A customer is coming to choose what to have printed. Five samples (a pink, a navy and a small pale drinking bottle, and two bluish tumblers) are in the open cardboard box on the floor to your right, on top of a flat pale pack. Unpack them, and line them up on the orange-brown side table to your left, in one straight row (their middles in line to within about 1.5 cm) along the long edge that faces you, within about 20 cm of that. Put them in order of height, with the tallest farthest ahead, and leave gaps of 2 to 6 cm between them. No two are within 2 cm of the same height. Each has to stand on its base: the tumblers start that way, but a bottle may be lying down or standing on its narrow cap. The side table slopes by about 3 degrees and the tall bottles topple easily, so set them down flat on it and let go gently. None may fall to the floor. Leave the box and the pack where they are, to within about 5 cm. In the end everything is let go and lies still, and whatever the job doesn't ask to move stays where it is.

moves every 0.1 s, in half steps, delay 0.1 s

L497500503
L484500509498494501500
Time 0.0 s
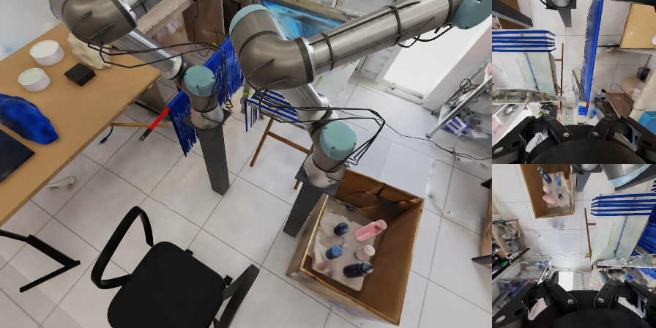C559 R643612444526588541415501552087 L495611535524587543414498552088

L464500519497488503500
L441500532495480506500
L412502542493472506500
L383502551490464507500
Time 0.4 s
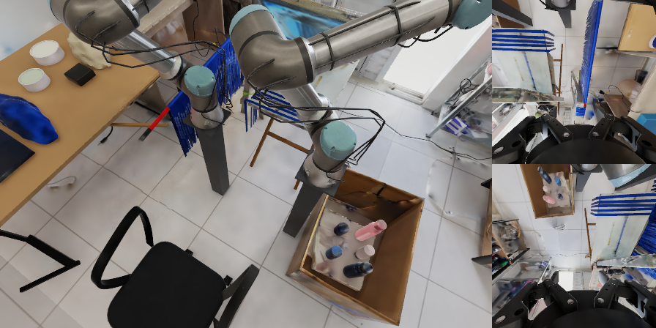C559 R643612444526588541415501552087 L490611537521588543412498547088

L354504555488456508500
L324504555486450508500
L297506553484444509500
L271508544481438508500
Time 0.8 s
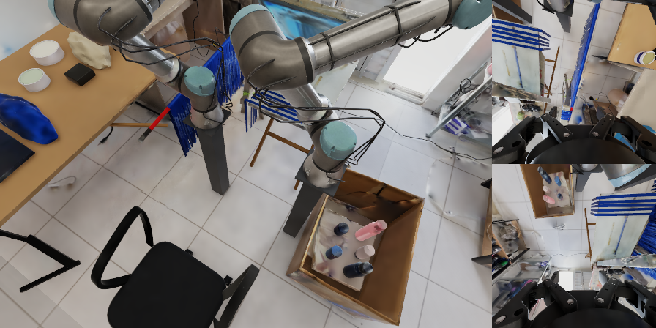C559 R643612444526588541415501552087 L472611544510591541405497530088

L248510529479432506500
L228512510476428505500
L285510500480444504500
L276510482480442502500
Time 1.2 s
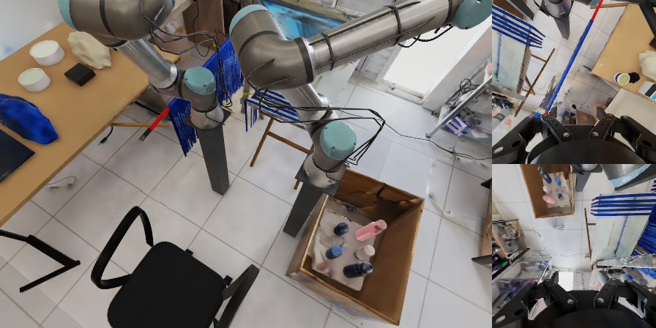C559 R643612444526588541415501552087 L442613548497594534400496503088

L264512460479438498500
L238516437478432496500
L290514442482446495500
L278516419481442493500
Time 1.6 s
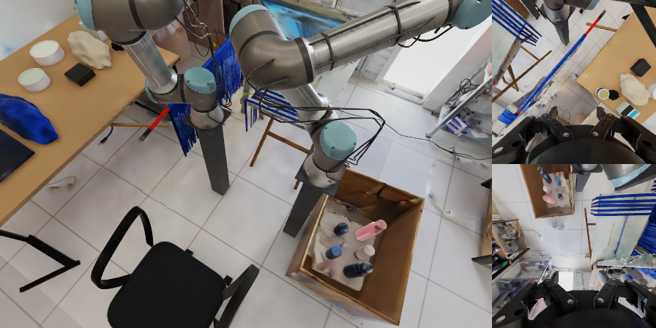C559 R643612444526588541415501552087 L414614543490597524403495478088

L274518395483440492500
L257520367482434489500
L309516387485446492500
L309518366486444489500
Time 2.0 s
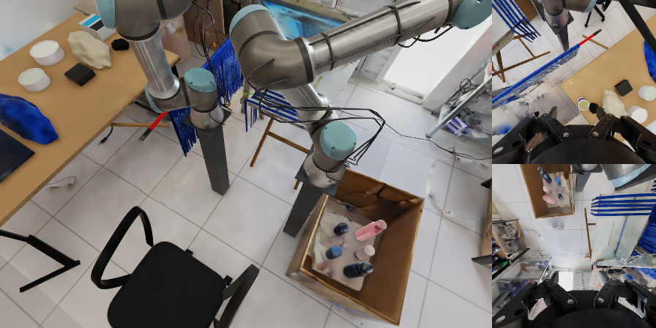C559 R643612444526588541415501552087 L387616531489598514411496455088

L317518349486444487500
L314522325487440485500
L356518356490454488500
L365518345490454488500
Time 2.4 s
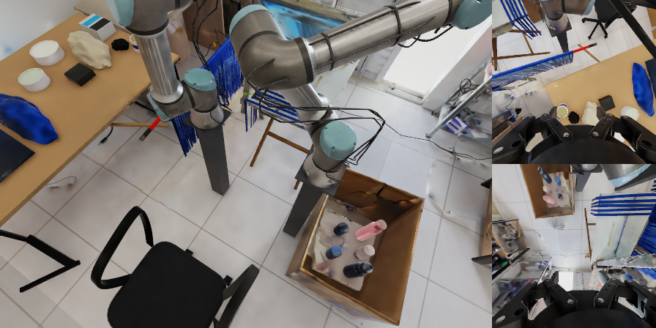C559 R643612444526588541415501552087 L366619513491599506423497436088

L377518342492454488500
L385518334492454488500
L394518335494456487500
L412516348495460489500
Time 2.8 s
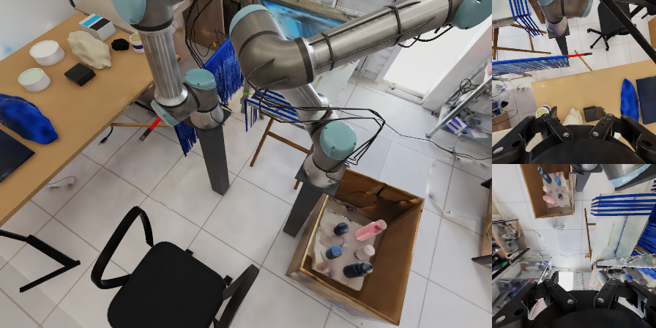C559 R643612444526588541415501552087 L351621495496600501436498423088

L432514372497468490500
L452510406498476492500
L469508438498486494500
L483504463499492496500
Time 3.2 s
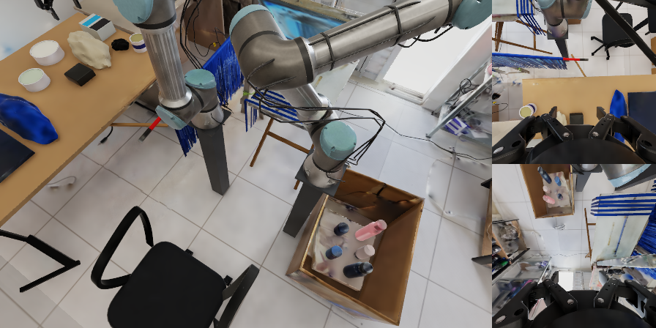C559 R643612444526588541415501552087 L343623480499600500447499415088

L491502482
L495500491
L497500497
hold
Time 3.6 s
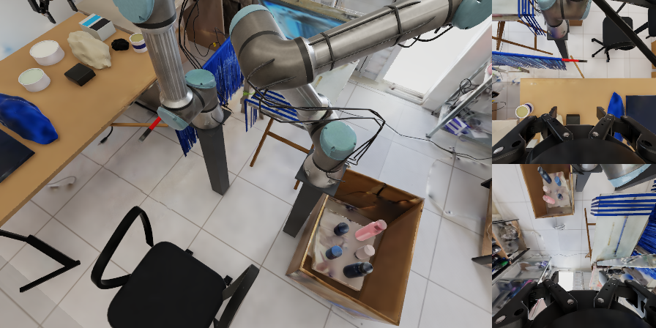C559 R643612444526588541415501552087 L342623478500600499448500414088

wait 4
R510506497500502500500
R540522488499508502500
R583550472498518507500
R637588448495532510500
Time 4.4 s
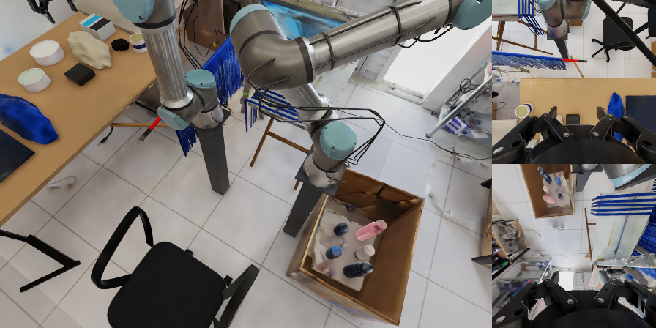C559 R645613444526588540415501553087 L342623478500600499448500414088

R684630417492544515500
R655612426493538512500
R678646396492548517500
R692680359491556519500
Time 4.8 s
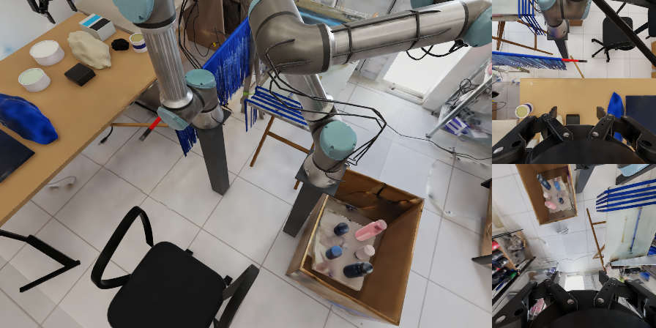C559 R664626436527590533425498566087 L342623478500600499448500414088

R655652380492548517500
R664692340491558519500
R616646375494544514500
R622690331493556519500
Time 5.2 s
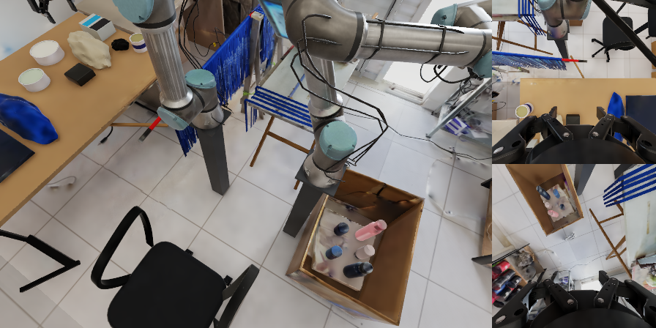C559 R685647419527593524442496581087 L342623478500600499448500414088

R586648367496542514500
R587696320495556518500
R559654360496542516500
R552700314495556520500
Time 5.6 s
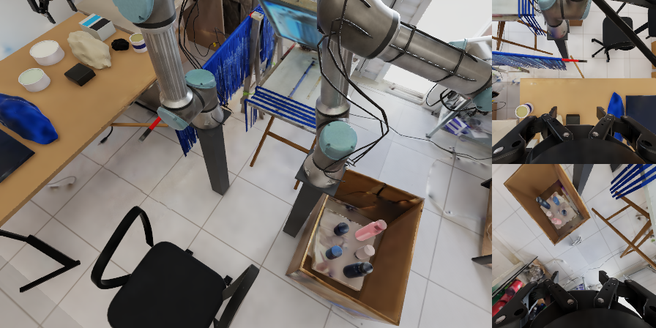C559 R696667401525595517460494591087 L342623478500600499448500414088

R533656355496544516500
R515700316495556520500
R504654357496544516500
R482694324495556520500
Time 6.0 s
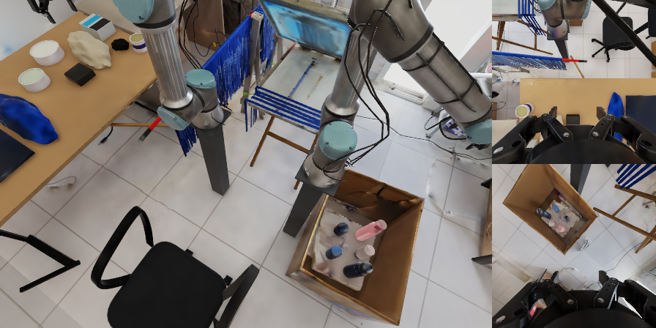C559 R700688382520597511480494598087 L342623478500600499448500414088

R452720306494564523500
R454680341495554518500
R425696334496560522500
R400694342498562521500
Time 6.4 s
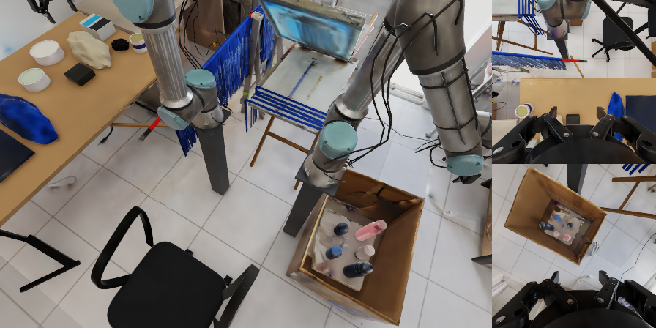C559 R696711361514599505503495600087 L342623478500600499448500414088

R415652379499548517500
R398652386499550517500
R390640401499550517500
R385632413499548517500
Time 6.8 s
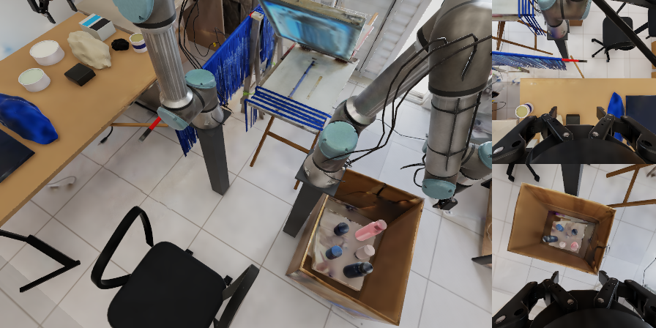C559 R685731346507600502525497597087 L342623478500600499448500414088

R393614427499544517500
R414586448500534513500
R442556467500522508500
R466532483499512504500
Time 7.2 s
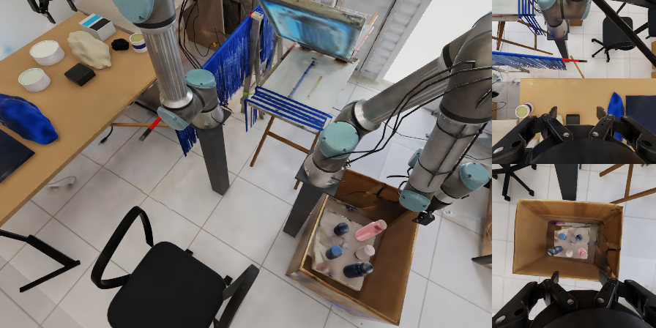C559 R673744337501600500542499591087 L342623478500600499448500414088

R481516491501506502500
R491508496
R495504497
R498502499
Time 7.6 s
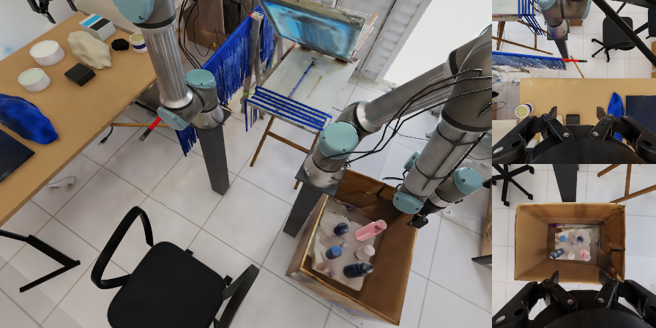C559 R671745336500600501544499590087 L342623478500600499448500414088

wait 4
R504506501
R518528499
R537560498500502500500
R558602500502504499500
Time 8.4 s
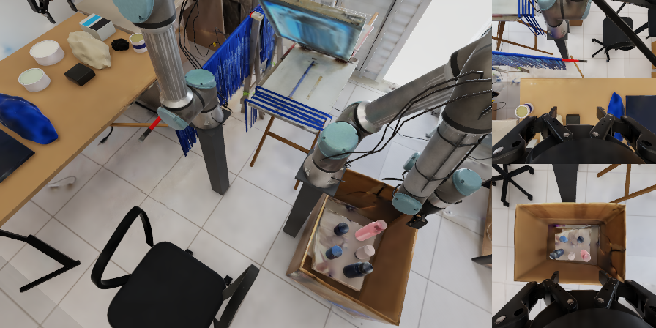C559 R672747336500600501544499590087 L342623478500600499448500414088

R574648505504506499500
R580692516504508501500
R578728531506508500500
R564756548506510500500
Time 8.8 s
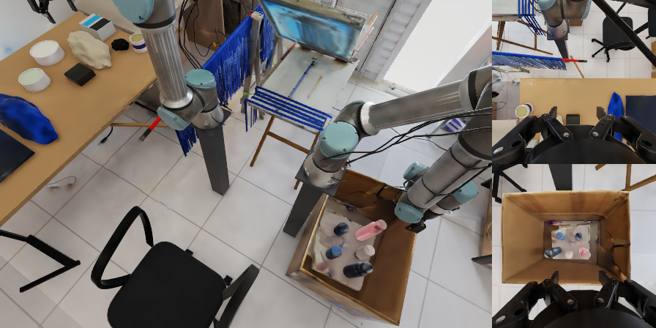C559 R681766337500600502546498589087 L342623478500600499448500414088

R544704543504506501500
R527712557504506501500
R511708566504506501500
R498710571504506501500
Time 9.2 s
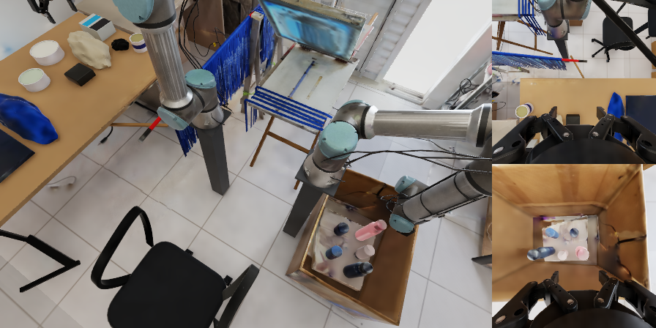C559 R686792342500600505549496587087 L342623478500600499448500414088

R488692572504506501500
R484652559
R485602542
R491560526
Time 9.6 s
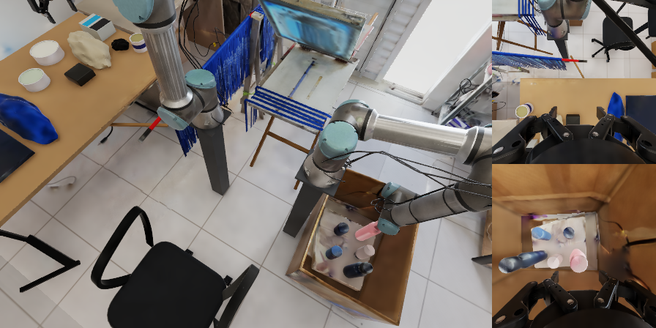C559 R685814350500600506551495586087 L342623478500600499448500414088

R496532514
R498514509
R501506504
R501502502
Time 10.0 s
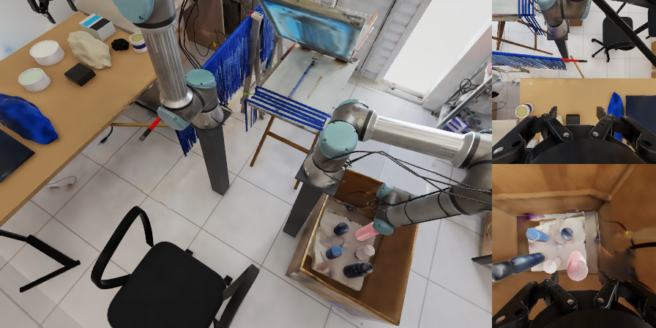C559 R684817352500600507551495586087 L342623478500600499448500414088

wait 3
R500510500
R500520500
R501528502
R501530502
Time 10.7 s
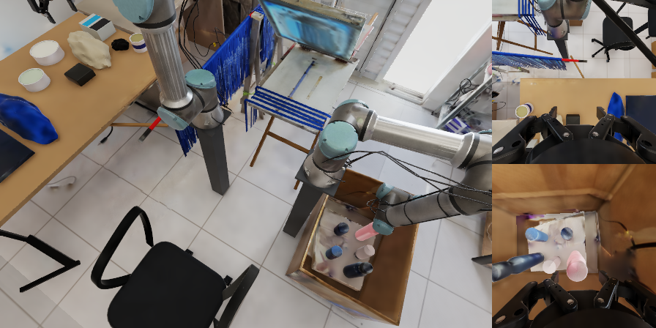C559 R684819352500600507551495586087 L342623478500600499448500414088

R501530502
R498528501
R498524501
R498524501
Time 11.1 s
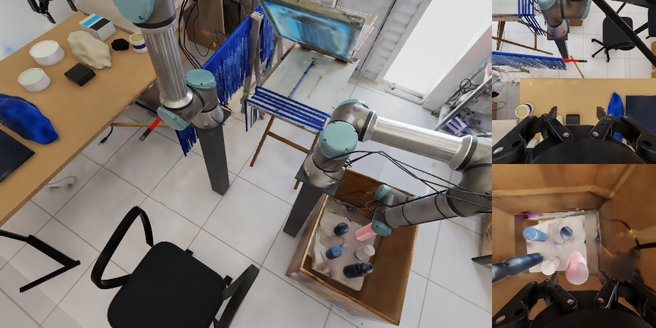C559 R684823352500600507551495586087 L342623478500600499448500414088

R500522500
R500520500
R500518500
R500516500
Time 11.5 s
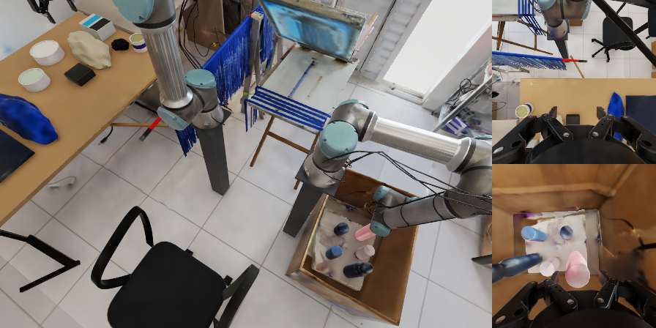C559 R684825352500600507551495586087 L342623478500600499448500414088

R498516501
R498514501
R498512501
R500512500
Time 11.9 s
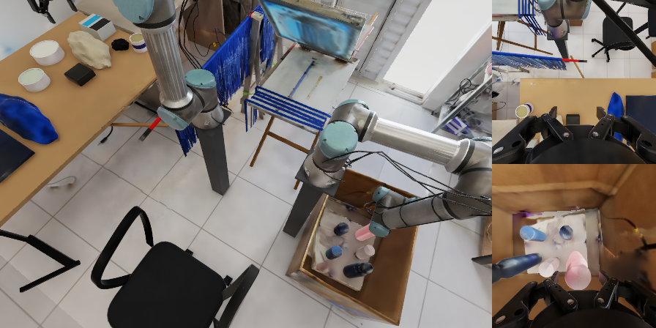C559 R684827352500600507551495586087 L342623478500600499448500414088

R500510500499500498500
R500510500
R500508500
R500508500
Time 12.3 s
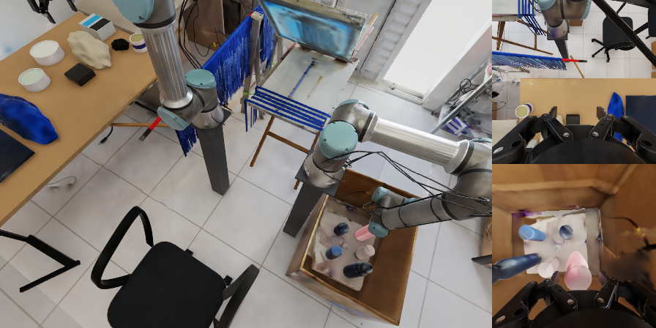C559 R684828352500600506551494586087 L342623478500600499448500414088

R499508498
R499508498
R499508498
R499508498
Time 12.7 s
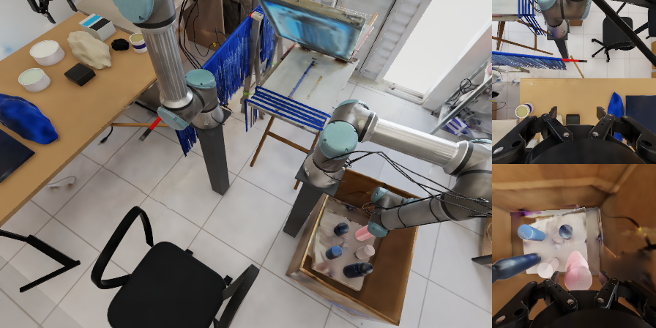C559 R684829352501600506551494586087 L342623478500600499448500414088

R499508498
R499508498
R499506498
R499504498
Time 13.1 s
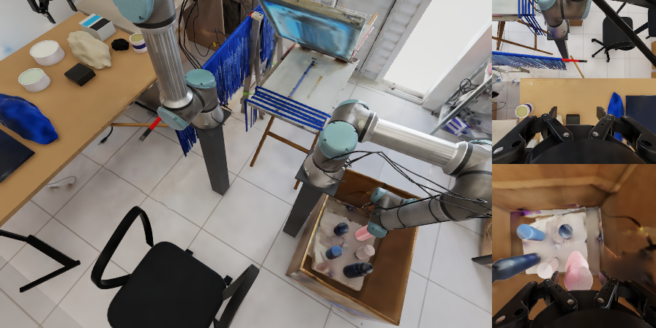C559 R684830352501600506551494586087 L342623478500600499448500414088

hold
hold
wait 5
R499500502502500499460
R499500502502500499460
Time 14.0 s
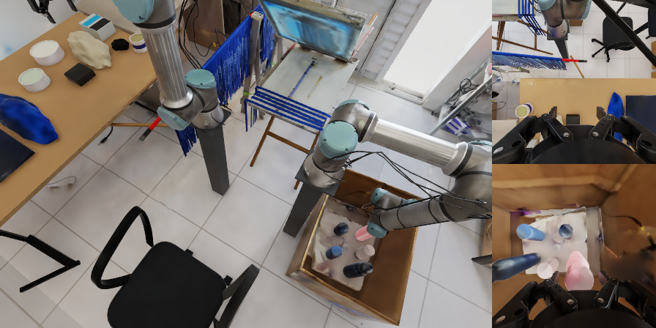C559 R684830352501600506551494586087 L342623478500600499448500414088

R499500502502500499460
hold
R498500501500500500460
R500500500500500500460
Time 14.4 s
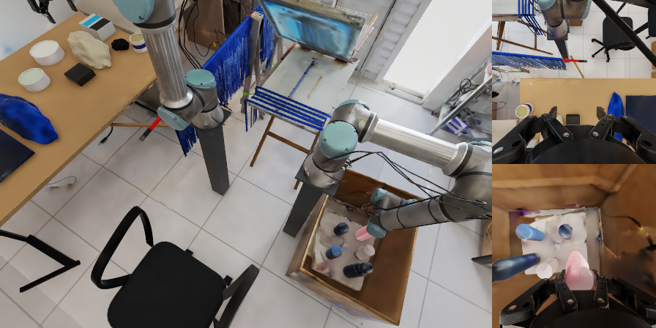C559 R684830352501600507551493586057 L342623478500600499448500414088

R500488500500500500460
R500476500500500500460
R502464499500500500460
R505454496
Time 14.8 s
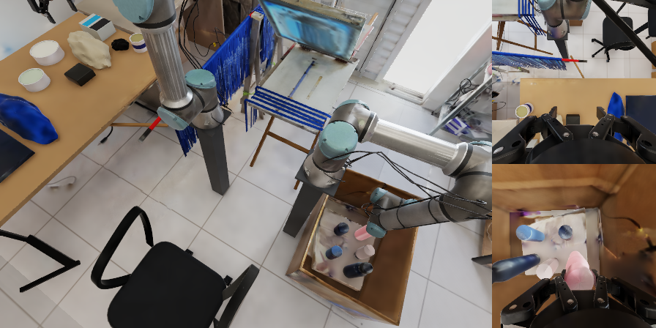C559 R683829353501600507551493586057 L342623478500600499448500414088

R505460496
R503470497
R503482497
R503488497
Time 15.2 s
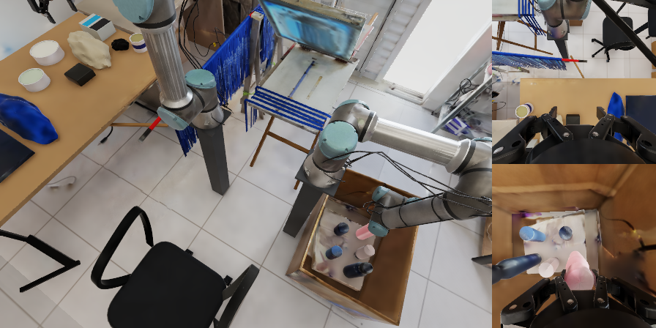C559 R683825353501600507551493586058 L342623478500600499448500414088

R503494497
R505496496
R503496497
R504498499
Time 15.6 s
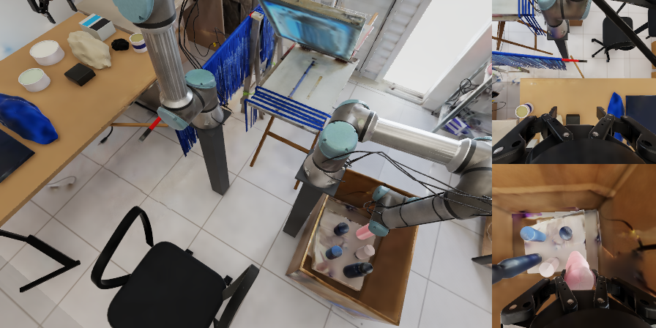C559 R684824352501600507551493586058 L342623478500600499448500414088

hold
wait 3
R498480501
R494430500
R480362502
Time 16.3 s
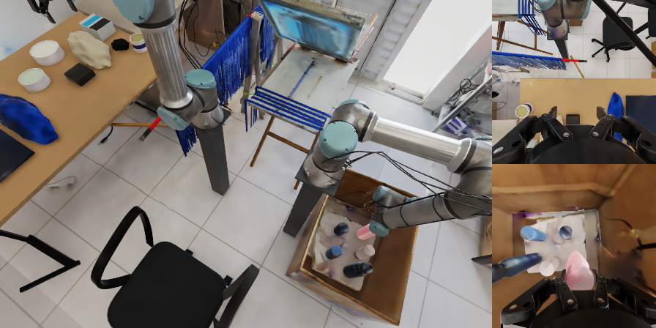C559 R684823352501600507551493586058 L342623478500600499448500414088

R461298509
R440260517
R446304516
R438316522
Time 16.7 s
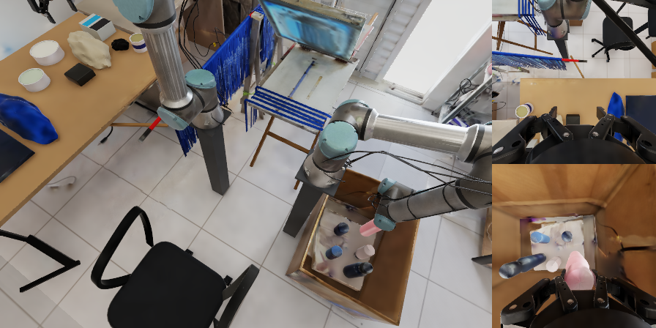C559 R680799353501600507551493586058 L342623478500600499448500414088

R444360523
R458402519
R472438512
R483468507
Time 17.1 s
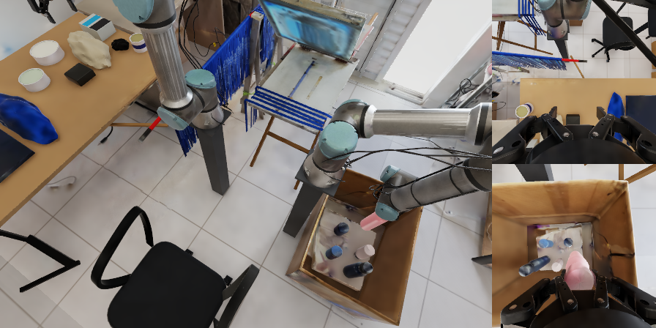C559 R674784356501600507551493586058 L342623478500600499448500414088

R490484503
R494492500
R496496499
hold
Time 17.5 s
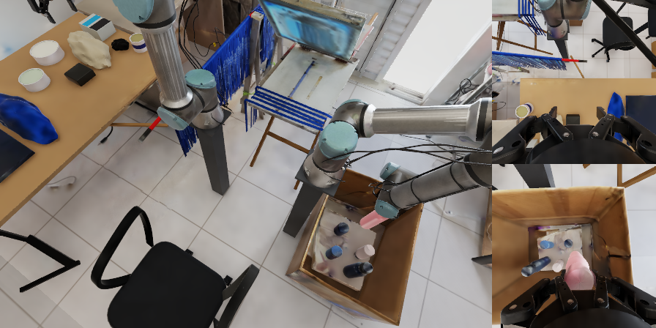C559 R673782356501600507551493586058 L342623478500600499448500414088

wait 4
R500500494500502500490
R502494477498506501490
R498482449499514502490
R493468412499524502490
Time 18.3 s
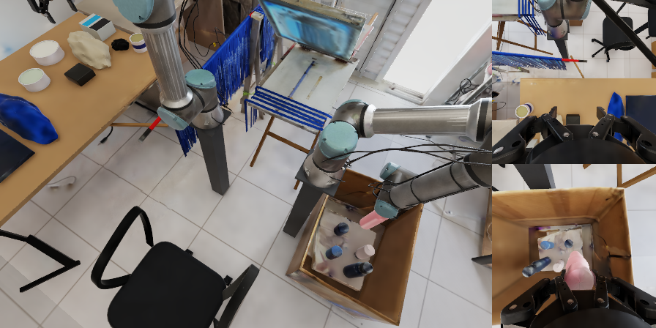C559 R673781354501600507552494585058 L342623478500600499448500414088

R484452373497534503490
R470438338497544503490
R450422306497552505490
R422410283497560505490
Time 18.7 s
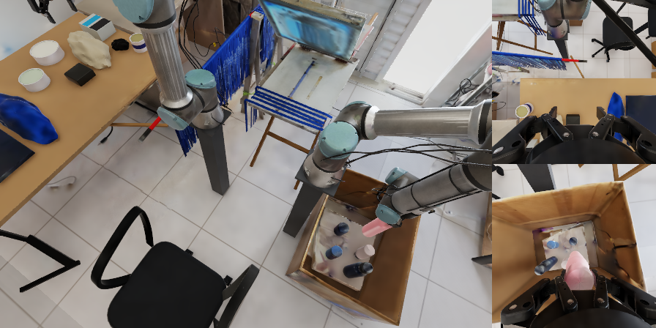C559 R671775339500600506564495576058 L342623478500600499448500414088

R391396267498568507490
R406418319497554505490
R379408314497558505490
R348400315498564507490
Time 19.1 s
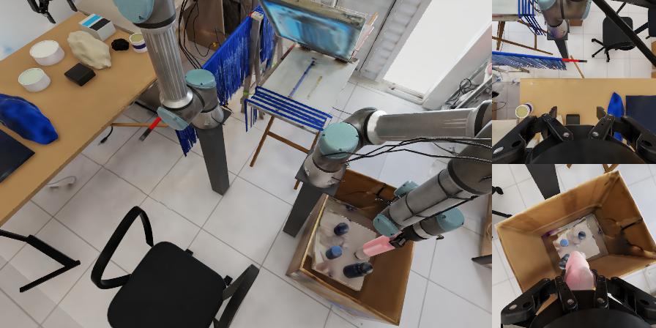C559 R660764313499600505582498558058 L342623478500600499448500414088

R373418356499552504490
R337406349500560506490
R304394355500566506490
R336414387500554506490
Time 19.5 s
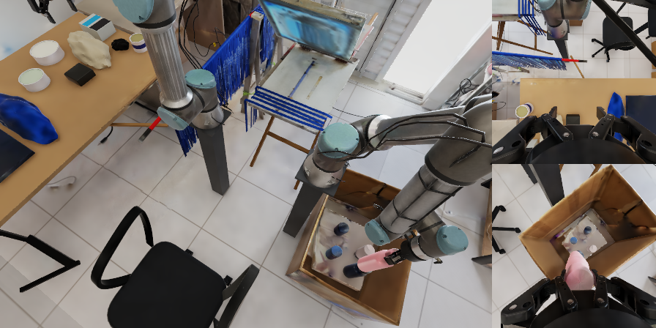C559 R642753294498600505593500537058 L342623478500600499448500414088

R300402392500562506490
R273392408502568508490
R313412431502554506490
R284402446502562506490
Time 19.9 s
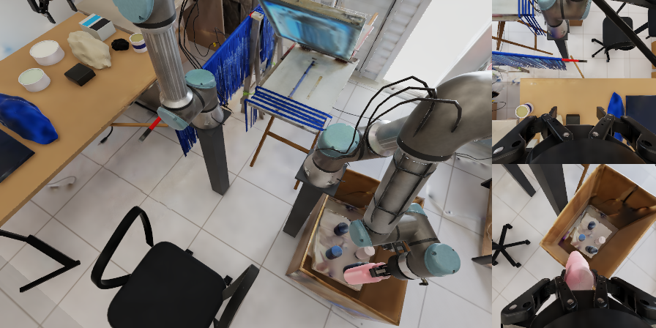C559 R618741281496600506599503511058 L342623478500600499448500414088

R268394468502566506490
R313416479502554506490
R294408500502560506490
R288404522504562505490
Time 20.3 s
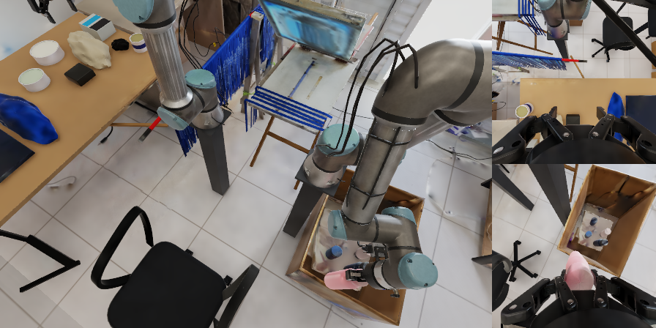C559 R593730276496600507599505487058 L342623478500600499448500414088

R275398543504568505490
R275396563504570505490
R290400580506568505490
R314408590506564505490
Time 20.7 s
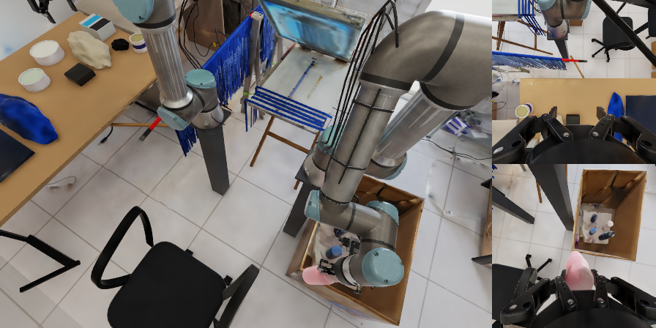C559 R567718281496599510591508460058 L342623478500600499448500414088

R343420591506556505490
R373432585505548503490
R405446574503538503490
R435462554502528501490
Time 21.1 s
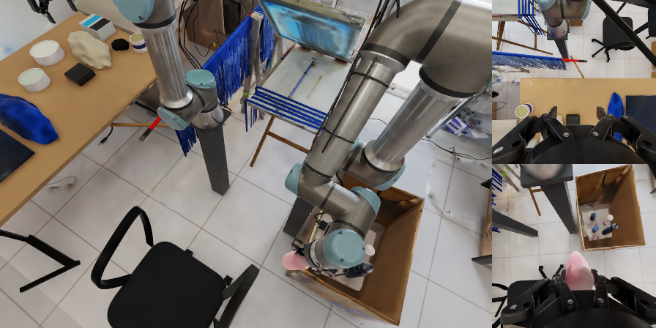C559 R548709292497599513580510441058 L342623478500600499448500414088

R459476537501518502490
R477486521500510500490
R489494512
R495496506
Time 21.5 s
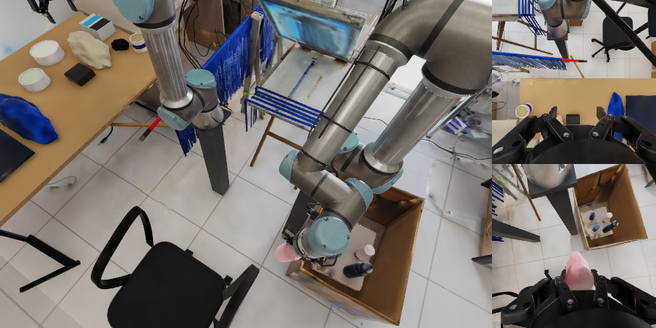C559 R543706296497599513575511435058 L342623478500600499448500414088

hold
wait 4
L498502494501498502500
L493506475503492503500
L484512446506486507500
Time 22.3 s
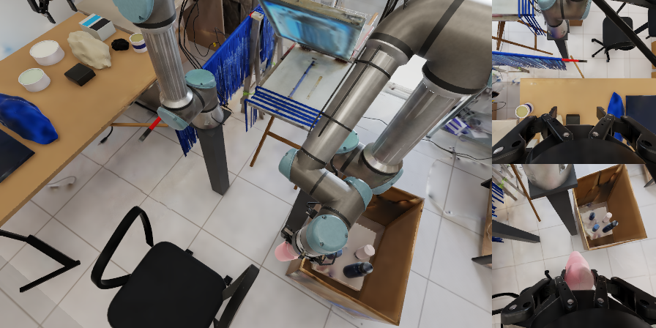C559 R543705296498599513575510435058 L342623478500600499448500414088

L478520409512476511500
L472528369515466516500
L471534329519456524500
L476540290521448529500
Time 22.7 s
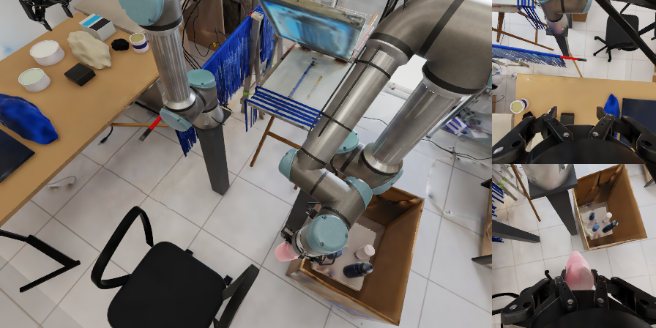C559 R543705296498599513575510435058 L339626466495600504458501409088

L490546257523440535500
L509548229522434539500
L515538285515448531500
L538538272514444535500
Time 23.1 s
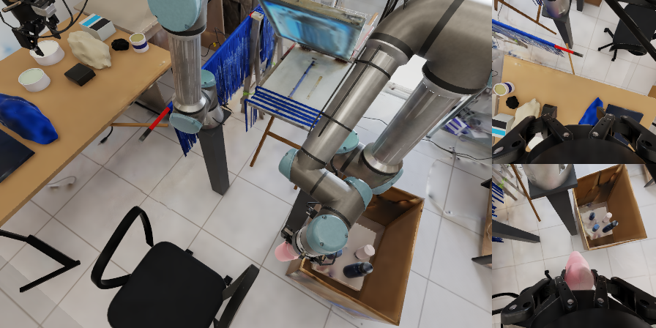C559 R543705296498599513575510435058 L337631437479597510481506402088

L563540259511440538500
L559532308509452531500
L586534286507446538500
L616536277503440541500
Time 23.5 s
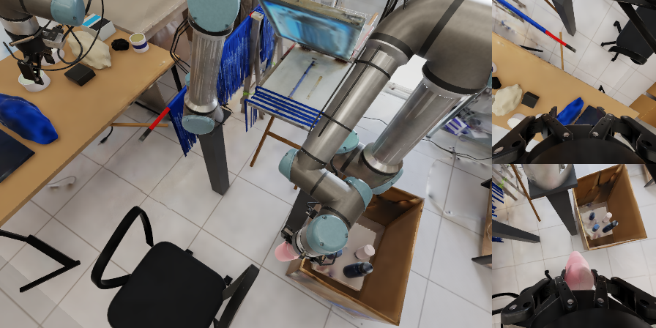C559 R543706296498599513575510435058 L343635411464593508502509400088

L600530321502452535500
L630532310499446538500
L658534312495442541500
L692536309492436544500
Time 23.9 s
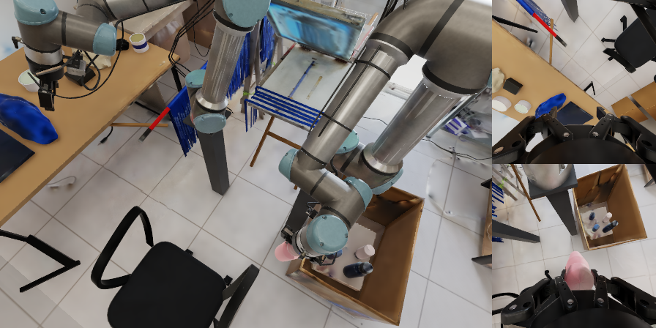C559 R543706296498599513575511435058 L357639388449586499523512403088

L661528351492450536500
L677528365490448536500
L687526385487450535500
L701526396483448534500
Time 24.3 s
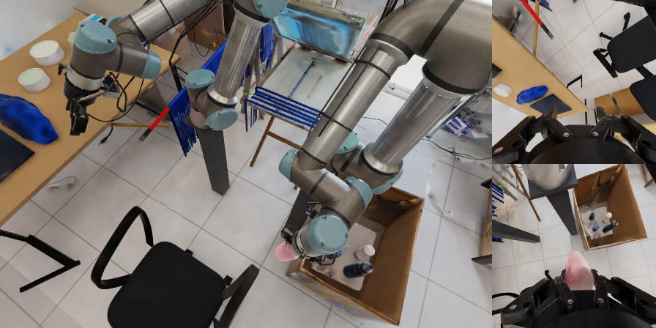C559 R543706296498599513575511435058 L378643368438576483542514410088

L708526412480448533500
L697524432479450529500
L676522453480456525500
L644518471485464519500
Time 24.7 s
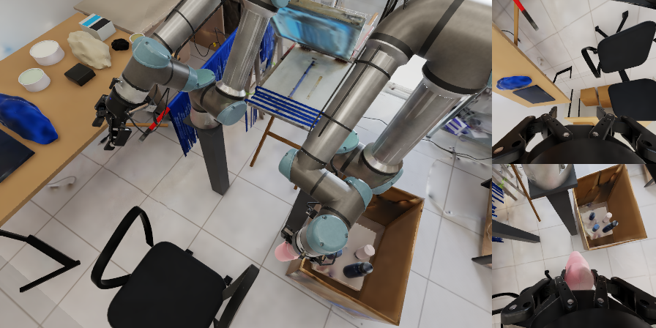C559 R543706296498599513575511435058 L402646358434566463559514420088

L606512484487474514500
L569508493492484509500
L539504497495492506500
L520502498
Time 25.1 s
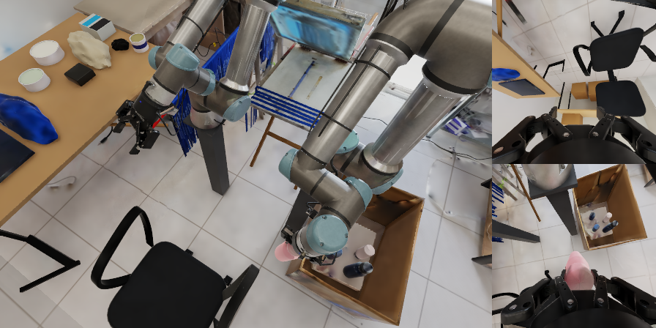C559 R543706296498599513575511435058 L414648356435560454566514426088

L510500499
L504500501
hold
hold
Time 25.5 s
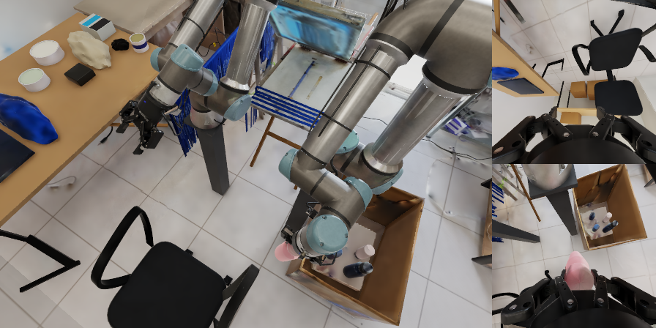C559 R543706296498599513575511435058 L415648356435559453566514426088

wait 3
R493498496
R469488488501504502490
R435472477501506502490
R388452466501512502490
R340430457499516502490
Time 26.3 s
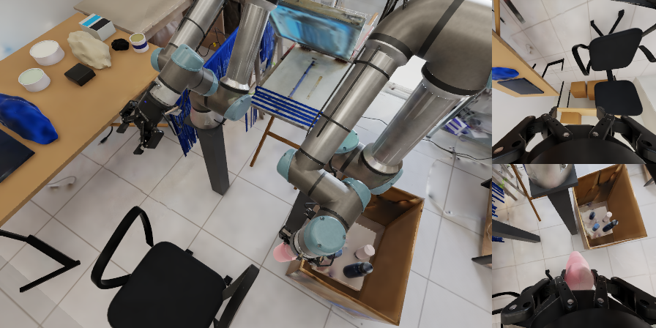C559 R539704294497599513574511434058 L415648356435559453566514426088

R292410456499520502490
R248392465499524502490
R293412477499518502490
R269402494499522502490
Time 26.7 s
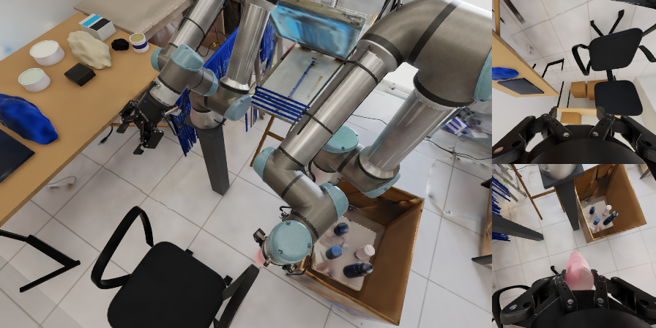C559 R514693289498599513568511428058 L415648356435560453566514426088

R244390516501524504490
R291412519501520504490
R258396541501522504490
R237386570501524504490
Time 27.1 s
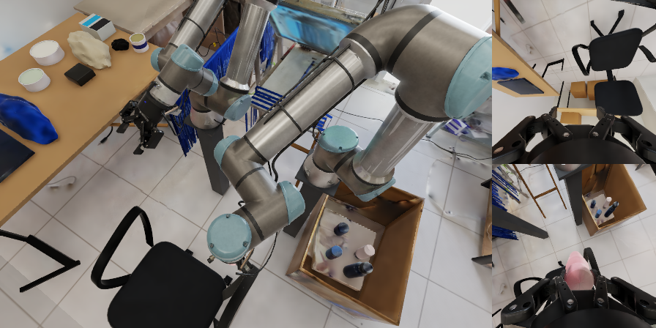C559 R487681290497599513561512422058 L415648356435560453566514426088

R287408564501520502490
R264396592501524504490
R328424575501518502490
R304410605501520504490
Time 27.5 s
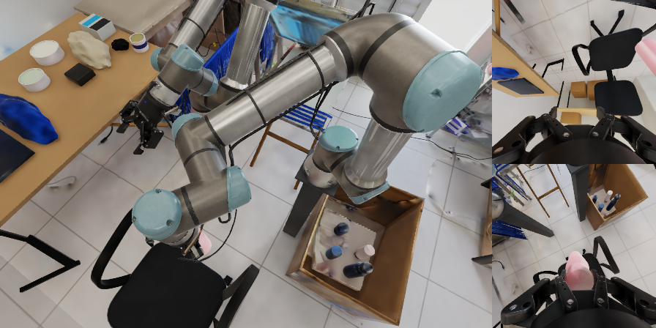C559 R460669298497599514554513417058 L415648356435559453566514426088

R287400635501524504490
R328418617501518502490
R319410642501522502490
R324408662501522502490
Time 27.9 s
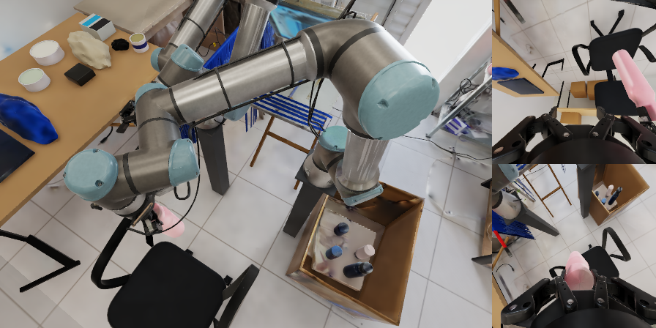C559 R437659312497599514546514412058 L415648356435559453566514426088

R364428633501518502490
R366426647501518504490
R377430650501518504490
R388434651503516503490
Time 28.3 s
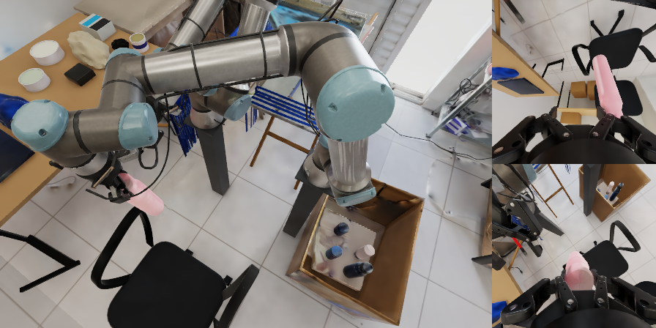C559 R420649329497599515539514409058 L415648356435559453566514426088

R403442641502516501490
R428456611502512501490
R455470575500508500490
R474484545
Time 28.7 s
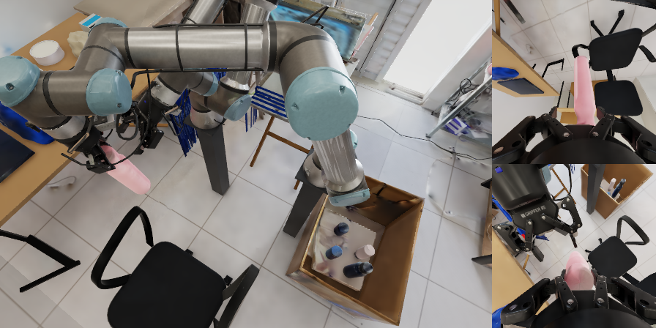C559 R409642344498599516533516407058 L415648356435559453566514426088

R486492525
R493498512
R495500506
hold
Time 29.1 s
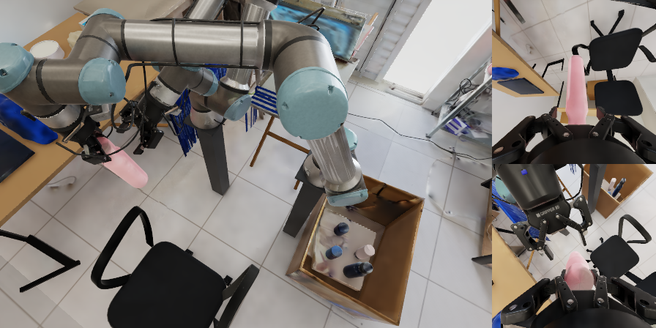C559 R407641347498599515533515407058 L415648356435559453566514426088

hold
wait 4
L494506493
L475520478
L453538461
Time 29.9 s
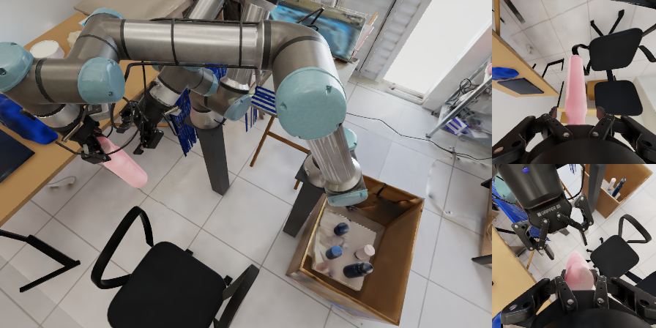C559 R407641347498599515533515407058 L415648355435559453566514426088

L433556449498498501500
L424566447
L433562455
L452548470
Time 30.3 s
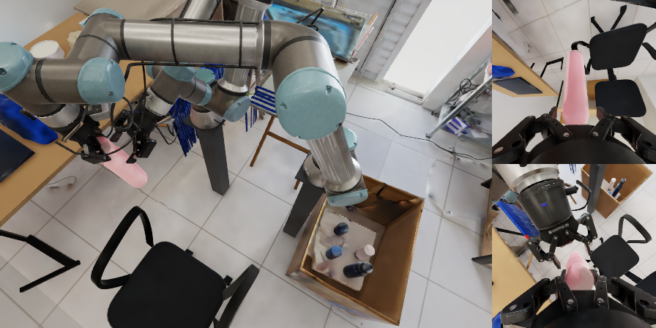C559 R407641347498599515533515407058 L407654349435559452566514426088

L470530484
L485518492
L493510496
L498504499
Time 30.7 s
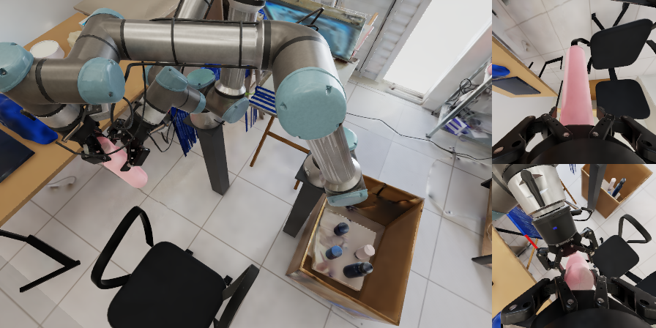C559 R407642347498599515533515407058 L404658347435559452567513427088

hold
hold
hold
hold
L500500500500500500460
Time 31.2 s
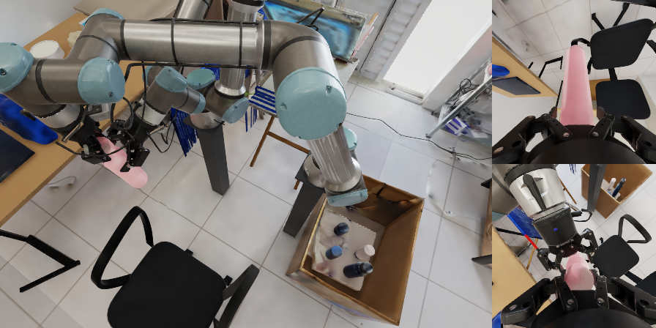C559 R407642347498599515533515407058 L403658347435559452567513427088

L500500500500500500460
L500500500500500500460
hold
L500500500500500500460
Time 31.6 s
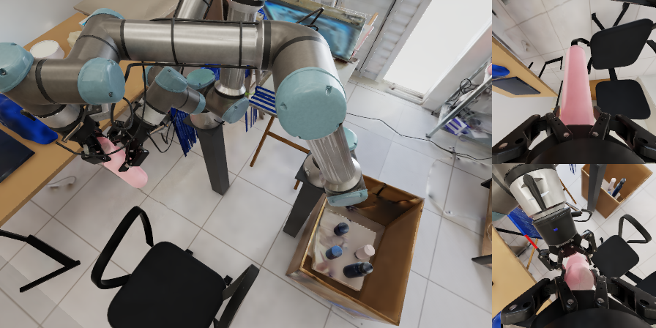C559 R407642347498599515533515407058 L403658347435559452567513427067

L500500500500500500460
L500500500500500500460
L500500500500500500460
R500498500500500500530
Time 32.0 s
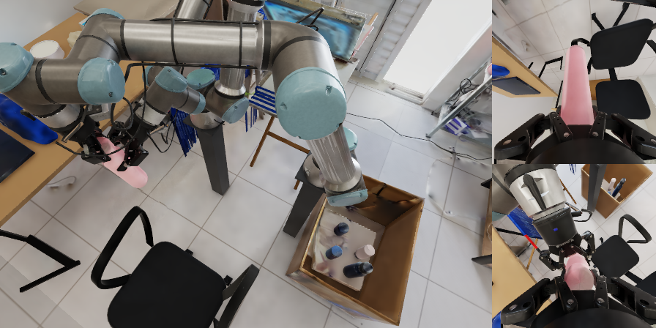C559 R407642347498599515533515407058 L403658347435559452567513427067

R500498500500500500530
R500498500500500500530
R500498500500500500530
R500500500500500500525
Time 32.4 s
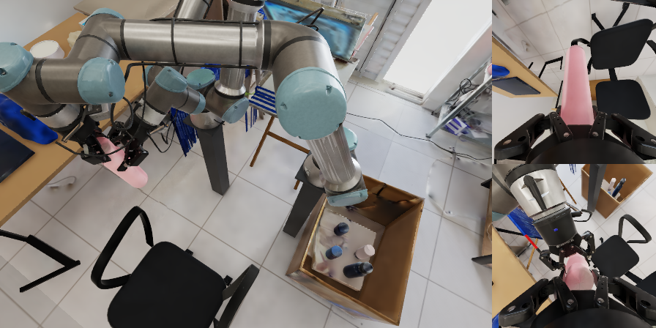C559 R407641347498599515533515407077 L403658347435559452567513427067

R500502500500500500510
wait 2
R499482496
R499438490
R501394483
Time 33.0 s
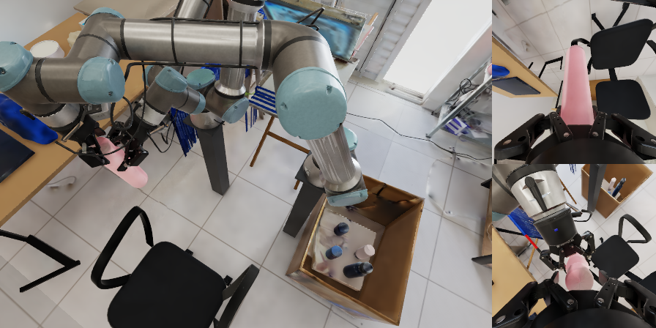C559 R407640347498599515532515407087 L403658347435559452567513427067

R505384480
R504408484
R505440488
R503468495
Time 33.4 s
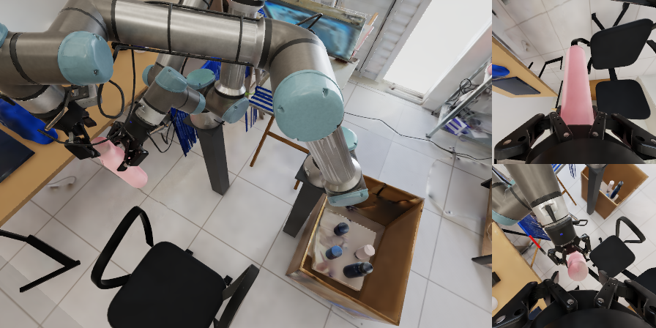C559 R407627345497599515532515407087 L403658347435559452567513427067

R501486498
R499496498
hold
hold
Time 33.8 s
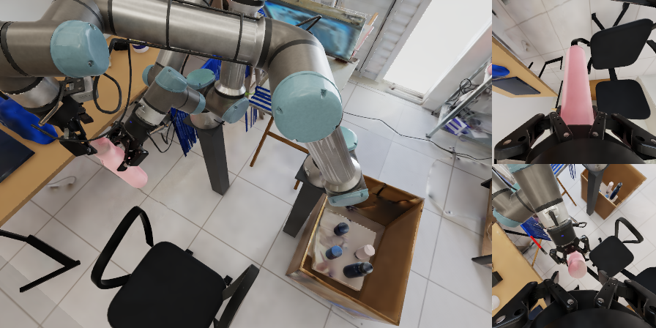C559 R408625345497599515532515407087 L403658347435559452567513427067

hold
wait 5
L493500504500504500490
L473500514498510501490
L441500532498520501490
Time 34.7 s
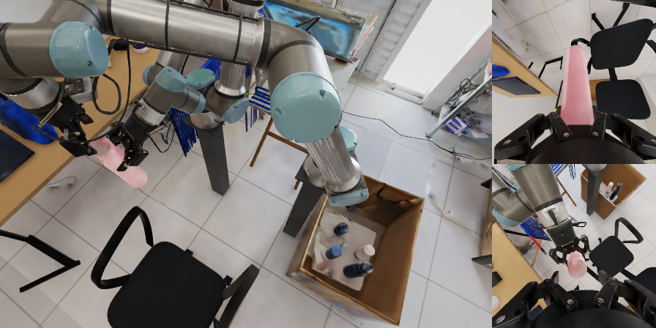C559 R407625345498599515533515407087 L403658347435559452566513426067

L402500556498532501490
L362498586496546501490
L326498619496560501490
L300500656494572502490
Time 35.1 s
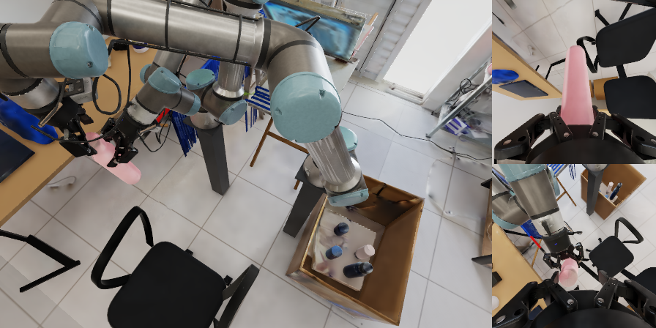C559 R407626345498599515533515407087 L391658354428558461555513417067

L339500632496558501490
L329500664497566503490
L324500703495576504490
L360500670497562503490
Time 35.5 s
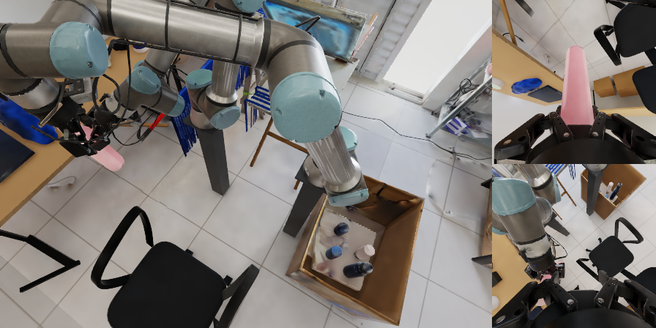C559 R407626345498599515533515407087 L369658373420557481530512405067

L352500716495574504490
L355500759495582506490
L386500716497568505490
L389502763495578506490
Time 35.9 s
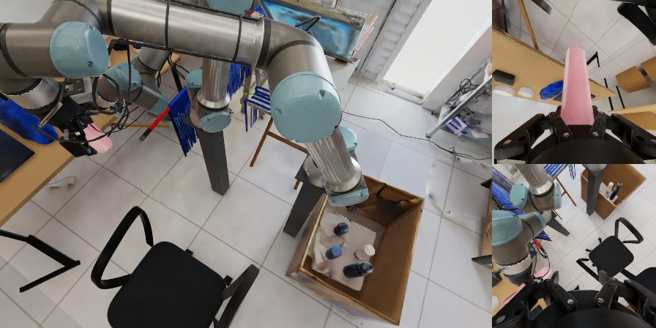C559 R407625345498599515533515407087 L351658399417556506499510400067

L426502698497558505490
L431502749497570505490
L445504797498582507490
L462502749497568505490
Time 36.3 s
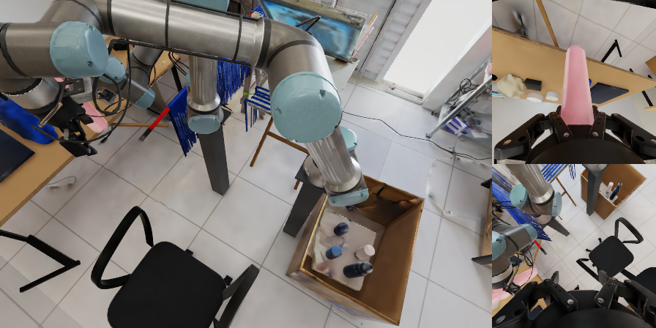C559 R407625345498599515533515407087 L341659427421555528472509404067

L481504791498580507490
L494502716497558505490
L514504754498570507490
L540504786498578509490
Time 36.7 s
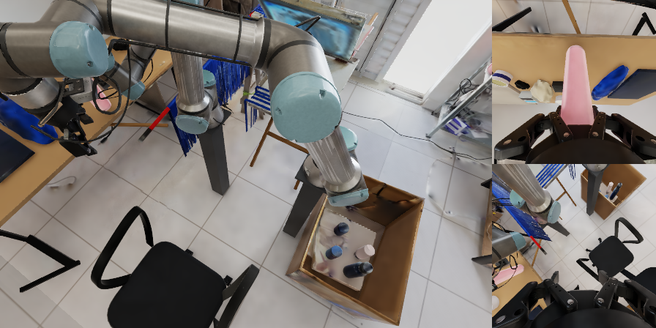C559 R407625345498599515533515407087 L338659458432553550445507417067

L539504734500564506490
L565504760500572508490
L589506764502574508490
L577504709502560506490
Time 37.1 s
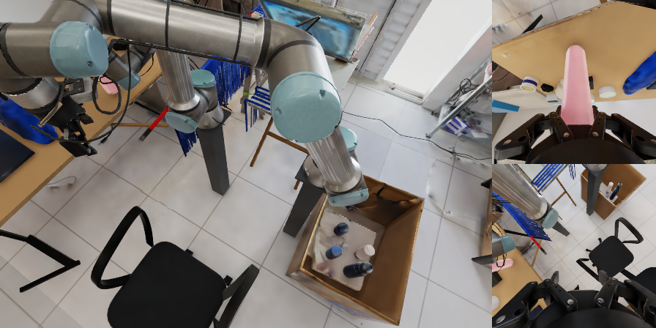C559 R407625345498599515533515407087 L344660489447552568423504437067

L596504716502562506490
L610504706502562506490
L621506702502562506490
L625506685502558506490
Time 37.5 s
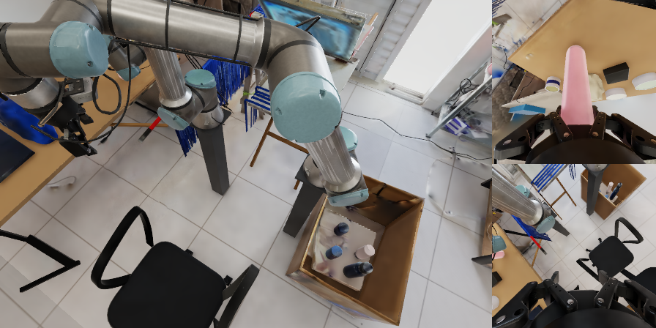C559 R407625345498599515533515407087 L355660515466550580409503459067

L611504653502550506490
L587504612501536504490
L558502571501524504490
L535500540501514502490
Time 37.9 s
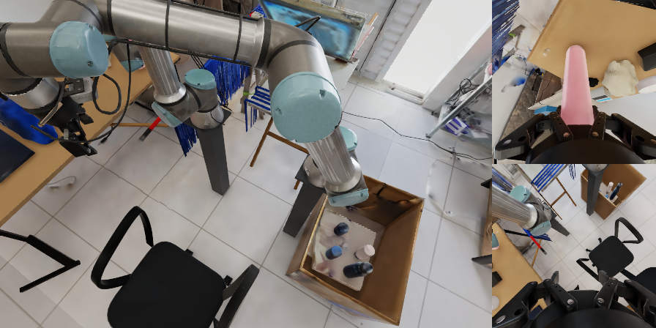C559 R407625345498599515533515407087 L368661533481549585403501477067

L519500522501508502490
L509500510
L504500505
hold
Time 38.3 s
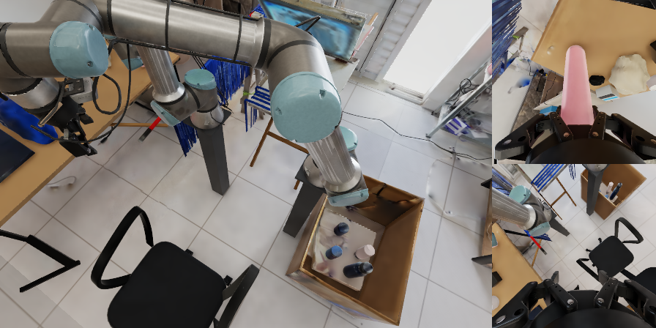C559 R407625345498599515533515407087 L370661535483549586402501480067

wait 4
L500504500
L500508500
L500510500
L500512500
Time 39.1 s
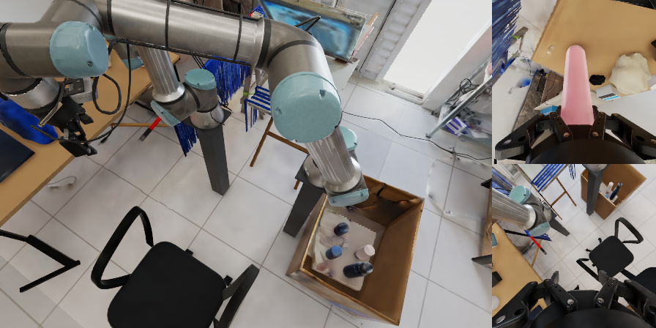C559 R407625345498599515533515407087 L370661535483549586402500481067

L500514500
L500514500
L500514500
L499512498
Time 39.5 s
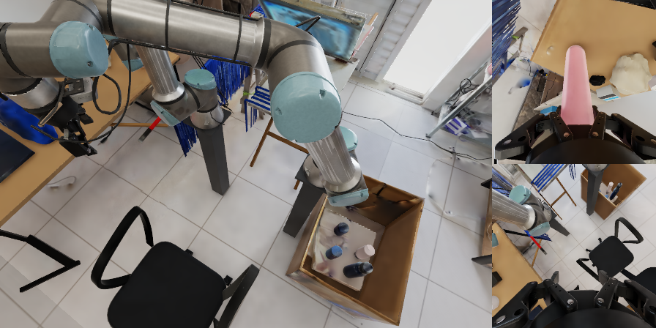C559 R407625345498599515533515407087 L370663536483549586402500481067

L499512498
L499512498
L501510498
L501510498
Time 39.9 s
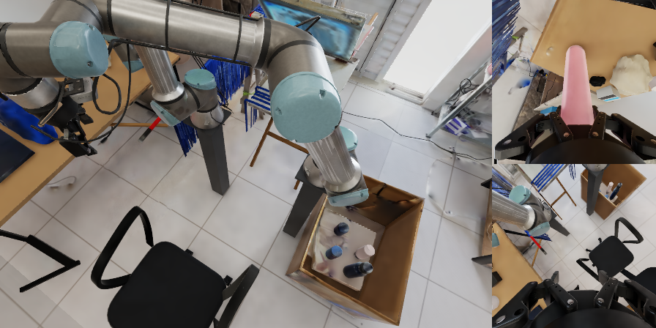C559 R407625345498599515533515407087 L370664536483549586402500481067

L501510498
L500510500
L500510500
L500510500
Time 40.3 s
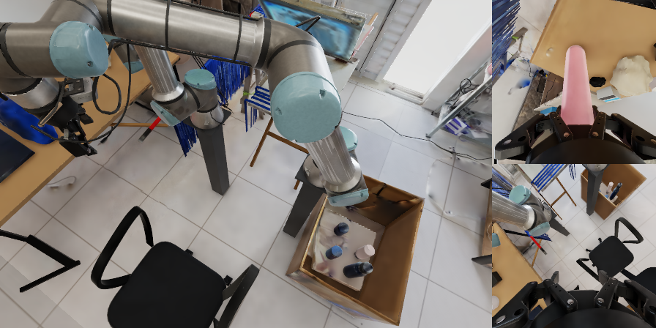C559 R407625345498599515533515407087 L370665536483549586402500481067

L500510500501498498490
L501510498
L501510498
L501510498
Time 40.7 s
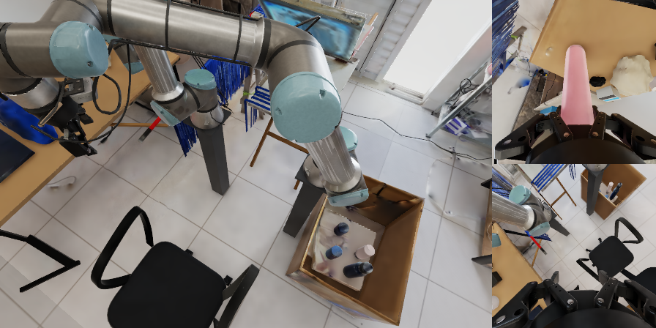C559 R407625345498599515533515407087 L370665536483547586402500481067

L501510498
L501510498
L501510498
L501510498
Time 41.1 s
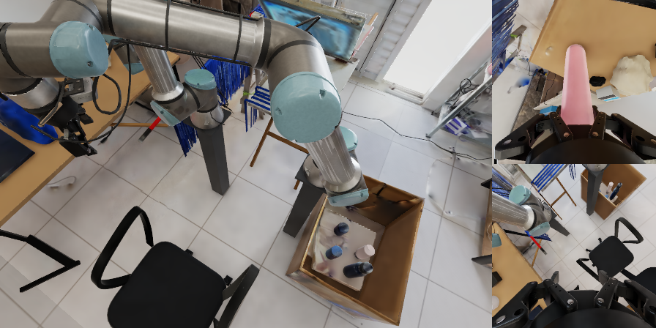C559 R407625345498599515533515407087 L370665536483547587402500480067

L501510496
L501510496
L501510496
L501510498
L501510498
L501510498
L501510498498500499521
L501510498498500499521
L501510498498500499521
L501510498498500499521
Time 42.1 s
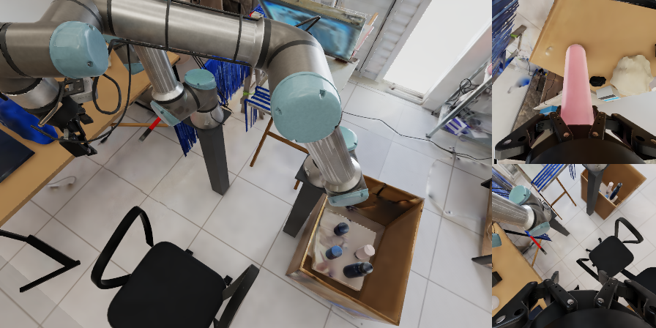C559 R407625345498599515533515407087 L370665536483547586402500481068

L501510498498500499520
L501504498499500498505
L501504498
hold
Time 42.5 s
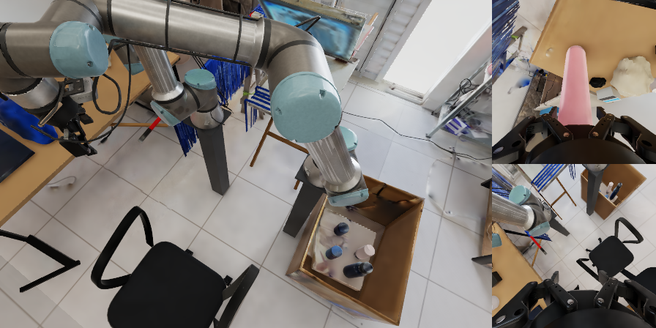C559 R407625345498599515533515407087 L370666536483548586402501481088

hold
hold
L501484481
L506452442
L516422404503500503500
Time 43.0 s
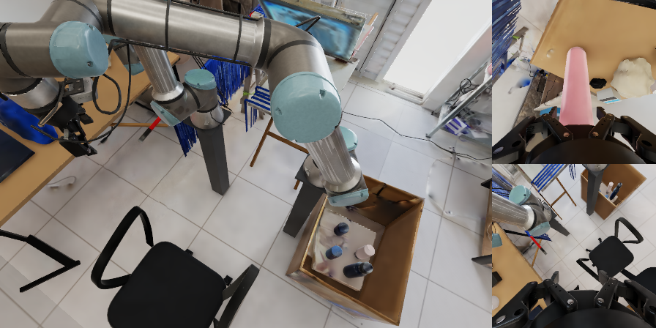C559 R407625345498599515533515407087 L370666534484548586402502480088

L519414394
L519430415
L515454444
L510474470
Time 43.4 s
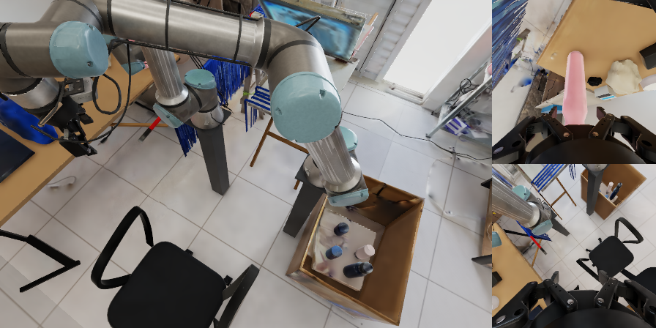C559 R407625345498599515533515407087 L372657523483547586402501480088

L504486486
L502492493
L501494498
L500496500
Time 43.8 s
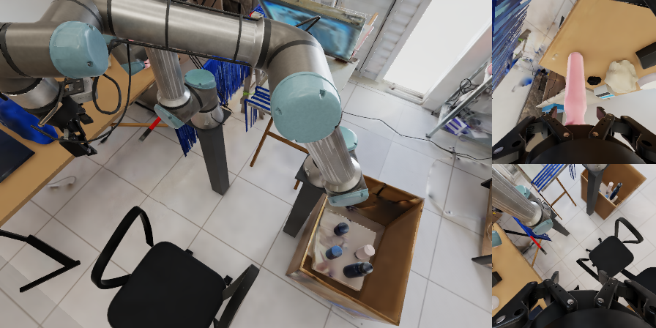C559 R407625345498599515533515407087 L373655521483547587402501480088

hold
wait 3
R504504493
R513514467500496500500
R530532431499492498500
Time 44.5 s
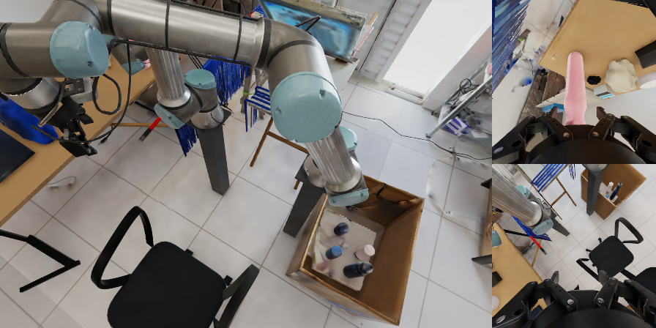C559 R408626344498599515533515407087 L373655521483547587402500481088

R554552384499486498500
R583574341499480498500
R618598303499476498500
R603582337499480498500
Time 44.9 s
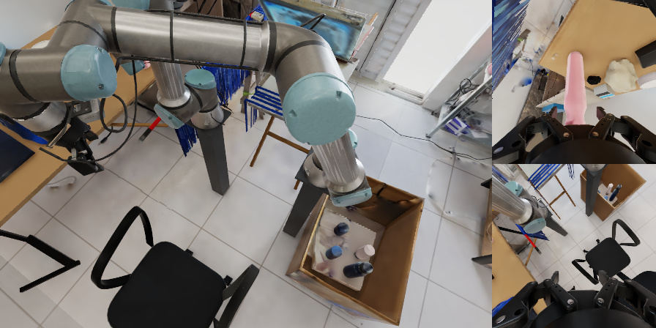C559 R414633330498599515538515409087 L373655521483547587402500481088

R633598322499476498500
R666614312499474496500
R642594350499478496500
R680612337499474496500
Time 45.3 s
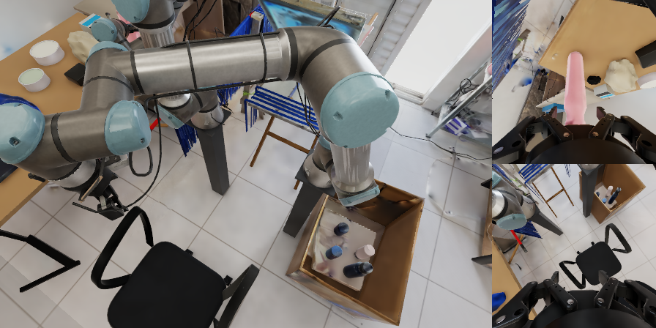C559 R431645308498599515548514413087 L373655521483547587402500481088

R718628339501472496500
R682604372501476498500
R721620373501474498500
R666588412499480498500
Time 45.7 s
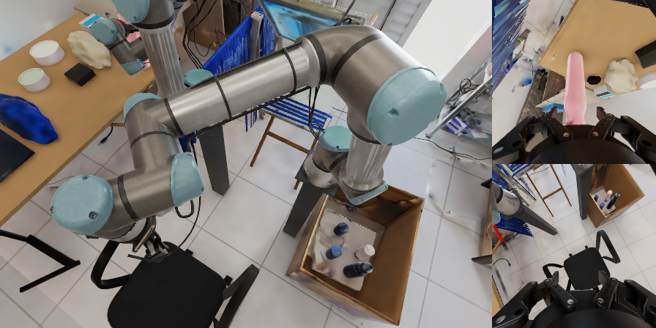C559 R453659290498599515557513419087 L373655521483547587402500481088

R705606416501476498500
R736618423501474496500
R698598442501478498500
R722606454501476498500
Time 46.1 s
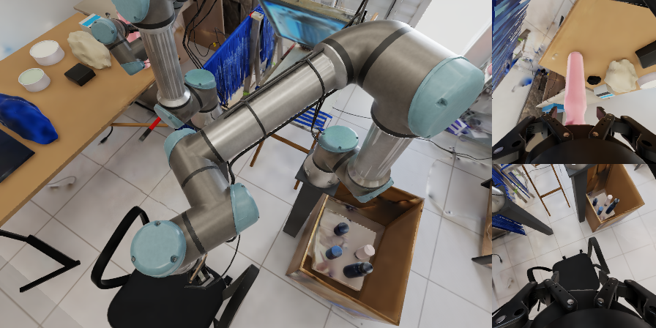C559 R478672280498599515565513425087 L373655521483547587402500481088

R729608471501476498500
R682584482501482498500
R686586494501480498500
R672580504501482498500
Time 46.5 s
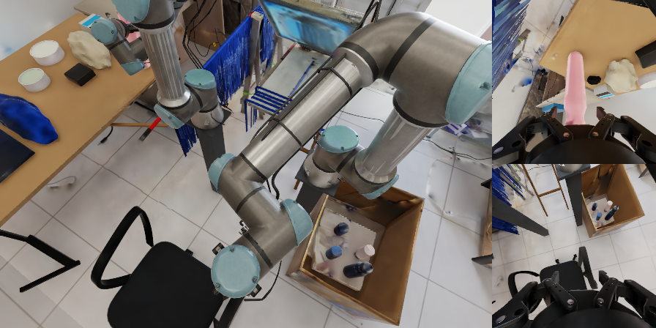C559 R505685277498599516572512432087 L373655521483547587402500481088

R657572511499484498500
R626558511499486498500
R586538510499490498500
R552522506
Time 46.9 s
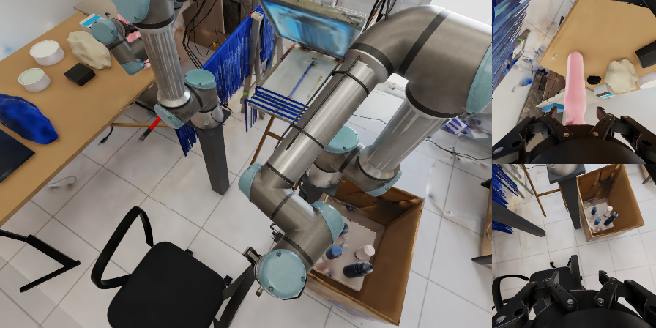C559 R520692278498599516576512436087 L373655521483547587402500481088

R528510502
R513504500
R506502500
hold
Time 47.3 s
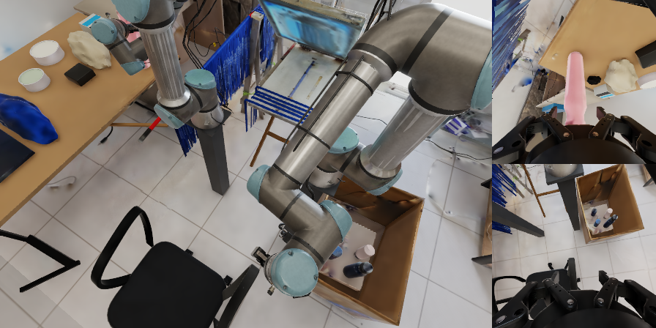C559 R523694278498599516577512437087 L373655521483547587402500481088

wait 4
R502504493
R515522473500494500500
R533552442498486501500
R562588405498476499500
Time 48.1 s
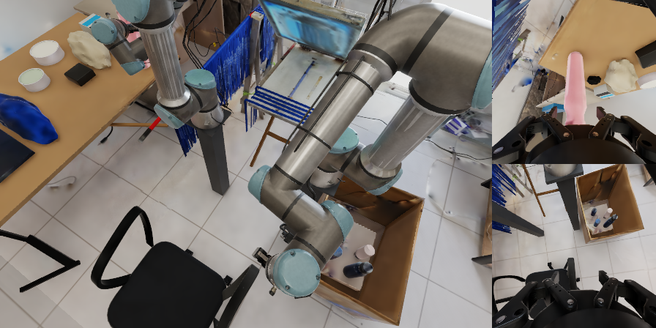C559 R524695277498599515577511438087 L373655521483547587402500481088

R596628372495464497500
R639668347495454497500
R620642376495462497500
R659672373495456497500
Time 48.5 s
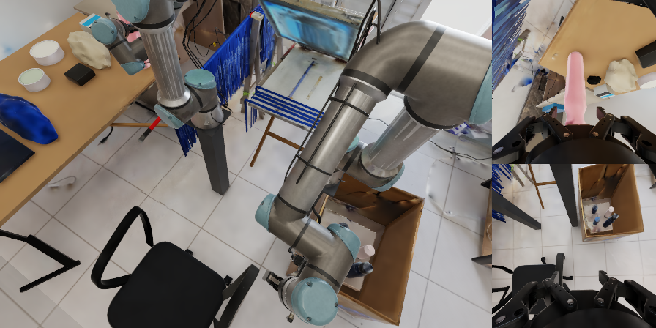C559 R536710261496599513586510450087 L373655521483547587402500481088

R624630410497468497500
R673668406496458495500
R637630433497468497500
R693676432496456495500
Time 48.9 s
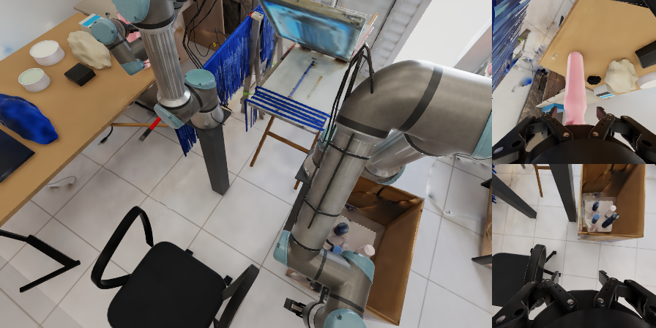C559 R553728249496599511593508464087 L373655521483547587402500481088

R653638453497466497500
R712686463496456495500
R667646479499466496500
R725692499498454494500
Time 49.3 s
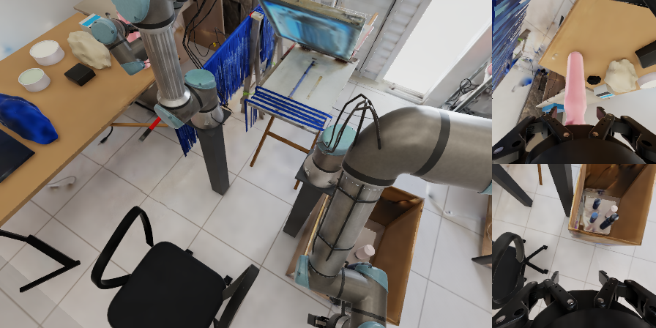C559 R574747243496600509598506479087 L373655521483547587402500481088

R675650507499464496500
R726692538498454494500
R673650537499464496500
R718688576498456494500
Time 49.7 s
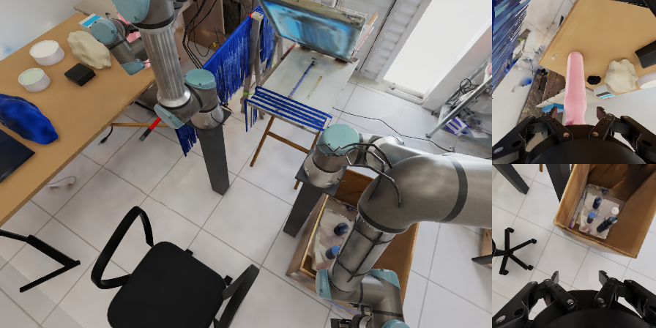C559 R598767245497600507600504496087 L373655521483547587402500481088

R665646567499466496500
R700680608498456494500
R651638589499466496500
R674666633498458494500
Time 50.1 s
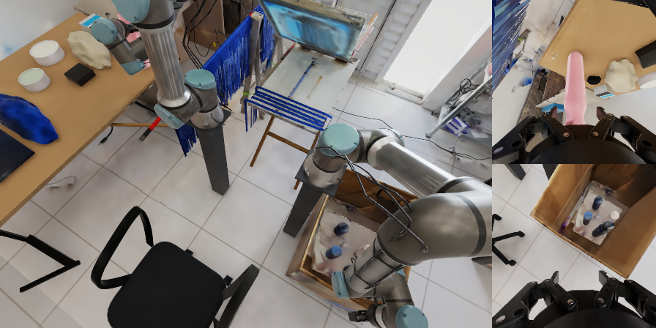C559 R623788255498600506599501515087 L373655521483547587402500481088

R629626608501468496500
R645650647500462494500
R644660679500458494500
R613630651501466496500
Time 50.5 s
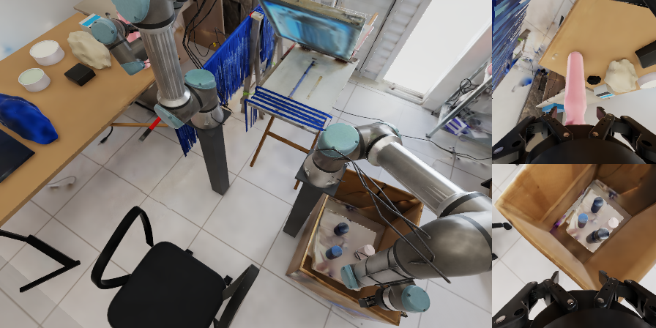C559 R639803269499600505596499528087 L373655521483547587402500481088

R605632669501464496500
R586620667501466496500
R571608658501470496500
R553586631501476496500
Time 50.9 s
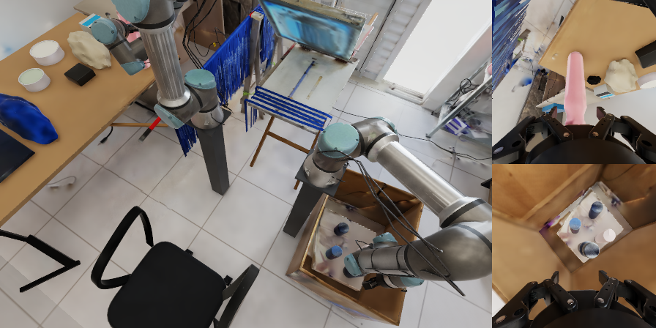C559 R651818289500600506591497542087 L373655521483547587402500481088

R533558591501484498500
R518536555500490500500
R507520531
R503510516
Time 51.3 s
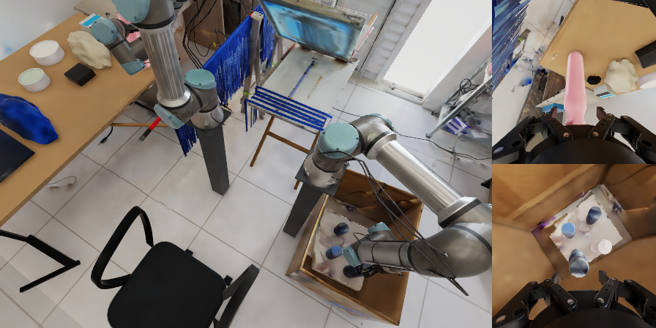C559 R655825299501600506588496548087 L373655521483547587402500481088

R500506508
R499504504
R499504502
hold
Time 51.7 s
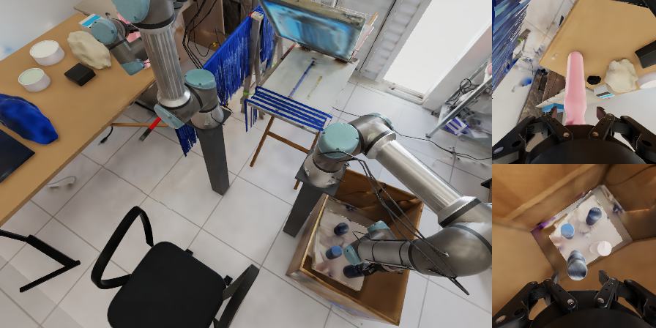C559 R655826300500600506587497548087 L373655521483547587402500481088

hold
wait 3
R500508500
R500518500
R500526500
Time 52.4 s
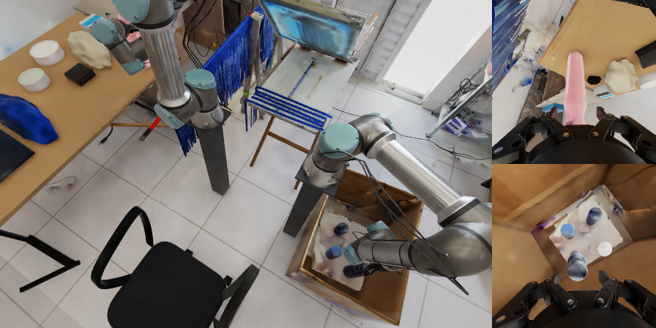C559 R655826300500600506588497548087 L373655521483547587402500481088

R500530500
R500530500
R500530500
R501526502
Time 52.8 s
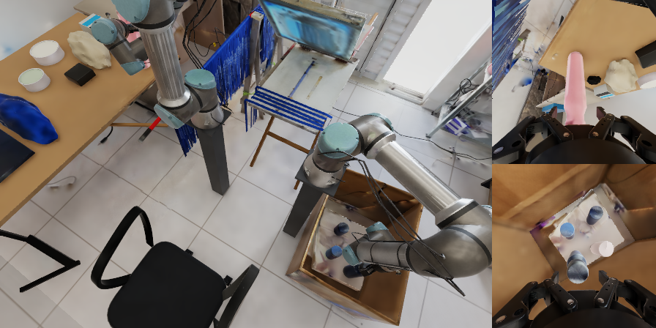C559 R655830300500600506588497548087 L373655521483547587402500481088

R501522502
R501520502
R501518502
R500518500
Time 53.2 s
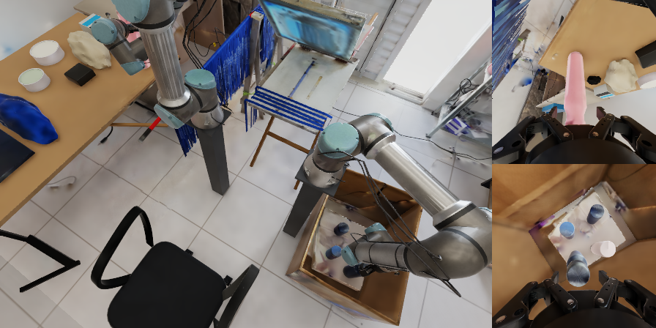C559 R655833300500600506588497548087 L373655521483547587402500481088

R500516500
R500516500
R500514500
R501512502
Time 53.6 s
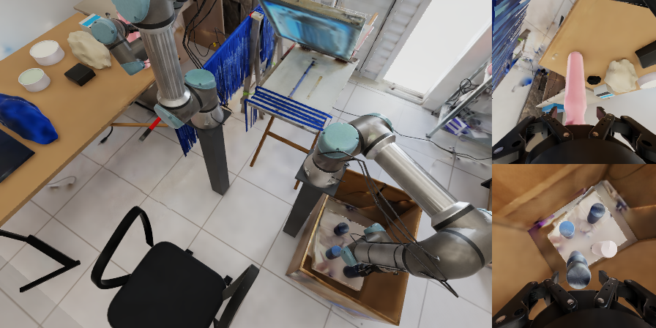C559 R655835300500600506588497548087 L373655521483547587402500481088

R501512502
R501510502
R500510500
R500508500
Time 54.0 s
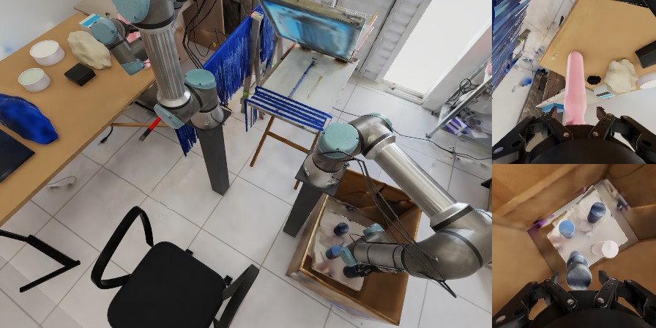C559 R655836300500600506588497548087 L373655521483547587402500481088

R500508500
R500508500
R500508500
R500508500
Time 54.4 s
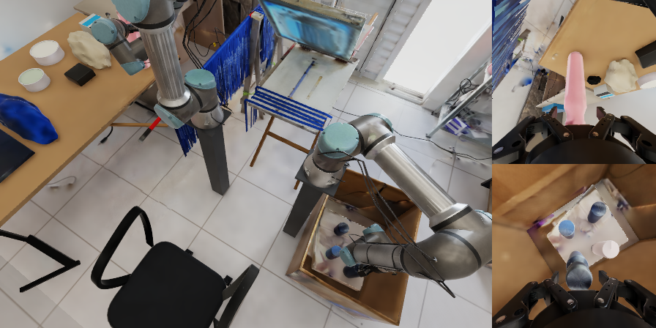C559 R655837300500600506588497548087 L373655521483547587402500481088

R500508500
R501508502
R502508501
R502506499
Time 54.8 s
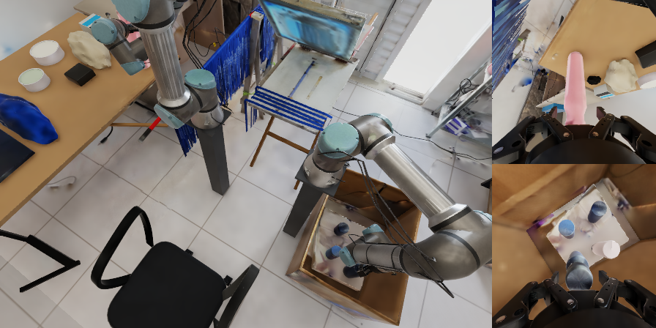C559 R655838301500600506588497548087 L373655521483547587402500481088

R502504499
hold
hold
hold
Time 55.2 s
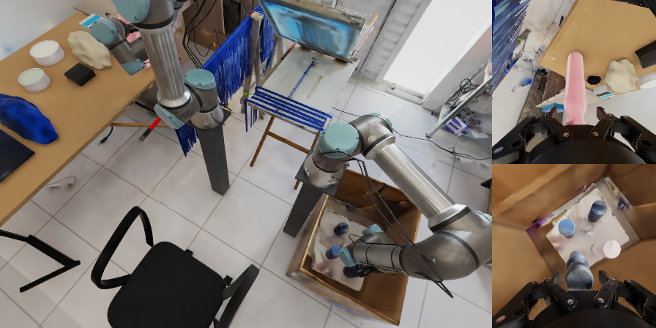C559 R655838300500600505588497548087 L373655521483547587402500481088

hold
R501500502501500498460
R501500502501500498460
R501500502501500498460
hold
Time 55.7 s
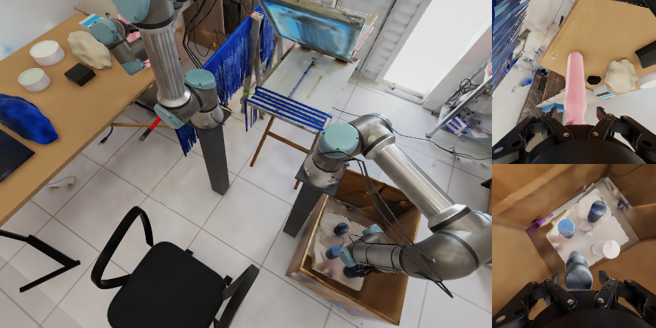C559 R656838301501600506587496548066 L373655521483547587402500481088

R498500499500500500460
R498500499500500500460
R498488499500500500460
R500476500500500500460
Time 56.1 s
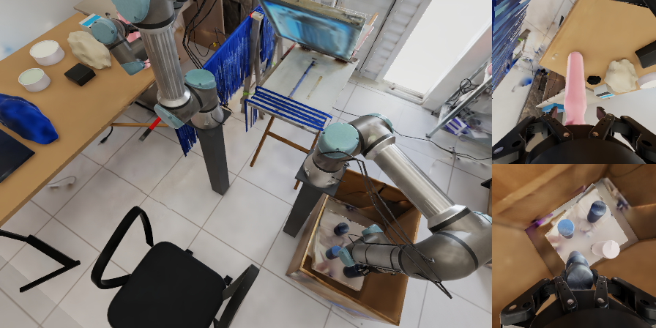C559 R655838301501600506587496548059 L373655521483547587402500481088

R500464500
R503454495
R503460495
R503470495
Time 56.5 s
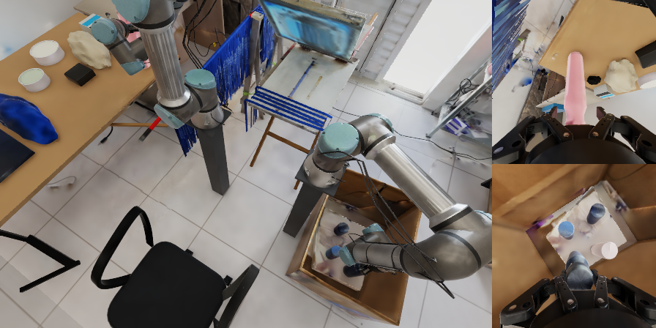C559 R655835301501600507587496548059 L373655521483547587402500481088

R503482495
R503488495
R503494495
R503496497
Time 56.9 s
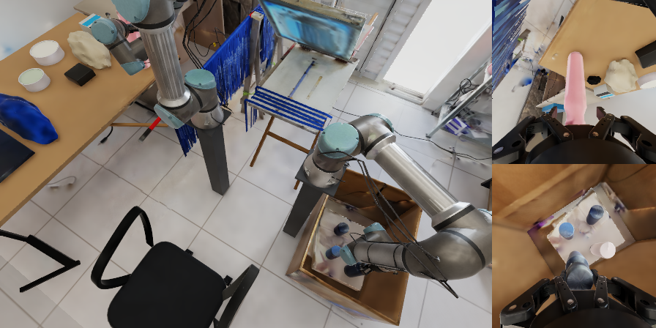C559 R655833301501600506587496548059 L373655521483547587402500481088

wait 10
R497496497
R496482485
R492458465
R485426442502500501490
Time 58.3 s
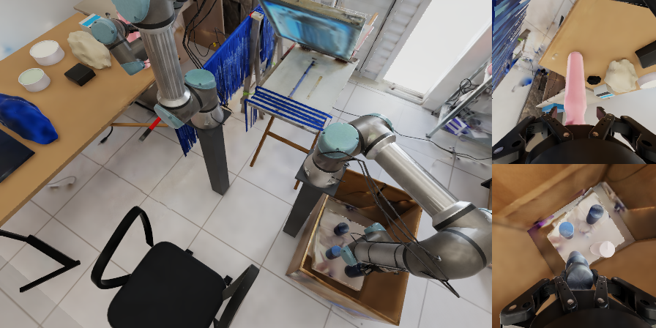C559 R655831300501600506587496548059 L373655521483547587402500481088

R478392419
R467360401504500499490
R452330391506500498490
R436302387506500498490
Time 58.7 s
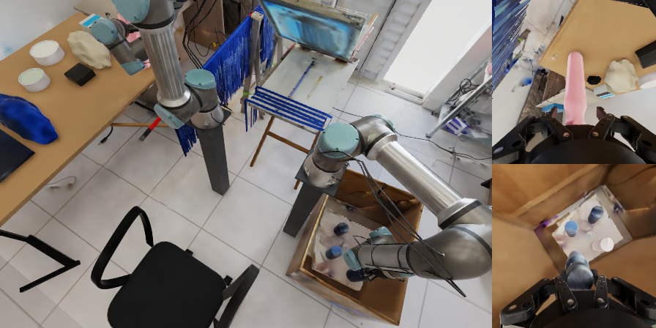C559 R652818290501600508587495548059 L373655521483547587402500481088

R418278390507500496490
R432322418505500496490
R417308430505500496490
R405296444507500496490
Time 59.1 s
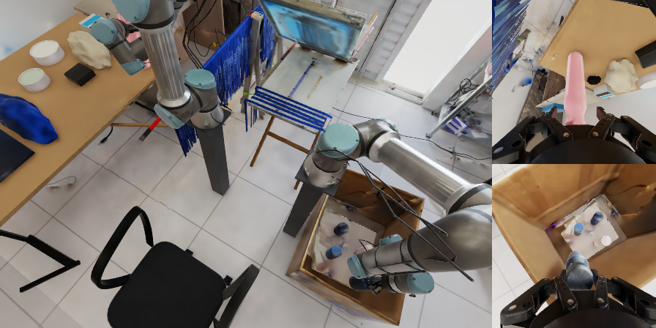C559 R644795278502599510587493548059 L373655521483547587402500481088

R385270456507500494490
R404314472505500494490
R395304489507500494490
R387300512506500492490
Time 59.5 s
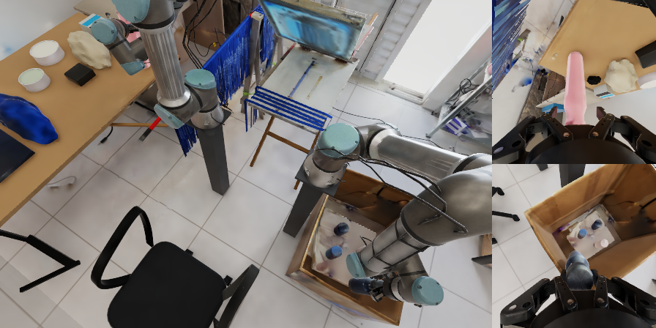C559 R632771273504599513587490548059 L373655521483547587402500481088

R377286534506500492490
R400330535504500493490
R400332556504500493490
R403338576504500493490
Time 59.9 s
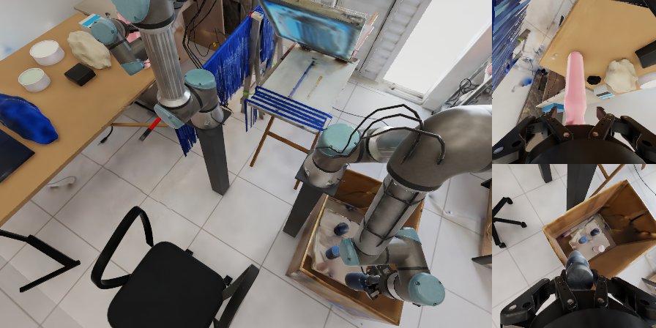C559 R619748276507599515587486548059 L373655521483547587402500481088

R405338596504500491490
R410344614505500490490
R420358625503502489490
R434380632503502489490
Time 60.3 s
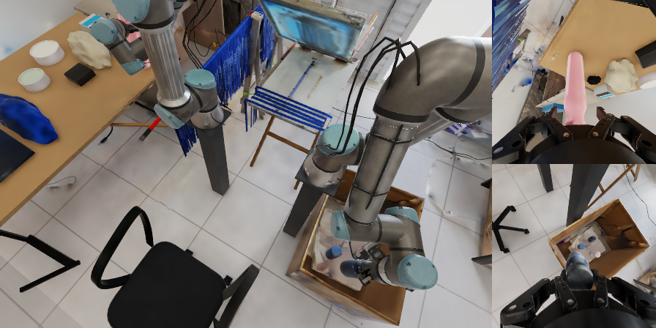C559 R607729287510598517586482548059 L373655521483547587402500481088

R448400630503502489490
R462422621502500491490
R476442609502500491490
R484458594500500492490
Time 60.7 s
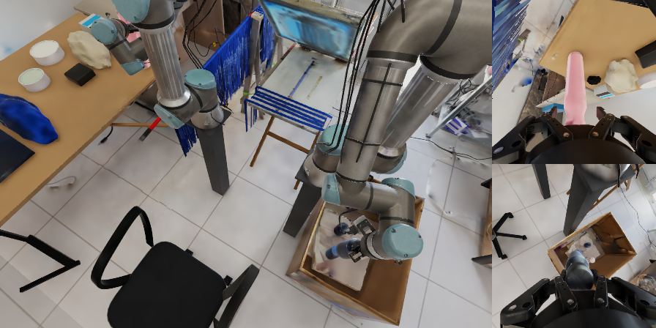C559 R601717302514597518585478547059 L373655521483547587402500481088

R491470576500500494490
R495480556
R497488534
R500494521
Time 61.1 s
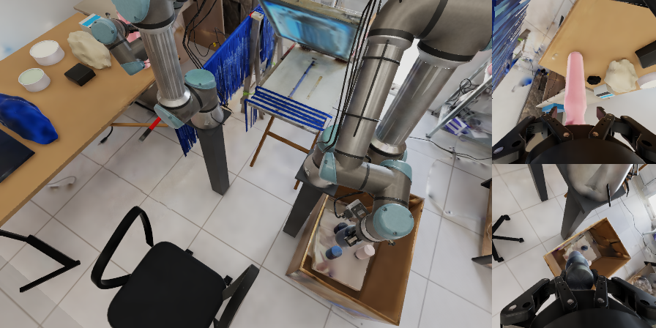C559 R600713311517597518585476547059 L373655521483547587402500481088

R501498510
R500500506
R501500502
hold
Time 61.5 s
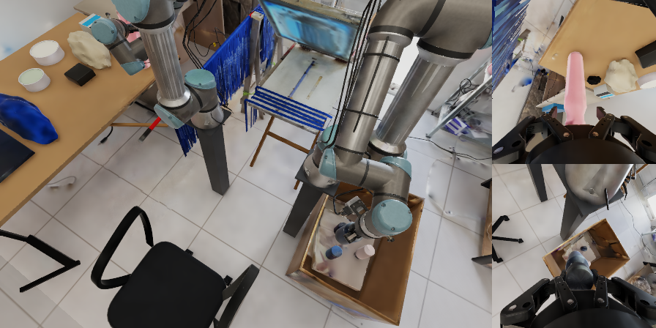C559 R600713312517597518585476547059 L373655521483547587402500481088

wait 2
L496500495500498500500
L484502480500492500500
L466506456499484498500
L442510423499474498500
L421514387499464496500
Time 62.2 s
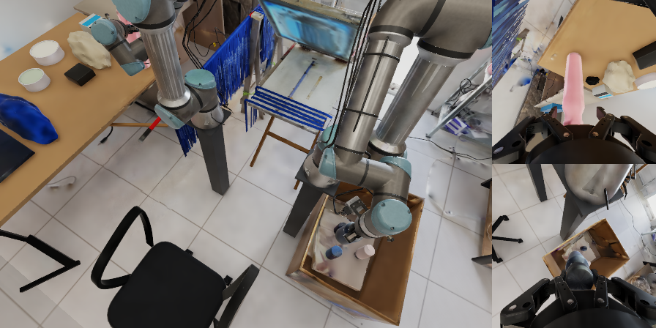C559 R600713312517597518585476547059 L370655518480547586403501477088

L405518351499452496500
L396522314498442494500
L392524277500434494500
L396528243500426492500
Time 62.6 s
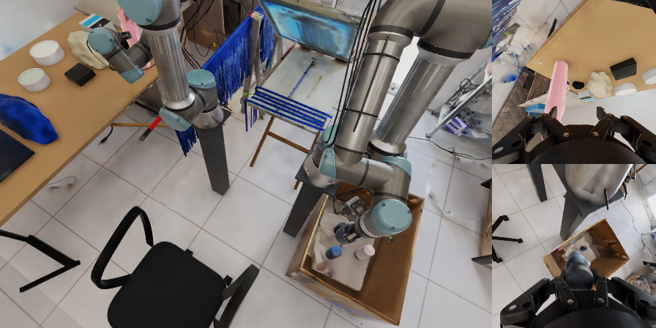C559 R600713312517597518585476547059 L358657500464548580409502458088

L425522293500440494500
L437524268500434494500
L452526243502428493500
L466520291501442496500
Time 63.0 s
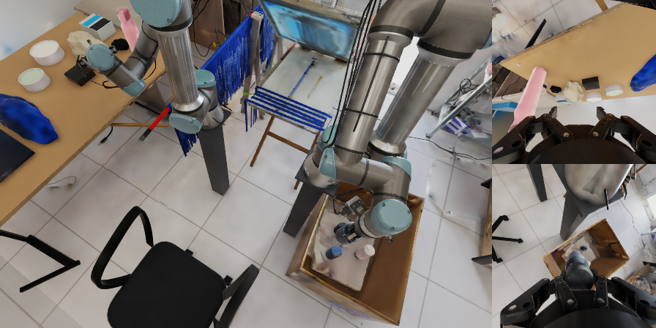C559 R600713312517597518585476547059 L348660472444549567425504434088

L481524256502434493500
L502526229502426493500
L509522279503440495500
L531524247503430495500
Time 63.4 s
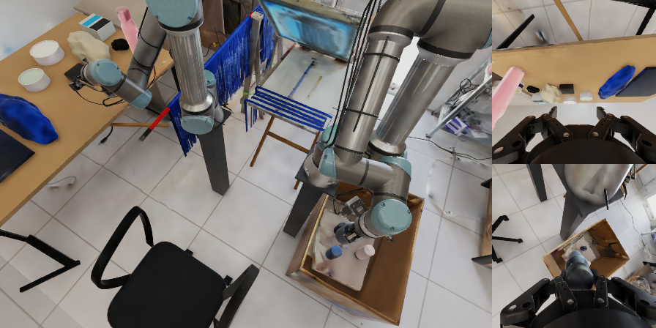C559 R600713312517597518585476547059 L346663442429550549446507416088

L558526227505422494500
L553522281503438495500
L581524256505430494500
L610526247505424494500
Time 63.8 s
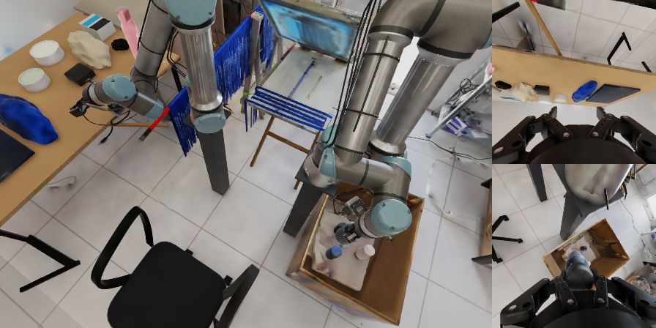C559 R600713312517597518585476547059 L351665413419551529472509404088

L595520297503438497500
L623522285505430496500
L650524284505426496500
L626520330505442496500
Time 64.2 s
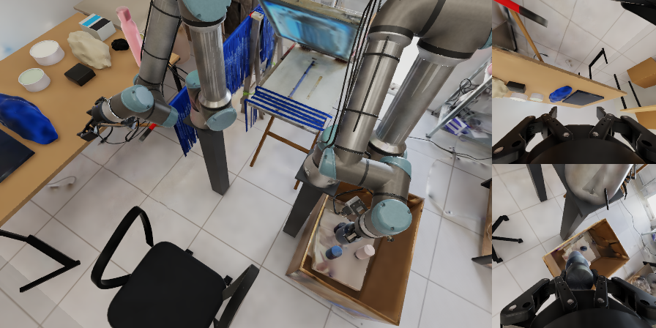C559 R600713312517597518585476547059 L364668387415552506500511401088

L650520327505436496500
L668522332506434498500
L689522335506430498500
L702522343506428498500
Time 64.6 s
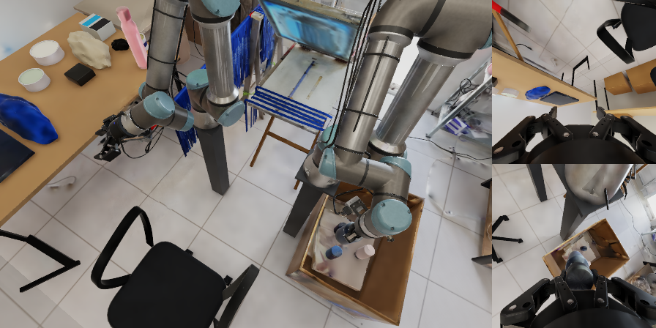C559 R600713312517597518585476547059 L382671365417553484527513405088

L704522364506430498500
L690518388506438498500
L668516412504446499500
L637514435504456499500
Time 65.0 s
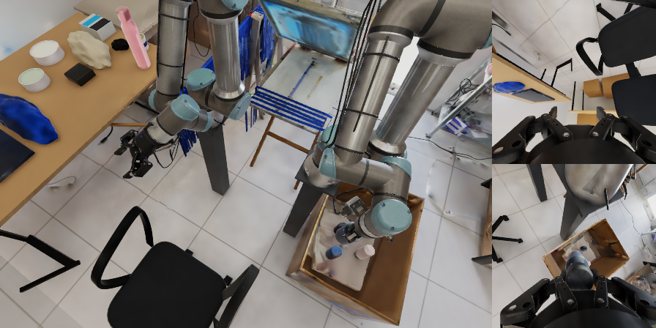C559 R600713312517597518585476547059 L406673349425554463552514416088

L600510456502468499500
L566506475502480499500
L538504487500488500500
L521502494
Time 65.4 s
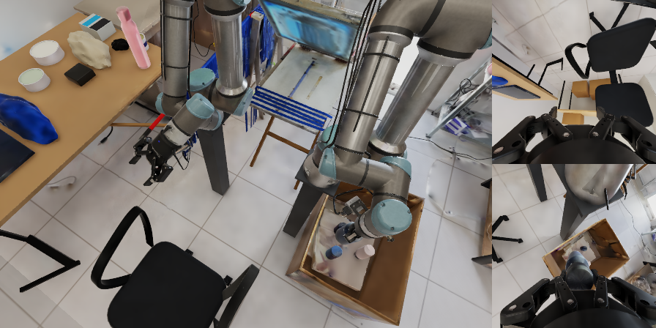C559 R600713312517597518585476547059 L417674344430555454562515423088

L510502497
L506502498
hold
hold
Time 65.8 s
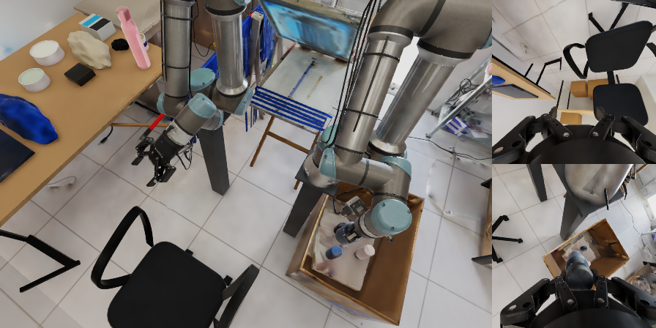C559 R600713312517597518585476547059 L418674344431555453563515424088

hold
R494496493500502500490
R474488474501508502490
R442472444499518504490
R400456408500530508490
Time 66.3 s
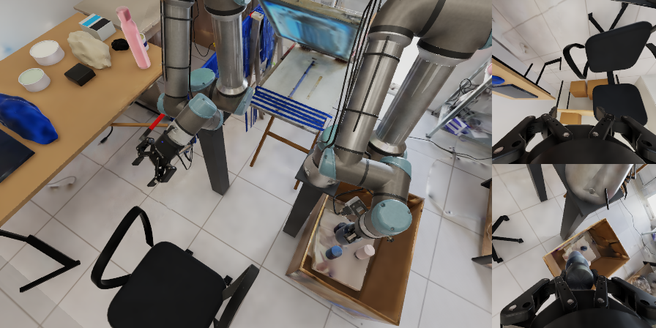C559 R598712310517597518586476546059 L418674343431555453564515424088

R352438377499542511490
R299420352498554515490
R330434381499544511490
R287424377500552515490
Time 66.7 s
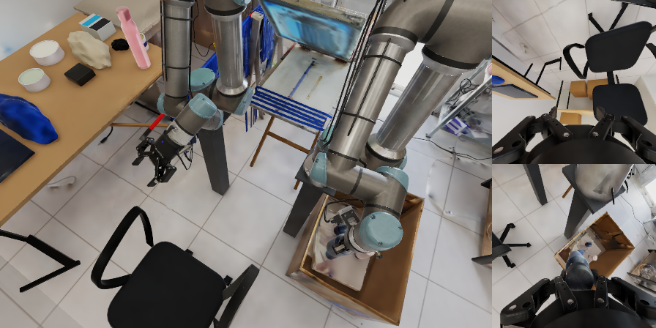C559 R581705295515598514593481530059 L418674344431555453564515424088

R241414382501560516490
R284430409500550513490
R227418415501560516490
R292440444501544512490
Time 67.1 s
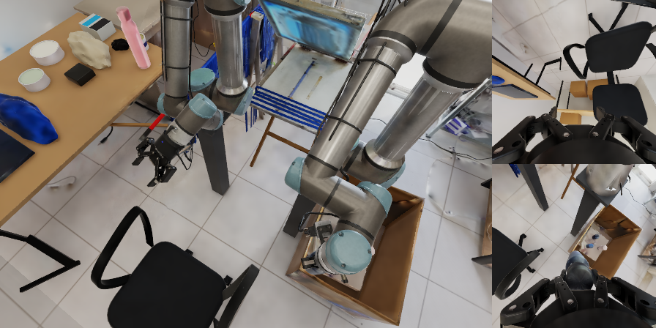C559 R554695282512599511599486509059 L418674344431555453564515424088

R232426453502556514490
R294444470501542510490
R226430488502556514490
R287448497501544512490
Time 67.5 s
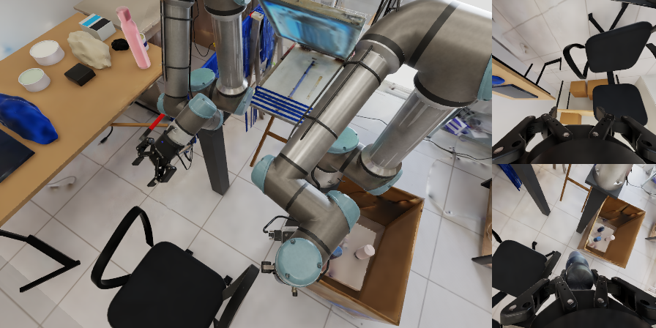C559 R526687276509599509599492489059 L418674344431555453563515424088

R221432521503556516490
R284448523503544512490
R223436556504556513490
R285452550503544510490
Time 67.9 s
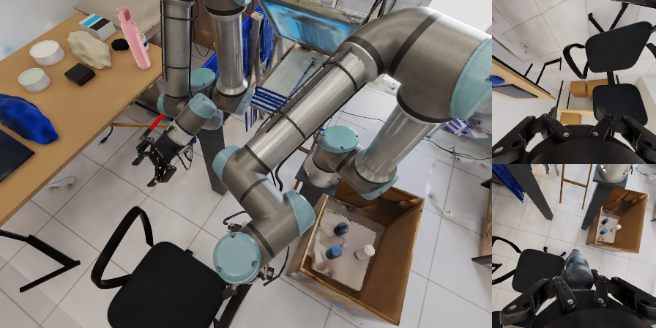C559 R497680278505599509595498469059 L418674344431555453563515424088

R231440586504556513490
R295454574503542510490
R249444612506554513490
R308458593505540509490
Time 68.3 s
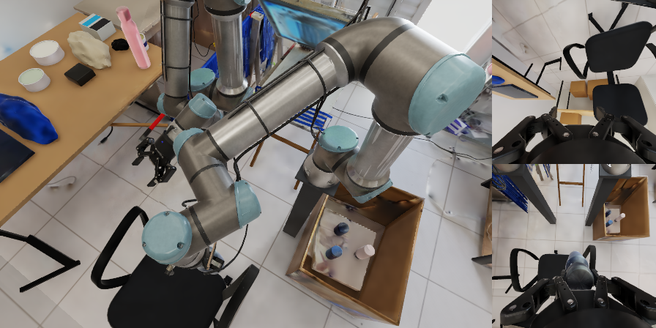C559 R468674286503600509587502450059 L418674344431555453563515424088

R272450633506550513490
R329464608505538509490
R301458645505546511490
R290456674506552513490
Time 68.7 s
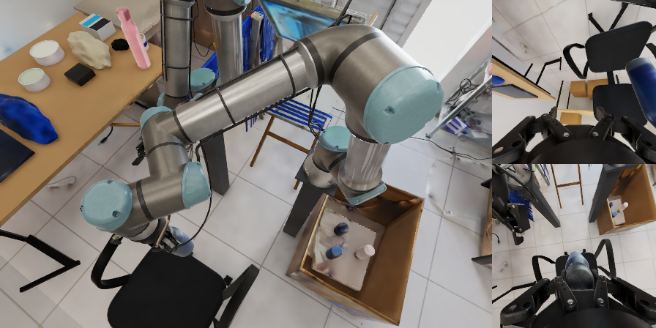C559 R444668299500599511576507435059 L418674344431555453563515424088

R332464647505542509490
R333464663505544509490
R349466663505542509490
R368470655505538509490
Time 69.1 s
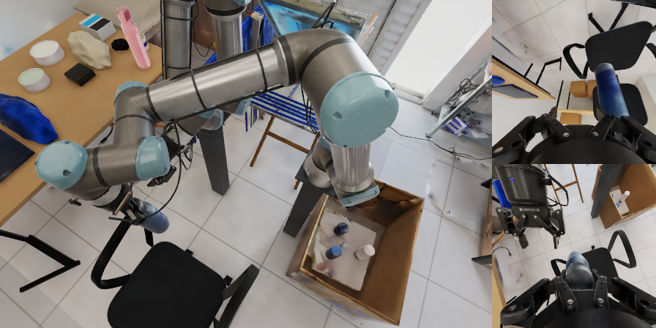C559 R423663318498599513562512423059 L418674344431555453563515424088

R396476628504530507490
R432486589504520505490
R460492555502512501490
R479498529502506499490
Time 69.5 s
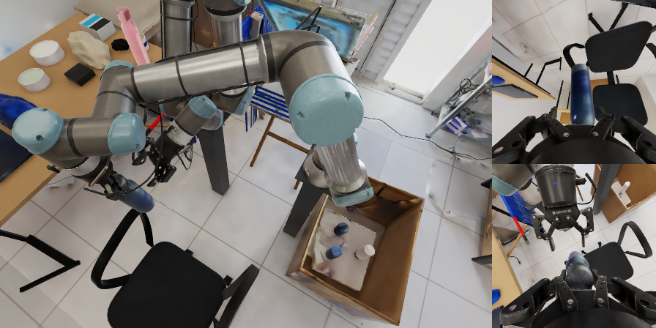C559 R411660332497599515552515416059 L418674344431555453563515424088

R490500515
R495502510
R497502505
R497502505
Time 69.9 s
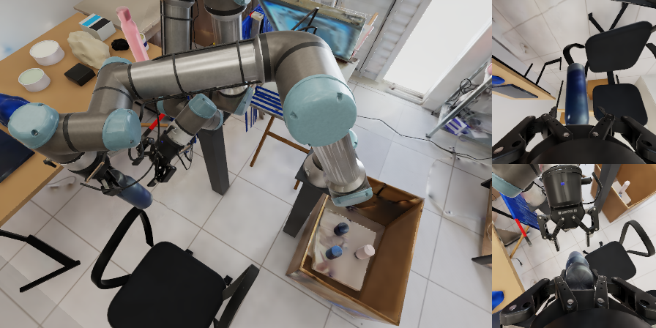C559 R410660334497599516552515416059 L418674344431555453563515424088

hold
hold
hold
hold
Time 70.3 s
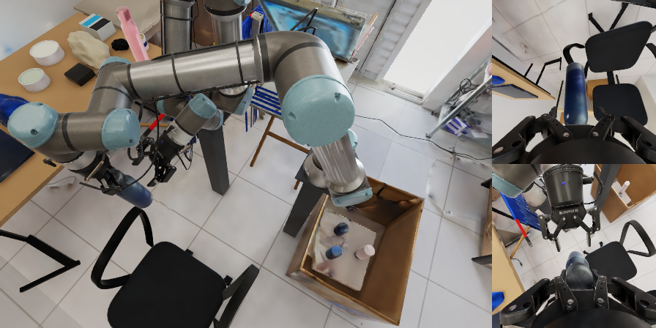C559 R410661334497599516551515416059 L418674343431555453563515424088

hold
L484510488
L449536461
L412566440502500499500
L402576437
L421564450
L445544468
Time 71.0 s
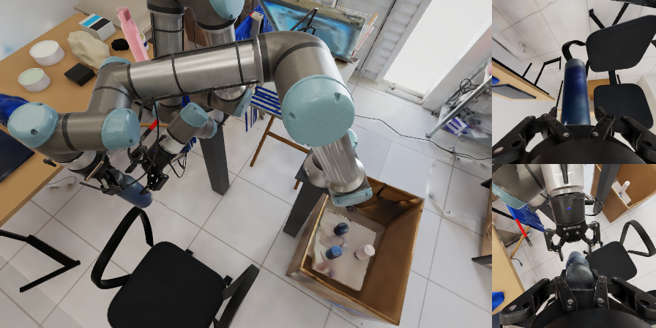C559 R409661334497599516551515416059 L409681337431555453563515424088

L470526484
L485514492
L493506496
L498504499
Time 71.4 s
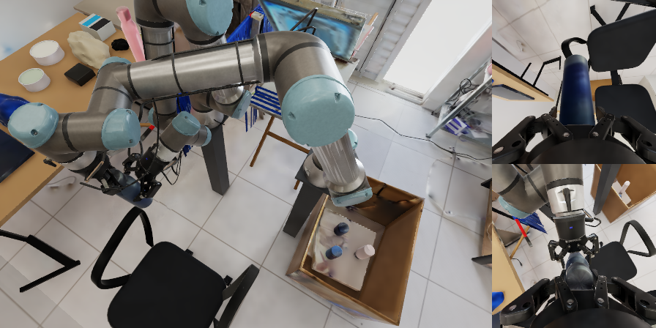C559 R410661334497599516551515416059 L405684335431555453563515424088

hold
hold
hold
hold
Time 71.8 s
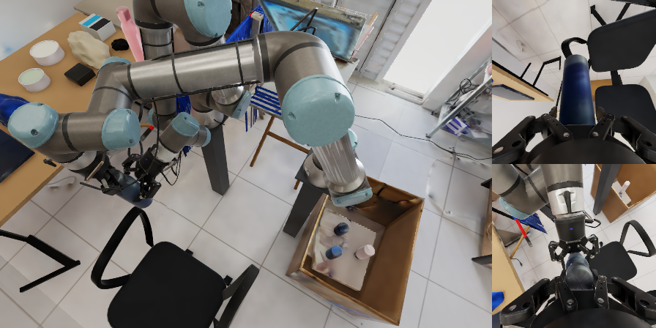C559 R410661334497599516551515416059 L405684335431555453563515424088

hold
L500498500500500500460
L500498500500500500460
L500498500500500500460
hold
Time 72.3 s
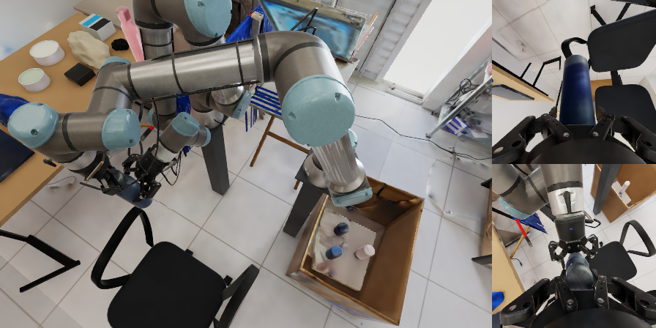C559 R410661334497599516551515416059 L405684335431555453563515424076

L500500500500500500460
L500500500500500500460
L500500500500500500460
L500500500500500500460
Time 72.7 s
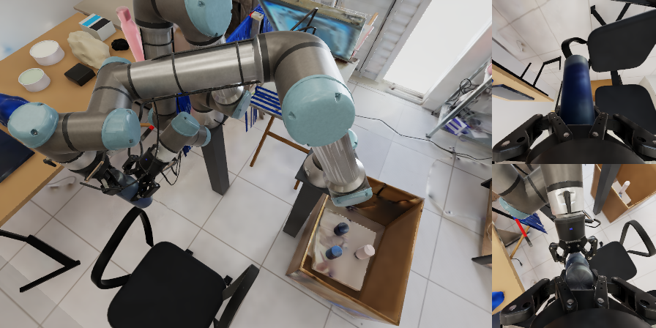C559 R410661334497599516551515416059 L405684335431555453563515424071

R500500500500500500529
R500500500500500500529
R500500500500500500529
R500500500500500500529
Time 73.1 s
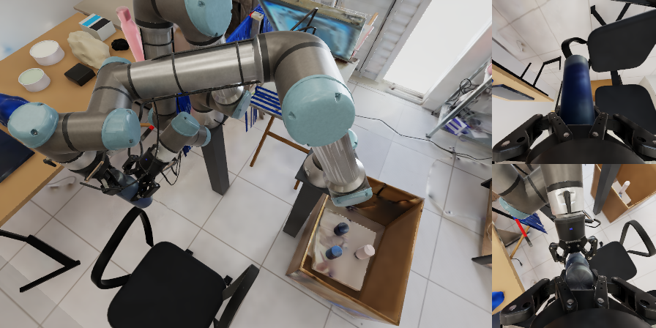C559 R410661334497599516551515416062 L405684335431555453563515424071

R500500500500500500525
R500500500500500500509
hold
hold
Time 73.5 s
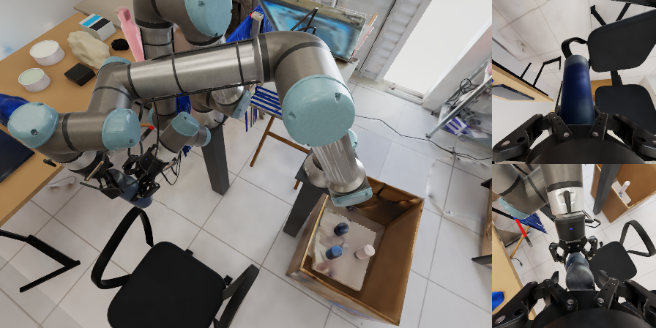C559 R410660334497599516551515416087 L405684335431555453563515424071

R500468494
R502406485
R505374480
R505388482
R504418486
R504452493
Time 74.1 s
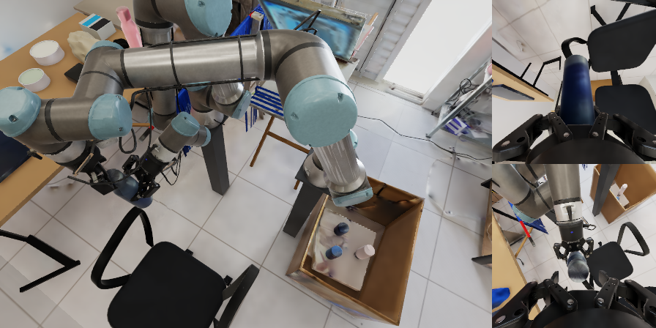C559 R410647332497599516551515416087 L405684335431555453563515424071

R503476495
R501488498
R502494499
hold
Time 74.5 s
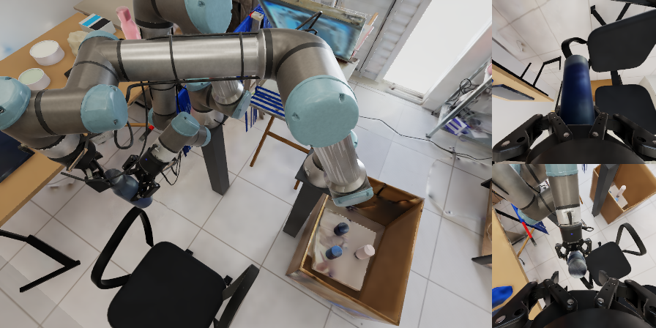C559 R410645331497599516551515416087 L405684335431555453563515424071

hold
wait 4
L493500504500502500490
L471498515500510500490
L437498533498520501490
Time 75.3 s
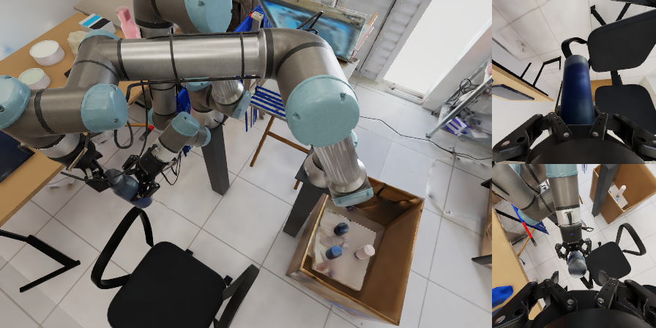C559 R410644331497599516551515416087 L405684335431555454563515424071

L396494559498532501490
L355492588496544501490
L319490623496558501490
L291488663494570502490
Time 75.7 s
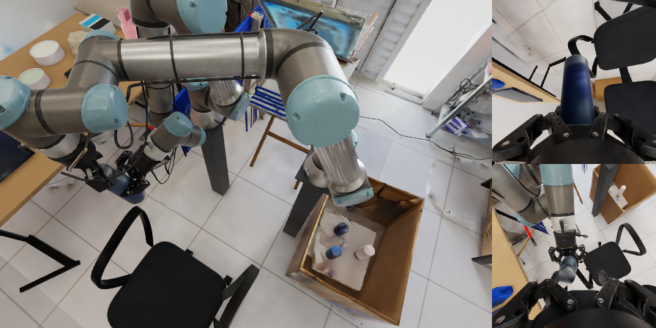C559 R410645331497599516551515416087 L392684343425555463552515416071

L331490637494556502490
L322488668494564502490
L316486706495572504490
L354488672495560504490
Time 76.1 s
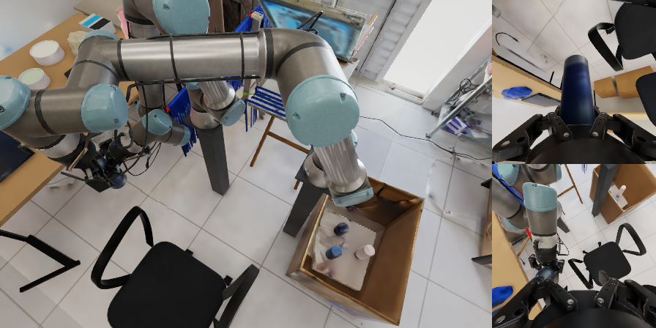C559 R410645331497599516551515416087 L369682361417554483528513405071

L344486716495570504490
L348484759495578506490
L382488716495564504490
L384486761495574506490
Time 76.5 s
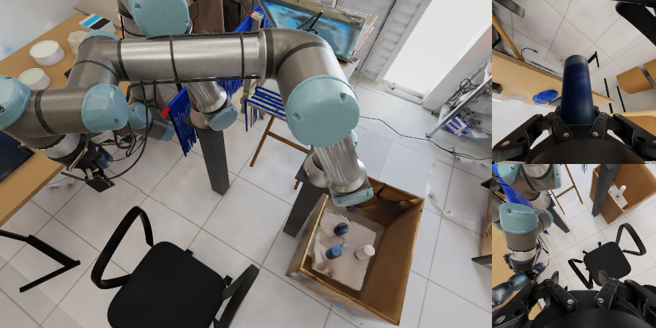C559 R410645331497599516551515416087 L350681388415552507498511401071

L422490696497556503490
L423486745495566506490
L436484789496578507490
L451486741497564505490
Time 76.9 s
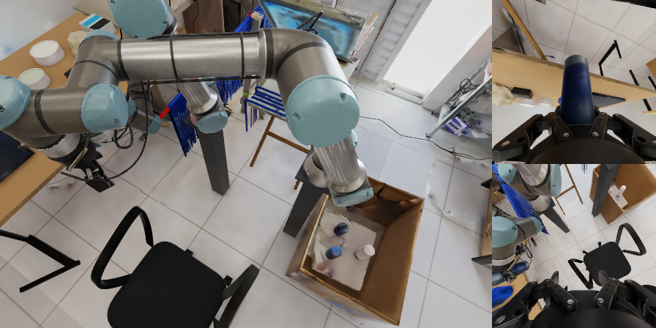C559 R410644331497599516551515416087 L340679415419551528472509404071

L469484780496574507490
L485488706497554505490
L502488743498564507490
L522486770498570507490
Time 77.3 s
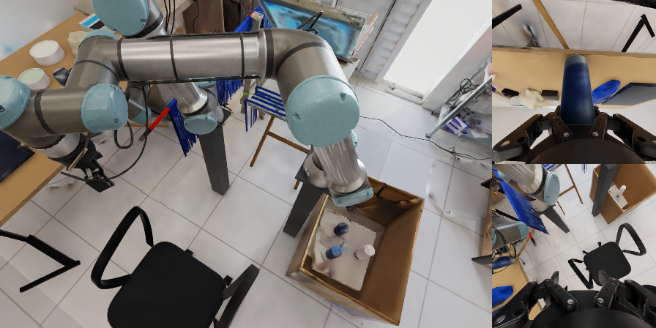C559 R410644331497599516551515416087 L336678445428550549447507415071

L523488722500558506490
L544488743500564506490
L563486744500566506490
L579486752500568508490
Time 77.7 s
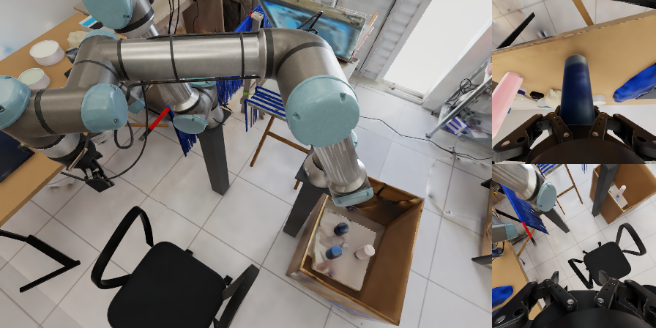C559 R410644331497599516551515416087 L339676474442548566427505432071

L569490694500554506490
L575490680500550506490
L574490655499544504490
L571492636501540504490
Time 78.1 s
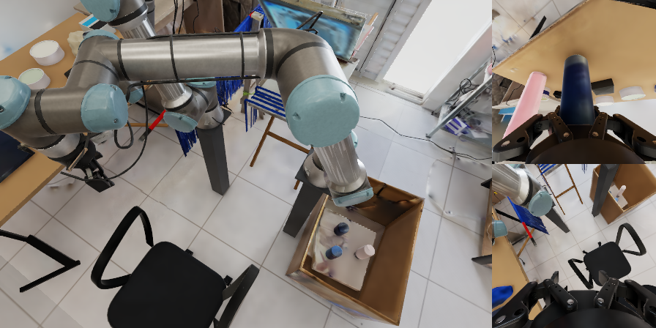C559 R410644331497599516551515416087 L348675499458547578413503451071

L558492606501532504490
L540494572501522502490
L525496543501512502490
L513498523500506500490
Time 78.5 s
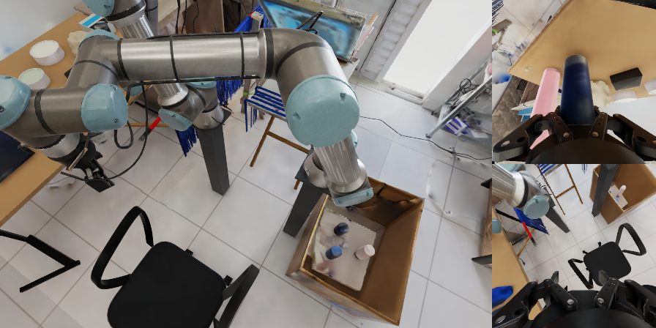C559 R410644331497599516551515416087 L355674511468546583407502463071

L507500510
L504500505
hold
hold
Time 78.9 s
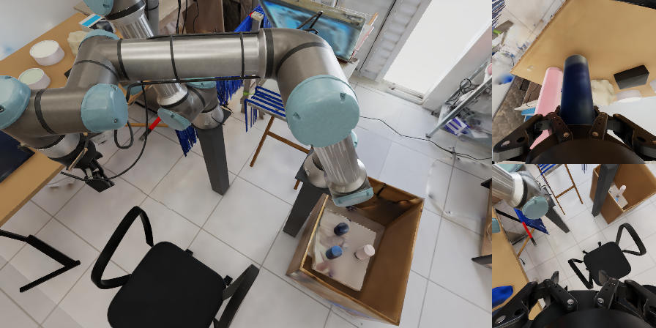C559 R410644331497599516551515416087 L355674512468546583407502464071

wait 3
L498504499
L498508499
L498512499
L498514499
L498514501
L498512501
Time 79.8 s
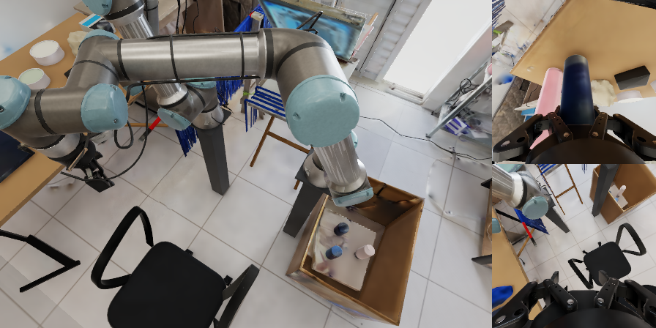C559 R410644331497599516551515416087 L355675512468546583407502464071

L500512500
L500512500
L500512500
L500510500
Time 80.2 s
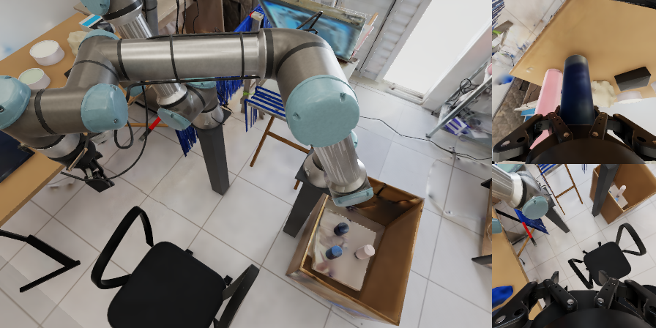C559 R410644331497599516551515416087 L355677512468546583407502464071

L498510501
L498510501
L498510501
L498510501
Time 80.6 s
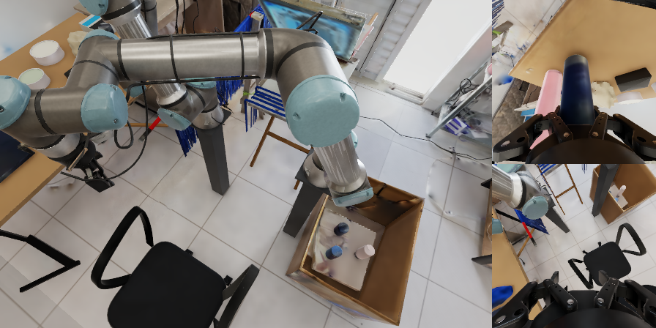C559 R410644331497599516551515416087 L355678512468546583407502464071

L498510501
L500510500
L500510500
L500508500
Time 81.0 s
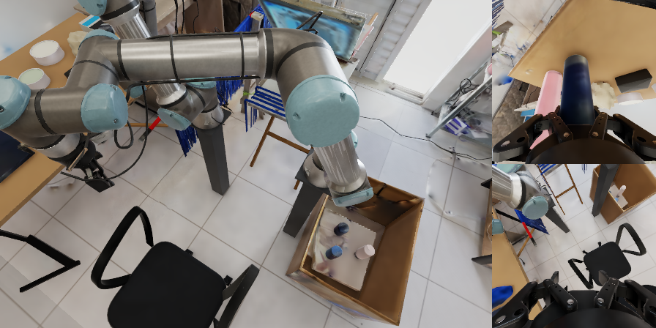C559 R410644331497599516551515416087 L355679512468546583407502464071

L500506500
L500504500
hold
hold
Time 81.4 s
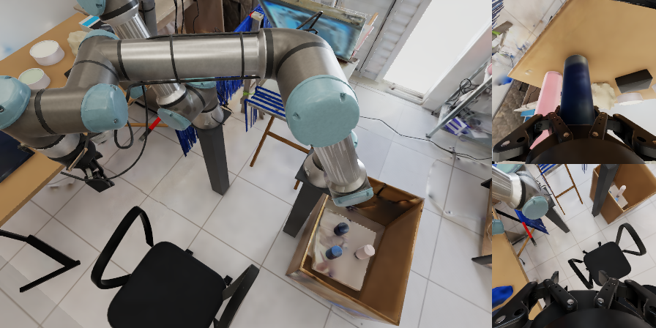C559 R410644331497599516551515416087 L355679512468546583407502464071

hold
L500504500
L500506500
L500506500
L500506500
L499506498
L499506498
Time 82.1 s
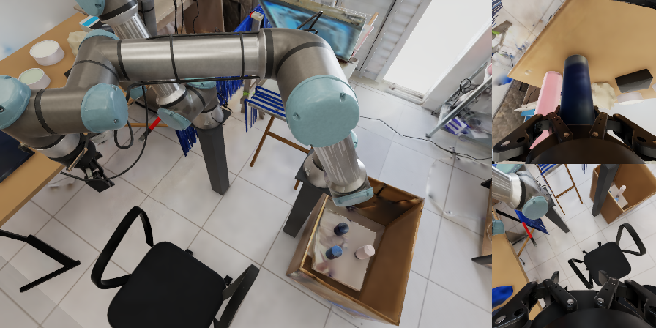C559 R410644331497599516551515416087 L355679513468545583407502464071

L499506498
L499506498
L499506498
L499506498
L499506498
L499506498
L499506498
L499506498
L499506498
L499506498
L499506498
L499506498499500498517
L499506498499500498517
L499506498499500498517
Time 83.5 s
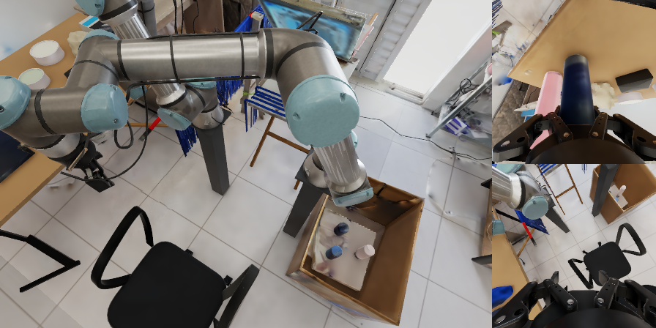C559 R410645331497599516551515416087 L355679513468545583407501464071

L499506498499500498517
L499506498499500498516
hold
hold
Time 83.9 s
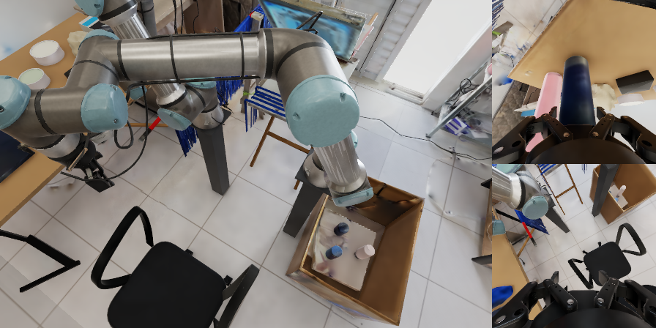C559 R410645331497599516551515416087 L355680512469546583407502464088

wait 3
L503486482
L517456443
L535428406
L543422396501500502500
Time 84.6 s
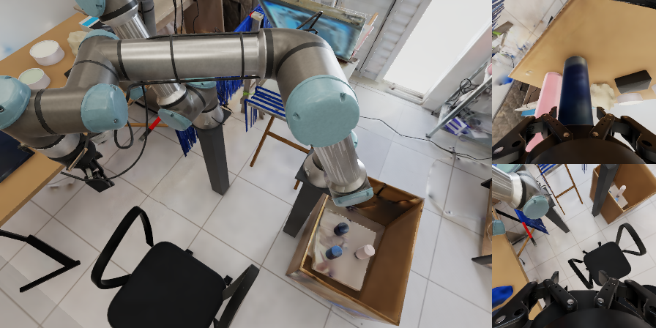C559 R410645331497599516551515416087 L356677509469546583407502464088

L538438416
L527460444
L516480470
L510490485
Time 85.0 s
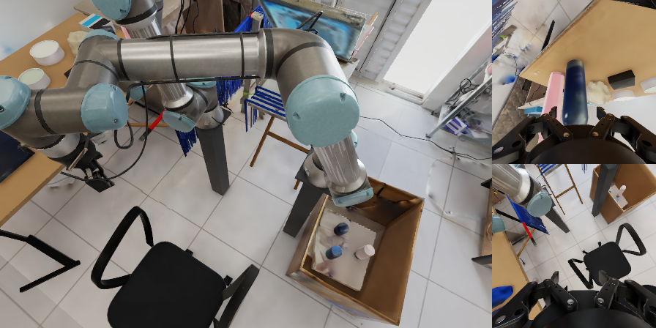C559 R410645331497599516551515416087 L360670499468545583407502464088

L507496494
L503498497
hold
hold
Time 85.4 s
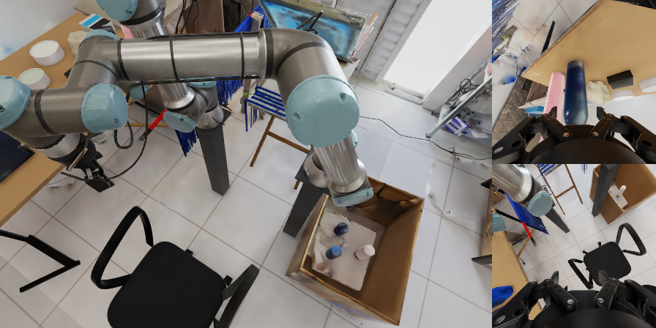C559 R410645331497599516551515416087 L361669498468545584407501464088

hold
L499502502
hold
hold
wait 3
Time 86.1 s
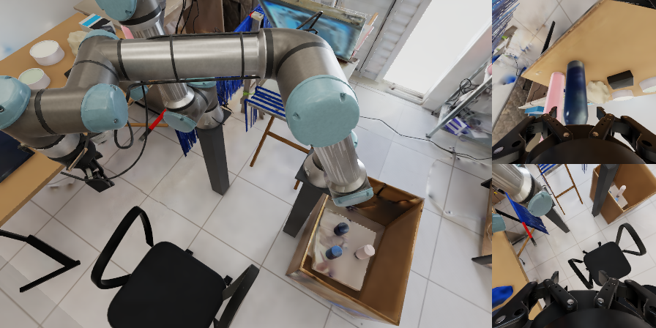C559 R410645331497599516551515416087 L361670498468545583407502464088

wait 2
R502508491
R513528465500496500500
R530562425500490500500
R555602376499482498500
R588640331499474496500
R579618356499478498500
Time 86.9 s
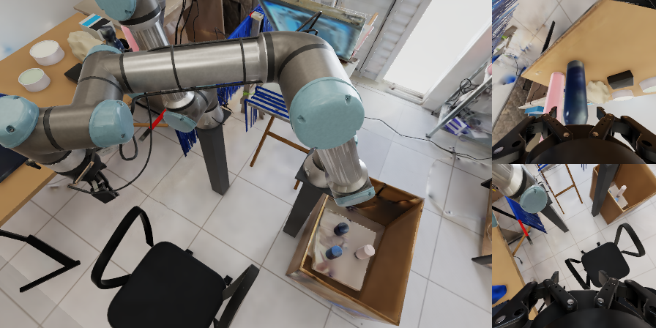C559 R416656319497599516557514419087 L361670498468545583407502464088

R613644330499472496500
R653670312499466496500
R633640347499472496500
R680668331499466496500
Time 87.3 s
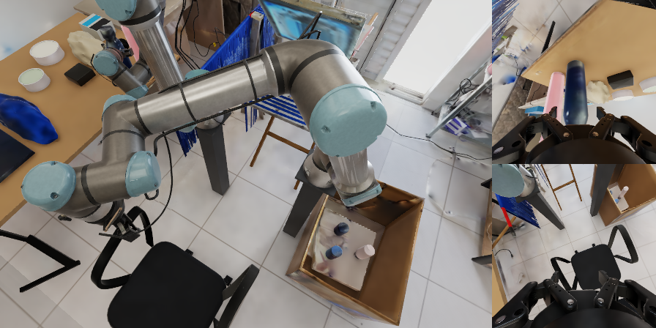C559 R428672301497599515565513425087 L361669498468545583407502464088

R641624378499474496500
R694652364501468496500
R652614400499476496500
R710644391501470496500
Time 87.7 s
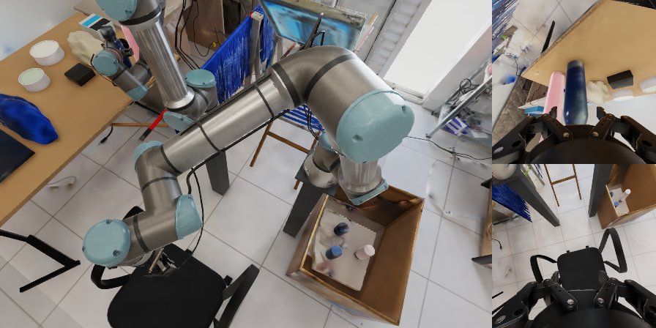C559 R448689285498599515574512434087 L361669498468545583407502464088

R666610420499476498500
R726638418501470496500
R677604442501476498500
R732626447501470496500
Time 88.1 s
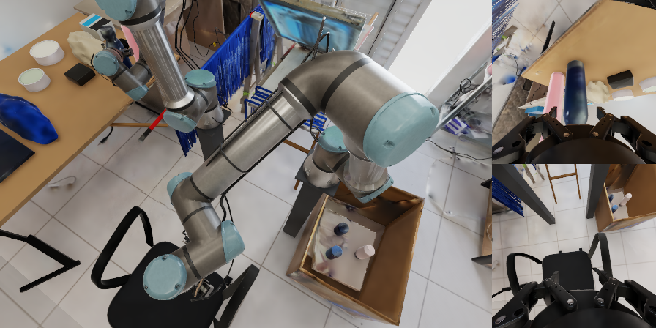C559 R471705275498599515581510442087 L361669498468545583407502464088

R679594465501476498500
R729610477501470496500
R762618497501466496500
R715594502501472498500
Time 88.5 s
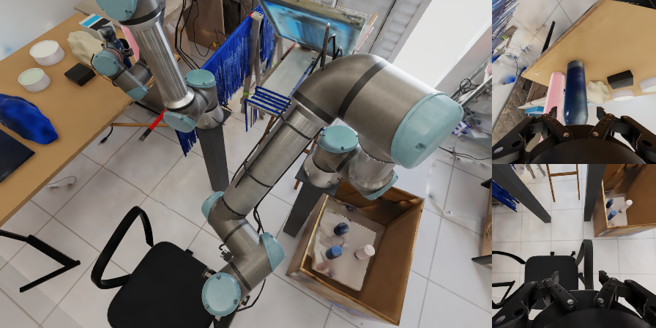C559 R496718270498599515587509452087 L361670498468545583407502464088

R733596522501470498500
R728588540501470498500
R723580552501472498500
R700568556501474498500
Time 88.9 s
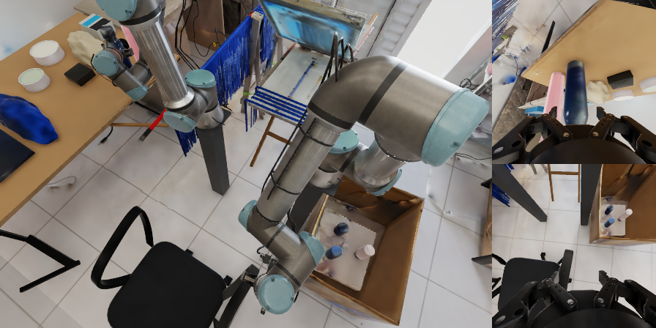C559 R524730273497599516593508463087 L361669498468545583407502464088

R652548550501480498500
R600530536501486498500
R558516521499492498500
R530506510
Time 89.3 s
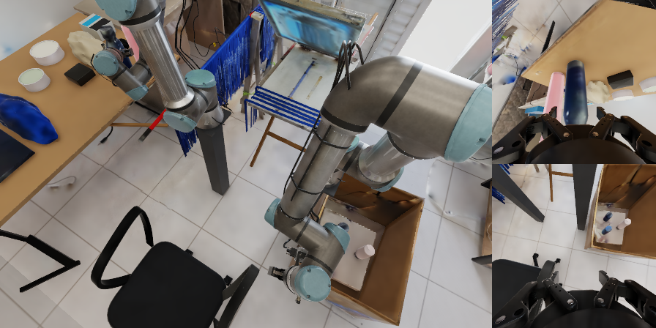C559 R541736279497599517595507471087 L361669498468545583407502464088

R513502502
R506500500
hold
hold
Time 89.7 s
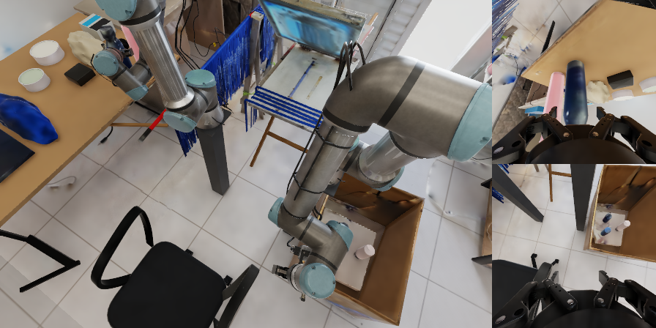C559 R543736280498599516596507472087 L361669498468545583407502464088

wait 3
R504502493
R519514478500494500500
R541532455500488500500
R573558429498478501500
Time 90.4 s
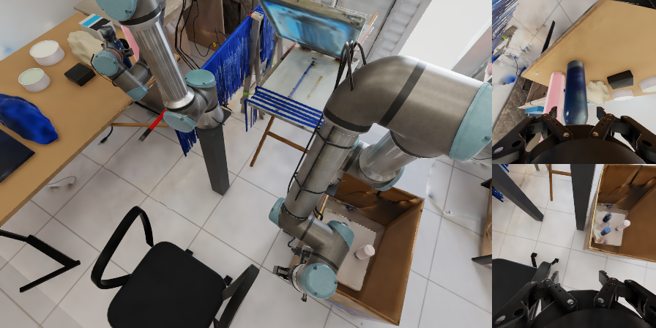C559 R544737278497599516596507473087 L361670498468545583407502464088

R612586405498468499500
R656616386496460499500
R703644381495452497500
R671620407495462497500
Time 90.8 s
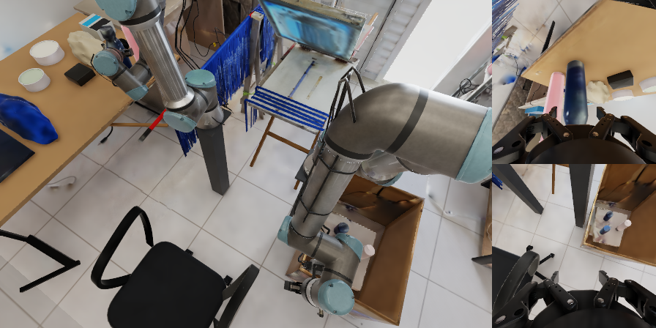C559 R558747266495599514599507486087 L361670498468545583407502464088

R707642417495456497500
R744666437494450495500
R702638456497460497500
R746666479496452495500
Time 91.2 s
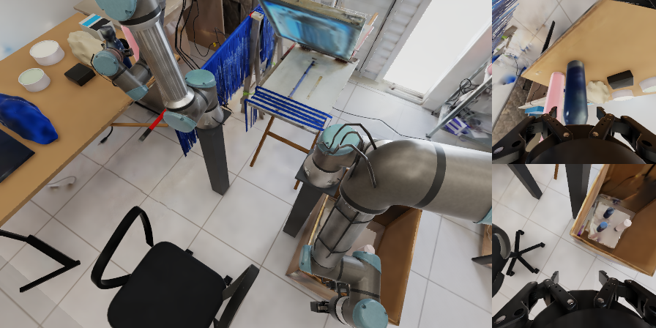C559 R584764256494599510600505505087 L361670498468545583407502464088

R686626494497466497500
R729658521497458497500
R676624524497468497500
R723660556497458497500
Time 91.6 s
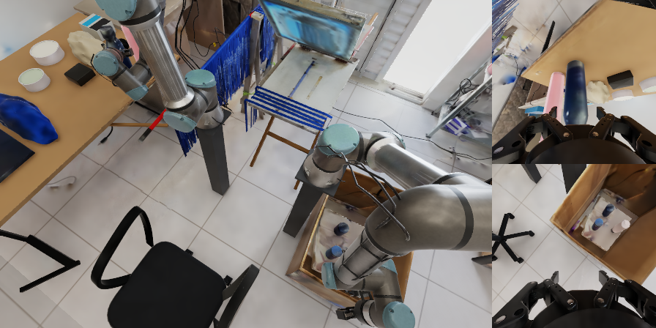C559 R609781255494600508598504522087 L361670498468545583407502464088

R669626553499468496500
R712662592498458494500
R660626578499468496500
R692660623498460494500
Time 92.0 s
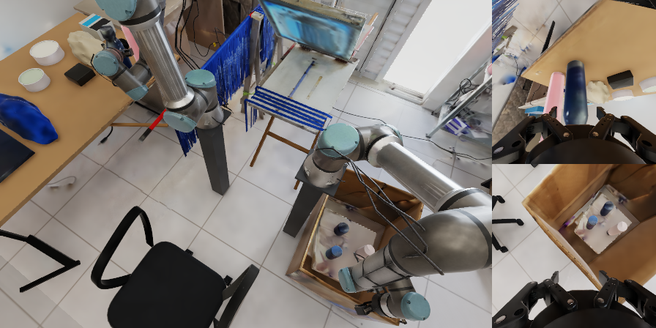C559 R632798262495600506593502536087 L361670498468545583407502464088

R644624602499470496500
R668654647499462496500
R624620620499470496500
R639646664499462496500
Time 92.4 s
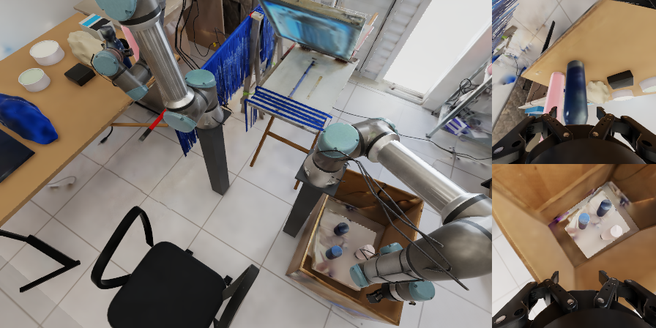C559 R652814276496600504587501550087 L361670498468545583407502464088

R637664700501458496500
R605634669501466496500
R596642693501464496500
R576638697501464496500
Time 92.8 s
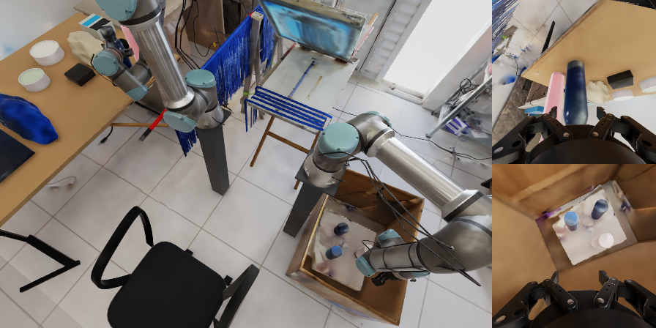C559 R667831296498600504578500562087 L361670498468545583407502464088

R562634699501466496500
R545618683501468496500
R527592644501476498500
R513560596501484498500
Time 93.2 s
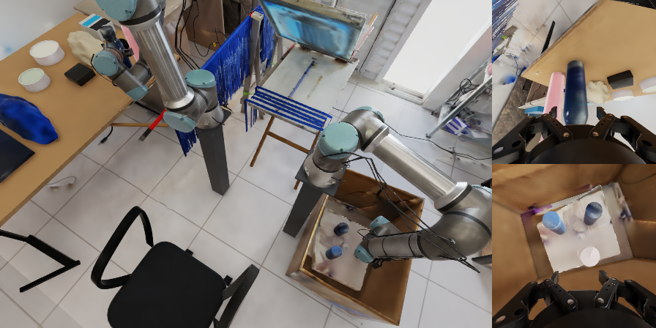C559 R675846318499600504569498573087 L361670498468545583407502464088

R506536557500492500500
R501520531
R498512515
R498508509
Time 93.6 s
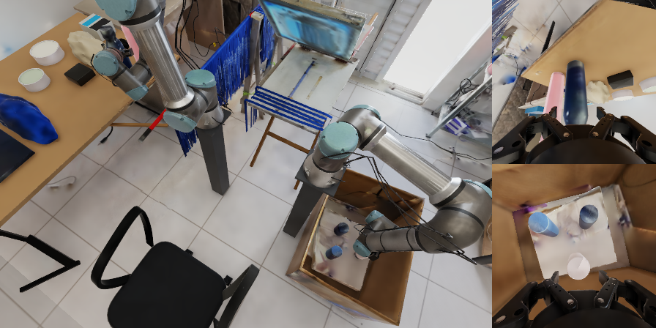C559 R676850325499600504566498575087 L361670498468545583407502464088

R497504505
R497504503
hold
hold
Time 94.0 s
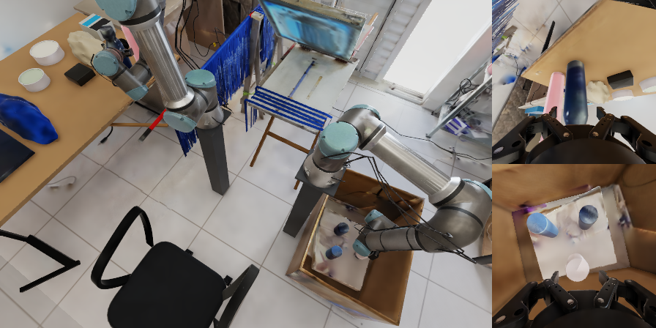C559 R675850326499600504566498575087 L361670498468545583407502464088

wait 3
R499510498
R500520500
R500530500
R500534500
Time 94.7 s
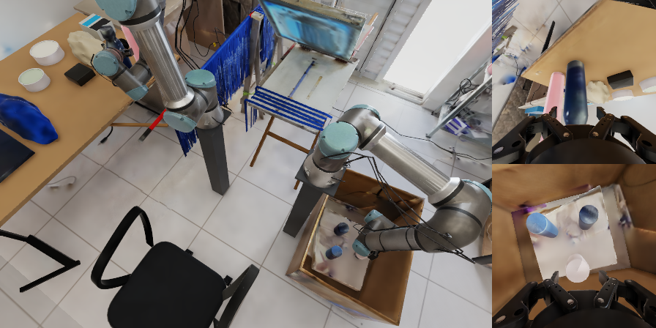C559 R675852326499600503566498575087 L361670498468545583407502464088

R501536502
R501534502
R501530502
R501526502
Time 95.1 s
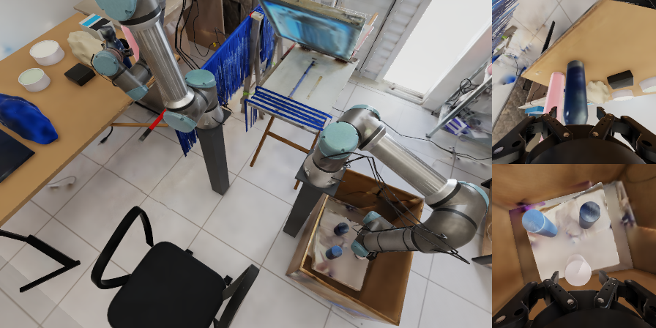C559 R675856326499600503566498575087 L361670498468545583407502464088

R501524502
R501522502
R501522502
R501520502
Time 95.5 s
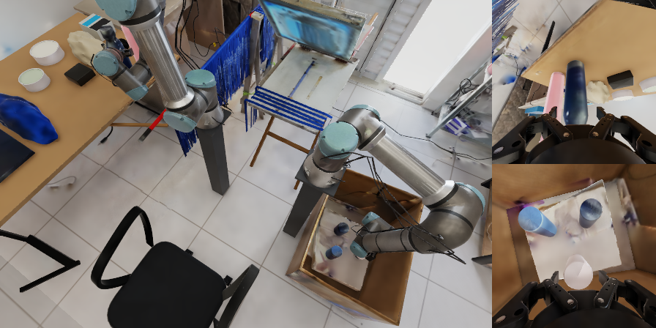C559 R675859326499600503566498575087 L361670498468545583407502464088

R499518502
R499516502
R499514502
R501514502
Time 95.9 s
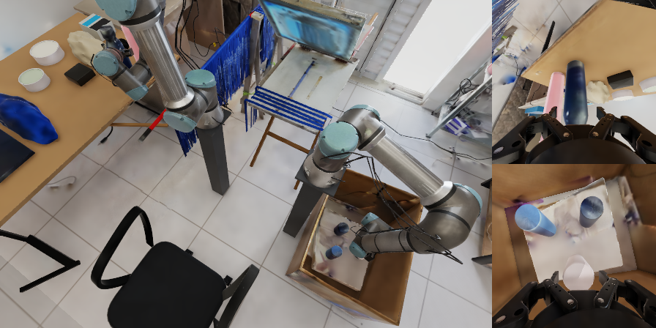C559 R675861326499600503566498575087 L361670498468545583407502464088

R501512502
R501512502
R501510502
R501510502
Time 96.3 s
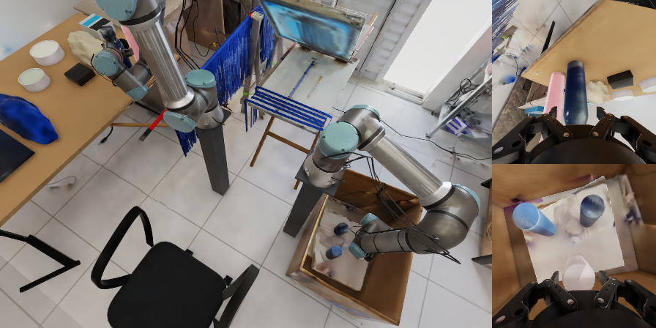C559 R675862326499600503566498575087 L361670498468545583407502464088

R501508502
R501508502
R501508502
R501508502
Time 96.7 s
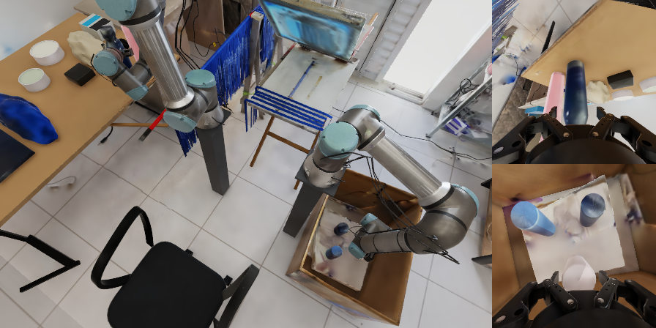C559 R675863326499600503566498575087 L361670498468545583407502464088

R501508502
R501508502
R501508502
R501508502
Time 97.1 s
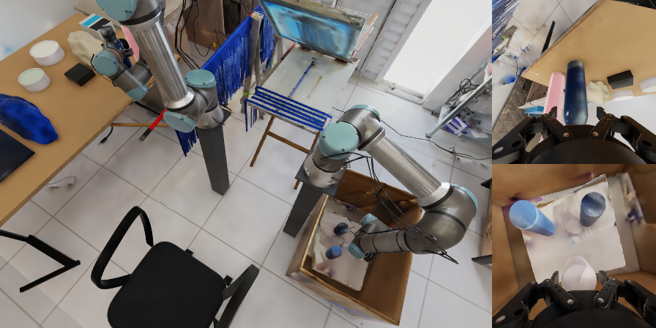C559 R675864326499600503566498575087 L361670498468545583407502464088

R501506502
R501504502
hold
hold
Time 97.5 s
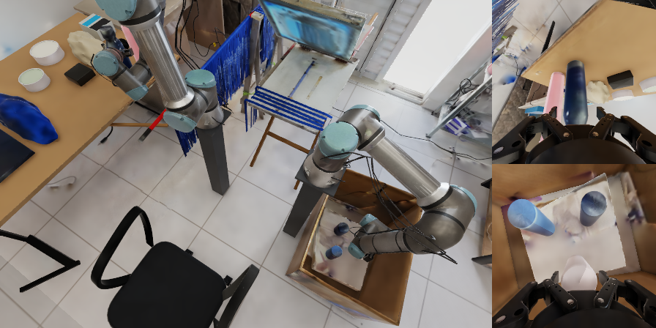C559 R675865326499600503566498575087 L361670498468545583407502464088

hold
R501500502500500500460
R501500502500500500460
R501500502500500500460
hold
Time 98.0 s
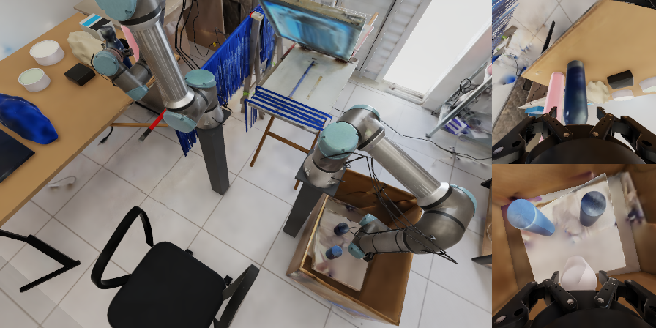C559 R675865326499600503566498575074 L361670498468545583407502464088

R500500500500500500460
R500500500500500500460
R500488500500500500460
R500476500500500500460
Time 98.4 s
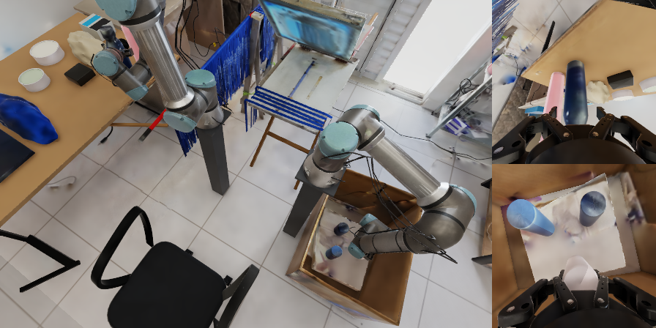C559 R675865326499600503566498575063 L361670498468545583407502464088

R500464500
R503452495
R503460495
R503470495
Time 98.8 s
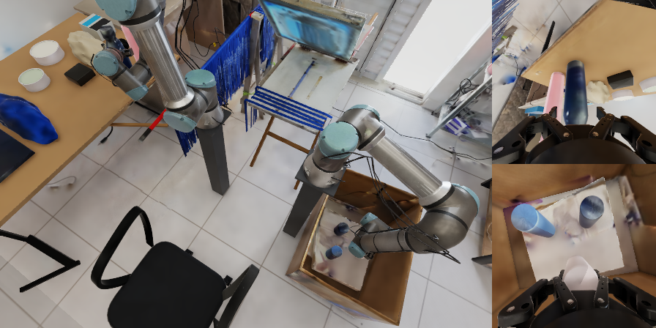C559 R675861327498600504566498575063 L361670498468545583407502464088

R503480495
R503488495
R503494495
R503498497
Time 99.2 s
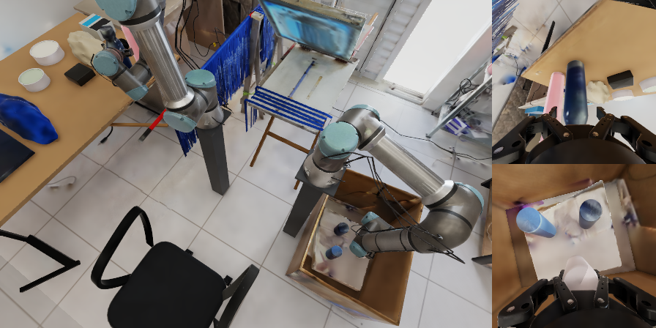C559 R675859327499600504566498575063 L361670498468545583407502464088

hold
hold
hold
hold
hold
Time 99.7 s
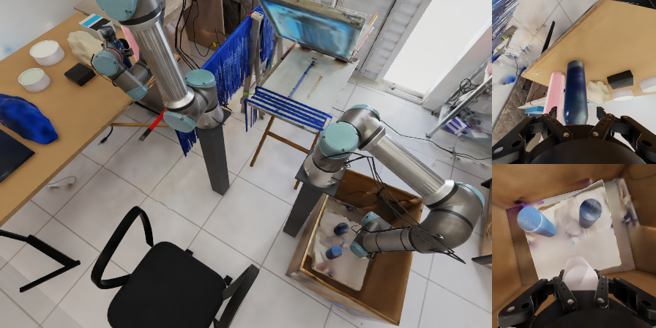C559 R676859326499600503566498575063 L361670498468545583407502464088

R497502503
R497502503
R497502503
R497500503
hold
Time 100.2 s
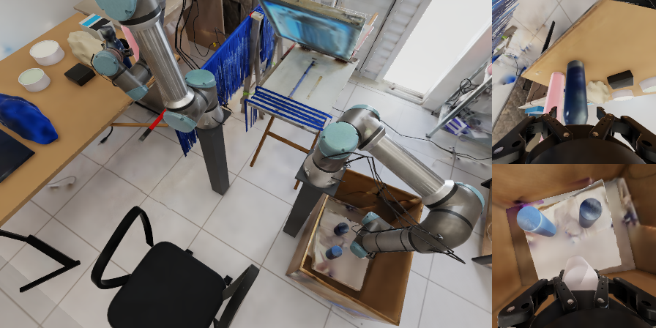C559 R675859326499600503566498575063 L361670498468545583407502464088

hold
hold
hold
hold
hold
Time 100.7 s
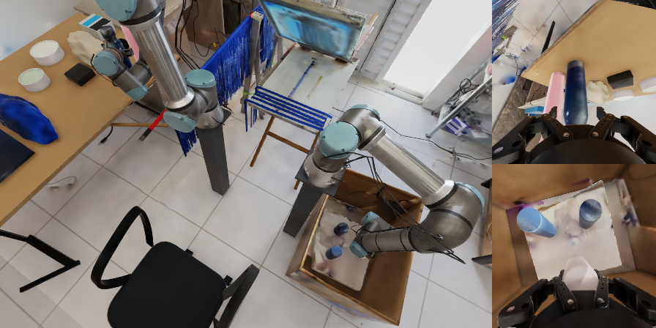C559 R675859326499600504566498575063 L361670498468545583407502464088

hold
R502494491
R500480473501504502490
R494454443501510504490
R485422406502518508490
R471388371503526510490
R450352342504534513490
R423320320506540515490
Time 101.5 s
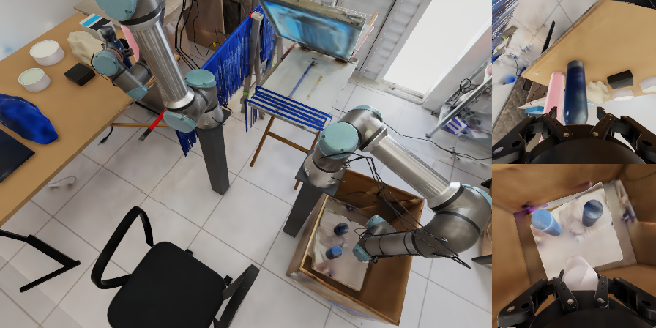C559 R673849315496600505572499570063 L361670498468545583407502464088

R431352357506532513490
R407328352506536513490
R376306353508542514490
R393340383506534513490
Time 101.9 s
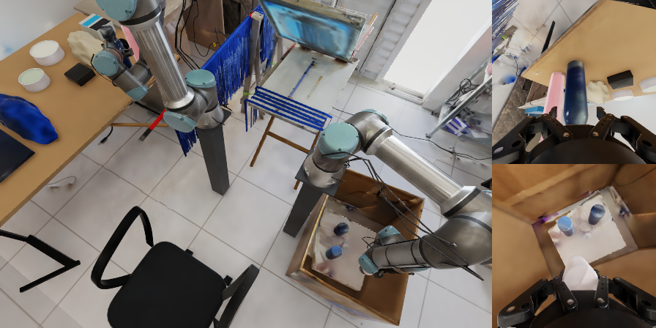C559 R664829296491599508581502558063 L361670498468545583407502464088

R360310383508540514490
R328286394511546516490
R356324421508538512490
R325298434510542514490
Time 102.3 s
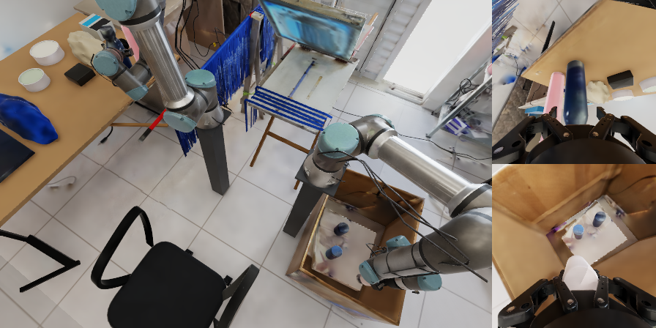C559 R647806282487598514590505543063 L361670498468545583407502464088

R367352459509532510490
R334324475512538511490
R306300500514544513490
R340336507512536511490
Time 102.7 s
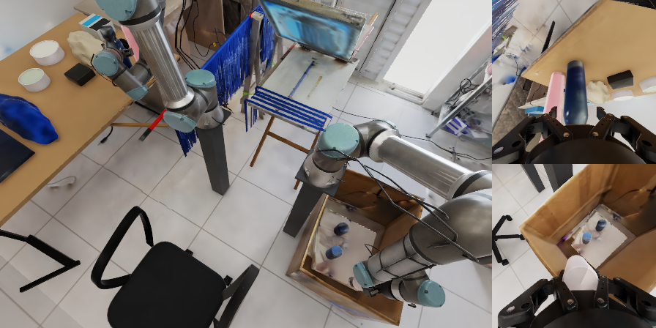C559 R628785277485597520595508530063 L361670498468545583407502464088

R318318534514542513490
R313312565516546512490
R351350560513538509490
R346344586515542508490
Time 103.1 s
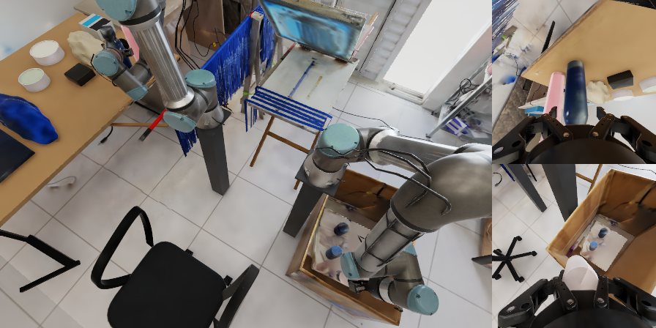C559 R606763281485595528598512513063 L361670498468545583407502464088

R351346612515542508490
R354346636517546508490
R366352654519546507490
R386368660519544507490
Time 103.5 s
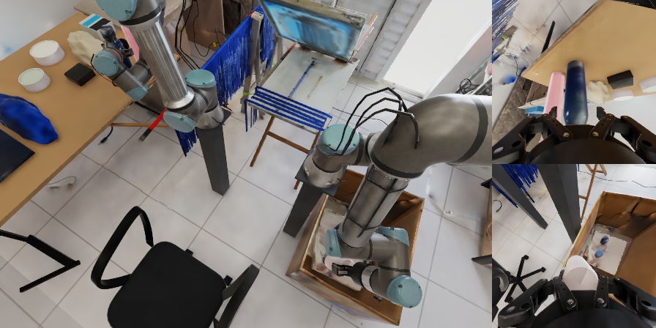C559 R589745294488592537599515496063 L361670498468545583407502464088

R412388655516540506490
R436412639514534504490
R456434615511528503490
R473454585509520502490
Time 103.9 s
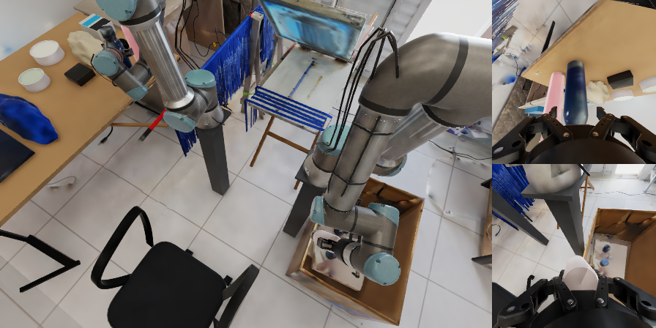C559 R578731313493589545597518481063 L361670498468545583407502464088

R483472555506514500490
R491484532504508501490
R494492516
R496496509
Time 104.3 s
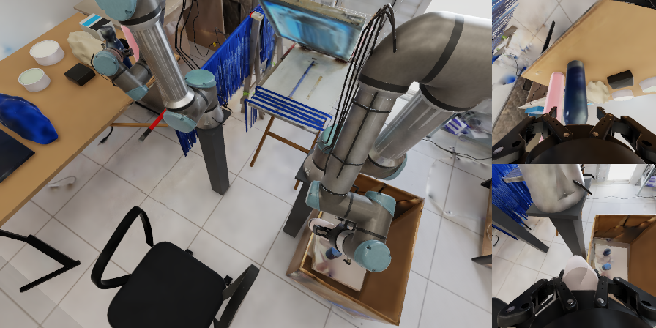C559 R577729318495588547596518477063 L361670498468545583407502464088

R499498504
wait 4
L497500497499500502500
L487498485498498509500
L473494466497494518500
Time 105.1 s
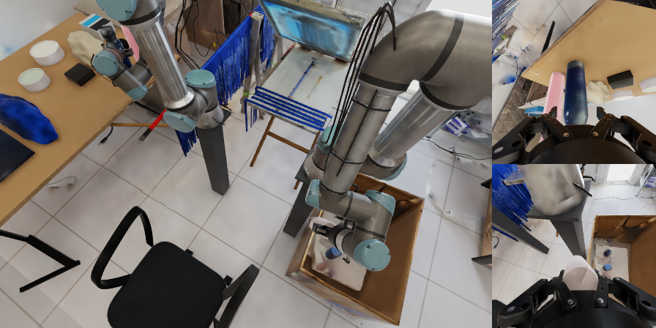C559 R576728319495588547595519476063 L361670498468545583407501464088

L456488442494490529500
L439484413489484543500
L425478384485480554500
L416472354478474567500
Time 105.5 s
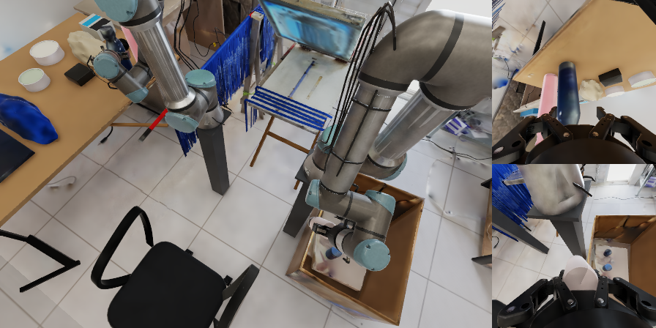C559 R576728319495588547595519476063 L355668491459543580409488460088

L411466324470468575500
L413460294460464585500
L421454265451458589500
L435446240441452592500
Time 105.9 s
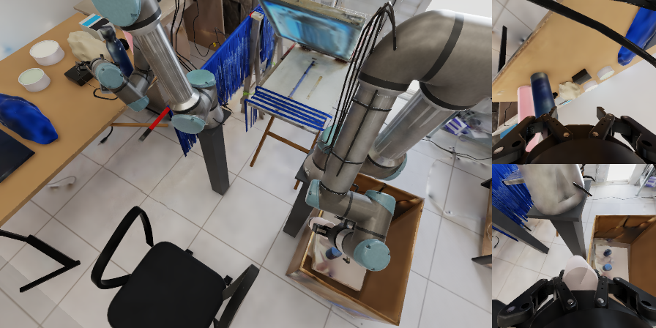C559 R576728318495588547595519476063 L343663466433534566428450452088

L457458294452462570500
L474452276443458571500
L495448260435452569500
L517440228421442573500
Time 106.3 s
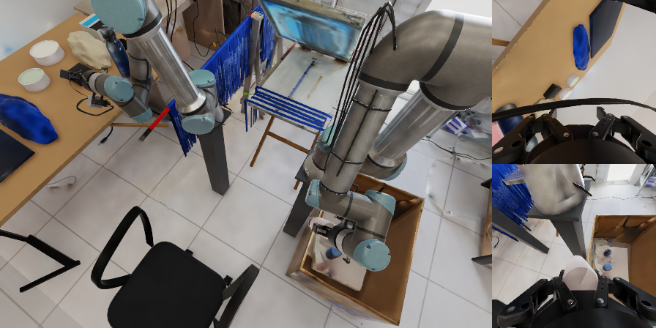C559 R576728318495588547595518477063 L339658442416524548453424455088

L521450279435452556500
L544446266425446557500
L571442257418440553500
L563454307433450540500
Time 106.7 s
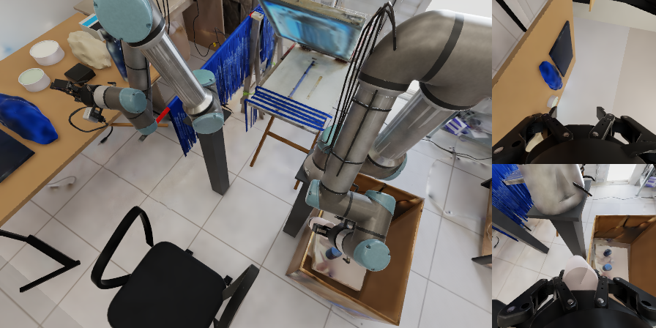C559 R576728318495588547595518476063 L342652413403510523484405475088

L591448290422442539500
L618442284415434537500
L652436270404424534500
L629448321422436527500
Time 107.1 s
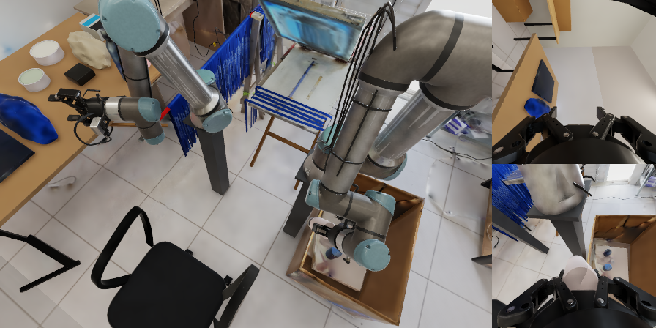C559 R576728318495588547595518476063 L353645387400496496503400506088

L651448325419432522500
L670448338417428516500
L693444342414420512500
L713444351410414507500
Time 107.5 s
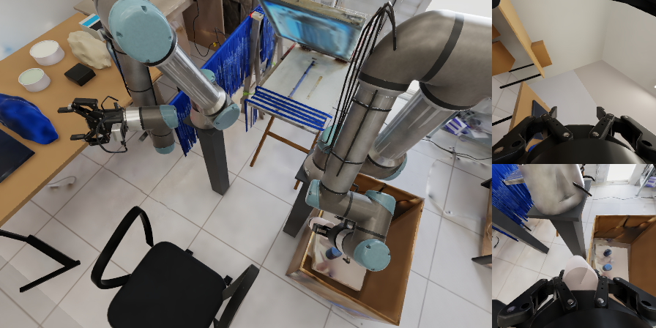C559 R576728318495588547595518476063 L372639365406481471505409542088

L668458391433432505500
L669460409435434500500
L666464427441436498500
L669466436443436496500
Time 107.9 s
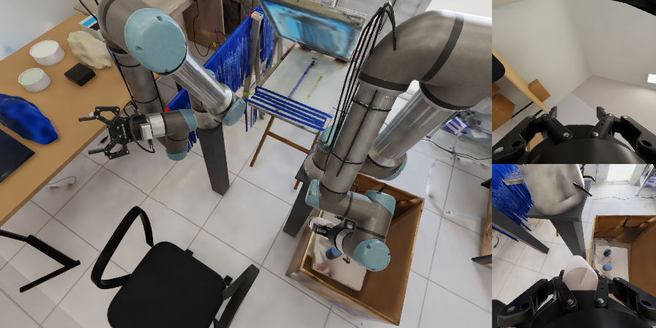C559 R576728318495588547595518476063 L393633352418468452490426566088

L664468448444436495500
L648472459452442493500
L623478471461452495500
L591484482472464496500
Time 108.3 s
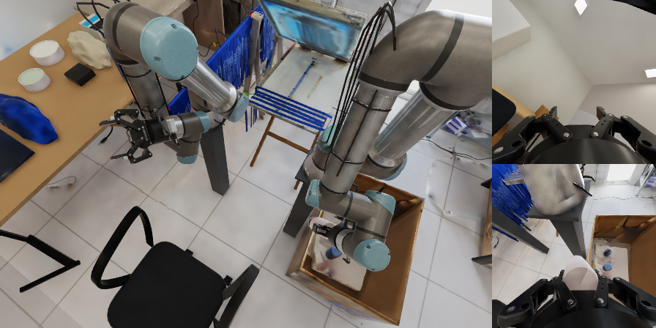C559 R577728318495588547595518476063 L412629345431457441471442576088

L557490490482478497500
L532496495489488497500
L516498497496494499500
L508500498
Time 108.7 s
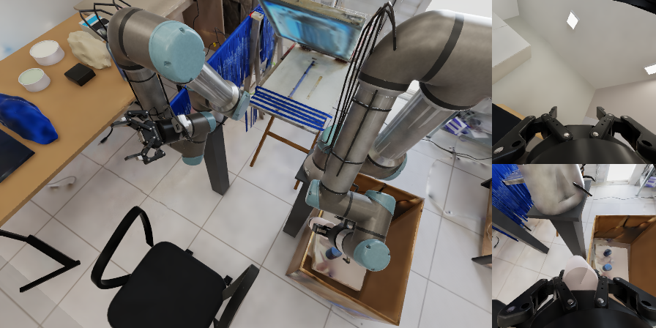C559 R577728318495588547595518476063 L419628344436454438463448577088

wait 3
R494498493
R478492475496502501490
R451480447495506504490
R415466414492512507490
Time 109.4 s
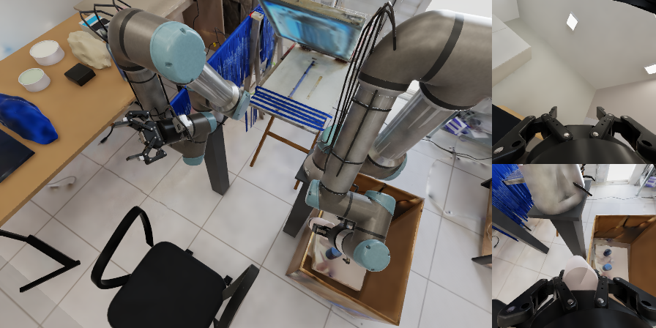C559 R575728317495588547595518476063 L420628344437454438463448577088

R374450382488516510490
R330430360487522514490
R286408346484526517490
R323422379487522514490
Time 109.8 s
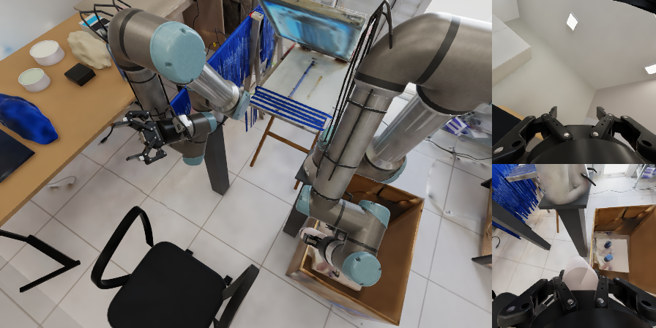C559 R560721302494590543592521468063 L420628344437454438463448577088

R290404380488524516490
R256382390487528518490
R298402415490522515490
R255374423489528518490
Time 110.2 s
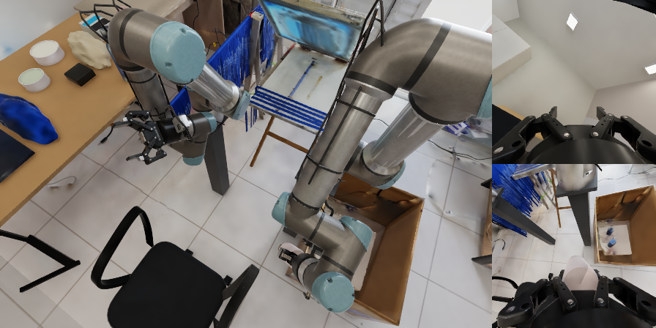C559 R534710288492592538587525457063 L420628344437454438463448577088

R315404450492520515490
R268374461491526519490
R322402477494520514490
R270366490491526519490
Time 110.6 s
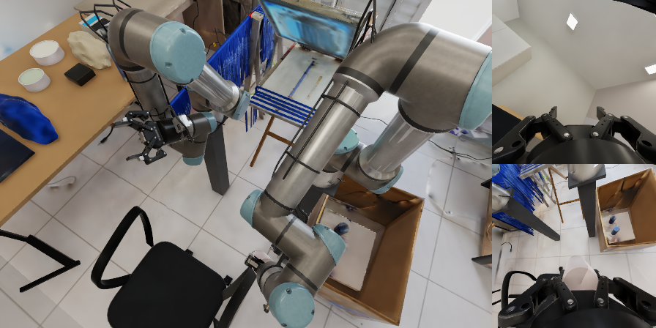C559 R509697281489593536580529448063 L420628344437454438463448577088

R322396498494520514490
R272358518494526521490
R325388520494520516490
R280352545495526520490
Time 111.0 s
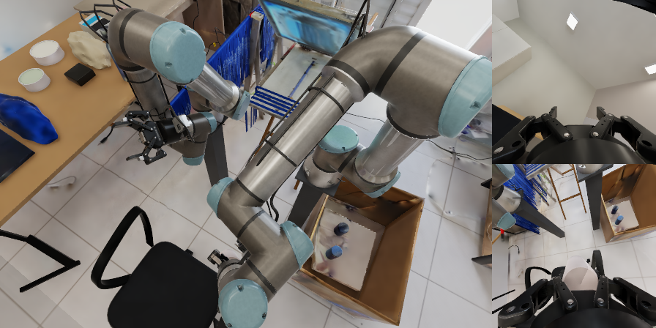C559 R485682281486593534573533440063 L420628344437454438463448577088

R331384541496520516490
R292348571495526520490
R343382560498520515490
R310348593497526520490
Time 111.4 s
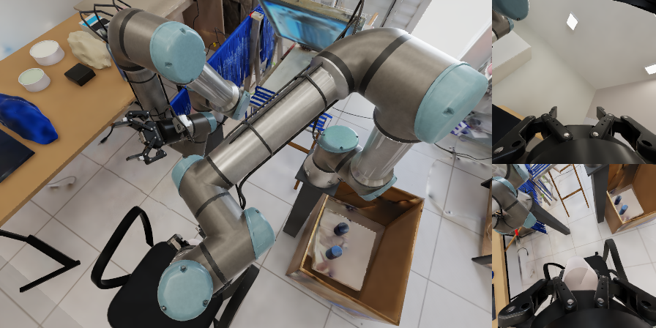C559 R460665288482592534563537432063 L420628344437454438463448577088

R295322624498530523490
R331352607499524519490
R326332634500528521490
R378378602500520515490
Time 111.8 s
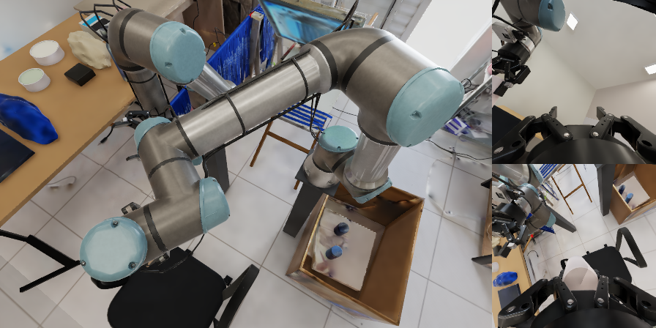C559 R441648299479591535553541426063 L420628344437454438463448577088

R372362625501524516490
R376352640501524518490
R378344654503526518490
R391350655503524518490
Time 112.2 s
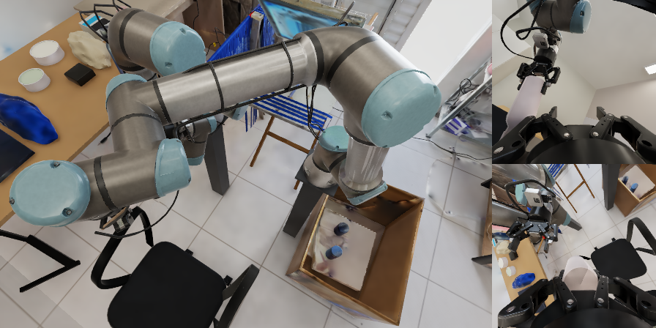C559 R425631314476590537543544421063 L420628344437454438463448577088

R413370638503522516490
R439404605503516512490
R462438569502510508490
R479464542501506504490
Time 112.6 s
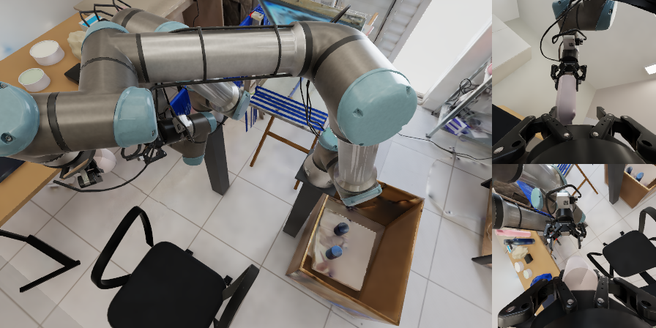C559 R416617329474588540534548419063 L420628344437454438463448577088

R488482522
R493490512
R496496507
R497498505
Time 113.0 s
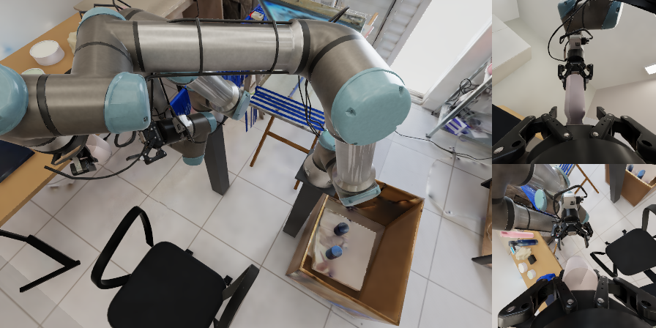C559 R414614331474587541532548418063 L420628344437454438463448577088

hold
hold
hold
hold
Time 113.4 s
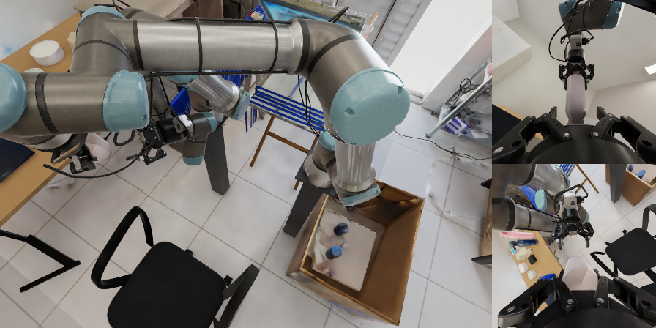C559 R414614332474587541532548418063 L419628344437454438463448577088

hold
L487490485
L457468454
L428440425498500499500
L420432419
L435442435
L457458458
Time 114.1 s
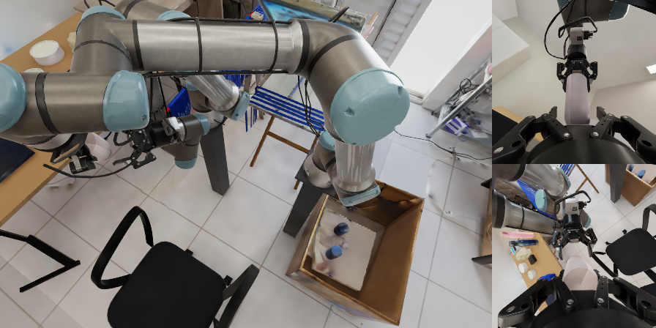C559 R414614332474587541532548418063 L412622336436454438462449577088

L476476476
L488488489
L494494493
L497498497
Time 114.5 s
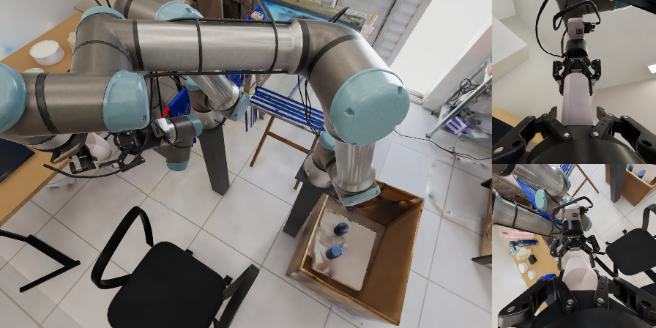C559 R414614332474587541532548418063 L409619333436453439462449578088

hold
hold
hold
hold
L501500502500500500460
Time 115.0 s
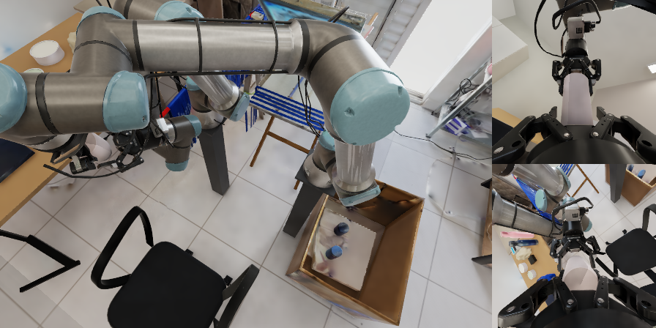C559 R414614332474587541532548418063 L409619333436453439462449578088

L501500502500500500460
L501500502500500500460
hold
L500500500500500500460
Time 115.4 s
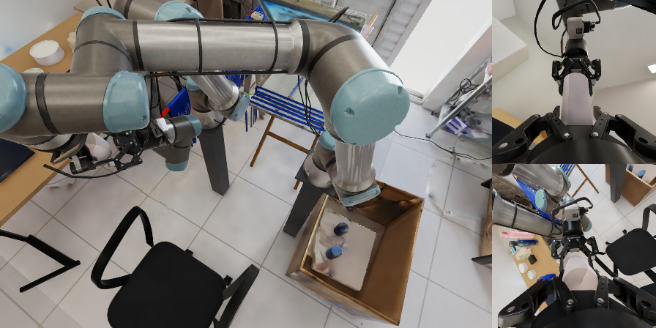C559 R414614332474587541532548418063 L409619333436453439462449578063

L500500500500500500460
L500500500500500500460
L500500500500500500460
R499500498500500500524 L500500500500500500460
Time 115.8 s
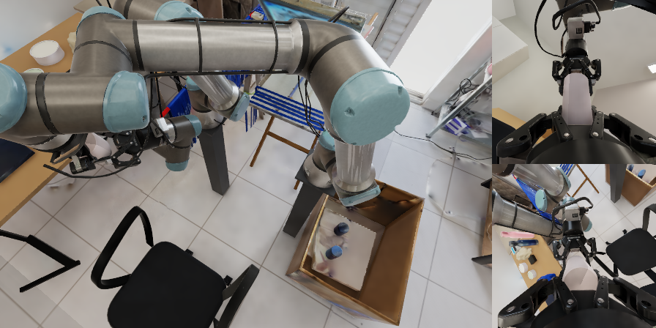C559 R414614332474587541532548418063 L409619333436453439462449578062

R499498498500500500524
R499500498500500500524
R499500498500500500524
R500500500500500500522
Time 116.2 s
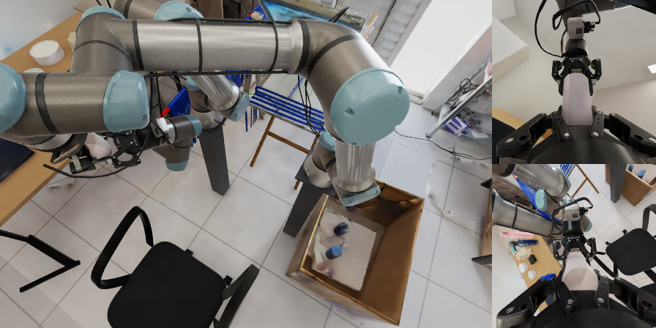C559 R414614332474587541532548418082 L409619333436453439462449578062

R500502500500500500505
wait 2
R504482491
R514440471
R530400452
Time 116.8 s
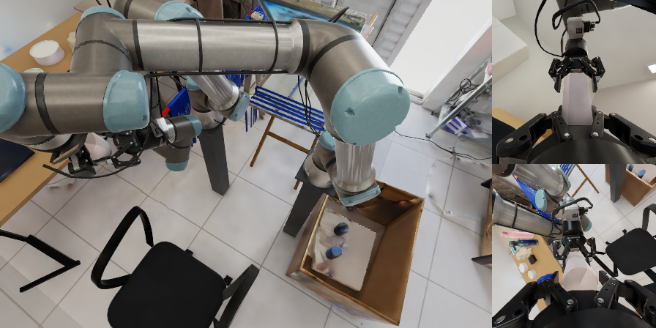C559 R414613331474587541532548418087 L409619333436453439462449578062

R535388448
R530408460
R521438473
R513466486
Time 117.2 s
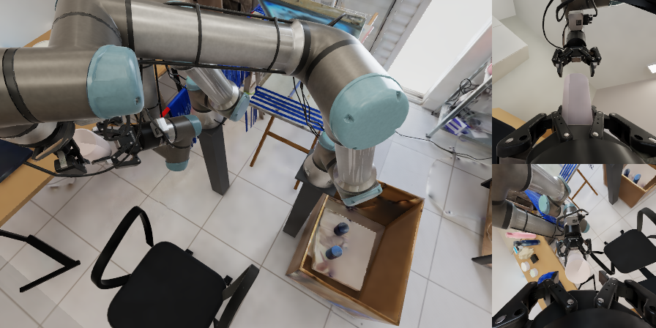C559 R418601325474587541532548418087 L409619333436453439462449578062

R507482494
R503492497
R502496499
hold
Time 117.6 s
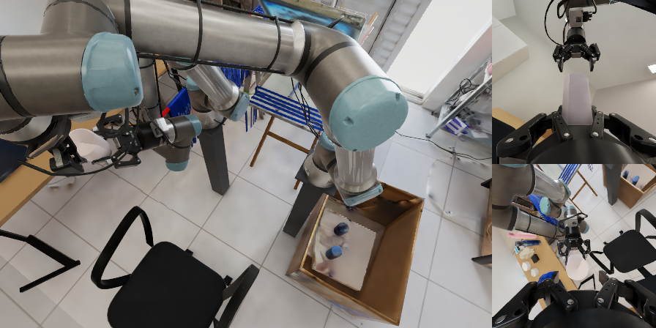C559 R419599324474587541532548418087 L409619333436453439462449578062

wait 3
L494502502502502501490
L476508505507508502490
L449518511515518502490
L414530521526532503490
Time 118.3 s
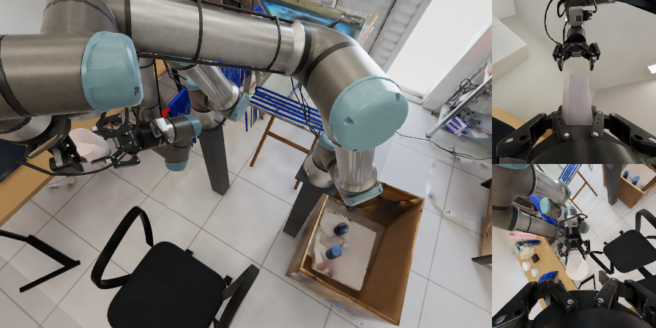C559 R419599324474587541532548418087 L407619333436454439464448578062

L377546534538544501490
L342560550551558502490
L312574571563568501490
L289588597574578497490
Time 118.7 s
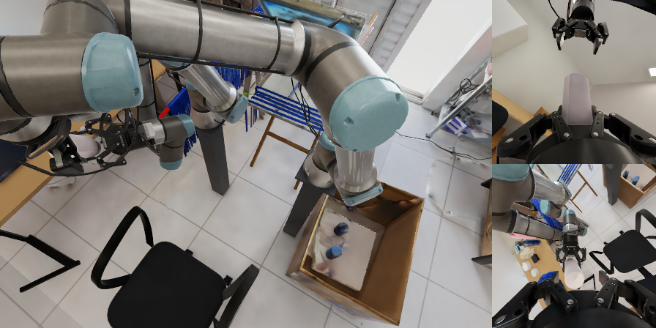C559 R419599324474587541532548418087 L392625337425462446480435574062

L270602627586586494490
L321582608569568494490
L316590633576570490490
L314600662585572484490
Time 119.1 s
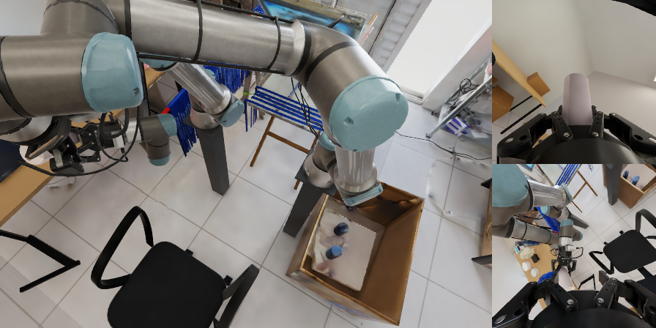C559 R419599324474587541532548418087 L367635351409478464499415553062

L354582634568558484490
L343594671579564479490
L345606705589568470490
L379586671572556475490
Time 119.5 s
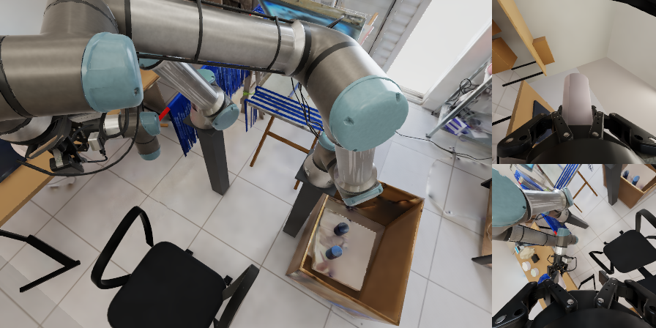C559 R419599324474587541532548418087 L348646369401493485503403523062

L379598708584562465490
L388606739591564455490
L415586695572550460490
L423596729581554449490
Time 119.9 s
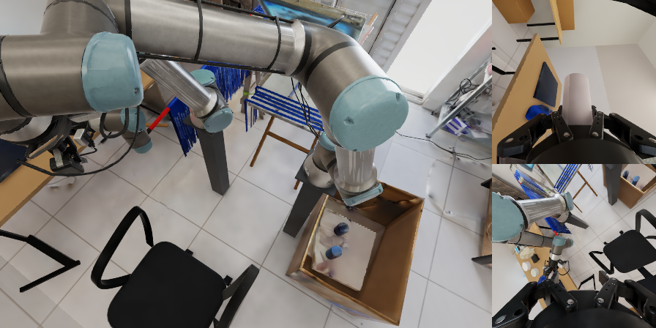C559 R419599324474587541532548418087 L332659397402510515488402485062

L440602753584554438490
L460582705567544449490
L474588733571546438490
L492590746571546429490
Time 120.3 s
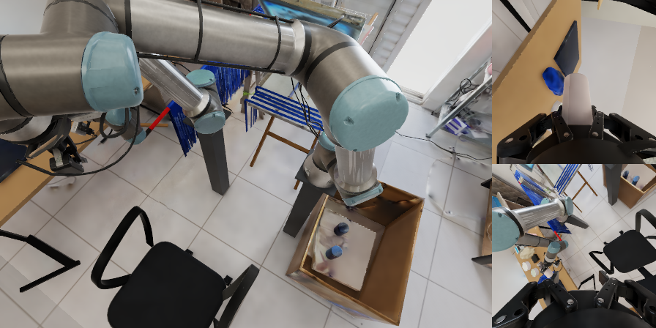C559 R419599324474587541532548418087 L326668421409522536465414464062

L499572698556536442490
L516574714557538431490
L532574718555536426490
L548576730555536417490
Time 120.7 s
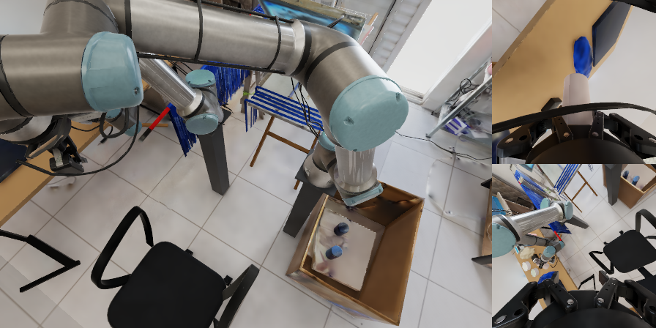C559 R419599324474587541532548418087 L326677447425532557437438453062

L563574730552536412490
L573568714546532414490
L576560688537528420490
L571550658529524429490
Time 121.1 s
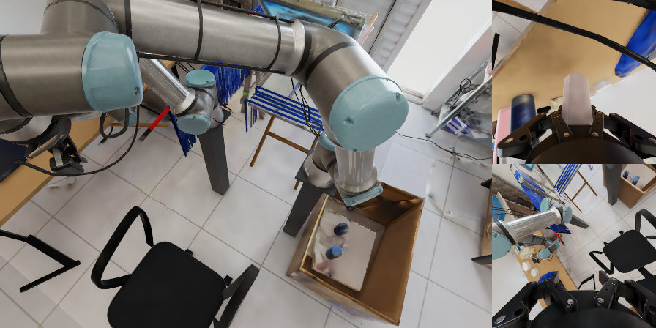C559 R419599324474587541532548418087 L333685474448541575415474454062

L563538623521518442490
L547528589514514456490
L531518556509508472490
L520510532506504484490
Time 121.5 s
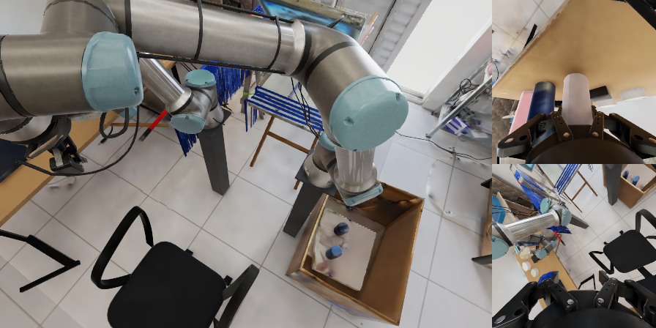C559 R419599324474587541532548418087 L340690488463544582408498460062

L511506516502502491490
L507504508
L503504503
hold
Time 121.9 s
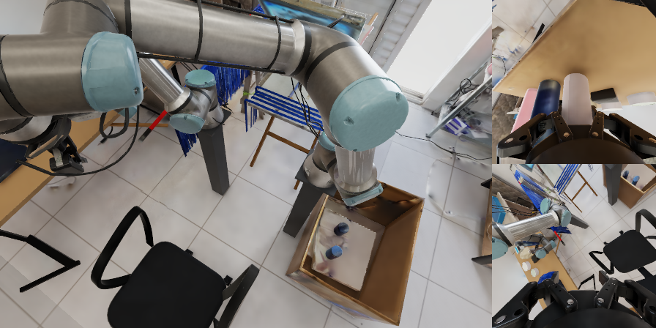C559 R419599324474587541532548418087 L341690490465545582408502461062

hold
hold
hold
L500504500
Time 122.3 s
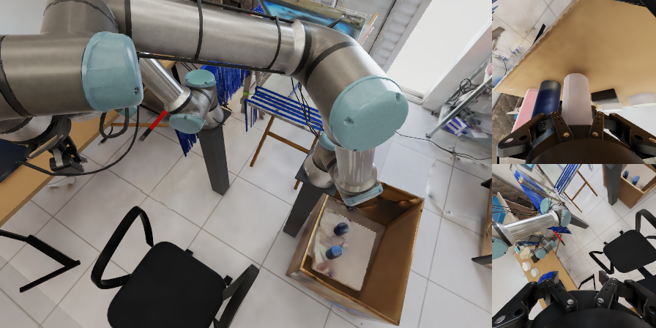C559 R419599324474587541532548418087 L341690490466545582408502461062

L500508500
L500510500
L500514500
L498514501
L498514501
L498514501
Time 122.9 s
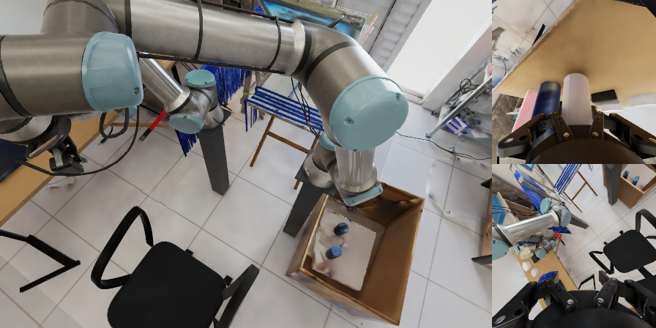C559 R419599324474587541532548418087 L341692490466545582408502461062

L498512501
L498512501
L498510501
L498510501
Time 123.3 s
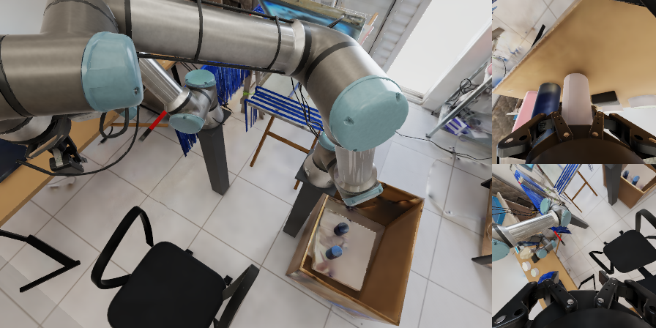C559 R419599324474587541532548418087 L341693490466545582408502461062

L498510501
L498510501
L498510501
L498510501
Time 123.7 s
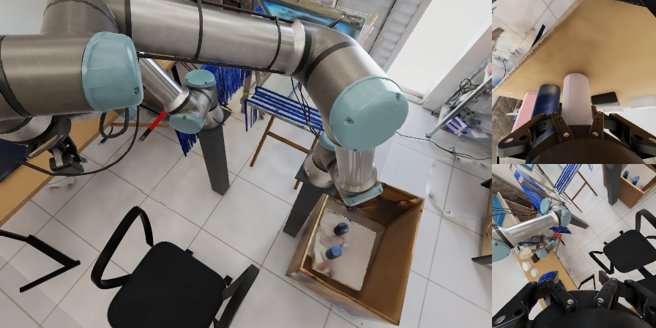C559 R419599324474587541532548418087 L341694490466545582408502461062

L498510501
L498510501
L498508501
L500508500
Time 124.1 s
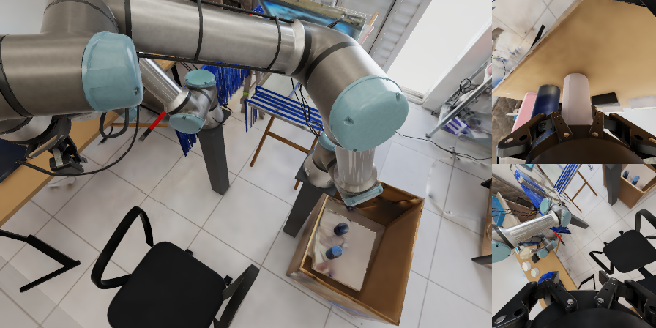C559 R419599324474587541532548418087 L341695490466545582408501461062

L500508500
L500508500
L500508500
L500508500
L500508500
L499508498
L499508498
L499508498
L499508498
L499508498
L499508498
L499508498
L499508498499500498526
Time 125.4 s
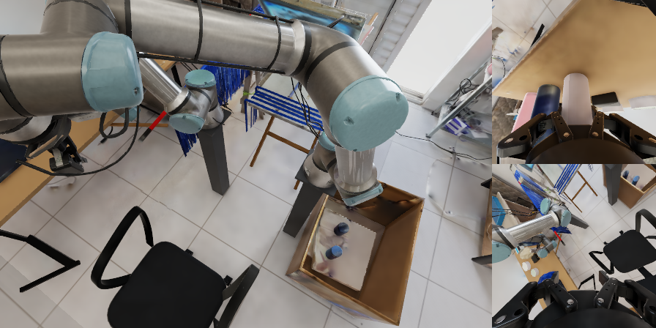C559 R419599324474587541532548418087 L341695490465545583408501461062

L499508498499500498526
L499508498499500498526
L499508498499500498526
L500508500499500498525
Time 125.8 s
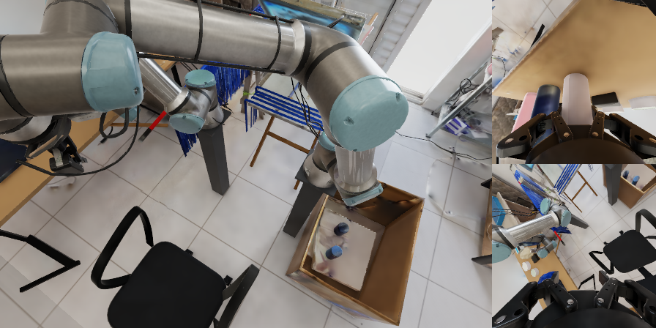C559 R419599324474587541532548418087 L341695490466545582408502461078

L500504500500500500510
hold
hold
hold
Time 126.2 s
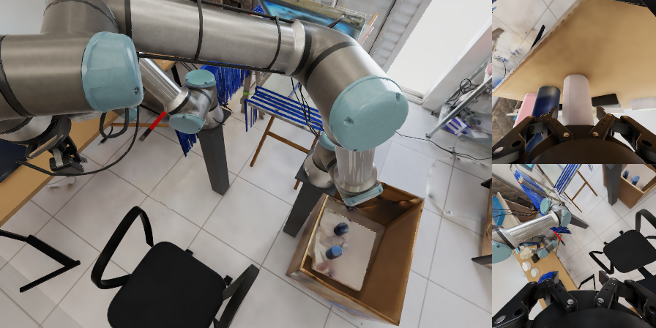C559 R419599324474587541532548418087 L341696490466545582408502461087

hold
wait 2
L505486482
L521456442
L537428406
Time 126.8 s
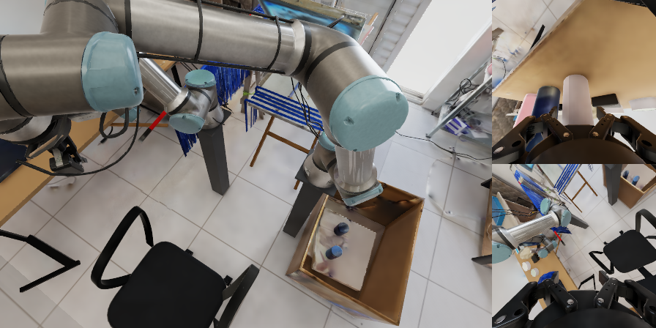C559 R419599324474587541532548418087 L341695489466545582408502461087

L545420397
L539436418
L528456446
L516476470
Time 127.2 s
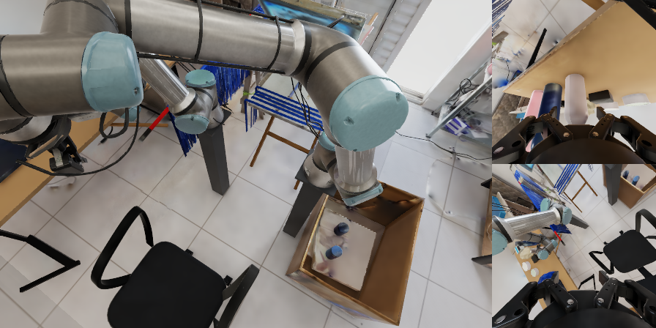C559 R419599324474587541532548418087 L346687478466545582408502461087

L510488485
L504494493
L503496497
hold
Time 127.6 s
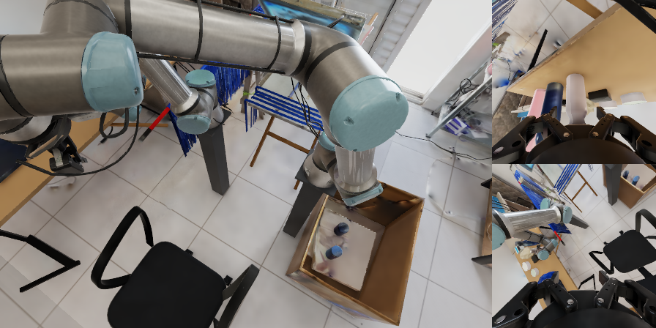C559 R419599324474587541532548418087 L347685476466545582408502461087

hold
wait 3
R503504495
R507518481500498500500
R517538458499494498500
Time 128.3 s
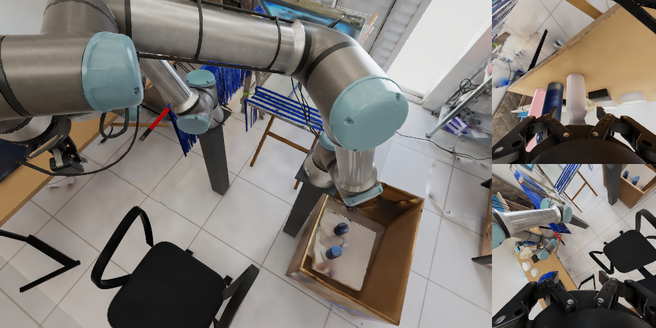C559 R419600324474587541532548418087 L347685476466545582408502461087

R529564429501490496500
R548590401500484494500
R568620374501480489500
R592648352500476487500
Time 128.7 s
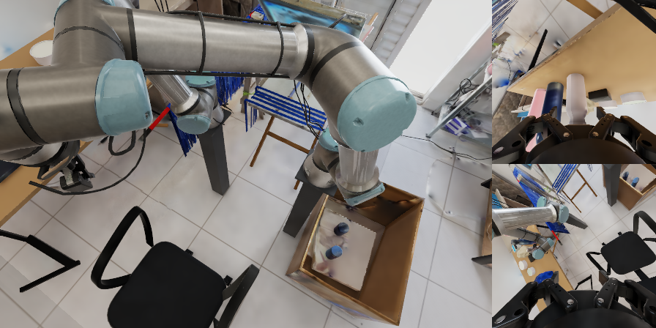C559 R422608315474588540537547420087 L347685476466545582408502461087

R620672338502472487500
R600638373501478489500
R627654369503476489500
R653672368502474487500
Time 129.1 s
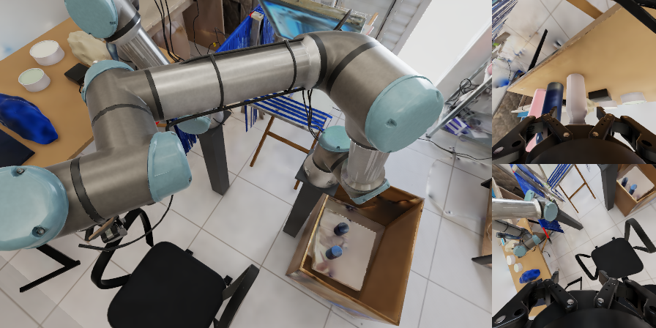C559 R435627298475589538547546425087 L347685476466545582408502461087

R628640396503478489500
R662664392503474489500
R695682397504472486500
R663648421503478489500
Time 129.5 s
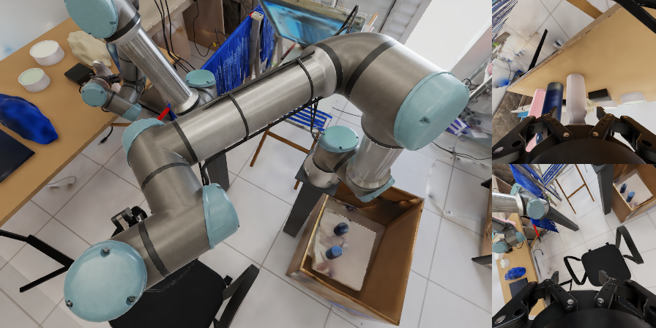C559 R452646284475590537557544431087 L347685476466545582408502461087

R698670428507474488500
R651624452505480490500
R688648460507476490500
R726670476507472488500
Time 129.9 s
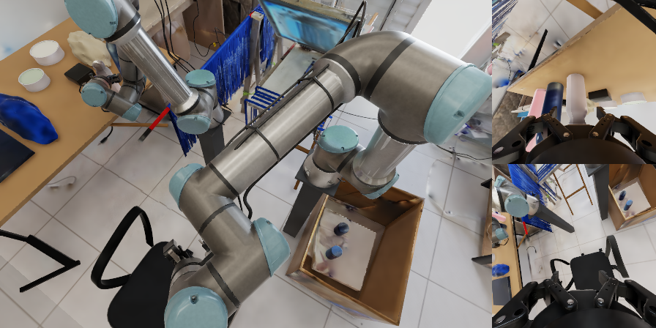C559 R473665276476590537566543438087 L347685476466545582408502461087

R689640485505476490500
R722656504507474490500
R741662528509472489500
R694628529508476491500
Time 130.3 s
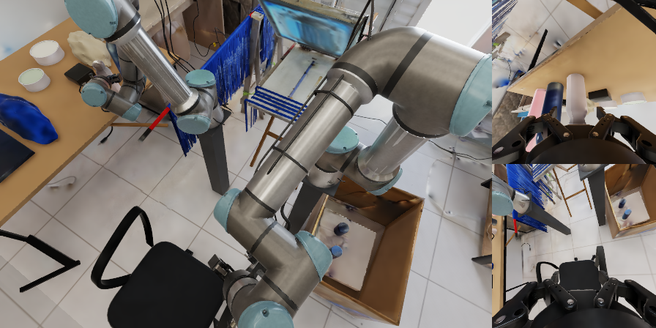C559 R499684275477590537574541447087 L347685476466545582408502461087

R713638553509474489500
R722638577509472489500
R676608568508478491500
R686610589510476491500
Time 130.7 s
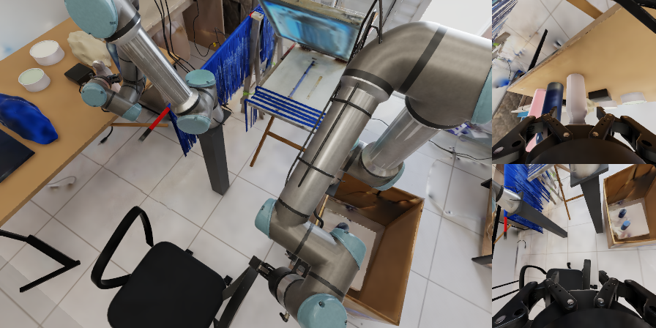C559 R525701281477589538581540457087 L347685476466545582408502461087

R685608607510476493500
R689606626510476493500
R682602639510476493500
R662588640511478495500
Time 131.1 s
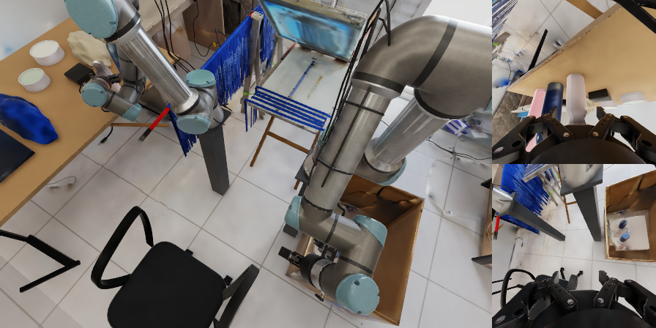C559 R546713294476588540586539467087 L347685476466545582408502461087

R636574631509480495500
R605556611507484496500
R574538583505488496500
R547524553504492499500
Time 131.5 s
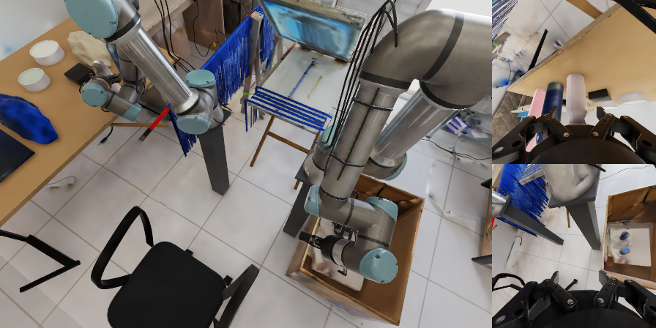C559 R562722309474587541589538475087 L347685476466545582408502461087

R527512530
R515506514
R508502506
hold
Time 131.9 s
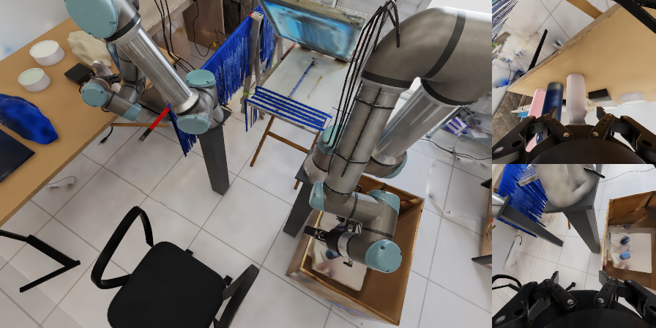C559 R565723313474587542590538477087 L347685476466545582408502461087

hold
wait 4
R501504496
R504512484499496498500
R513524465500490494500
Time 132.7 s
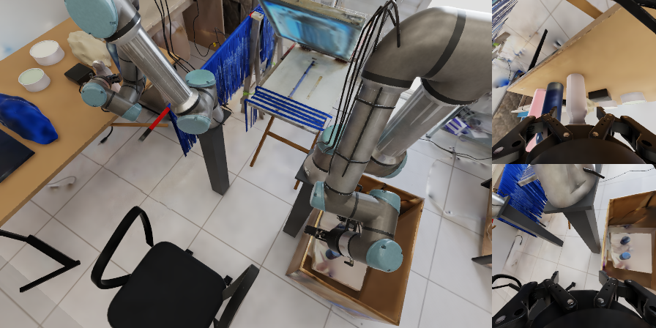C559 R566724313473587542590538478087 L347685476466545582408502461087

R523542441502484491500
R539564420503478489500
R554588401504472486500
R573616387506468484500
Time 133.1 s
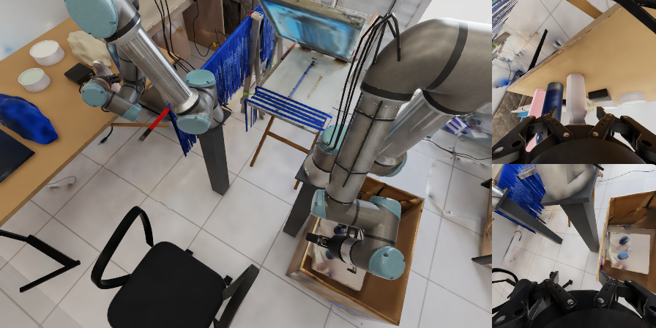C559 R568729306473588540592535484087 L347685476466545582408502461087

R594644381505462482500
R615674381506458479500
R637706389508454477500
R613668421507464481500
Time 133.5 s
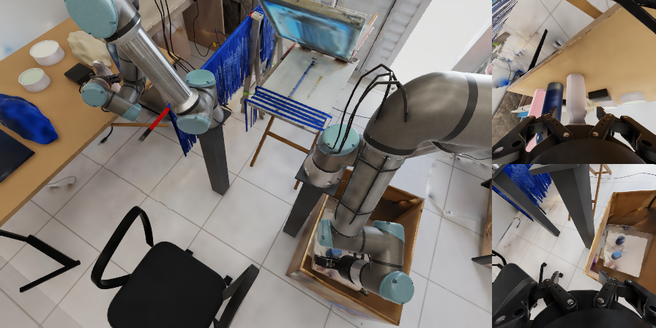C559 R580746291474589538596528500087 L347685476466545582408502461087

R626690438507462481500
R640712459509460481500
R613672473508468485500
R631704491510464483500
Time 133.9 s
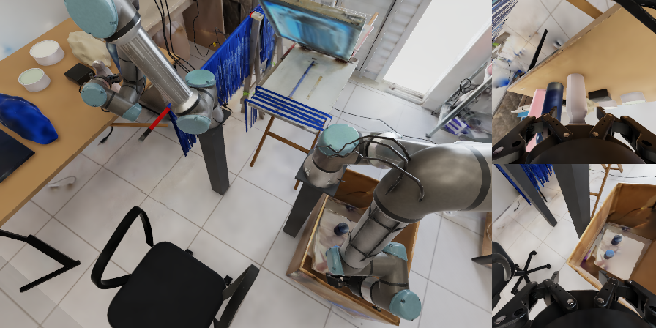C559 R595769283475590537596521516087 L347685476466545582408502461087

R640728516510460483500
R614688521508468485500
R624714545510464485500
R625732572510462485500
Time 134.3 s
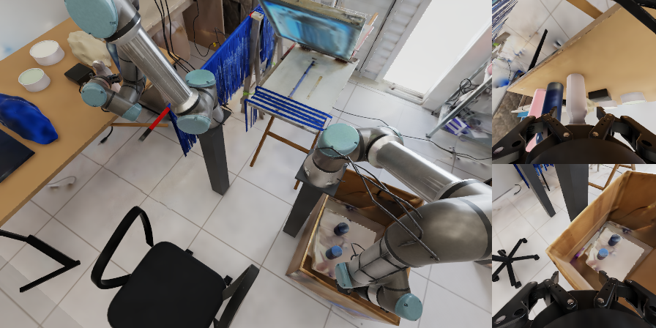C559 R610793284475590536594514531087 L347685476466545582408502461087

R598686565509470487500
R599706590511468486500
R594712614511468486500
R572670596509474489500
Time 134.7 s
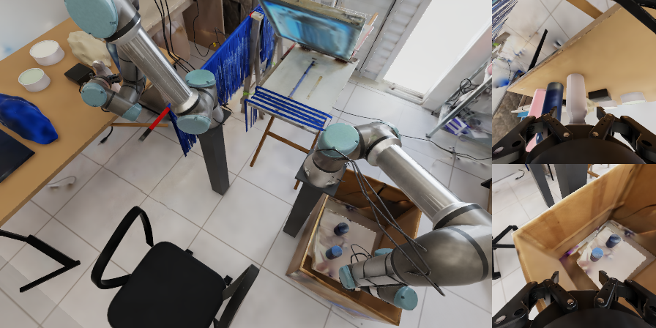C559 R623817293475590536590507544087 L347685476466545582408502461087

R567678616509472489500
R558676627509472489500
R550674635509472489500
R540664636509474489500
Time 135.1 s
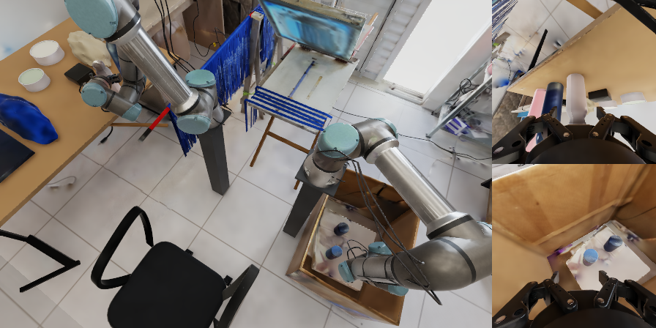C559 R631838306475590536584501554087 L347685476466545582408502461087

R527638621508478491500
R517602595507484494500
R508566564505490496500
R503538541503494497500
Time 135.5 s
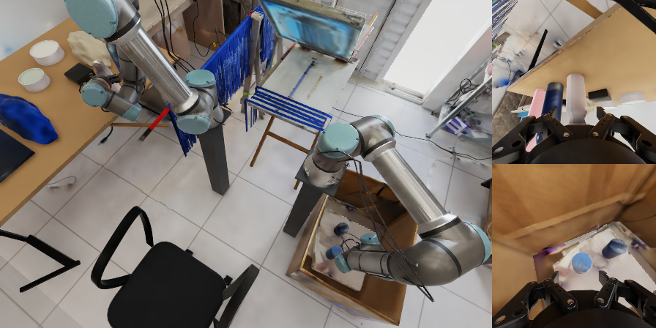C559 R634854319475589537579497561087 L347685476466545582408502461087

R502520522
R500512513
R500506508
R499504504
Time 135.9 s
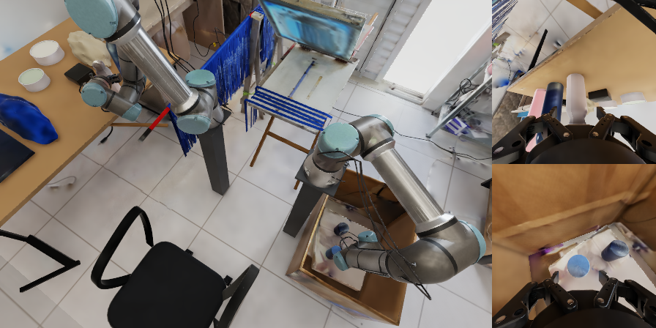C559 R634856322475589537578496562087 L347685476466545582408502461087

R499502504
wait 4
R497510503
R494520508
R493530510
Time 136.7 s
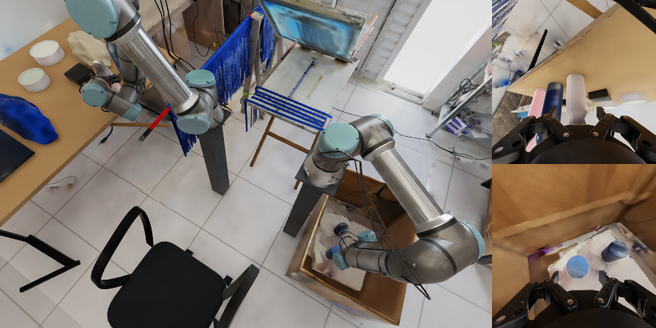C559 R634857323475589538578495563087 L347685476466545582408502461087

R491534513
R491534513
R491534511
R492528509
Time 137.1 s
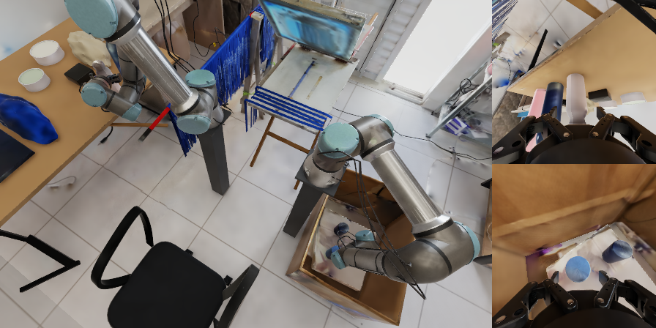C559 R633861324475589538578495563087 L347685476466545582408502461087

R492526509
R494524508
R493522506
R493520506
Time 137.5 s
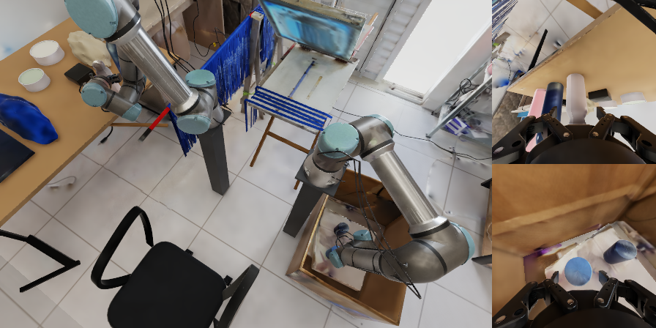C559 R632864326475589538578495563087 L347685476466545582408502461087

R495518506
R495516506
R495516504
R495514504
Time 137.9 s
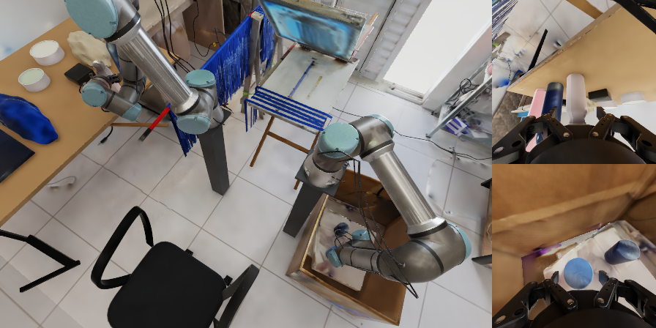C559 R632866327475589538578495563087 L347685476466545582408502461087

R497512503
R497512503
R496510501
R496510501
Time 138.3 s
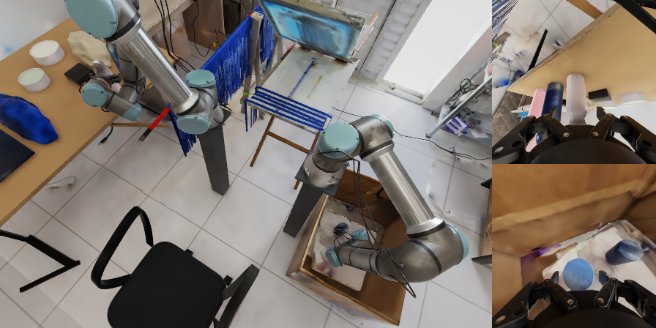C559 R632867327475589538578495563087 L347685476466545582408502461087

R496508501
R496508501
R496508501
R498508501
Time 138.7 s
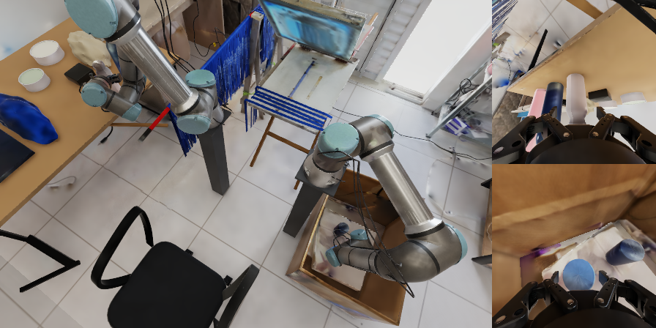C559 R631868328475589538578495563087 L347685476466545582408502461087

R498508501
R498508501
R498508501
R496508501
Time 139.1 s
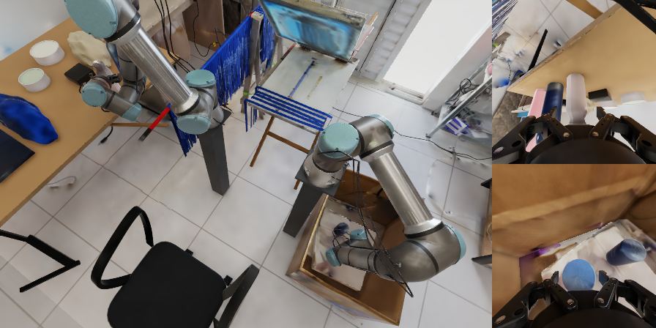C559 R631869328475589538578495563087 L347685476466545582408502461087

R496508501
R498506501
hold
hold
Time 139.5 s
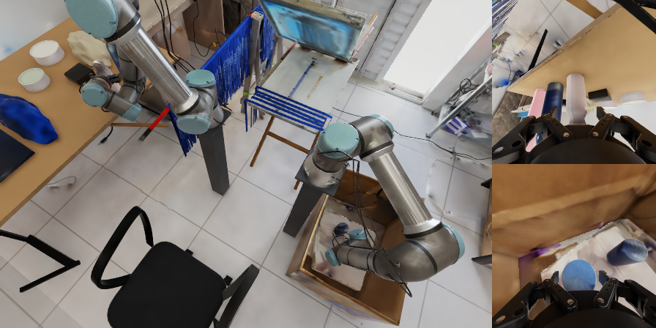C559 R631870328475589538578495563087 L347685476466545582408502461087

hold
hold
R499500498500500500460
R499498498500500500460
R499498498500500500460
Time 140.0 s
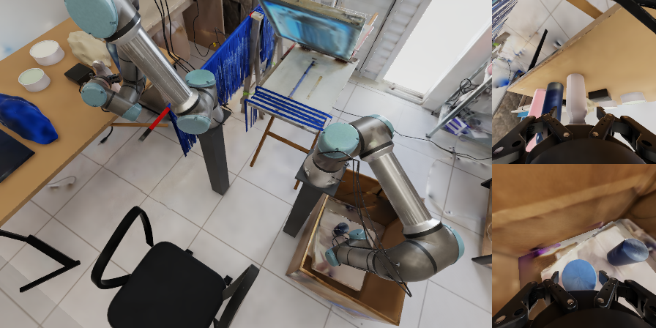C559 R631870328475589537578495563087 L347685476466545582408502461087

R500500500
R500498500500500500460
R500498500500500500460
R500486500500500500460
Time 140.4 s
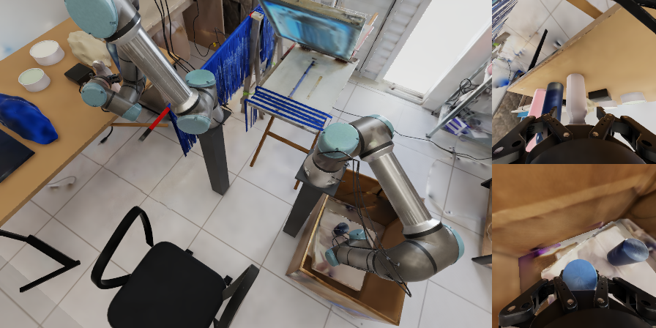C559 R631870328475589537578495563062 L347685476466545582408502461087

R500474500500500500460
R501464498
R501458498
R501464498
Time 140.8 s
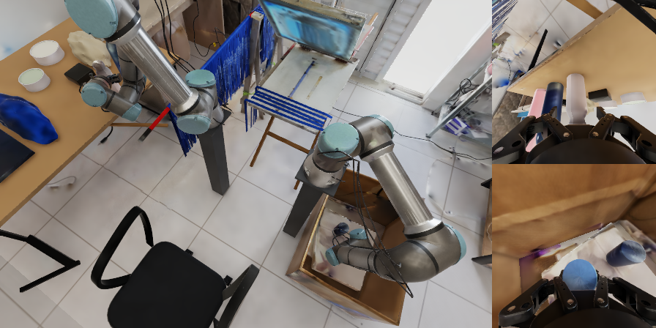C559 R631867328475589538578495562062 L347685476466545582408502461087

R501474498
R501484498
R501492498
R501496498
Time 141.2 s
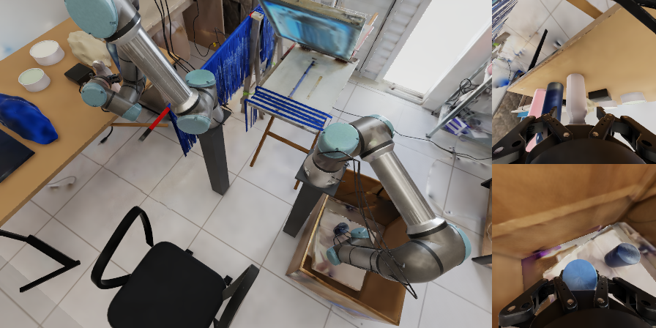C559 R631864328475589538578495562062 L347685476466545582408502461087

hold
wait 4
R498494494
R493474477501506502490
R484444453501514502490
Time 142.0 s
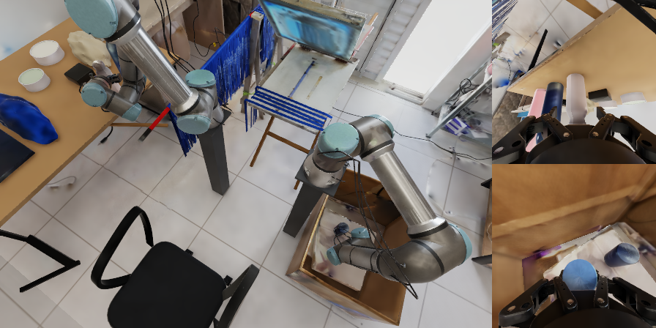C559 R631864328475589537578495562062 L347685476466545582408502461087

R470404425501524502490
R452362399501534502490
R428322381501542502490
R401286375501550502490
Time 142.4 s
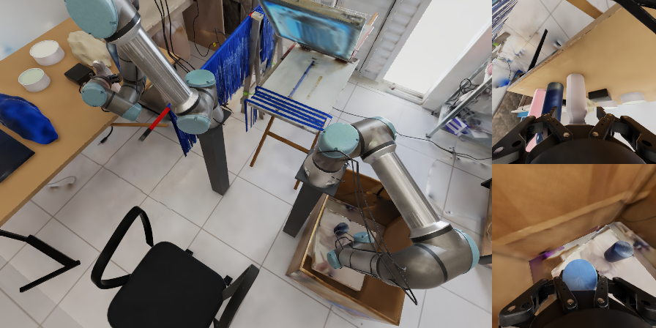C559 R627851318479589540584496554062 L347685476466545582408502461087

R416326404501540502490
R395304412502546501490
R375284428503552503490
R396326449502542501490
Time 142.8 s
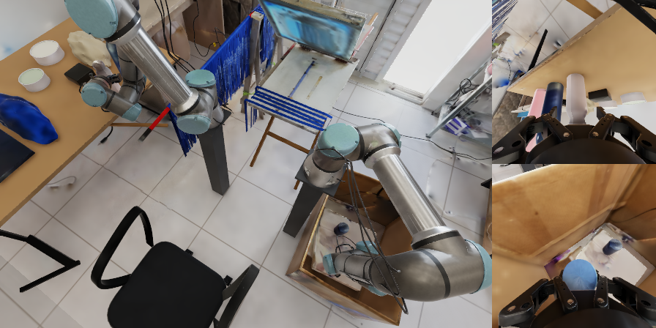C559 R616828305486589544593496537062 L347685476466545582408502461087

R375298465502548501490
R361280488502554501490
R387322499502544501490
R375304522502550501490
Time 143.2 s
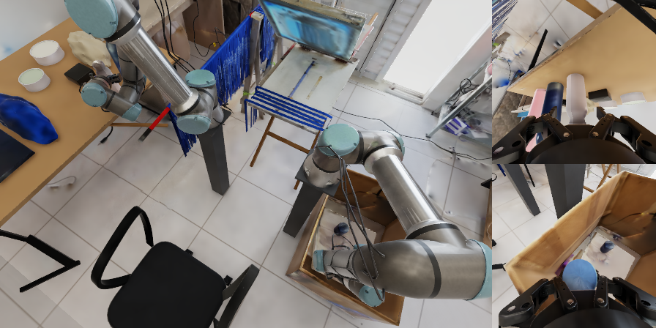C559 R601803300495588546599497517062 L347685476466545582408502461087

R375296551502554501490
R375282578502560501490
R404328570502548501490
R417334589502550501490
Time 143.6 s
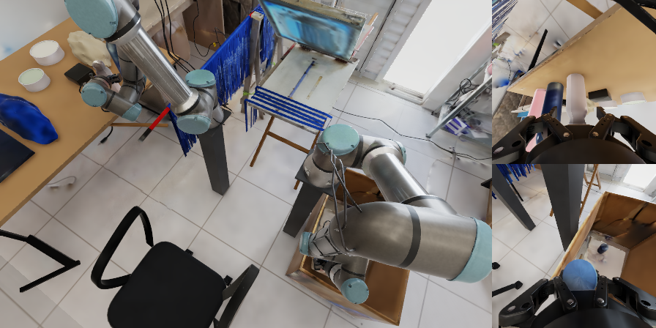C559 R586779306505588547600497495062 L347685476466545582408502461087

R436346602502550501490
R449352613504550501490
R464364619504550501490
R480384612504544501490
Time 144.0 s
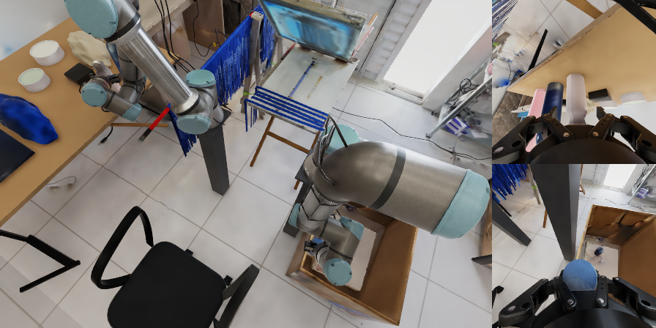C559 R578761317514588546597498475062 L347685476466545582408502461087

R492410596502538499490
R500436571502528499490
R503460547500518500490
R504478528500510500490
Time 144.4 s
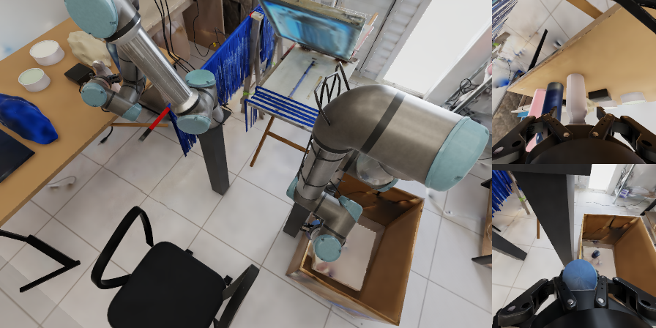C559 R577751328520587544592498461062 L347685476466545582408502461087

R503488516
R502494508
R501498504
hold
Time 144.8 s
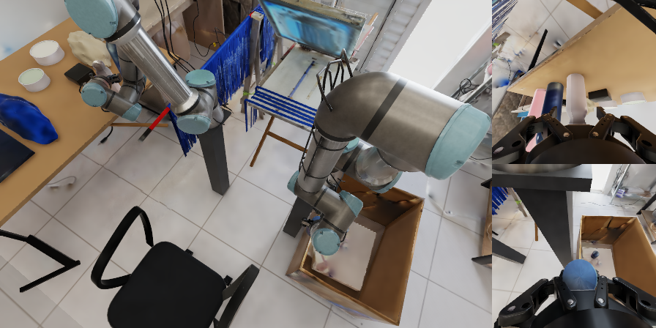C559 R577749329521587544591499459062 L347685476466545582408502461087

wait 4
L497500490501498502500
L492500465500490500500
L485502425500478500500
L480502375498464499500
L480504323496448495500
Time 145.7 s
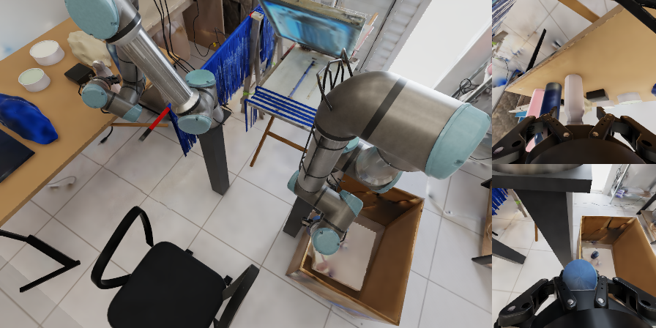C559 R577749330521587544591499459062 L346685471461545581410502456087

L485504271496432495500
L501502225498418492500
L507500275498434494500
L529500250498424494500
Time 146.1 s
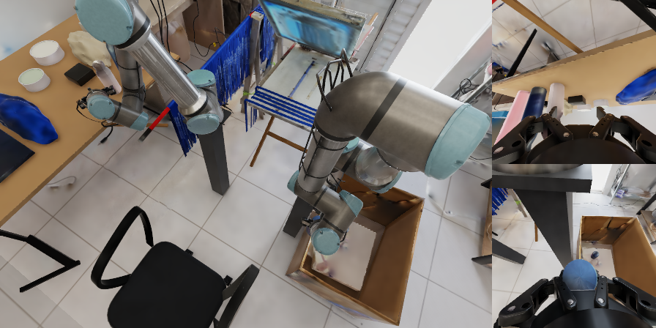C559 R577749330521587544591499459062 L344686444442547566426503433087

L557500225500416494500
L554500276500432494500
L584500244500420494500
L620500226500410494500
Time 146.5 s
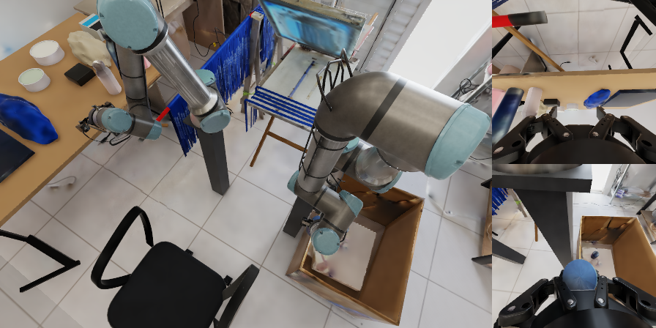C559 R577749330521587544591499459062 L349686415426549546450505414087

L604500278501426496500
L642498259501416496500
L612498326501438496500
L652498306503426495500
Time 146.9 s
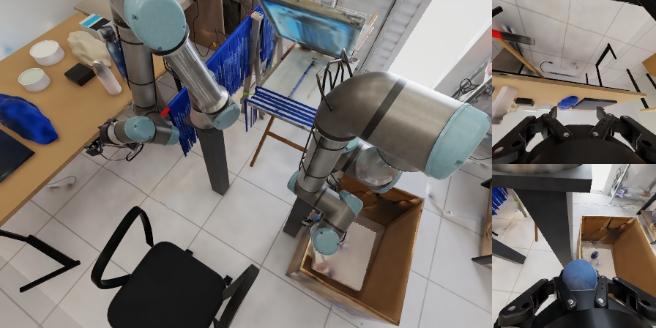C559 R577749330521587544591499459062 L363686386416551519481506402087

L692496294503414495500
L664496334503428497500
L700496329503420497500
L724496339503416497500
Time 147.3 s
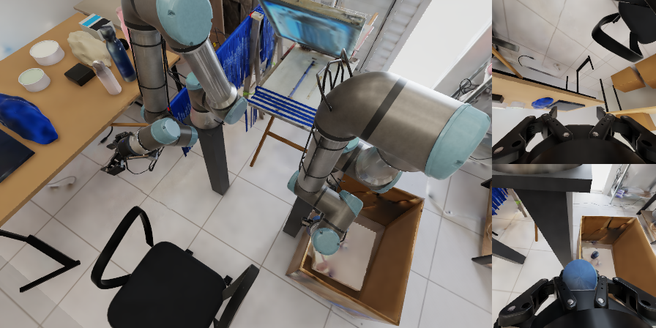C559 R577749330521587544591499459062 L382685363415552493512507401087

L683496378502434499500
L702496385502428499500
L709496402502428499500
L718496412504428499500
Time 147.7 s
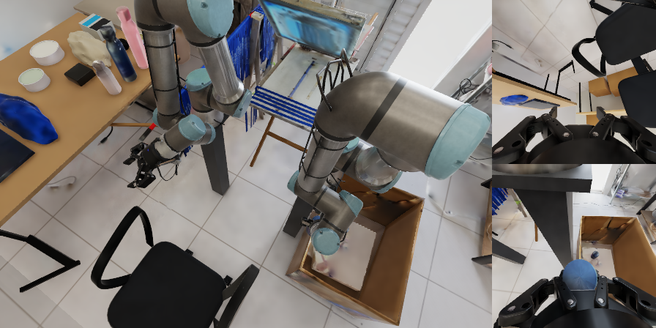C559 R577749330521587544591499459062 L406685348421553468541508409087

L710496428504432499500
L684496446502442499500
L640496466502456499500
L592496480500470500500
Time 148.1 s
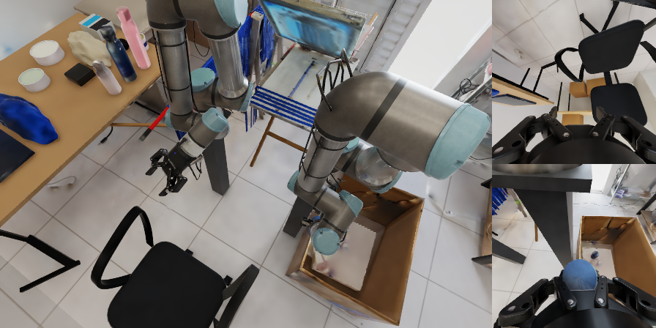C559 R577749330521587544591499459062 L430685339433554449564508424087

L553498489500482500500
L528498496500490500500
L514500498
L506500500
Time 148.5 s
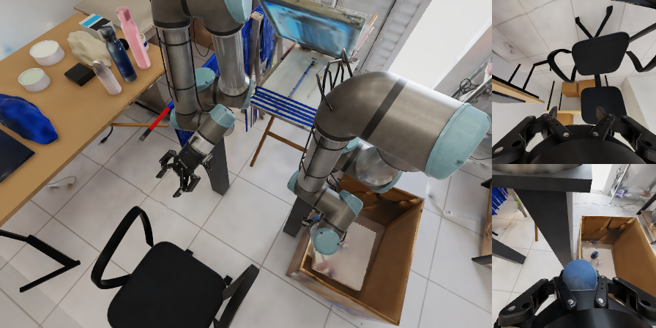C559 R577749330521587544591499459062 L436684338436554445569509429087

hold
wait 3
R494500495
R474502481500502500490
R442502459500504500490
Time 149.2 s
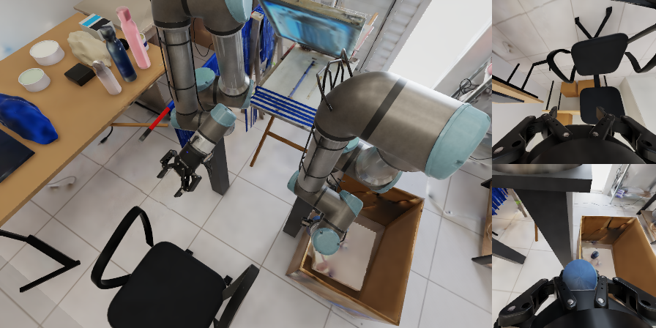C559 R577749329521587544591499459062 L437684338437554444570509429087

R403500432501508502490
R359498410501510502490
R315490393501514504490
R270478384499516504490
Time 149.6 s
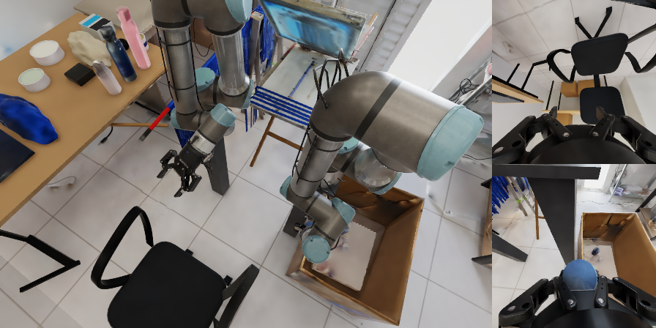C559 R564749320522587543590499456062 L437684338437554444570509429087

R311478409499512504490
R281464414499514504490
R250446423501516504490
R296454443501512502490
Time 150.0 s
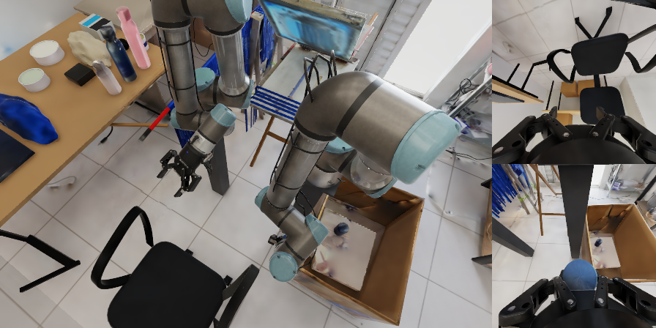C559 R539746308523588541587501451062 L437684338437554444570509429087

R258434450501516504490
R230412466501518504490
R279424479501514504490
R247400497501516504490
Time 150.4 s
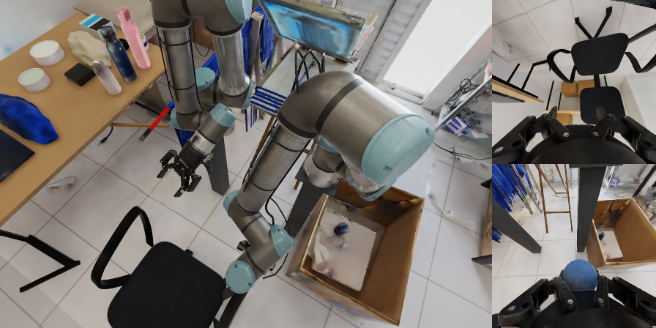C559 R509738302524588540584502445062 L437684338437554444570509429087

R314422506501512502490
R284398523502514501490
R261374545503516503490
R304394542503514503490
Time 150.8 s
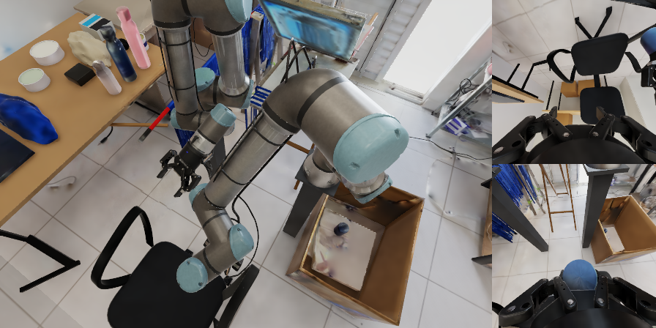C559 R484727302525589539580503441062 L437684338437554444570509429087

R287372564503516503490
R287356585503516503490
R334384573502512501490
R333370590502514501490
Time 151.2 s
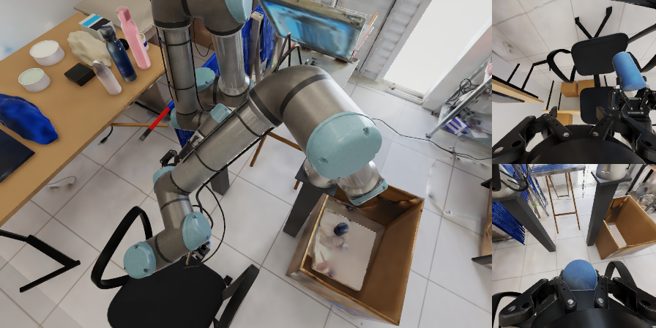C559 R458711310526589538576505436062 L437684338437554444570509429087

R342366602502514501490
R349360611502514501490
R364366612502514501490
R390382601502512501490
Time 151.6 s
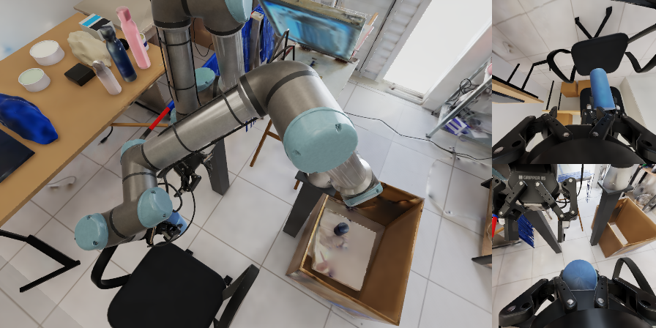C559 R440695321528588538573506431062 L437684338437554444570509429087

R423412579502508501490
R451444554
R472468533
R487484518
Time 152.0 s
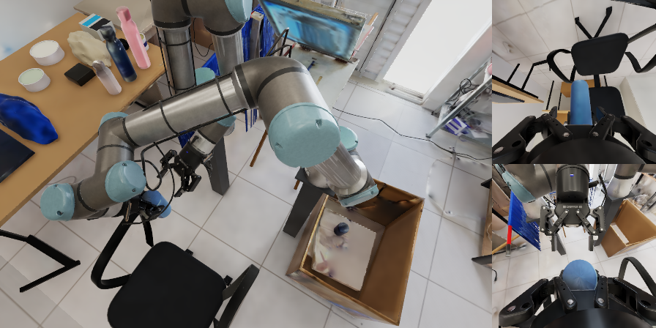C559 R431685330528588537570508429062 L437684338437554444570509429087

R493494510
R498498507
R497500505
hold
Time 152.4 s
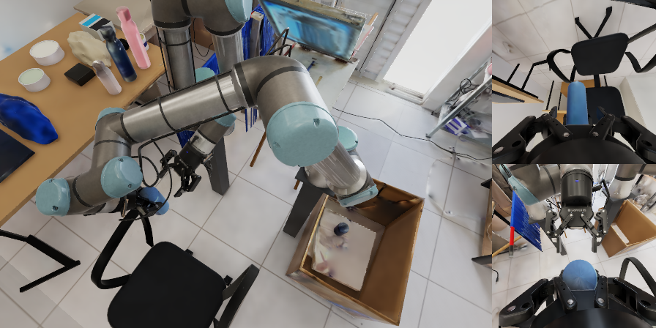C559 R430684331528588537570508429062 L437684338437554444570509429087

hold
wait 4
L487510485
L458536456
L427562429
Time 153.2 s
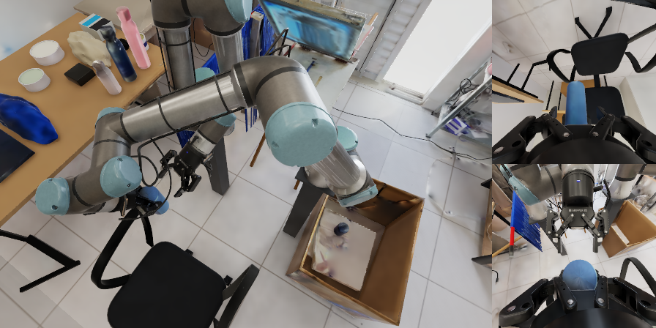C559 R430684331528588538570508429062 L436685337437554444570508429087

L418572426
L431560441
L453540461
L474524481
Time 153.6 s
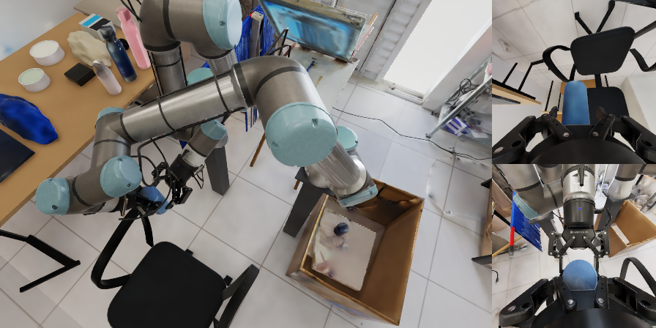C559 R430684331528588538570508429062 L428693329437554444570508429087

L487512491
L493506496
L495502497
hold
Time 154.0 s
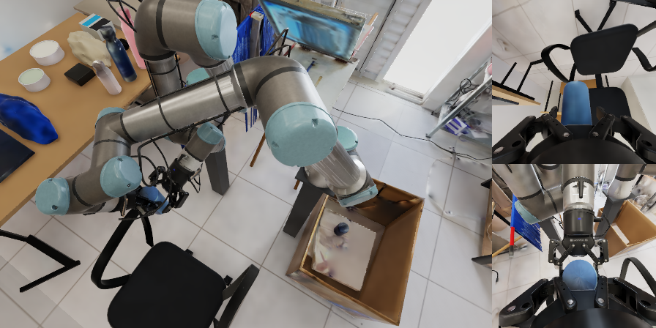C559 R430684331528588538570508429062 L426694328437554444570509429087

hold
hold
hold
hold
L502500501500500500460
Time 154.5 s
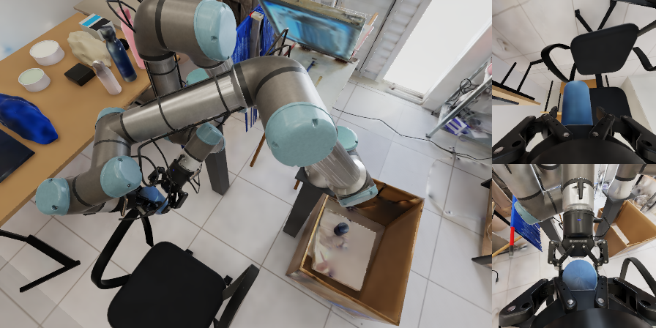C559 R430684331528588538570508429062 L426694327437554444570509429087

L502498501500500500460
L502498501500500500460
hold
L501500502500500500460
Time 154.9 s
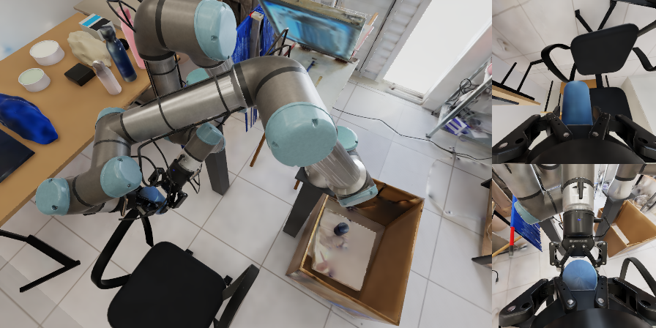C559 R430684331529588537570508429062 L426694328437554444570509429062

L500500500500500500460
L500500500500500500460
L500500500500500500460
R500500500500500500525
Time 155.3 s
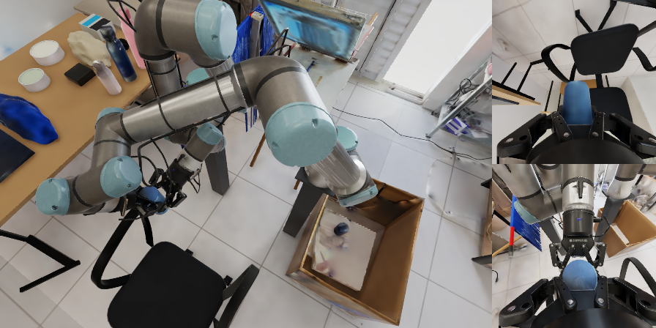C559 R430684331529588537570507429062 L426694328437554444570509429062

R500500500500500500525
R500500500500500500525
R500500500500500500525
R500500500500500500523
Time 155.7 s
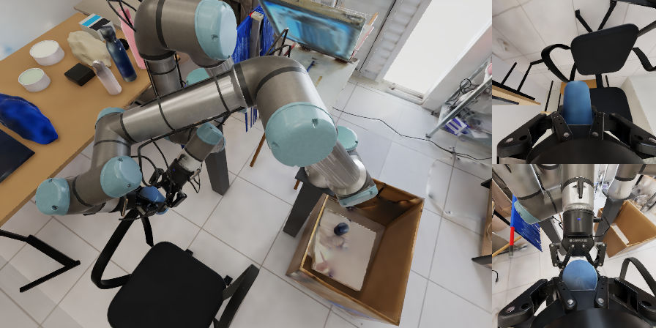C559 R430684331528588538570508429080 L426694328437554444570509429062

R500500500500500500507
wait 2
R491480490
R472430469
R460382449
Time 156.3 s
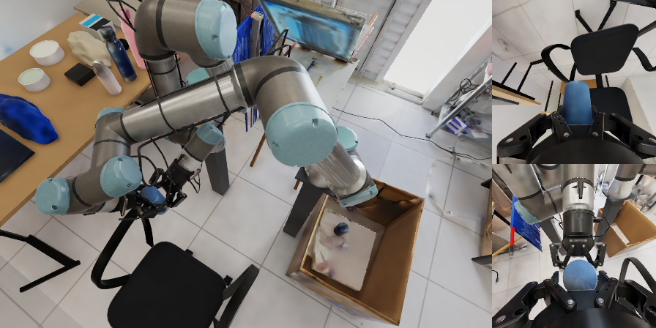C559 R429682331528588538570508429087 L426694328437554444570509429062

R460372443
R470398455
R482432468
R492464481
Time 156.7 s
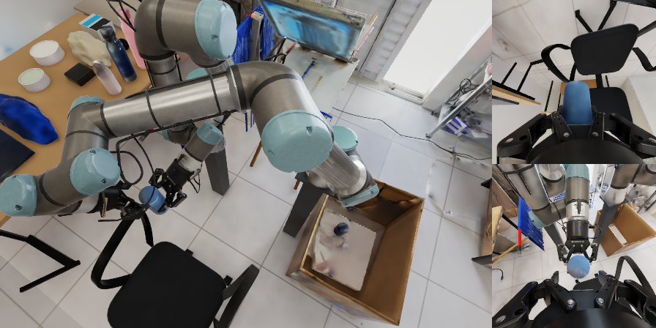C559 R425668325528588538570508429087 L426694328437554444570509429062

R497484490
R498496494
hold
hold
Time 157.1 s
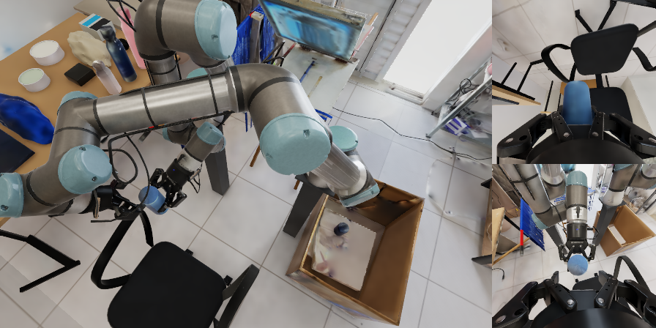C559 R424666324528588538570508429087 L426694328437554444570509429062

hold
hold
hold
hold
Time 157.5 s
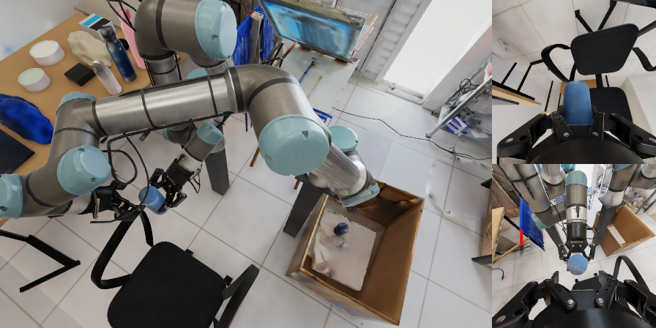C559 R424666323528588538570508429087 L426694328437554444570509429062

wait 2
L488502501500504500490
L455502511500514500490
L405504525498528501490
L345506547498546501490
L283508578498566501490
L232508617497584503490
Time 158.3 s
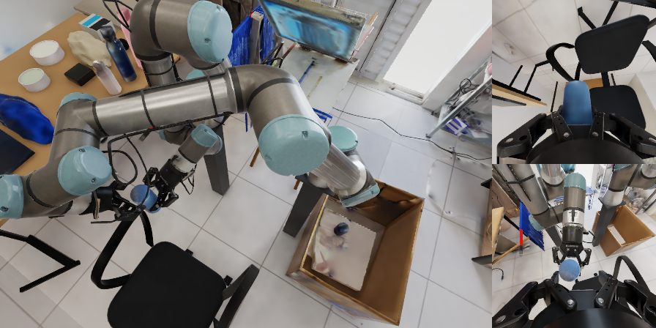C559 R424667323529588538570508429087 L413694331430553453560508420062

L278508604497570503490
L254508642497580503490
L322506612499558502490
L289506661497574503490
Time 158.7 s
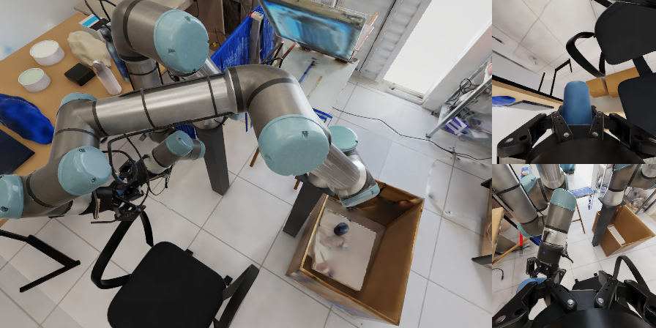C559 R424667323529588538570508429087 L384695345418552477532508405062

L342504629499556502490
L307504687497574505490
L354504651499558502490
L325504713497576505490
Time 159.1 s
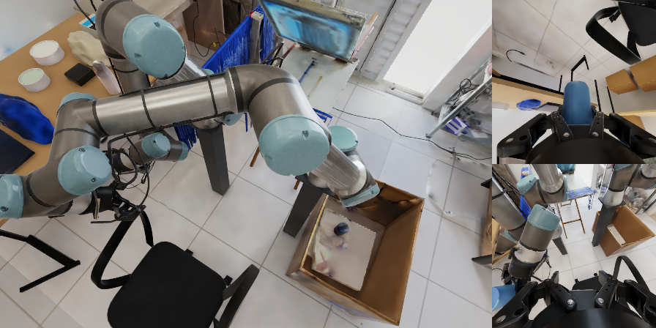C559 R424666323528588538570508429087 L362696363414551499505507400062

L368504670499560504490
L349504733498576507490
L389504684499560504490
L380504745500576506490
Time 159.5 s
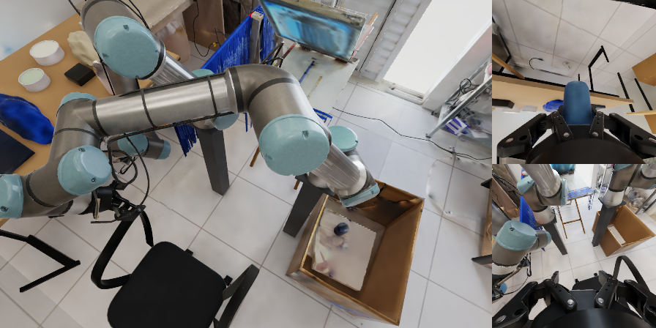C559 R424666323528588538570508429087 L344696387416549523477506403062

L412502692499558504490
L409502747500572506490
L419502788500582508490
L441502740502566508490
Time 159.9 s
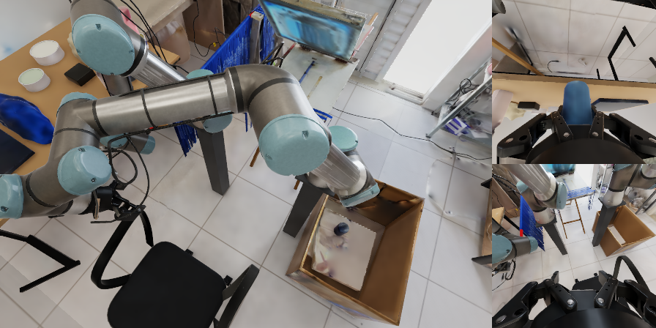C559 R424666323528588538570508429087 L332696413425548545451505413062

L454500765502572508490
L473500764502572508490
L485500706502556506490
L496500701502554506490
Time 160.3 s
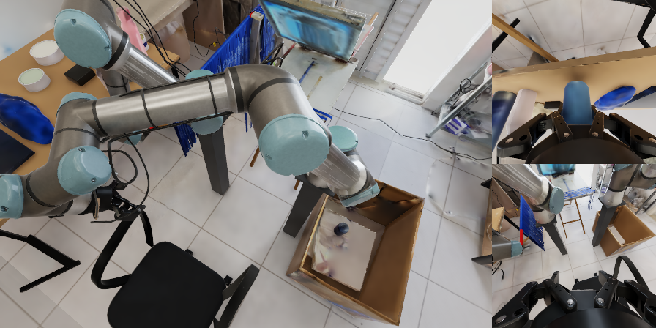C559 R424666323528588538570508429087 L327697445440545566427504431062

L505500676504546505490
L508500641503538503490
L508500600503526503490
L507500560501516502490
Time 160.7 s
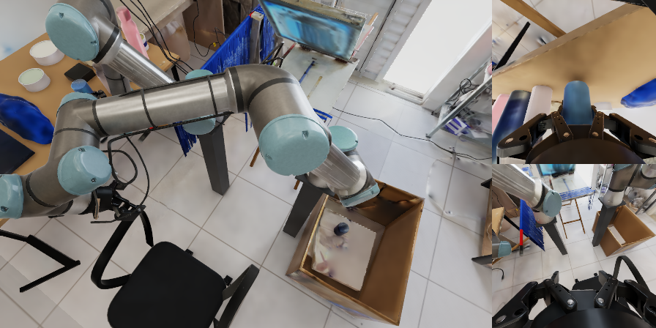C559 R424666323528588538570508429087 L327696464452543576416503446062

L505500532501508502490
L502500514
L500500506
hold
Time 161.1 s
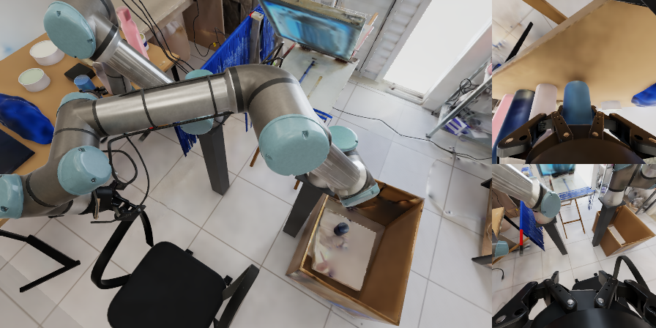C559 R424666323528588538570508429087 L328696468454543578414503448062

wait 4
L502504499
L502508499
L502510499
L502512499
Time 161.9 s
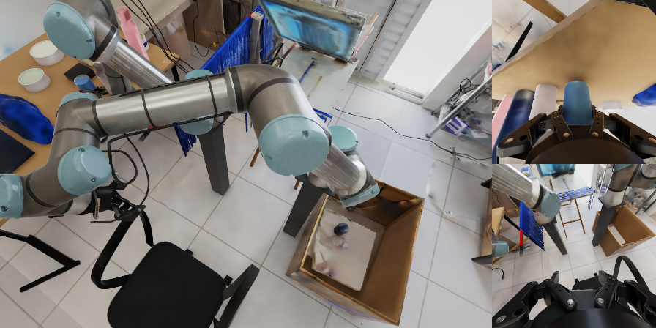C559 R424666323528588538570508429087 L328697468454542578414502449062

L500512500
L500512500
L500512500
L500510500
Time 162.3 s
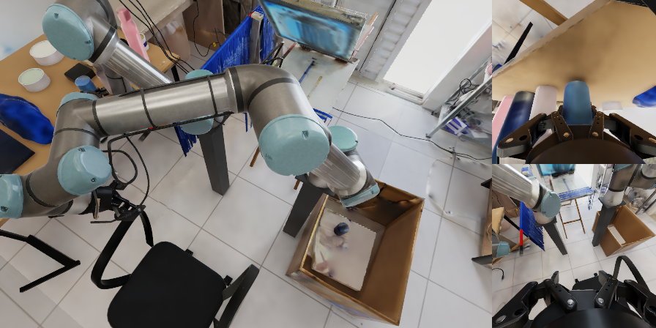C559 R424666323528588538570508429087 L328698468454542578414502449062

L500510500
L500510500
L500508500
L500508500
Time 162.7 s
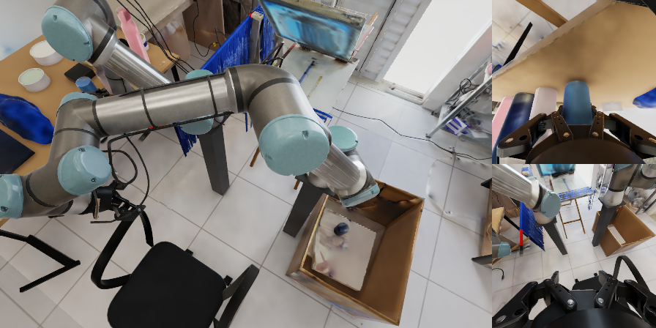C559 R424666323528588538570508429087 L328699468454542578414502449062

L500508500
L500508500498500499490
L500510500
L499510498
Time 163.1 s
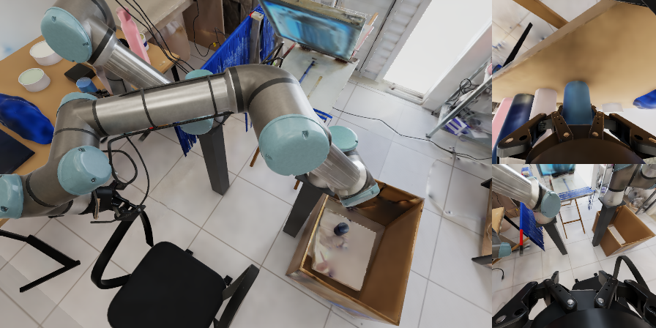C559 R424666323528588538570508429087 L328700468454543578414502449062

L500508500
L499508498
L501508498
L501508498
L501508498
L501508498
L501508498
L501508498
L501508498
L501508498
L501508498
L501508498
L501508498
L501508498
L501506498499500498526
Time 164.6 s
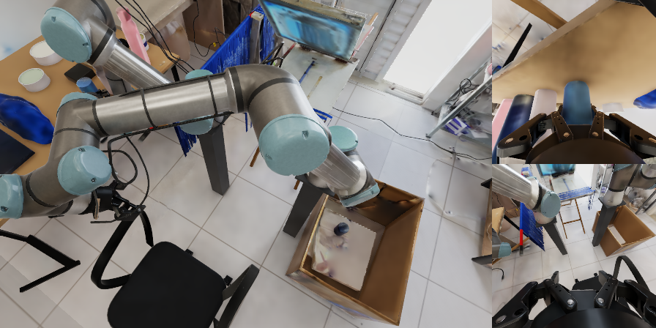C559 R424666323528588538570508429087 L328700469454543578414501449062

L501506498499500498526
L501508498499500498526
L501508498499500498526
L501506498499498498525
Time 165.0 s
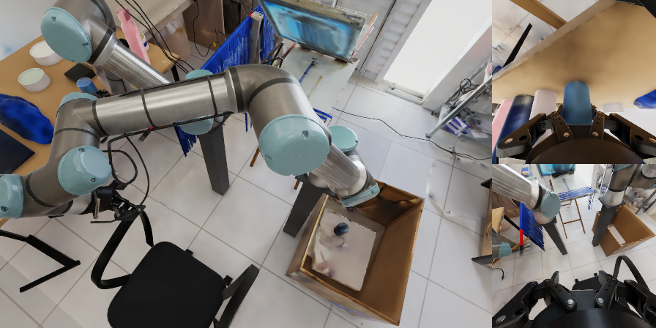C559 R424666323528588538570508429087 L328701469455543578414502449078

L499502498499498498509
hold
hold
hold
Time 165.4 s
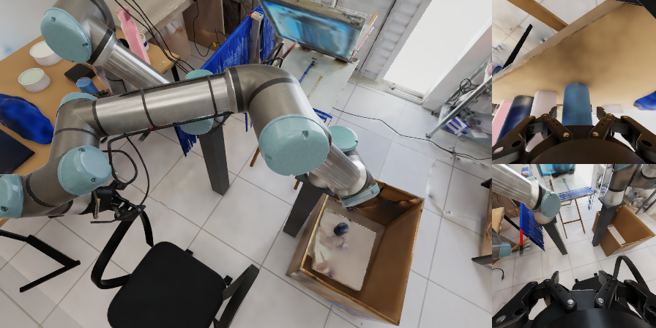C559 R424666323528588538570508429087 L328702468455544578414502449088

hold
hold
L508484483
L529458448501502502500
L550432413
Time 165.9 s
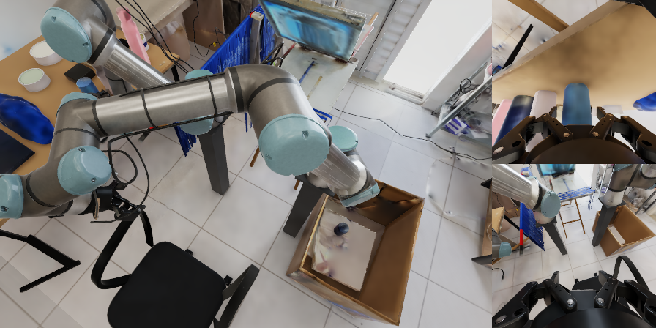C559 R424666323528588538570508429087 L328701467455544578414503448088

L558424404
L549440423
L533460449
L519478472
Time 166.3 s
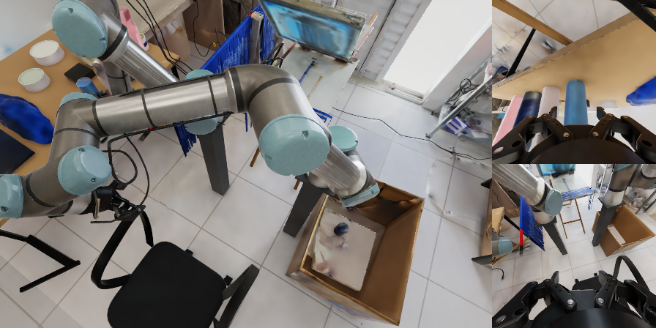C559 R424666323528588538570508429087 L334693457455543578414502449088

L509488487
L504494493
L503498497
hold
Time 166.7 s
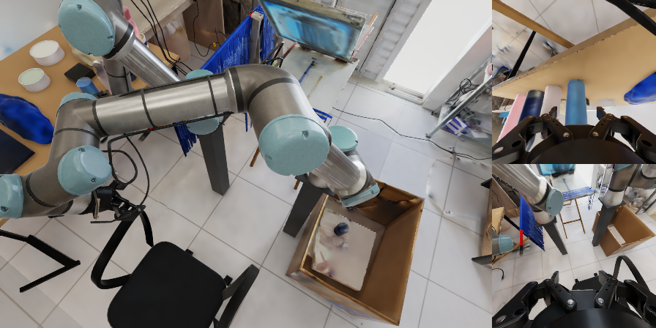C559 R424666323528588538570508429087 L335691455455543578414502449088

hold
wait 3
R503506495
R511526482
R524558460
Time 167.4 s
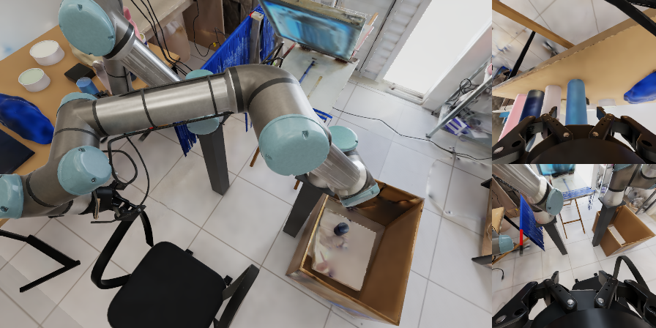C559 R424667323529588538570508429087 L336691455455543578414502449088

R543598433
R567636410498500501500
R597674390
R631704377496498501500
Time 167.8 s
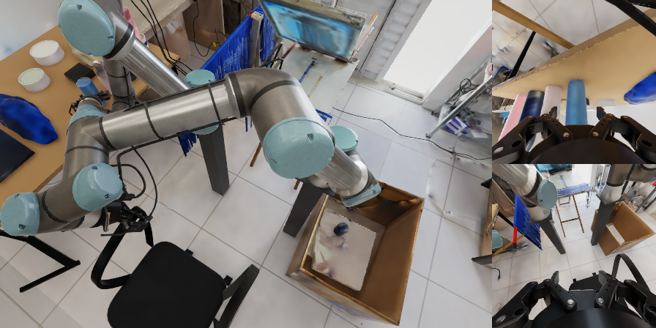C559 R430680315529588537570507429087 L336691455455543578414502449088

R611664401
R640678401
R672690404
R645652425
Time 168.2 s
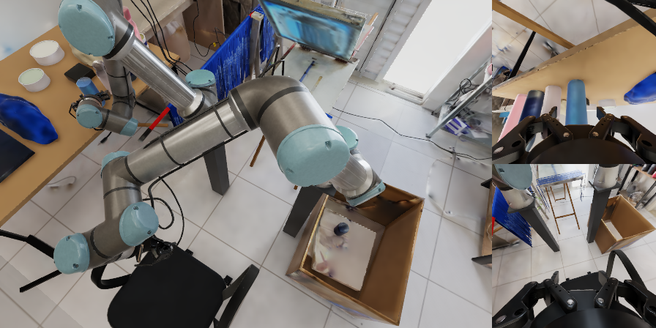C559 R445702303528589537570507429087 L336692455455543578414502449088

R683670426
R717678437
R680642454
R717652464
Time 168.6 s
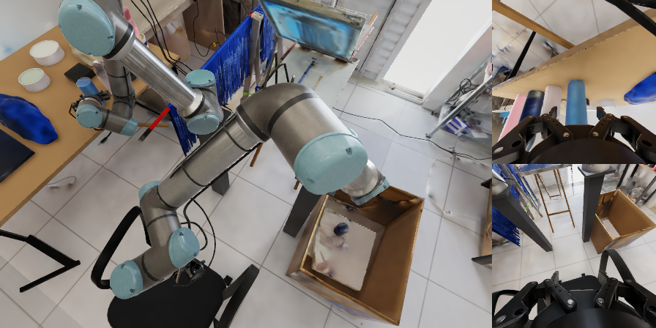C559 R468723294528589536570507429087 L336692455455543578414502449088

R744652481
R701618489
R728618504
R744610523500498500500
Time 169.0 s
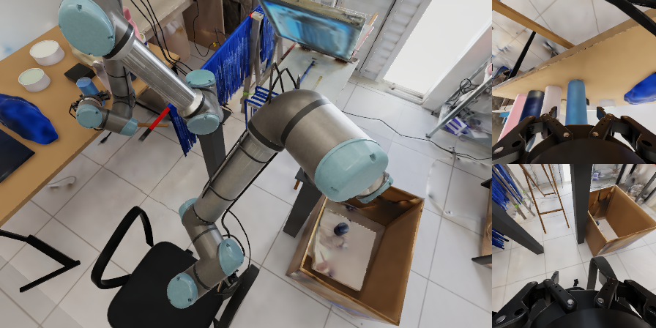C559 R493740292528589537570507429087 L336692455455543578414502449088

R696582522
R711578537
R710566549
R713560559
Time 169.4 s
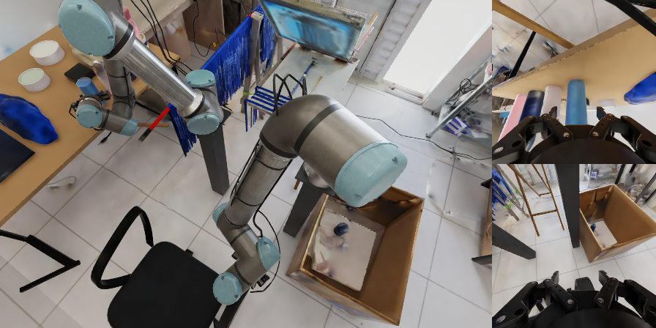C559 R519751295528589537571507430087 L336691455455543578414502449088

R700548565502498499500
R670536561
R627522549
R582512532
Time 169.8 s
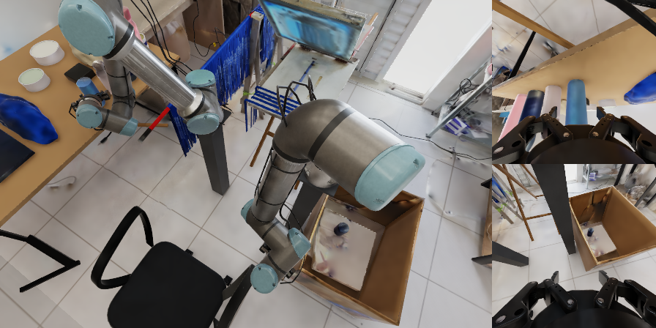C559 R542757303529588538571507430087 L336691455455543578414502449088

R547506518
R523502508
R511500503
R504500499
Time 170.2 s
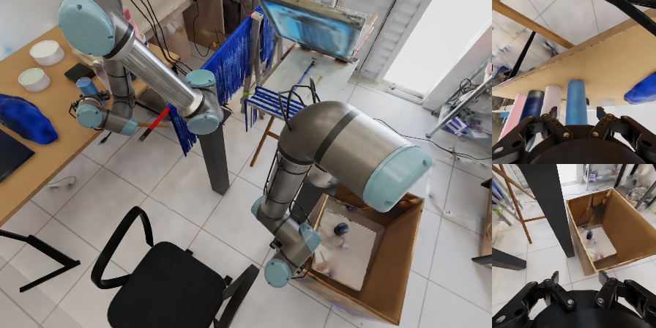C559 R548758305529588538571507430087 L336691455455543578414502449088

hold
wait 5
R501502498
R509510487498496501500
R524524474498488501500
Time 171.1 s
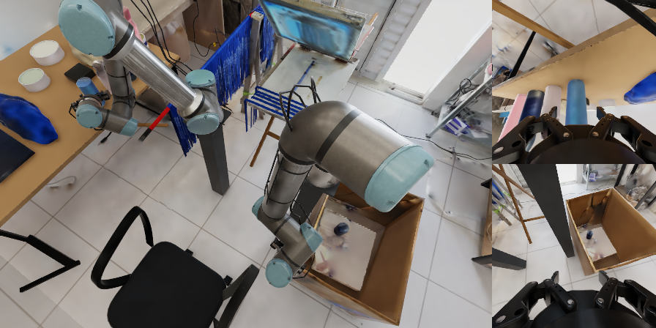C559 R548758305528588538572507431087 L336691455455543578414502449088

R542544457496480501500
R564564440496470501500
R587584427494460502500
R616604418494452502500
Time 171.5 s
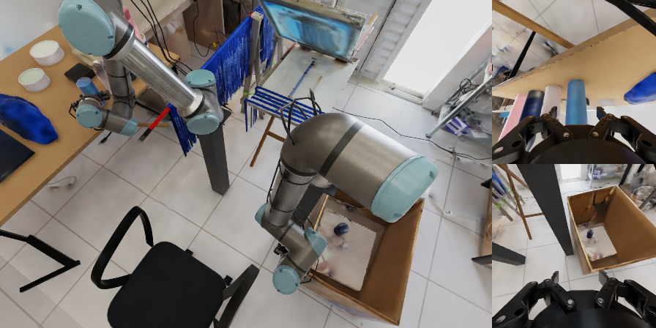C559 R553763299524589539578506437087 L336691455455543578414502449088

R644622416492444500500
R675640420490438501500
R703656433489432499500
R664624454491446498500
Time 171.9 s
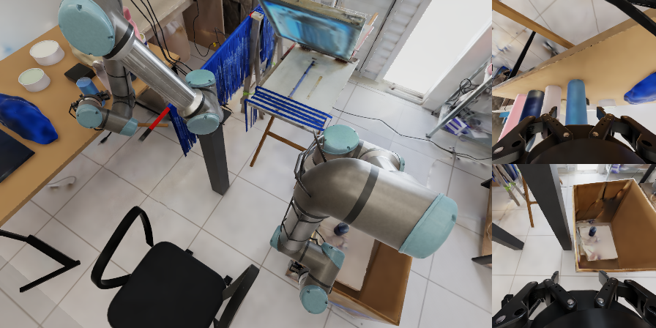C559 R571778288514591540590505457087 L336691455455543578414502449088

R684636474491442498500
R703648497491438498500
R666620504493450498500
R691638528493442496500
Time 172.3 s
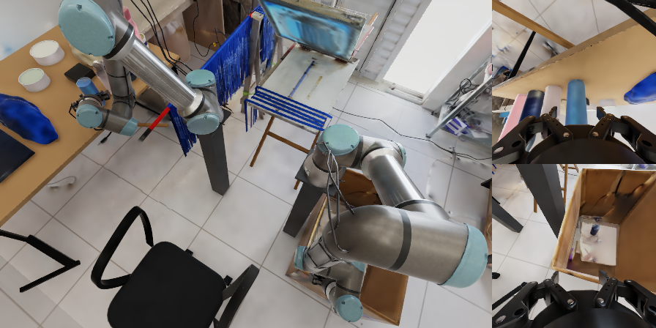C559 R593794285505592538598503480087 L336691455455543578414502449088

R709654558493438496500
R668624555493448496500
R685642586493442496500
R690654617492438494500
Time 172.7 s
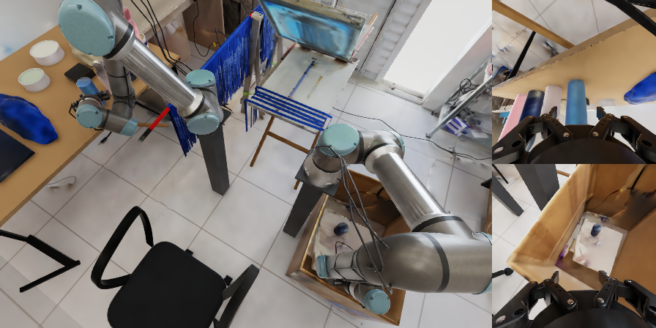C559 R615810290498593535600501503087 L336691455455543578414502449088

R651624604494450495500
R654638636494444493500
R648646665494440493500
R613618638494452495500
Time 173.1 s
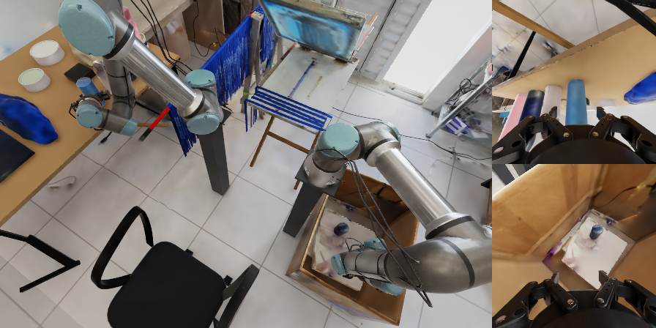C559 R635826303492595531596499527087 L336691455455543578414502449088

R609628666496446493500
R593630685496444493500
R581636708495440491500
R555608669496452493500
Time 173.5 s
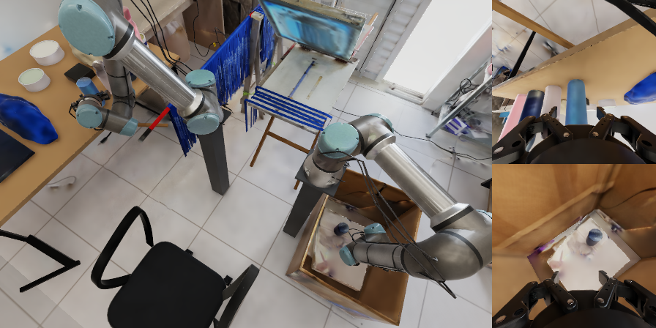C559 R649842323488596527588498548087 L336691455455543578414502449088

R540604674498454492500
R522598669498456494500
R509594668498456494500
R500586656498460494500
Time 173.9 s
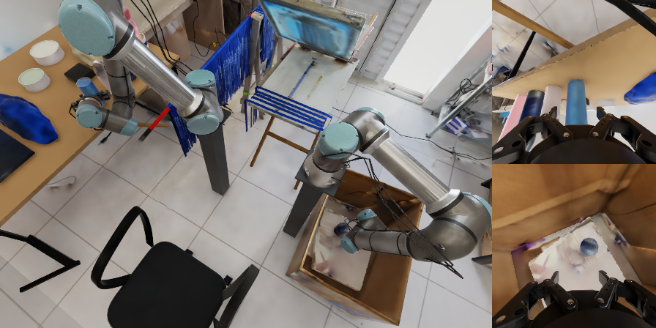C559 R654854343486596523577496564087 L336691455455543578414502449088

R491572634499466496500
R488554601499476496500
R488534566499484498500
R491520540500490500500
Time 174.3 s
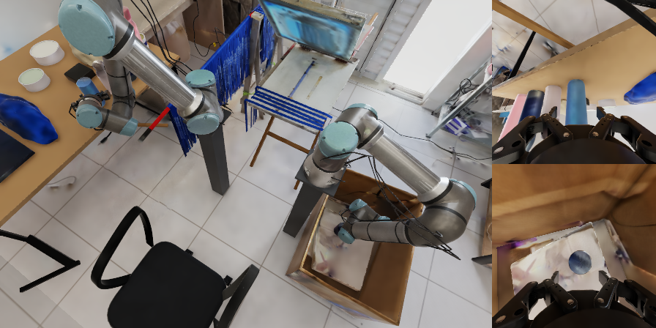C559 R654862358485597520567495574087 L336691455455543578414502449088

R494512521
R495506512
R496504507
R495502506
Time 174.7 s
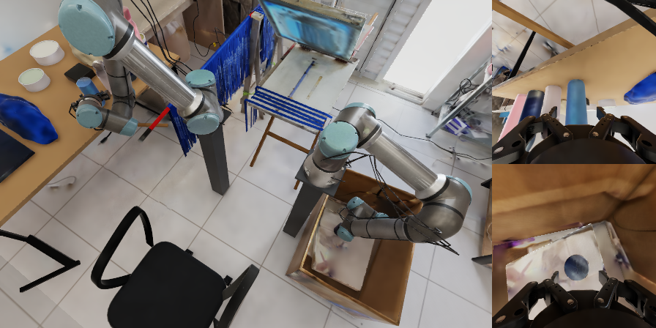C559 R654863360485597520566495575087 L336691455455543578414502449088

R495502504
R496502501
hold
hold
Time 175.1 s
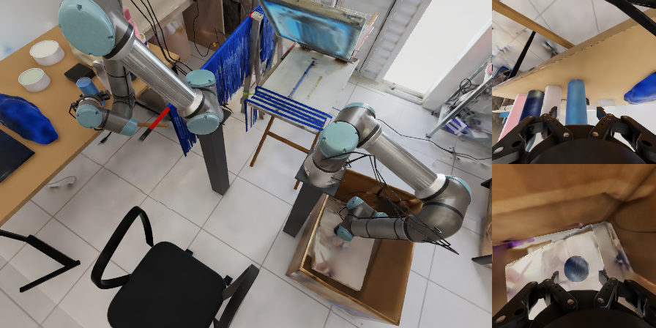C559 R653863361484597520565495575087 L336691455455543578414502449088

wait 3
R498508501
R497518503
R495526506
R495530506
R495530506
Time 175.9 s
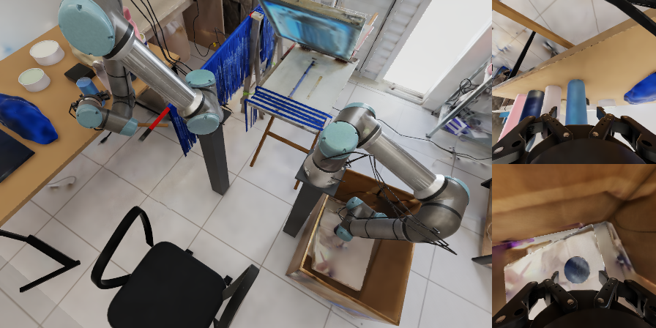C559 R652866361484597520565495575087 L336691455455543578414502449088

R495528506
R495524506
R495522506
R497520505
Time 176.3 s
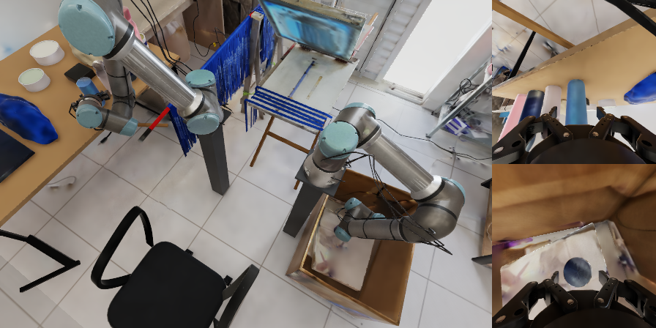C559 R652869362485597520565495575087 L336691455455543578414502449088

R497520505
R497518505
R497516505
R497514505
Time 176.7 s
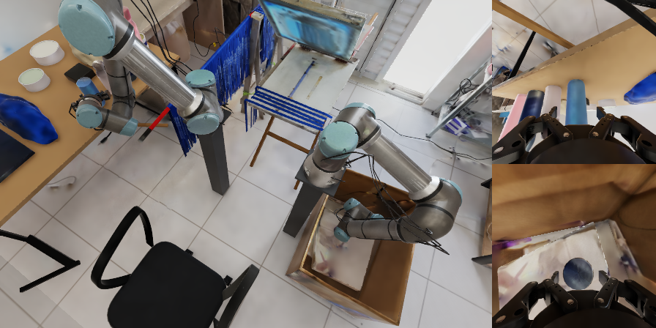C559 R651871362485597520566495575087 L336691455455543578414502449088

R497514505
R499512504
R499512504
R499510504
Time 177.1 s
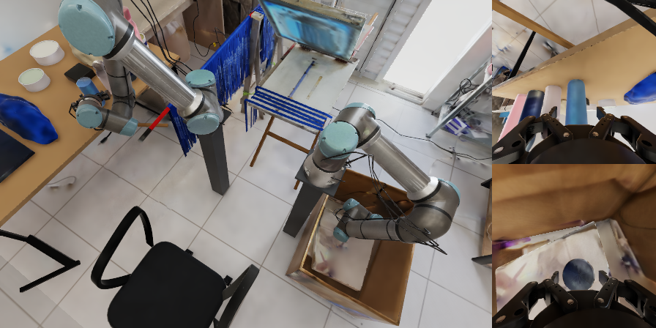C559 R651873362485597520566495575087 L336691455455543578414502449088

R499510504
R499508504
R499508504
R499508502
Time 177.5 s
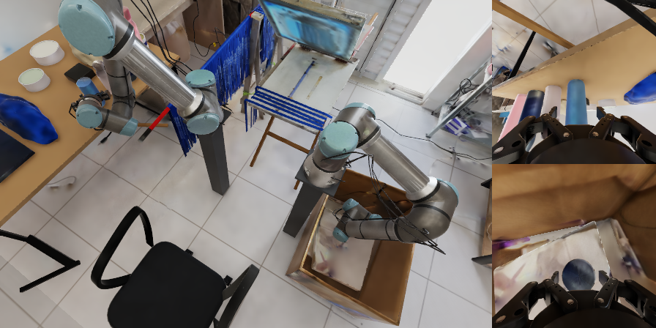C559 R651874362485597520566495575087 L336691455455543578414502449088

R499508502
R499508502
R499508502
R499508504
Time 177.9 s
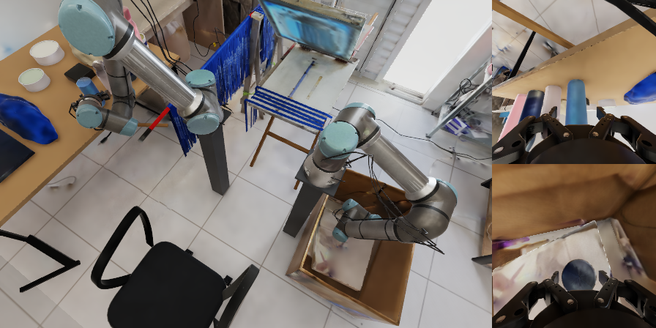C559 R651875362485597520566495575087 L336691455455543578414502449088

R499508504
R499506502
R499504502
hold
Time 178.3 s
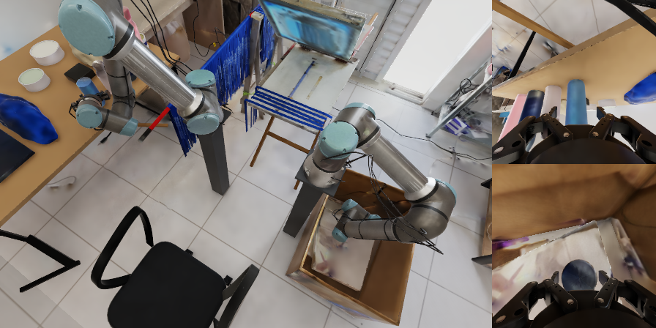C559 R651876363485597520566495575087 L336691455455543578414502449088

hold
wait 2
R501500502500500500460
R501500502500500500460
R502500501500500500460
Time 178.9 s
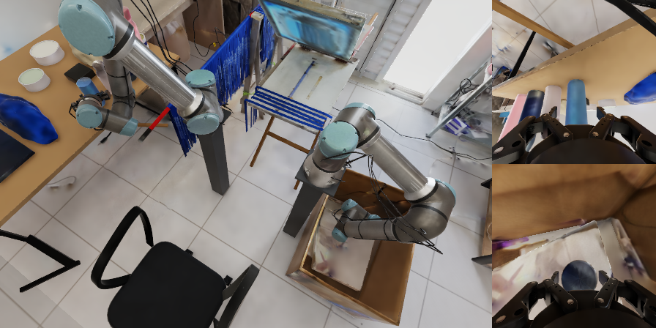C559 R650876363484597520566495575087 L336691455455543578414502449088

hold
R500500500500500500460
R500500500500500500460
R500488500500500500460
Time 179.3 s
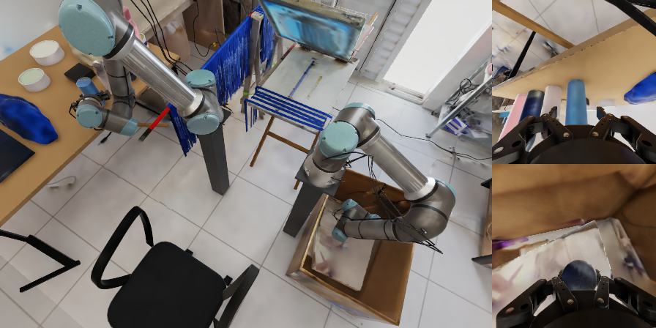C559 R651876363484597520566495575066 L336691455455543578414502449088

R500476500500500500460
R500464500
R503454497
R503462497
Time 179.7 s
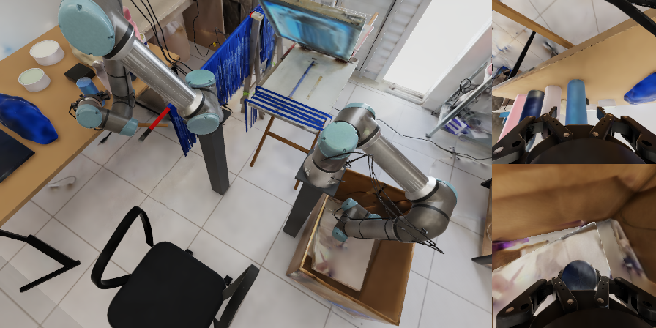C559 R650873363484597520565495575066 L336691455455543578414502449088

R503472497
R503482497
R503490497
R503494497
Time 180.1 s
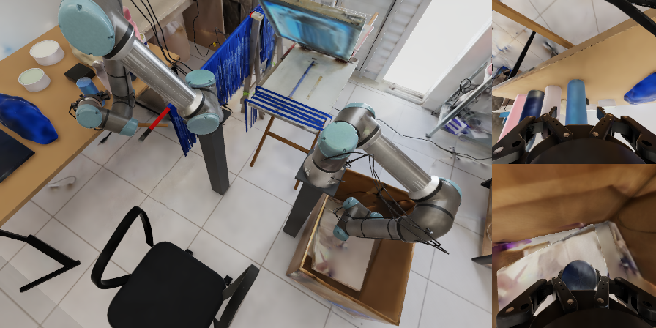C559 R650870363484597520566495575066 L336691455455543578414502449088

hold
hold
hold
hold
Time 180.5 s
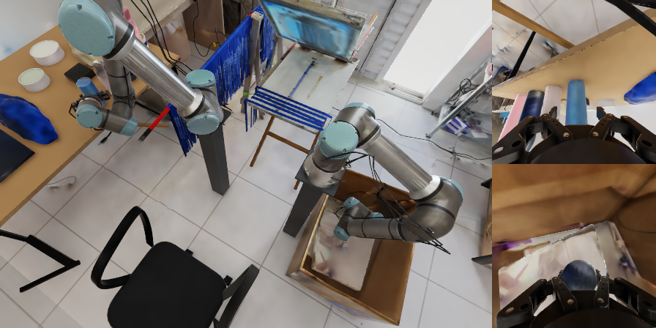C559 R651869363485597520565495575066 L336691455455543578414502449088

hold
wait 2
R496502501
R495502504
R496500501
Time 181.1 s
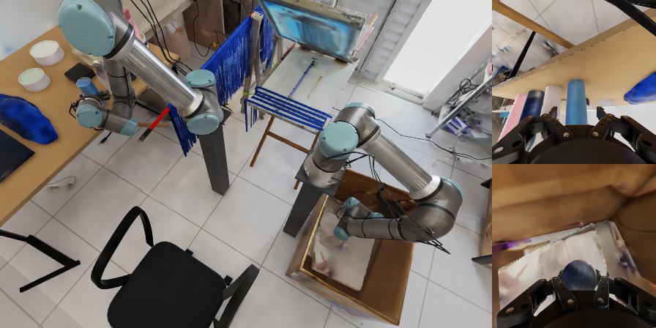C559 R651870363485597520565495575066 L336691455455543578414502449088

hold
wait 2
R502494493500502500490
R507482473500506500490
R512460442500512500490
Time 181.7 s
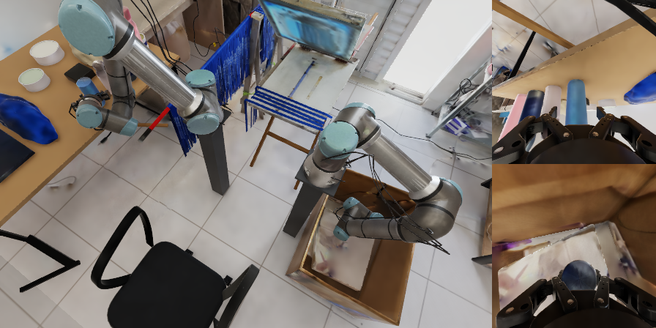C559 R650869363484597520566495575066 L336691455455543578414502449088

R517434401500518500490
R513404359501526502490
R502374320501534502490
R482344287501540504490
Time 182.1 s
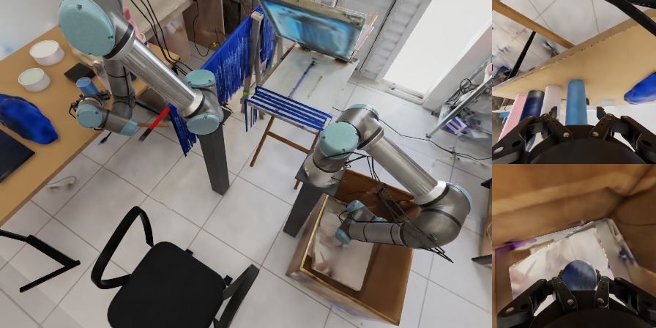C559 R652861351486597522572495569066 L336691455455543578414502449088

R479372327501534502490
R452352312499538504490
R418330305501542504490
R428360344501534502490
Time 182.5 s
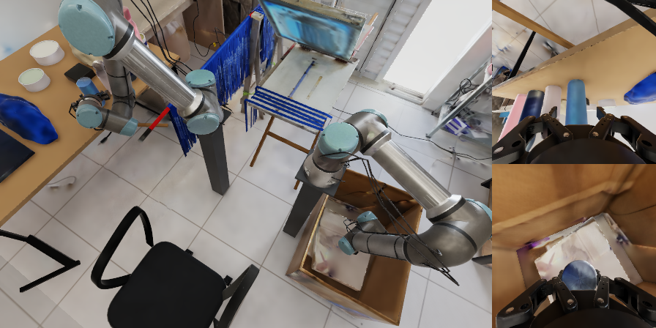C559 R648844328488596524582496557066 L336691455455543578414502449088

R393334331501542504490
R356312334501546504490
R377346369501538504490
R340322374501544504490
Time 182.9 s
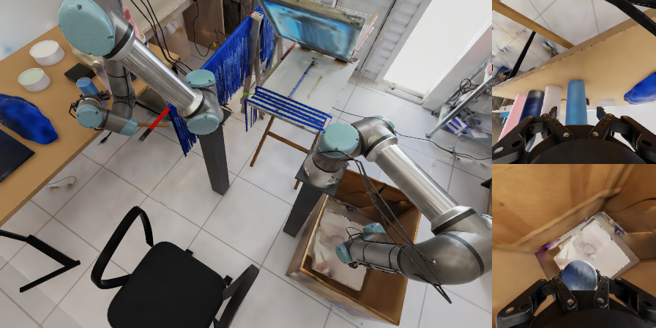C559 R635824307491596526591497542066 L336691455455543578414502449088

R309306393503550503490
R342342423502540501490
R314324442503546503490
R295312470505550503490
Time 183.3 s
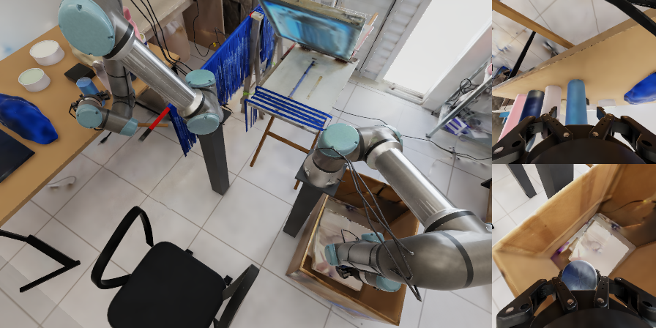C559 R615803295495596529597498525066 L336691455455543578414502449088

R335350483502540501490
R321338508504546501490
R319336538504548501490
R315328566504552501490
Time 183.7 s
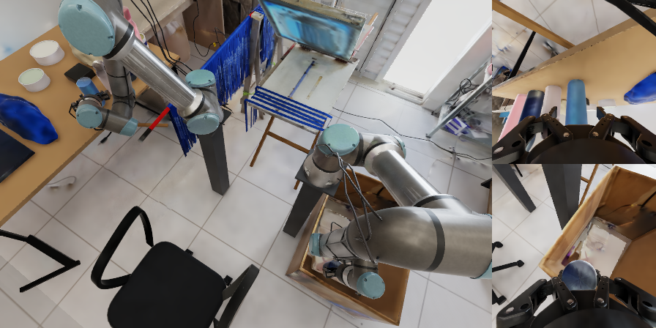C559 R593784294500595531600498506066 L336691455455543578414502449088

R357364560504542501490
R371370579504542501490
R389380591504540501490
R400386602504540499490
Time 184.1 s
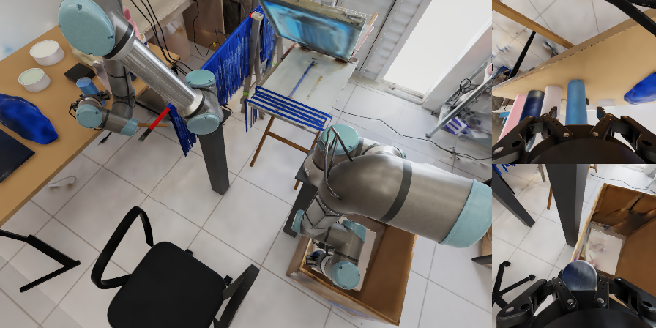C559 R575766302505594533599499487066 L336691455455543578414502449088

R414394606504540499490
R433410599504536499490
R452428585504530499490
R468450563502522499490
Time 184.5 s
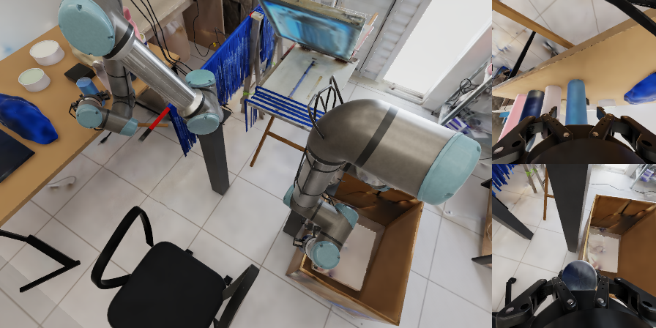C559 R565754315511594533596499472066 L336691455455543578414502449088

R483468540502514499490
R490482524500508500490
R495490512
R497494505
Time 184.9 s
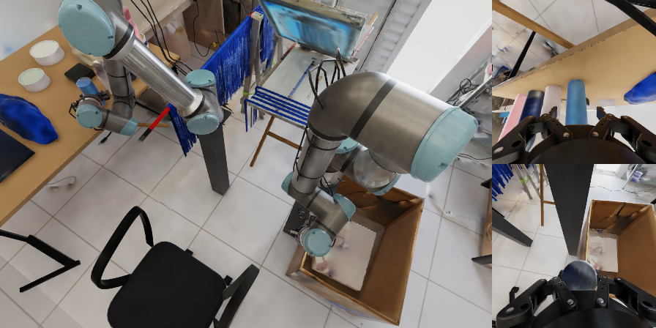C559 R563750319513593533594499466066 L336691455455543578414502449088

hold
hold
hold
hold
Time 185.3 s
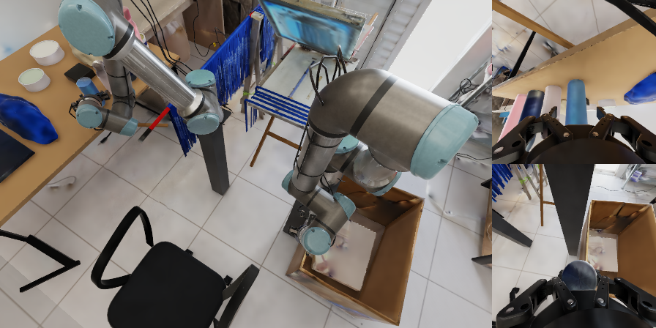C559 R563750320513594533594499466066 L336691455455543578414502449088

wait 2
L499500488500496500500
L499500454499486498500
L503500401499470496500
L511502338495450491500
L526500274494428487500
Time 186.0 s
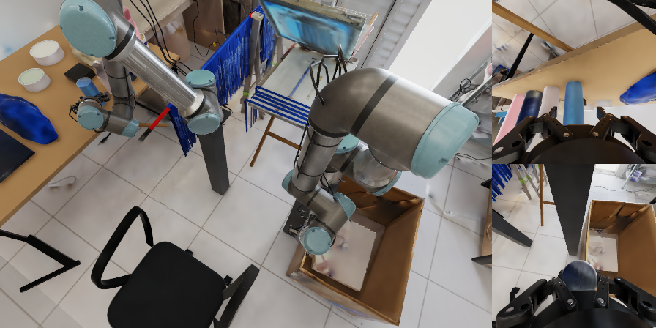C559 R563750320513594533594499466066 L336692448450544574418503443088

L553500216495410483500
L550500265496424487500
L581498235497412484500
L568498305499434490500
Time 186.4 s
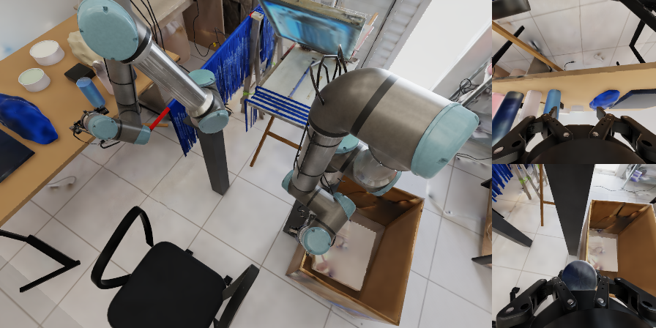C559 R563750320513594533594499466066 L340692418431549553441506419088

L605498267500418487500
L651496233502402485500
L632496280503418489500
L679494256505402488500
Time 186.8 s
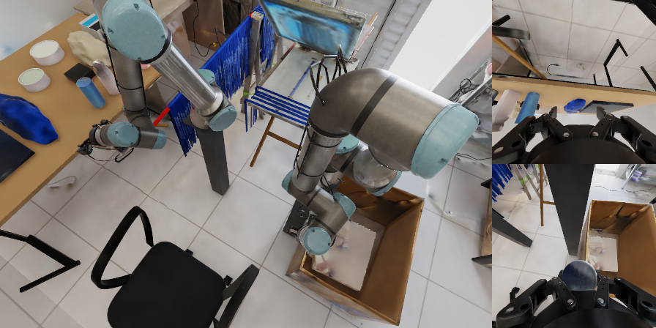C559 R563750320513594533594499466066 L353692390420553527473508404088

L640494324504426491500
L689494305504410491500
L648494357502432493500
L697492341504416493500
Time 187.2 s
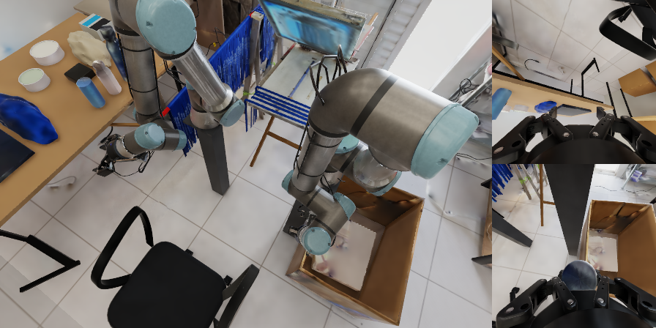C559 R563750320513594533594499466066 L372691366418557499508510401088

L739490339505406494500
L700492373505422496500
L729490379505414496500
L737490398506414498500
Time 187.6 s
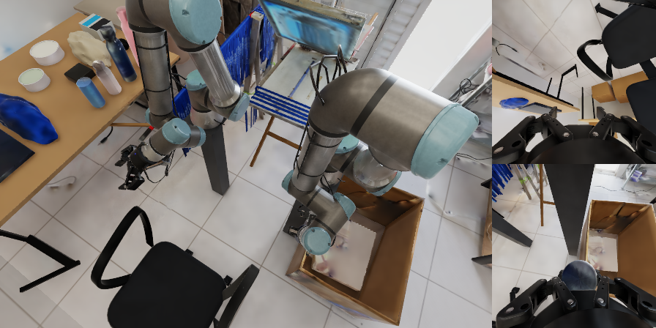C559 R563750320513594533594499466066 L397690348424559473541512410088

L739490414504416499500
L720490432504424499500
L672492454502440499500
L616494475502460499500
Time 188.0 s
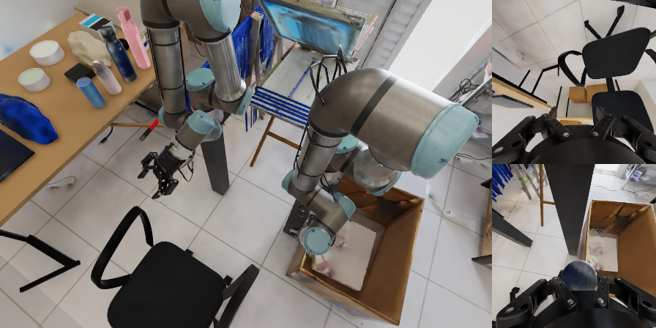C559 R563750320513594533594499466066 L424689338437560451568513428088

L569496486500476500500
L536496494500488500500
L518498497500494500500
L508498500
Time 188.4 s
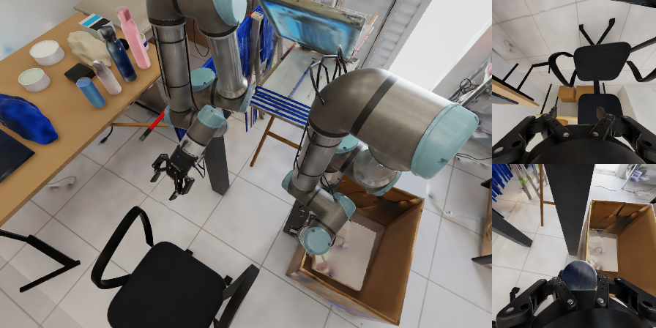C559 R563750320513594533594499466066 L432689337442560445575513435088

L504498499
hold
hold
hold
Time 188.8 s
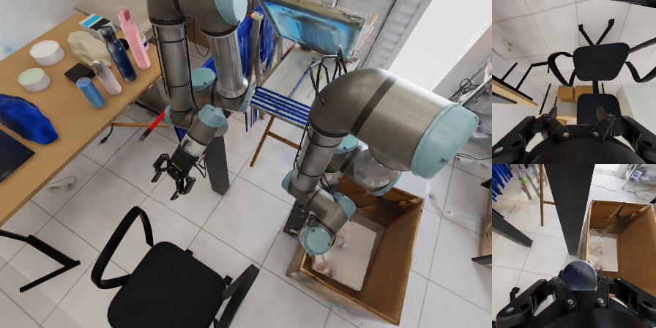C559 R563750320513594533594499466066 L433689336443560445576513436088

hold
R492500494
R467500480501502502490
R428498459501504502490
R375494436501508504490
R322488418501512504490
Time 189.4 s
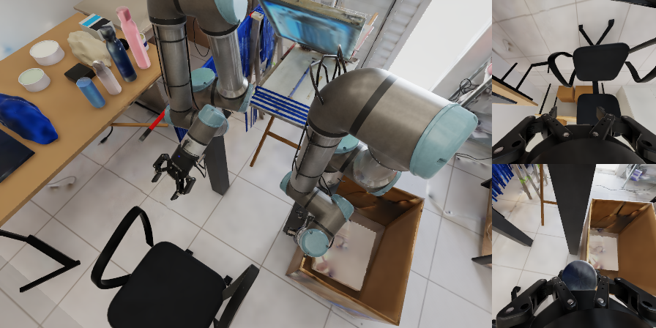C559 R558750317513594532594499465066 L433689336443560445576513436088

R267474407500516506490
R306476427499514504490
R270460432500516506490
R236440444502518506490
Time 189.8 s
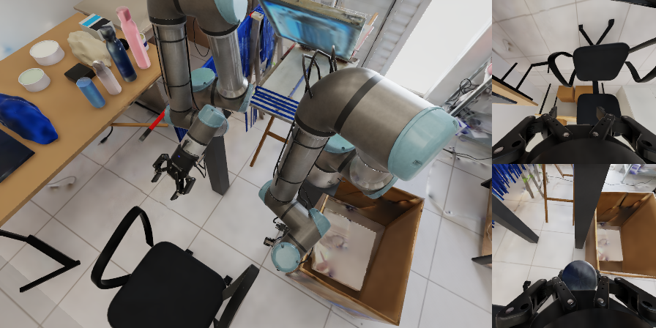C559 R534747306513594532591501459066 L433689336443560445576513436088

R282446459502514506490
R242424471502516506490
R308440485501512504490
R266414499502516506490
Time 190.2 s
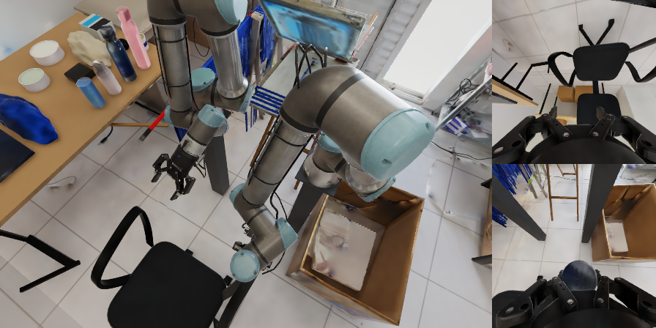C559 R505740301513594531588504453066 L432689336442560445575513436088

R231386522504518505490
R278402523504516505490
R251376547504518505490
R321406542503512503490
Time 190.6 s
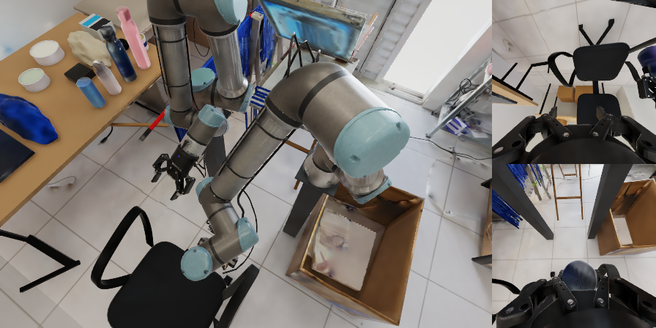C559 R477728302513594531585506448066 L432689336442560445575513436088

R298382565504514505490
R286360587504516505490
R328384575504514505490
R325370593504516505490
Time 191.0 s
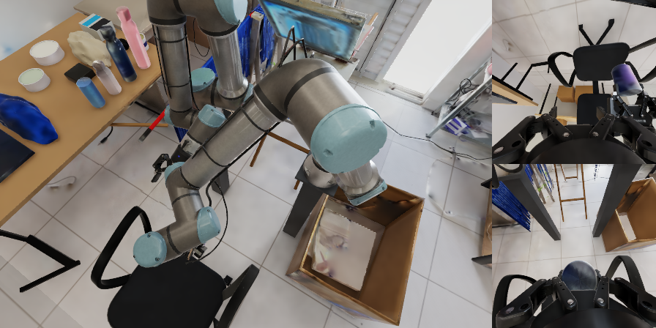C559 R452714310512594532581508443066 L432689336442560445575513436088

R336366604503516503490
R346364609503514503490
R368376605503512503490
R402402585503510503490
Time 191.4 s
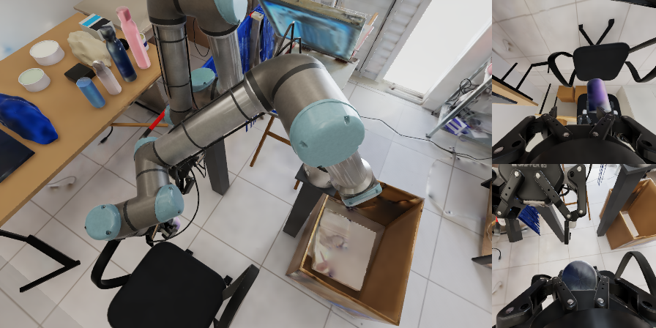C559 R433698321513594532578511438066 L432689336442560445575513436088

R438436560502506501490
R464462535
R481482520
R491492511
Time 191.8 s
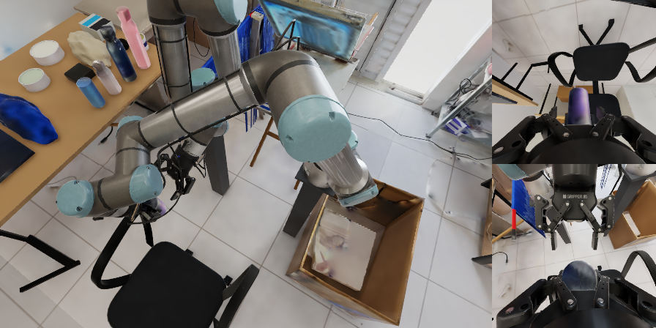C559 R426691328513594532576512436066 L432689336442560445575513436088

R495498506
R497500503
hold
hold
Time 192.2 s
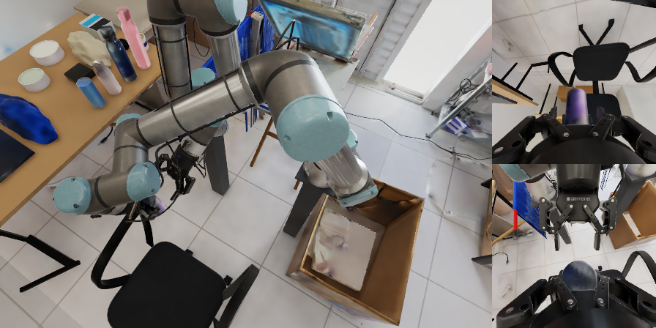C559 R425690328513594533576512436066 L432689336442560445575513436088

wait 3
L489510484
L461534453498500499500
L433560426
L423568420
L436556437
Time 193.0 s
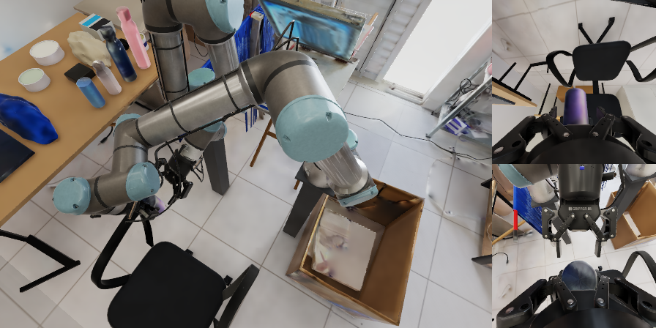C559 R425690328513594533576512436066 L428693331443560444576512436088

L457538458
L475522478
L488510489
L494504493
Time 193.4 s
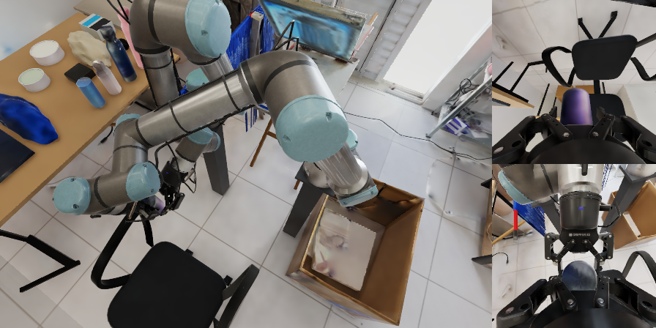C559 R425690328513594533576512436066 L423698326443560444576512436088

L497502497
hold
hold
hold
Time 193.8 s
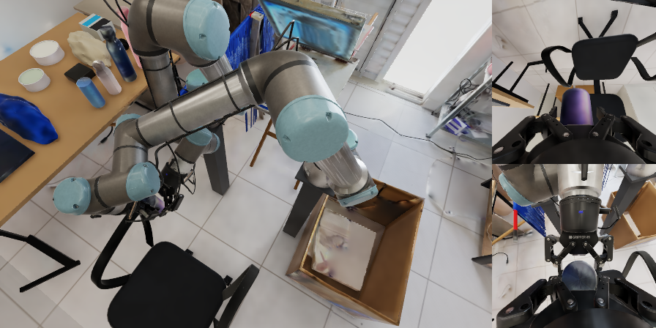C559 R425690329513594533576512436066 L422698326443560444576512436088

hold
hold
L500498500498500501460
L500498500498500501460
L500500500498500501460
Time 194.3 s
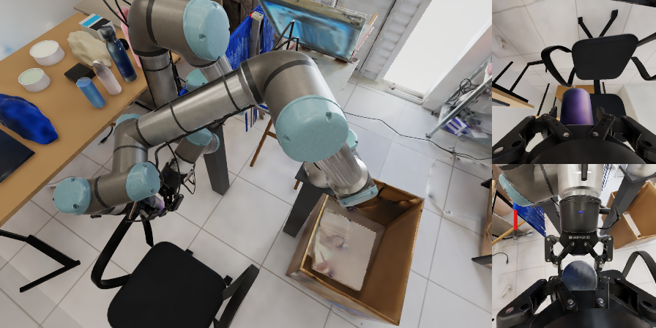C559 R425690328513594533576512436066 L422698325443560444576512435088

hold
L501502502500500500460
L501502502500500500460
L501502502500500500460
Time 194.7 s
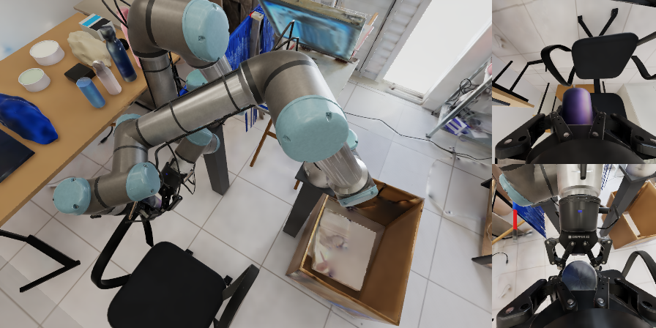C559 R425691328513594532576511436066 L422698326443559443575511435065

L500502500500500500460
hold
hold
hold
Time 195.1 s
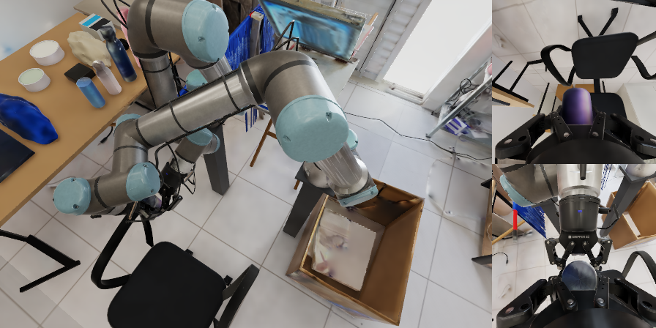C559 R425690328513594532576511436066 L422698326442559443575511435065

R501498502500500500521
R501498502500500500521
R500498500500500500521
R500498500500500500521
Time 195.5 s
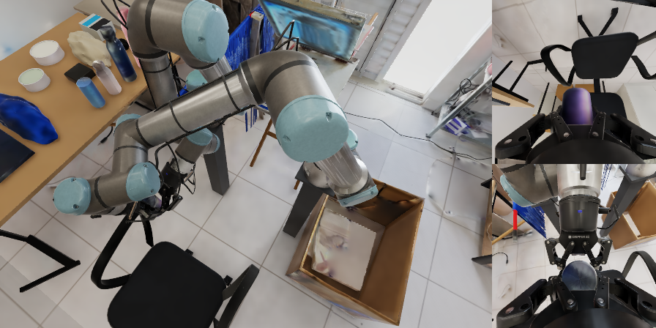C559 R425690328513594533576512436068 L422698326443559443575511435065

R500500500500500500519
hold
hold
hold
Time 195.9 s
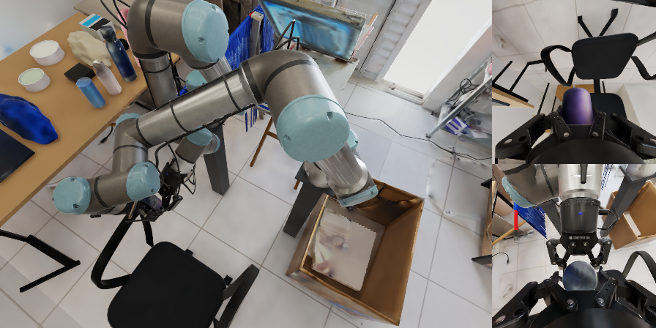C559 R425690328513594533576512436087 L422698326443559443576512435065

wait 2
R495472489
R487414468
R484384459
R487396462
R492422473
R497454484
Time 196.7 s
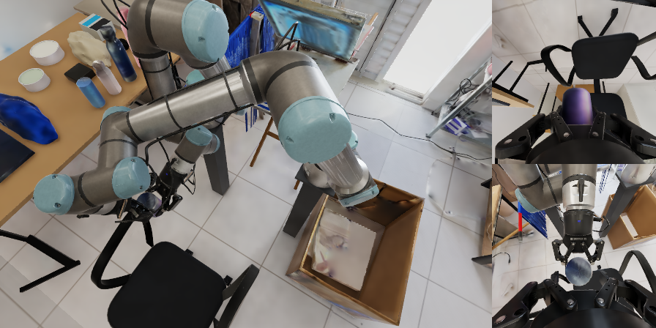C559 R423679324514594533576511436087 L422698326443559443575511435065

R500474492
R499486496
R499496498
hold
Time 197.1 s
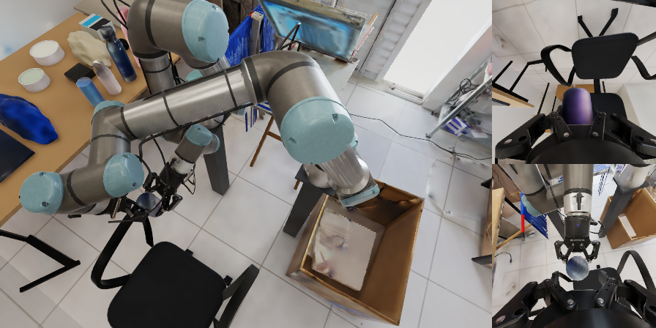C559 R423674323513594533576512436087 L422698326443559443575511435065

R501508502
R501508502
R501510504
R501508504
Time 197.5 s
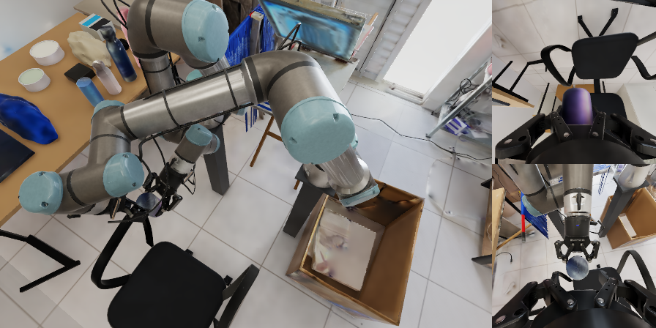C559 R423675323513594533576512436087 L422698326443559443575511435065

R501504502
hold
hold
hold
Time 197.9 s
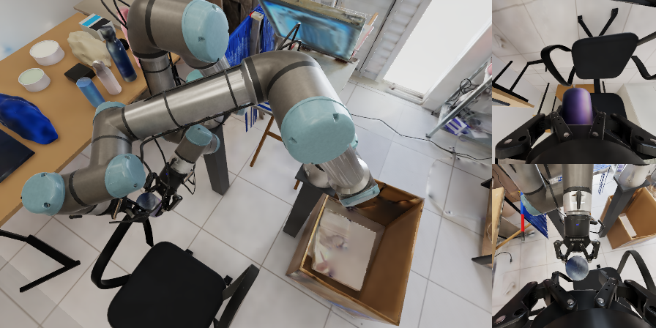C559 R424675323513594533576512436087 L422698326443559443575511435065

hold
L485502504502506499490
L443504512499518498490
L377510529499540498490
L298512557498564499490
L224518597496590499490
L265516587498576501490
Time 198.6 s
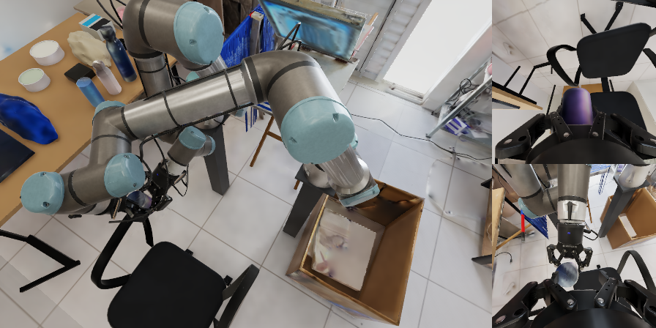C559 R423675323513594533576512436087 L406699330434559454563510423065

L226516632496592501490
L298512607497568503490
L255514659497588505490
L315510629497568503490
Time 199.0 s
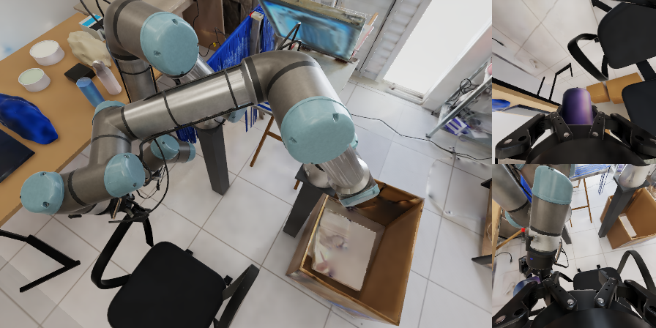C559 R423675323513594533576512436087 L376701343422558478533509406065

L271512694496590507490
L327508657497570505490
L292508723496590509490
L344506679498570507490
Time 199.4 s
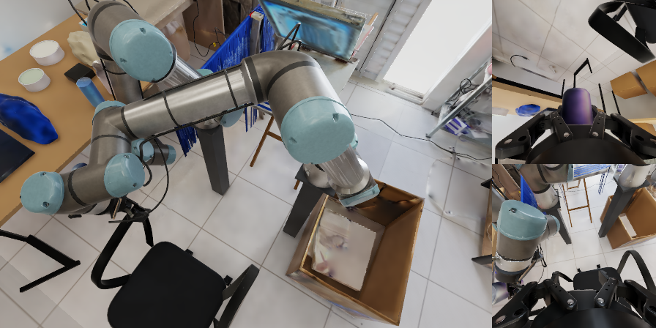C559 R423675323513594533576512436087 L352702363417556504500508400065

L321504746499590511490
L367504695498568509490
L355502755500586513490
L395502699500564508490
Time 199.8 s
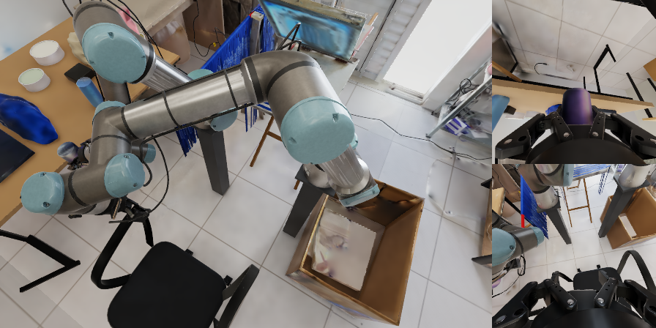C559 R423675323513594533576512436087 L330702392422553534464507407065

L393500748501578512490
L424500691503560510490
L427498728503568512490
L437496741504572513490
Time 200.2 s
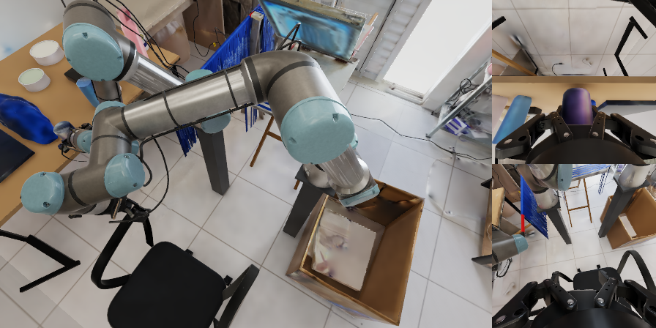C559 R423675323513594533576512436087 L321702415431550553442505419065

L448496738504570513490
L464496700503558512490
L478496640502540508490
L489498584501524504490
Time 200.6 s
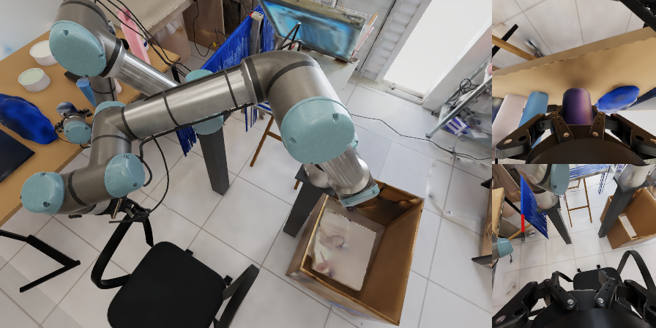C559 R423675323513594533576512436087 L315702441445546570422502437065

L494500545501512502490
L498500521
L499500511
L499500504
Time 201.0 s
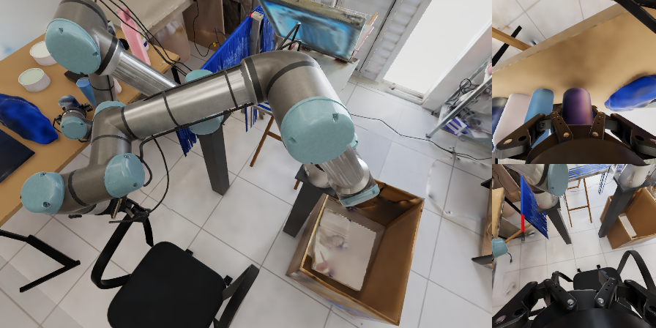C559 R423675323513594533576512436087 L314701446448545573419502441065

hold
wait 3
L500504500
L500508500
L500512500
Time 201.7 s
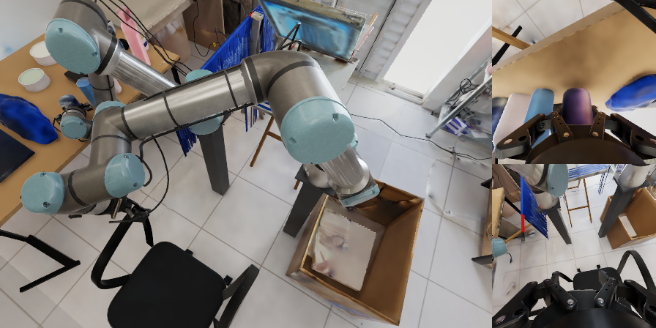C559 R423675323513594533576512436087 L314702446449545573419502441065

L500512500
L500512500
L500512500
L500510500
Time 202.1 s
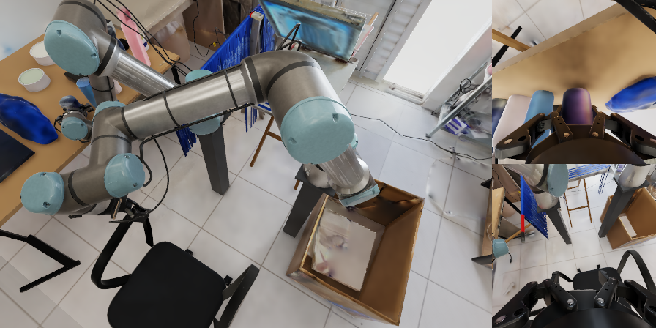C559 R423675323513594533576512436087 L314703447448545573419502441065

L500510500
L500510500
L500508500
L499508498
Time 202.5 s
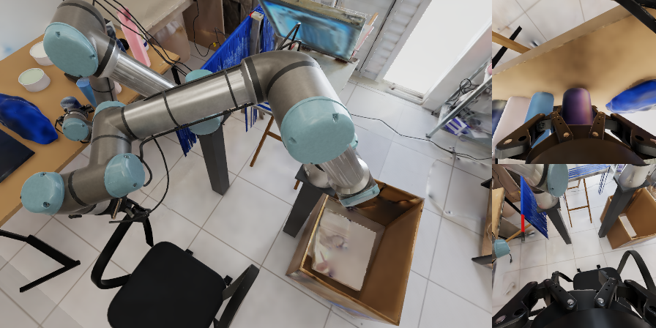C559 R423675323513594533576512436087 L314704447448545573419502441065

L499508498
L499508498
L500508500
L500508500
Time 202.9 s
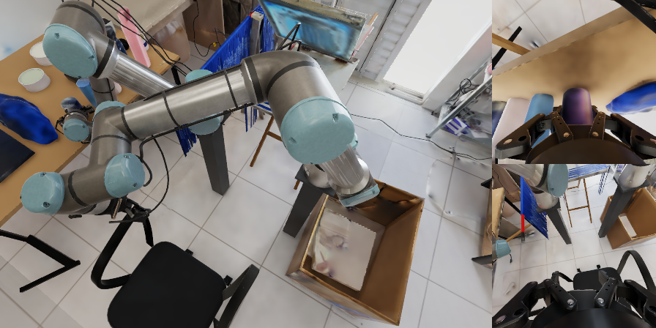C559 R423675323513594533576512436087 L314705447449545573419502441065

L500508500
L500508500
L500508500
L502506499
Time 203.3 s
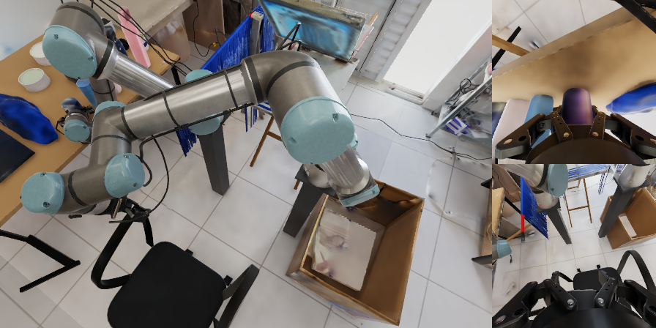C559 R423675323513594533576512436087 L314706447448545573419502442065

L501506498
L501506498
L501506498
L501506498
L501506498
L501506498
L501506498
L501506498
L501506498
L501506498
L501506498
L501506498498500499523
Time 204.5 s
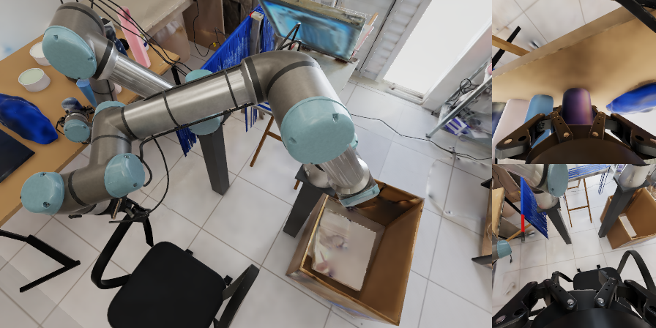C559 R423675323513594533576512436087 L314706447448544573419501442065

L501506498498500499523
L501506498498500499523
L501506498499498498523
L501506498499498498521
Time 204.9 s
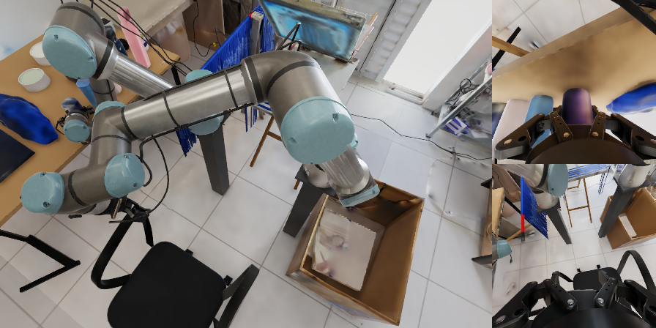C559 R423675323513594533576512436087 L314707446449545573419501442081

L500502500500498500506
hold
hold
hold
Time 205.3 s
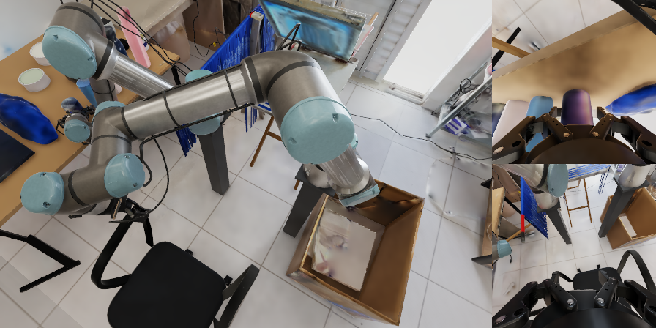C559 R423675323513594533576512436087 L314707446448545572419501441088

hold
L510486485
L533458449
L557430417501502502500
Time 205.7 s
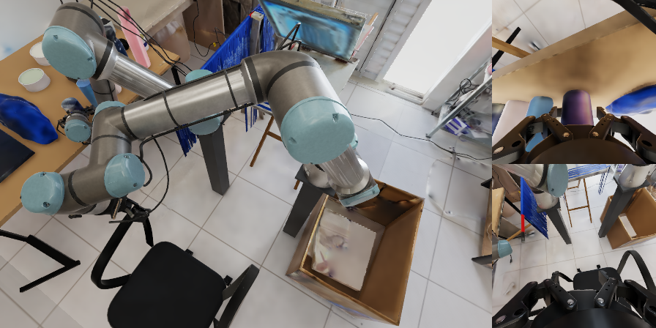C559 R423675323513594533576512436087 L315707446448546572419502441088

L565418408
L553434426
L536454452
L521472473
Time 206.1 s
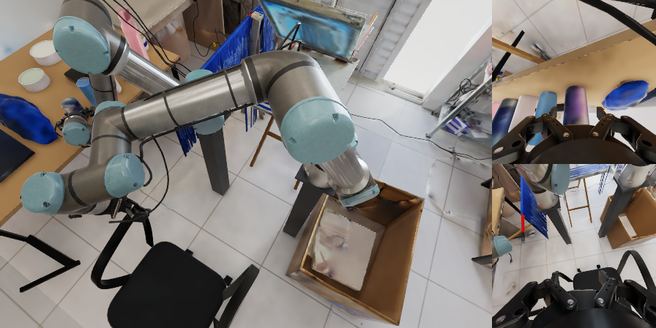C559 R423675323513594533576512436087 L321698436448545573419501441088

L511484486
L504490493
L501494496
L499496498
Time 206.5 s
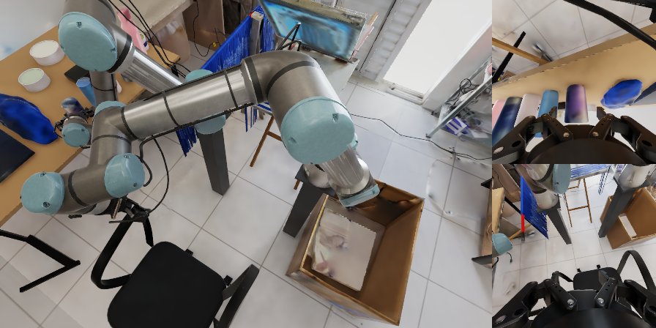C559 R423675323513594533576512436087 L323697434448545573419501442088

hold
hold
hold
hold
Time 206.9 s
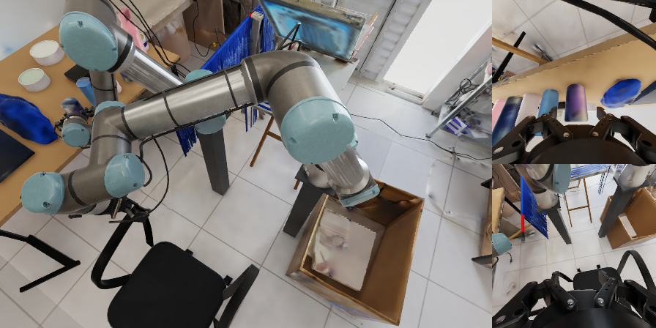C559 R423675323513594533576512436087 L323696434448545573419501442088

hold
hold
hold
hold
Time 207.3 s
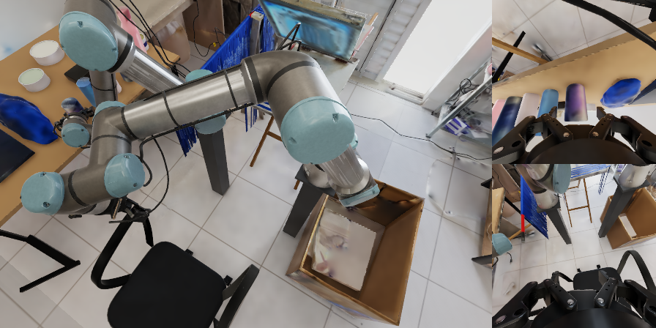C559 R423675323513594533576512436087 L323696434448545573419501442088

hold
hold
hold
hold
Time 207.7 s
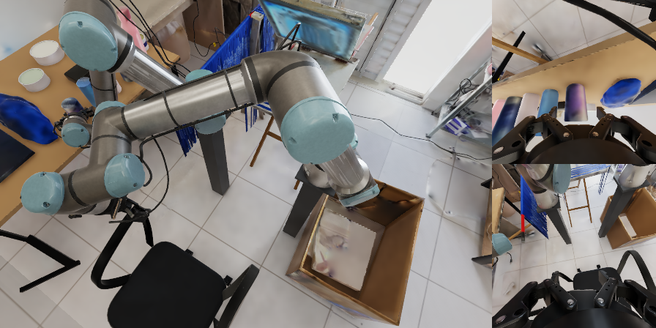C559 R423675323513594533576512436087 L322696434448545573419501442088

hold
hold
hold
hold
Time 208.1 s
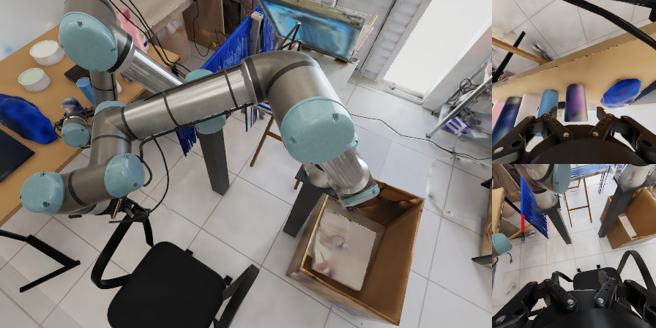C559 R423675323513594533576512436087 L322696434448545573419501442088

done
